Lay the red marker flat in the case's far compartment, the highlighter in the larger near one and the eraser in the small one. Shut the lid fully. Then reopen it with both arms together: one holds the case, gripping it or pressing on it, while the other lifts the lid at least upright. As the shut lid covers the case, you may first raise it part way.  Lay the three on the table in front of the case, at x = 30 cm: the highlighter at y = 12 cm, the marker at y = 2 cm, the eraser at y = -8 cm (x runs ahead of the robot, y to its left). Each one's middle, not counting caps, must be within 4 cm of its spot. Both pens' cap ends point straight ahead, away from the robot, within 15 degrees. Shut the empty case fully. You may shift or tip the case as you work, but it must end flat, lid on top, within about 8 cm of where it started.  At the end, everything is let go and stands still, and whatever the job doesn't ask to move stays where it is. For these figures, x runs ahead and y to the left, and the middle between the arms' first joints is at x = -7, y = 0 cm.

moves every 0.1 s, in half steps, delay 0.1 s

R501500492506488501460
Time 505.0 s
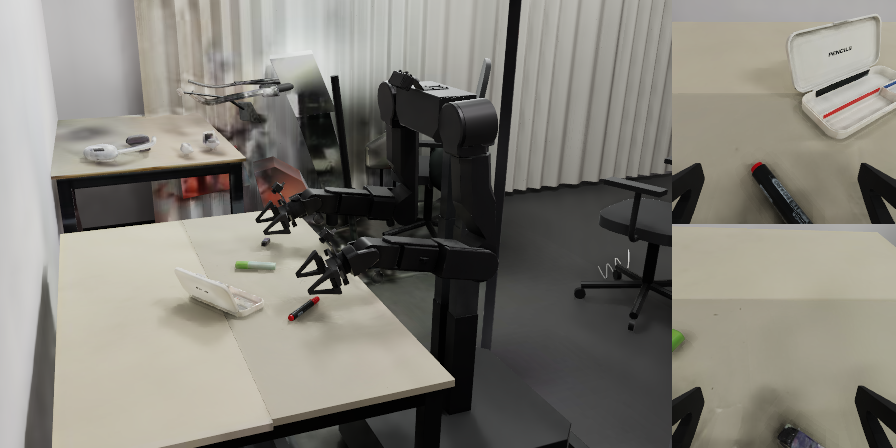C520 R444684740412539471468498595099e554679790 L480679629411534470468500595099e597680659

R501500482511474501460 L502502496
R499500473522454503464 L502502496
R494500469529442505485
R489496466531438507500
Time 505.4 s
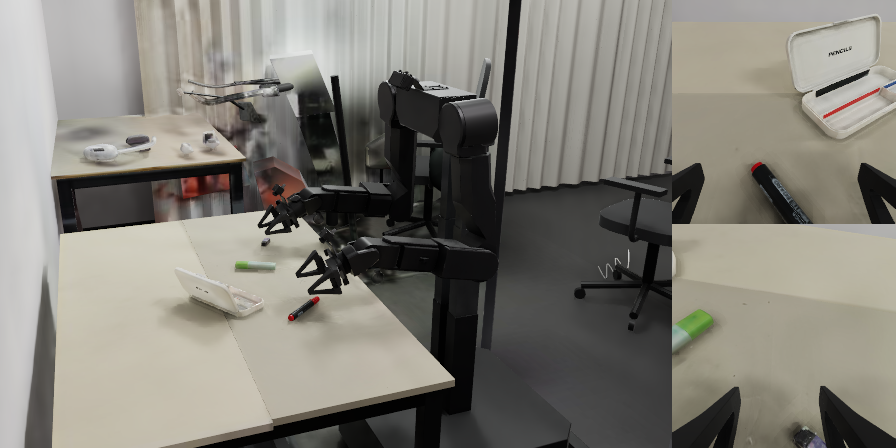C520 R445684735421542455447490584050e548676798 L480679629411534470468500595099e597680659

R489498466529438505500
R490502465531438504500
R490504467532440505500
R490504467531440504500
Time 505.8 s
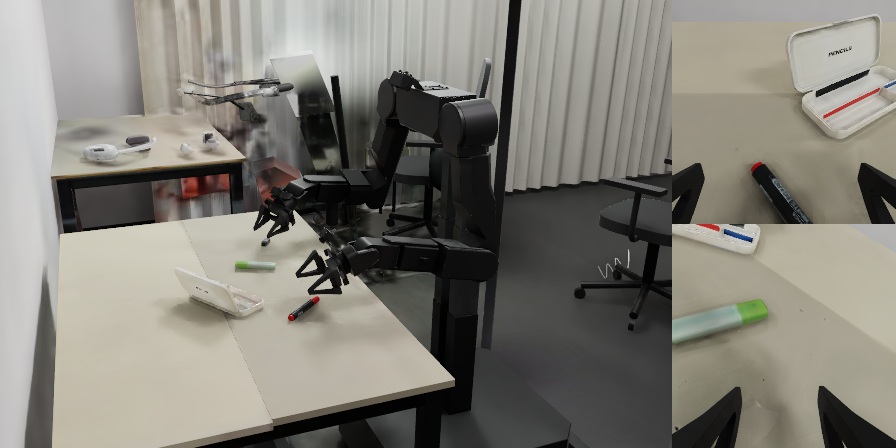C520 R445684727445550433417474549050e528667810 L480679629411534470468500595099e597680659

R491506466530440502500
R488504471531440504500
R486504473531440504500
R486506473531442504500
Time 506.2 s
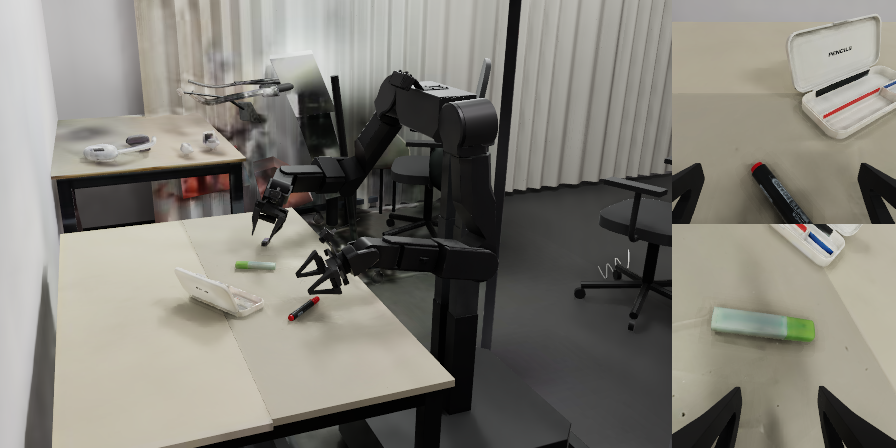C520 R446684718477563426406466501050e506655811 L480679629411534470468500595099e597680659

R485508474531442504500
R488508471531442504500
R487504467532442503500
R497502454530440502500
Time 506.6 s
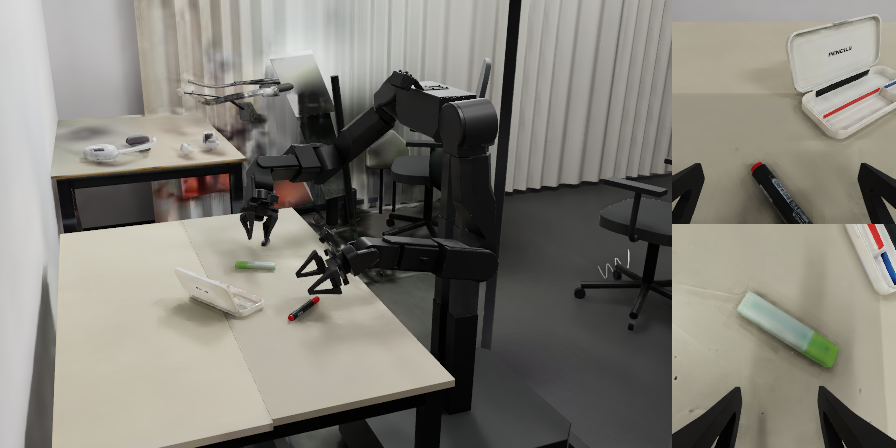C520 R445685715504578437417468455050e485640802 L480679629411534470468500595099e597680659

R501500449530438502500e399374399
R501504459532438503500e410360387
R491508472536438507500
R494508469535438506500
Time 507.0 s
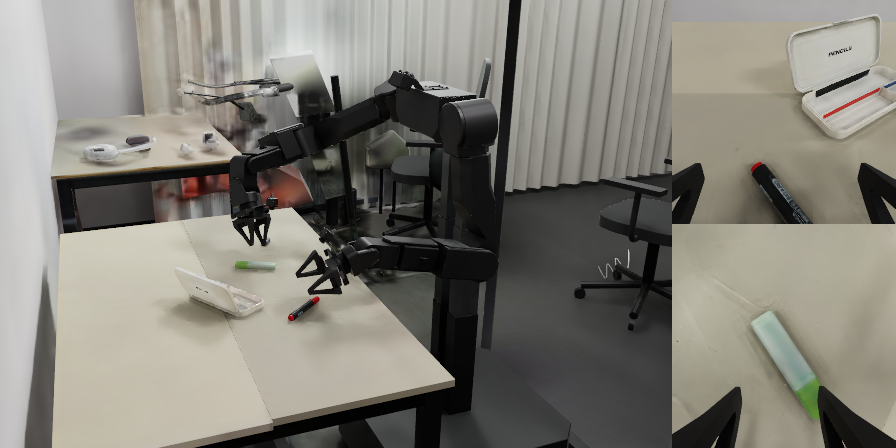C520 R445684706527587459446478419050e468618782 L480679629411534470468500595099e597680659

R497512467535436506500
R494524472532446508500
R488532479527456509500
R491532495518478504500
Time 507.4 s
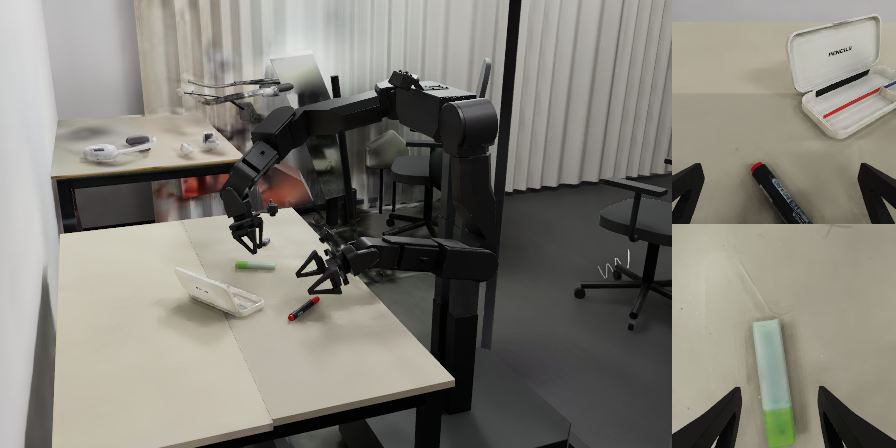C520 R446687698536593489485494401050e463602756 L480679629411534470468500595099e597680659

R488524504511496504500
R488510504
R493506508
R499506506
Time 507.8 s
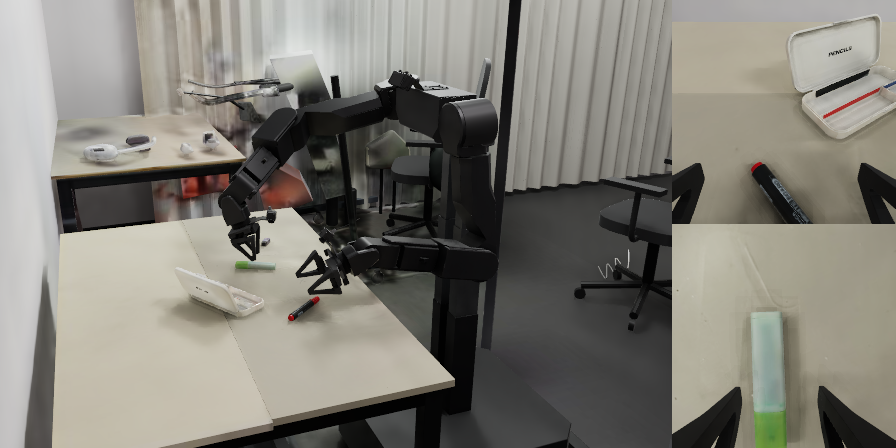C520 R444690697535594496491499400050e465602748 L480679629411534470468500595099e597680659

R502506503
R502506503
R502506503
R502504503
R503504500
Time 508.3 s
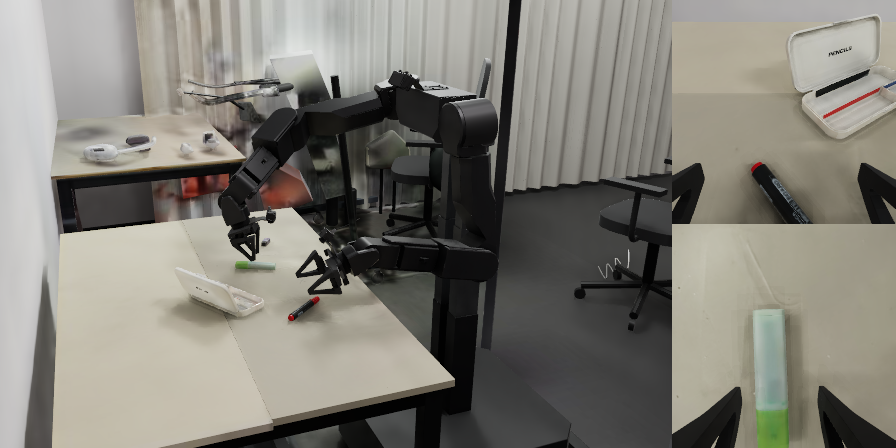C520 R444690698534594496491499400050e465602748 L480679629411534470468500595099e597680659

R503504500
R503504500
R504504499
R503502498
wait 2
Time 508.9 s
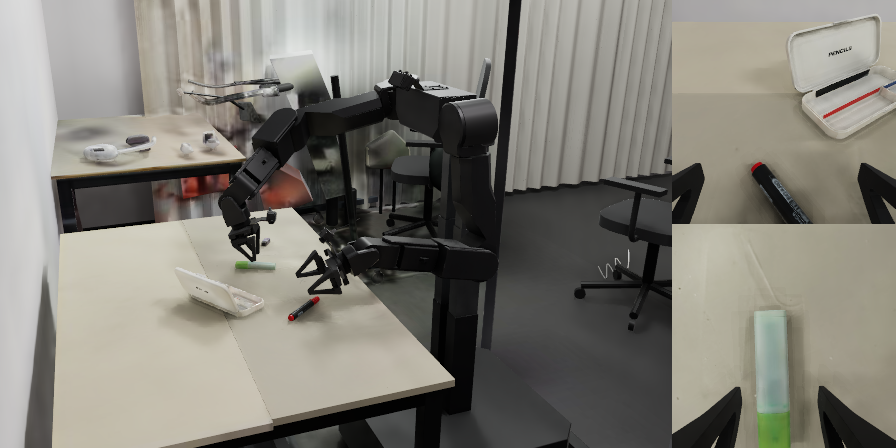C520 R445691698534594497492499400050e465602748 L480679629411534470468500595099e597680659

hold
hold
hold
R499514506500498500500 L475504504507492492485
R500528513 L449506506511484484485
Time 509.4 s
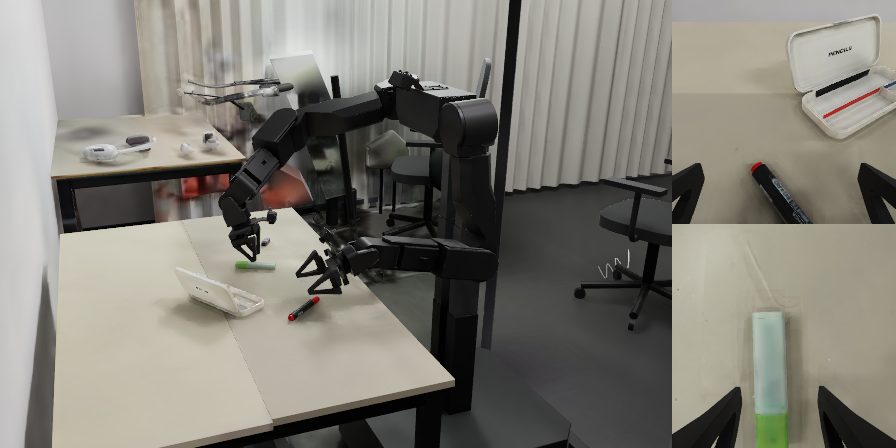C520 R444691698534594497492499400050e465603747 L480680629412536469467500594096e594680660

R503538513 L396498523520476480492
R504540512500498500500 L364500537526470472500
R498530507 L349504544529468470500
R498520501 L352510544530470467500e300444506
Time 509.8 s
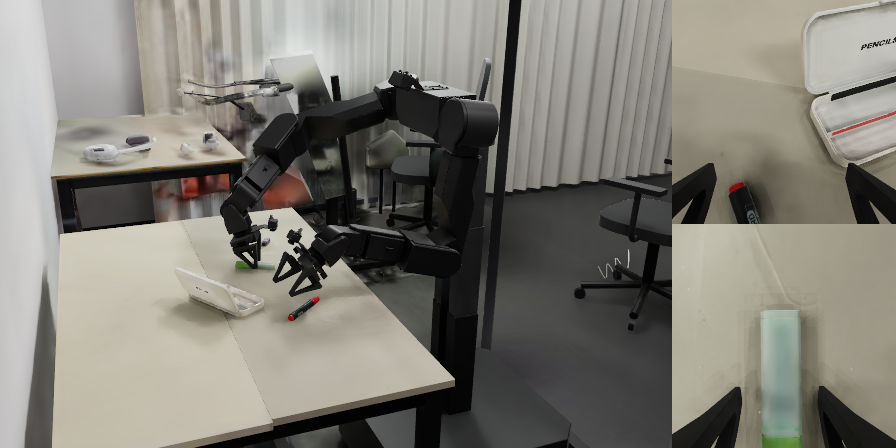C520 R445698700534594497493500400050e465607747 L464681629430556457446497584083e570679666

R499512498 L357522540530470464500e307420486
R499508498 L359522534522472460500
R500506500 L391536532520478467500
R500506500 L418554538521484471500
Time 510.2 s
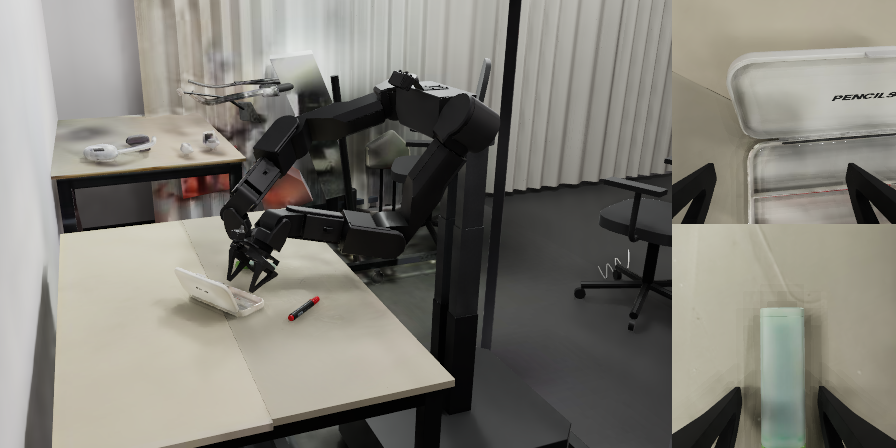C520 R445700700535594497493500400050e466608747 L435683634456578456426496567083e533664666

R500506500500500500467 L464560523512492480500e441444483
R500506500500500500467 L494552515507500489500e483480475
R504506499500500500479 L509528495494502492500
R506506498500498500492 L512518483496498495500
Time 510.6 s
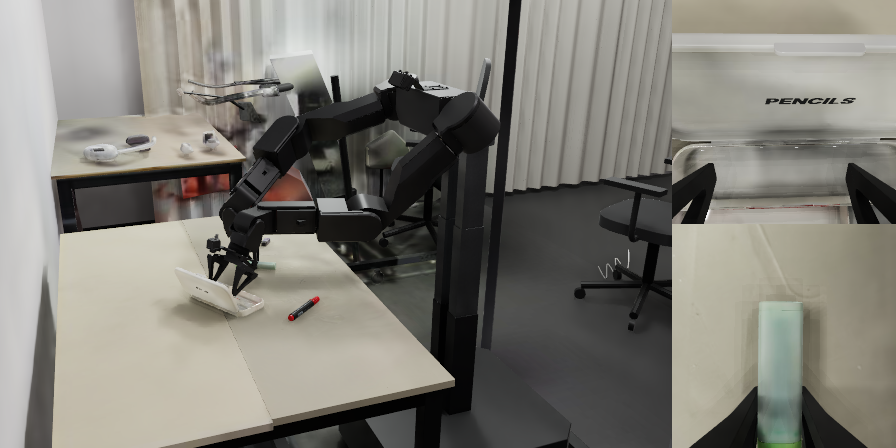C520 R444700700534594497493499400025e466608747 L429689639462583460424497565083e521654665

R506506498500498500492 L509512488
R506506501500500500492 L505506494
R504484499 L508508494
R504462499 L505506494
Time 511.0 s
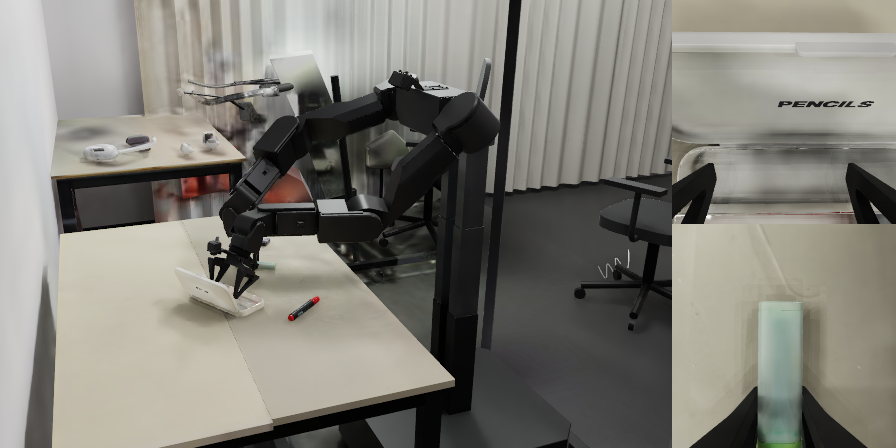C520 R444700700533594497493500400025e466608747 L430690638463583459424498564083e521654664

R500440497497522500490 L505508494
R490420490491544505490 L506506495
R469426493486562508490 L504506499e500496477
R470444498485568507490 L503504500e499494473
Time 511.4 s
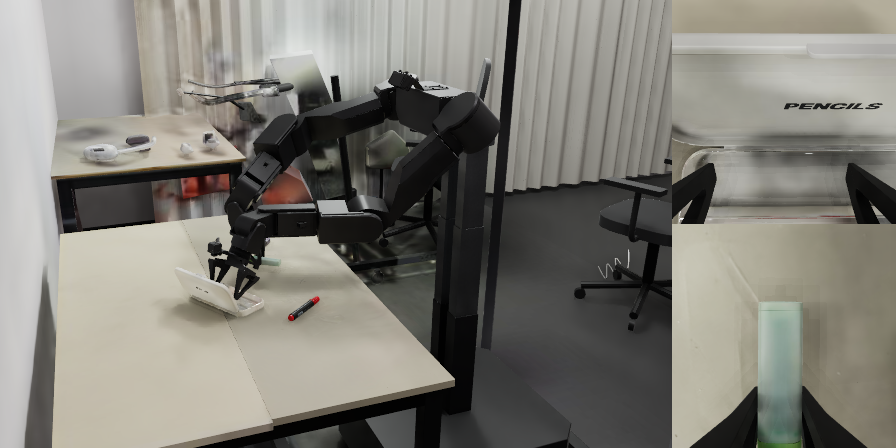C520 R446693698530595492473500404025e465609752 L431691638464584459423498564083e522654664

R488472491484570502490 L498494491494502499500
R505490491483568498490
R499486488482572499490e567658560 L498498504
R484476489480580503490 L496498505
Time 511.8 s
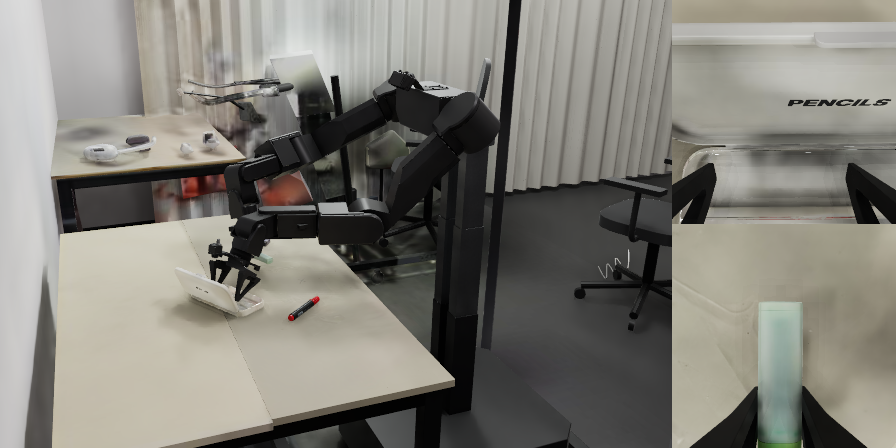C520 R444690698517596477435494424025e469626766 L431691637464584458424500565083e522654661

R478480502484578502490e559596556 L496496505e494490479
R492492503486570498490e546566553 L498498504e494490476
R495492509494536505490 L496488488493502501500
R482482516496520508490 L497492490
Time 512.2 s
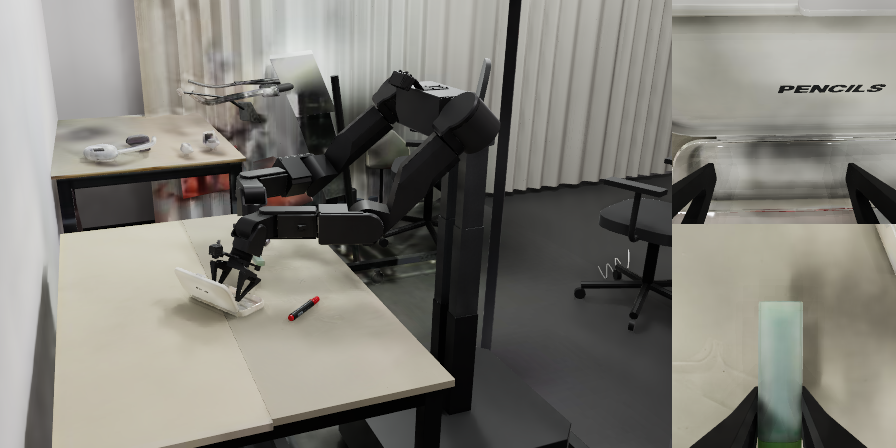C520 R445690694504594465408490463025e480645773 L431692639464584459424500565083e522654659

R479474512495512506490 L496494498
R486478508495504504490
R486486511
R485488514
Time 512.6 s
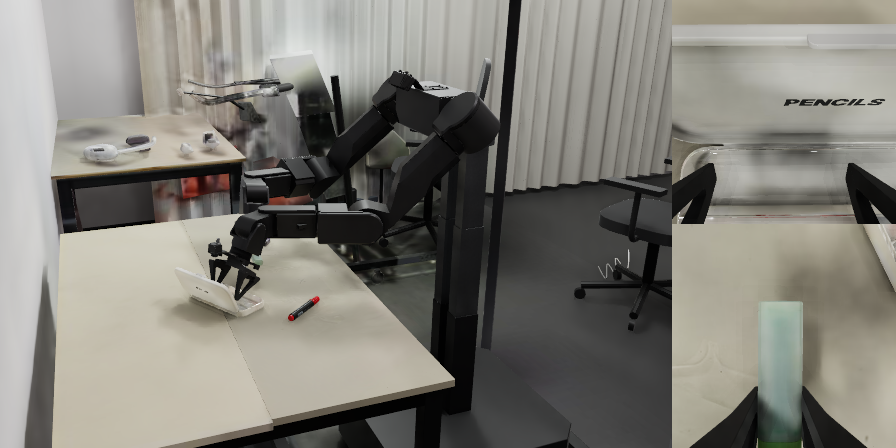C520 R444689694499593464406487469025e481647775 L431691637464584459423499564083e521653658

R485488514
R484488512
R487488510
R492490503
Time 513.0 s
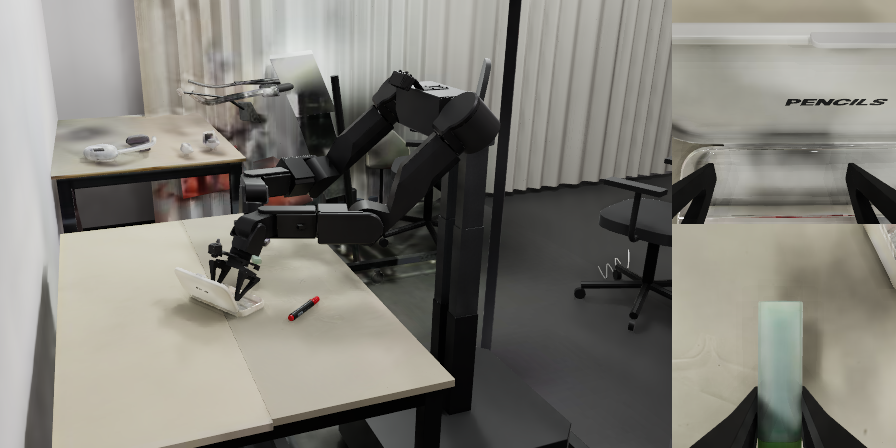C520 R443689696499593464406487470025e481647776 L431691637464584459424499564083e521653658

R494490499
R496494501
R496496501
R497496500
R497496500
R497496500
R497496500
R497496500
R497496500
hold
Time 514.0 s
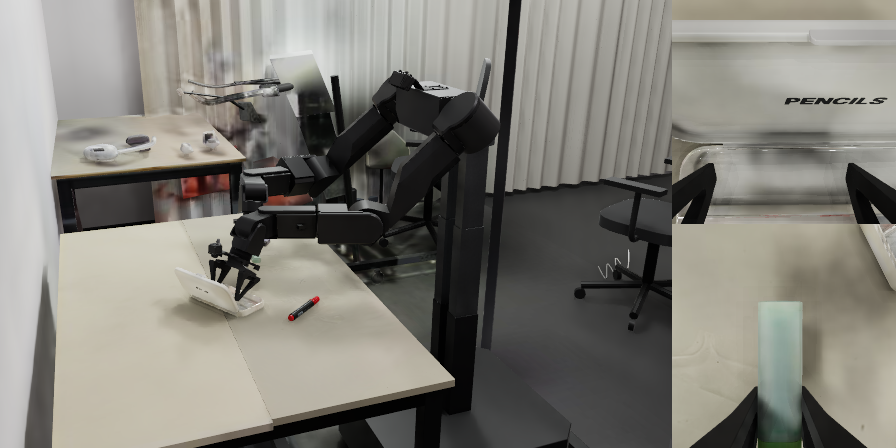C520 R442688696498593463406487470025e481646777 L431691637464584459424499564083e521653658

hold
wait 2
L501514502
L501526502
L504540505
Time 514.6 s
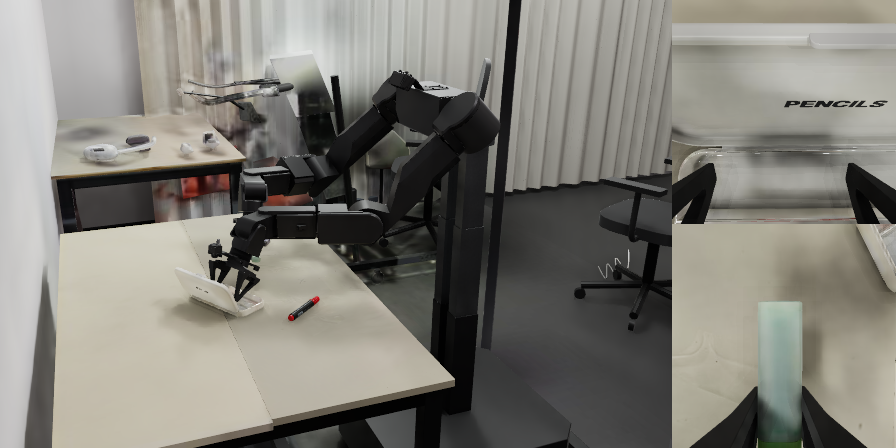C520 R442688696498593463406486470025e481646777 L430692637463583457424499564083e521653658

L505544509503498498500
L505540514
L501530517e493492501
L496516524e492490499
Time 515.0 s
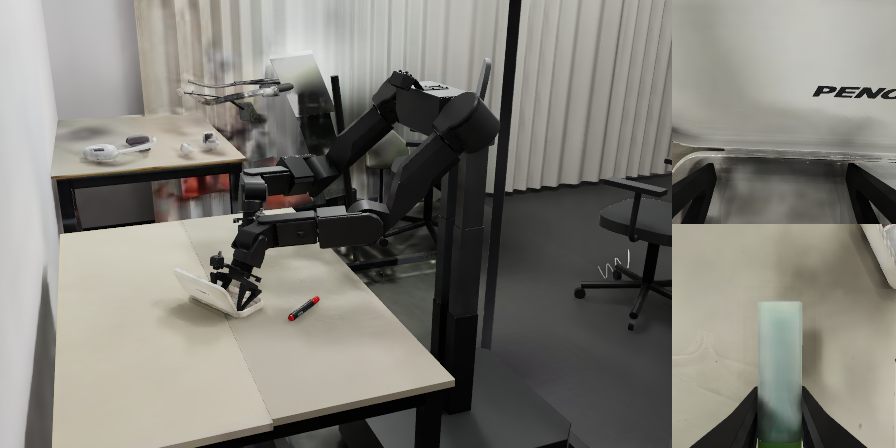C520 R442688696498593463406486470025e481646777 L431698635465583456422500563083e521653658

L501516517
L510518513499506496500
L514516515500510497500
L520514525500520497500
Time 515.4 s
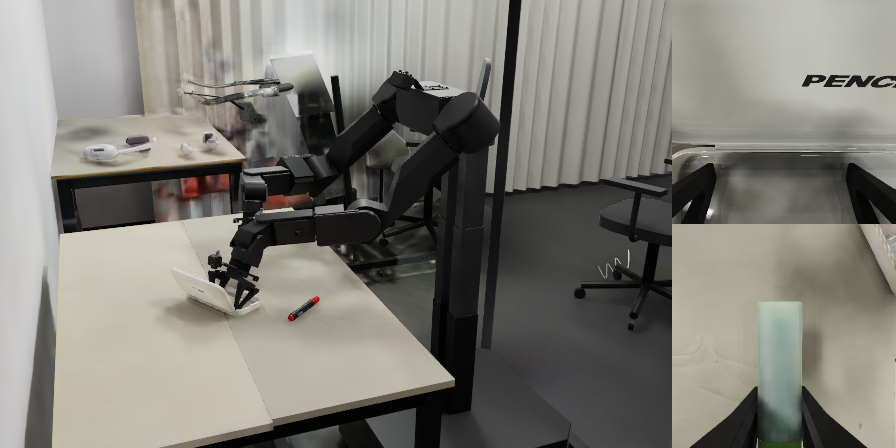C520 R442688696498593463406486470025e481646777 L430698638463583459424499565084e521652657

L529516531500530497500
L533518535499534498500e555542467
L534518537497534500500e556536464
L531516539499536498500
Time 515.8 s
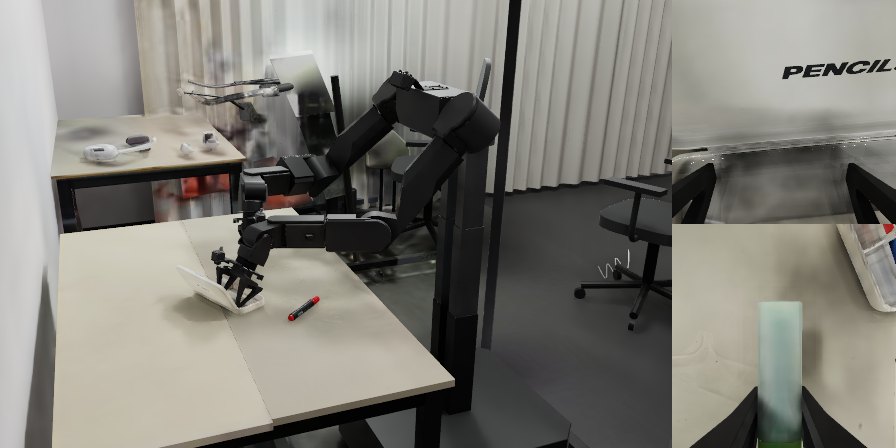C520 R442688696498593463406486470025e481646777 L432698643456583466438499579084e528657653

Re494492505 L534518544502536499500
Re494492505 L534518547502536499500
L537520545502534496500
R503504498 L535520541502530496500
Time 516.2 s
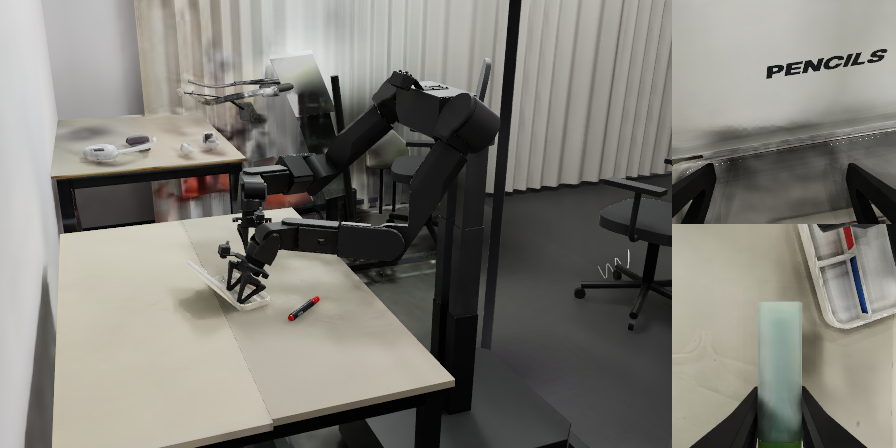C520 R442687697498593463405486470025e480645778 L435697649448582478460500592084e535661647

R505504496 L534522537500526497500
R505502496 L530522529502518496500
R505504496 L527524525502512496500
R503502498 L519514518502508496500
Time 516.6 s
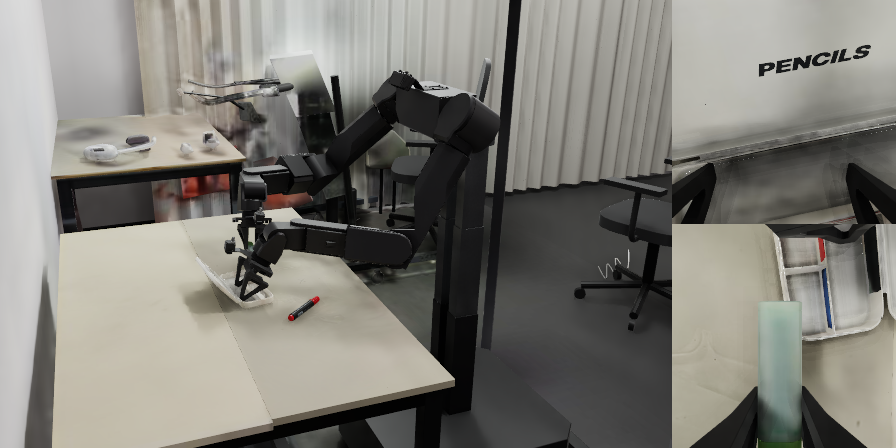C520 R442687697498593463406486470025e480645778 L438697654445582486474500597084e539662643

L517506512502504496500
L513472507502502496460
L508440507500500497460
L535426480498480504473
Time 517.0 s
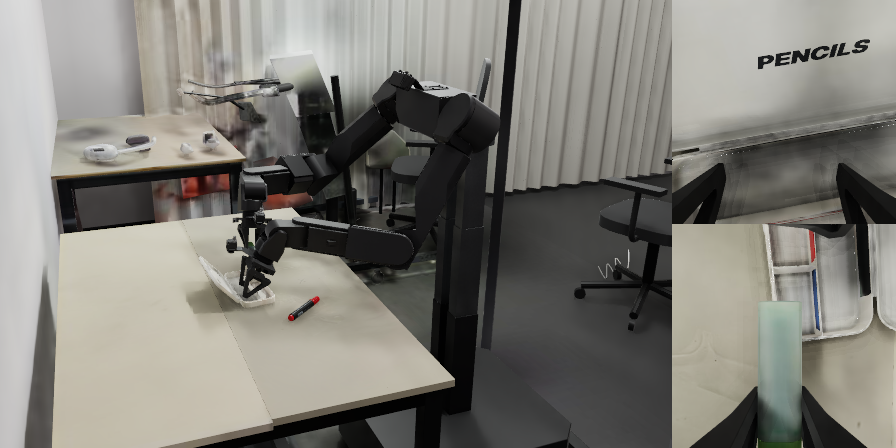C520 R442687696498593463406486470025e480645778 L441696655449585488476499597061e540663642

L562424457496460508493
L603456443499448508500
L632500438501440504500
R507484482 L641518436502436503500
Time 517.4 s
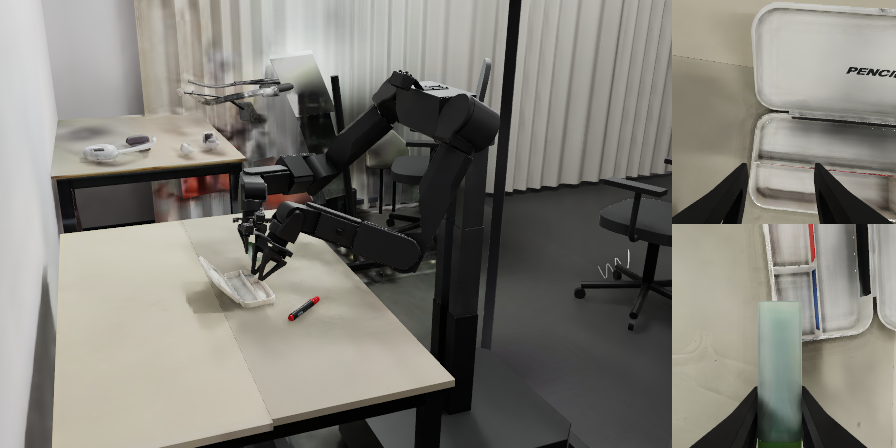C520 R442687696498593463406486470025e480645777 L458684643455583466442501581042e547666641

R510468467500500497490 L634508431502436503500
R522470414499498496490 L602514446502450503500
R534476362499498496490 L579532459502462503500
R550486330498496491490e483470364 L549540485503478500500e543532555
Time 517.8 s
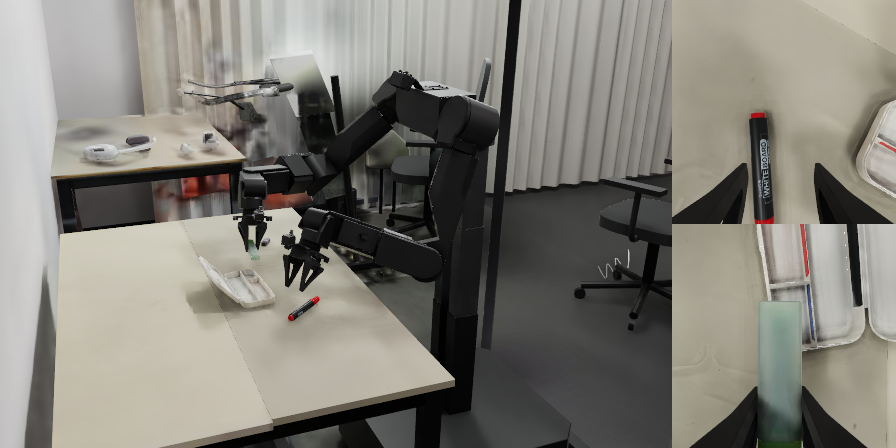C520 R444684689499594465405488472025e479644772 L476685631467581452418500557042e558672643

R550498340501496489490e489460365 L524536502503492498500e529528561
R527516391508498494490 L509524518507496499500
R518528412505502494490 L507514515
R512534457505502494490 L511514507e512514539
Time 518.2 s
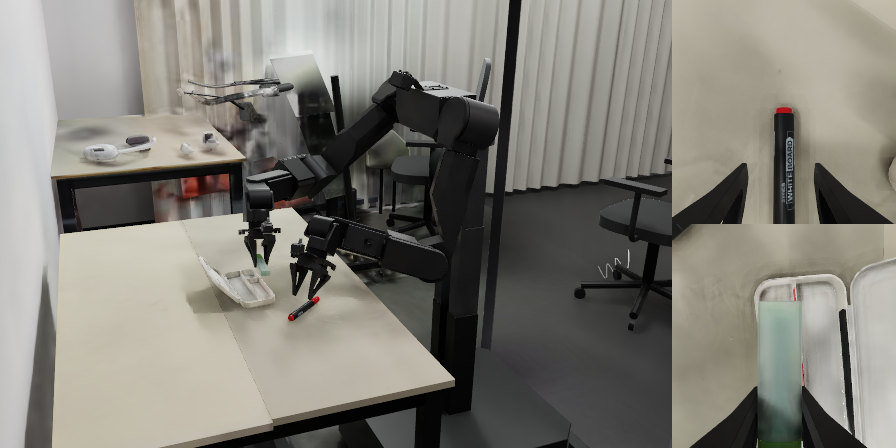C520 R452683660504593464405492469025e478639749 L479688629469581450415499552042e562675649

R500532490505502496490 L511514507e512516544
R491516505 L512516516507496499500
R492508506 L511514514
R494500502 L508508507
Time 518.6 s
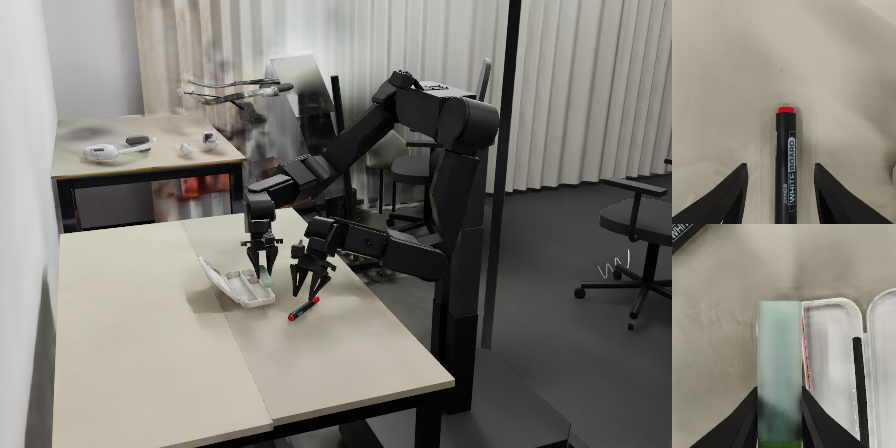C520 R454688656506593465405495470025e479638743 L480689629470581450414499552042e563676652

R494500502 L504504505
R492500503
R492498503
R496498501
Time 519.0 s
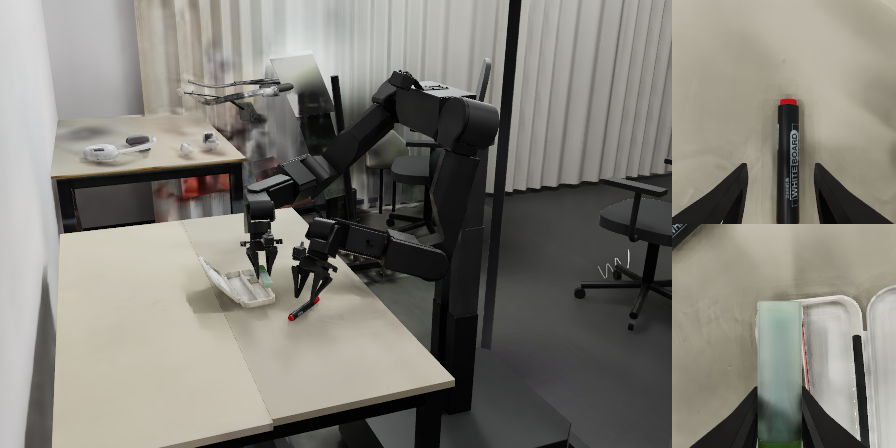C520 R454688656506594465405495470025e479637743 L481691630470582451414499551042e564677654

hold
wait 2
R497510502500492503490 L498514504
R495520506499486506490 L496530511
R495526509501488504490 L498544514
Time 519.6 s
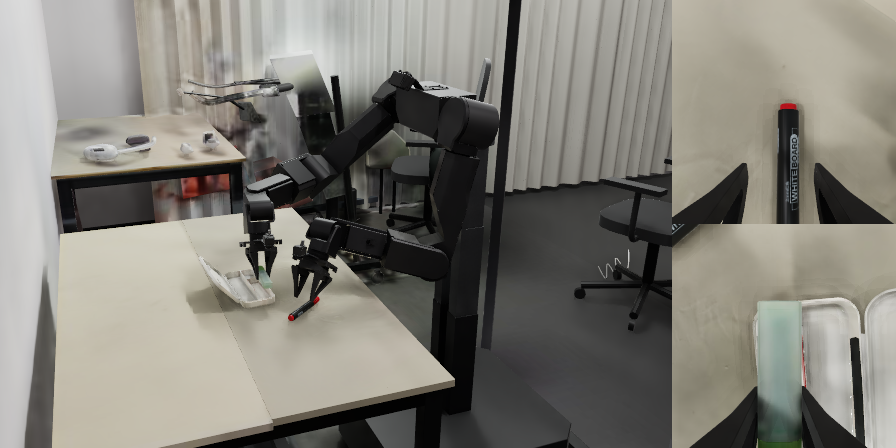C520 R453690656506593464407492465025e478636743 L480691630468580449414498551042e564677655

R498526507501492502490 L501554514504502495500
R499524506 L502544509504502495500
R498518504 L502536506
R500510500 L501524504
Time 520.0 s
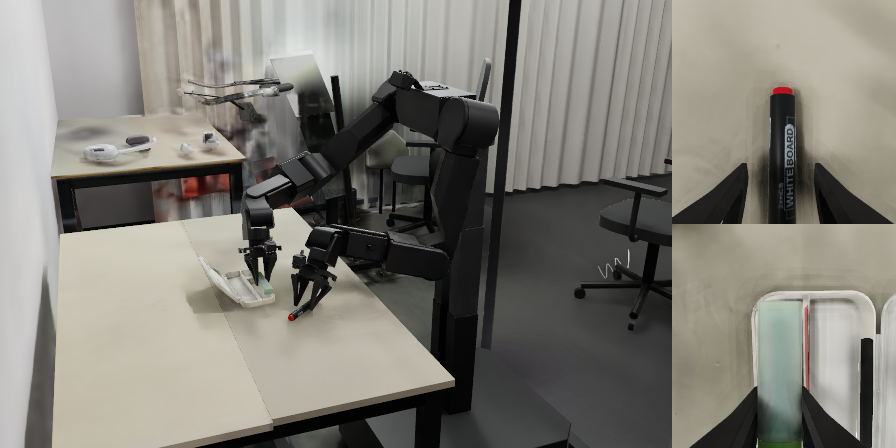C520 R453694657506593465408492462025e477635742 L480697631469581450414499552042e565678657

R500506500 L502520503
R501508502501500502514 L502514503503500498466
R502508503501500502506 L502512503503500498466
R504506502 L501510502502500499478
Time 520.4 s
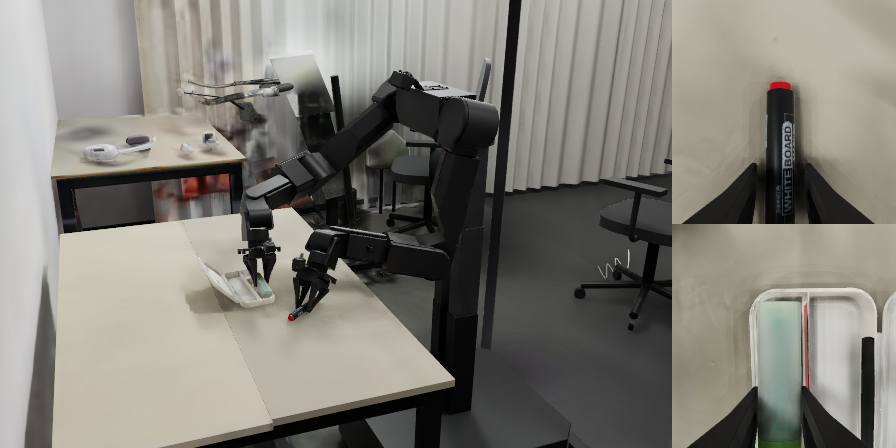C520 R452694657505593465408491462030e477634742 L480699631469581450415499552024e565678657

R508508501 L502510503502500499492
R508508501 L502510503503500498492
R508508501 L502510503503500498492
R507506502 L502510503
R507506502 L502508503
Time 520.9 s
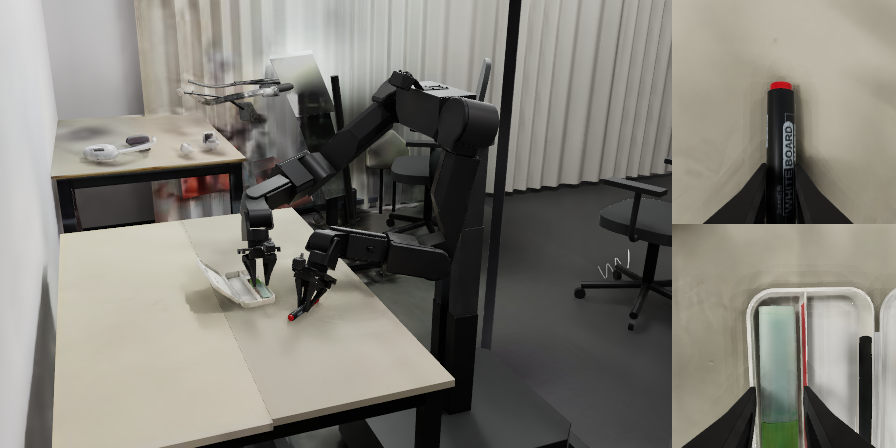C520 R452694657505593465408491462030e477634742 L480699631468581450415499552017e565678657

R506506501 L501508502
R504498499 L501508502
R503490500 L502508503
R498462504499502498516 L501486502
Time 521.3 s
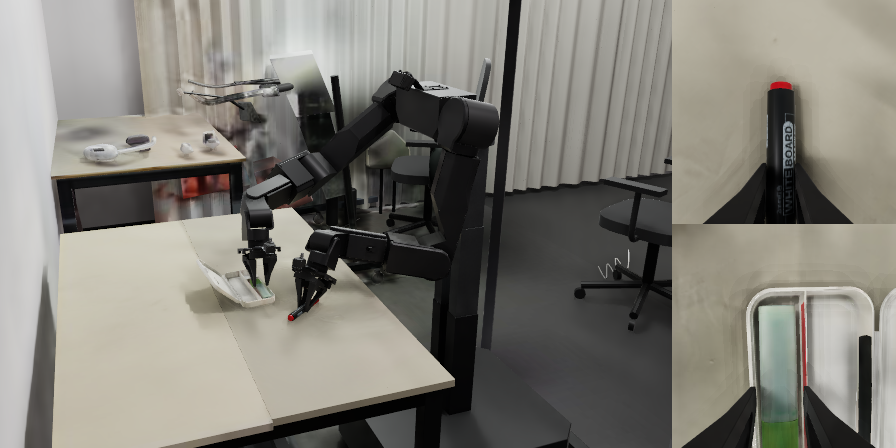C520 R452694658504594467408491462030e477635743 L480699631468581450415499552017e565678657

R498436507495504496516e487492525 L501466502
R492442552490510497510e493524579 L488430504497514500490
R474472616497518502500 L472398504494528505490
R478496648494524495500 L450402504487548513490
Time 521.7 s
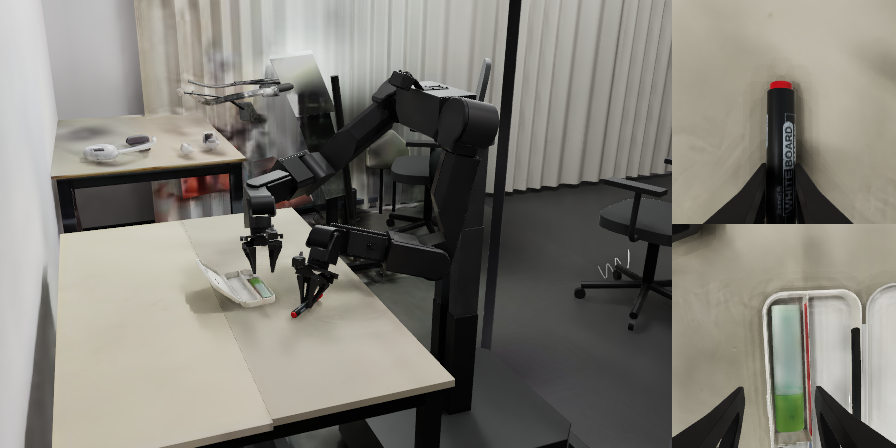C520 R452685666505593465406492468046e478638753 L481695637470586459420501560017e565677655

R490502647494522495500 L438422502485560517490e498486446
R492484630490520497500 L446454512487564510490e507486447
R489476625490520500500 L451468518491562507490
R485482633493522501500e524490638 L454472506485562507490
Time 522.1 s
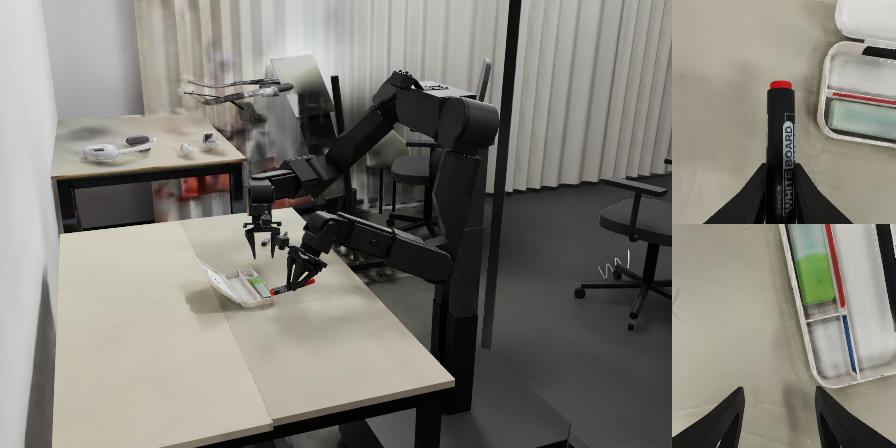C520 R451687691504593463402496481046e482646778 L471689642452583473450499587017e566675647

R488488638494522499500e527478639 L449468506486564508490
R489490645498520501500 L443466509487564510490
R494490636495522496500 L445474507486564508490
R493490635495522496500 L448482505485562504490
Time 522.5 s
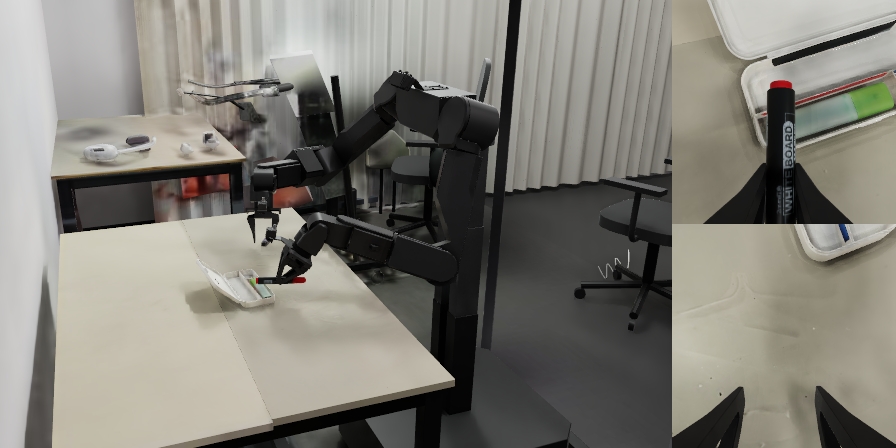C520 R449687718499592460400498496046e488644803 L462687649440580497496500600017e565670634

R487488639496522498500 L448484505485562504490
R487502614497518500500 L444482506486562505490
R489518584497514500500 L446486502487562503490
R495522539497508500500 L447490500488562501490
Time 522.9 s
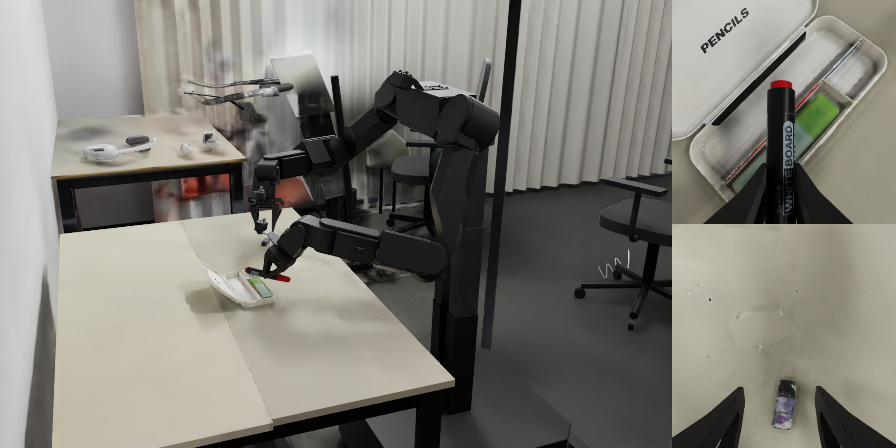C520 R447688742496591458400500510046e496640820 L454686657443579523544505590017e555659623

R493520518 L446492499487560503490
R494508505 L448496498487558500490
R491498505 L447498500487560500490
R492496503 L446506506490552500490
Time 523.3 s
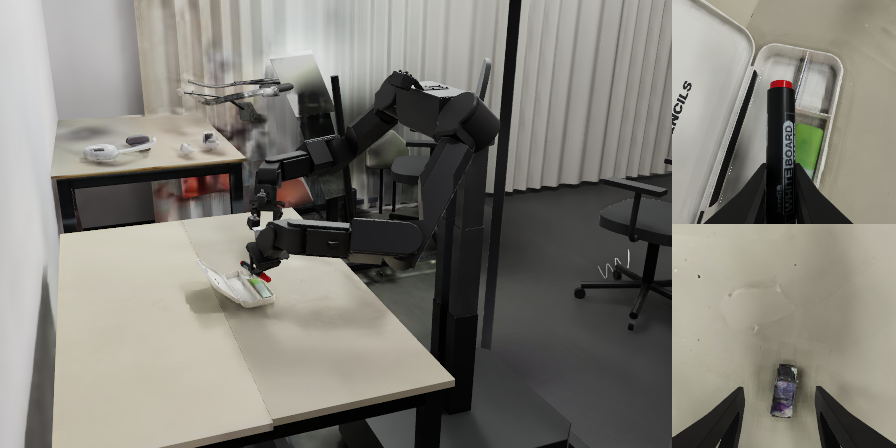C520 R448691745495591458401500511046e499640823 L445686662460579547583510554017e537643619

R492496503 L451516512490544500490
R492496503 L474522502493522498490
R492496503 L489520489494504495490
R494498502 L496506488
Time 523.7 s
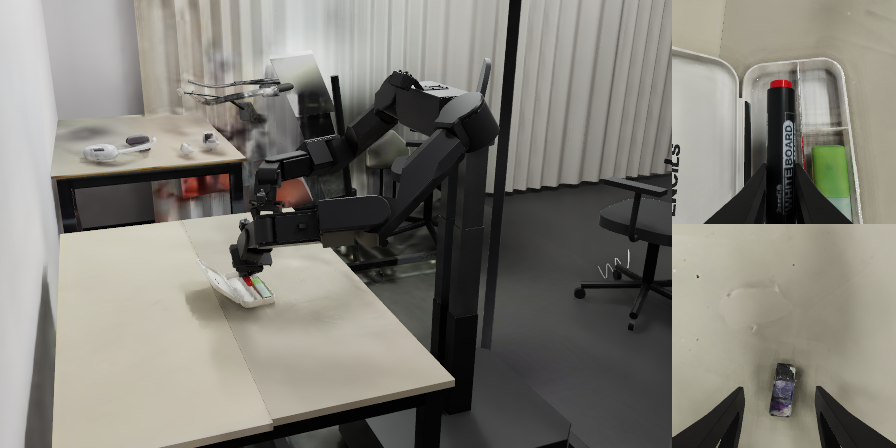C520 R447691745495591458401500512046e499640823 L439689665469579552592511538017e523632623

L497502487493500501490
L494490495495502504490
L493488498496502505490
L494488495495502504490
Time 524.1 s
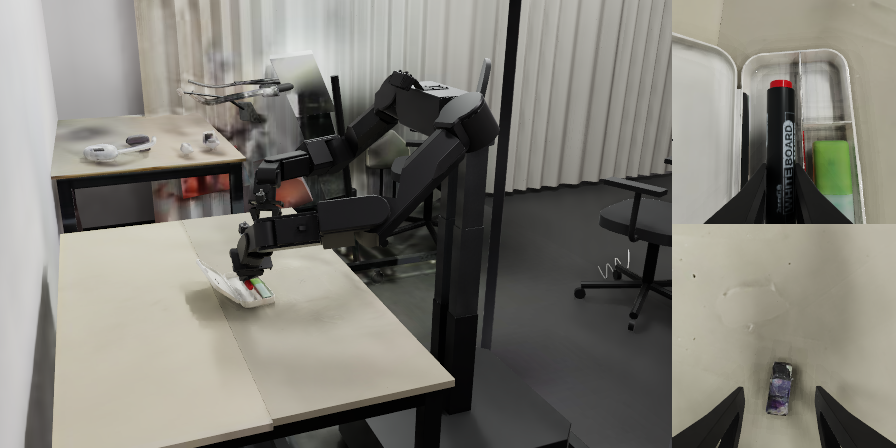C520 R447691746495591458401500512046e499640823 L440691664470581551592510539017e523632623

L495486496495504504490
L495490496
L494490495
L494490495
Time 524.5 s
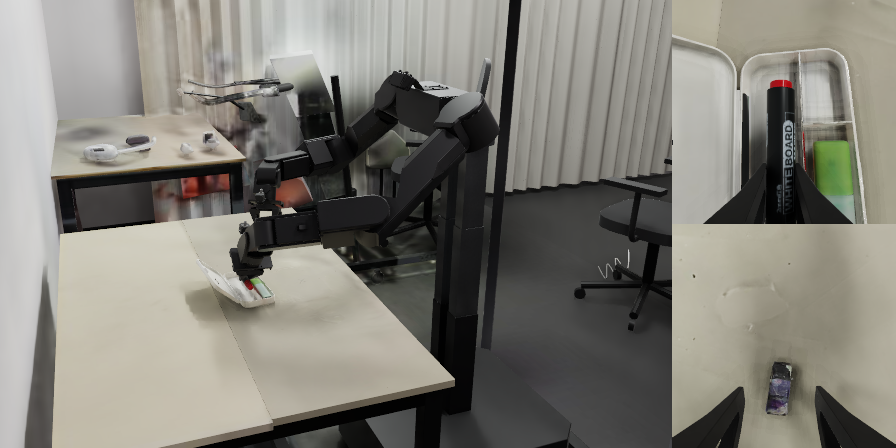C520 R447691746495591458401500513046e499640823 L440691664470581550592511537017e522631623

L496494495
hold
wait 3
R501512502500510500500 L499510496502496499490
R501526504500520500500 L497520492502492496490
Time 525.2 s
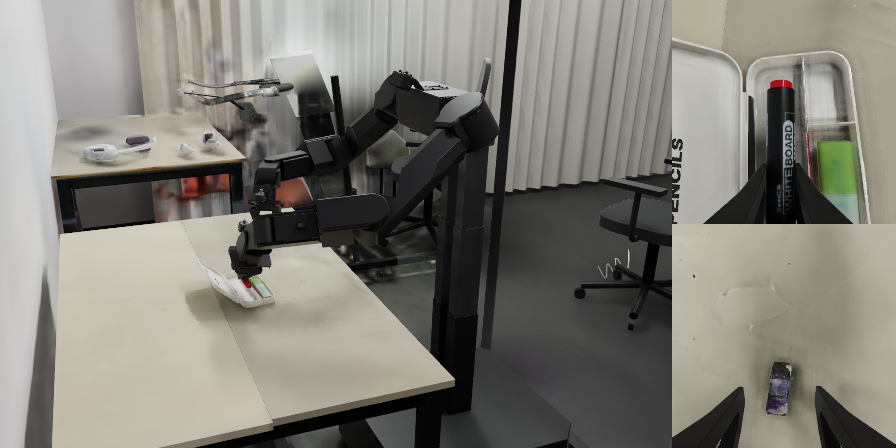C520 R446691746494590458401500514046e499640823 L439690663469581550592512537017e522631623

R509540505502520499500 L500530490502492496490
R518542497500516500500 L501538494502494496490
R513528485497506500500 L504534505
R515520483 L505530509
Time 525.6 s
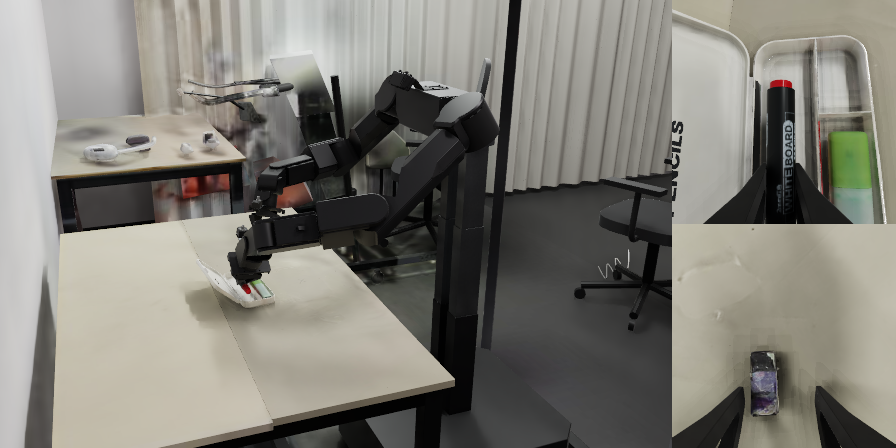C520 R445698749488591461404499528046e503643824 L438693661468581549591512540017e522631623

R505512486 L503522510
R504512492 L503518508
R504510492 L503514508500498497514
R505506491 L503512508500498497506
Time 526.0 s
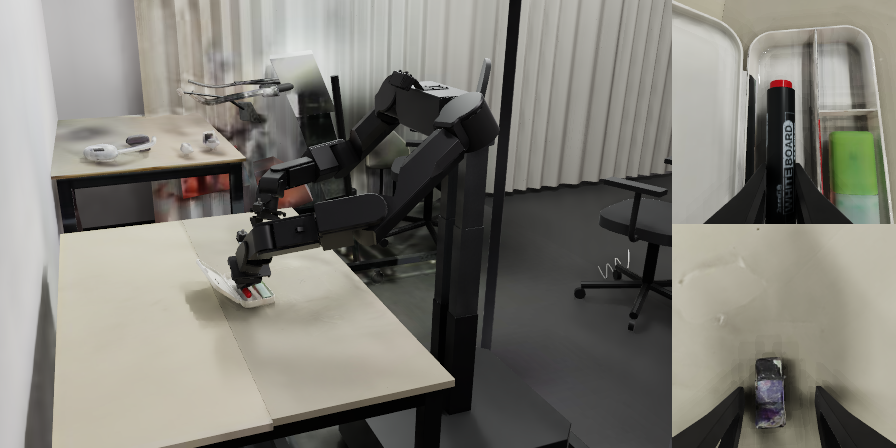C520 R446699748488591460404500528046e503644823 L438696661468581549591511541017e521631624

R507504489 L503510510
R507504489 L503508510
R507504489 L504508512
R507504492 L502506509
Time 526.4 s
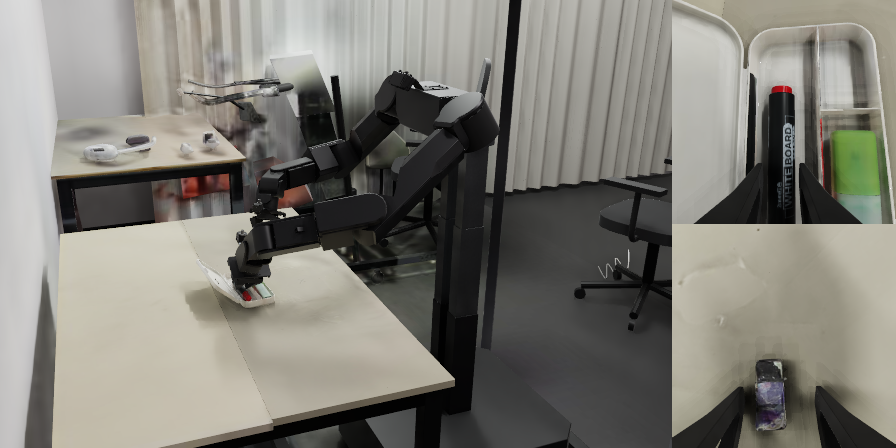C520 R446700748488591459404500528046e503644823 L438696661468581549591511541023e521631624

R505504496 L504508505
R505502496500500500463 L505508504
R503502498500500500463 L504506502
R503502500500500500476 L503506500
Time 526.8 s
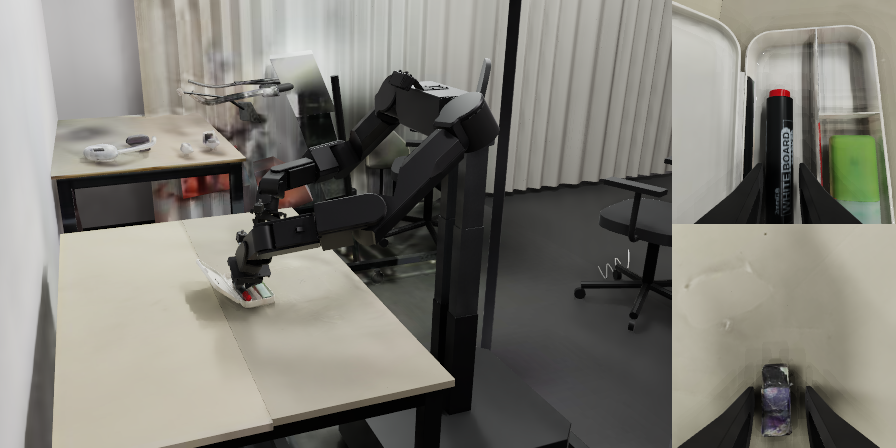C520 R446700747488590459404500527024e503644823 L438697662469581549591511541023e521631625

R502504503502500499495
R500502503502500499495
R501502502500500500495
L498490501
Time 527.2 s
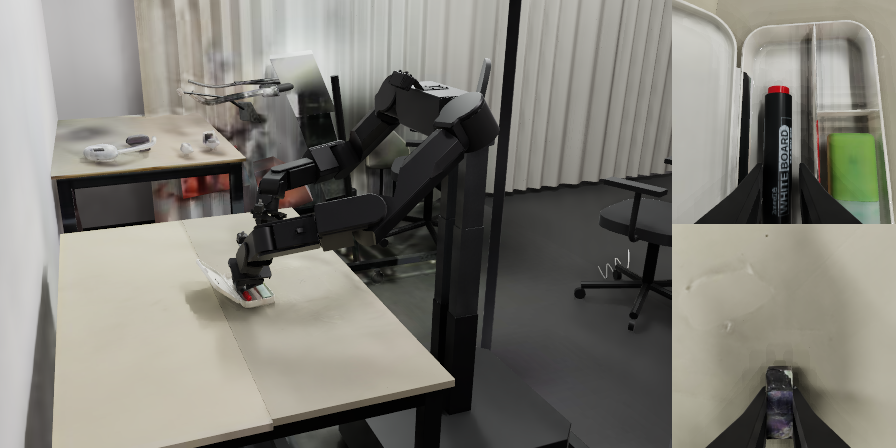C520 R447700746488590459404500527015e503645822 L439697662469582549591510541023e521631625

L497482500
L493452501
L492430499
R500480503 L502408473495500509477
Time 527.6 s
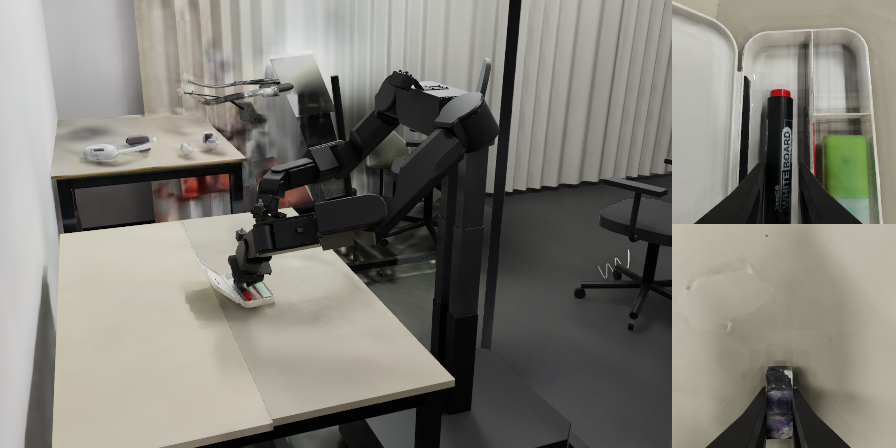C520 R447700746488590459404500527015e503645822 L439694663471582549591508541023e522631624

R501458502 L519404440486498508477
R497420480498494501490 L545426394476496511490
R491390456496486505490 L562460378469494512500
R472404408494474512504 L577478377466494509500
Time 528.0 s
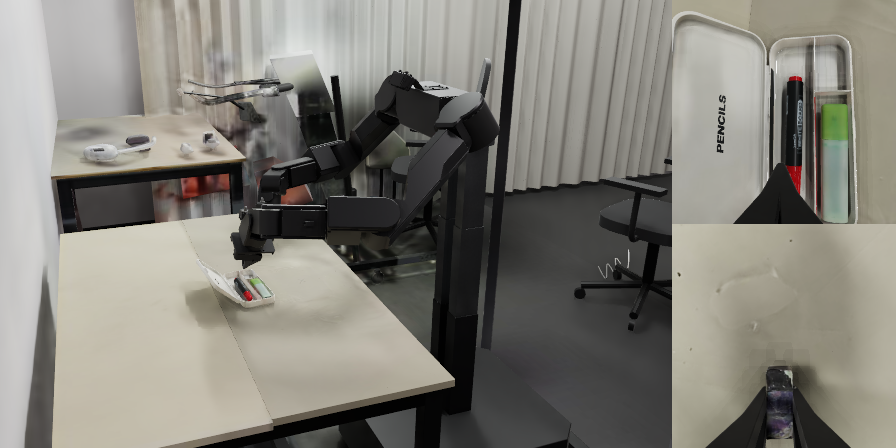C520 R450695745494592461403504525015e502644821 L443679652466586538589517541000e530631615

R467436366493462513500 L576472383468496507500
R479474339495458506500 L563464395472496509500
R483490338497460502490 L555464404475496510500
R473486354498462504490 L542478430479498506500
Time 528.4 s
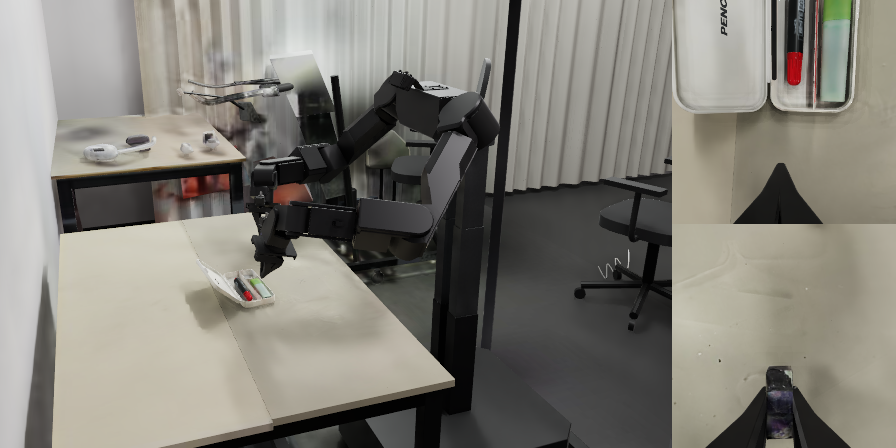C520 R448687721500591458400500499015e489643805 L456675630462590519587529540000e545631603

R465482360498464504504e422458363 L530488451485498504500
R467482356498464504500e427448351 L514492476492500503500
R470484356501464504500 L511494484
R474496381500474500490 L509496485
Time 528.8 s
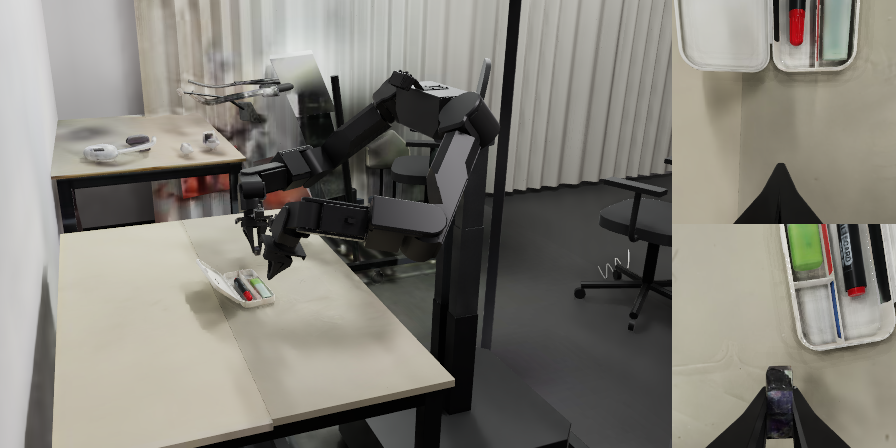C520 R445687693510590459405497470015e476638778 L460673624459591512586533539000e551629599

R476508410500480500490 L509496485
R476514463503494500504 L508498484
R478512494 L508498484
R486496501 L505498486
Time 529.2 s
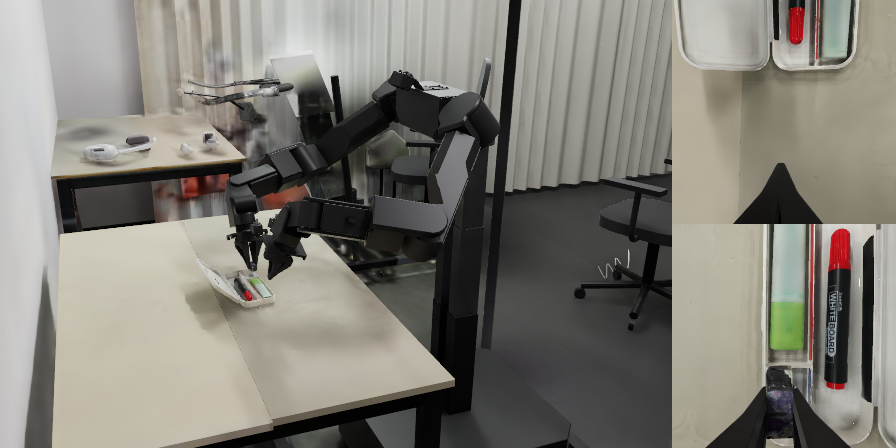C520 R444691677516591461410498457015e472631758 L460673624459591512586534538000e551629599

R484490502500502503490 L504498495
R488484497
R486482498497500502504
R487484500
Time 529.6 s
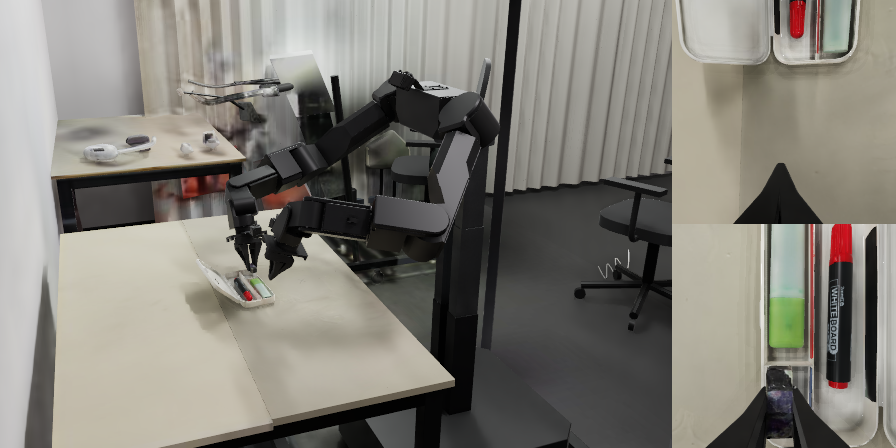C520 R444692678516590461409498458015e472631757 L461673623459591511586534538000e552629598

R484484499
R486484498500500503490
R489486499
R493492501498500501504
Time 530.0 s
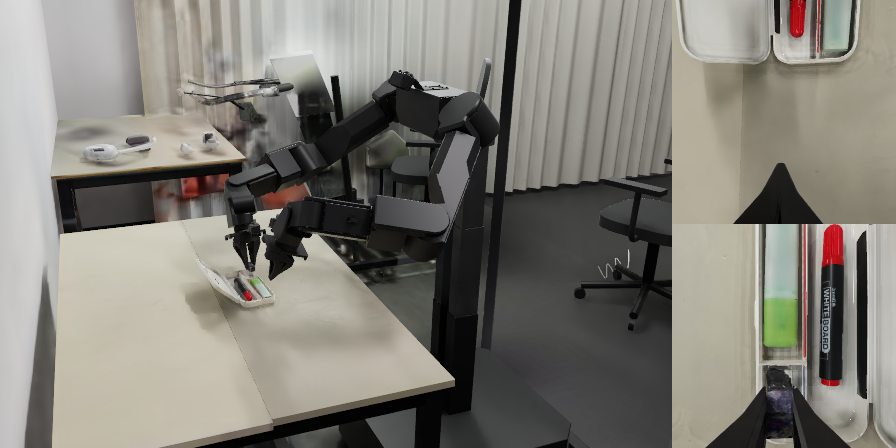C520 R443690677515590460409497458015e471630757 L461673622459591511586534538000e552629598

hold
hold
R502500499500500500490
hold
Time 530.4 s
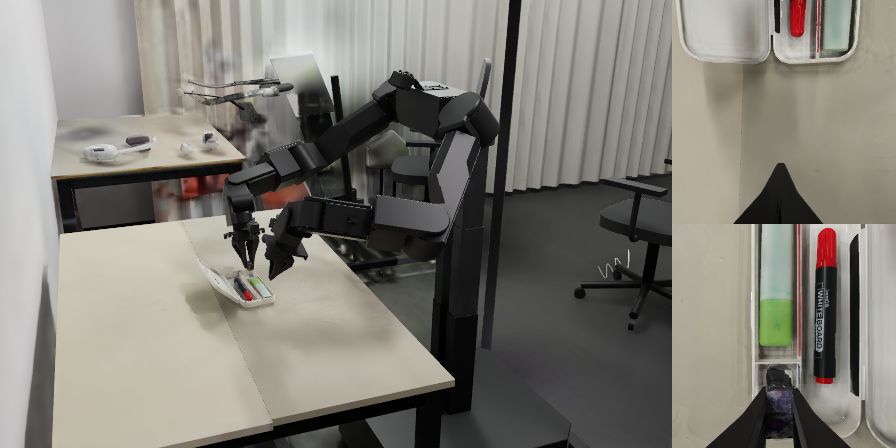C520 R442690677515590460409497458015e471629757 L461673622459591511586534538000e552629598

R505510506500500497504 L476498511500500503500
R507522512502500493500 L453496521498500504500
R507530512504502495500 L410490544496500511500
R503536513505504496490 L373476568497502515500
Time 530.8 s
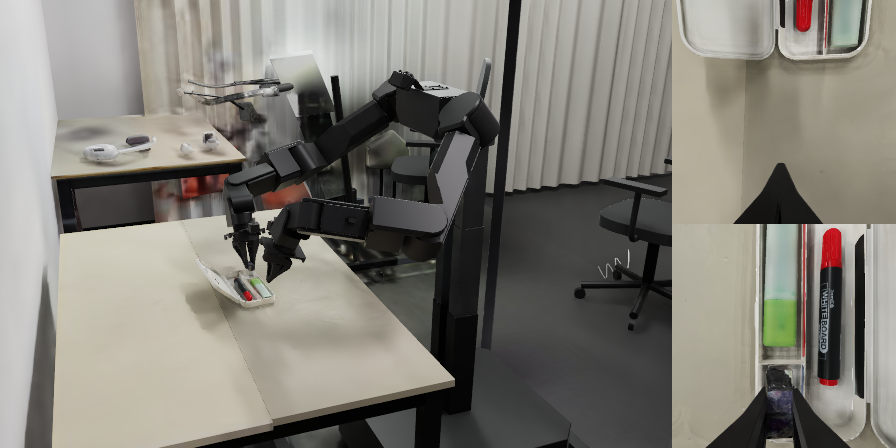C520 R443691678517590460410498458015e471629757 L457674622458590508585537539000e549629600

R505532506 L363472578497504515500
R506534508503500498504 L368478567494504515500
R508526504 L377484563494502512500
R510518497 L377484560493500511500
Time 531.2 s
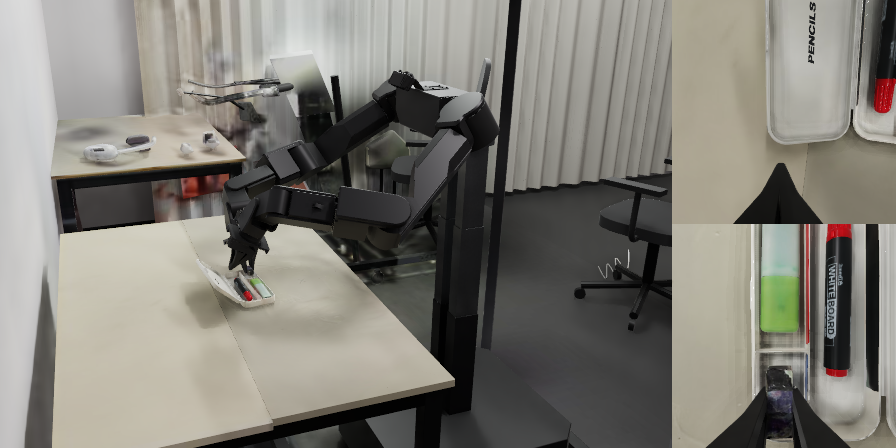C520 R442695680517591461409499458015e471629757 L433670634447585506580548537000e531626611

R511512494 L394502559495502509500
R509510493500500497490 L413522547495500506500
R509508493 L456556522
R509508495502500499504 L486574505496498495500
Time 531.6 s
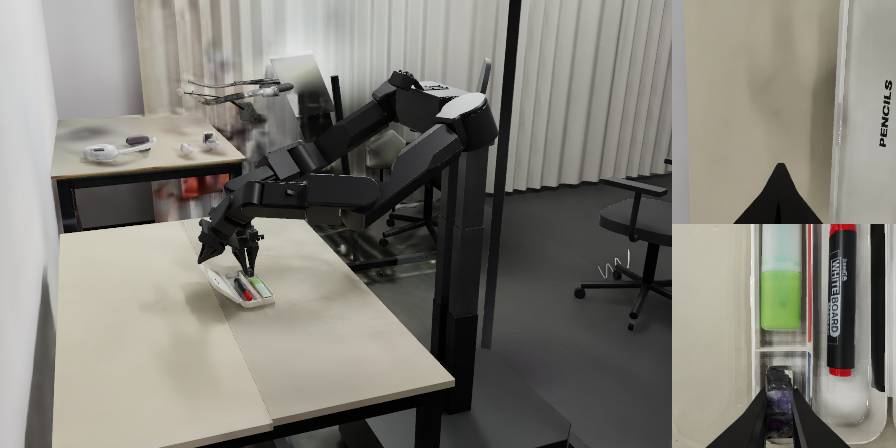C520 R442696680517591461409499458015e471629756 L413674644440580504576555536000e516621624

R508506494502500499514 L499568498
R509504493499500498507e498494497 L502568506
R509506495e498494497 L503556518
R502504506 L502538522
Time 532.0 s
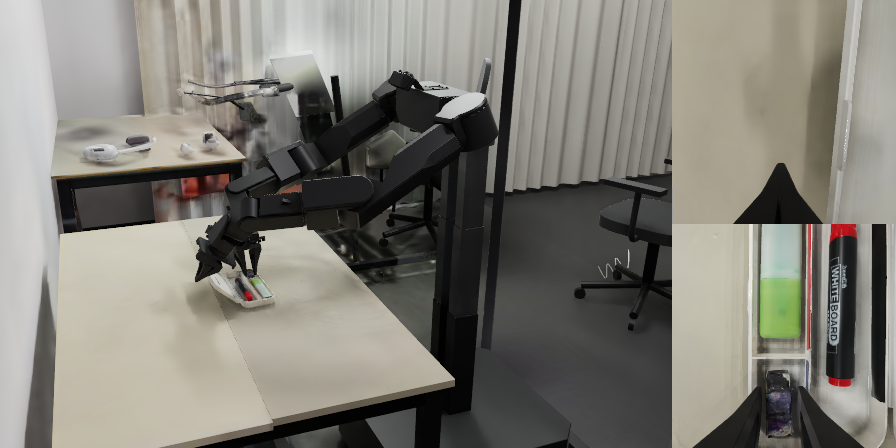C520 R443697679518590461409500459022e471629756 L413683641440580503575555536000e513621628

R494498505 L498516517
R494494502 L497506515
R494488499 L498506517
R495482496 L498506517
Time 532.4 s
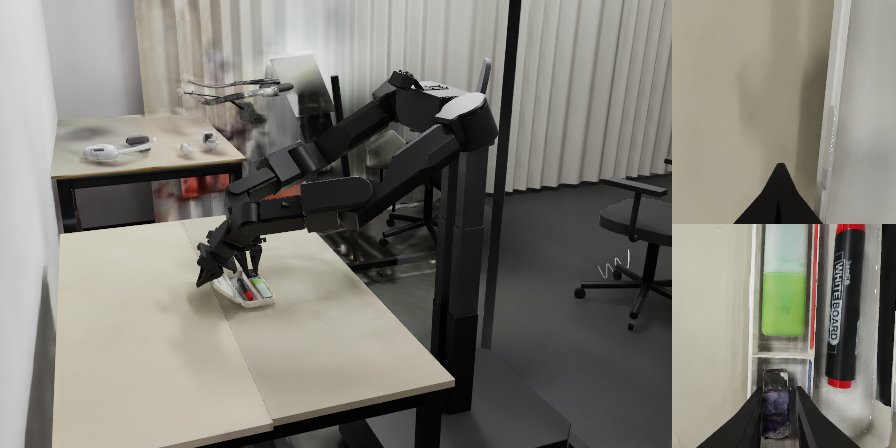C520 R444698679518591462409500458021e471629755 L413686641441581503576554537000e513622630

R492472493 L498506517
R487464493 L498502514
R485446491 L497500510
R488432491 L498500504
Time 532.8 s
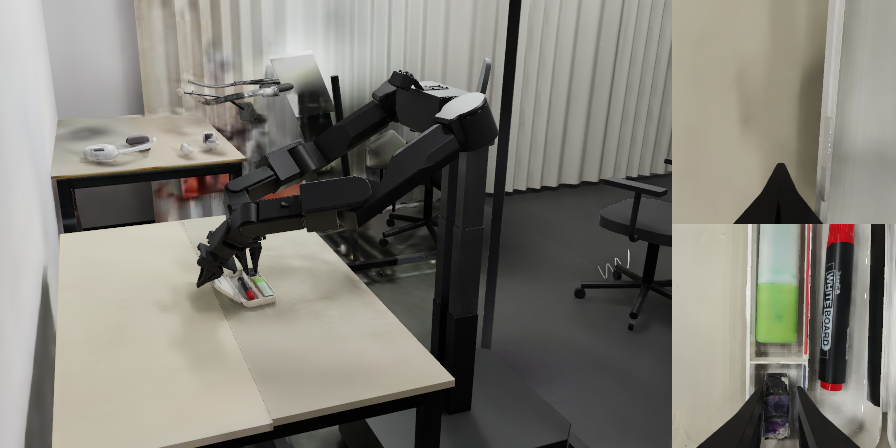C520 R443695679518591463409502458021e471628756 L413687643441581503576554536000e512622631

R488450501474504505480
R480474520452508507480
R482504555444514506492
R493524559440516504500
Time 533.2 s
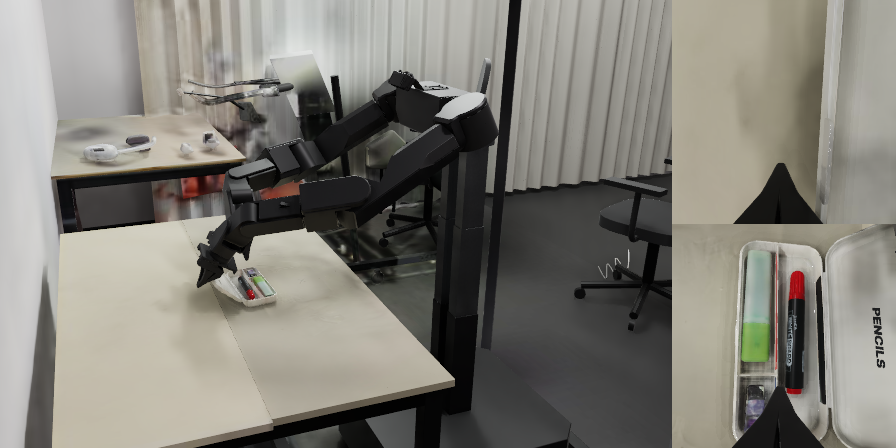C520 R440684677513580441408488462000e471631765 L413687643441581503576554535000e512622631

R505528542450510504500
R505528526462506504500
R501522512480502503500
R506524511
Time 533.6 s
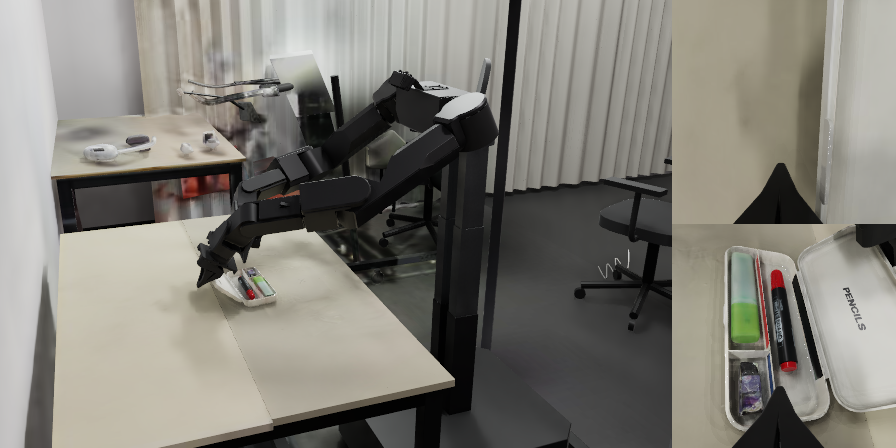C520 R439689684506556417407474475000e477640781 L413687643441581503576554535000e512622631

R501518512
R501514512
R501514512
R501514512
R501514512
R501514512
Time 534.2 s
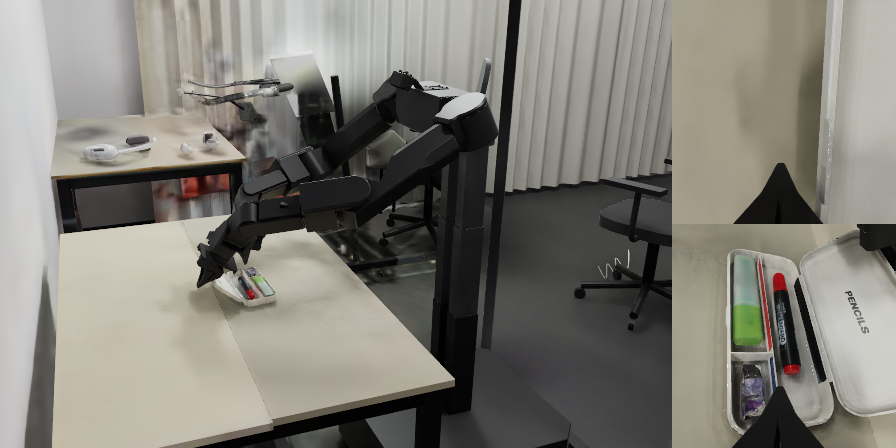C520 R439689683506554416407473475000e478640781 L413687643441581503576554535000e512622631

R501512512
R500508510
R498504504
hold
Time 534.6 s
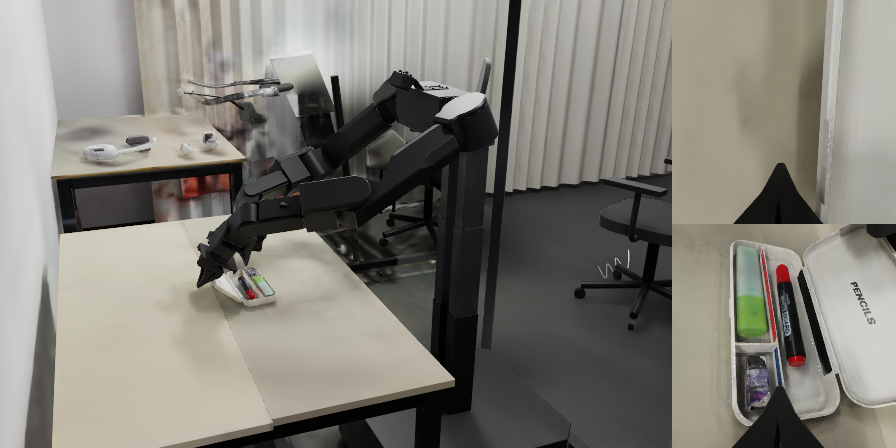C520 R439691685506555417407474475000e478641782 L413687643441581503576554535000e512622631

hold
hold
hold
R504502502500502500500
R511506504500504500500
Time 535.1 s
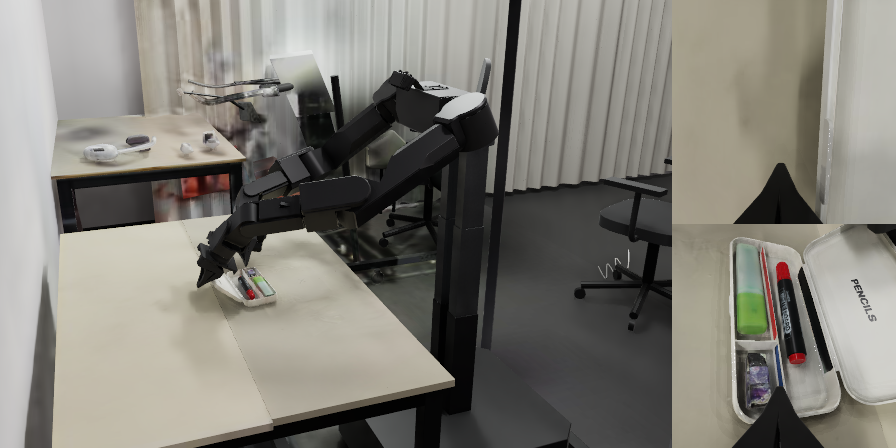C520 R439691685506556417407474476000e478641782 L413687643441581503576554535000e512622631

R516516508
R519520508499502498500
R512520509 L501500507500502500500
R513528513 L500502513500504500500
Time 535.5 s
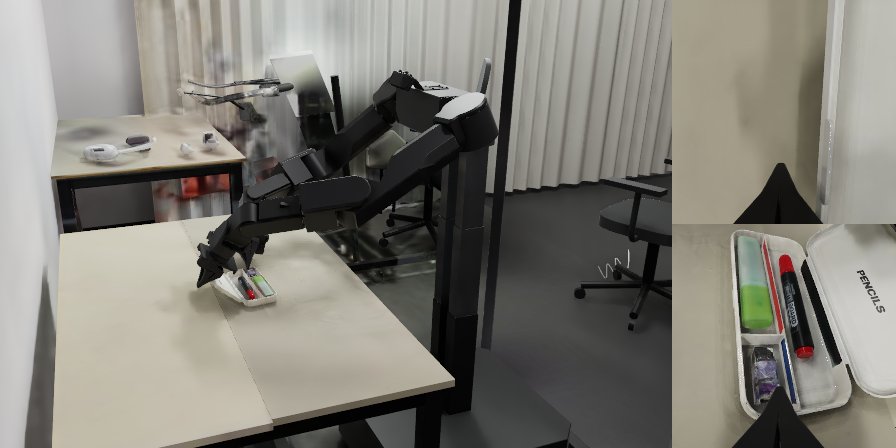C520 R440693686504555417406474478000e480643783 L413687643441581503576554535000e512622631

R514530515 L499500518500506497500
R515534516 L498500524500506497500
R515532516 L506498524504504495500
R514528515 L513492517505502494500
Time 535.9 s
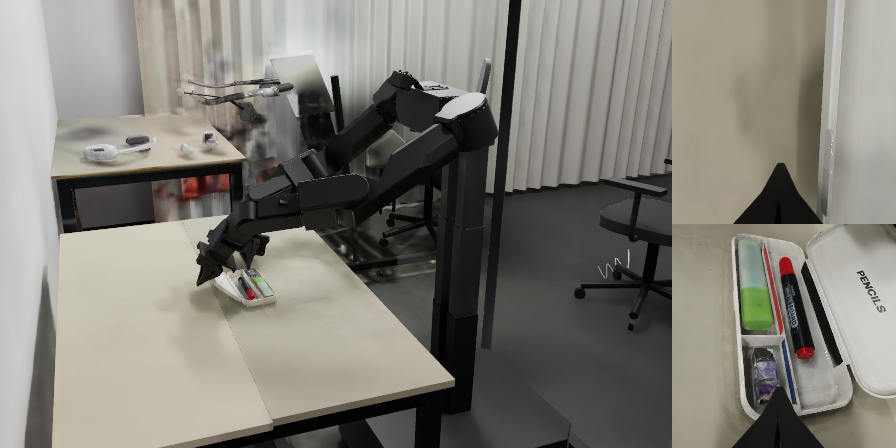C520 R441694686503553415406473479000e480643784 L413687645443582503578553533000e511621632

R514528515 L522480518507502489500
R514528512 L528468519511500489500
R514528512 L533462520513500485500
R514528512 L536460517514500482500
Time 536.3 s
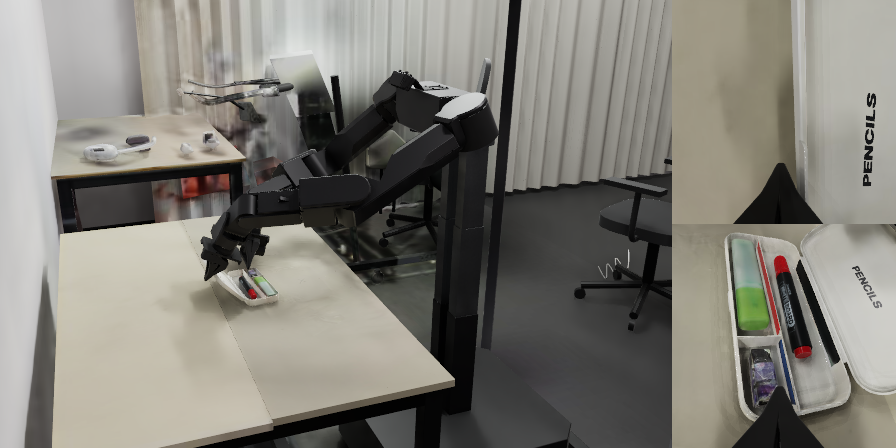C520 R441694686503553415406473480000e480643784 L418684649452587506583544534000e512621630

R513526510 L547466512516500478500
R513526510 L552468515514500476500
R513526510 L556478517510500487500
R513526510 L559492515506498498500
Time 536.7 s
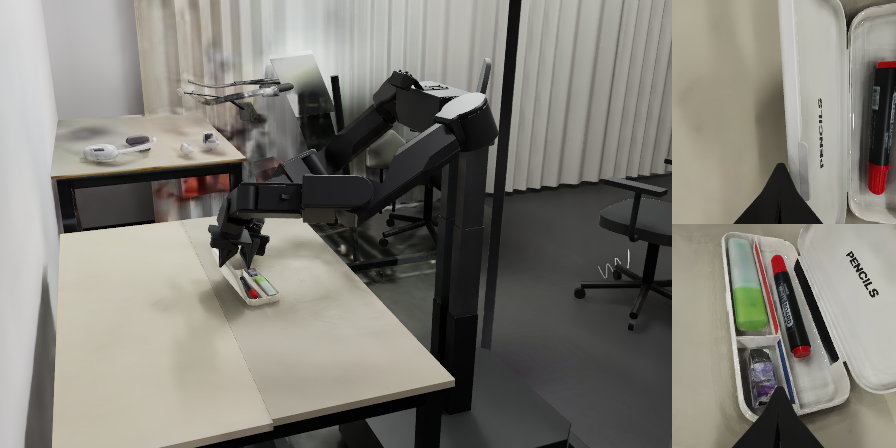C520 R441694686503553415406473480000e480643785 L427677654467594513589527536000e514623628

R513526510 L567512514
R513526510 L565520513
R507516502 L545508508
R504504495 L528500501
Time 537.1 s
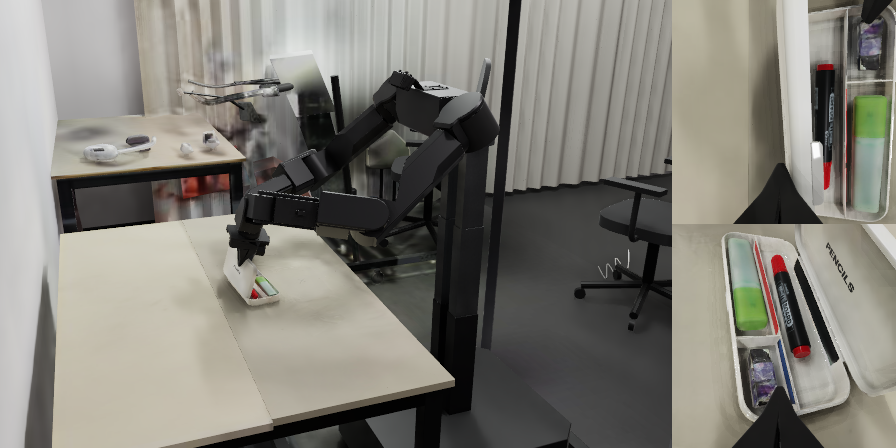C520 R441694686503553415406473480000e480643785 L439680659469594514590524536000e523635625

R501484492 L515494483
R497464490 L514494472
R492452503 L513496462
R485442514494498502500 L513498462
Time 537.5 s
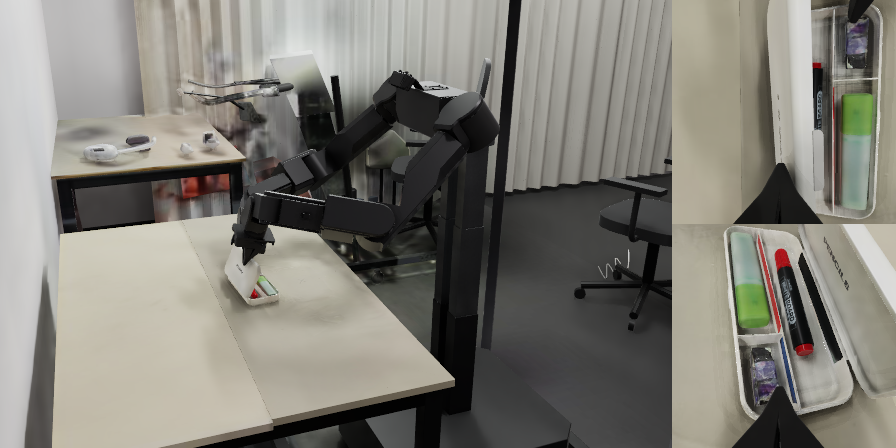C520 R441694687504558419405476478000e480643785 L441679659467593514590526535000e526637624

R469452542497500510500 L515502473
R455468560502502516500 L516504485
R458480538520502535500 L525510496
R464482503535504551500 L532514495
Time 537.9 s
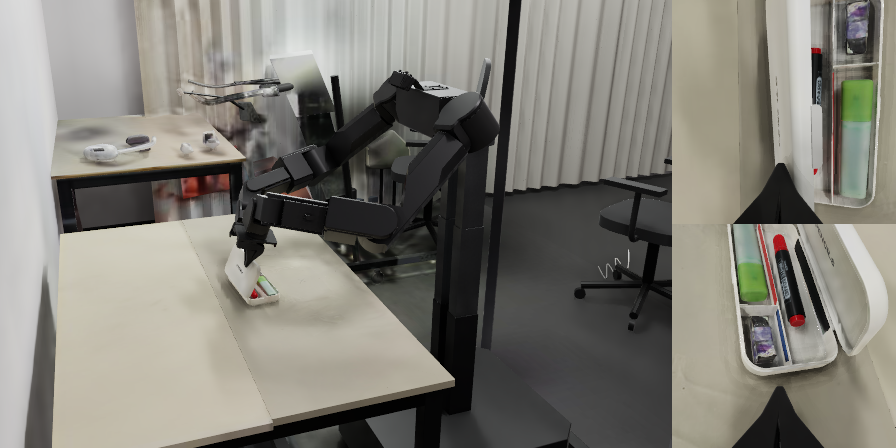C520 R437693698499563422406472479000e480641791 L443679657467593514590526535000e528638623

R486476465536498556500 L536520495
R494480459535496554500 L536522495
R504494456519494534500 L535528496
R515502451503490513500 L535534496
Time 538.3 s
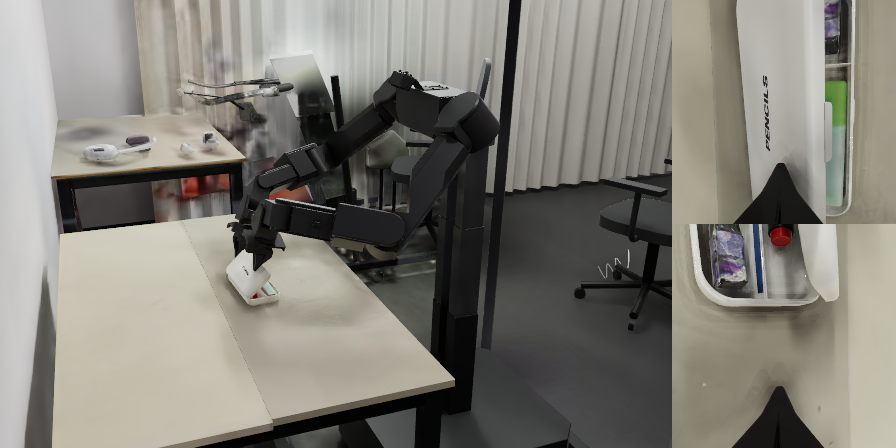C520 R430696701471578445419449470000e480640792 L448684660468593515590525536000e532643622

R509504465499494506500 L529538492
R504502476e503512485 L527538489
R501498482 L525520460499496511500
R507494479494500499500 L530502434498496524500
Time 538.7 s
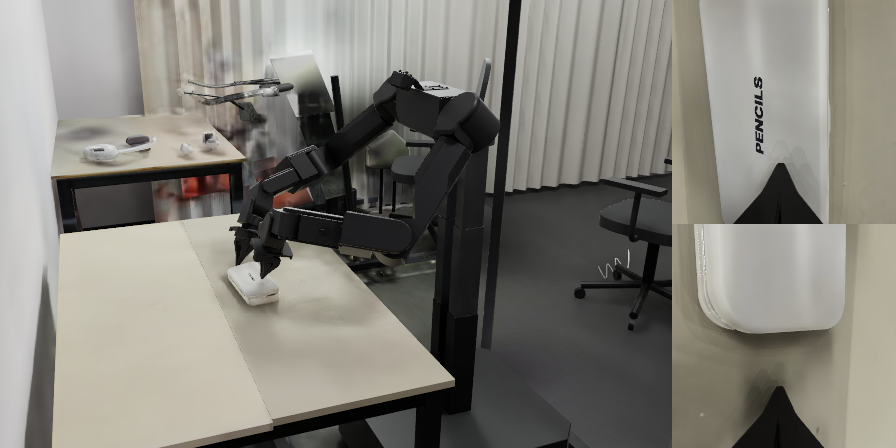C520 R431698698468578446423446467000e480641789 L452690661466593516589527536000e538647622

R505490481 L540494405496494531500
R504486479 L543490396495494536500
R501486479 L540496411497496532500
R501484479 L540510424496498528500
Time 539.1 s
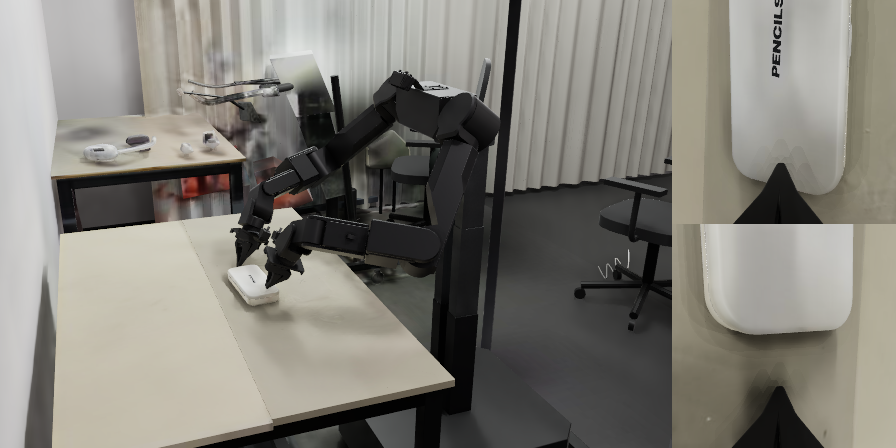C520 R431699698468578446423446467000e481642789 L457690647446583514580546538000e552649613

R502488483 L524524453498498517500
R501490489 L522536476
R498494494 L510528490
R498494494 L510524490
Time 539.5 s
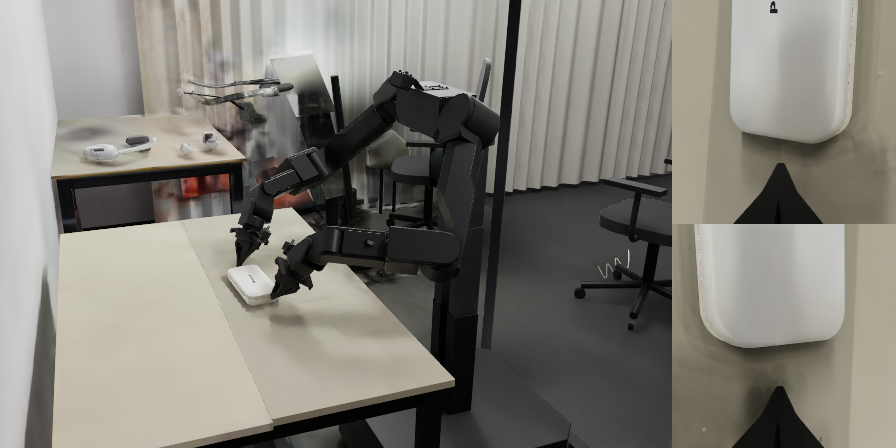C520 R432698697469578445423446468000e481643788 L460694639437576513574555538000e562649609

R499496496 L511518491
L511512494
L508508494
L508508494
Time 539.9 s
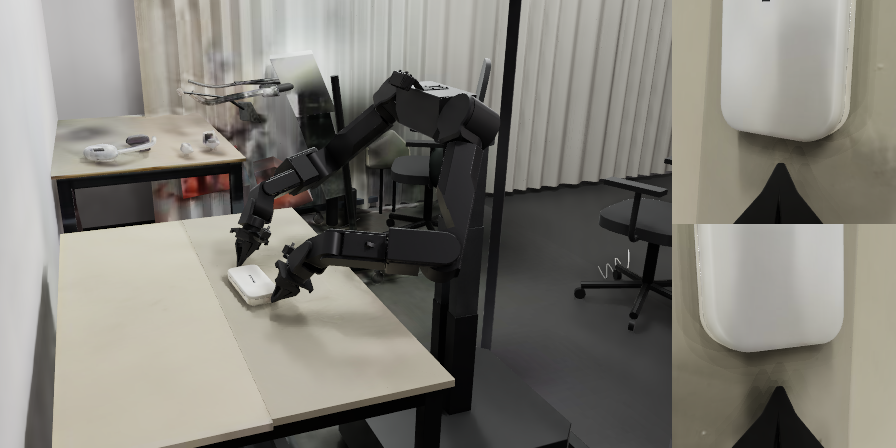C520 R432698696469577445423446467000e481643788 L460696639437576513574555538000e562650609

L508508494
L508508494
L508506494
L505504496
L502500496
hold
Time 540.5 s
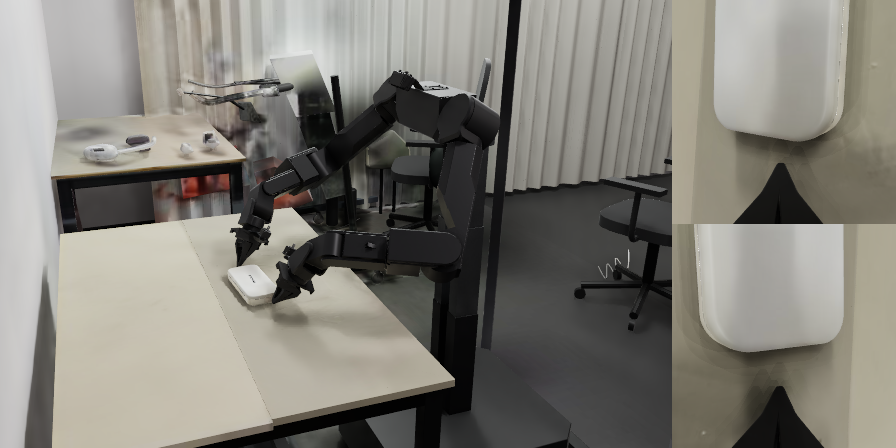C520 R432698696469577445423446467000e481643788 L461696639437577513575554538000e562650609

hold
hold
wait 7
R502498496 L494500502500502503500
R504496492498498501500 L490500503498504504500
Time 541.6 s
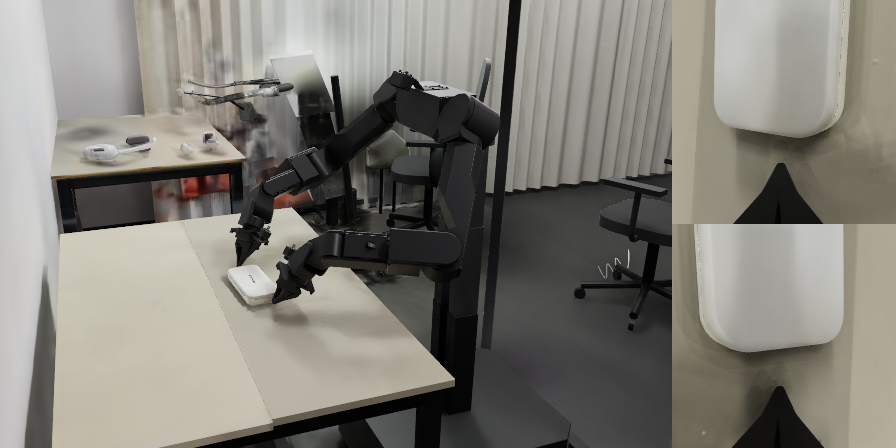C520 R432698696469577445423446467000e481643788 L461696639437577513574555538000e562650609

R507496487496496505500 L487500503495506506500
R509496483496496505500 L481498502496506508500
R515502483498496504500 L483496508
R519506485 L481494512
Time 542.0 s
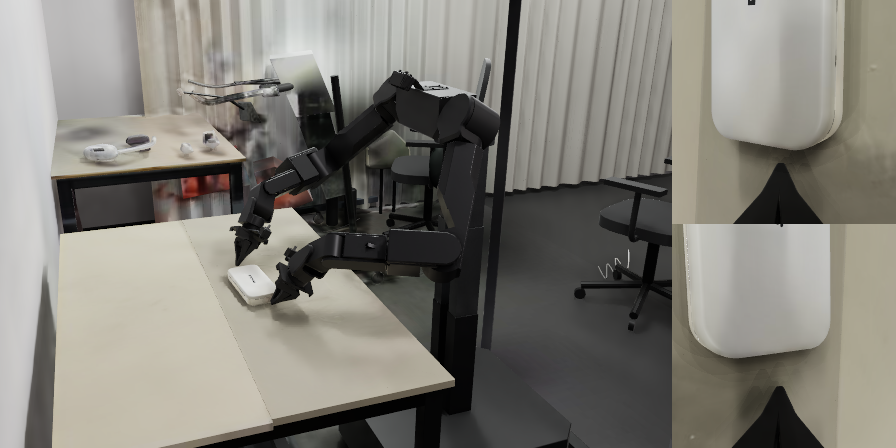C520 R431695694466575443426441468000e481643788 L460698640435575514574558534000e562650609

R522510483 L476488521
R524512479 L473488531
R526512475 L471484535
R526514475 L473484531
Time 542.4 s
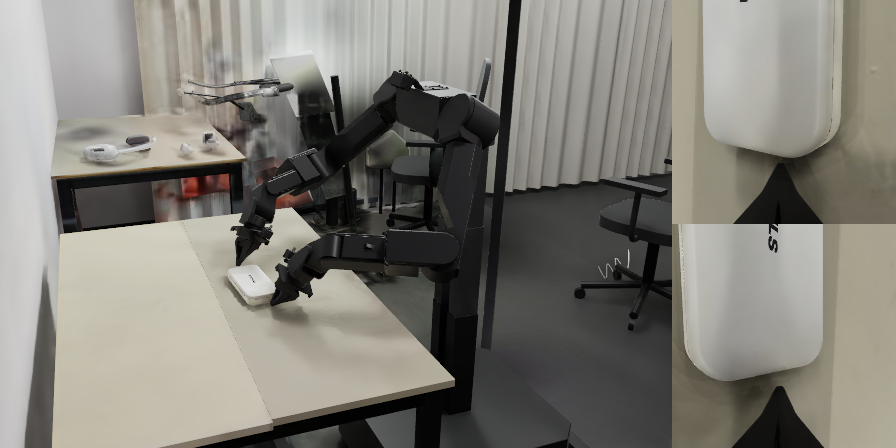C520 R433695691465574443426441467000e481643786 L459699642435575513574558534000e561650610

R524516482 L478484517
R522516486 L480484513
R521518491 L479482512503502500500
R521518491 L479480512503502498500
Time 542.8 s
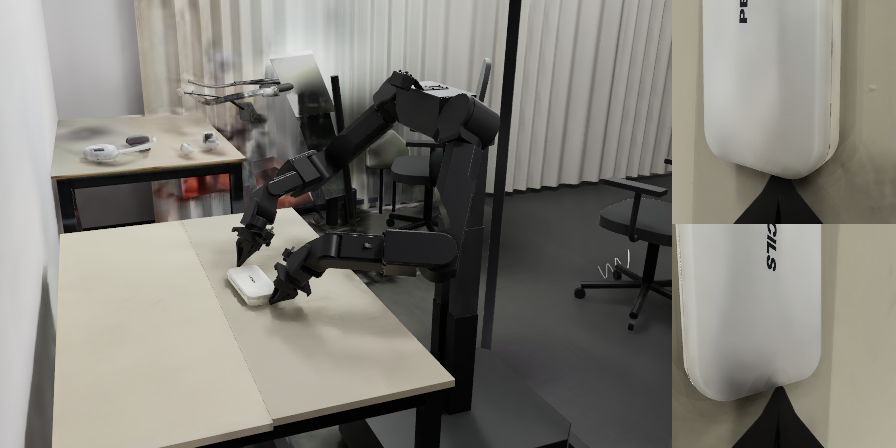C520 R433694689464574443427440468000e481644784 L459699642436576513575557534000e559650610

R519516492501498494500 L473474508507502492500
R518514497503498490500 L470468511510504487500
R514508495507500482500 L462464507512504483500
R509500493508502478500 L456458506517504482500
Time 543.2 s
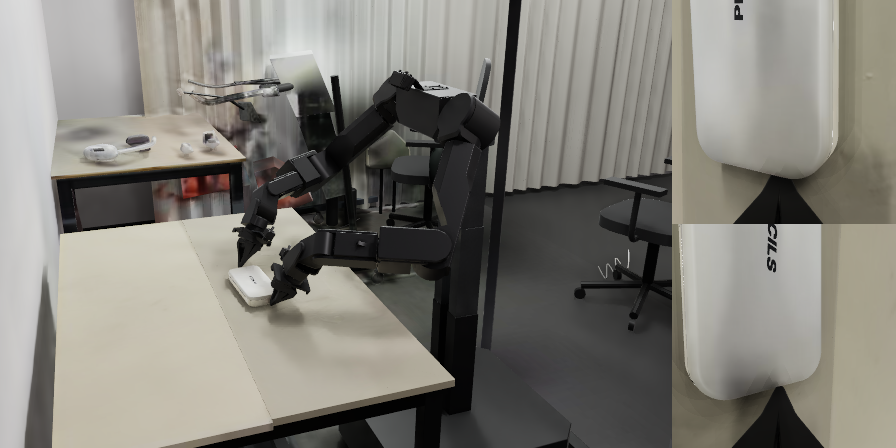C520 R434694688467576443425443467000e480644783 L459698641446582516581547534000e556648610

R501496489510504474500 L452456504515502483500
R497490487509504473500 L452458504514502482500
R488484484510504474500 L456462506515504481500
R486482485509506473500 L453462508517504482500
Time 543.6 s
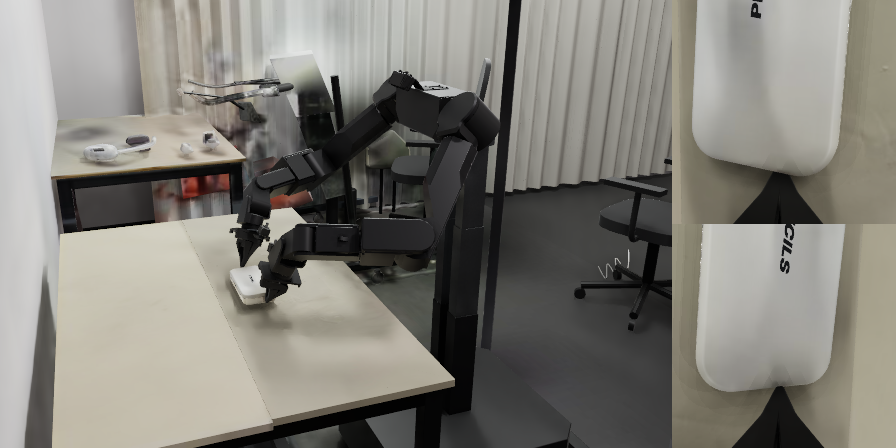C520 R436693687483586452415462464000e477640776 L456694638463590525590527535000e544640610

R485482484509506473500 L456466509514502482500
R485484487509506473500 L459470509512502480500
R476488496510508474500 L464478505510504480500
R473490501510510474500 L466478499508502481500
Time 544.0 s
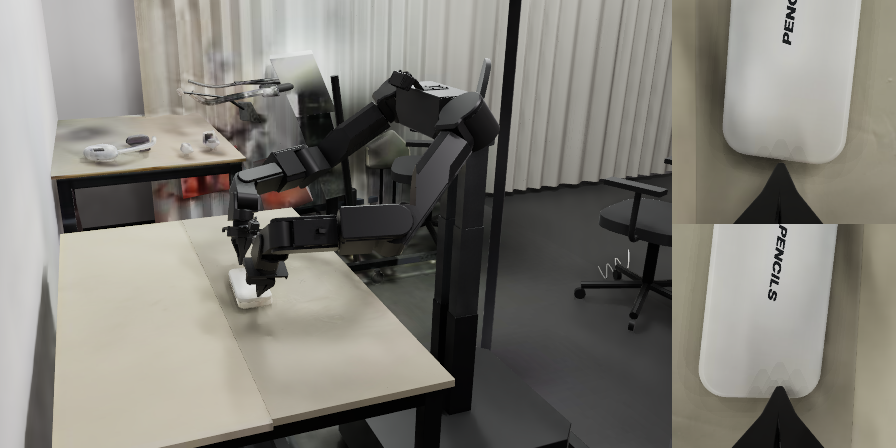C520 R435690683497590456410478463000e473635767 L451690638475591533593513534000e533632613

R476492501510510477500 L466480496503502485500
R478492497508510478500 L466478499504502489500e429420532
R479492499505508484500 L468480502499502496500
R476492498504506489500 L472482496494502502500
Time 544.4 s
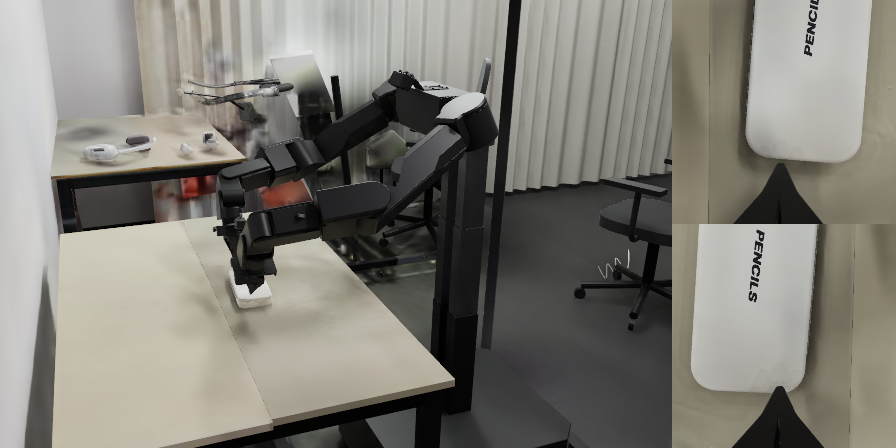C520 R432687682508592461406494466000e470627758 L447688636484591538594503533000e522621617

R478496504503504498500 L478484504
R481500505504504502500 L483486508497502502500
R489502506 L480482510
R491502507 L478480517499502506500
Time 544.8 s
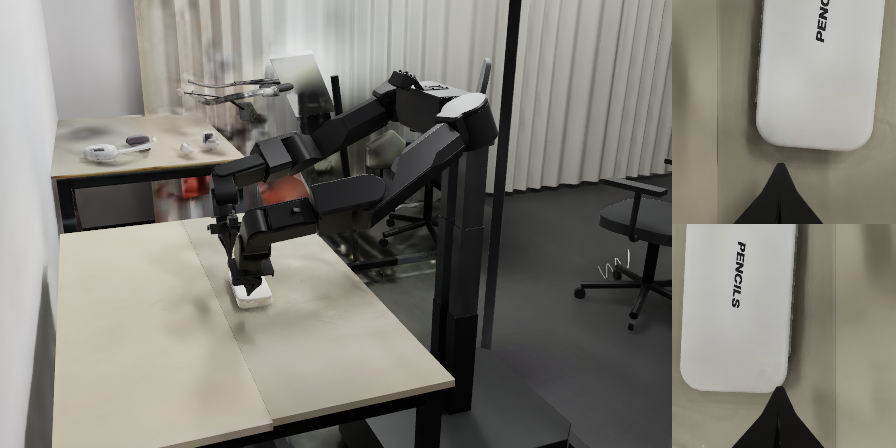C520 R429686681510591460406496467000e468621753 L446688634484592536594503534000e519617618

R492498503 L479480516
R495498504 L480480520e489482506
R495502509 L486480511e491478502
R494502515 L494486489
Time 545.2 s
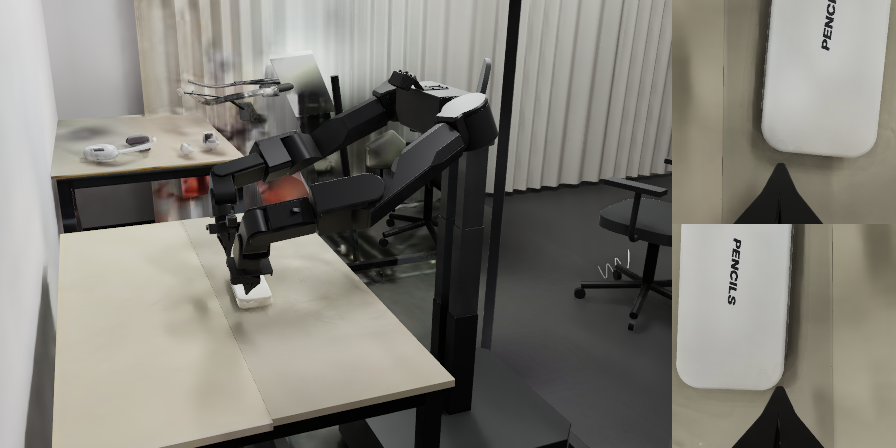C520 R428685681509591460406495467000e468621753 L444687636483592536594504533000e519616618

R488502527 L504492472
R482500539502502503500 L512498457
R491508537481504505500 L518500451489496516500
R498516540459510506500 L521502448482492532500
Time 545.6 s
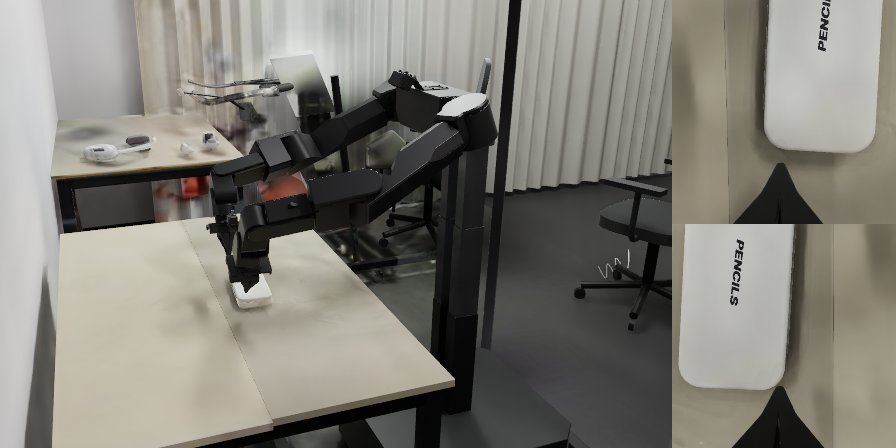C520 R428684681509590457406493467000e468622755 L444687632482593533595507532000e519615617

R507532548476508501500 L525504486500498526500
R512532539e508520539 L524516512501504504500
R497502510 L497498522
R496490501 L492490519
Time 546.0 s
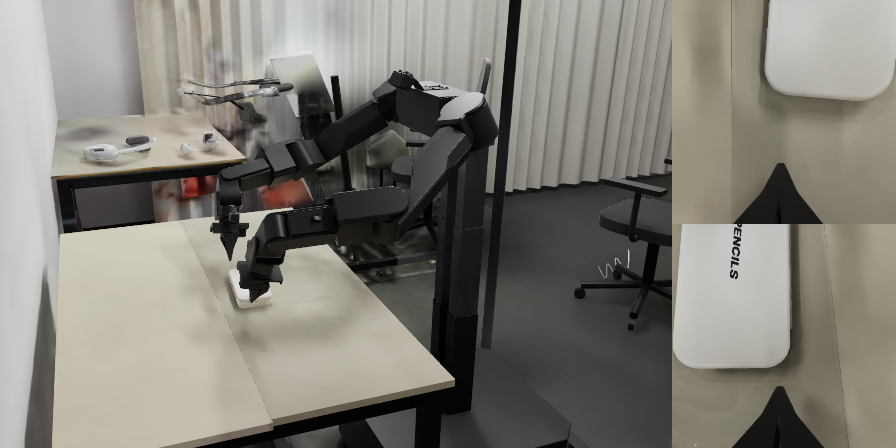C520 R428688687506583445405488472000e470629768 L448688625471592527592519534000e531621608

R492494506 L492492516
R493498508 L493492513
R496498505 L494494512
R497498502 L495496506
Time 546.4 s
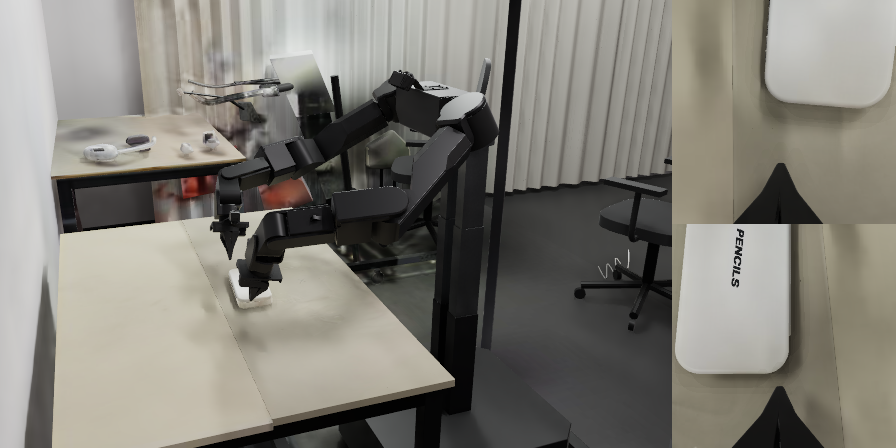C520 R428687687506583445405488472000e470628768 L448688627470591528592520533000e531622608

L497496502
L497496500
L498496501
hold
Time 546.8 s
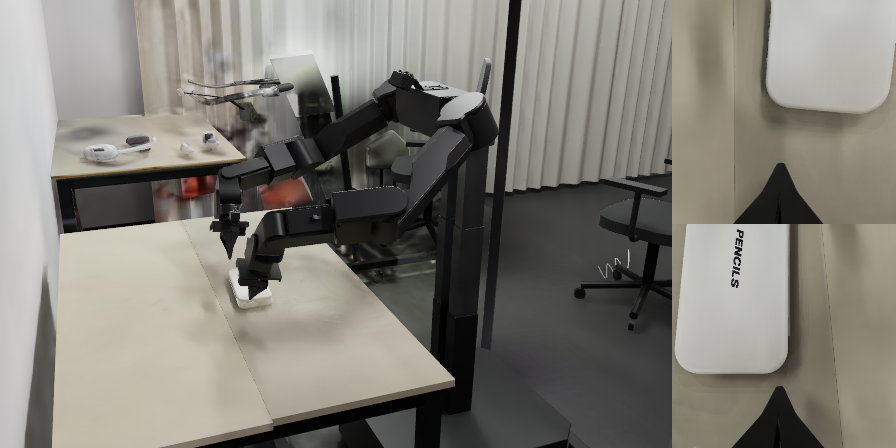C520 R428687687505583445405488472000e470628768 L448687627470591528592520533000e531622608

hold
R508508501474504502500 L506506501487498525500
R518514501448508505500 L511512501474496551500
R537542515452508504500 L547530509469502555500
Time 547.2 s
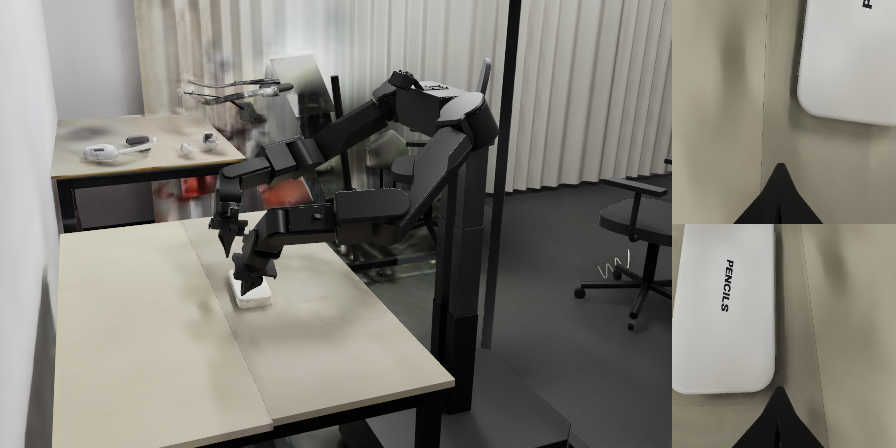C520 R427683682502573432405480476000e471630770 L442684628455587522586536535000e535624607

R542560515462508499500 L562548502467498549500
R536532487476502498500 L542528528471500550500
R525510473492500499500 L526516550474502548500
R509500475 L512520571486502524500
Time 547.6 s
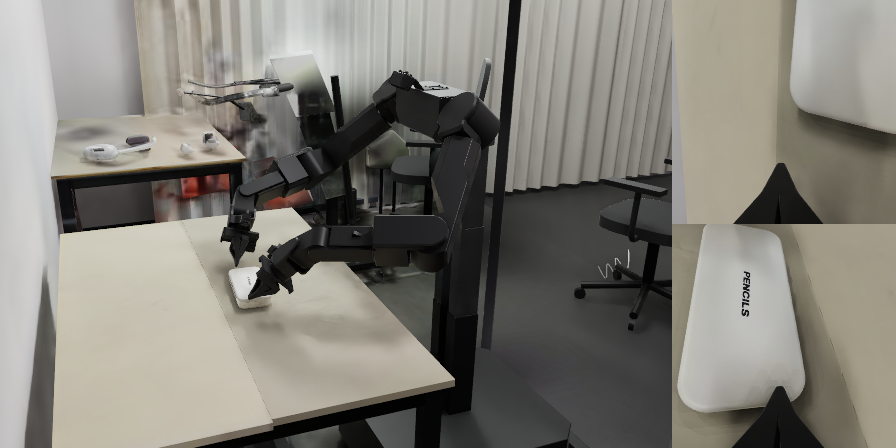C520 R432691684498557418404475485000e477640779 L447687629423564501562575525000e553638603

R514504479 L503532586
R514504482 L486518592503504498500
R511504489 L482512588502506499500
R509504493 L492512552
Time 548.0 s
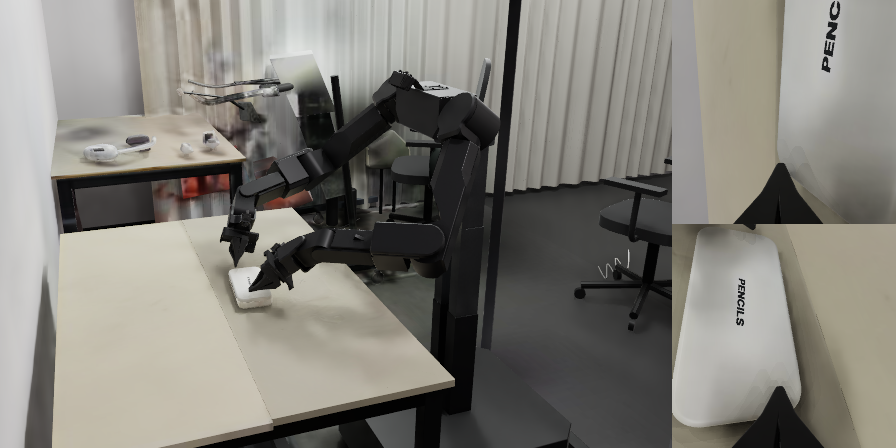C520 R432690682497556417404474486000e477641778 L445689643419558499557579522000e552645609

R509504493 L496512528
R509504493 L499508508
R509504493 L501508502
R509506493 L503508498
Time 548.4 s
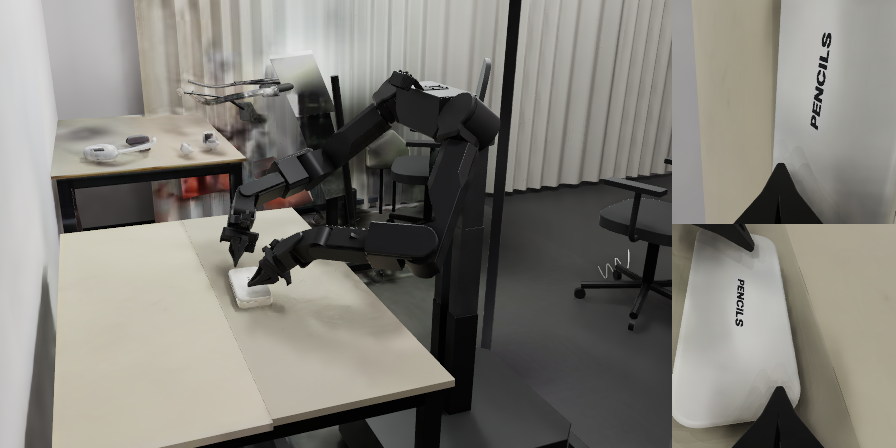C520 R432690682497556417404474486000e477641778 L444689649419559501557579522000e550647612

R508508497 L503508498
R506508501 L503506498
R502506503 L502504496
R500504503 L500502497
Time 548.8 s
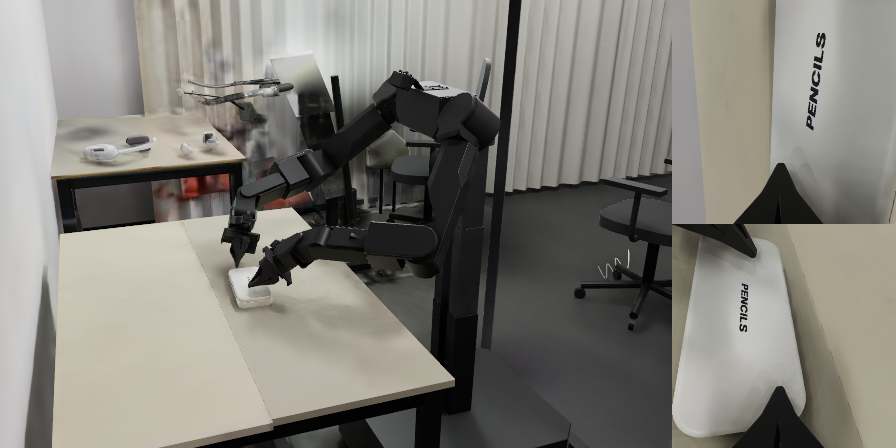C520 R433691681498556417404475486000e478641777 L444690649419559501558579521000e550647612

L500502497
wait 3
R498498514508502507500 L505500486502500496500
R498496524513502513500 L510500474504502495500
R509488534526504530500 L523498442515510481500
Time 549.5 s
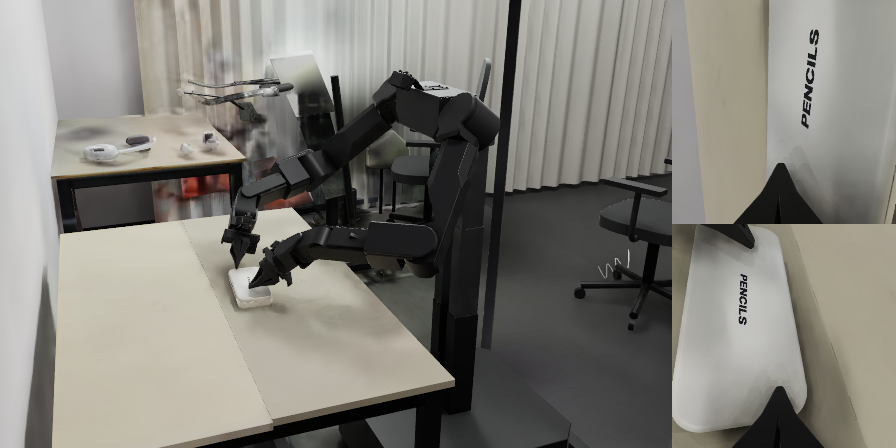C520 R434691681496559419405473485000e478642778 L445691650420560502559578520000e550645611

R505494552546512546500 L538498409523516464500
R515494552546508550500 L531494377517508467500
R523496536542504548500 L524500385518504471500
R522510516524500527500 L517524437512502483500
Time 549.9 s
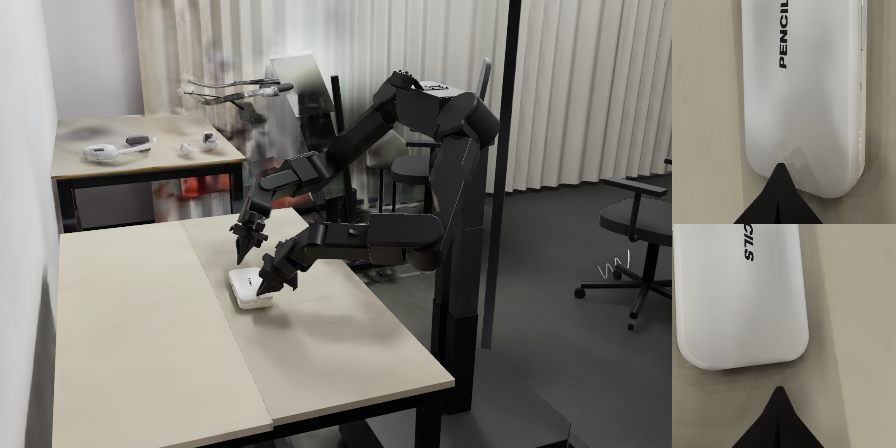C520 R433692690469576443415451481000e482645784 L451691639437575522578559521000e551636603

R521528507506496508500 L507536464502496493500
R501534514 L511538489
R498530517 L509530495
R494520515 L508520501
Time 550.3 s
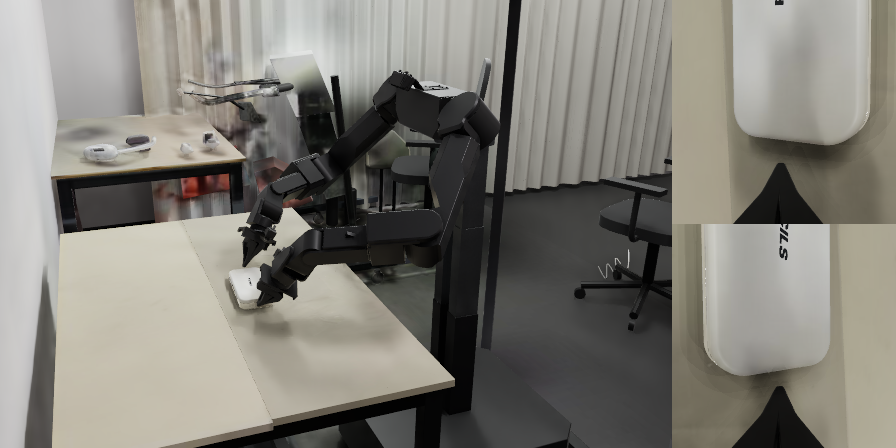C520 R436695689463576446420445477000e483647785 L452695631440577524580555523000e550633602

R497514512 L509516505
R499510511 L509514508
R499510511 L509514508
R499510511 L509514508
R499508511 L509514508
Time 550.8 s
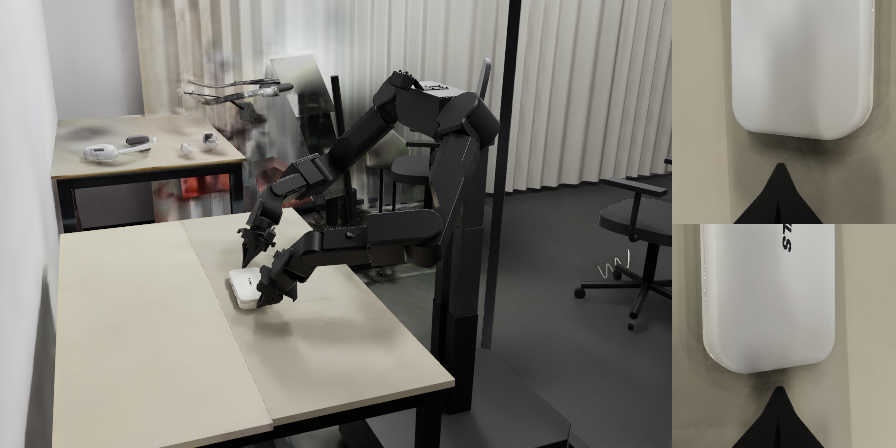C520 R437696690463576447420445477000e483647785 L452695631440577524580555523000e550633602

R497506510 L509514508
R496504508 L506510508
R496502508 L502504506
R496502505
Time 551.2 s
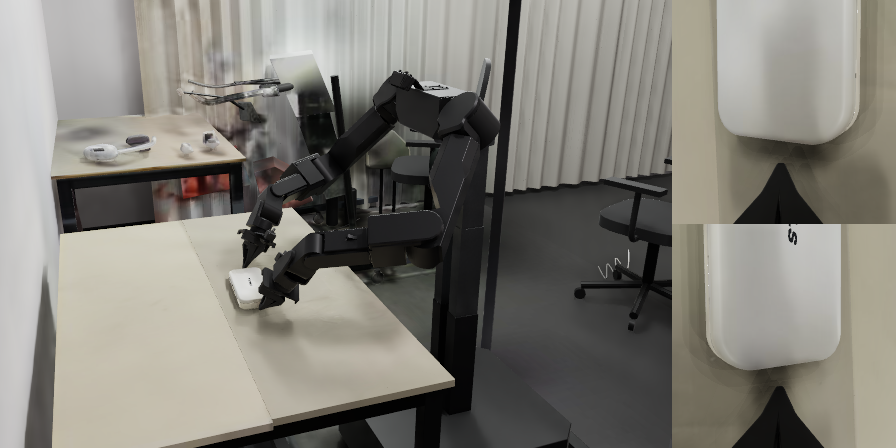C520 R436697690463577447419446477000e483647785 L453697632441577524581554523000e550634602

hold
hold
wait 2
R503498488500500503500 L497500510500500503500
R506500478499500506500 L495500519498498504500
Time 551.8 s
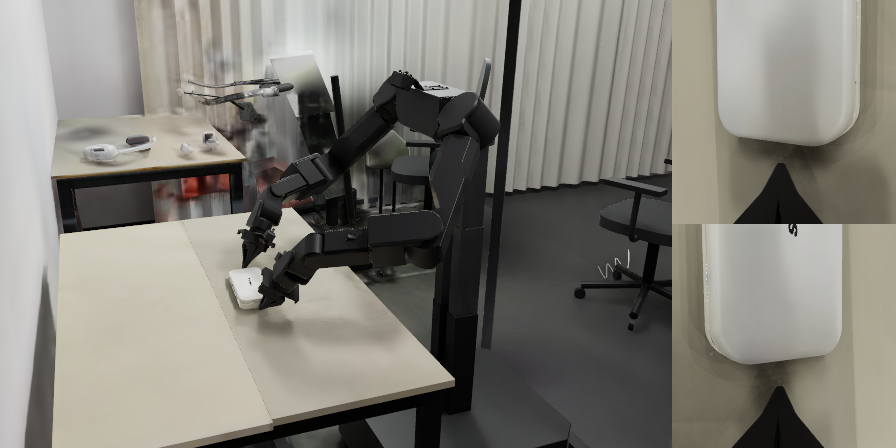C520 R436697691463577448419445477000e483647785 L453697632441577524580555524000e550634602

R515500463498498504500 L496500531499498506500
R518502458498498504500 L493496541501500507500
R522500453495498504500 L493492531501500507500
R524500459496496501500 L491488517501500507500
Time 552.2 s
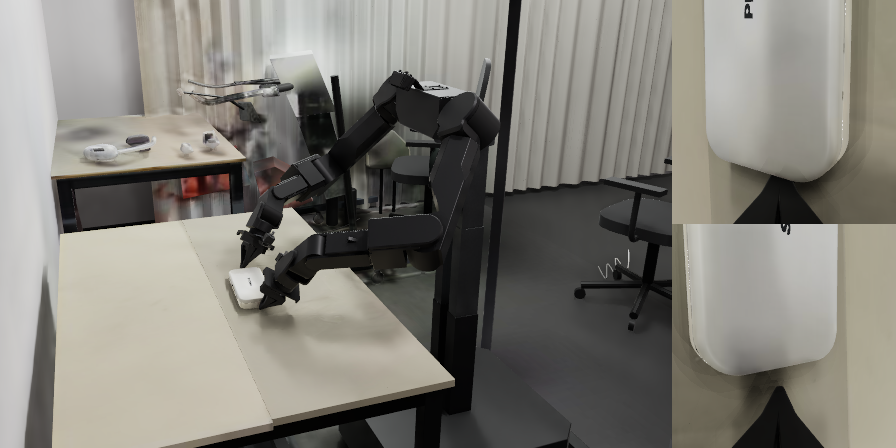C520 R435697688458575449422441478000e484648784 L452699638438576522579557524000e550637604

R517502477 L493490508
R517500477 L495490506
R516500478 L495490506
R517500477 L495490506
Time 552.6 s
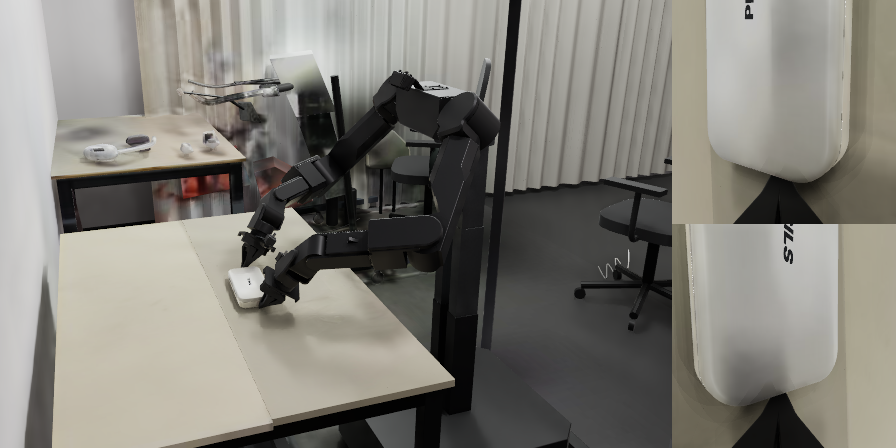C520 R435697688457575449422441478000e484648783 L452699637438575521578558524000e551638604

R517500477 L495490506
R517500477 L495490506
R516500478 L495492506
R515498481 L497494510
R515498481 L497494510
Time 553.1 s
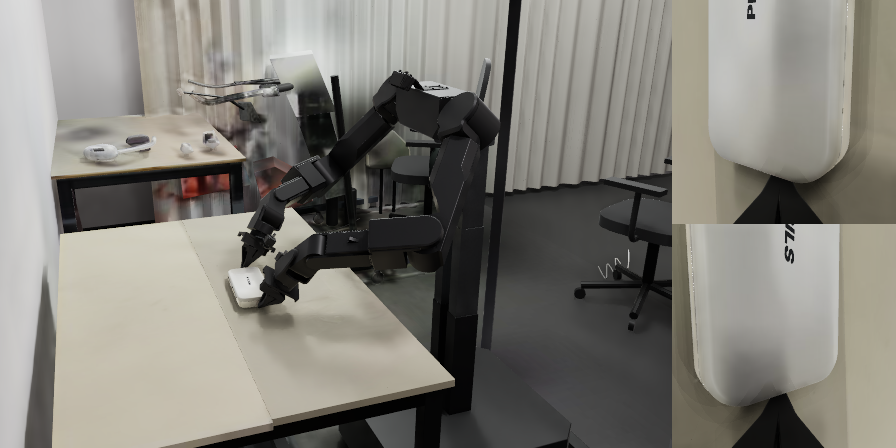C520 R435697688457575449422441479000e484649782 L452698637437575520577559524000e551638604

R514498482 L497494510
R515498481 L499494508
R515498481 L498496507
R515498481 L498496507
R515498481 L498498507
R515498481 L498498507
R515498481 L499498506
R515498481 L499498506
R515498481 L499498506
R515498481 L499498506
R515498481 L498498507
R515498481 L498498507
R515496481496496495500 L501496507502502496500
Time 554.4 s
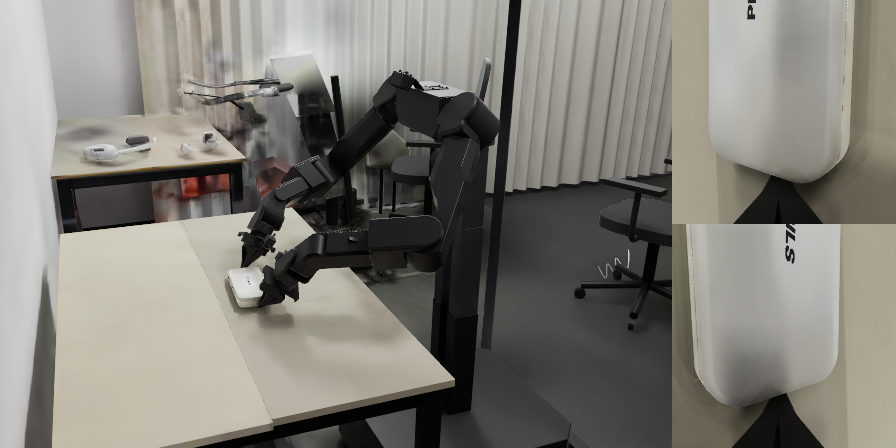C520 R435697688457575449422441479000e484648782 L452698637437575520577559524000e551638604

R515494481498496494500 L501494507504502495500
R515488481500496487500 L498486507505500491500
R516482478501496482500 L495480506506498485500
R508472474502494476500 L491472505507498479500
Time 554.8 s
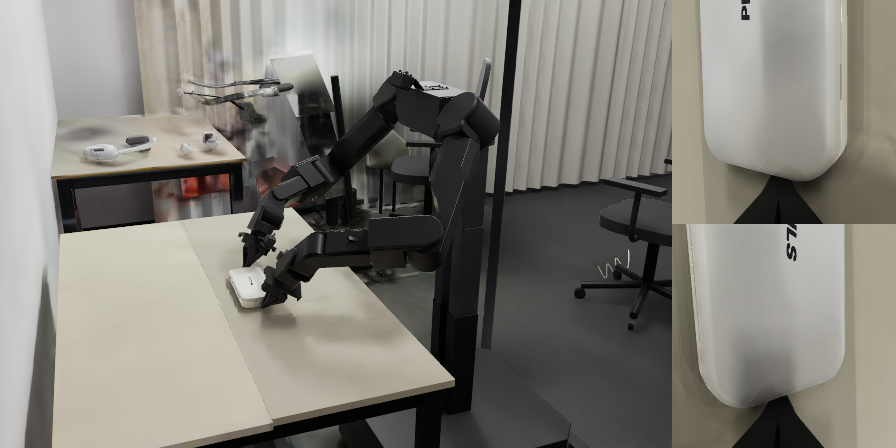C520 R437698688462578451419446477000e483648782 L454699638443579522582553524000e550637604

R505466474504494472500 L487466503510496477500
R495458474504496472500 L482460503513496475500
R491450469501498472500 L483462501514496472500
R489450466502498470500 L479464499512494470500
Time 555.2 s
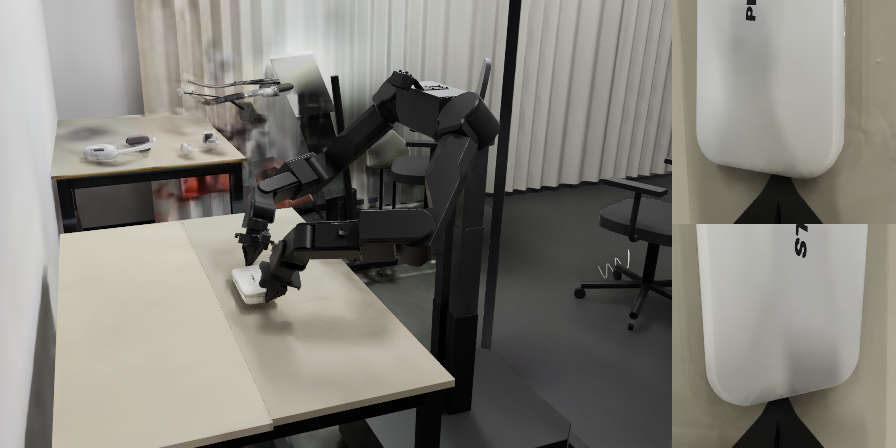C520 R439698689481588457410468472000e480644777 L456695639460588527590533528000e544633605

R486448465502498470500 L478464497512494470500
R483450465501498472500 L476468498514494469500
R483450465501498472500 L476468498514494469500
R483454465502498470500 L474474495514494472500
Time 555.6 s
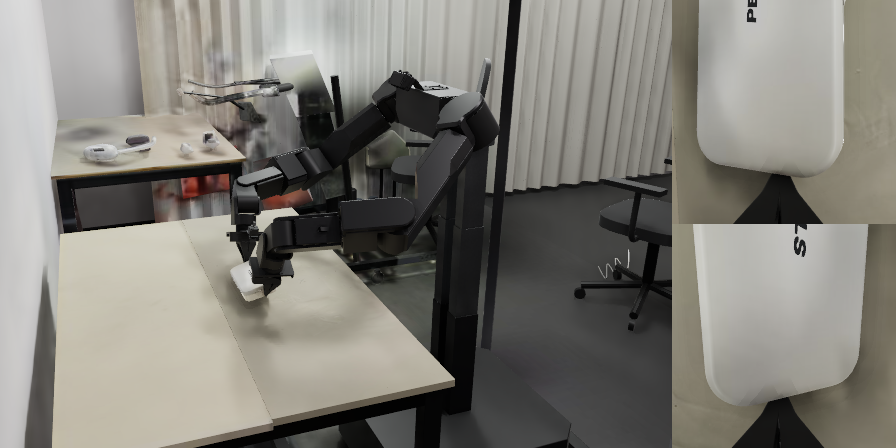C520 R438694688503593464405491469000e474637768 L456690638481592533595509531000e534627609

R483456462502500470500 L474476495510494474500
R481458462498502484500 L474480495506494485500
R480462465495500496500 L472484496503494498500e462456519
R490468467492498503500 L481490502e477466510
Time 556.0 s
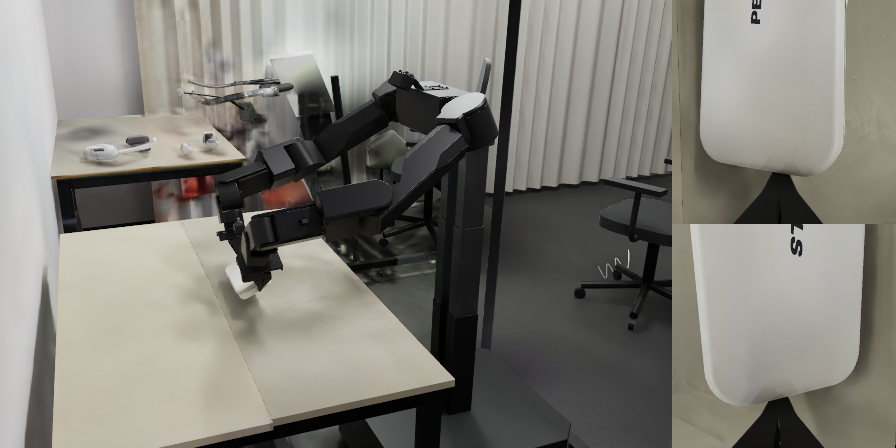C520 R435691687518593468405508470000e470627758 L452687637492592538594494533000e523619615

R496468465492498503500 L486488498
R499466466492496503500 L488486497
R497466467492496503500 L487488500
R497466467492496503500 L490488500
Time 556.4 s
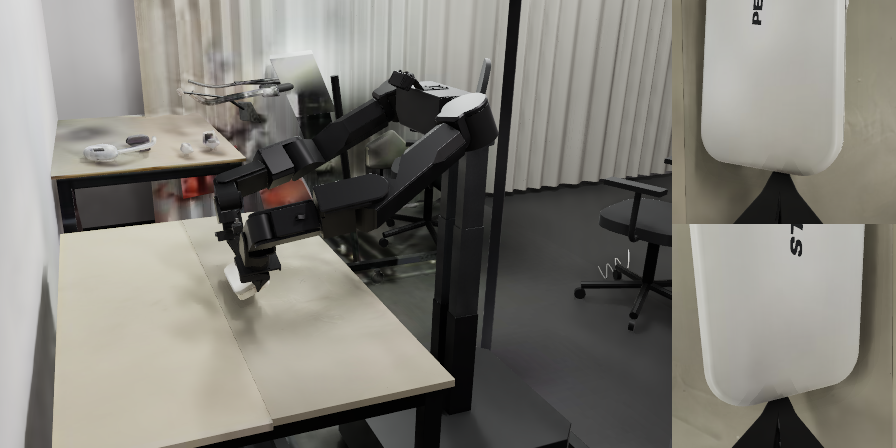C520 R435691687518593468405508471000e470626756 L452687637492592538594494533000e521616615

R497466467492496503500 L488488501
R497464467491496505500 L488488501
R498470471492496503500 L491488505
R502476473493496501500 L492492506
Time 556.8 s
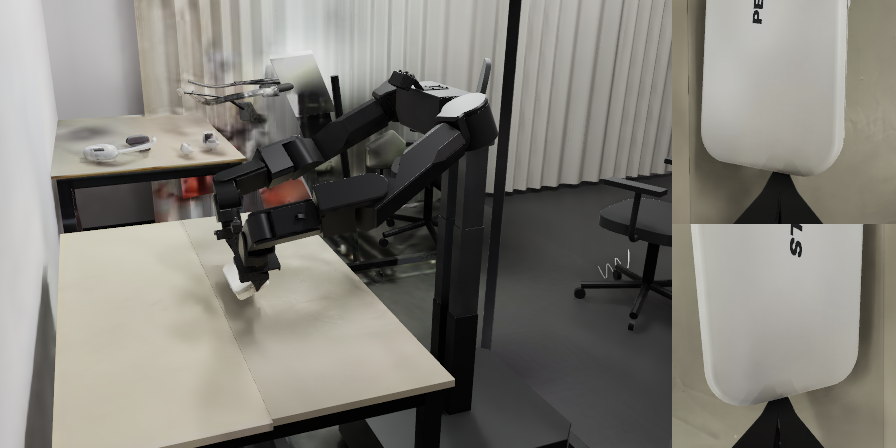C520 R434690686517593468405507470000e469625756 L451686636492592538594494534000e521616615

R502478476494496502500 L492492509
R502480476494498502500 L492492509
R506484478494498502500 L493492508
R506484478494496502500 L493494508
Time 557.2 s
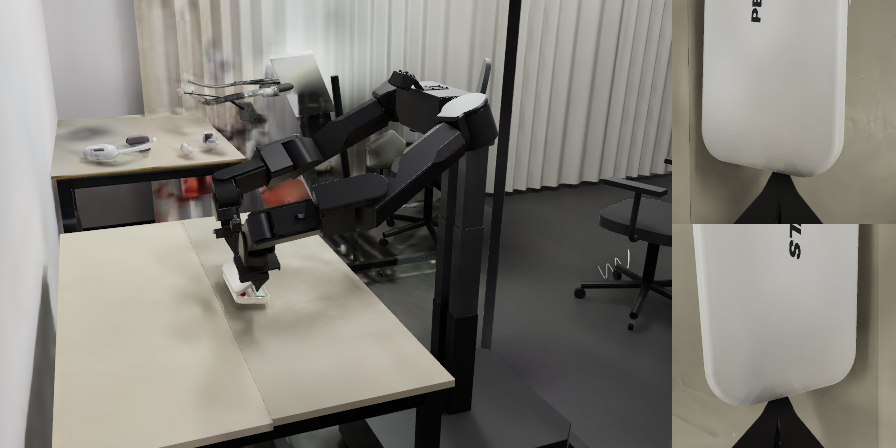C520 R433689686517593468405507470000e469624755 L451686636492592538594494534000e521615615

R508486478493496501500 L493492508
R507488479494498499500 L492492509
R507486479494498499500 L492492509
R507486479494498499500 L492492509
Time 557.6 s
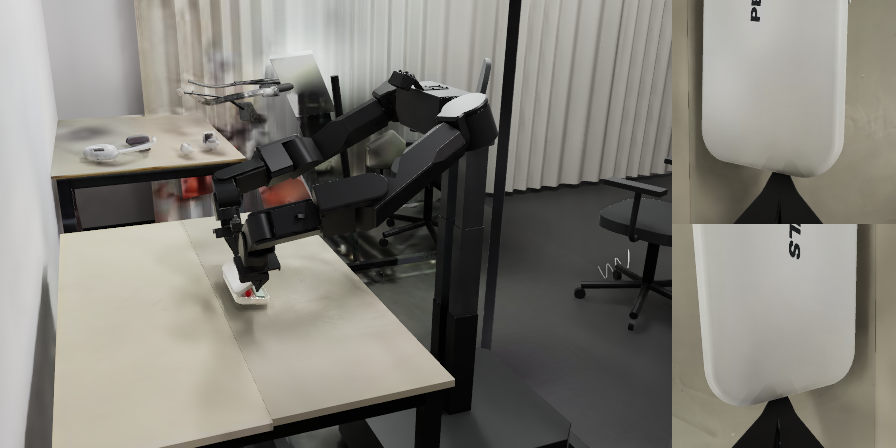C520 R433689686516593468405506470000e469624755 L451686636492592537594494534000e521615615

R507486479493498498500 L492492509
R508486478493498498500 L492492509
R507486479494498499500 L492492509
R506486478493498501500 L492492509
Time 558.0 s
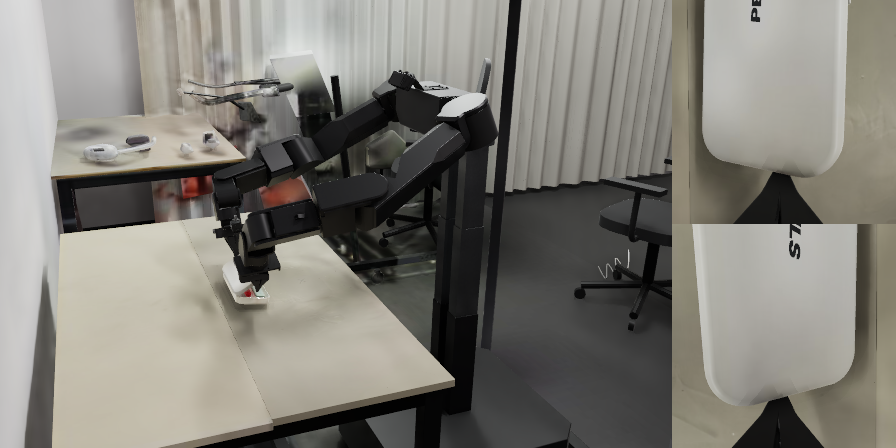C520 R433689686516593468405506470000e469624755 L451686636492592538594494534000e521615615

R506486478493498501500 L493492508
R505488484494498499500 L494494502
R503490490494498499500 L496496498
R501492492494498499500 L498496497
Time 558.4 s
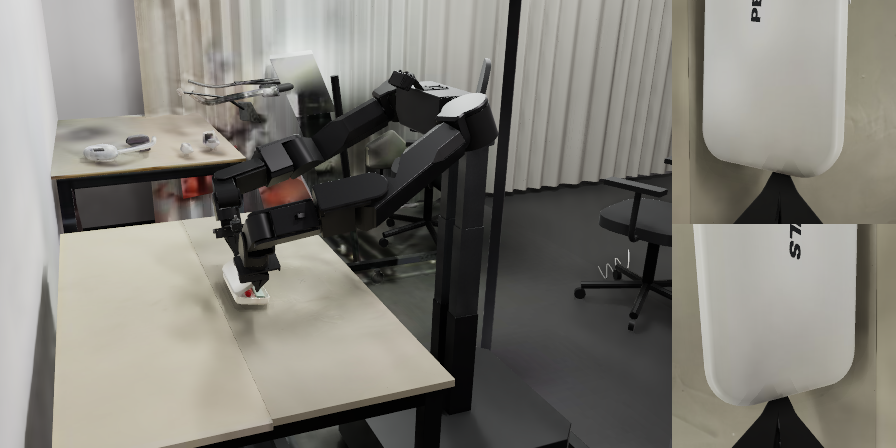C520 R433689686517593467405506470000e469624755 L451687635492592538594494534000e521615615

R501492494 L498494497
R499492498 L498494494
R497492500 L498496491e494480499
R497492502 L499496488e493476498
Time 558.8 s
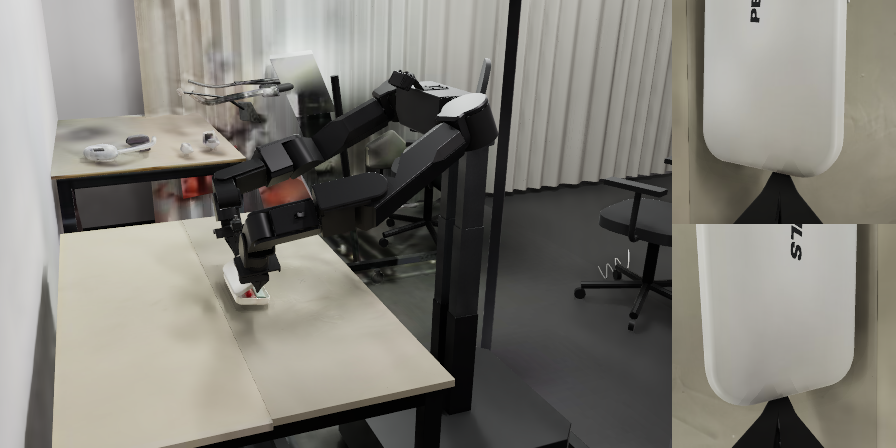C520 R434689686517593467405506469000e469624755 L452687635492592539594494533000e520614615

R495492504 L500494487
R494494505 L501494484
R493494508 L501494484
R489494516 L503494475
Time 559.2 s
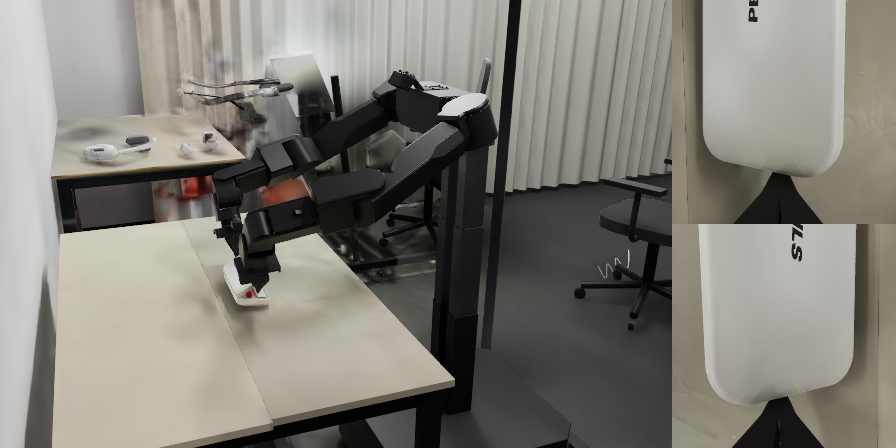C520 R434689686517593466405506469000e469624756 L452687635493592539594494532000e519613616

R487494523e492486522 L505494468
R485494527e491484525 L508494458
R480492533 L511494449e505472486
R480490526 L515498441493494498500e506472485
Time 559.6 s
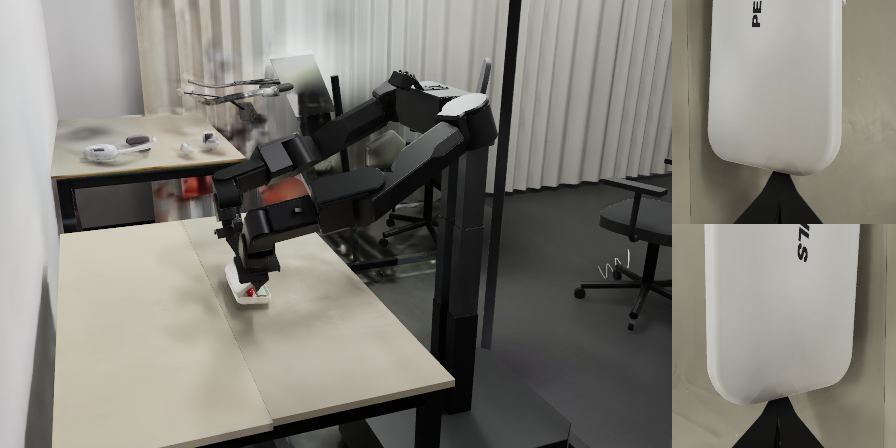C520 R435689687519592465406507467000e468623757 L451686636492590542595494530000e519611616

R480490520 L517498437490494497500
R482494522 L513500442494492499500
R481496525 L513502445493492498500
R480496526 L514502446492492496500
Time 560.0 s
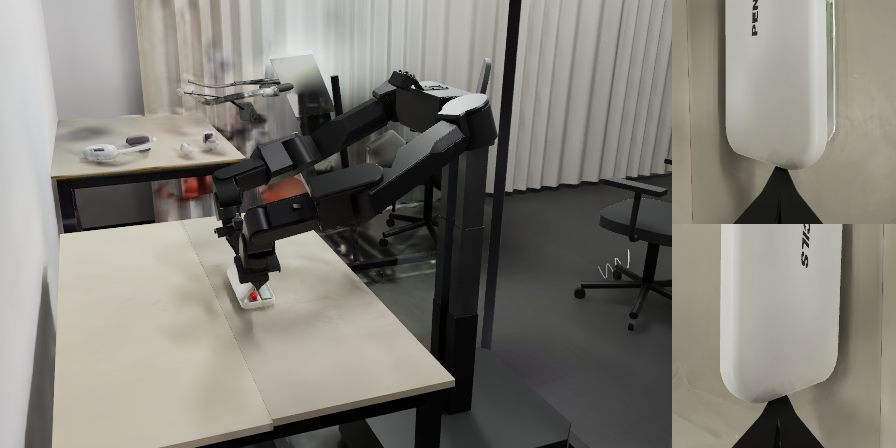C520 R435688686519592464406506466000e468623757 L452686635492590543595495530000e518609616

R481496525 L512502450493492498500
R482498522 L512502450492492499500
R485500519 L512502450492492499500
R489502516 L511502459496492498500
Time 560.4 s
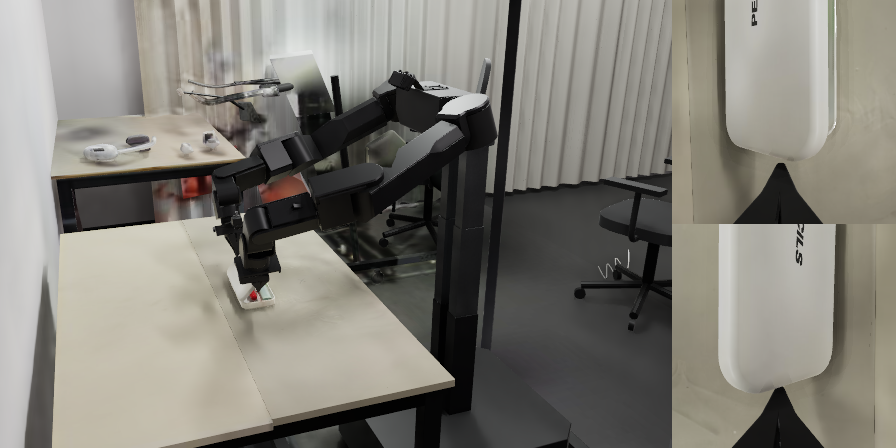C520 R434687687518591464406506467000e468622757 L452686633492591541595495531000e518609615

R496504508 L506500478
R498504504 L499500496
R499502506
R498502504
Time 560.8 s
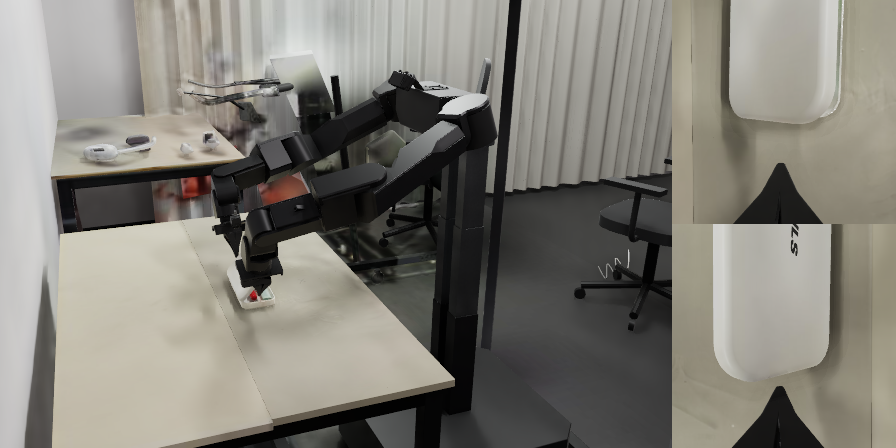C520 R433687688517592464406505468000e468622758 L453686629491592539594495533000e520609614

R500502503
hold
hold
hold
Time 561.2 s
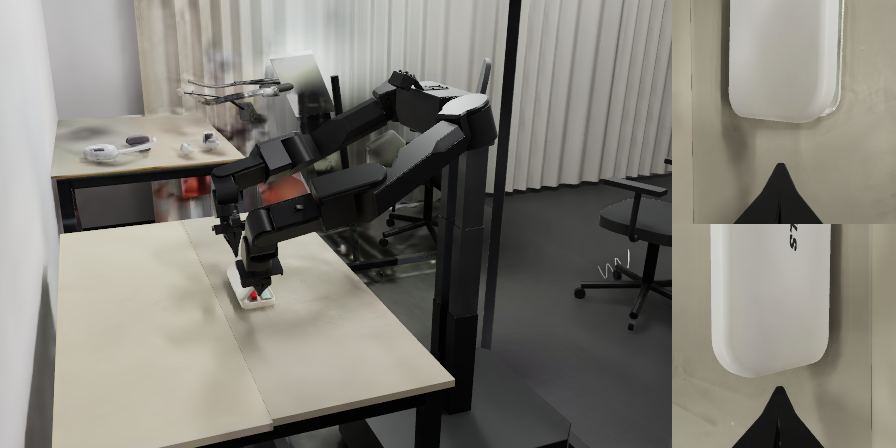C520 R433687688517592464405505468000e468623759 L453686629492592539594495533000e521609613

R508504507497500500500 L503502500494500512500
R514506512496500501500 L506504501488500524500
R526512510471506508500 L527512515488504540500
R540520502449510512500 L540532519478504547500
R553524510443506514500 L547528537475508552500
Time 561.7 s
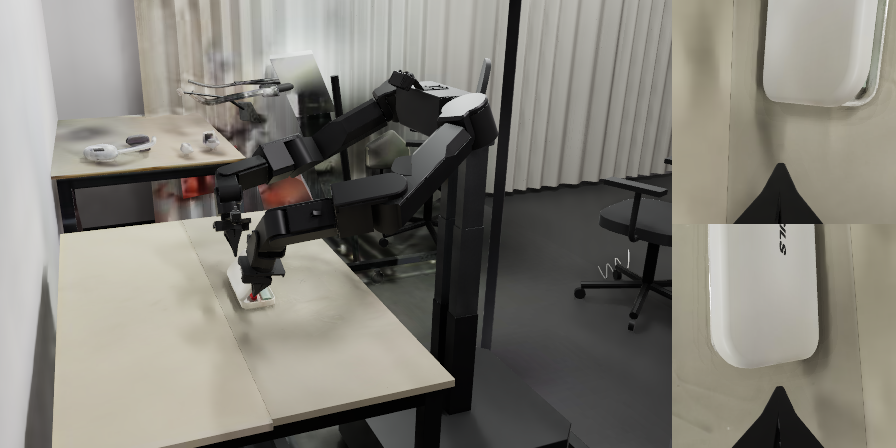C520 R433687689511587451404497473000e470628768 L451686625470592526591520537000e533613604

R551514501441506515500 L542516544476510557500
R547500479444506516500 L541510549477510556500
R549502469453506514500 L540514545478506553500
R541506465475502507500 L533516558482506545500
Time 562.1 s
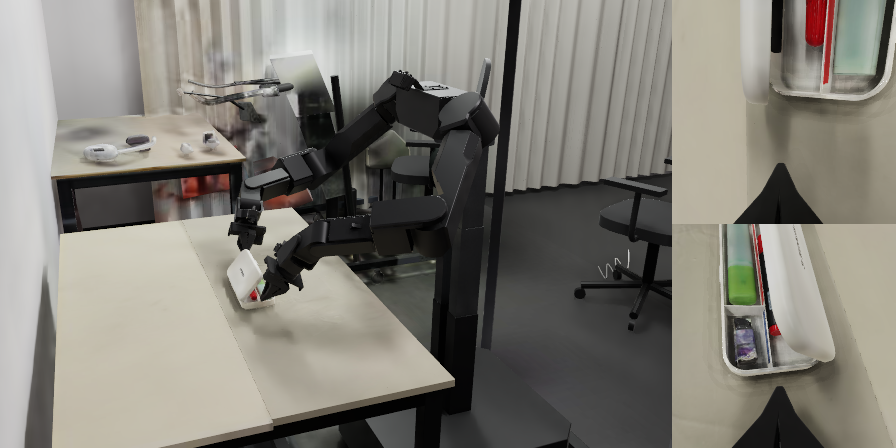C520 R438690689497562421404477486000e481643786 L455688627434575507573562527000e552624596

R534506466492498499500 L527522570484504535500
R517496467 L505516585493504518500
R514496472 L495518605504506502500
R514496472 L483508612507508499500
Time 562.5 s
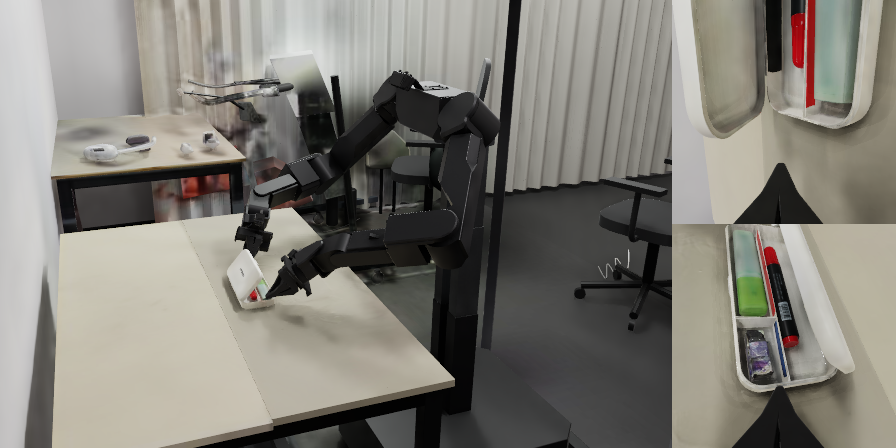C520 R441692687495557418404475489000e484648788 L457689634419559497558580519000e558632598

R513496477 L486506599506506498500
R511496481 L493510566e482530529
R511496481 L495508549e489526521
R511496481 L501506530
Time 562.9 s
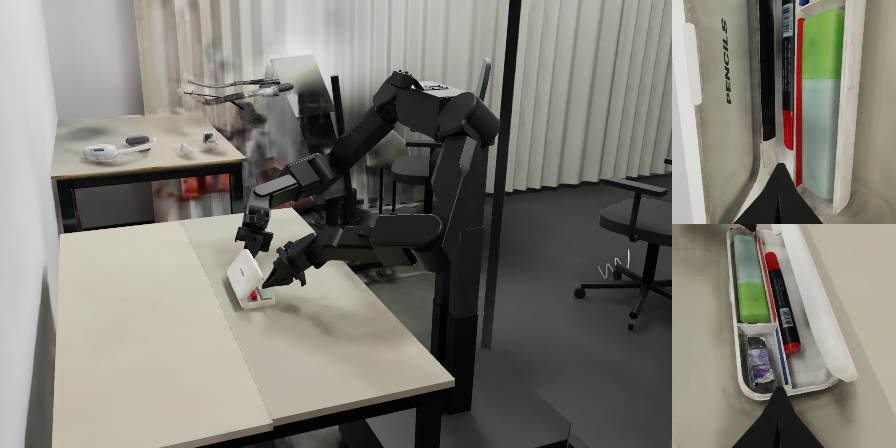C520 R442692686495557418404475489000e484648787 L453690648420560500559579519000e551637603

R509496485 L505508516
R505498494 L507508512
L507510512
L507510512
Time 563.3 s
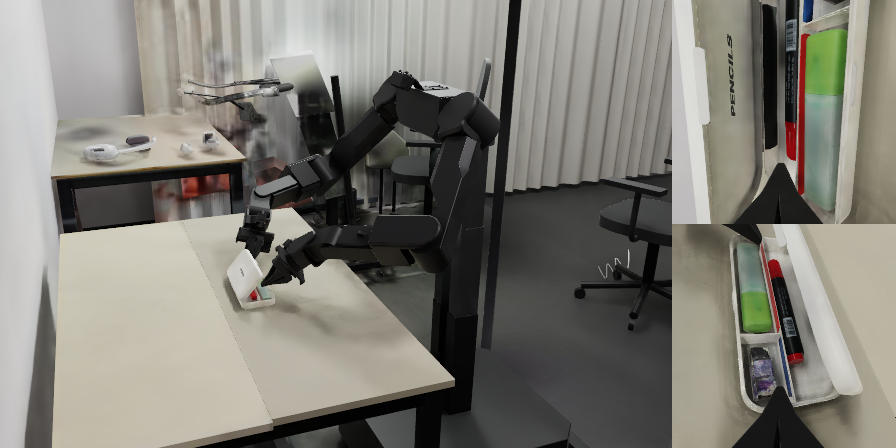C520 R443692684496556417404475488000e485648786 L453689650420560500559579519000e551638604

L507510512
L507508512
L502502509
L499498506
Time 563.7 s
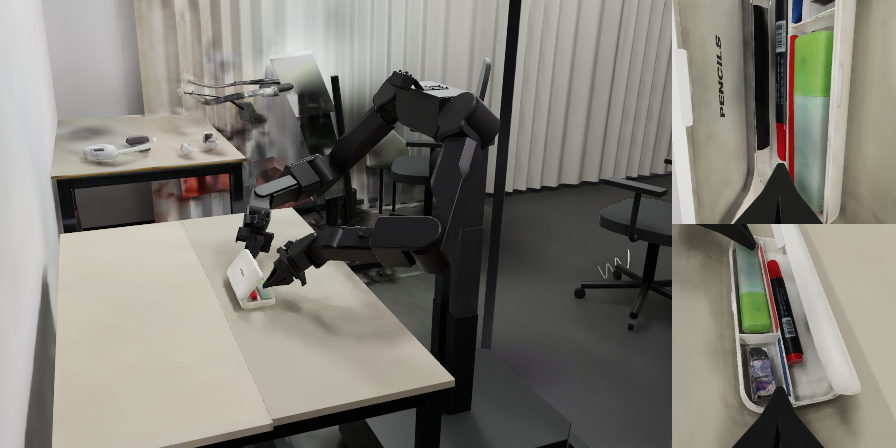C520 R443691684496556417404475488000e485648786 L454691650420560501559578520000e551639605

L499498506
hold
hold
hold
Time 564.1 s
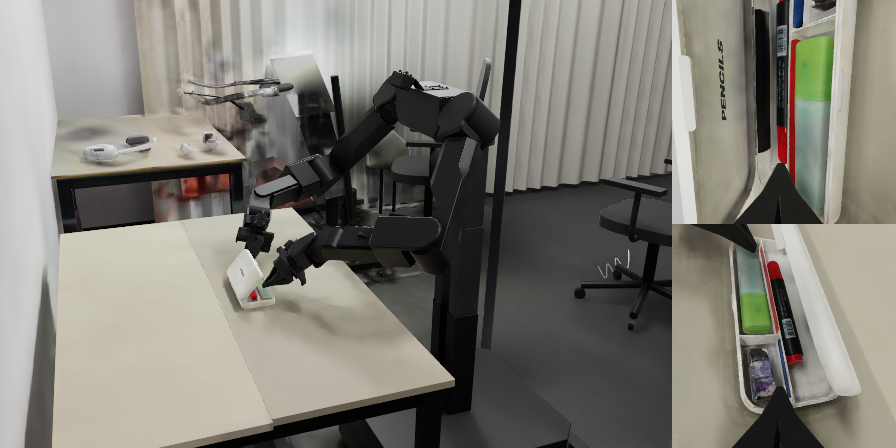C520 R443691684496556417404475488000e485648786 L453691651420560501559578520000e551639605

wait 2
R505506496
R507512492500498500500
R509522493
R510534497
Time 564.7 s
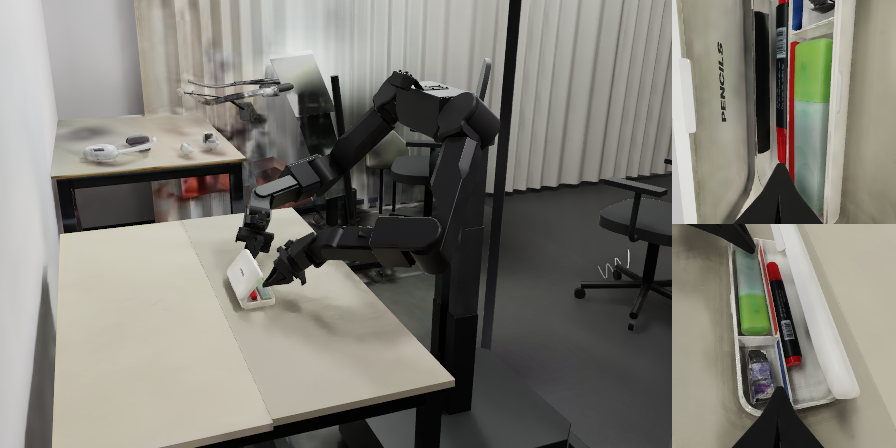C520 R443691683496555417404474488000e485648786 L454691651420560501559578520000e551639605

R509542508
R509542515
R508536517 L498492501
R506532518 L494482502
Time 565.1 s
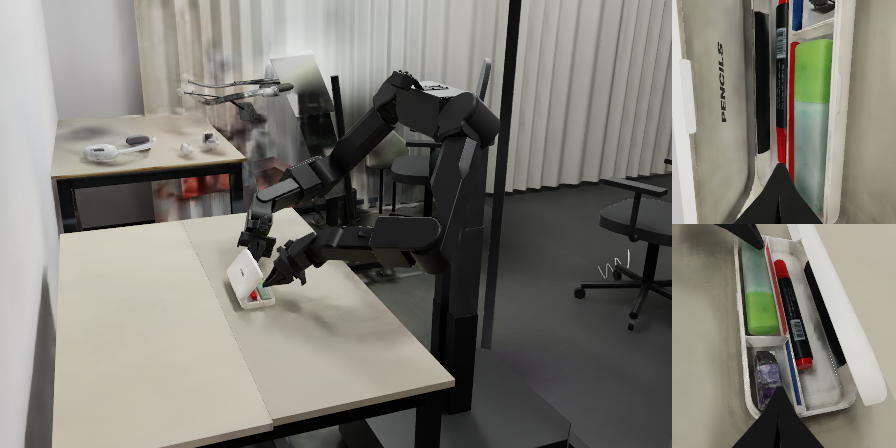C520 R444694683496554416404473487000e485649785 L454691651420560501559578520000e551639605

R506532518506502498500 L485466507502500496500
R506530518506502498500 L475452507504500495500
R508530517506500498500 L456436506505500496500
R508530517508500497500 L449434499505500494500
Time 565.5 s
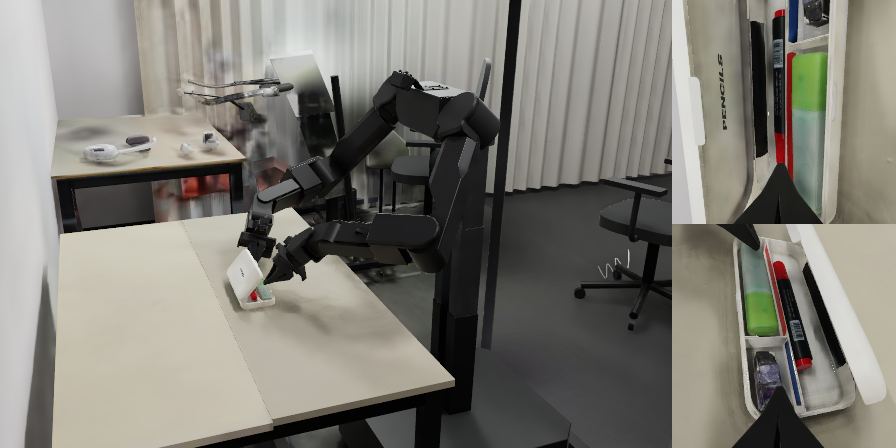C520 R444694682495553415405472488000e485650785 L452687653424565503565574520000e548637605

R508530517508500497500 L445448495504498489500
R505530516506502495500 L442460487504496489500
R508528514506500495500 L440468481504496489500
R507528515506500495500 L441472480503496488500
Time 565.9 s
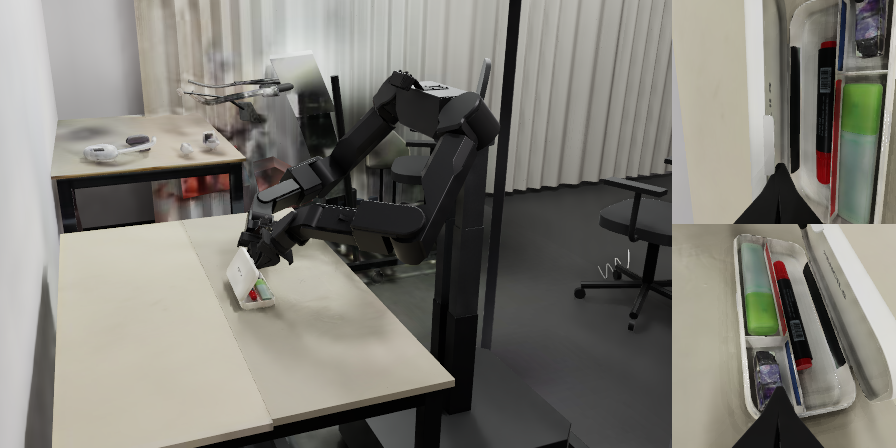C520 R444694682495553415405472488000e485650785 L445681655430571506571567522000e540632607

R507528512505500496500 L439478474503496488500
R507526512505500496500 L437480471503496488500
R507528512506500495500 L440490465501494492500
R507528512506500495500 L443496463500492497500
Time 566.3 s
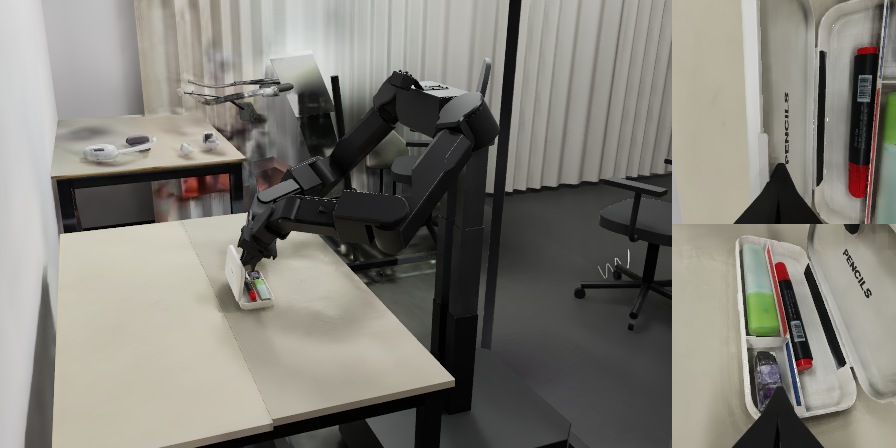C520 R444694682495553415405472488000e485650785 L436679654437577509577560523000e531627611

R507526512506502495500 L457506470
R505526514508502497500 L465510471
R507526512506500498500 L476504478
R509526511 L481498479
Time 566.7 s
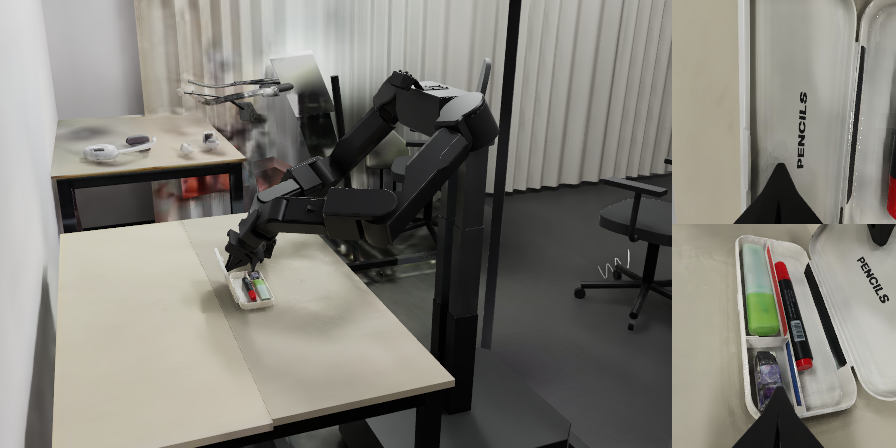C520 R444694682495553415405473488000e485650785 L429681651438578509577558526000e526625614

R509526511506500498500 L502490480
R509526511505500496500 L525486480
R507526509505500496500 L561484481500500497526
R507526509505500496500 L592492472504500489526
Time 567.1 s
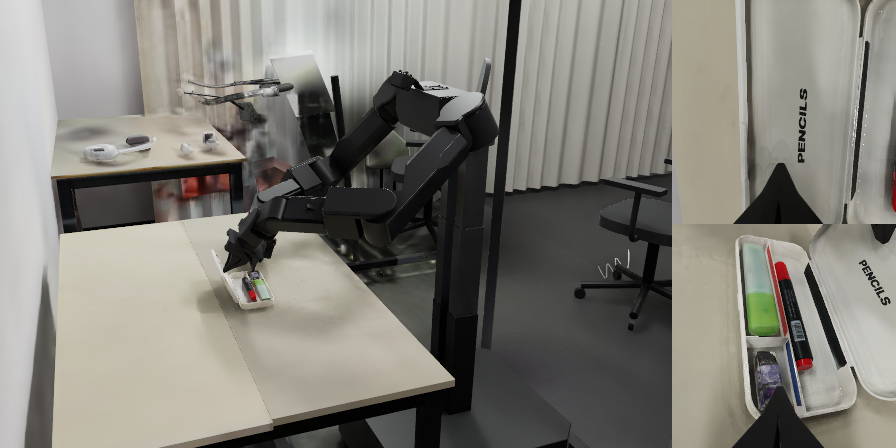C520 R444694682495553415405473488000e485650785 L431679651438578508577559525002e527625613

R507526512506500498500 L595506485514500469521
R507526512506500498500 L580506509523502454500e517502487
R509526511506500498500 L542498518523502452500e480494513
R509526511506500498500 L524504522526498449500
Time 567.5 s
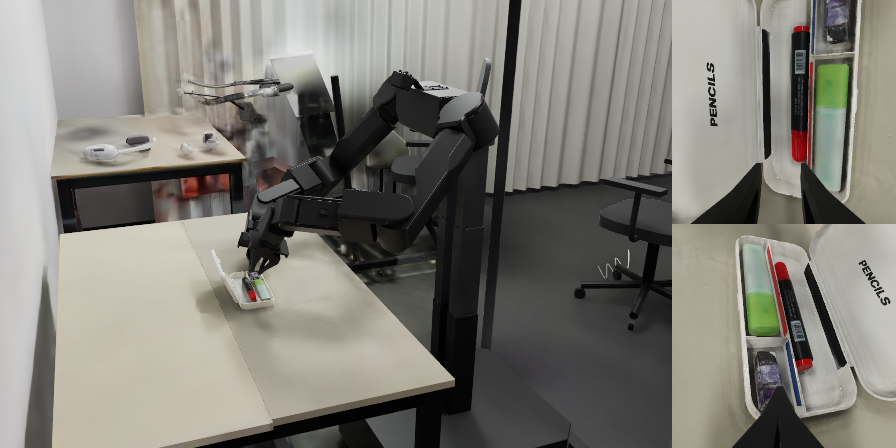C520 R444694682495553415405473488000e485650785 L450681652461590519590533528025e534626608

R509526511506500498500 L511522514518496455500
R509526511506500498500 L502526503515496463500
R507526509506500498500 L500530490506496478500
R509526511506500498500 L494524482497494492500
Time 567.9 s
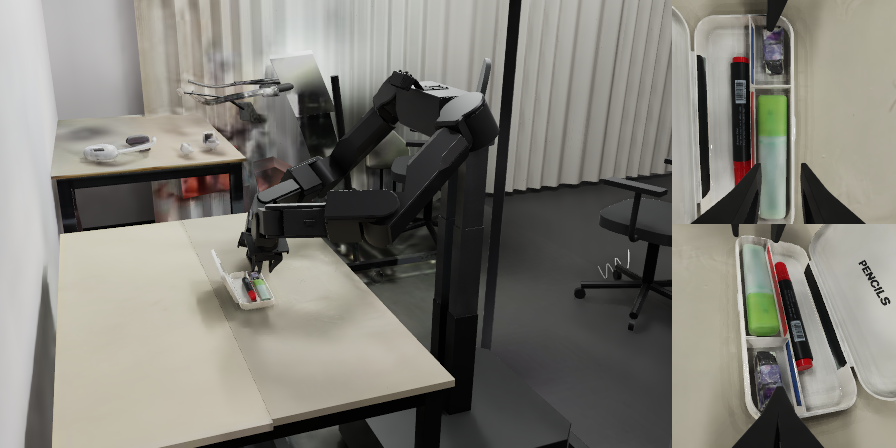C520 R444694682495553415405473488000e485650785 L454685659488593534596501529025e527625614

R509526511506500498500 L494506482
R509526511506500498500 L496500488
R507526509506500498500 L496500488
R507526509506500498500 L496498488
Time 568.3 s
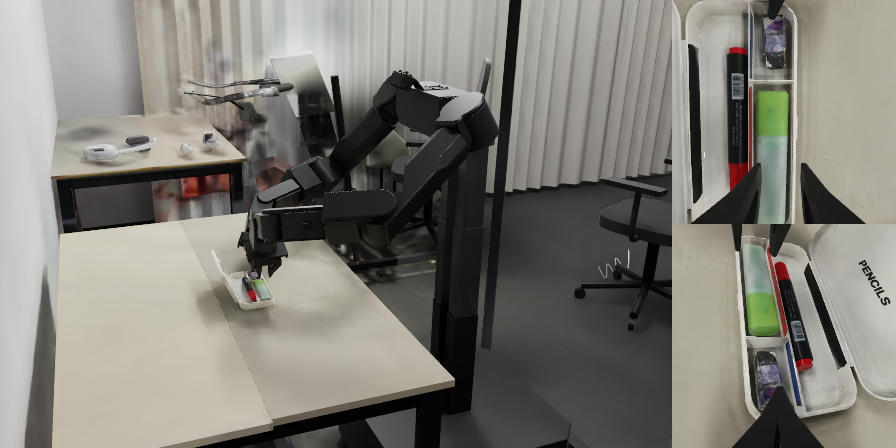C520 R444694682495553415405473488000e485650785 L454687658489593534595500530025e525625615

R509526511506500498500 L497498490
R507526512506500498500 L497498490
R509526511506500498500 L495496491
R507526509506500498500 L495494491
R507526509506500498500 L495494494
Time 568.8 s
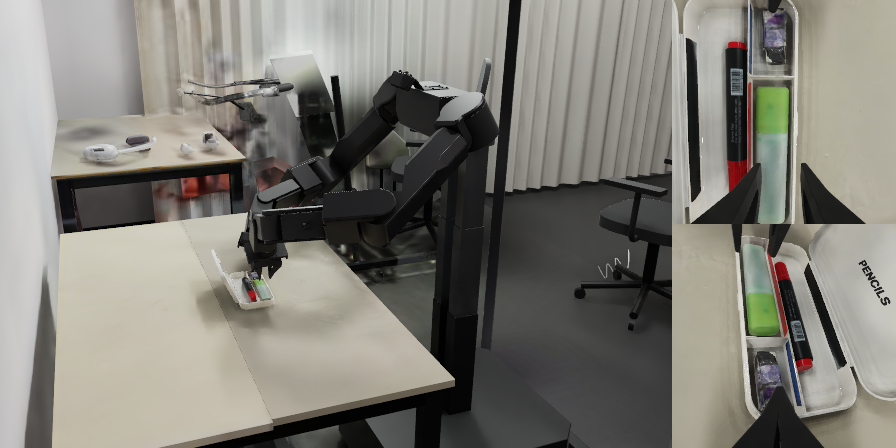C520 R444694682495553415405473488000e485650785 L454688657490594533595499531025e525625615

R509526511506500498500 L498496497
R507526512506500498500
R509526511506500498500
R509526511506500498500
R507526509506500498500 L499512496500502500500
R507526509506500498500 L498526494500504500500
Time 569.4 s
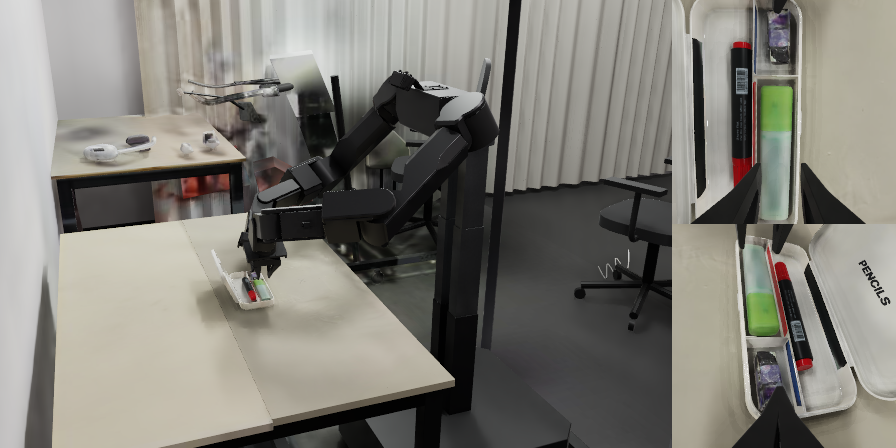C520 R444694682495553415405473488000e485650785 L454688657489594533595500531025e525625615

R509526511506500498500 L498530494
R509526511506500498500 L498524507
R509526511506500498500 L500516513
R507526509506500498500 L503514510
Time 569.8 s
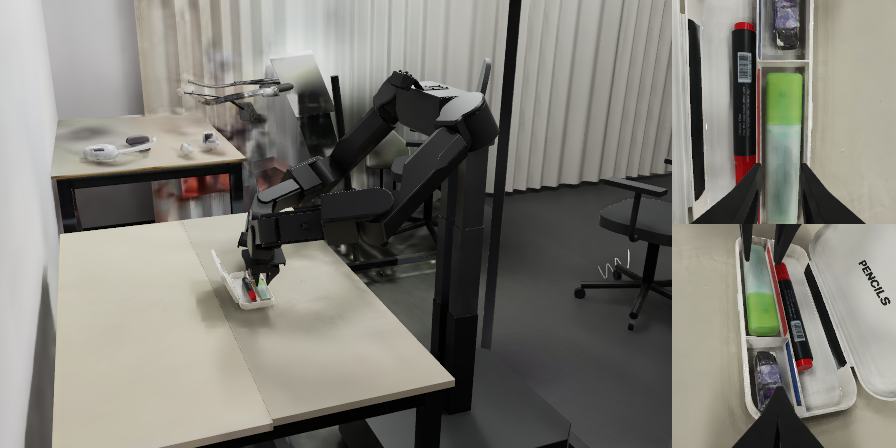C520 R444694682495553415405473488000e485650785 L453692655489594533595501530025e524625616

R507526509506500498500 L505512509
R509526511506500498500 L505510509
R507526512506500498500 L504508512
R509526511506500498500 L504508512
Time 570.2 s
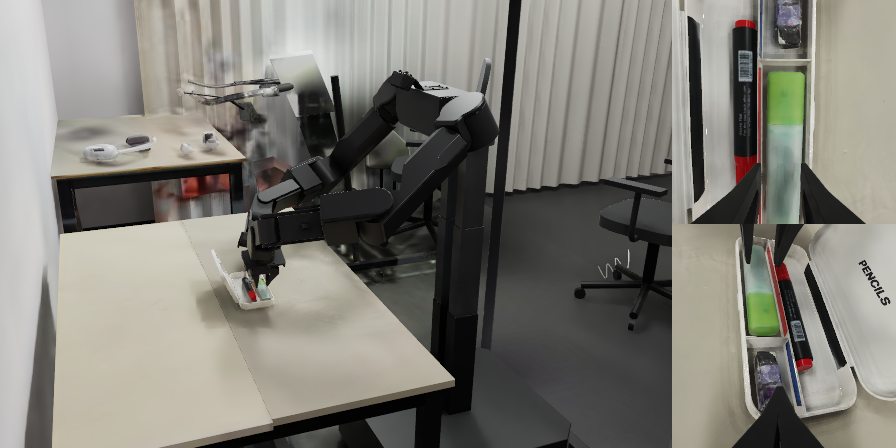C520 R444694682495553415405473488000e485650785 L453692654489594533595501530025e524625617

R507526509506500498500 L504508512
R507526509506500498500 L504508512
R509526511506500498500 L505506509
R507526512506500498500 L505506504
R509526511506500498500 L505506504
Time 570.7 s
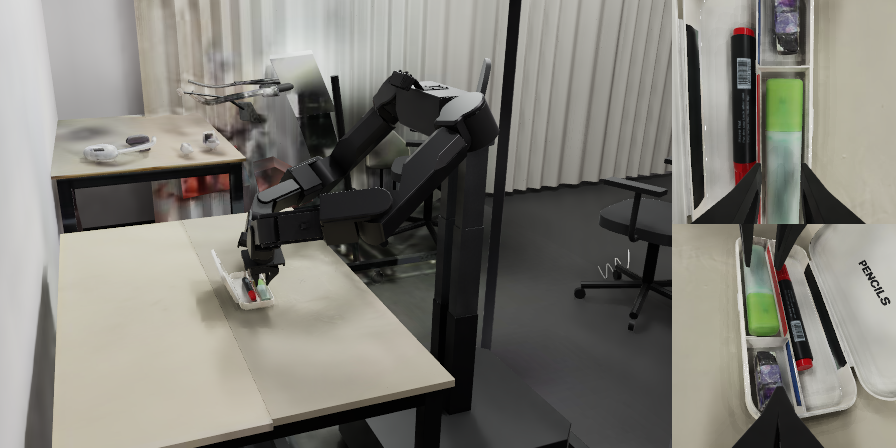C520 R444694682495553415405473488000e485650785 L452692655489594533595501530025e524625617

R507526509506500498500 L504506502
R509526511506500498500 L504504502
R509526511506500498500 L503504500
R509526511506500498500
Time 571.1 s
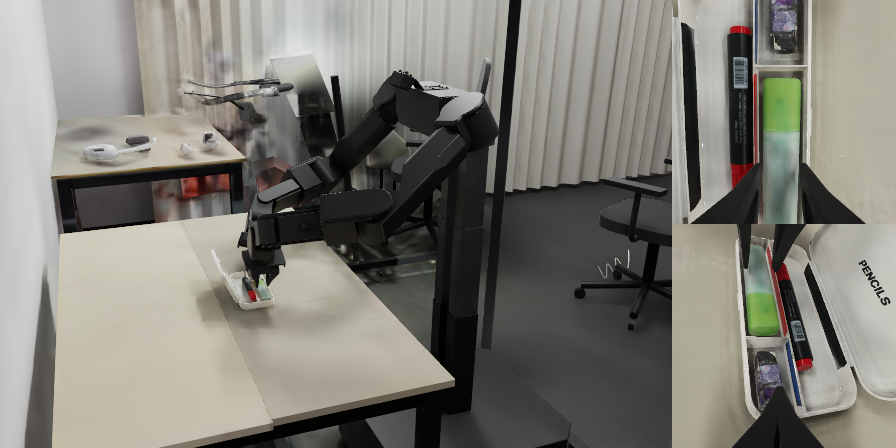C520 R444694682495553415405473488000e485650785 L453693656489594533596500530025e524625617

R507526509506500498500
R507526509506500498500
R509526511506500498500
R509526511506500498500 L501504502
R509526511506500498500 L501510502
R509526511506500498500 L501516502
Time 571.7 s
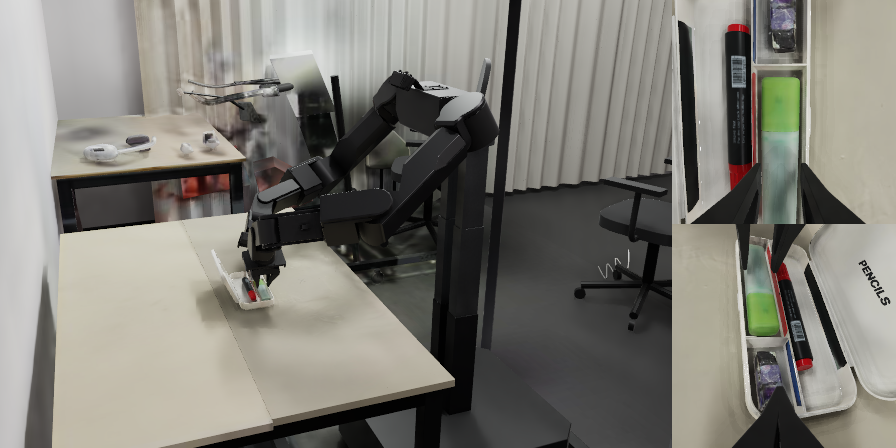C520 R444694682495553415405473488000e485650785 L453693656489594533596500529025e524625617

R509526511506500498500 L502518503
R509526511506500498500 L502518503
R507526509506500498500 L505520504
R507526509506500498500 L508520504
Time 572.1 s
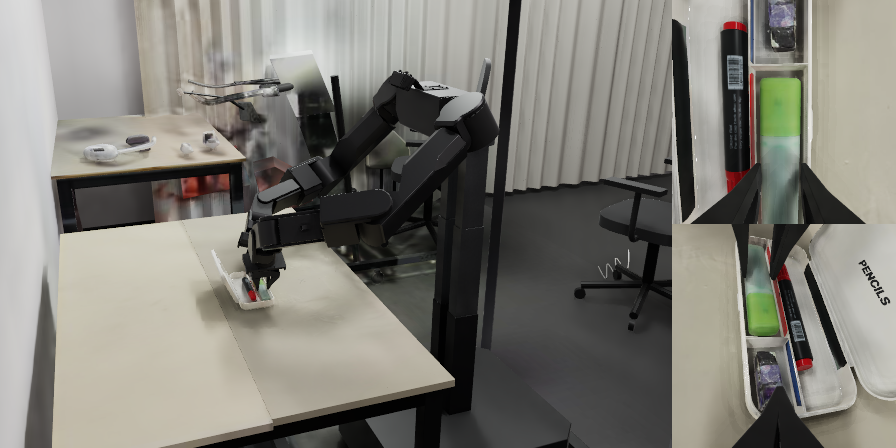C520 R444694682495553415405473488000e485650785 L453695656489594533596501529025e524626618

R509526511506500498500 L508516501
R507526512506500498500 L508516501
R509526511506500498500 L508514501
R509526511506500498500 L508514501
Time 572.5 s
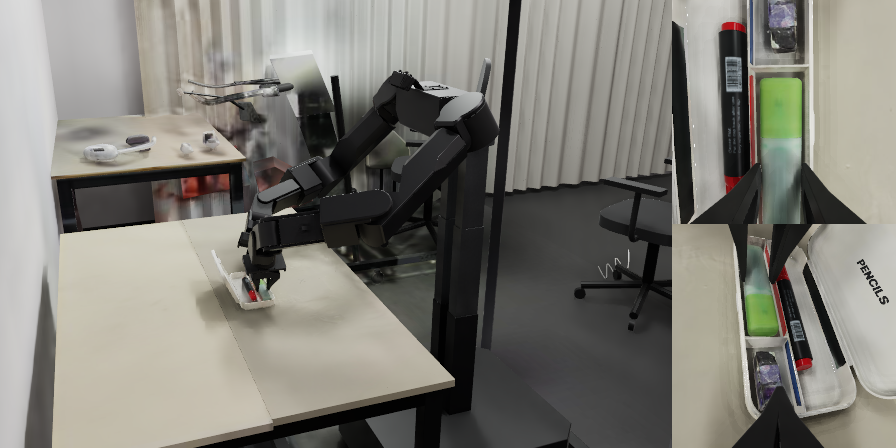C520 R444694682495553415405473488000e485650785 L453696656488594533596501529025e524626618

R507526509506500498500 L508514501
R509526511506500498500 L508514501500502497494
R509526511506500498500 L508514501500502497494
R509526511506500498500 L509512498499500496494
R509526511505500496500 L507512499499500496505
R509526511506500498500 L507512499
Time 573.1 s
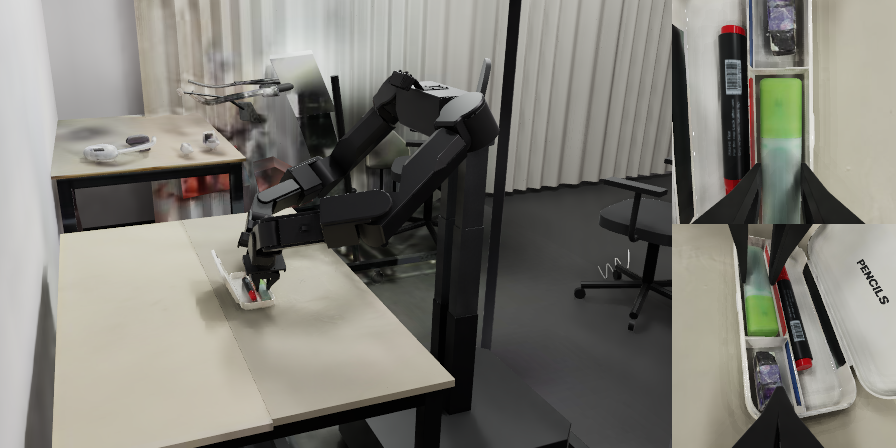C520 R444694682495553415405473488000e485650785 L453696657488593534596502529024e524627618

R509526511506500498500 L507512499
R507526509506500498500 L507512499
R507526509506500498500 L509512498
R509526511506500498500 L509512498
R507526512506500498500 L507512499
R509526511506500498500 L509512498
R509526511506500498500 L507512499
R507526509506500498500 L507512499
R509526508506500498500 L507512499
R509526511506500498500 L509512498
R507526512506500498500 L509512498
R509526511506500498500 L507512499
R509526511506500498500 L509512498
R509526511506500498500 L507512499
R509526511506500498500 L507512499
R506516501506500498500 L502502496
R504506492506500498500 L495492494
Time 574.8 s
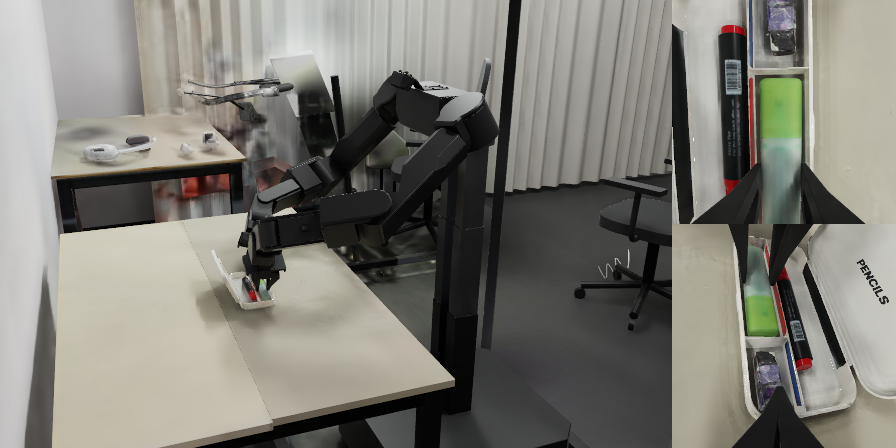C520 R444694682495553415405473488000e485650785 L453696657488593535596501529024e523626618

R500488490505500496500 L495492494
R495474491 L495494491
R495454491 L495486491
R493434491 L495478491
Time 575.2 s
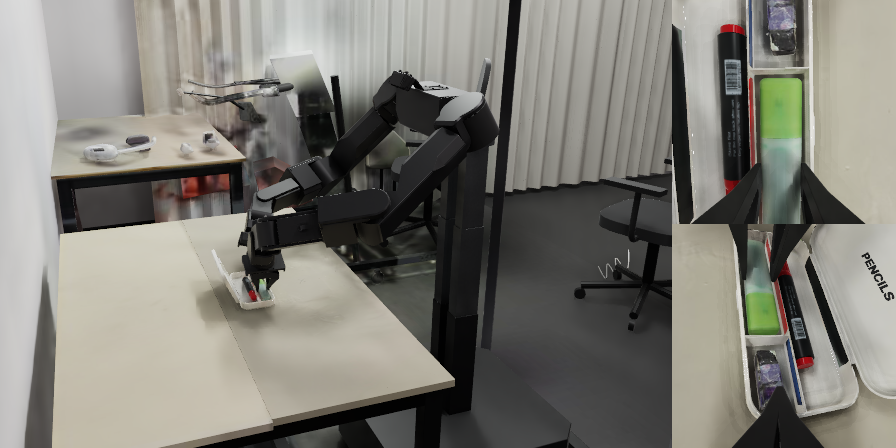C520 R445694682496557418404476488000e485649784 L453696657490594534596500528024e523626619

R489422489494500505500 L494448489
R486416485491500507500 L491418489
R485430487491498507500 L504410492505476509500
R483446491491498507500 L517414487507452512500
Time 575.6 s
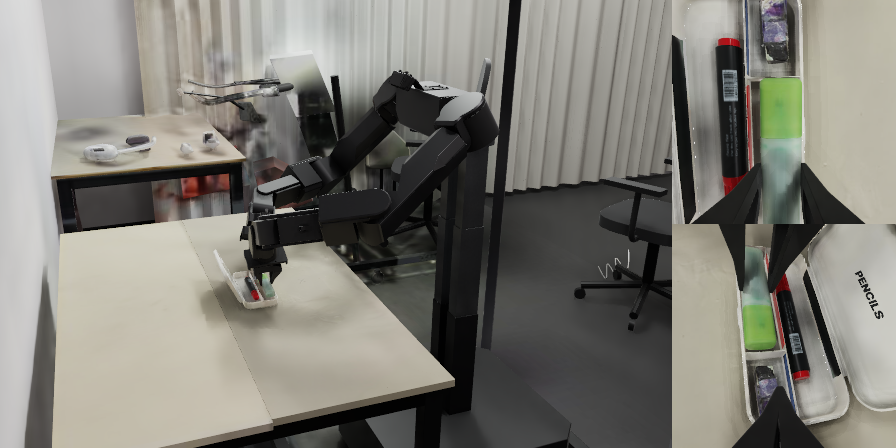C520 R447689681498559419403478486000e485649784 L454690658493594533595496532024e525627617

R478454494492500506500 L551450494511446511500
R478458494492502506500 L567490508512442509500
R478456494492502506500 L567492524515444509500
R479458496494500505500 L557476521514444512500
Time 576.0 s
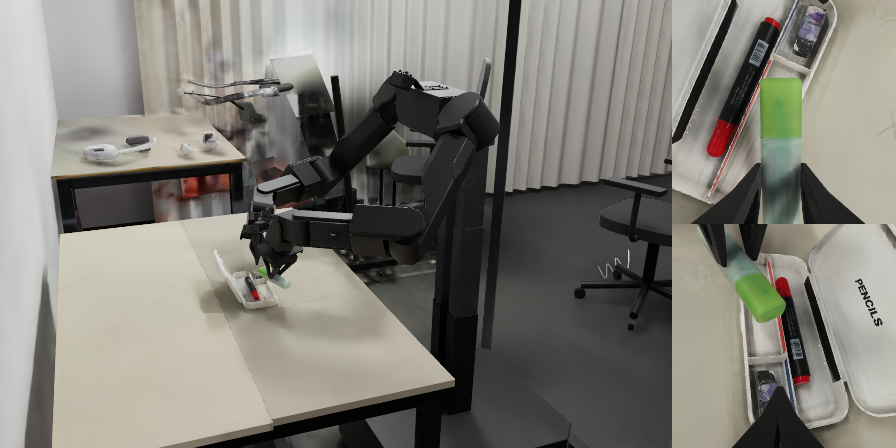C520 R447688681498558419404477486000e485649784 L462687657475592531571495570024e543636608

R482464496494500505500 L550470509513440513500
R487480500 L555474508511440511500
R494498479513500500527 L559480510512440509500
R496506455526496500527 L557480511513440510500
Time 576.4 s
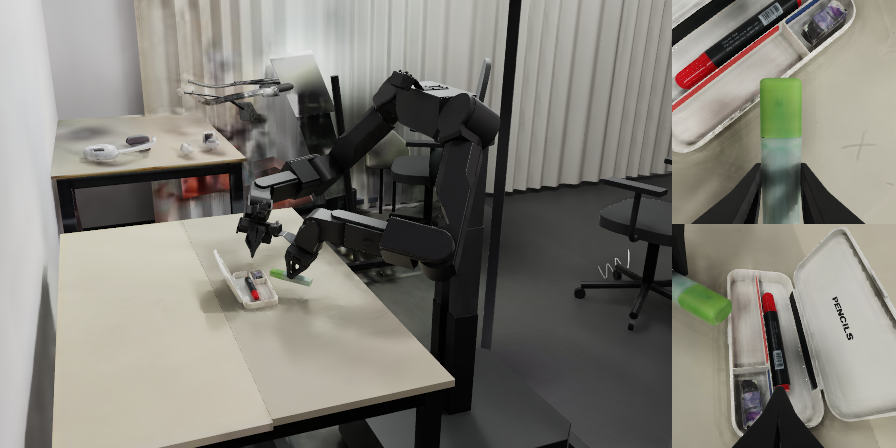C520 R444683681496558418404475487003e483647782 L473688659460589521531491595024e560649609

R492496405540492502521 L552482515514440512500
R503494361553488500500 L549484528516440511500
R511508367540486497500 L542504528517450502500
R504528408529492498500 L534522524518458497500
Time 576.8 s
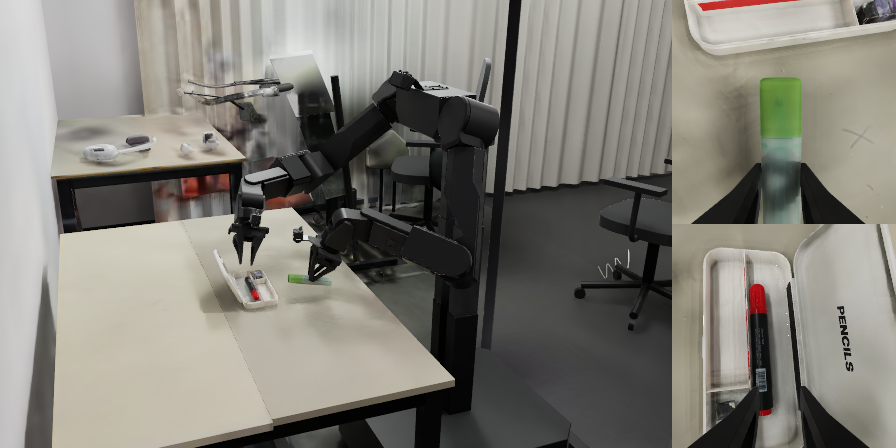C520 R442682665498579438405479476026e476639765 L485690660451587506487486598024e571661618

R498554474522500498500 L514528502511474491500
R496558511514504495500 L502526499508494491500e493498501
R502532506505502496500 L489514486502498493500e485488484
R507520499 L487504480
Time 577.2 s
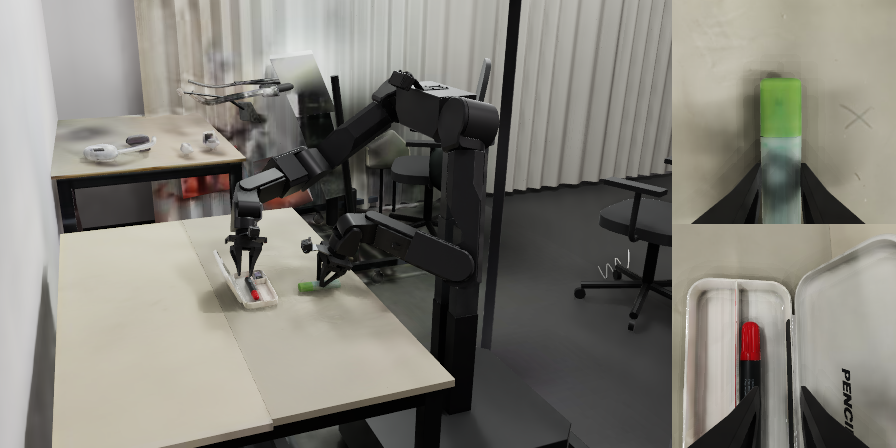C520 R441687657500584446406482472026e474632749 L490696665456589508473478594024e574666624

R509514498 L490502477
R507514499 L493502478
R507514499 L491500479
R509514498 L491500479
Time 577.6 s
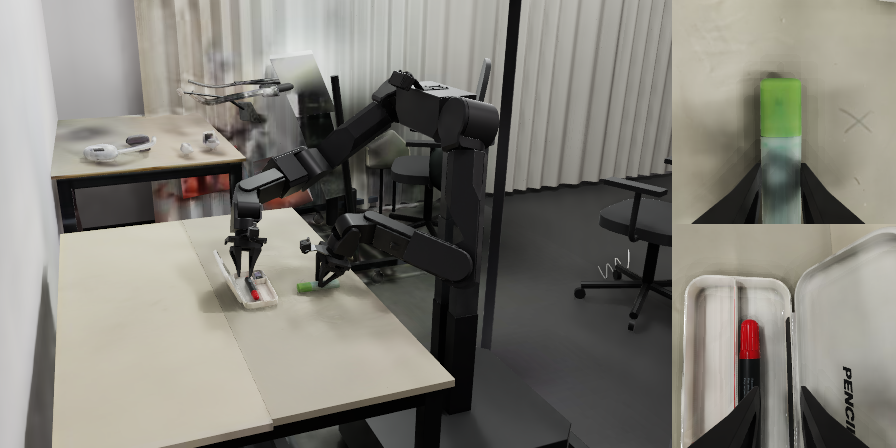C520 R441688657500584446406482472026e474632749 L490696665456589507473479594024e573666624

R506510501 L491500479
R506508501 L493502478
R506506501 L495502481
R504506499 L499502486
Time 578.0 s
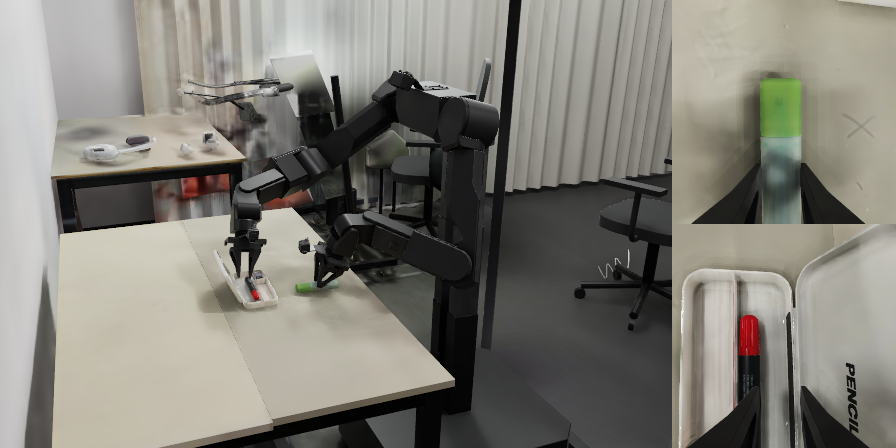C520 R441688658499585447406482472026e474632749 L489696664456589506472479594024e573666624

R504506499 L500502487
R504504499 L500500490
R504502499 L501500492
R503498498 L501502492
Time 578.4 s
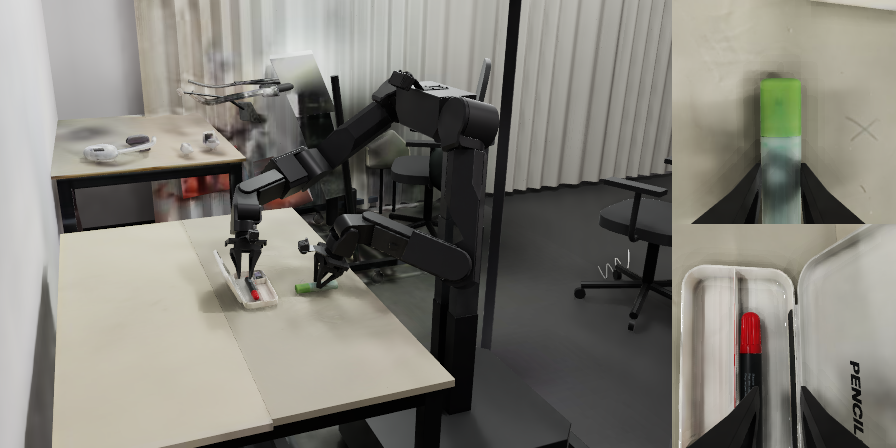C520 R441689658500585448405483472026e474633749 L488696663456589506472480594024e573665623

R502496496
R502496496
R502496496
R500496497
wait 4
R506502501500498500474 L499500498500500500518
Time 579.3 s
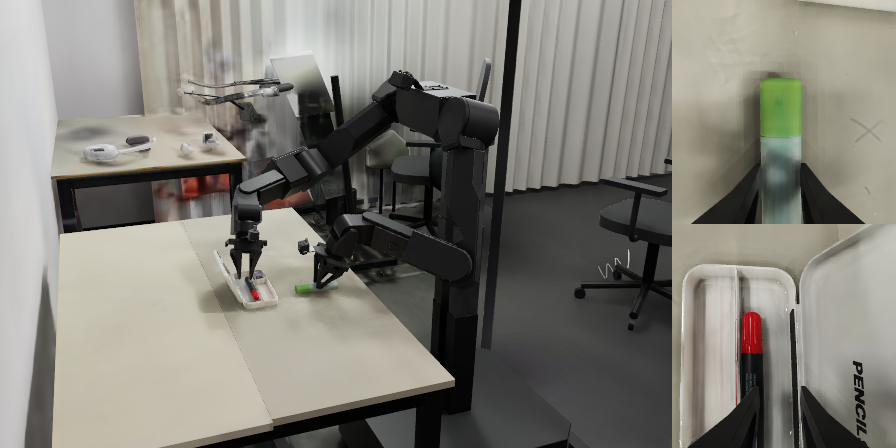C520 R442690658500585448405483472026e474633749 L488696662456589505472480594024e573665623

R512508503500498500474 L500500500500500500518
R525516506500498500487 L498496501500500500513
R535526513500496500500 L496486511
R528528514 L496462511
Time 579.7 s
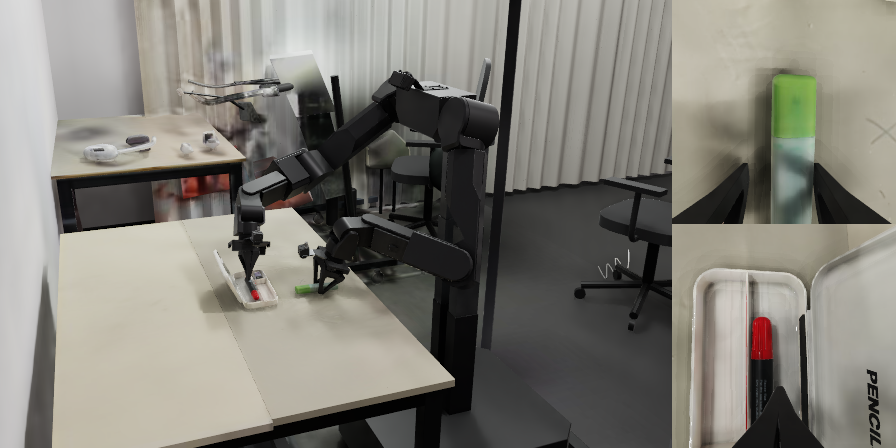C520 R445691657501585448406483470000e475635750 L489698661458591504470482594041e572664622

R512526516 L496436508e469474473
R495522519 L486414478491518512500e474444437
R490522520 L483408445482534516500
R490522520 L494434414477540516500
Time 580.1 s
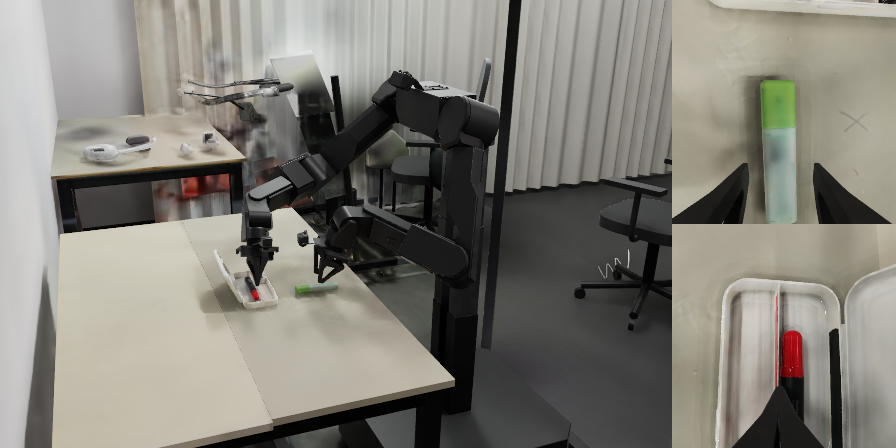C520 R450694656502584446407483468000e477638750 L489687657457590506482485597041e571656613

R490520520 L496454410475544514500
R488518520 L494464414479532512500
R485516519 L489468427483522511500
R482516519 L490482465492510506500
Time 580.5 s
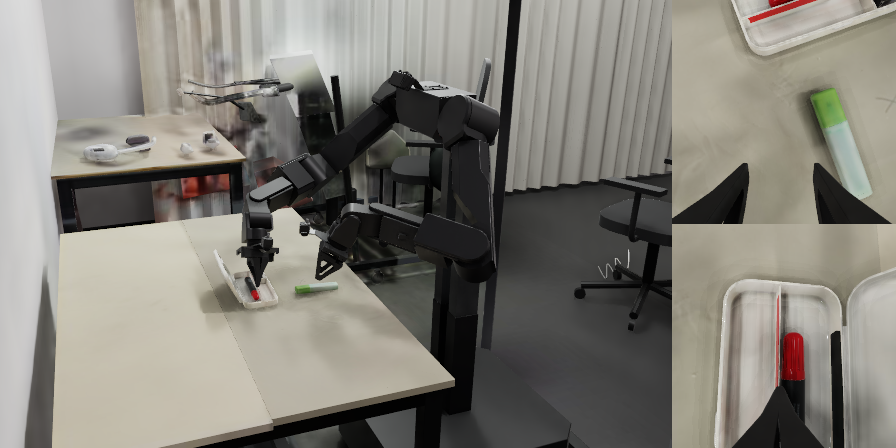C520 R450694656503584445407482468000e477638750 L489681645452587507508497600041e577644601

R478516517506504501500 L495492481
R475516517507504502500 L493492498
R473518521508504501500 L493490498
R473520521508502501500 L493490498
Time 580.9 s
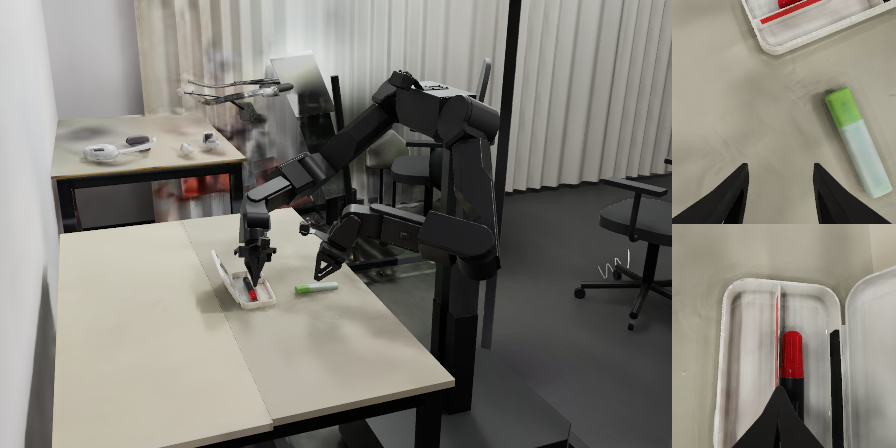C520 R447694657502583444406482470000e476637750 L489680642451587506511499599041e578641598

R476518518508502501500 L492490499
R481518518508504501500 L493492498
R486518518506504501500 L496496501
R489510519506502501500
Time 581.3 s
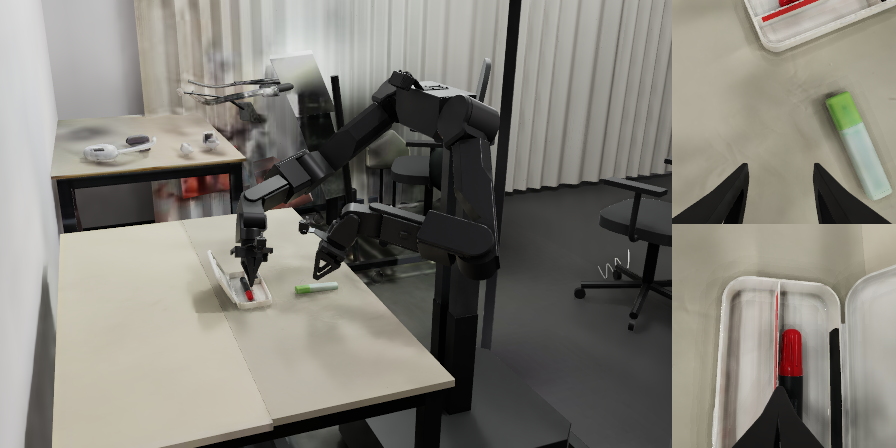C520 R446694656502583445407482469000e476635748 L488679642450587506511500599041e578641598

R489500519507502499500
R488488517506504501500
R490476513
R491470507
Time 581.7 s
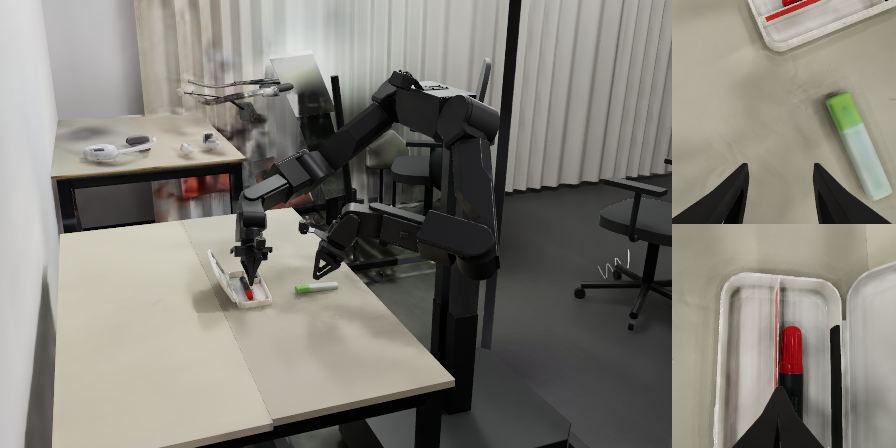C520 R446694658502585448406483470000e476635748 L488679642450587506511500599041e578641598

R492468503
R489474511500502500527
R486474511498502501527
R483482513500502503521
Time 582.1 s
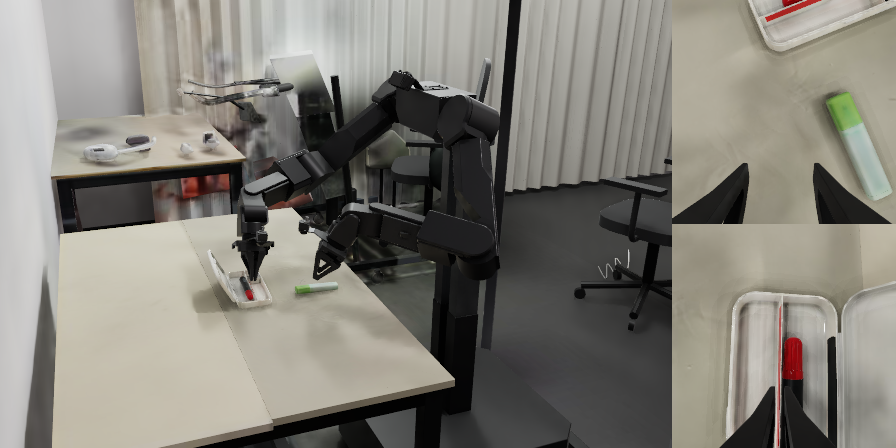C520 R447689656503585448406484469015e476635749 L488679642450587506511500599041e578641598

R481490515
R483500513
R483510513
R481512515
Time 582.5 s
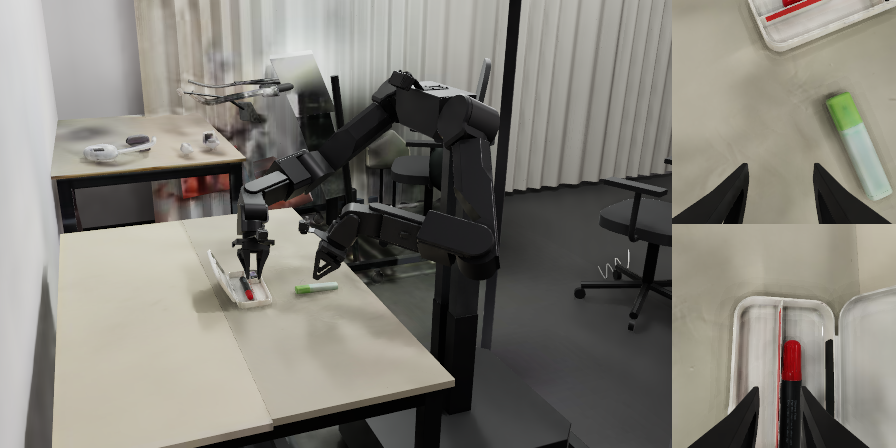C520 R447688656503584446407483468026e475635749 L488679642450587506511500599041e578641598

R483514518
R485510517 Le496492495
R485506514 Le496492495
R485504514
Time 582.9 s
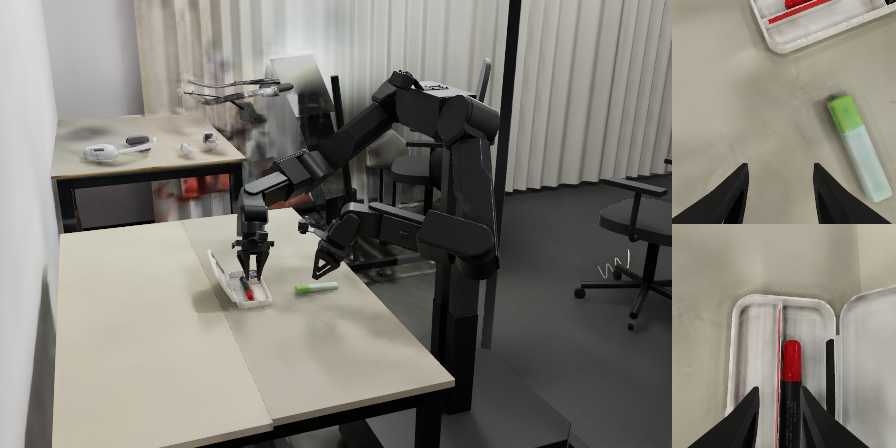C520 R447689656503585447407483468026e475635749 L488679641450586505510499600041e578641598

R485504514 L506504501
R487502513 L507504499
R487502513 L506504501
R489500509 L504504499
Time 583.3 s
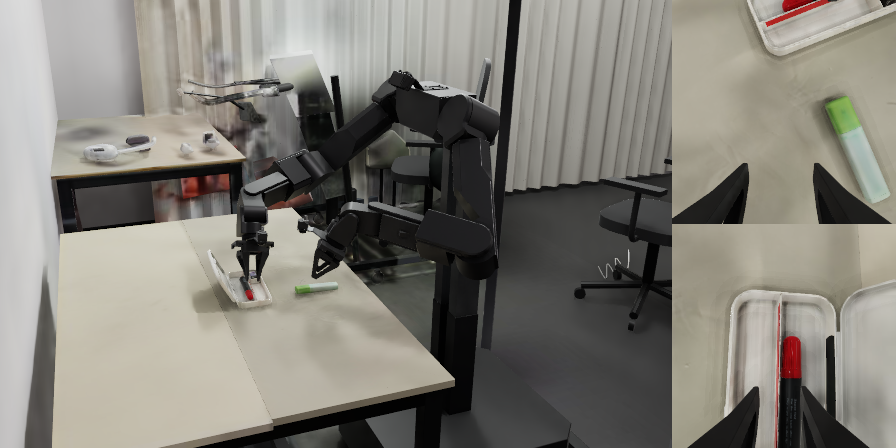C520 R446690657502585447407483469026e475635749 L488679642450586506510499599041e577641598

R495498504 L503502498
R499496498
R498494497
R499496498
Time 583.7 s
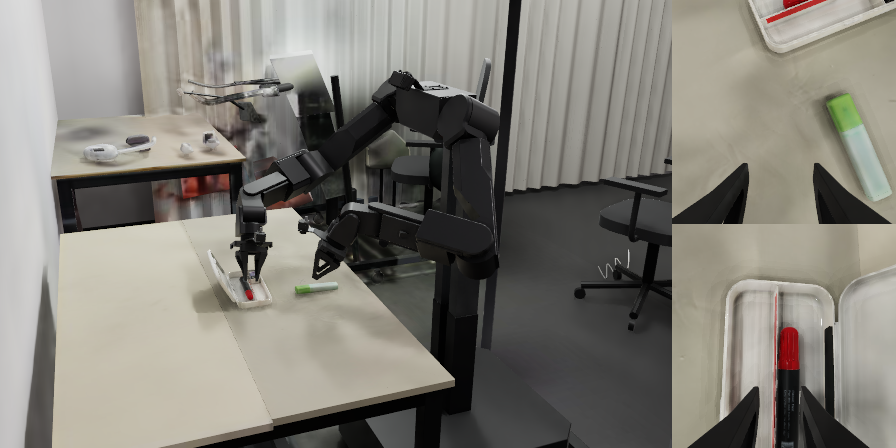C520 R446691658502585448406483469026e475635750 L488679641450587506510500599041e577640598

R499496498
hold
hold
R495502504497500502474
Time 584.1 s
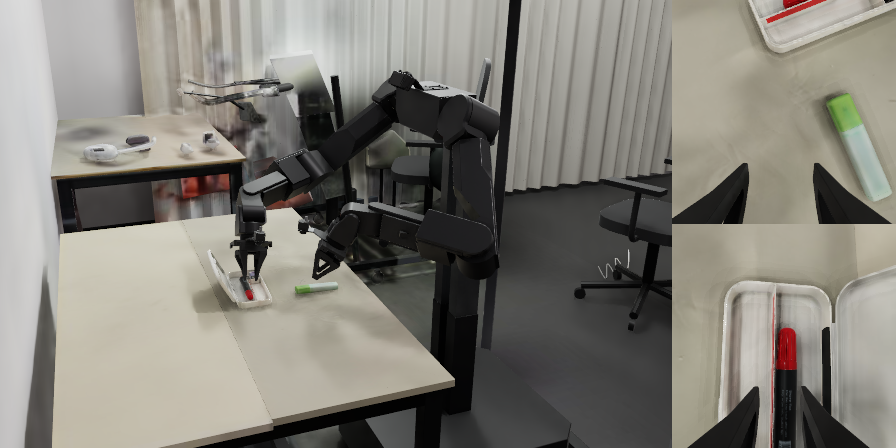C520 R445690658502585448406483469026e475634750 L488679641450587506510499599041e577640598

R492506509496502505474
R489514516499502506487
R495520514499500506500
R506526505
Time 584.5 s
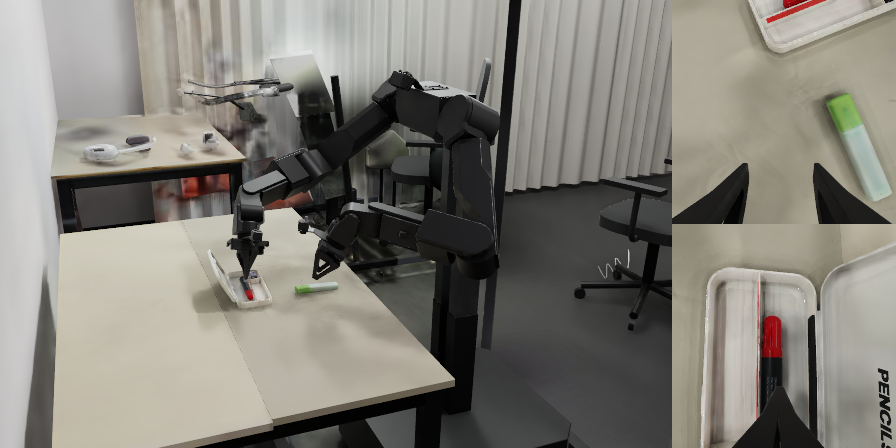C520 R442690660497584446407478471000e475634752 L488679641450587506510499599041e577640598

R512526503
R514526502
R514526502
R514524502
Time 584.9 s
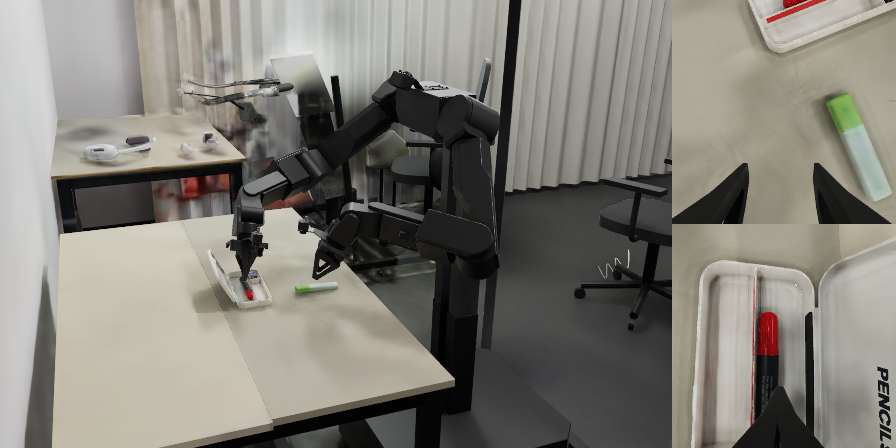C520 R441691660495584446407476471000e474634752 L488679641450587506510499599041e577640598

R515522503
R516520501
R516520501
R513516500
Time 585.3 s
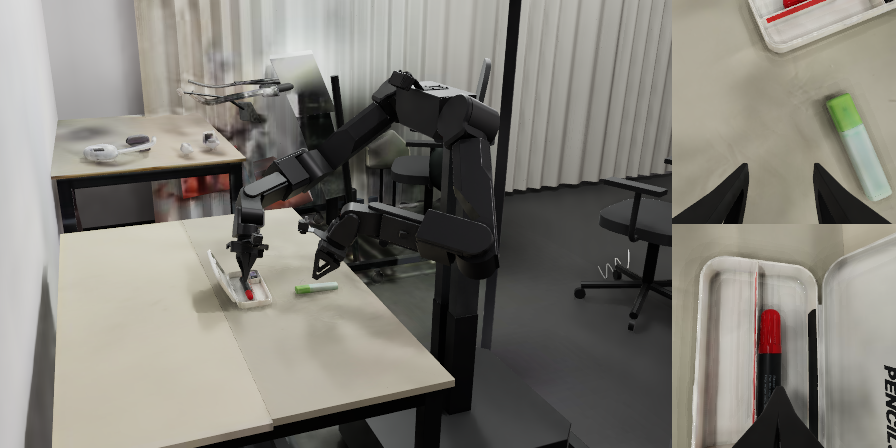C520 R441693660496584446407477471000e475635752 L488679641450587506510499599041e577640598

R506506498
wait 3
R503504500
R504506502
R507508502
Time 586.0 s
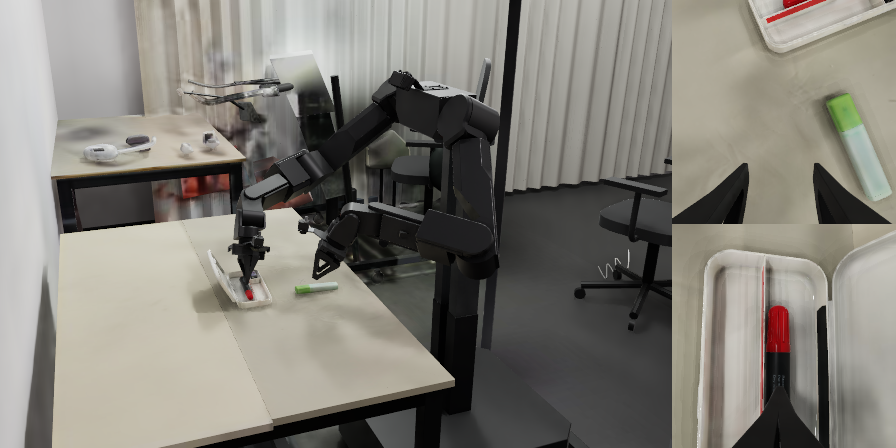C520 R442694660497584446407478471000e475636752 L488679641450587506510499599041e577640598

R508510501
R509508498
R509508498
R504510499
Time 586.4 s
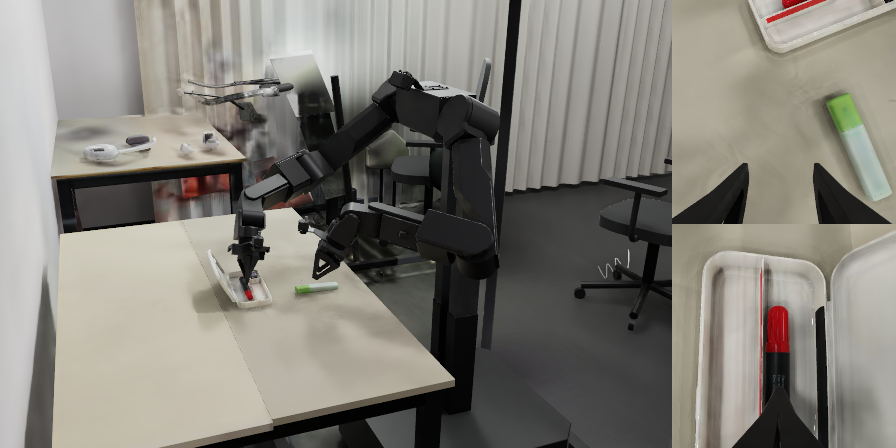C520 R442694660496584446407477471000e475636752 L488679641450587506510499599041e577640598

R500510500
R494510502
R491510505
R488512504
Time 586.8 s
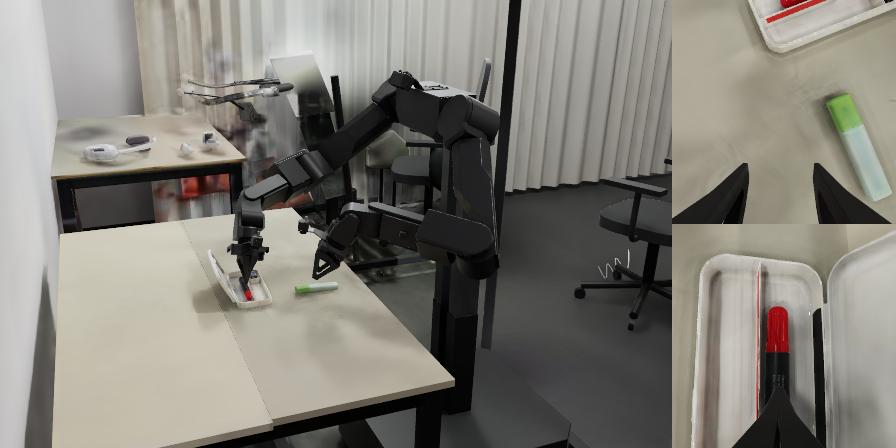C520 R441694660497583444407477472000e475635752 L488679641450587506510499599041e577640598

R490510503
R490512503
R491512505
R494512505
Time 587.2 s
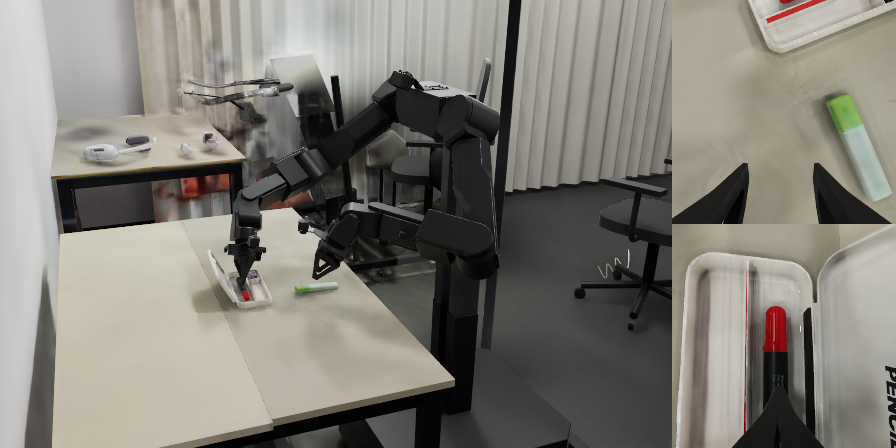C520 R439694659496583444407477472000e474633750 L488679641450587506510499599041e577640598

R494512505
R495512506
R498512507
R501512507
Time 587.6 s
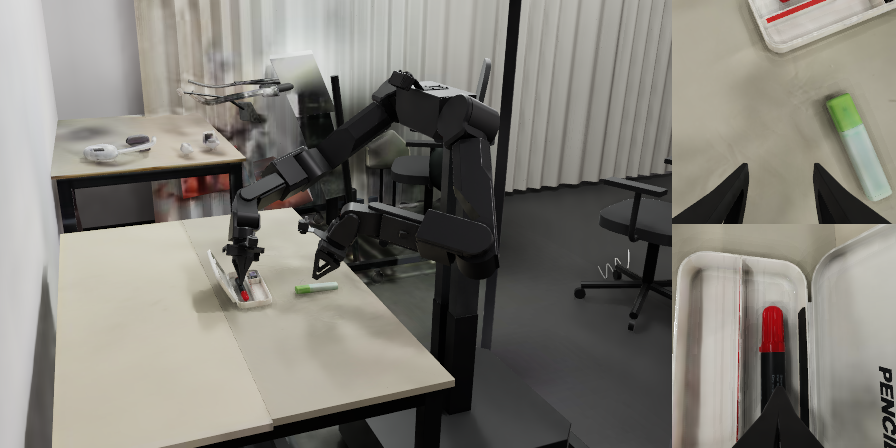C520 R439694659496583444407477472000e474632749 L488679641450587506510499599041e577640598

R499512508
R501510507
R501510507
R501510507
R501510507
R501510507
R501510507
R501510507
R501510507
R501510507
R500502503
R497492500
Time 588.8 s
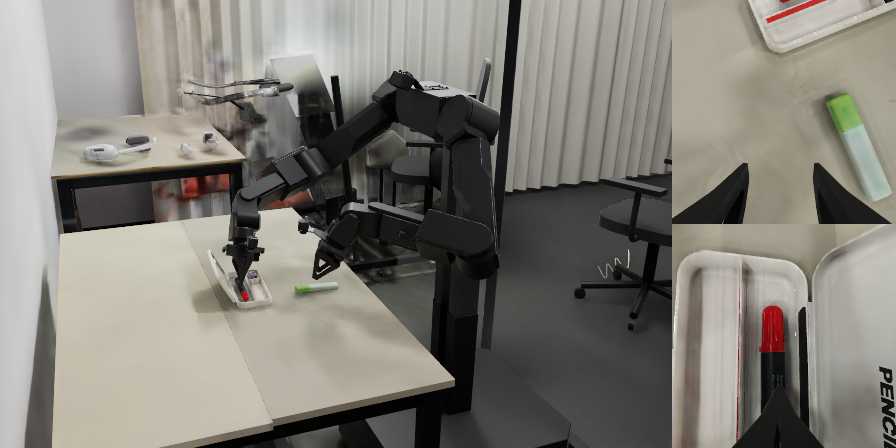C520 R439694659496583445407477472000e474632749 L488679641450587506510499599041e577640598

R497486500
R498480497
R496474495
R497470492
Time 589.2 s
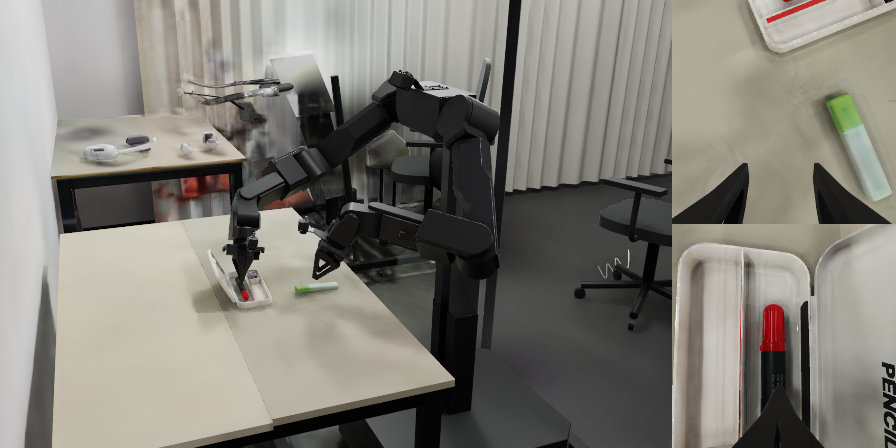C520 R439694660496586448407479471000e474632749 L488679641450587506510499599041e577640598

R503474490494498502527
R507478487494496502527
R509482483493496501521
R504494489
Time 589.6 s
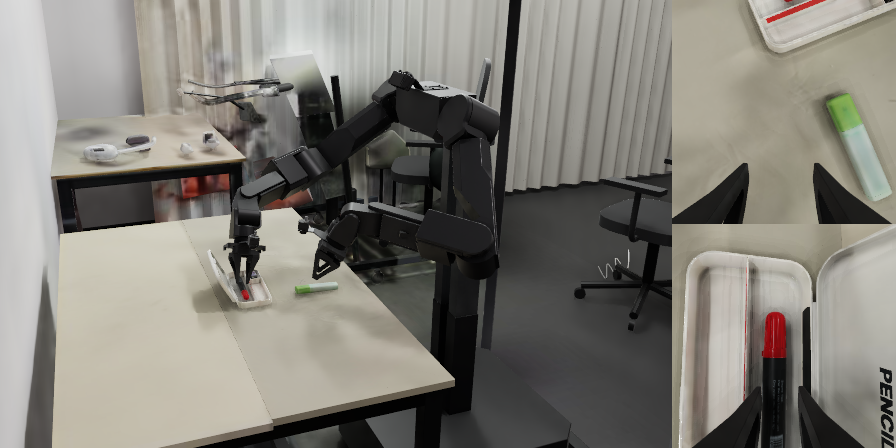C520 R439693659496586448407478470025e474632749 L488679641450587506510499599041e577640598

R504496492
R504498495
R502498496
R502498496
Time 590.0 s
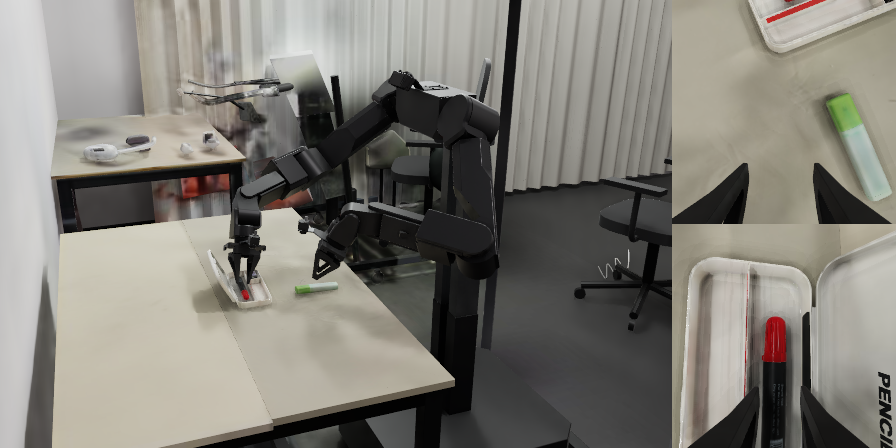C520 R440693659497585447407478470026e474632749 L488679641450587506510499599041e577640598

R502498496
R502496496
R503496498
R503496498
R504496495
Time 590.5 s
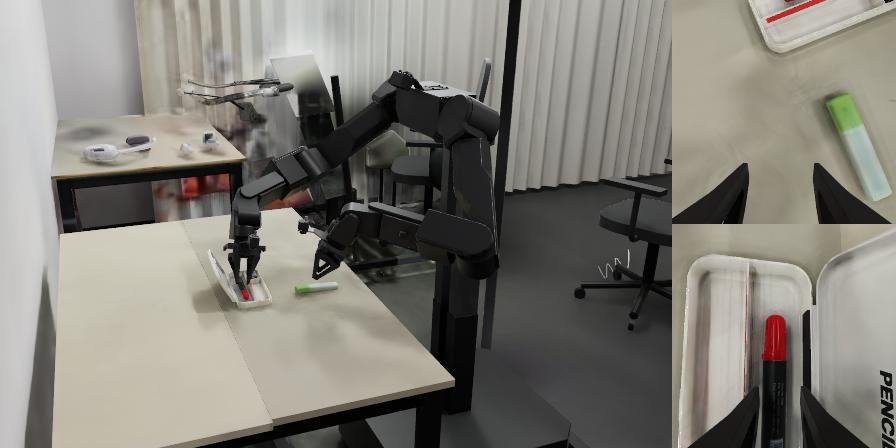C520 R440693659497585447407478470026e474632749 L488679641450587506510499599041e577640598

R504496495
R500494497
R500496497
R500496497
hold
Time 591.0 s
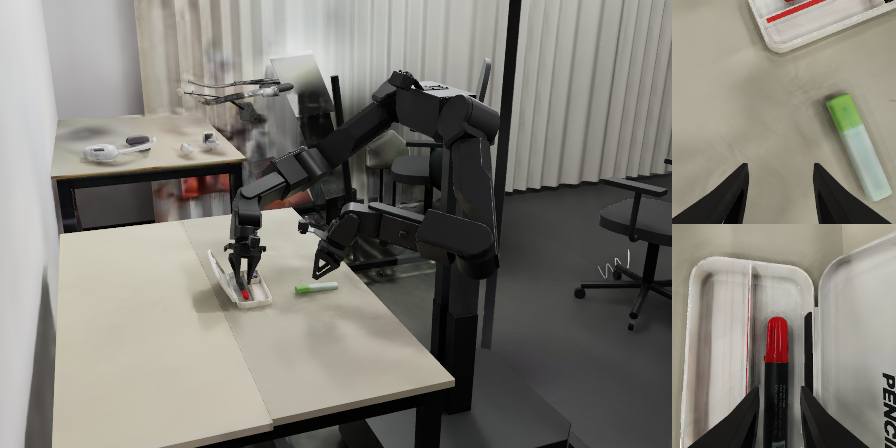C520 R440693659497585447407478470026e474632749 L488679641450587506510499599041e577640598

hold
R500504500
R500510500
R500516503500502503500
R499524508
R506528508
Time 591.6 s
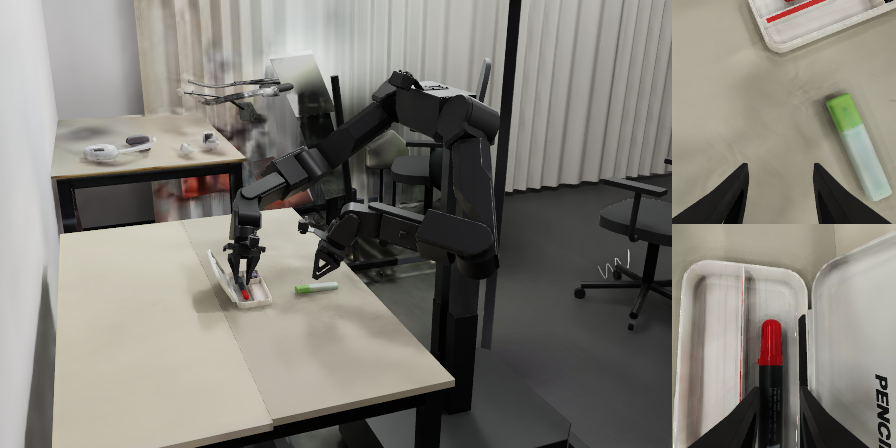C520 R440694658496583445407476471026e474633749 L488679641450587506510499599041e577640598

R504524505503502500500
R499518506
R502516509
R500514510
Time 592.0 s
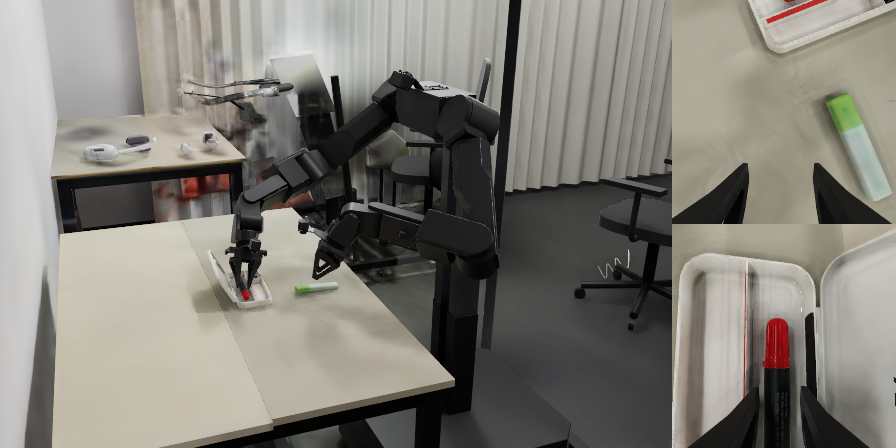C520 R440696658495583445407476472026e475634749 L488679641450587506510499599041e577640598

R501512507
R502512506503500500483
R502512506503500500483
R502512506503500500491
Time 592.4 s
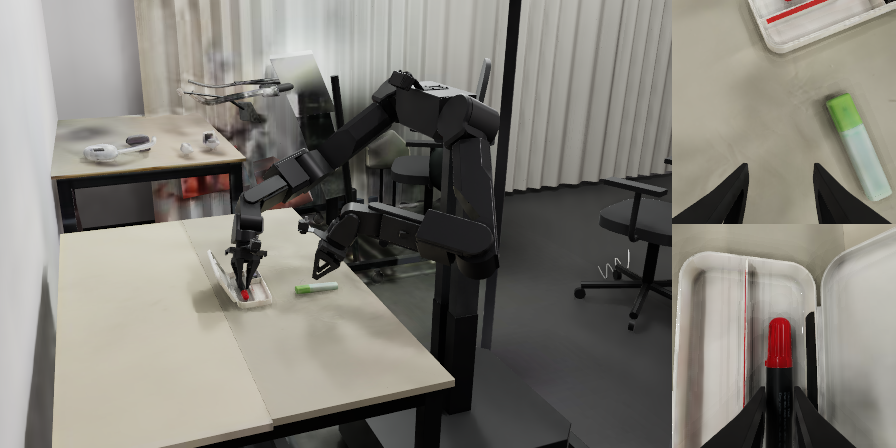C520 R440696658495583445407476472016e475634749 L488679641450587506510499599041e577640598

R502512506503500500494
R504510505503500500494
R502510503502500499494
R502510503
R502510506
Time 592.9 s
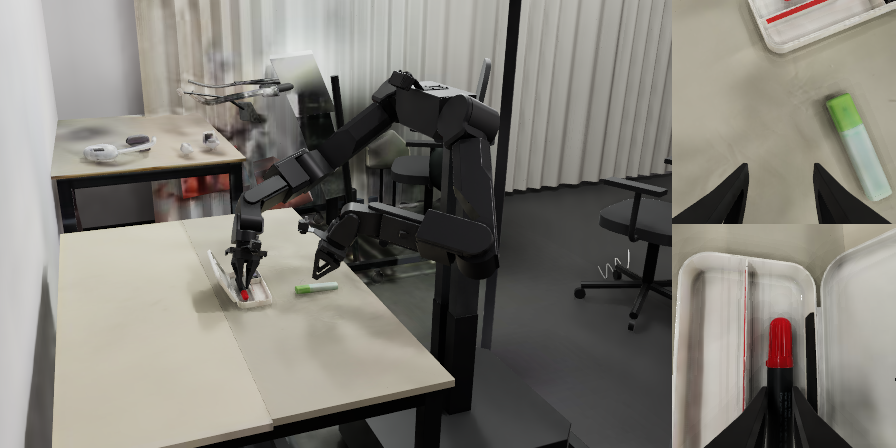C520 R440696658495583445407475472016e475634749 L488679641450587506510499599041e577640598

R499510508
R501510507
R501508504
R501508504
R499508506
R499508506
R501508504
R499508506
R499508506
R499508506
R501508504
R499508506
R501508504
R499508506503502500514
R499508506502502499507
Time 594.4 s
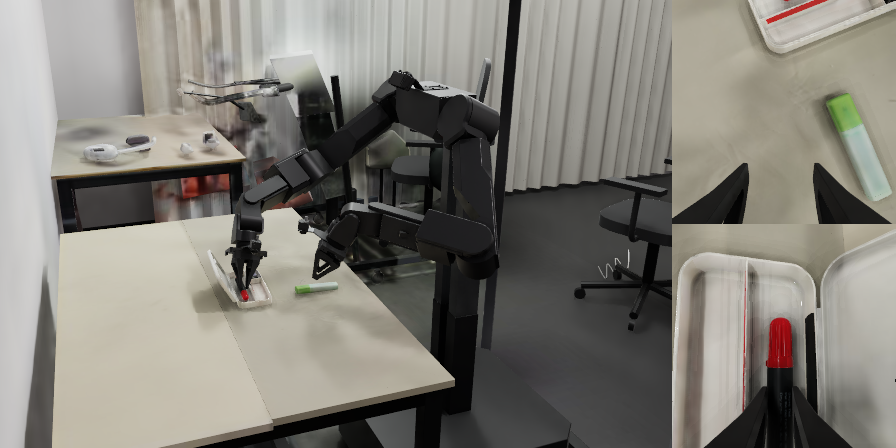C520 R440696658494583445407475472017e475634749 L488679641450587506510499599041e577640598

R501508504
R499496496
R498496497
R494496499
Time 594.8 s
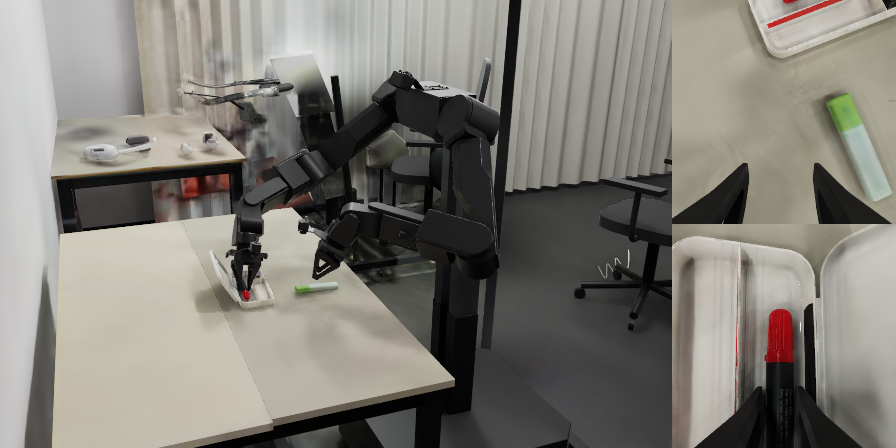C520 R440698659495583445407476473022e475635749 L488679641450587506510499599041e577640598

R496496501501500502487
R494496502501500502487
R493494501500500503493
R494494499500500503493
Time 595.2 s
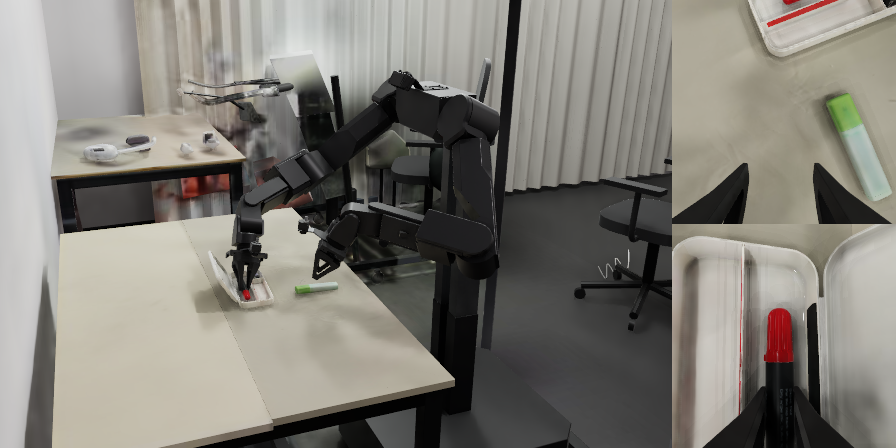C520 R440698659495584445407476472017e475635749 L488679641450587506510499599041e577640598

R496494498500500503493
R498494497
R498494497
R498494497
R499496498
R499494498
R498494497
R501496494
R499496498
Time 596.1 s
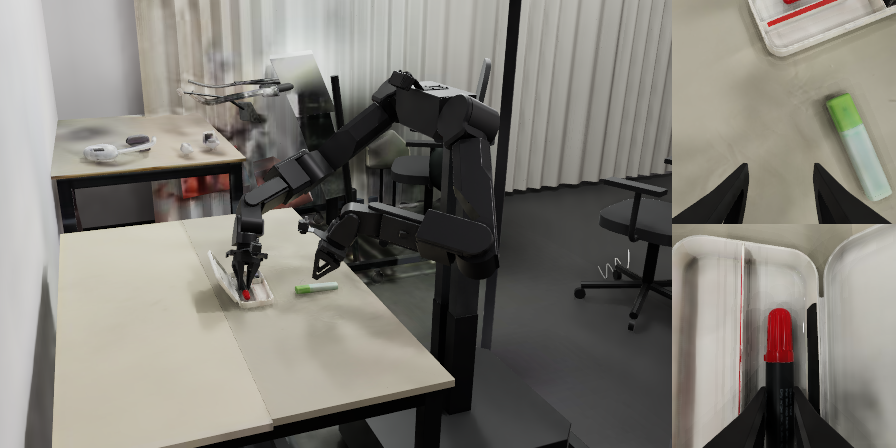C520 R440698659494584446407476472017e475634749 L488679641450587506510499599041e577640598

R497496500
R499496498
R500496497
R500496497
R500496497
R500496497
R499496498
R498488497
R495482496
R491472495
R487464493
R485458491
R487452490
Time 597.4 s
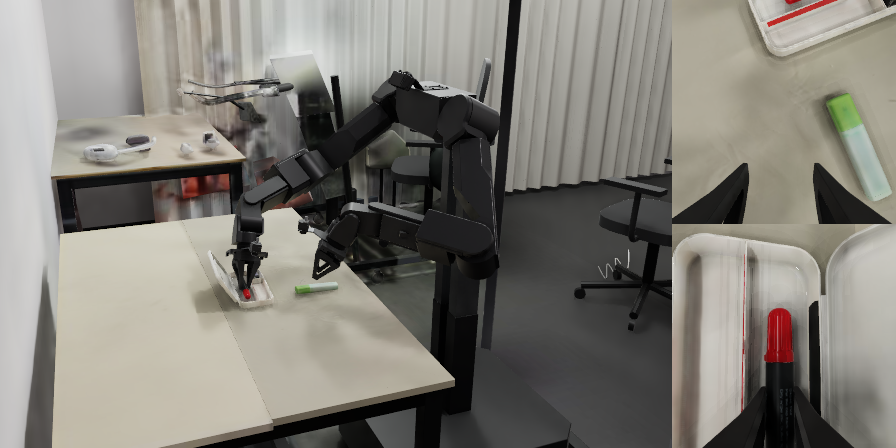C520 R440697659495585448407477472017e475634749 L488679641450587506510499599041e577640598

R490428490
R489408493
R501408507488522497490
R519420521482542493490
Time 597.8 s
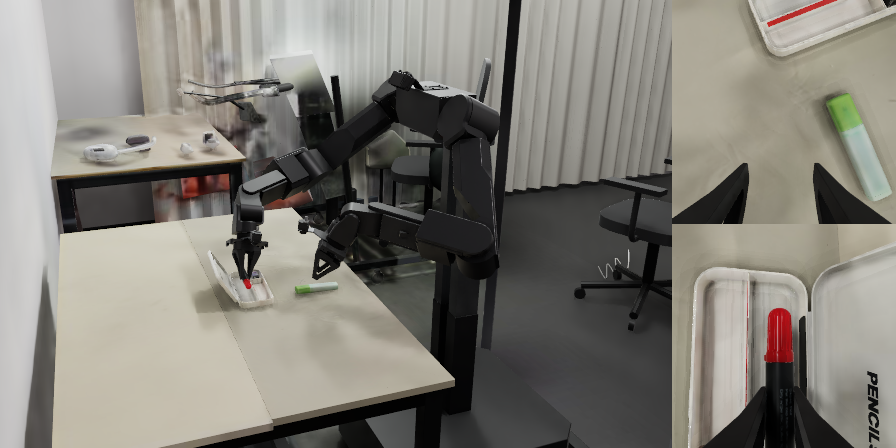C520 R440687659494585448406478475017e476636752 L488679641450587506510499599041e577640598

R559468533475550487490
R581510539477554483490
R581508536474556482490
R569490533473556488490
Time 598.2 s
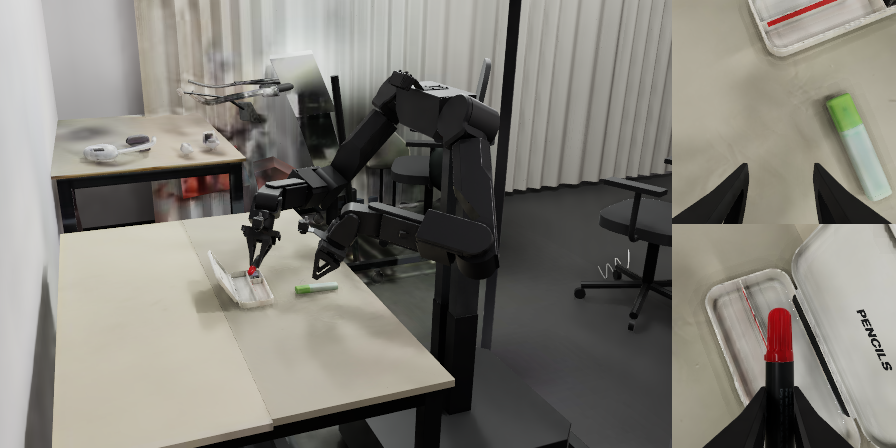C520 R449684666481581444402488517017e489655764 L488679641450587506510499599041e577640598

R564486534475558487490
R570492532473558485490
R577494521473558485490
R579492520474556482490
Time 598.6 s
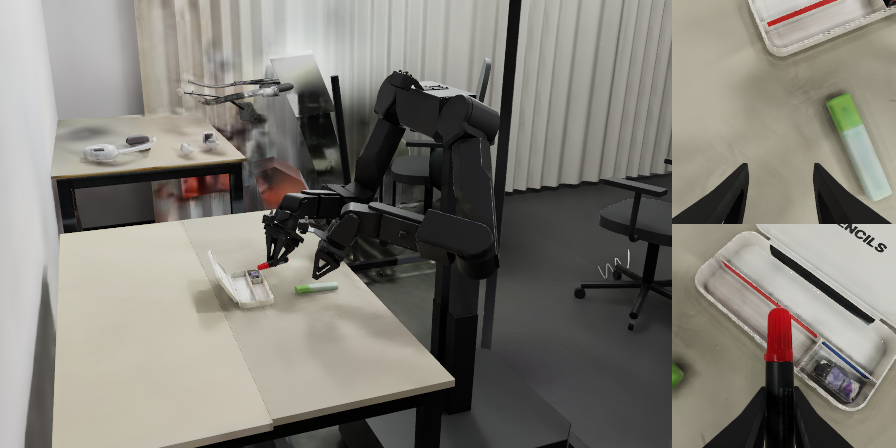C520 R459688676462577448419501559017e512671769 L488679641450587506510499599041e577640598

R572492525474558482490
R566498533475560484490
R561520523481548479490
R550540519489538473490e565508483
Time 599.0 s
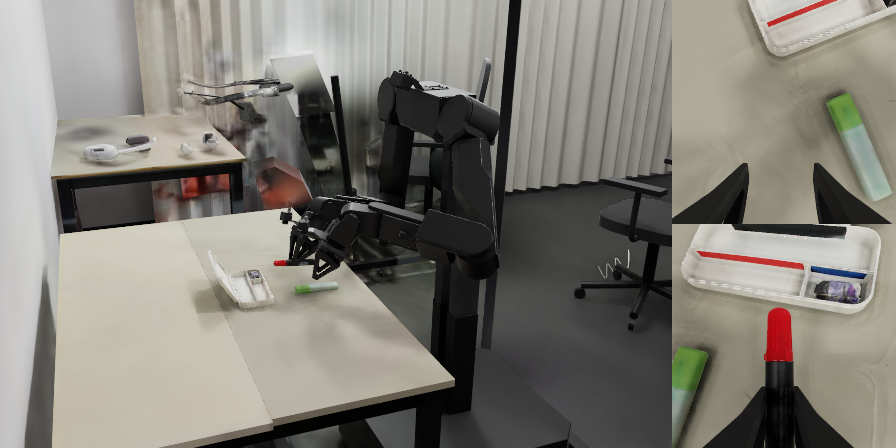C520 R473690682451575455451518585017e536680764 L488679641450587506510499599041e577640598

R520540512497522480490e508502501
R507534499501502489490
R499528498505498494490
R488518507
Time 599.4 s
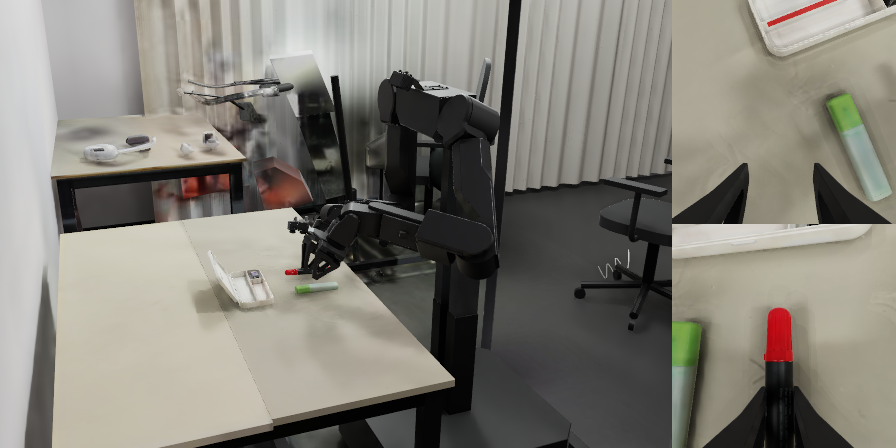C520 R480697683457580459465527590017e543681762 L488679641450587506510499599041e577640598

R485506507e469496516
R486504505e469496516
R486502508
R489504506
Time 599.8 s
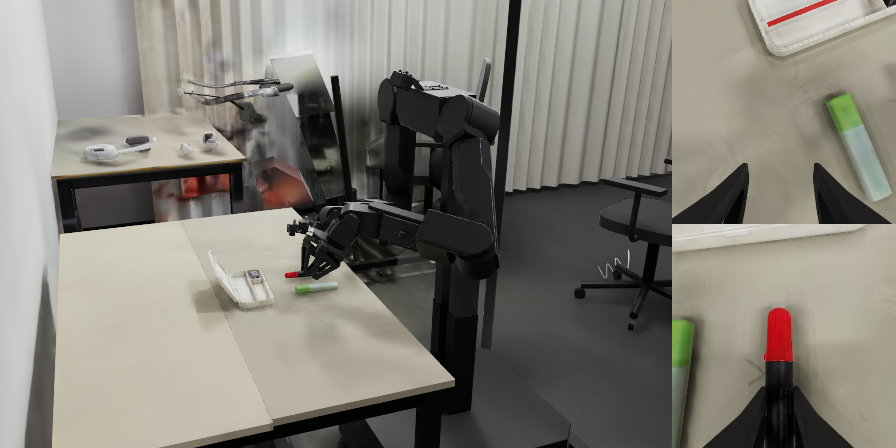C520 R479698683457580459465527590017e541681763 L488679641450587506510499599041e577640598

R489504506
R491504507
R491504507
R494504505
R495504504
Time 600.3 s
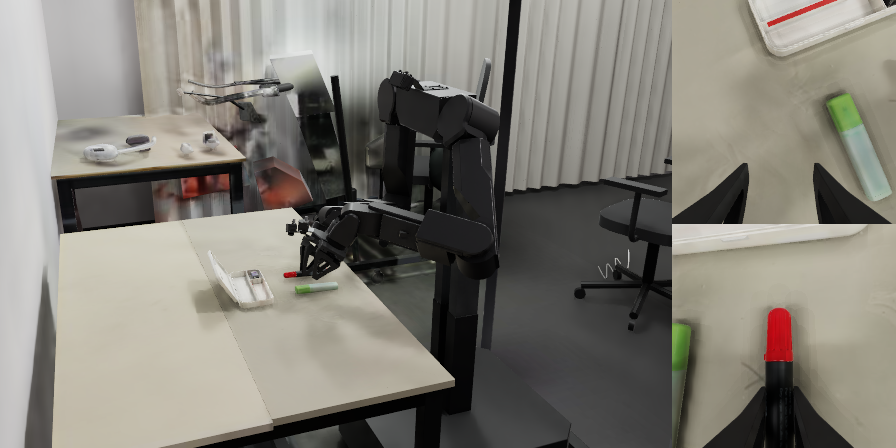C520 R478698683456580459465526590017e540681764 L488679641450587506510499599041e577640598

R498502504
R500504503
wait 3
R501502502500500497519
R501502502500500497519
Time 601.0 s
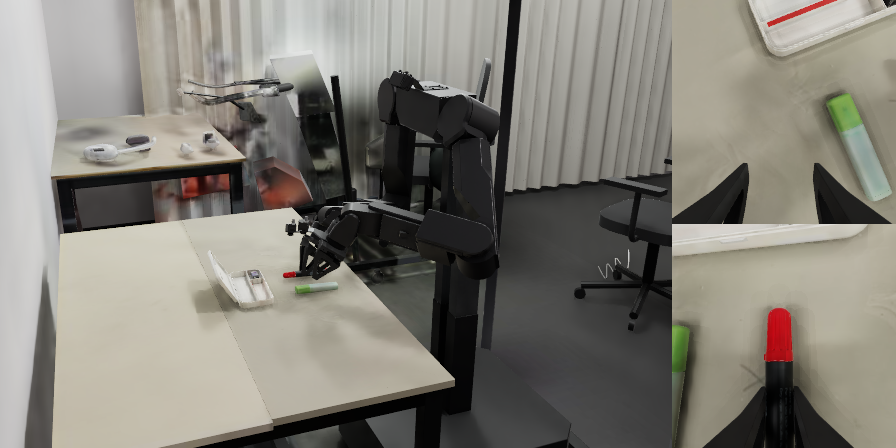C520 R478698684456580460465526590018e540681764 L488679641450587506510499599041e577640598

R498498501500500500516
R496500505
R496500505
R496500505
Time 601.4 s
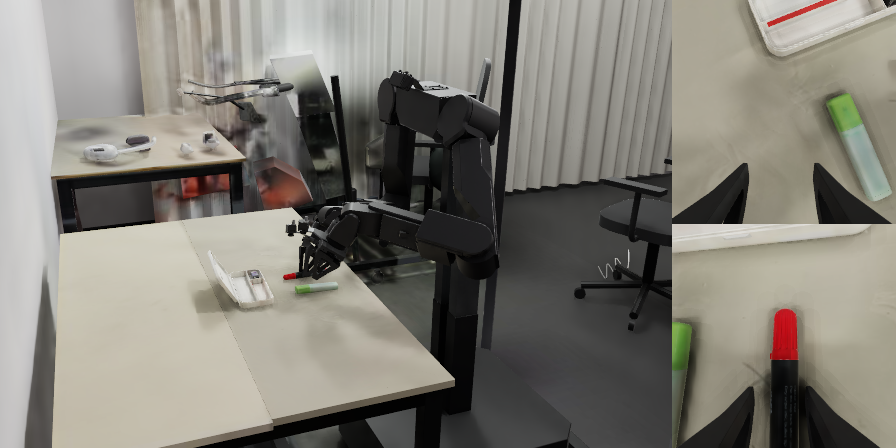C520 R479698683457580459464526590033e539681764 L488679641450587506510499599041e577640598

R496500505
R496500505
R496500505
R496478505
R496456505
R483424498501484504488
R467394487500466510487e395476518
R442404484502450516493e360460538
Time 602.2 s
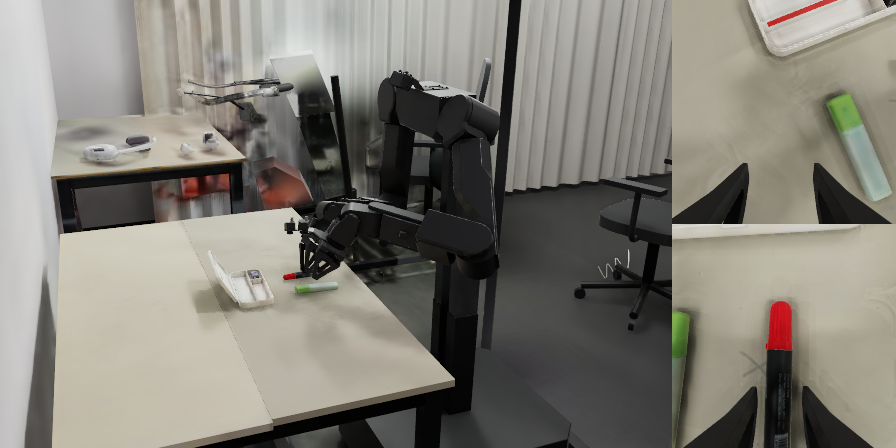C520 R479694685464585461459524588025e533679765 L488679641450587506510499599041e577640598

R438434485506438518500
R445472492513436513500
R445490492516436511500
R440494491516438511500
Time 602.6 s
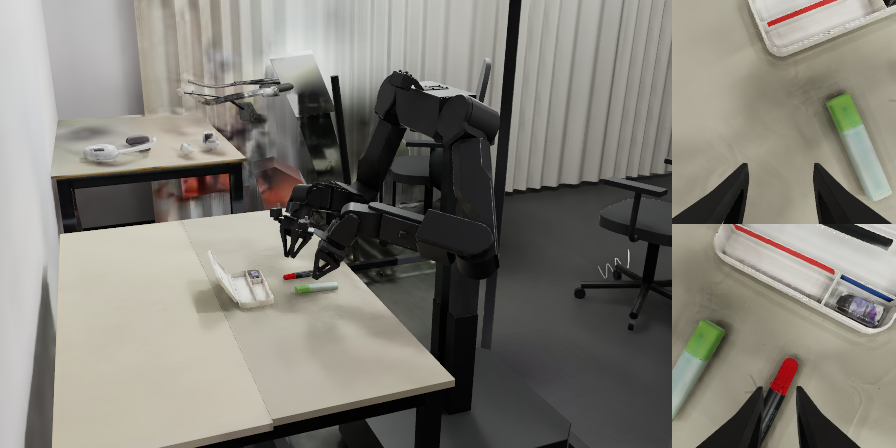C520 R468684682478584451423515562021e508669773 L488679641450587506510499599041e577640598

R437492491516438511500e384410514
R440496491517438509500e387400501
R438498495520436512500
R441500493519438508500
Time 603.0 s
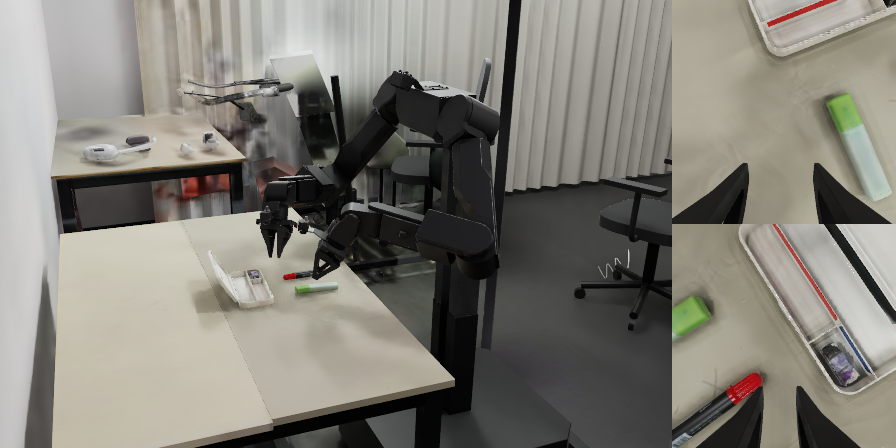C520 R456683680497589454401504514021e485650775 L488679641450587506510499599041e577640598

R443502489518438507500
R449516486516448505500
R458526485514458505500
R494530472508474501500
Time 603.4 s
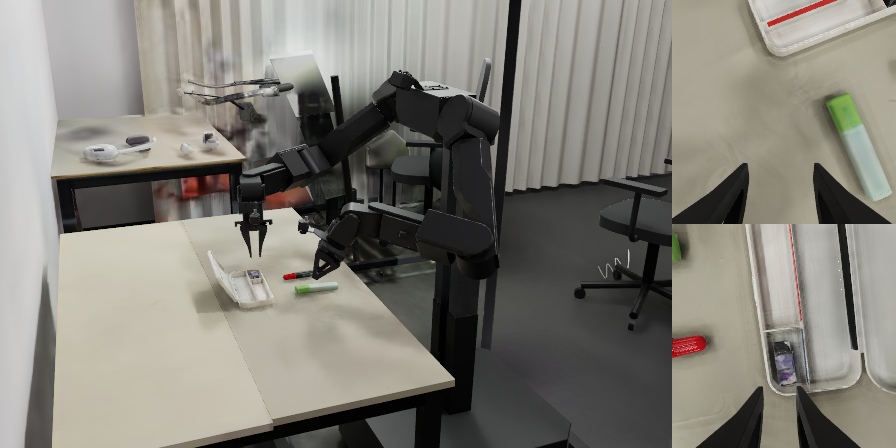C520 R444686683508593465403499476021e473635769 L488679641450587506510499599041e577640598

R509524475504490499500
R514510479501494502500
R517500479498494501500
R520494474498492501500
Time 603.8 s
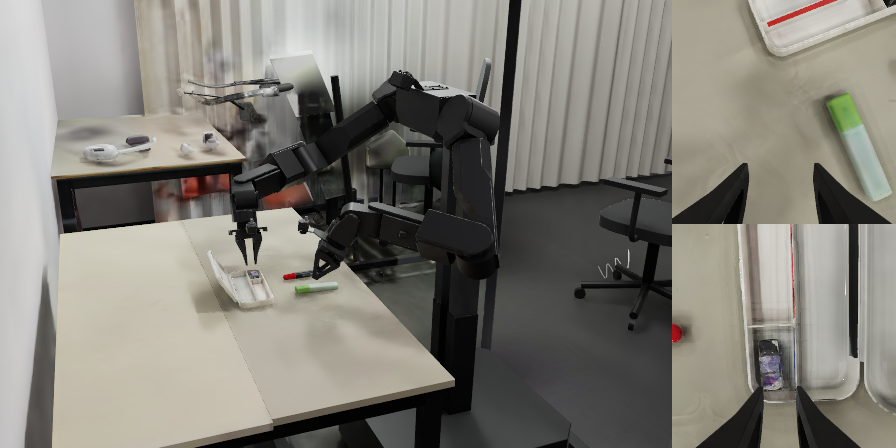C520 R443690683509594468403501475021e472632764 L488679641450587506510499599041e577640598

R520494474498492501500
R520494474498492501500
R519494472498492501500
R517494477498494501500
R509494485
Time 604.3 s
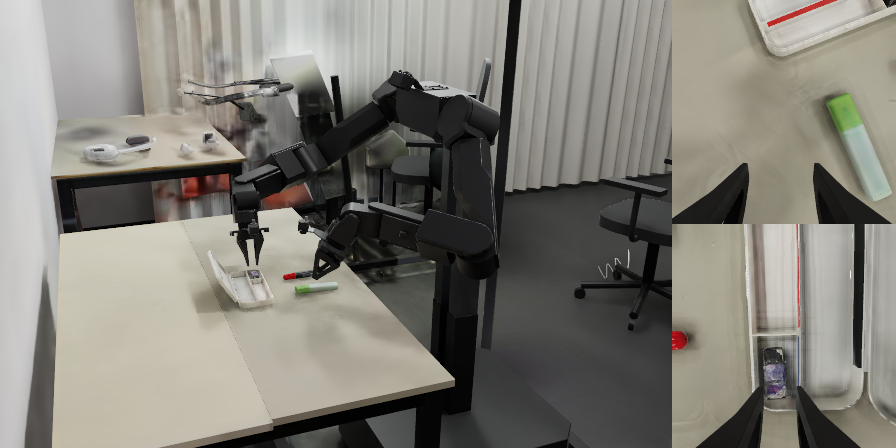C520 R445690680510594468404501473021e472632763 L488679641450587506510499599041e577640598

R502498496
hold
hold
R503498498
R503498498
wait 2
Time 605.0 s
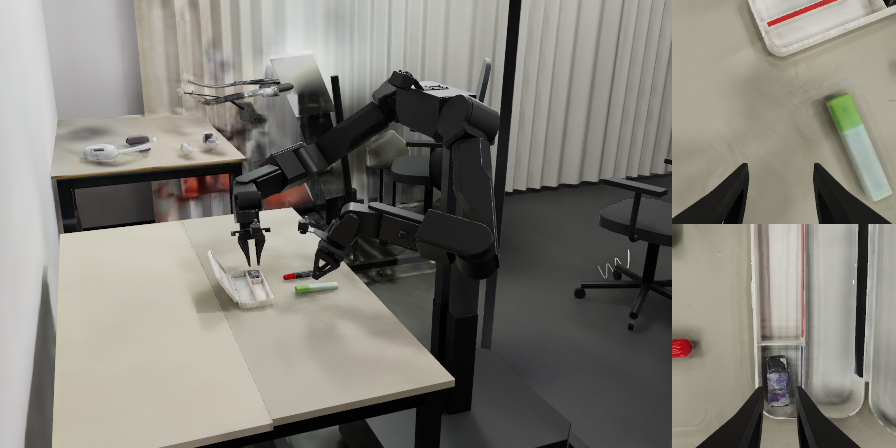C520 R445689680510594467404500472021e472632762 L488679641450587506510499599041e577640598

hold
R507510499
R512518499
R512524499
R513528500
R512528503
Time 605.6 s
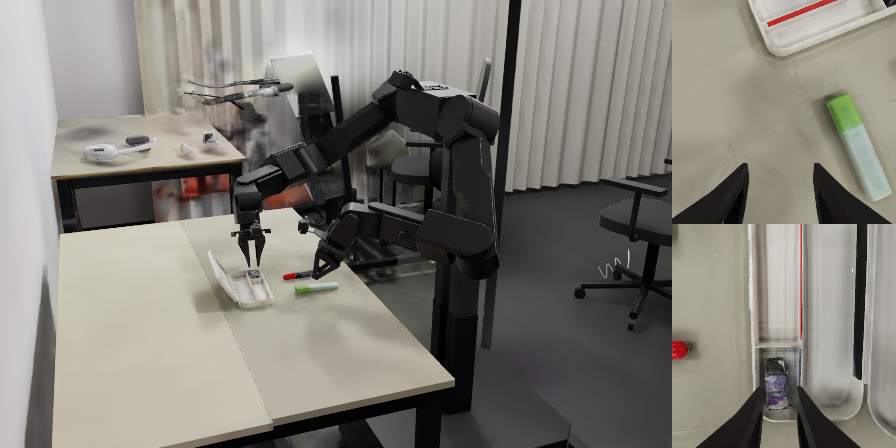C520 R445690679509594467404499472021e472632762 L488679641450587506510499599041e577640598

R510522503
R505520506
R505518506
R505518506
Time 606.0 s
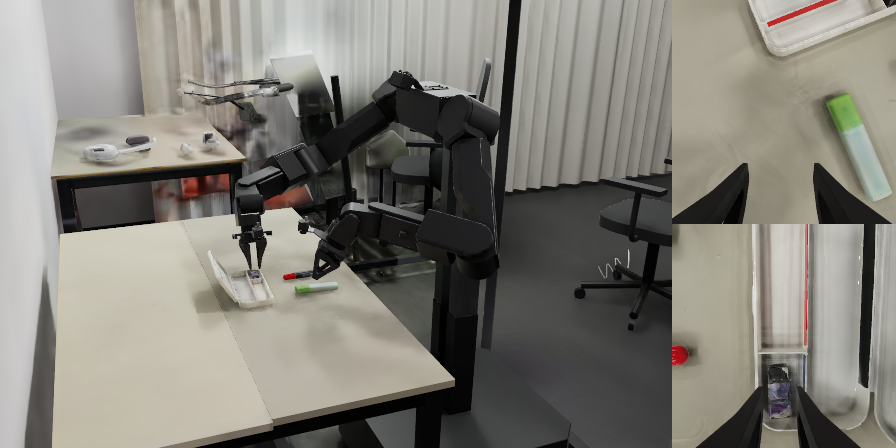C520 R446691679509594467404499471021e472633762 L488679641450587506510499599041e577640598

R506516505
R506516505
R506514505
R502508503
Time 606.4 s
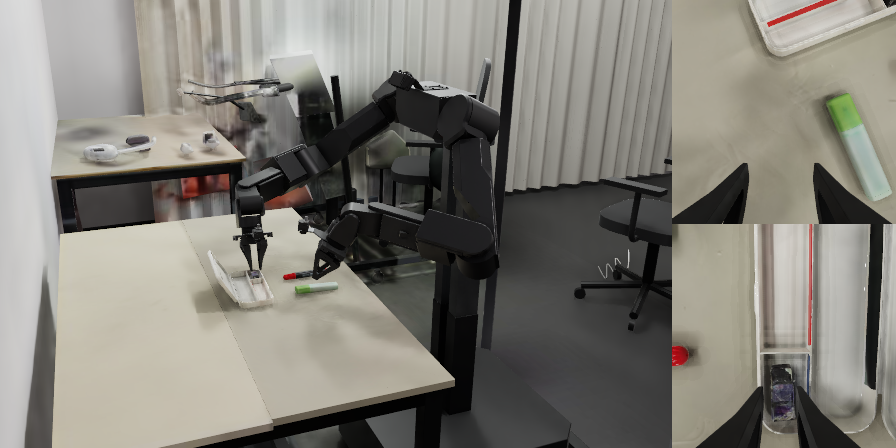C520 R447693679510594467404500472021e473633762 L488679641450587506510499599041e577640598

hold
hold
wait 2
R500504500
R500510500
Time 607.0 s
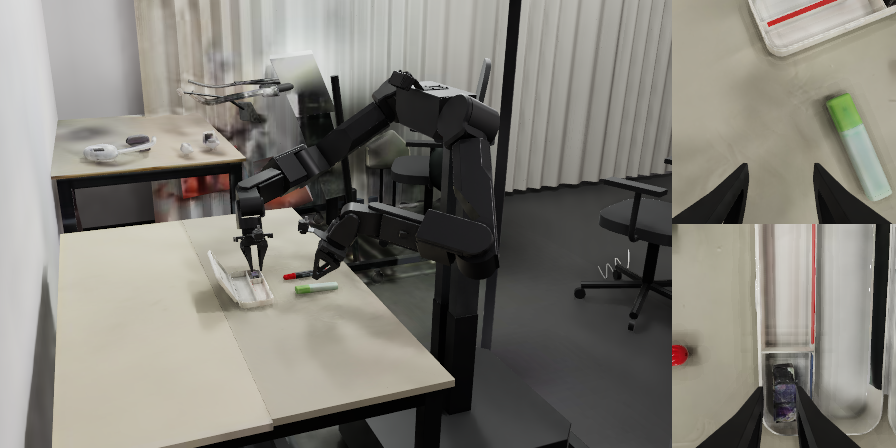C520 R447693679510594467404500472021e473634762 L488679641450587506510499599041e577640598

R500516500
R500518500
R501518502
R501516502
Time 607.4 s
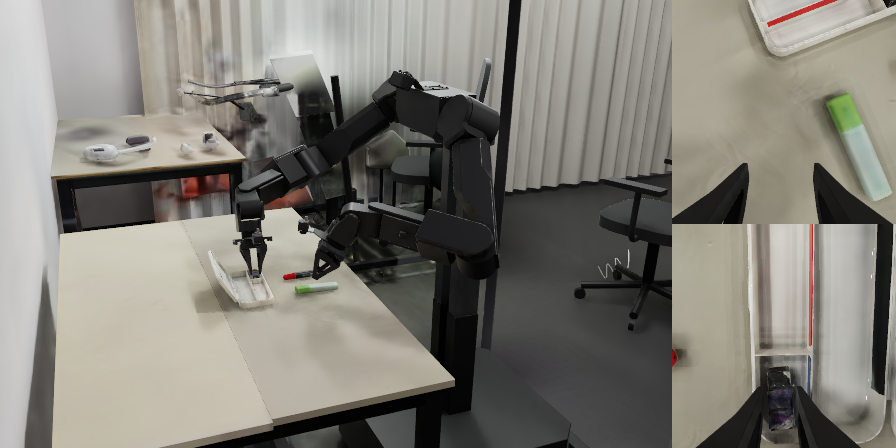C520 R446696679509594467404500472021e473634761 L488679641450587506510499599041e577640598

R501512502
R501508502
R503504500
R503504500
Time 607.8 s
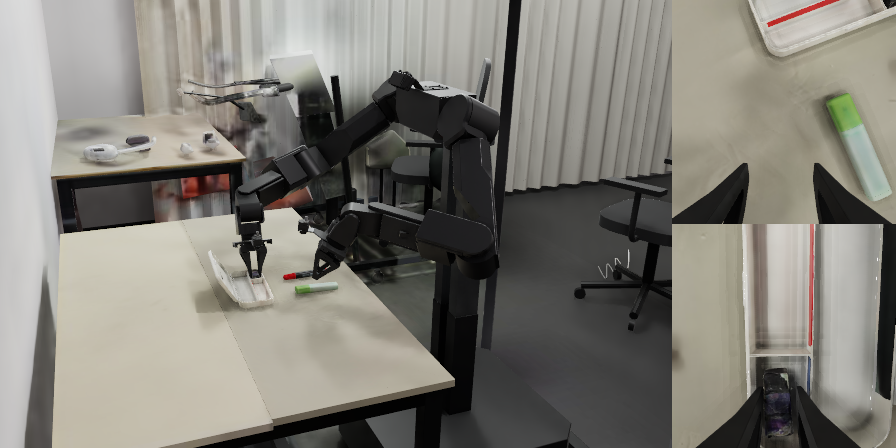C520 R446698679509594467404500472021e473634760 L488679641450587506510499599041e577640598

R503502500500500500488
R503502500500500500488
R503500500499498498494
R503502500500498500495
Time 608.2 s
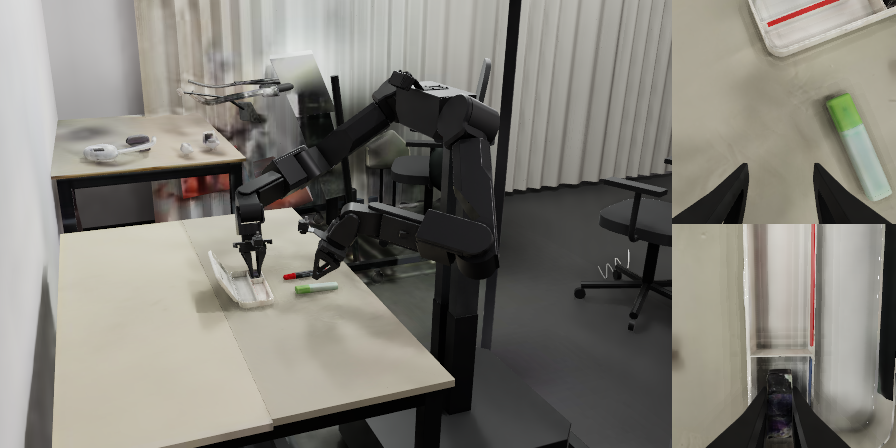C520 R446698679510594467404500472015e473634760 L488679641450587506510499599041e577640598

R500502500500500500495
hold
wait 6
R497494500 L489496493494514499460
R494486499 L479494486490528500460
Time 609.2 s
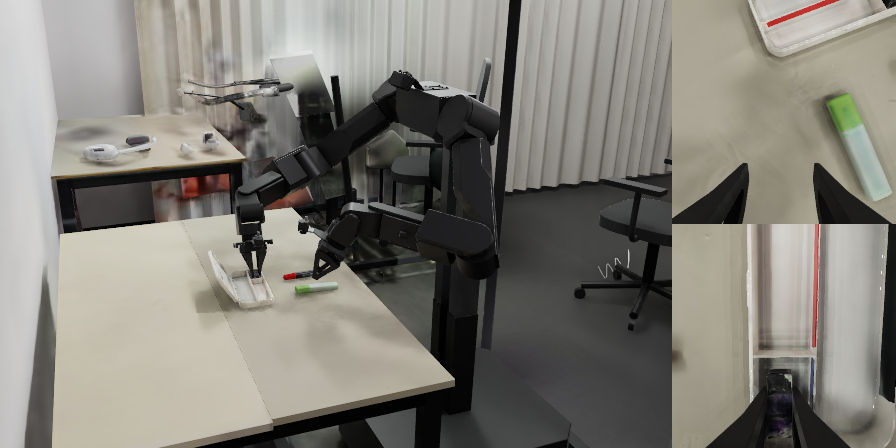C520 R446698679510594467404500471015e473634760 L488679642450587507513500599034e577639597

R490476497 L457486465482544499472
R484466495 L445482449476556498492
R482458493 L436480441474558500500
R481452492 L438484437475556497500
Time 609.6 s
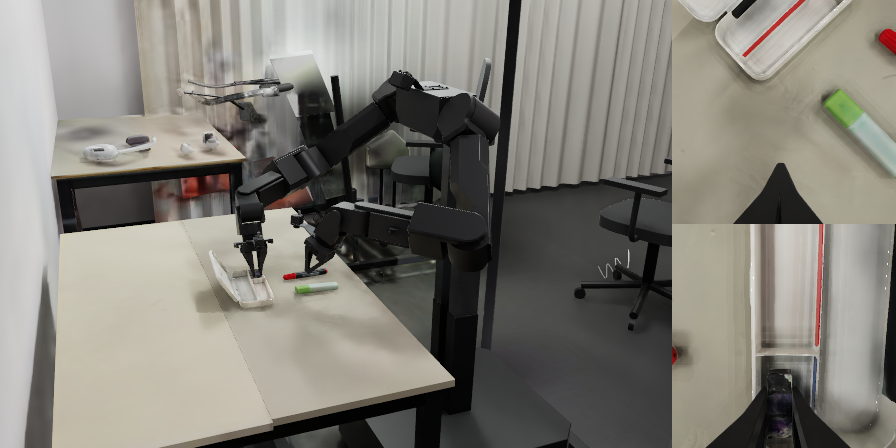C520 R447698680511595469404502471015e473634760 L481676640454588515550511586000e571631594

R484424489494502505490 L435488442475556497500
R484402489494500505490 L427486448474556500500
R513404513486506505504 L400484466474556502500
R529424554484520505500 L383482487475556504500
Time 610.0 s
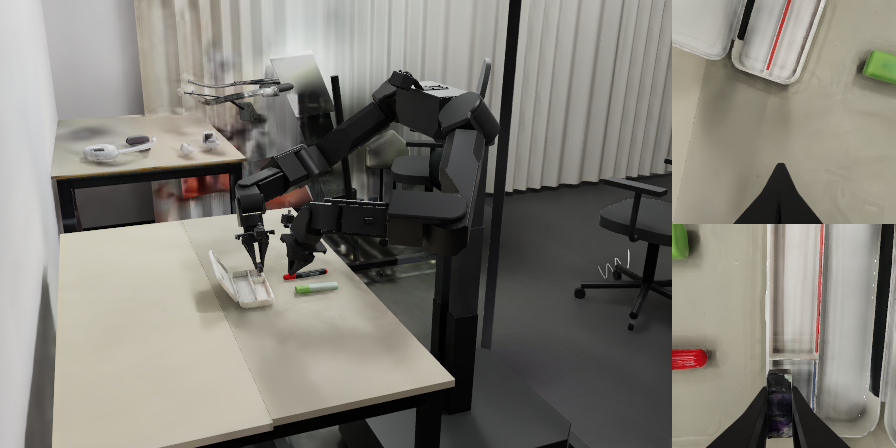C520 R449688678512594469404503472015e474635763 L470673630463591518583524551000e558620593

R568474594480524503500 L361480514483534511500e369480559
R594516604480524500500 L355480534489514516500e379490569
R606518597481522502500e584560650 L356488556493506518500
R598502591480524503500e586540641 L358484562496500518500
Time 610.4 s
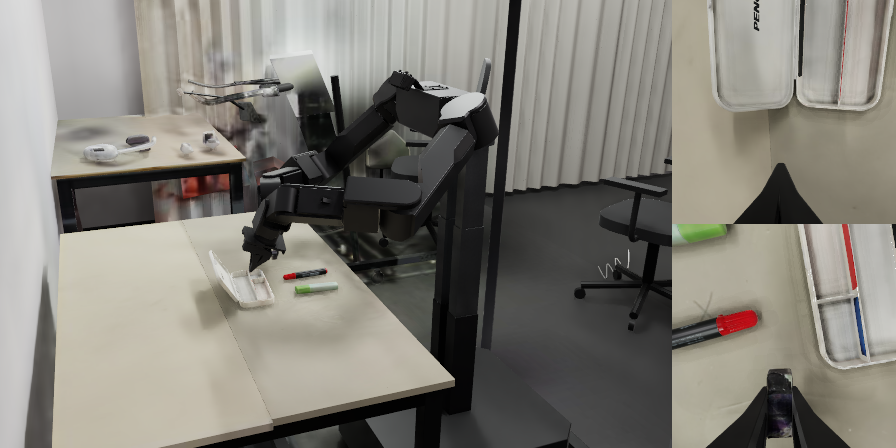C520 R461688694505591459400502493015e483645786 L445671632458590515589537526000e535615603

R568510574492516506500 L359482559495498519500
R550530555502510503490 L363490558493500518500
R518530524508506501490 L409530540496500511500
R507522509508500501504 L453564521
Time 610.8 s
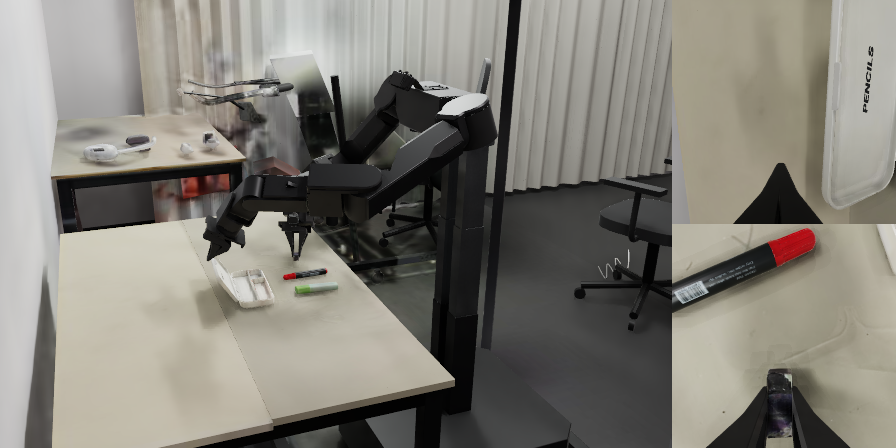C520 R475696707499590457400502505015e495652803 L416668646444582513582552524000e516611620

R494512502507500502500 L492584496498496497500
R491508505506502501500 L507592489497494492500
R490500500 L509572505498500494500
R490500500 L503546520
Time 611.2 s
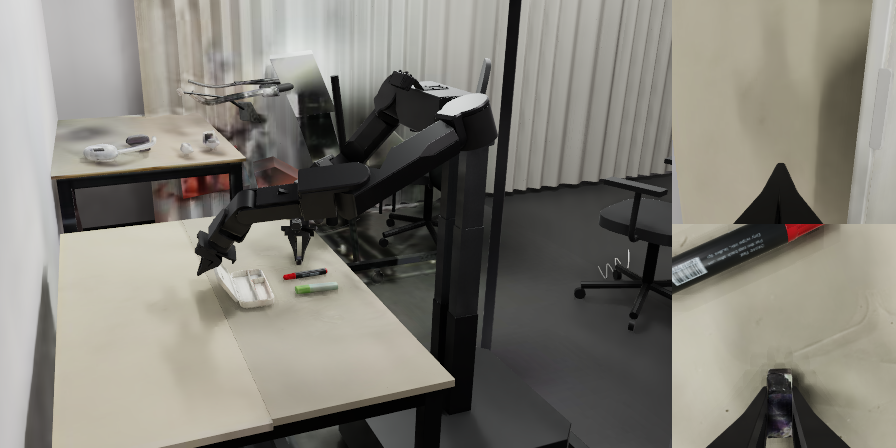C520 R475698708499592460400501505015e496653803 L414680642444582511581552526000e511612626

R490498500 L499520518
R490500500 L501514514
R490498500 L501512512
R493500501 L503512513
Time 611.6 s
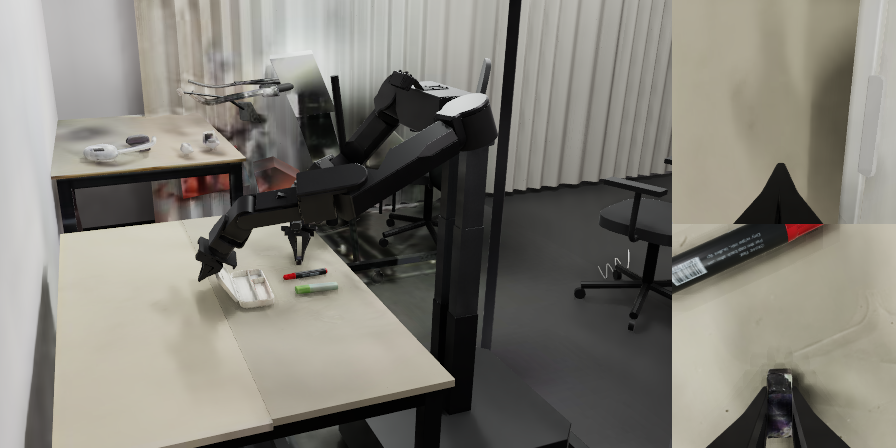C520 R475698708499592461400501505015e496653803 L414683643444582511582552526000e510613629

R493500501 L503512513
R493500501e490490500 L501510514
R492500499e490490500 L501510514
R491500502 L501508512
R492500506500502500490 L502504503
R494500505500502500504
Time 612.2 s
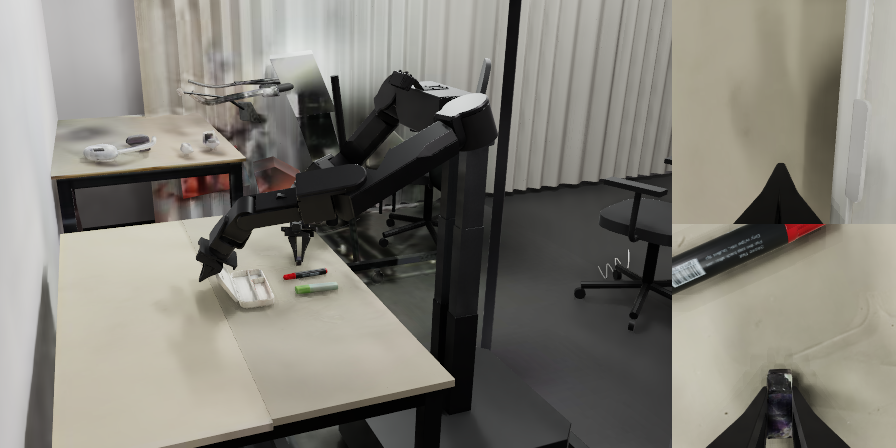C520 R475698708499592461400500504015e495652802 L414684645445583511582551525000e510614630

R492498503
R492500503
R492500506
R492498503
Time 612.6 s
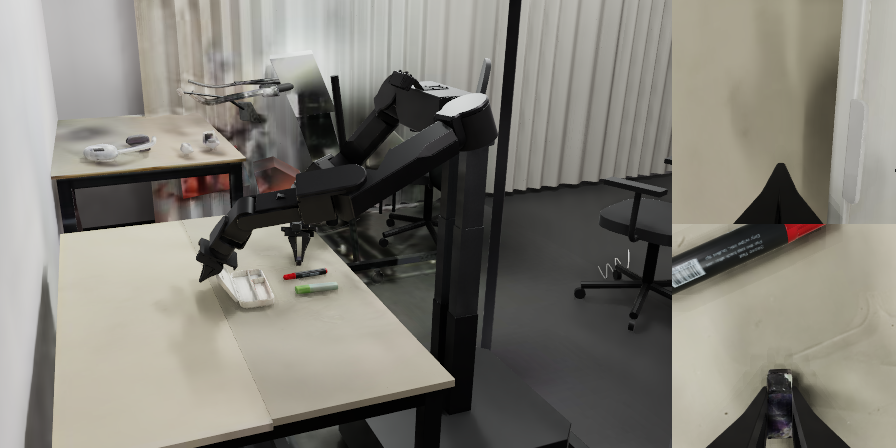C520 R475698708499592461400500505015e495652802 L415684645445583511582551525000e510614630

R492498506
R492498503
R491498505
R491498505
R491500505500502500519
R491498505500502500519
R492496503500500503514
R494490502
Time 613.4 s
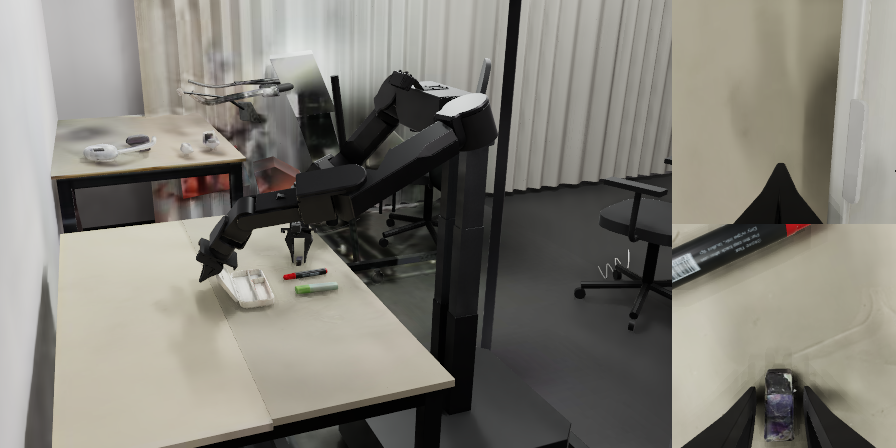C520 R475700708499592462400501505031e495652802 L415684645445583511582551525000e510614630

R496490501
R496490498
R496492498
R498494497
R502496499
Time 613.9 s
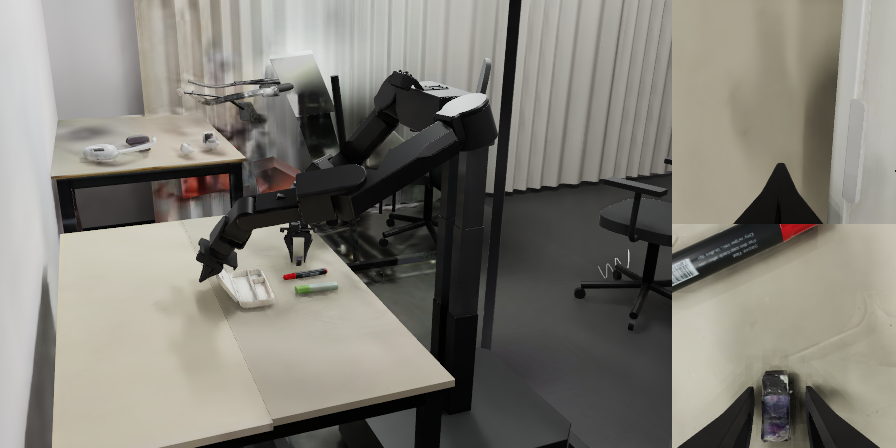C520 R474699708499592461400501505033e495652802 L415684645445583511582551525000e510614630

R502476499
R502456499
R478430482485496504467
R451416470476492511467
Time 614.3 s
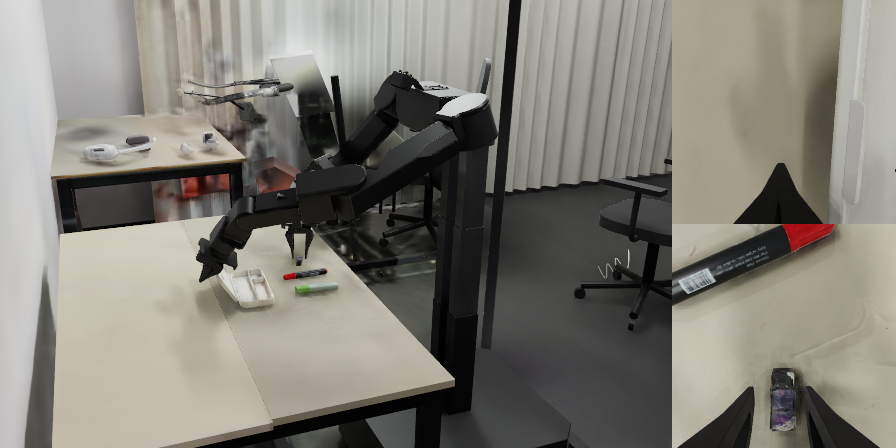C520 R475694706499592460400500503026e494651802 L415684645445583511582551525000e510614630

R414446451462488517481
R393480437450482521500
R373520441455488520500
R378522435454488516500
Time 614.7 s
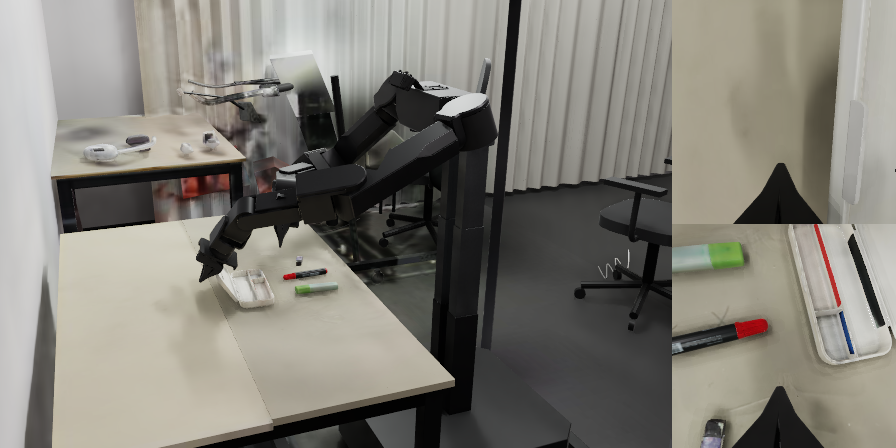C520 R456683693493570429402481491000e487646798 L415684645445583511582551525000e510614630

R416534444468492507500
R441554470484498502500
R478560494
R497554502505502494500
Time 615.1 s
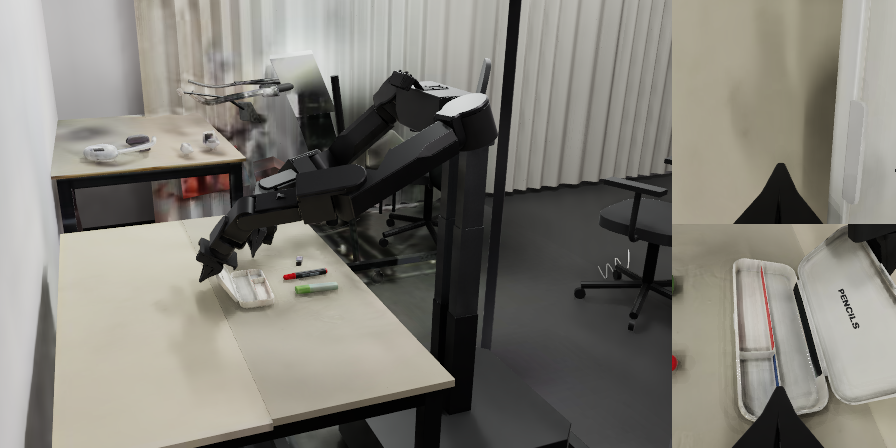C520 R443688686493555417404473490000e483645790 L415684645445583511582551525000e510614630

R503524498
R506514495
R506512495
R506512495
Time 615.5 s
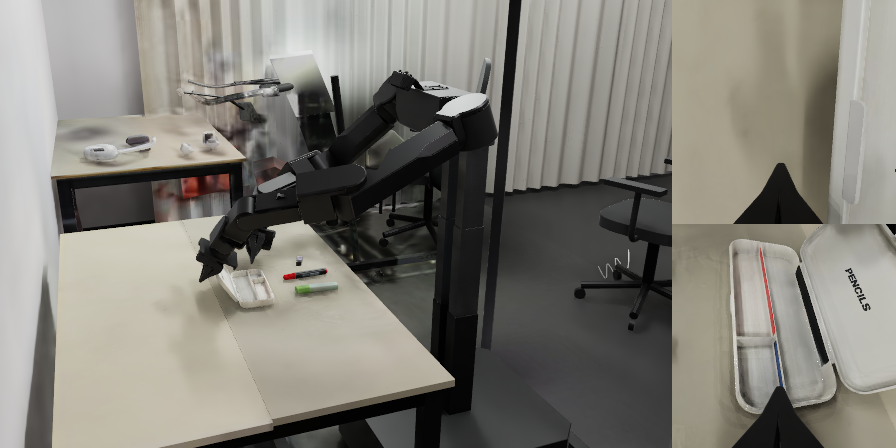C520 R443690686493556417404473490000e483646789 L415684645445583511582551525000e510614630

R506512495
R506512495
R506508498
R504506499
R503506500
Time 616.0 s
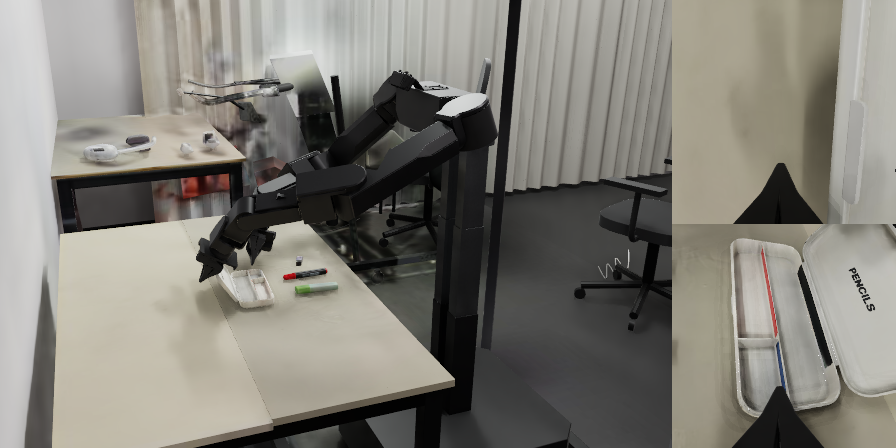C520 R443691685494556417404474490000e483646789 L415684645445583511582551525000e510614630

R503504500
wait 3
R506506498
R512512496499502498500
R514524499
R516532501
R509528505 L504498502502500496500
R507526509 L509498505503502490500
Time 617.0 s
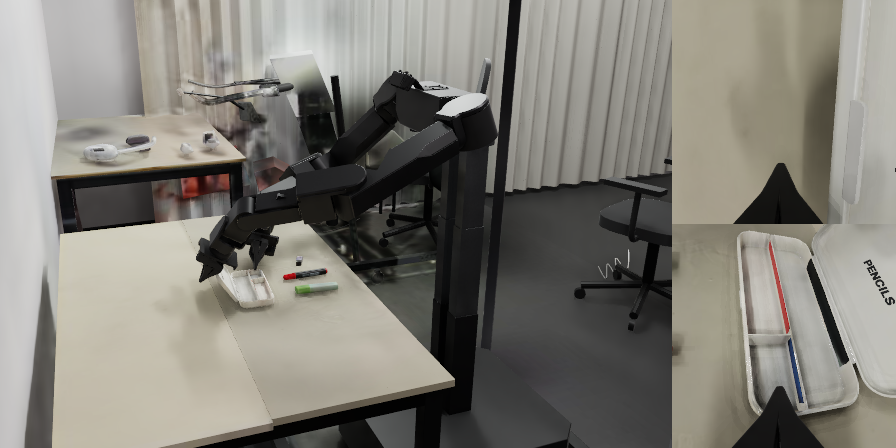C520 R445694685494555417404474490000e485647788 L415684645445583511582551525000e510614630

R508528514 L508494504503502488500
R509530515 L504488505504500489500
R509530518506502498500 L501478512502500493500
R509530518506502498500 L507472512502500496500
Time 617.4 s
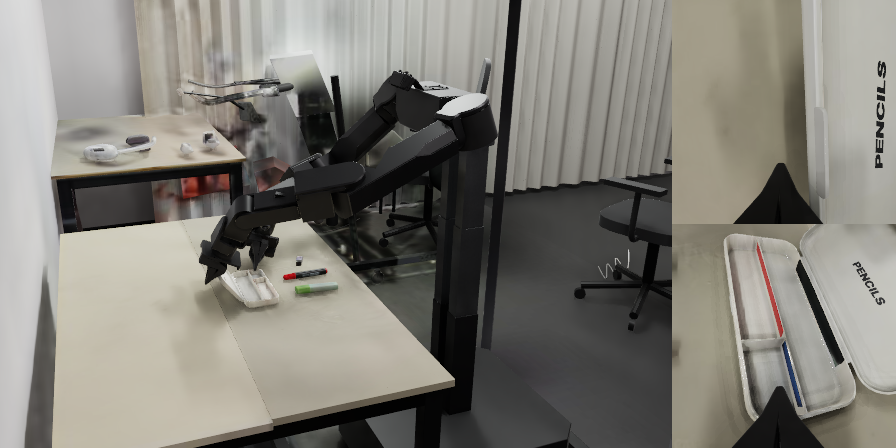C520 R445694684493553416404473491000e485648788 L419685645454588513587542525000e509613629

R509530518506502498500 L520464512504500495500
R509530518506502498500 L532456515507502492500
R509530518508500497500 L545462506507500489500
R509530518508500497500 L553472507507500487500
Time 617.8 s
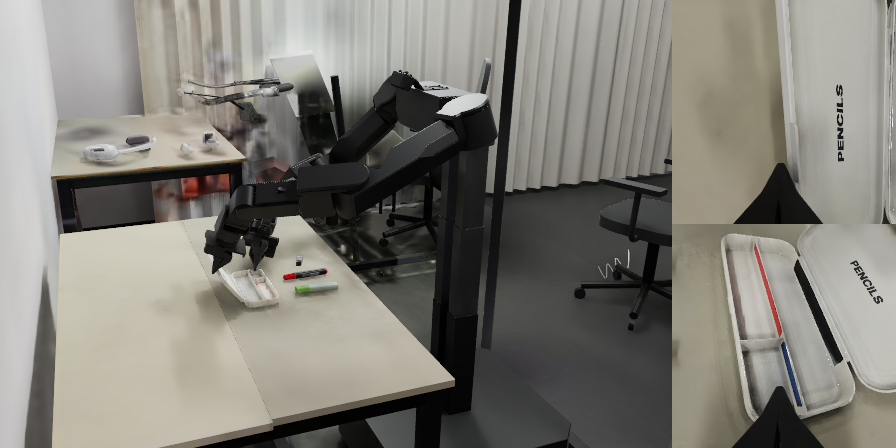C520 R445694684492553415404473492000e485648788 L424678649460591514590535525000e512613625

R509528515506500498500 L559490515507502487500
R508528517506500498500 L563504519506502485500
R508528517508500497500 L565520518505502491500
R509528515506502495500 L565532515
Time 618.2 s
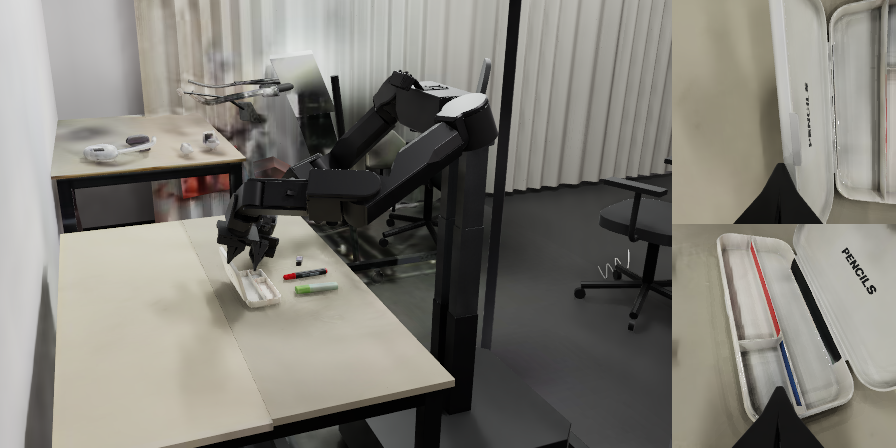C520 R445694684492553415404472492000e485648788 L433674651466593517592529527000e518617619

R503516508506502495500 L560538512
R499504498505500496500 L547540509
R496484498 L519510495
R494464495 L504492482
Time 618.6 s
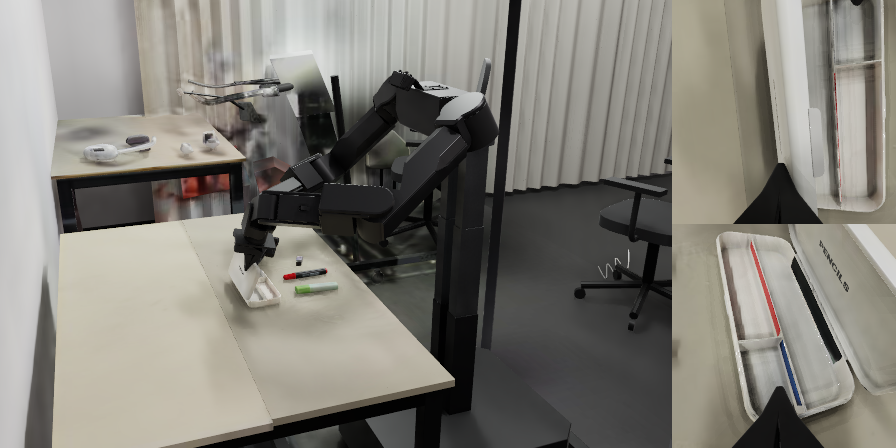C520 R445694684492555417404474491000e485648788 L443680654470593518593525525000e524624616

R489452511 L502492470
R482442529 L503492465
R475442555495504504540 L504494472
R462456588500508503540 L505494484
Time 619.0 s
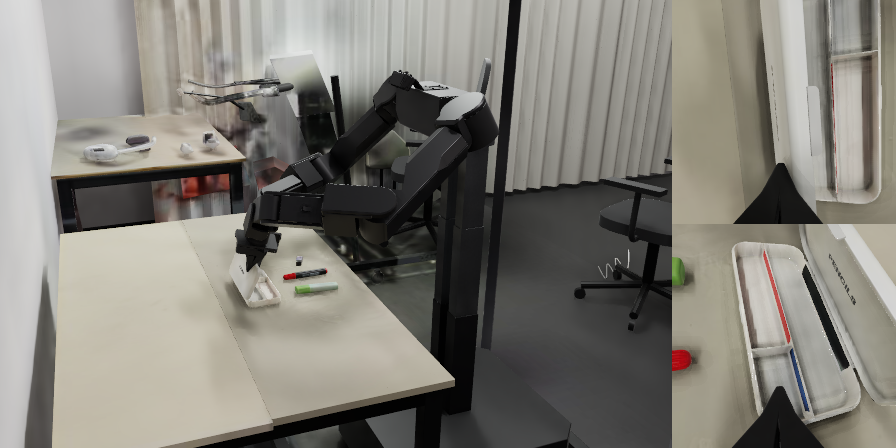C520 R447690687495556418403477490008e486647792 L444680651470593519593525525000e526624614

R480454599507526489540 L515500493
R508450595513544475540 L523506497
R533442575510540474540e560520575 L534522501e531534491
R533436563508536478540e551514559 L538532503e532538493
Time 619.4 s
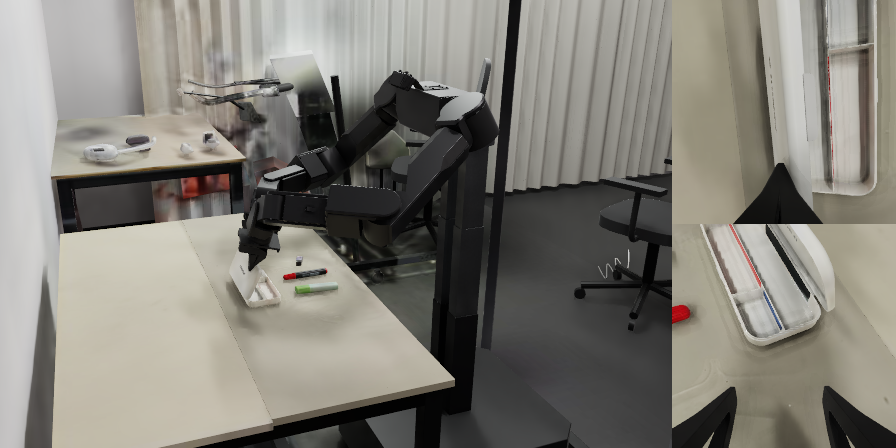C520 R445686704486566426401491511065e491646804 L446680652468593518593527525000e528625612

R517436538501526489527 L535536506
R512450526500514497513 L533538500
R501470514499508498500 L526538495
R499478508 L523538497
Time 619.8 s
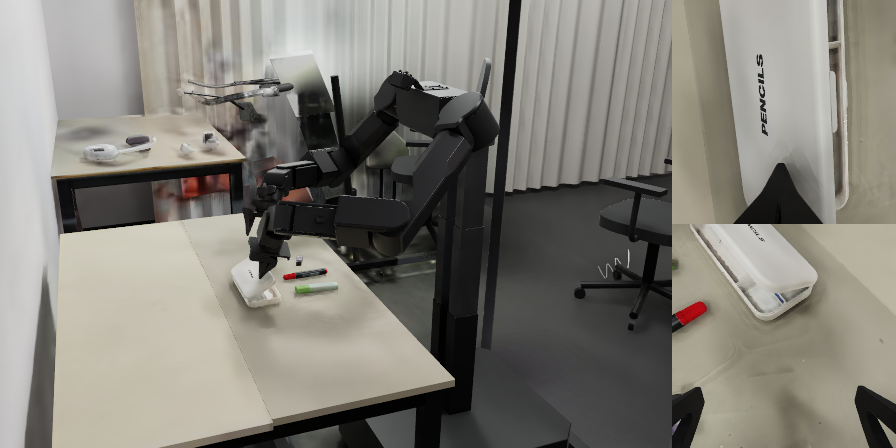C520 R450680711482571432404501527099e497649811 L452687654469593519593526526000e533631612

R493482508 L514530499
R493484508 L510524500
R493484508 L504516499
R493484508 L504516502
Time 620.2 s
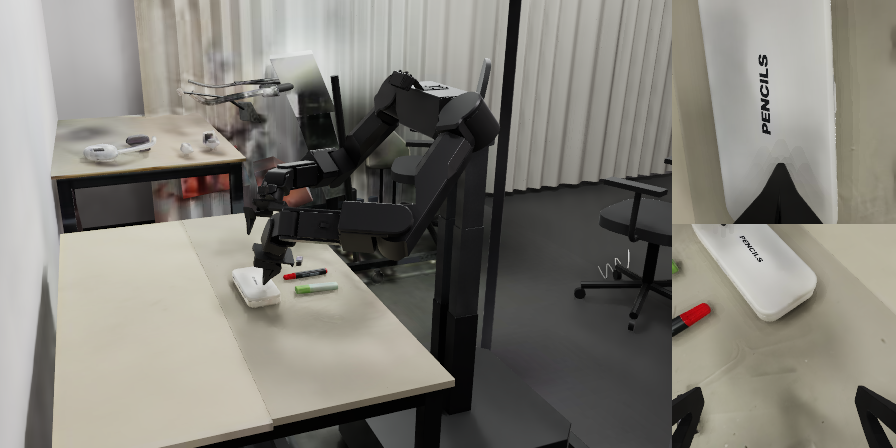C520 R450679711482571432404501527099e497649811 L454691654468593519593526526000e535634612

R493488508 L504514502
R495492504 L506512501
R497494500 L506512501
R499494498 L506510501
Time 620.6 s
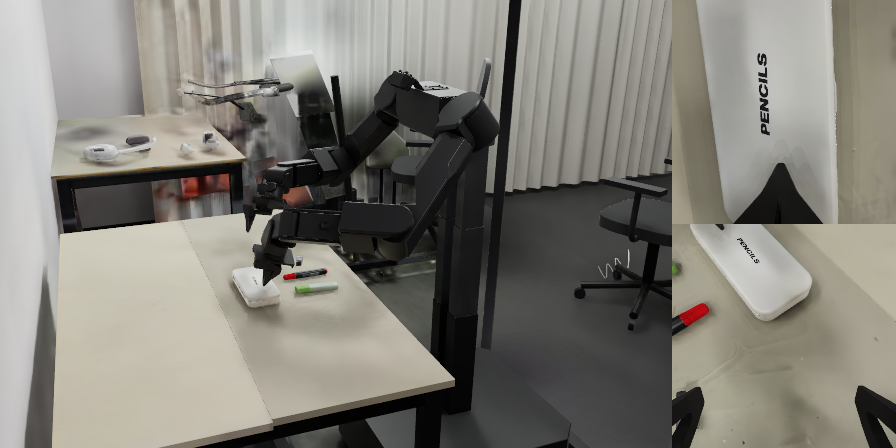C520 R449678712481571432404501528099e498648812 L454691654468593519593527526000e535634612

R497496500 L506510501
R497496500 L506510501
L504510499
L503506500
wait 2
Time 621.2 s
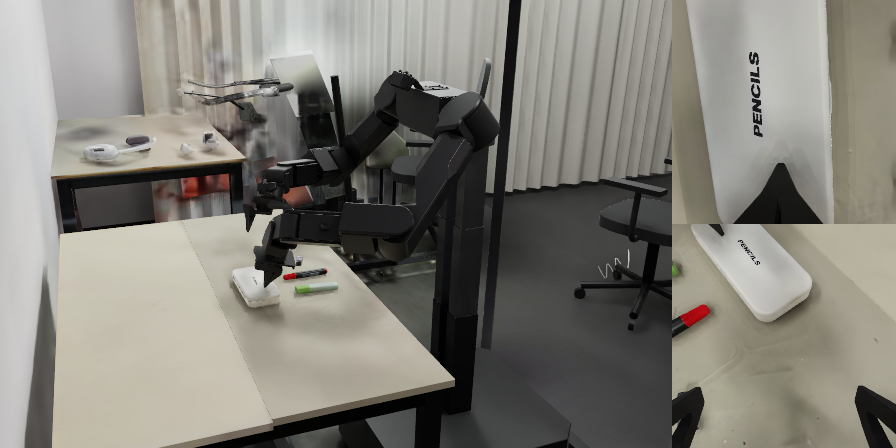C520 R449678712481571432404501528099e498648812 L454692654469593519593526526000e535634612

hold
L500506500
L500512500
L496516495
L493518491
L485518481
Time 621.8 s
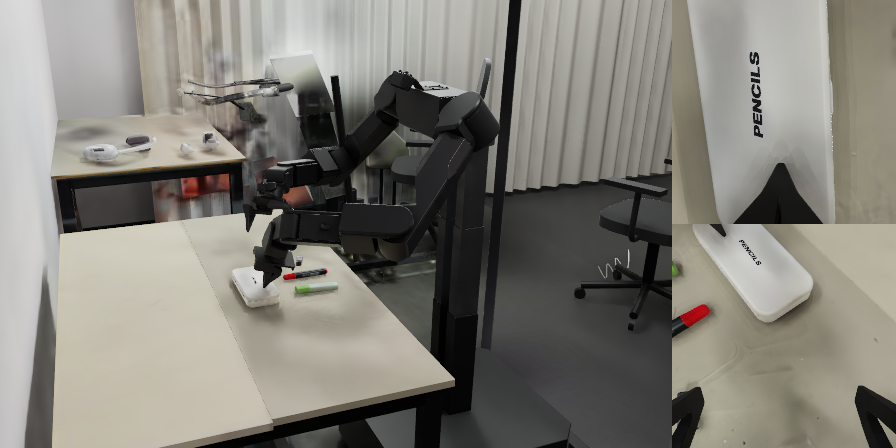C520 R449678712481571432404501528099e498648812 L453693655467592521593527526000e535634612

L482516473496496495500
L481516466495496494500
L482516464495498494500
L483516465495496494500
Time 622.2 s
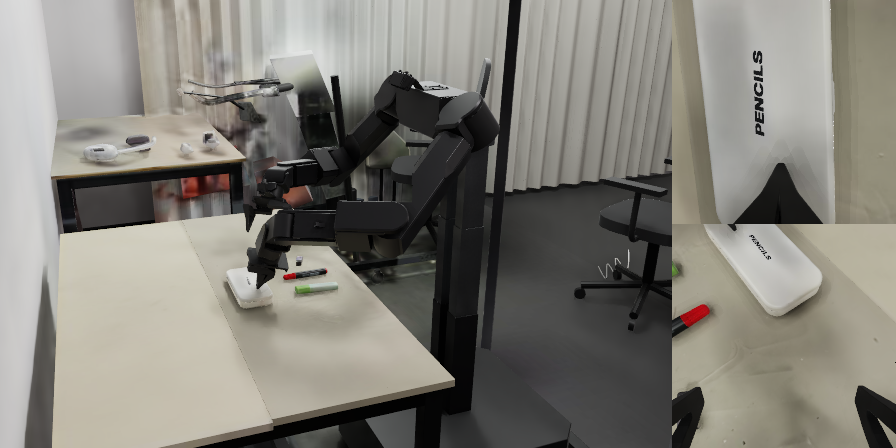C520 R449678712481571432404501528099e498648812 L448693652467592522593527526000e532632613

L487516467496496495500
L495516474496498495500
L497516477494498495500
L501516482494498495500
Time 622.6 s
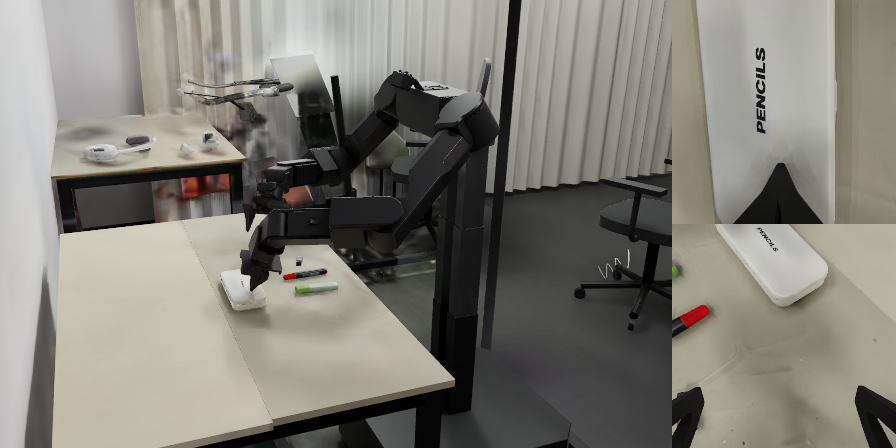C520 R449677712481570432404501528099e498648812 L446693649467592522593527526000e529629614

L506516485496498495500
L507516487496498495500
L507516487496498495500
L507516487496498495500
L507516487496498495500
L507516487496498495500
L507516487496498495500
L507516487496498495500
L507516487496498495500
L507516487496498495500
L507516487496498495500
L507516487496498495500
L503502488496498495500
L499490488496498495500
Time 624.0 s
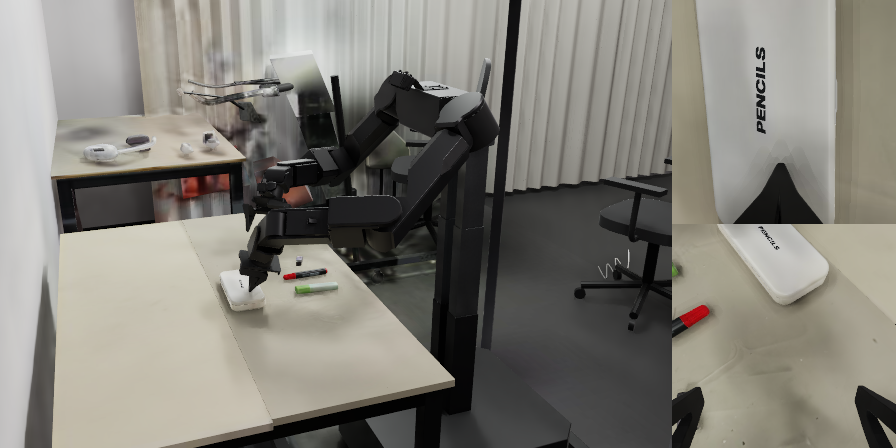C520 R449677712481570432404501528099e498648812 L445693649467592521593527526000e529629614

L507458479498498497540
L512426476500498500540
L538416451511482501540
L558418422522464503540
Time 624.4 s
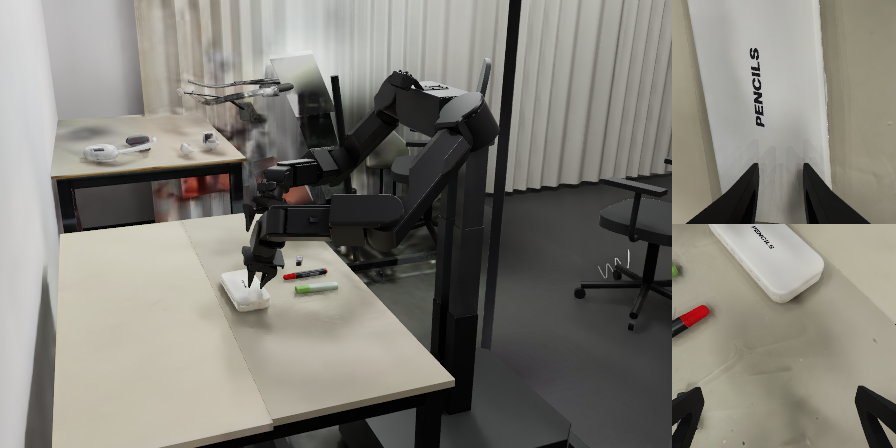C520 R449677712481570432404501528099e498648812 L450685647471593521593522530041e535629610

L587448400529452498540
L608478404532448493540
L595480416529454495528
L578470431526460498514
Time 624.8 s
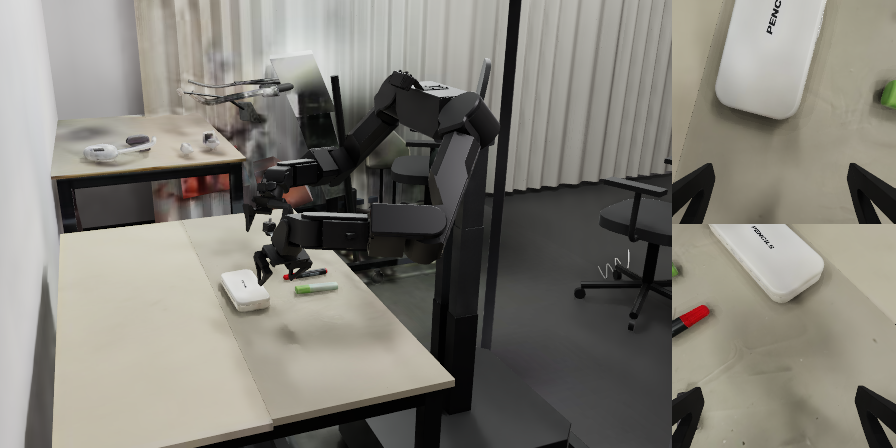C520 R449677712481570432404501528099e498648812 L466679631467590529579509561090e553630599

L550470451516472501500
L535478467510484503500e553502487
L513484487507492502500e525506496
L502486493
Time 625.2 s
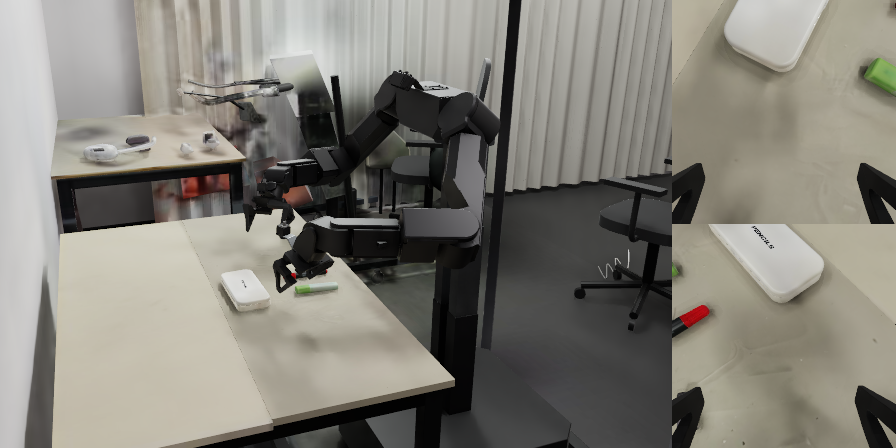C520 R449677712481570432404501528099e498648812 L475677623463587533567500575098e568631594

L498486494
L498486494
L498486494
L498486494
L498490494
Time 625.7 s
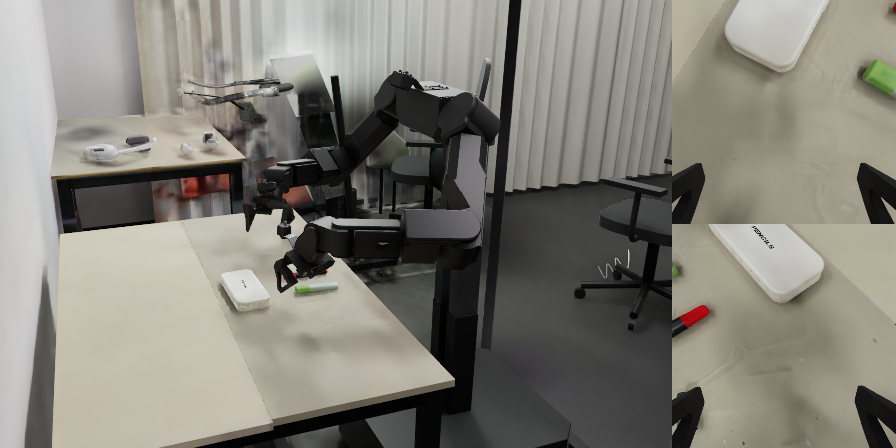C520 R449677712481570432404501528099e498648812 L475676623463586534566499575098e569631594

L499492493
L499494496
L498496497
hold
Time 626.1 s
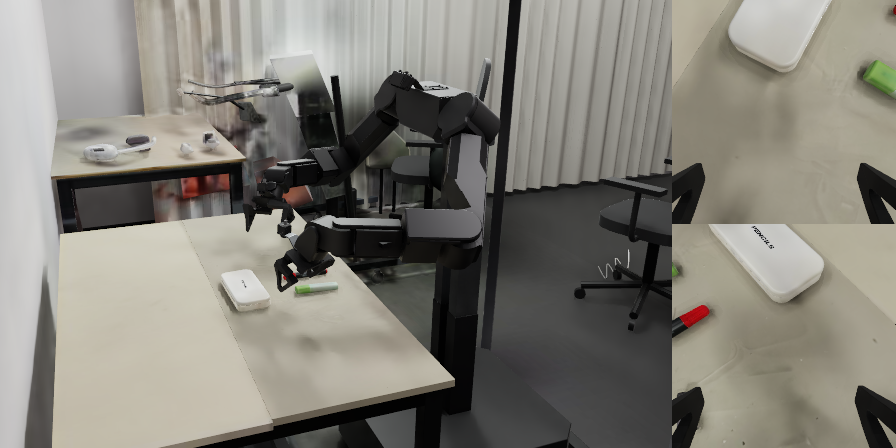C520 R449677712481570432404501528099e498648812 L476675622462586534566499575098e569631594

hold
hold
hold
hold
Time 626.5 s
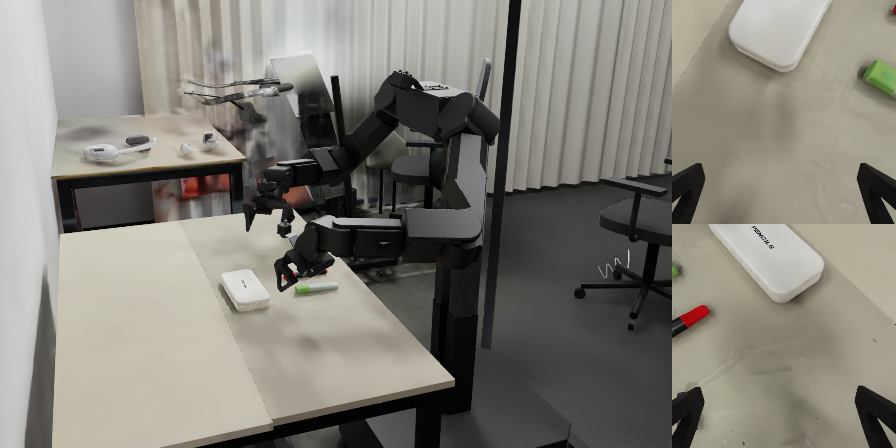C520 R449677712481570432404501528099e498648812 L476675622462586534566499575098e569631594

hold
hold
hold
hold
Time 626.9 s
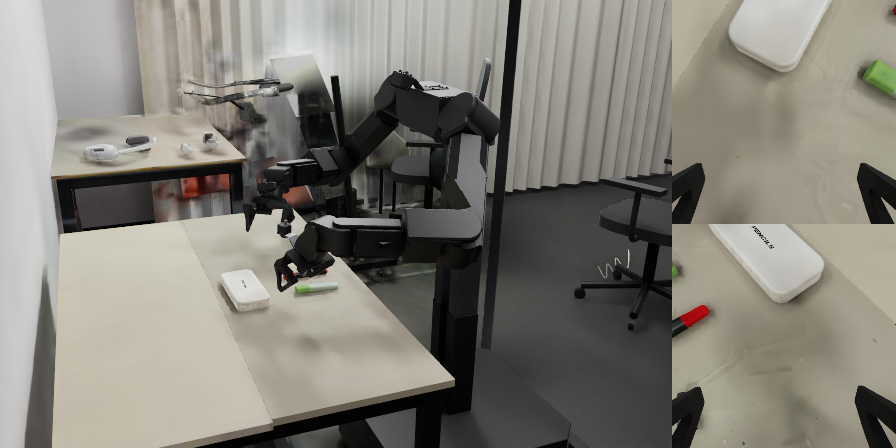C520 R449677712481570432404501528099e498648812 L476675622462586534566499575098e569631594

hold
hold
hold
hold
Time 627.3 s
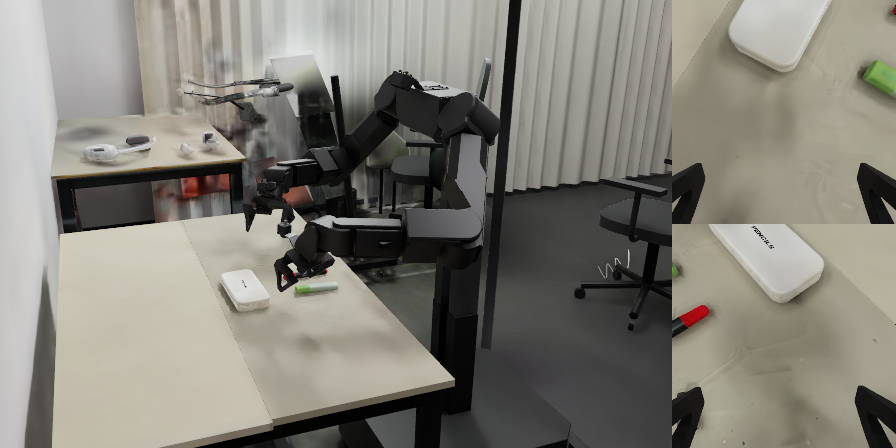C520 R449677712481570432404501528099e498648812 L476675622462586534566499575098e569631594

done
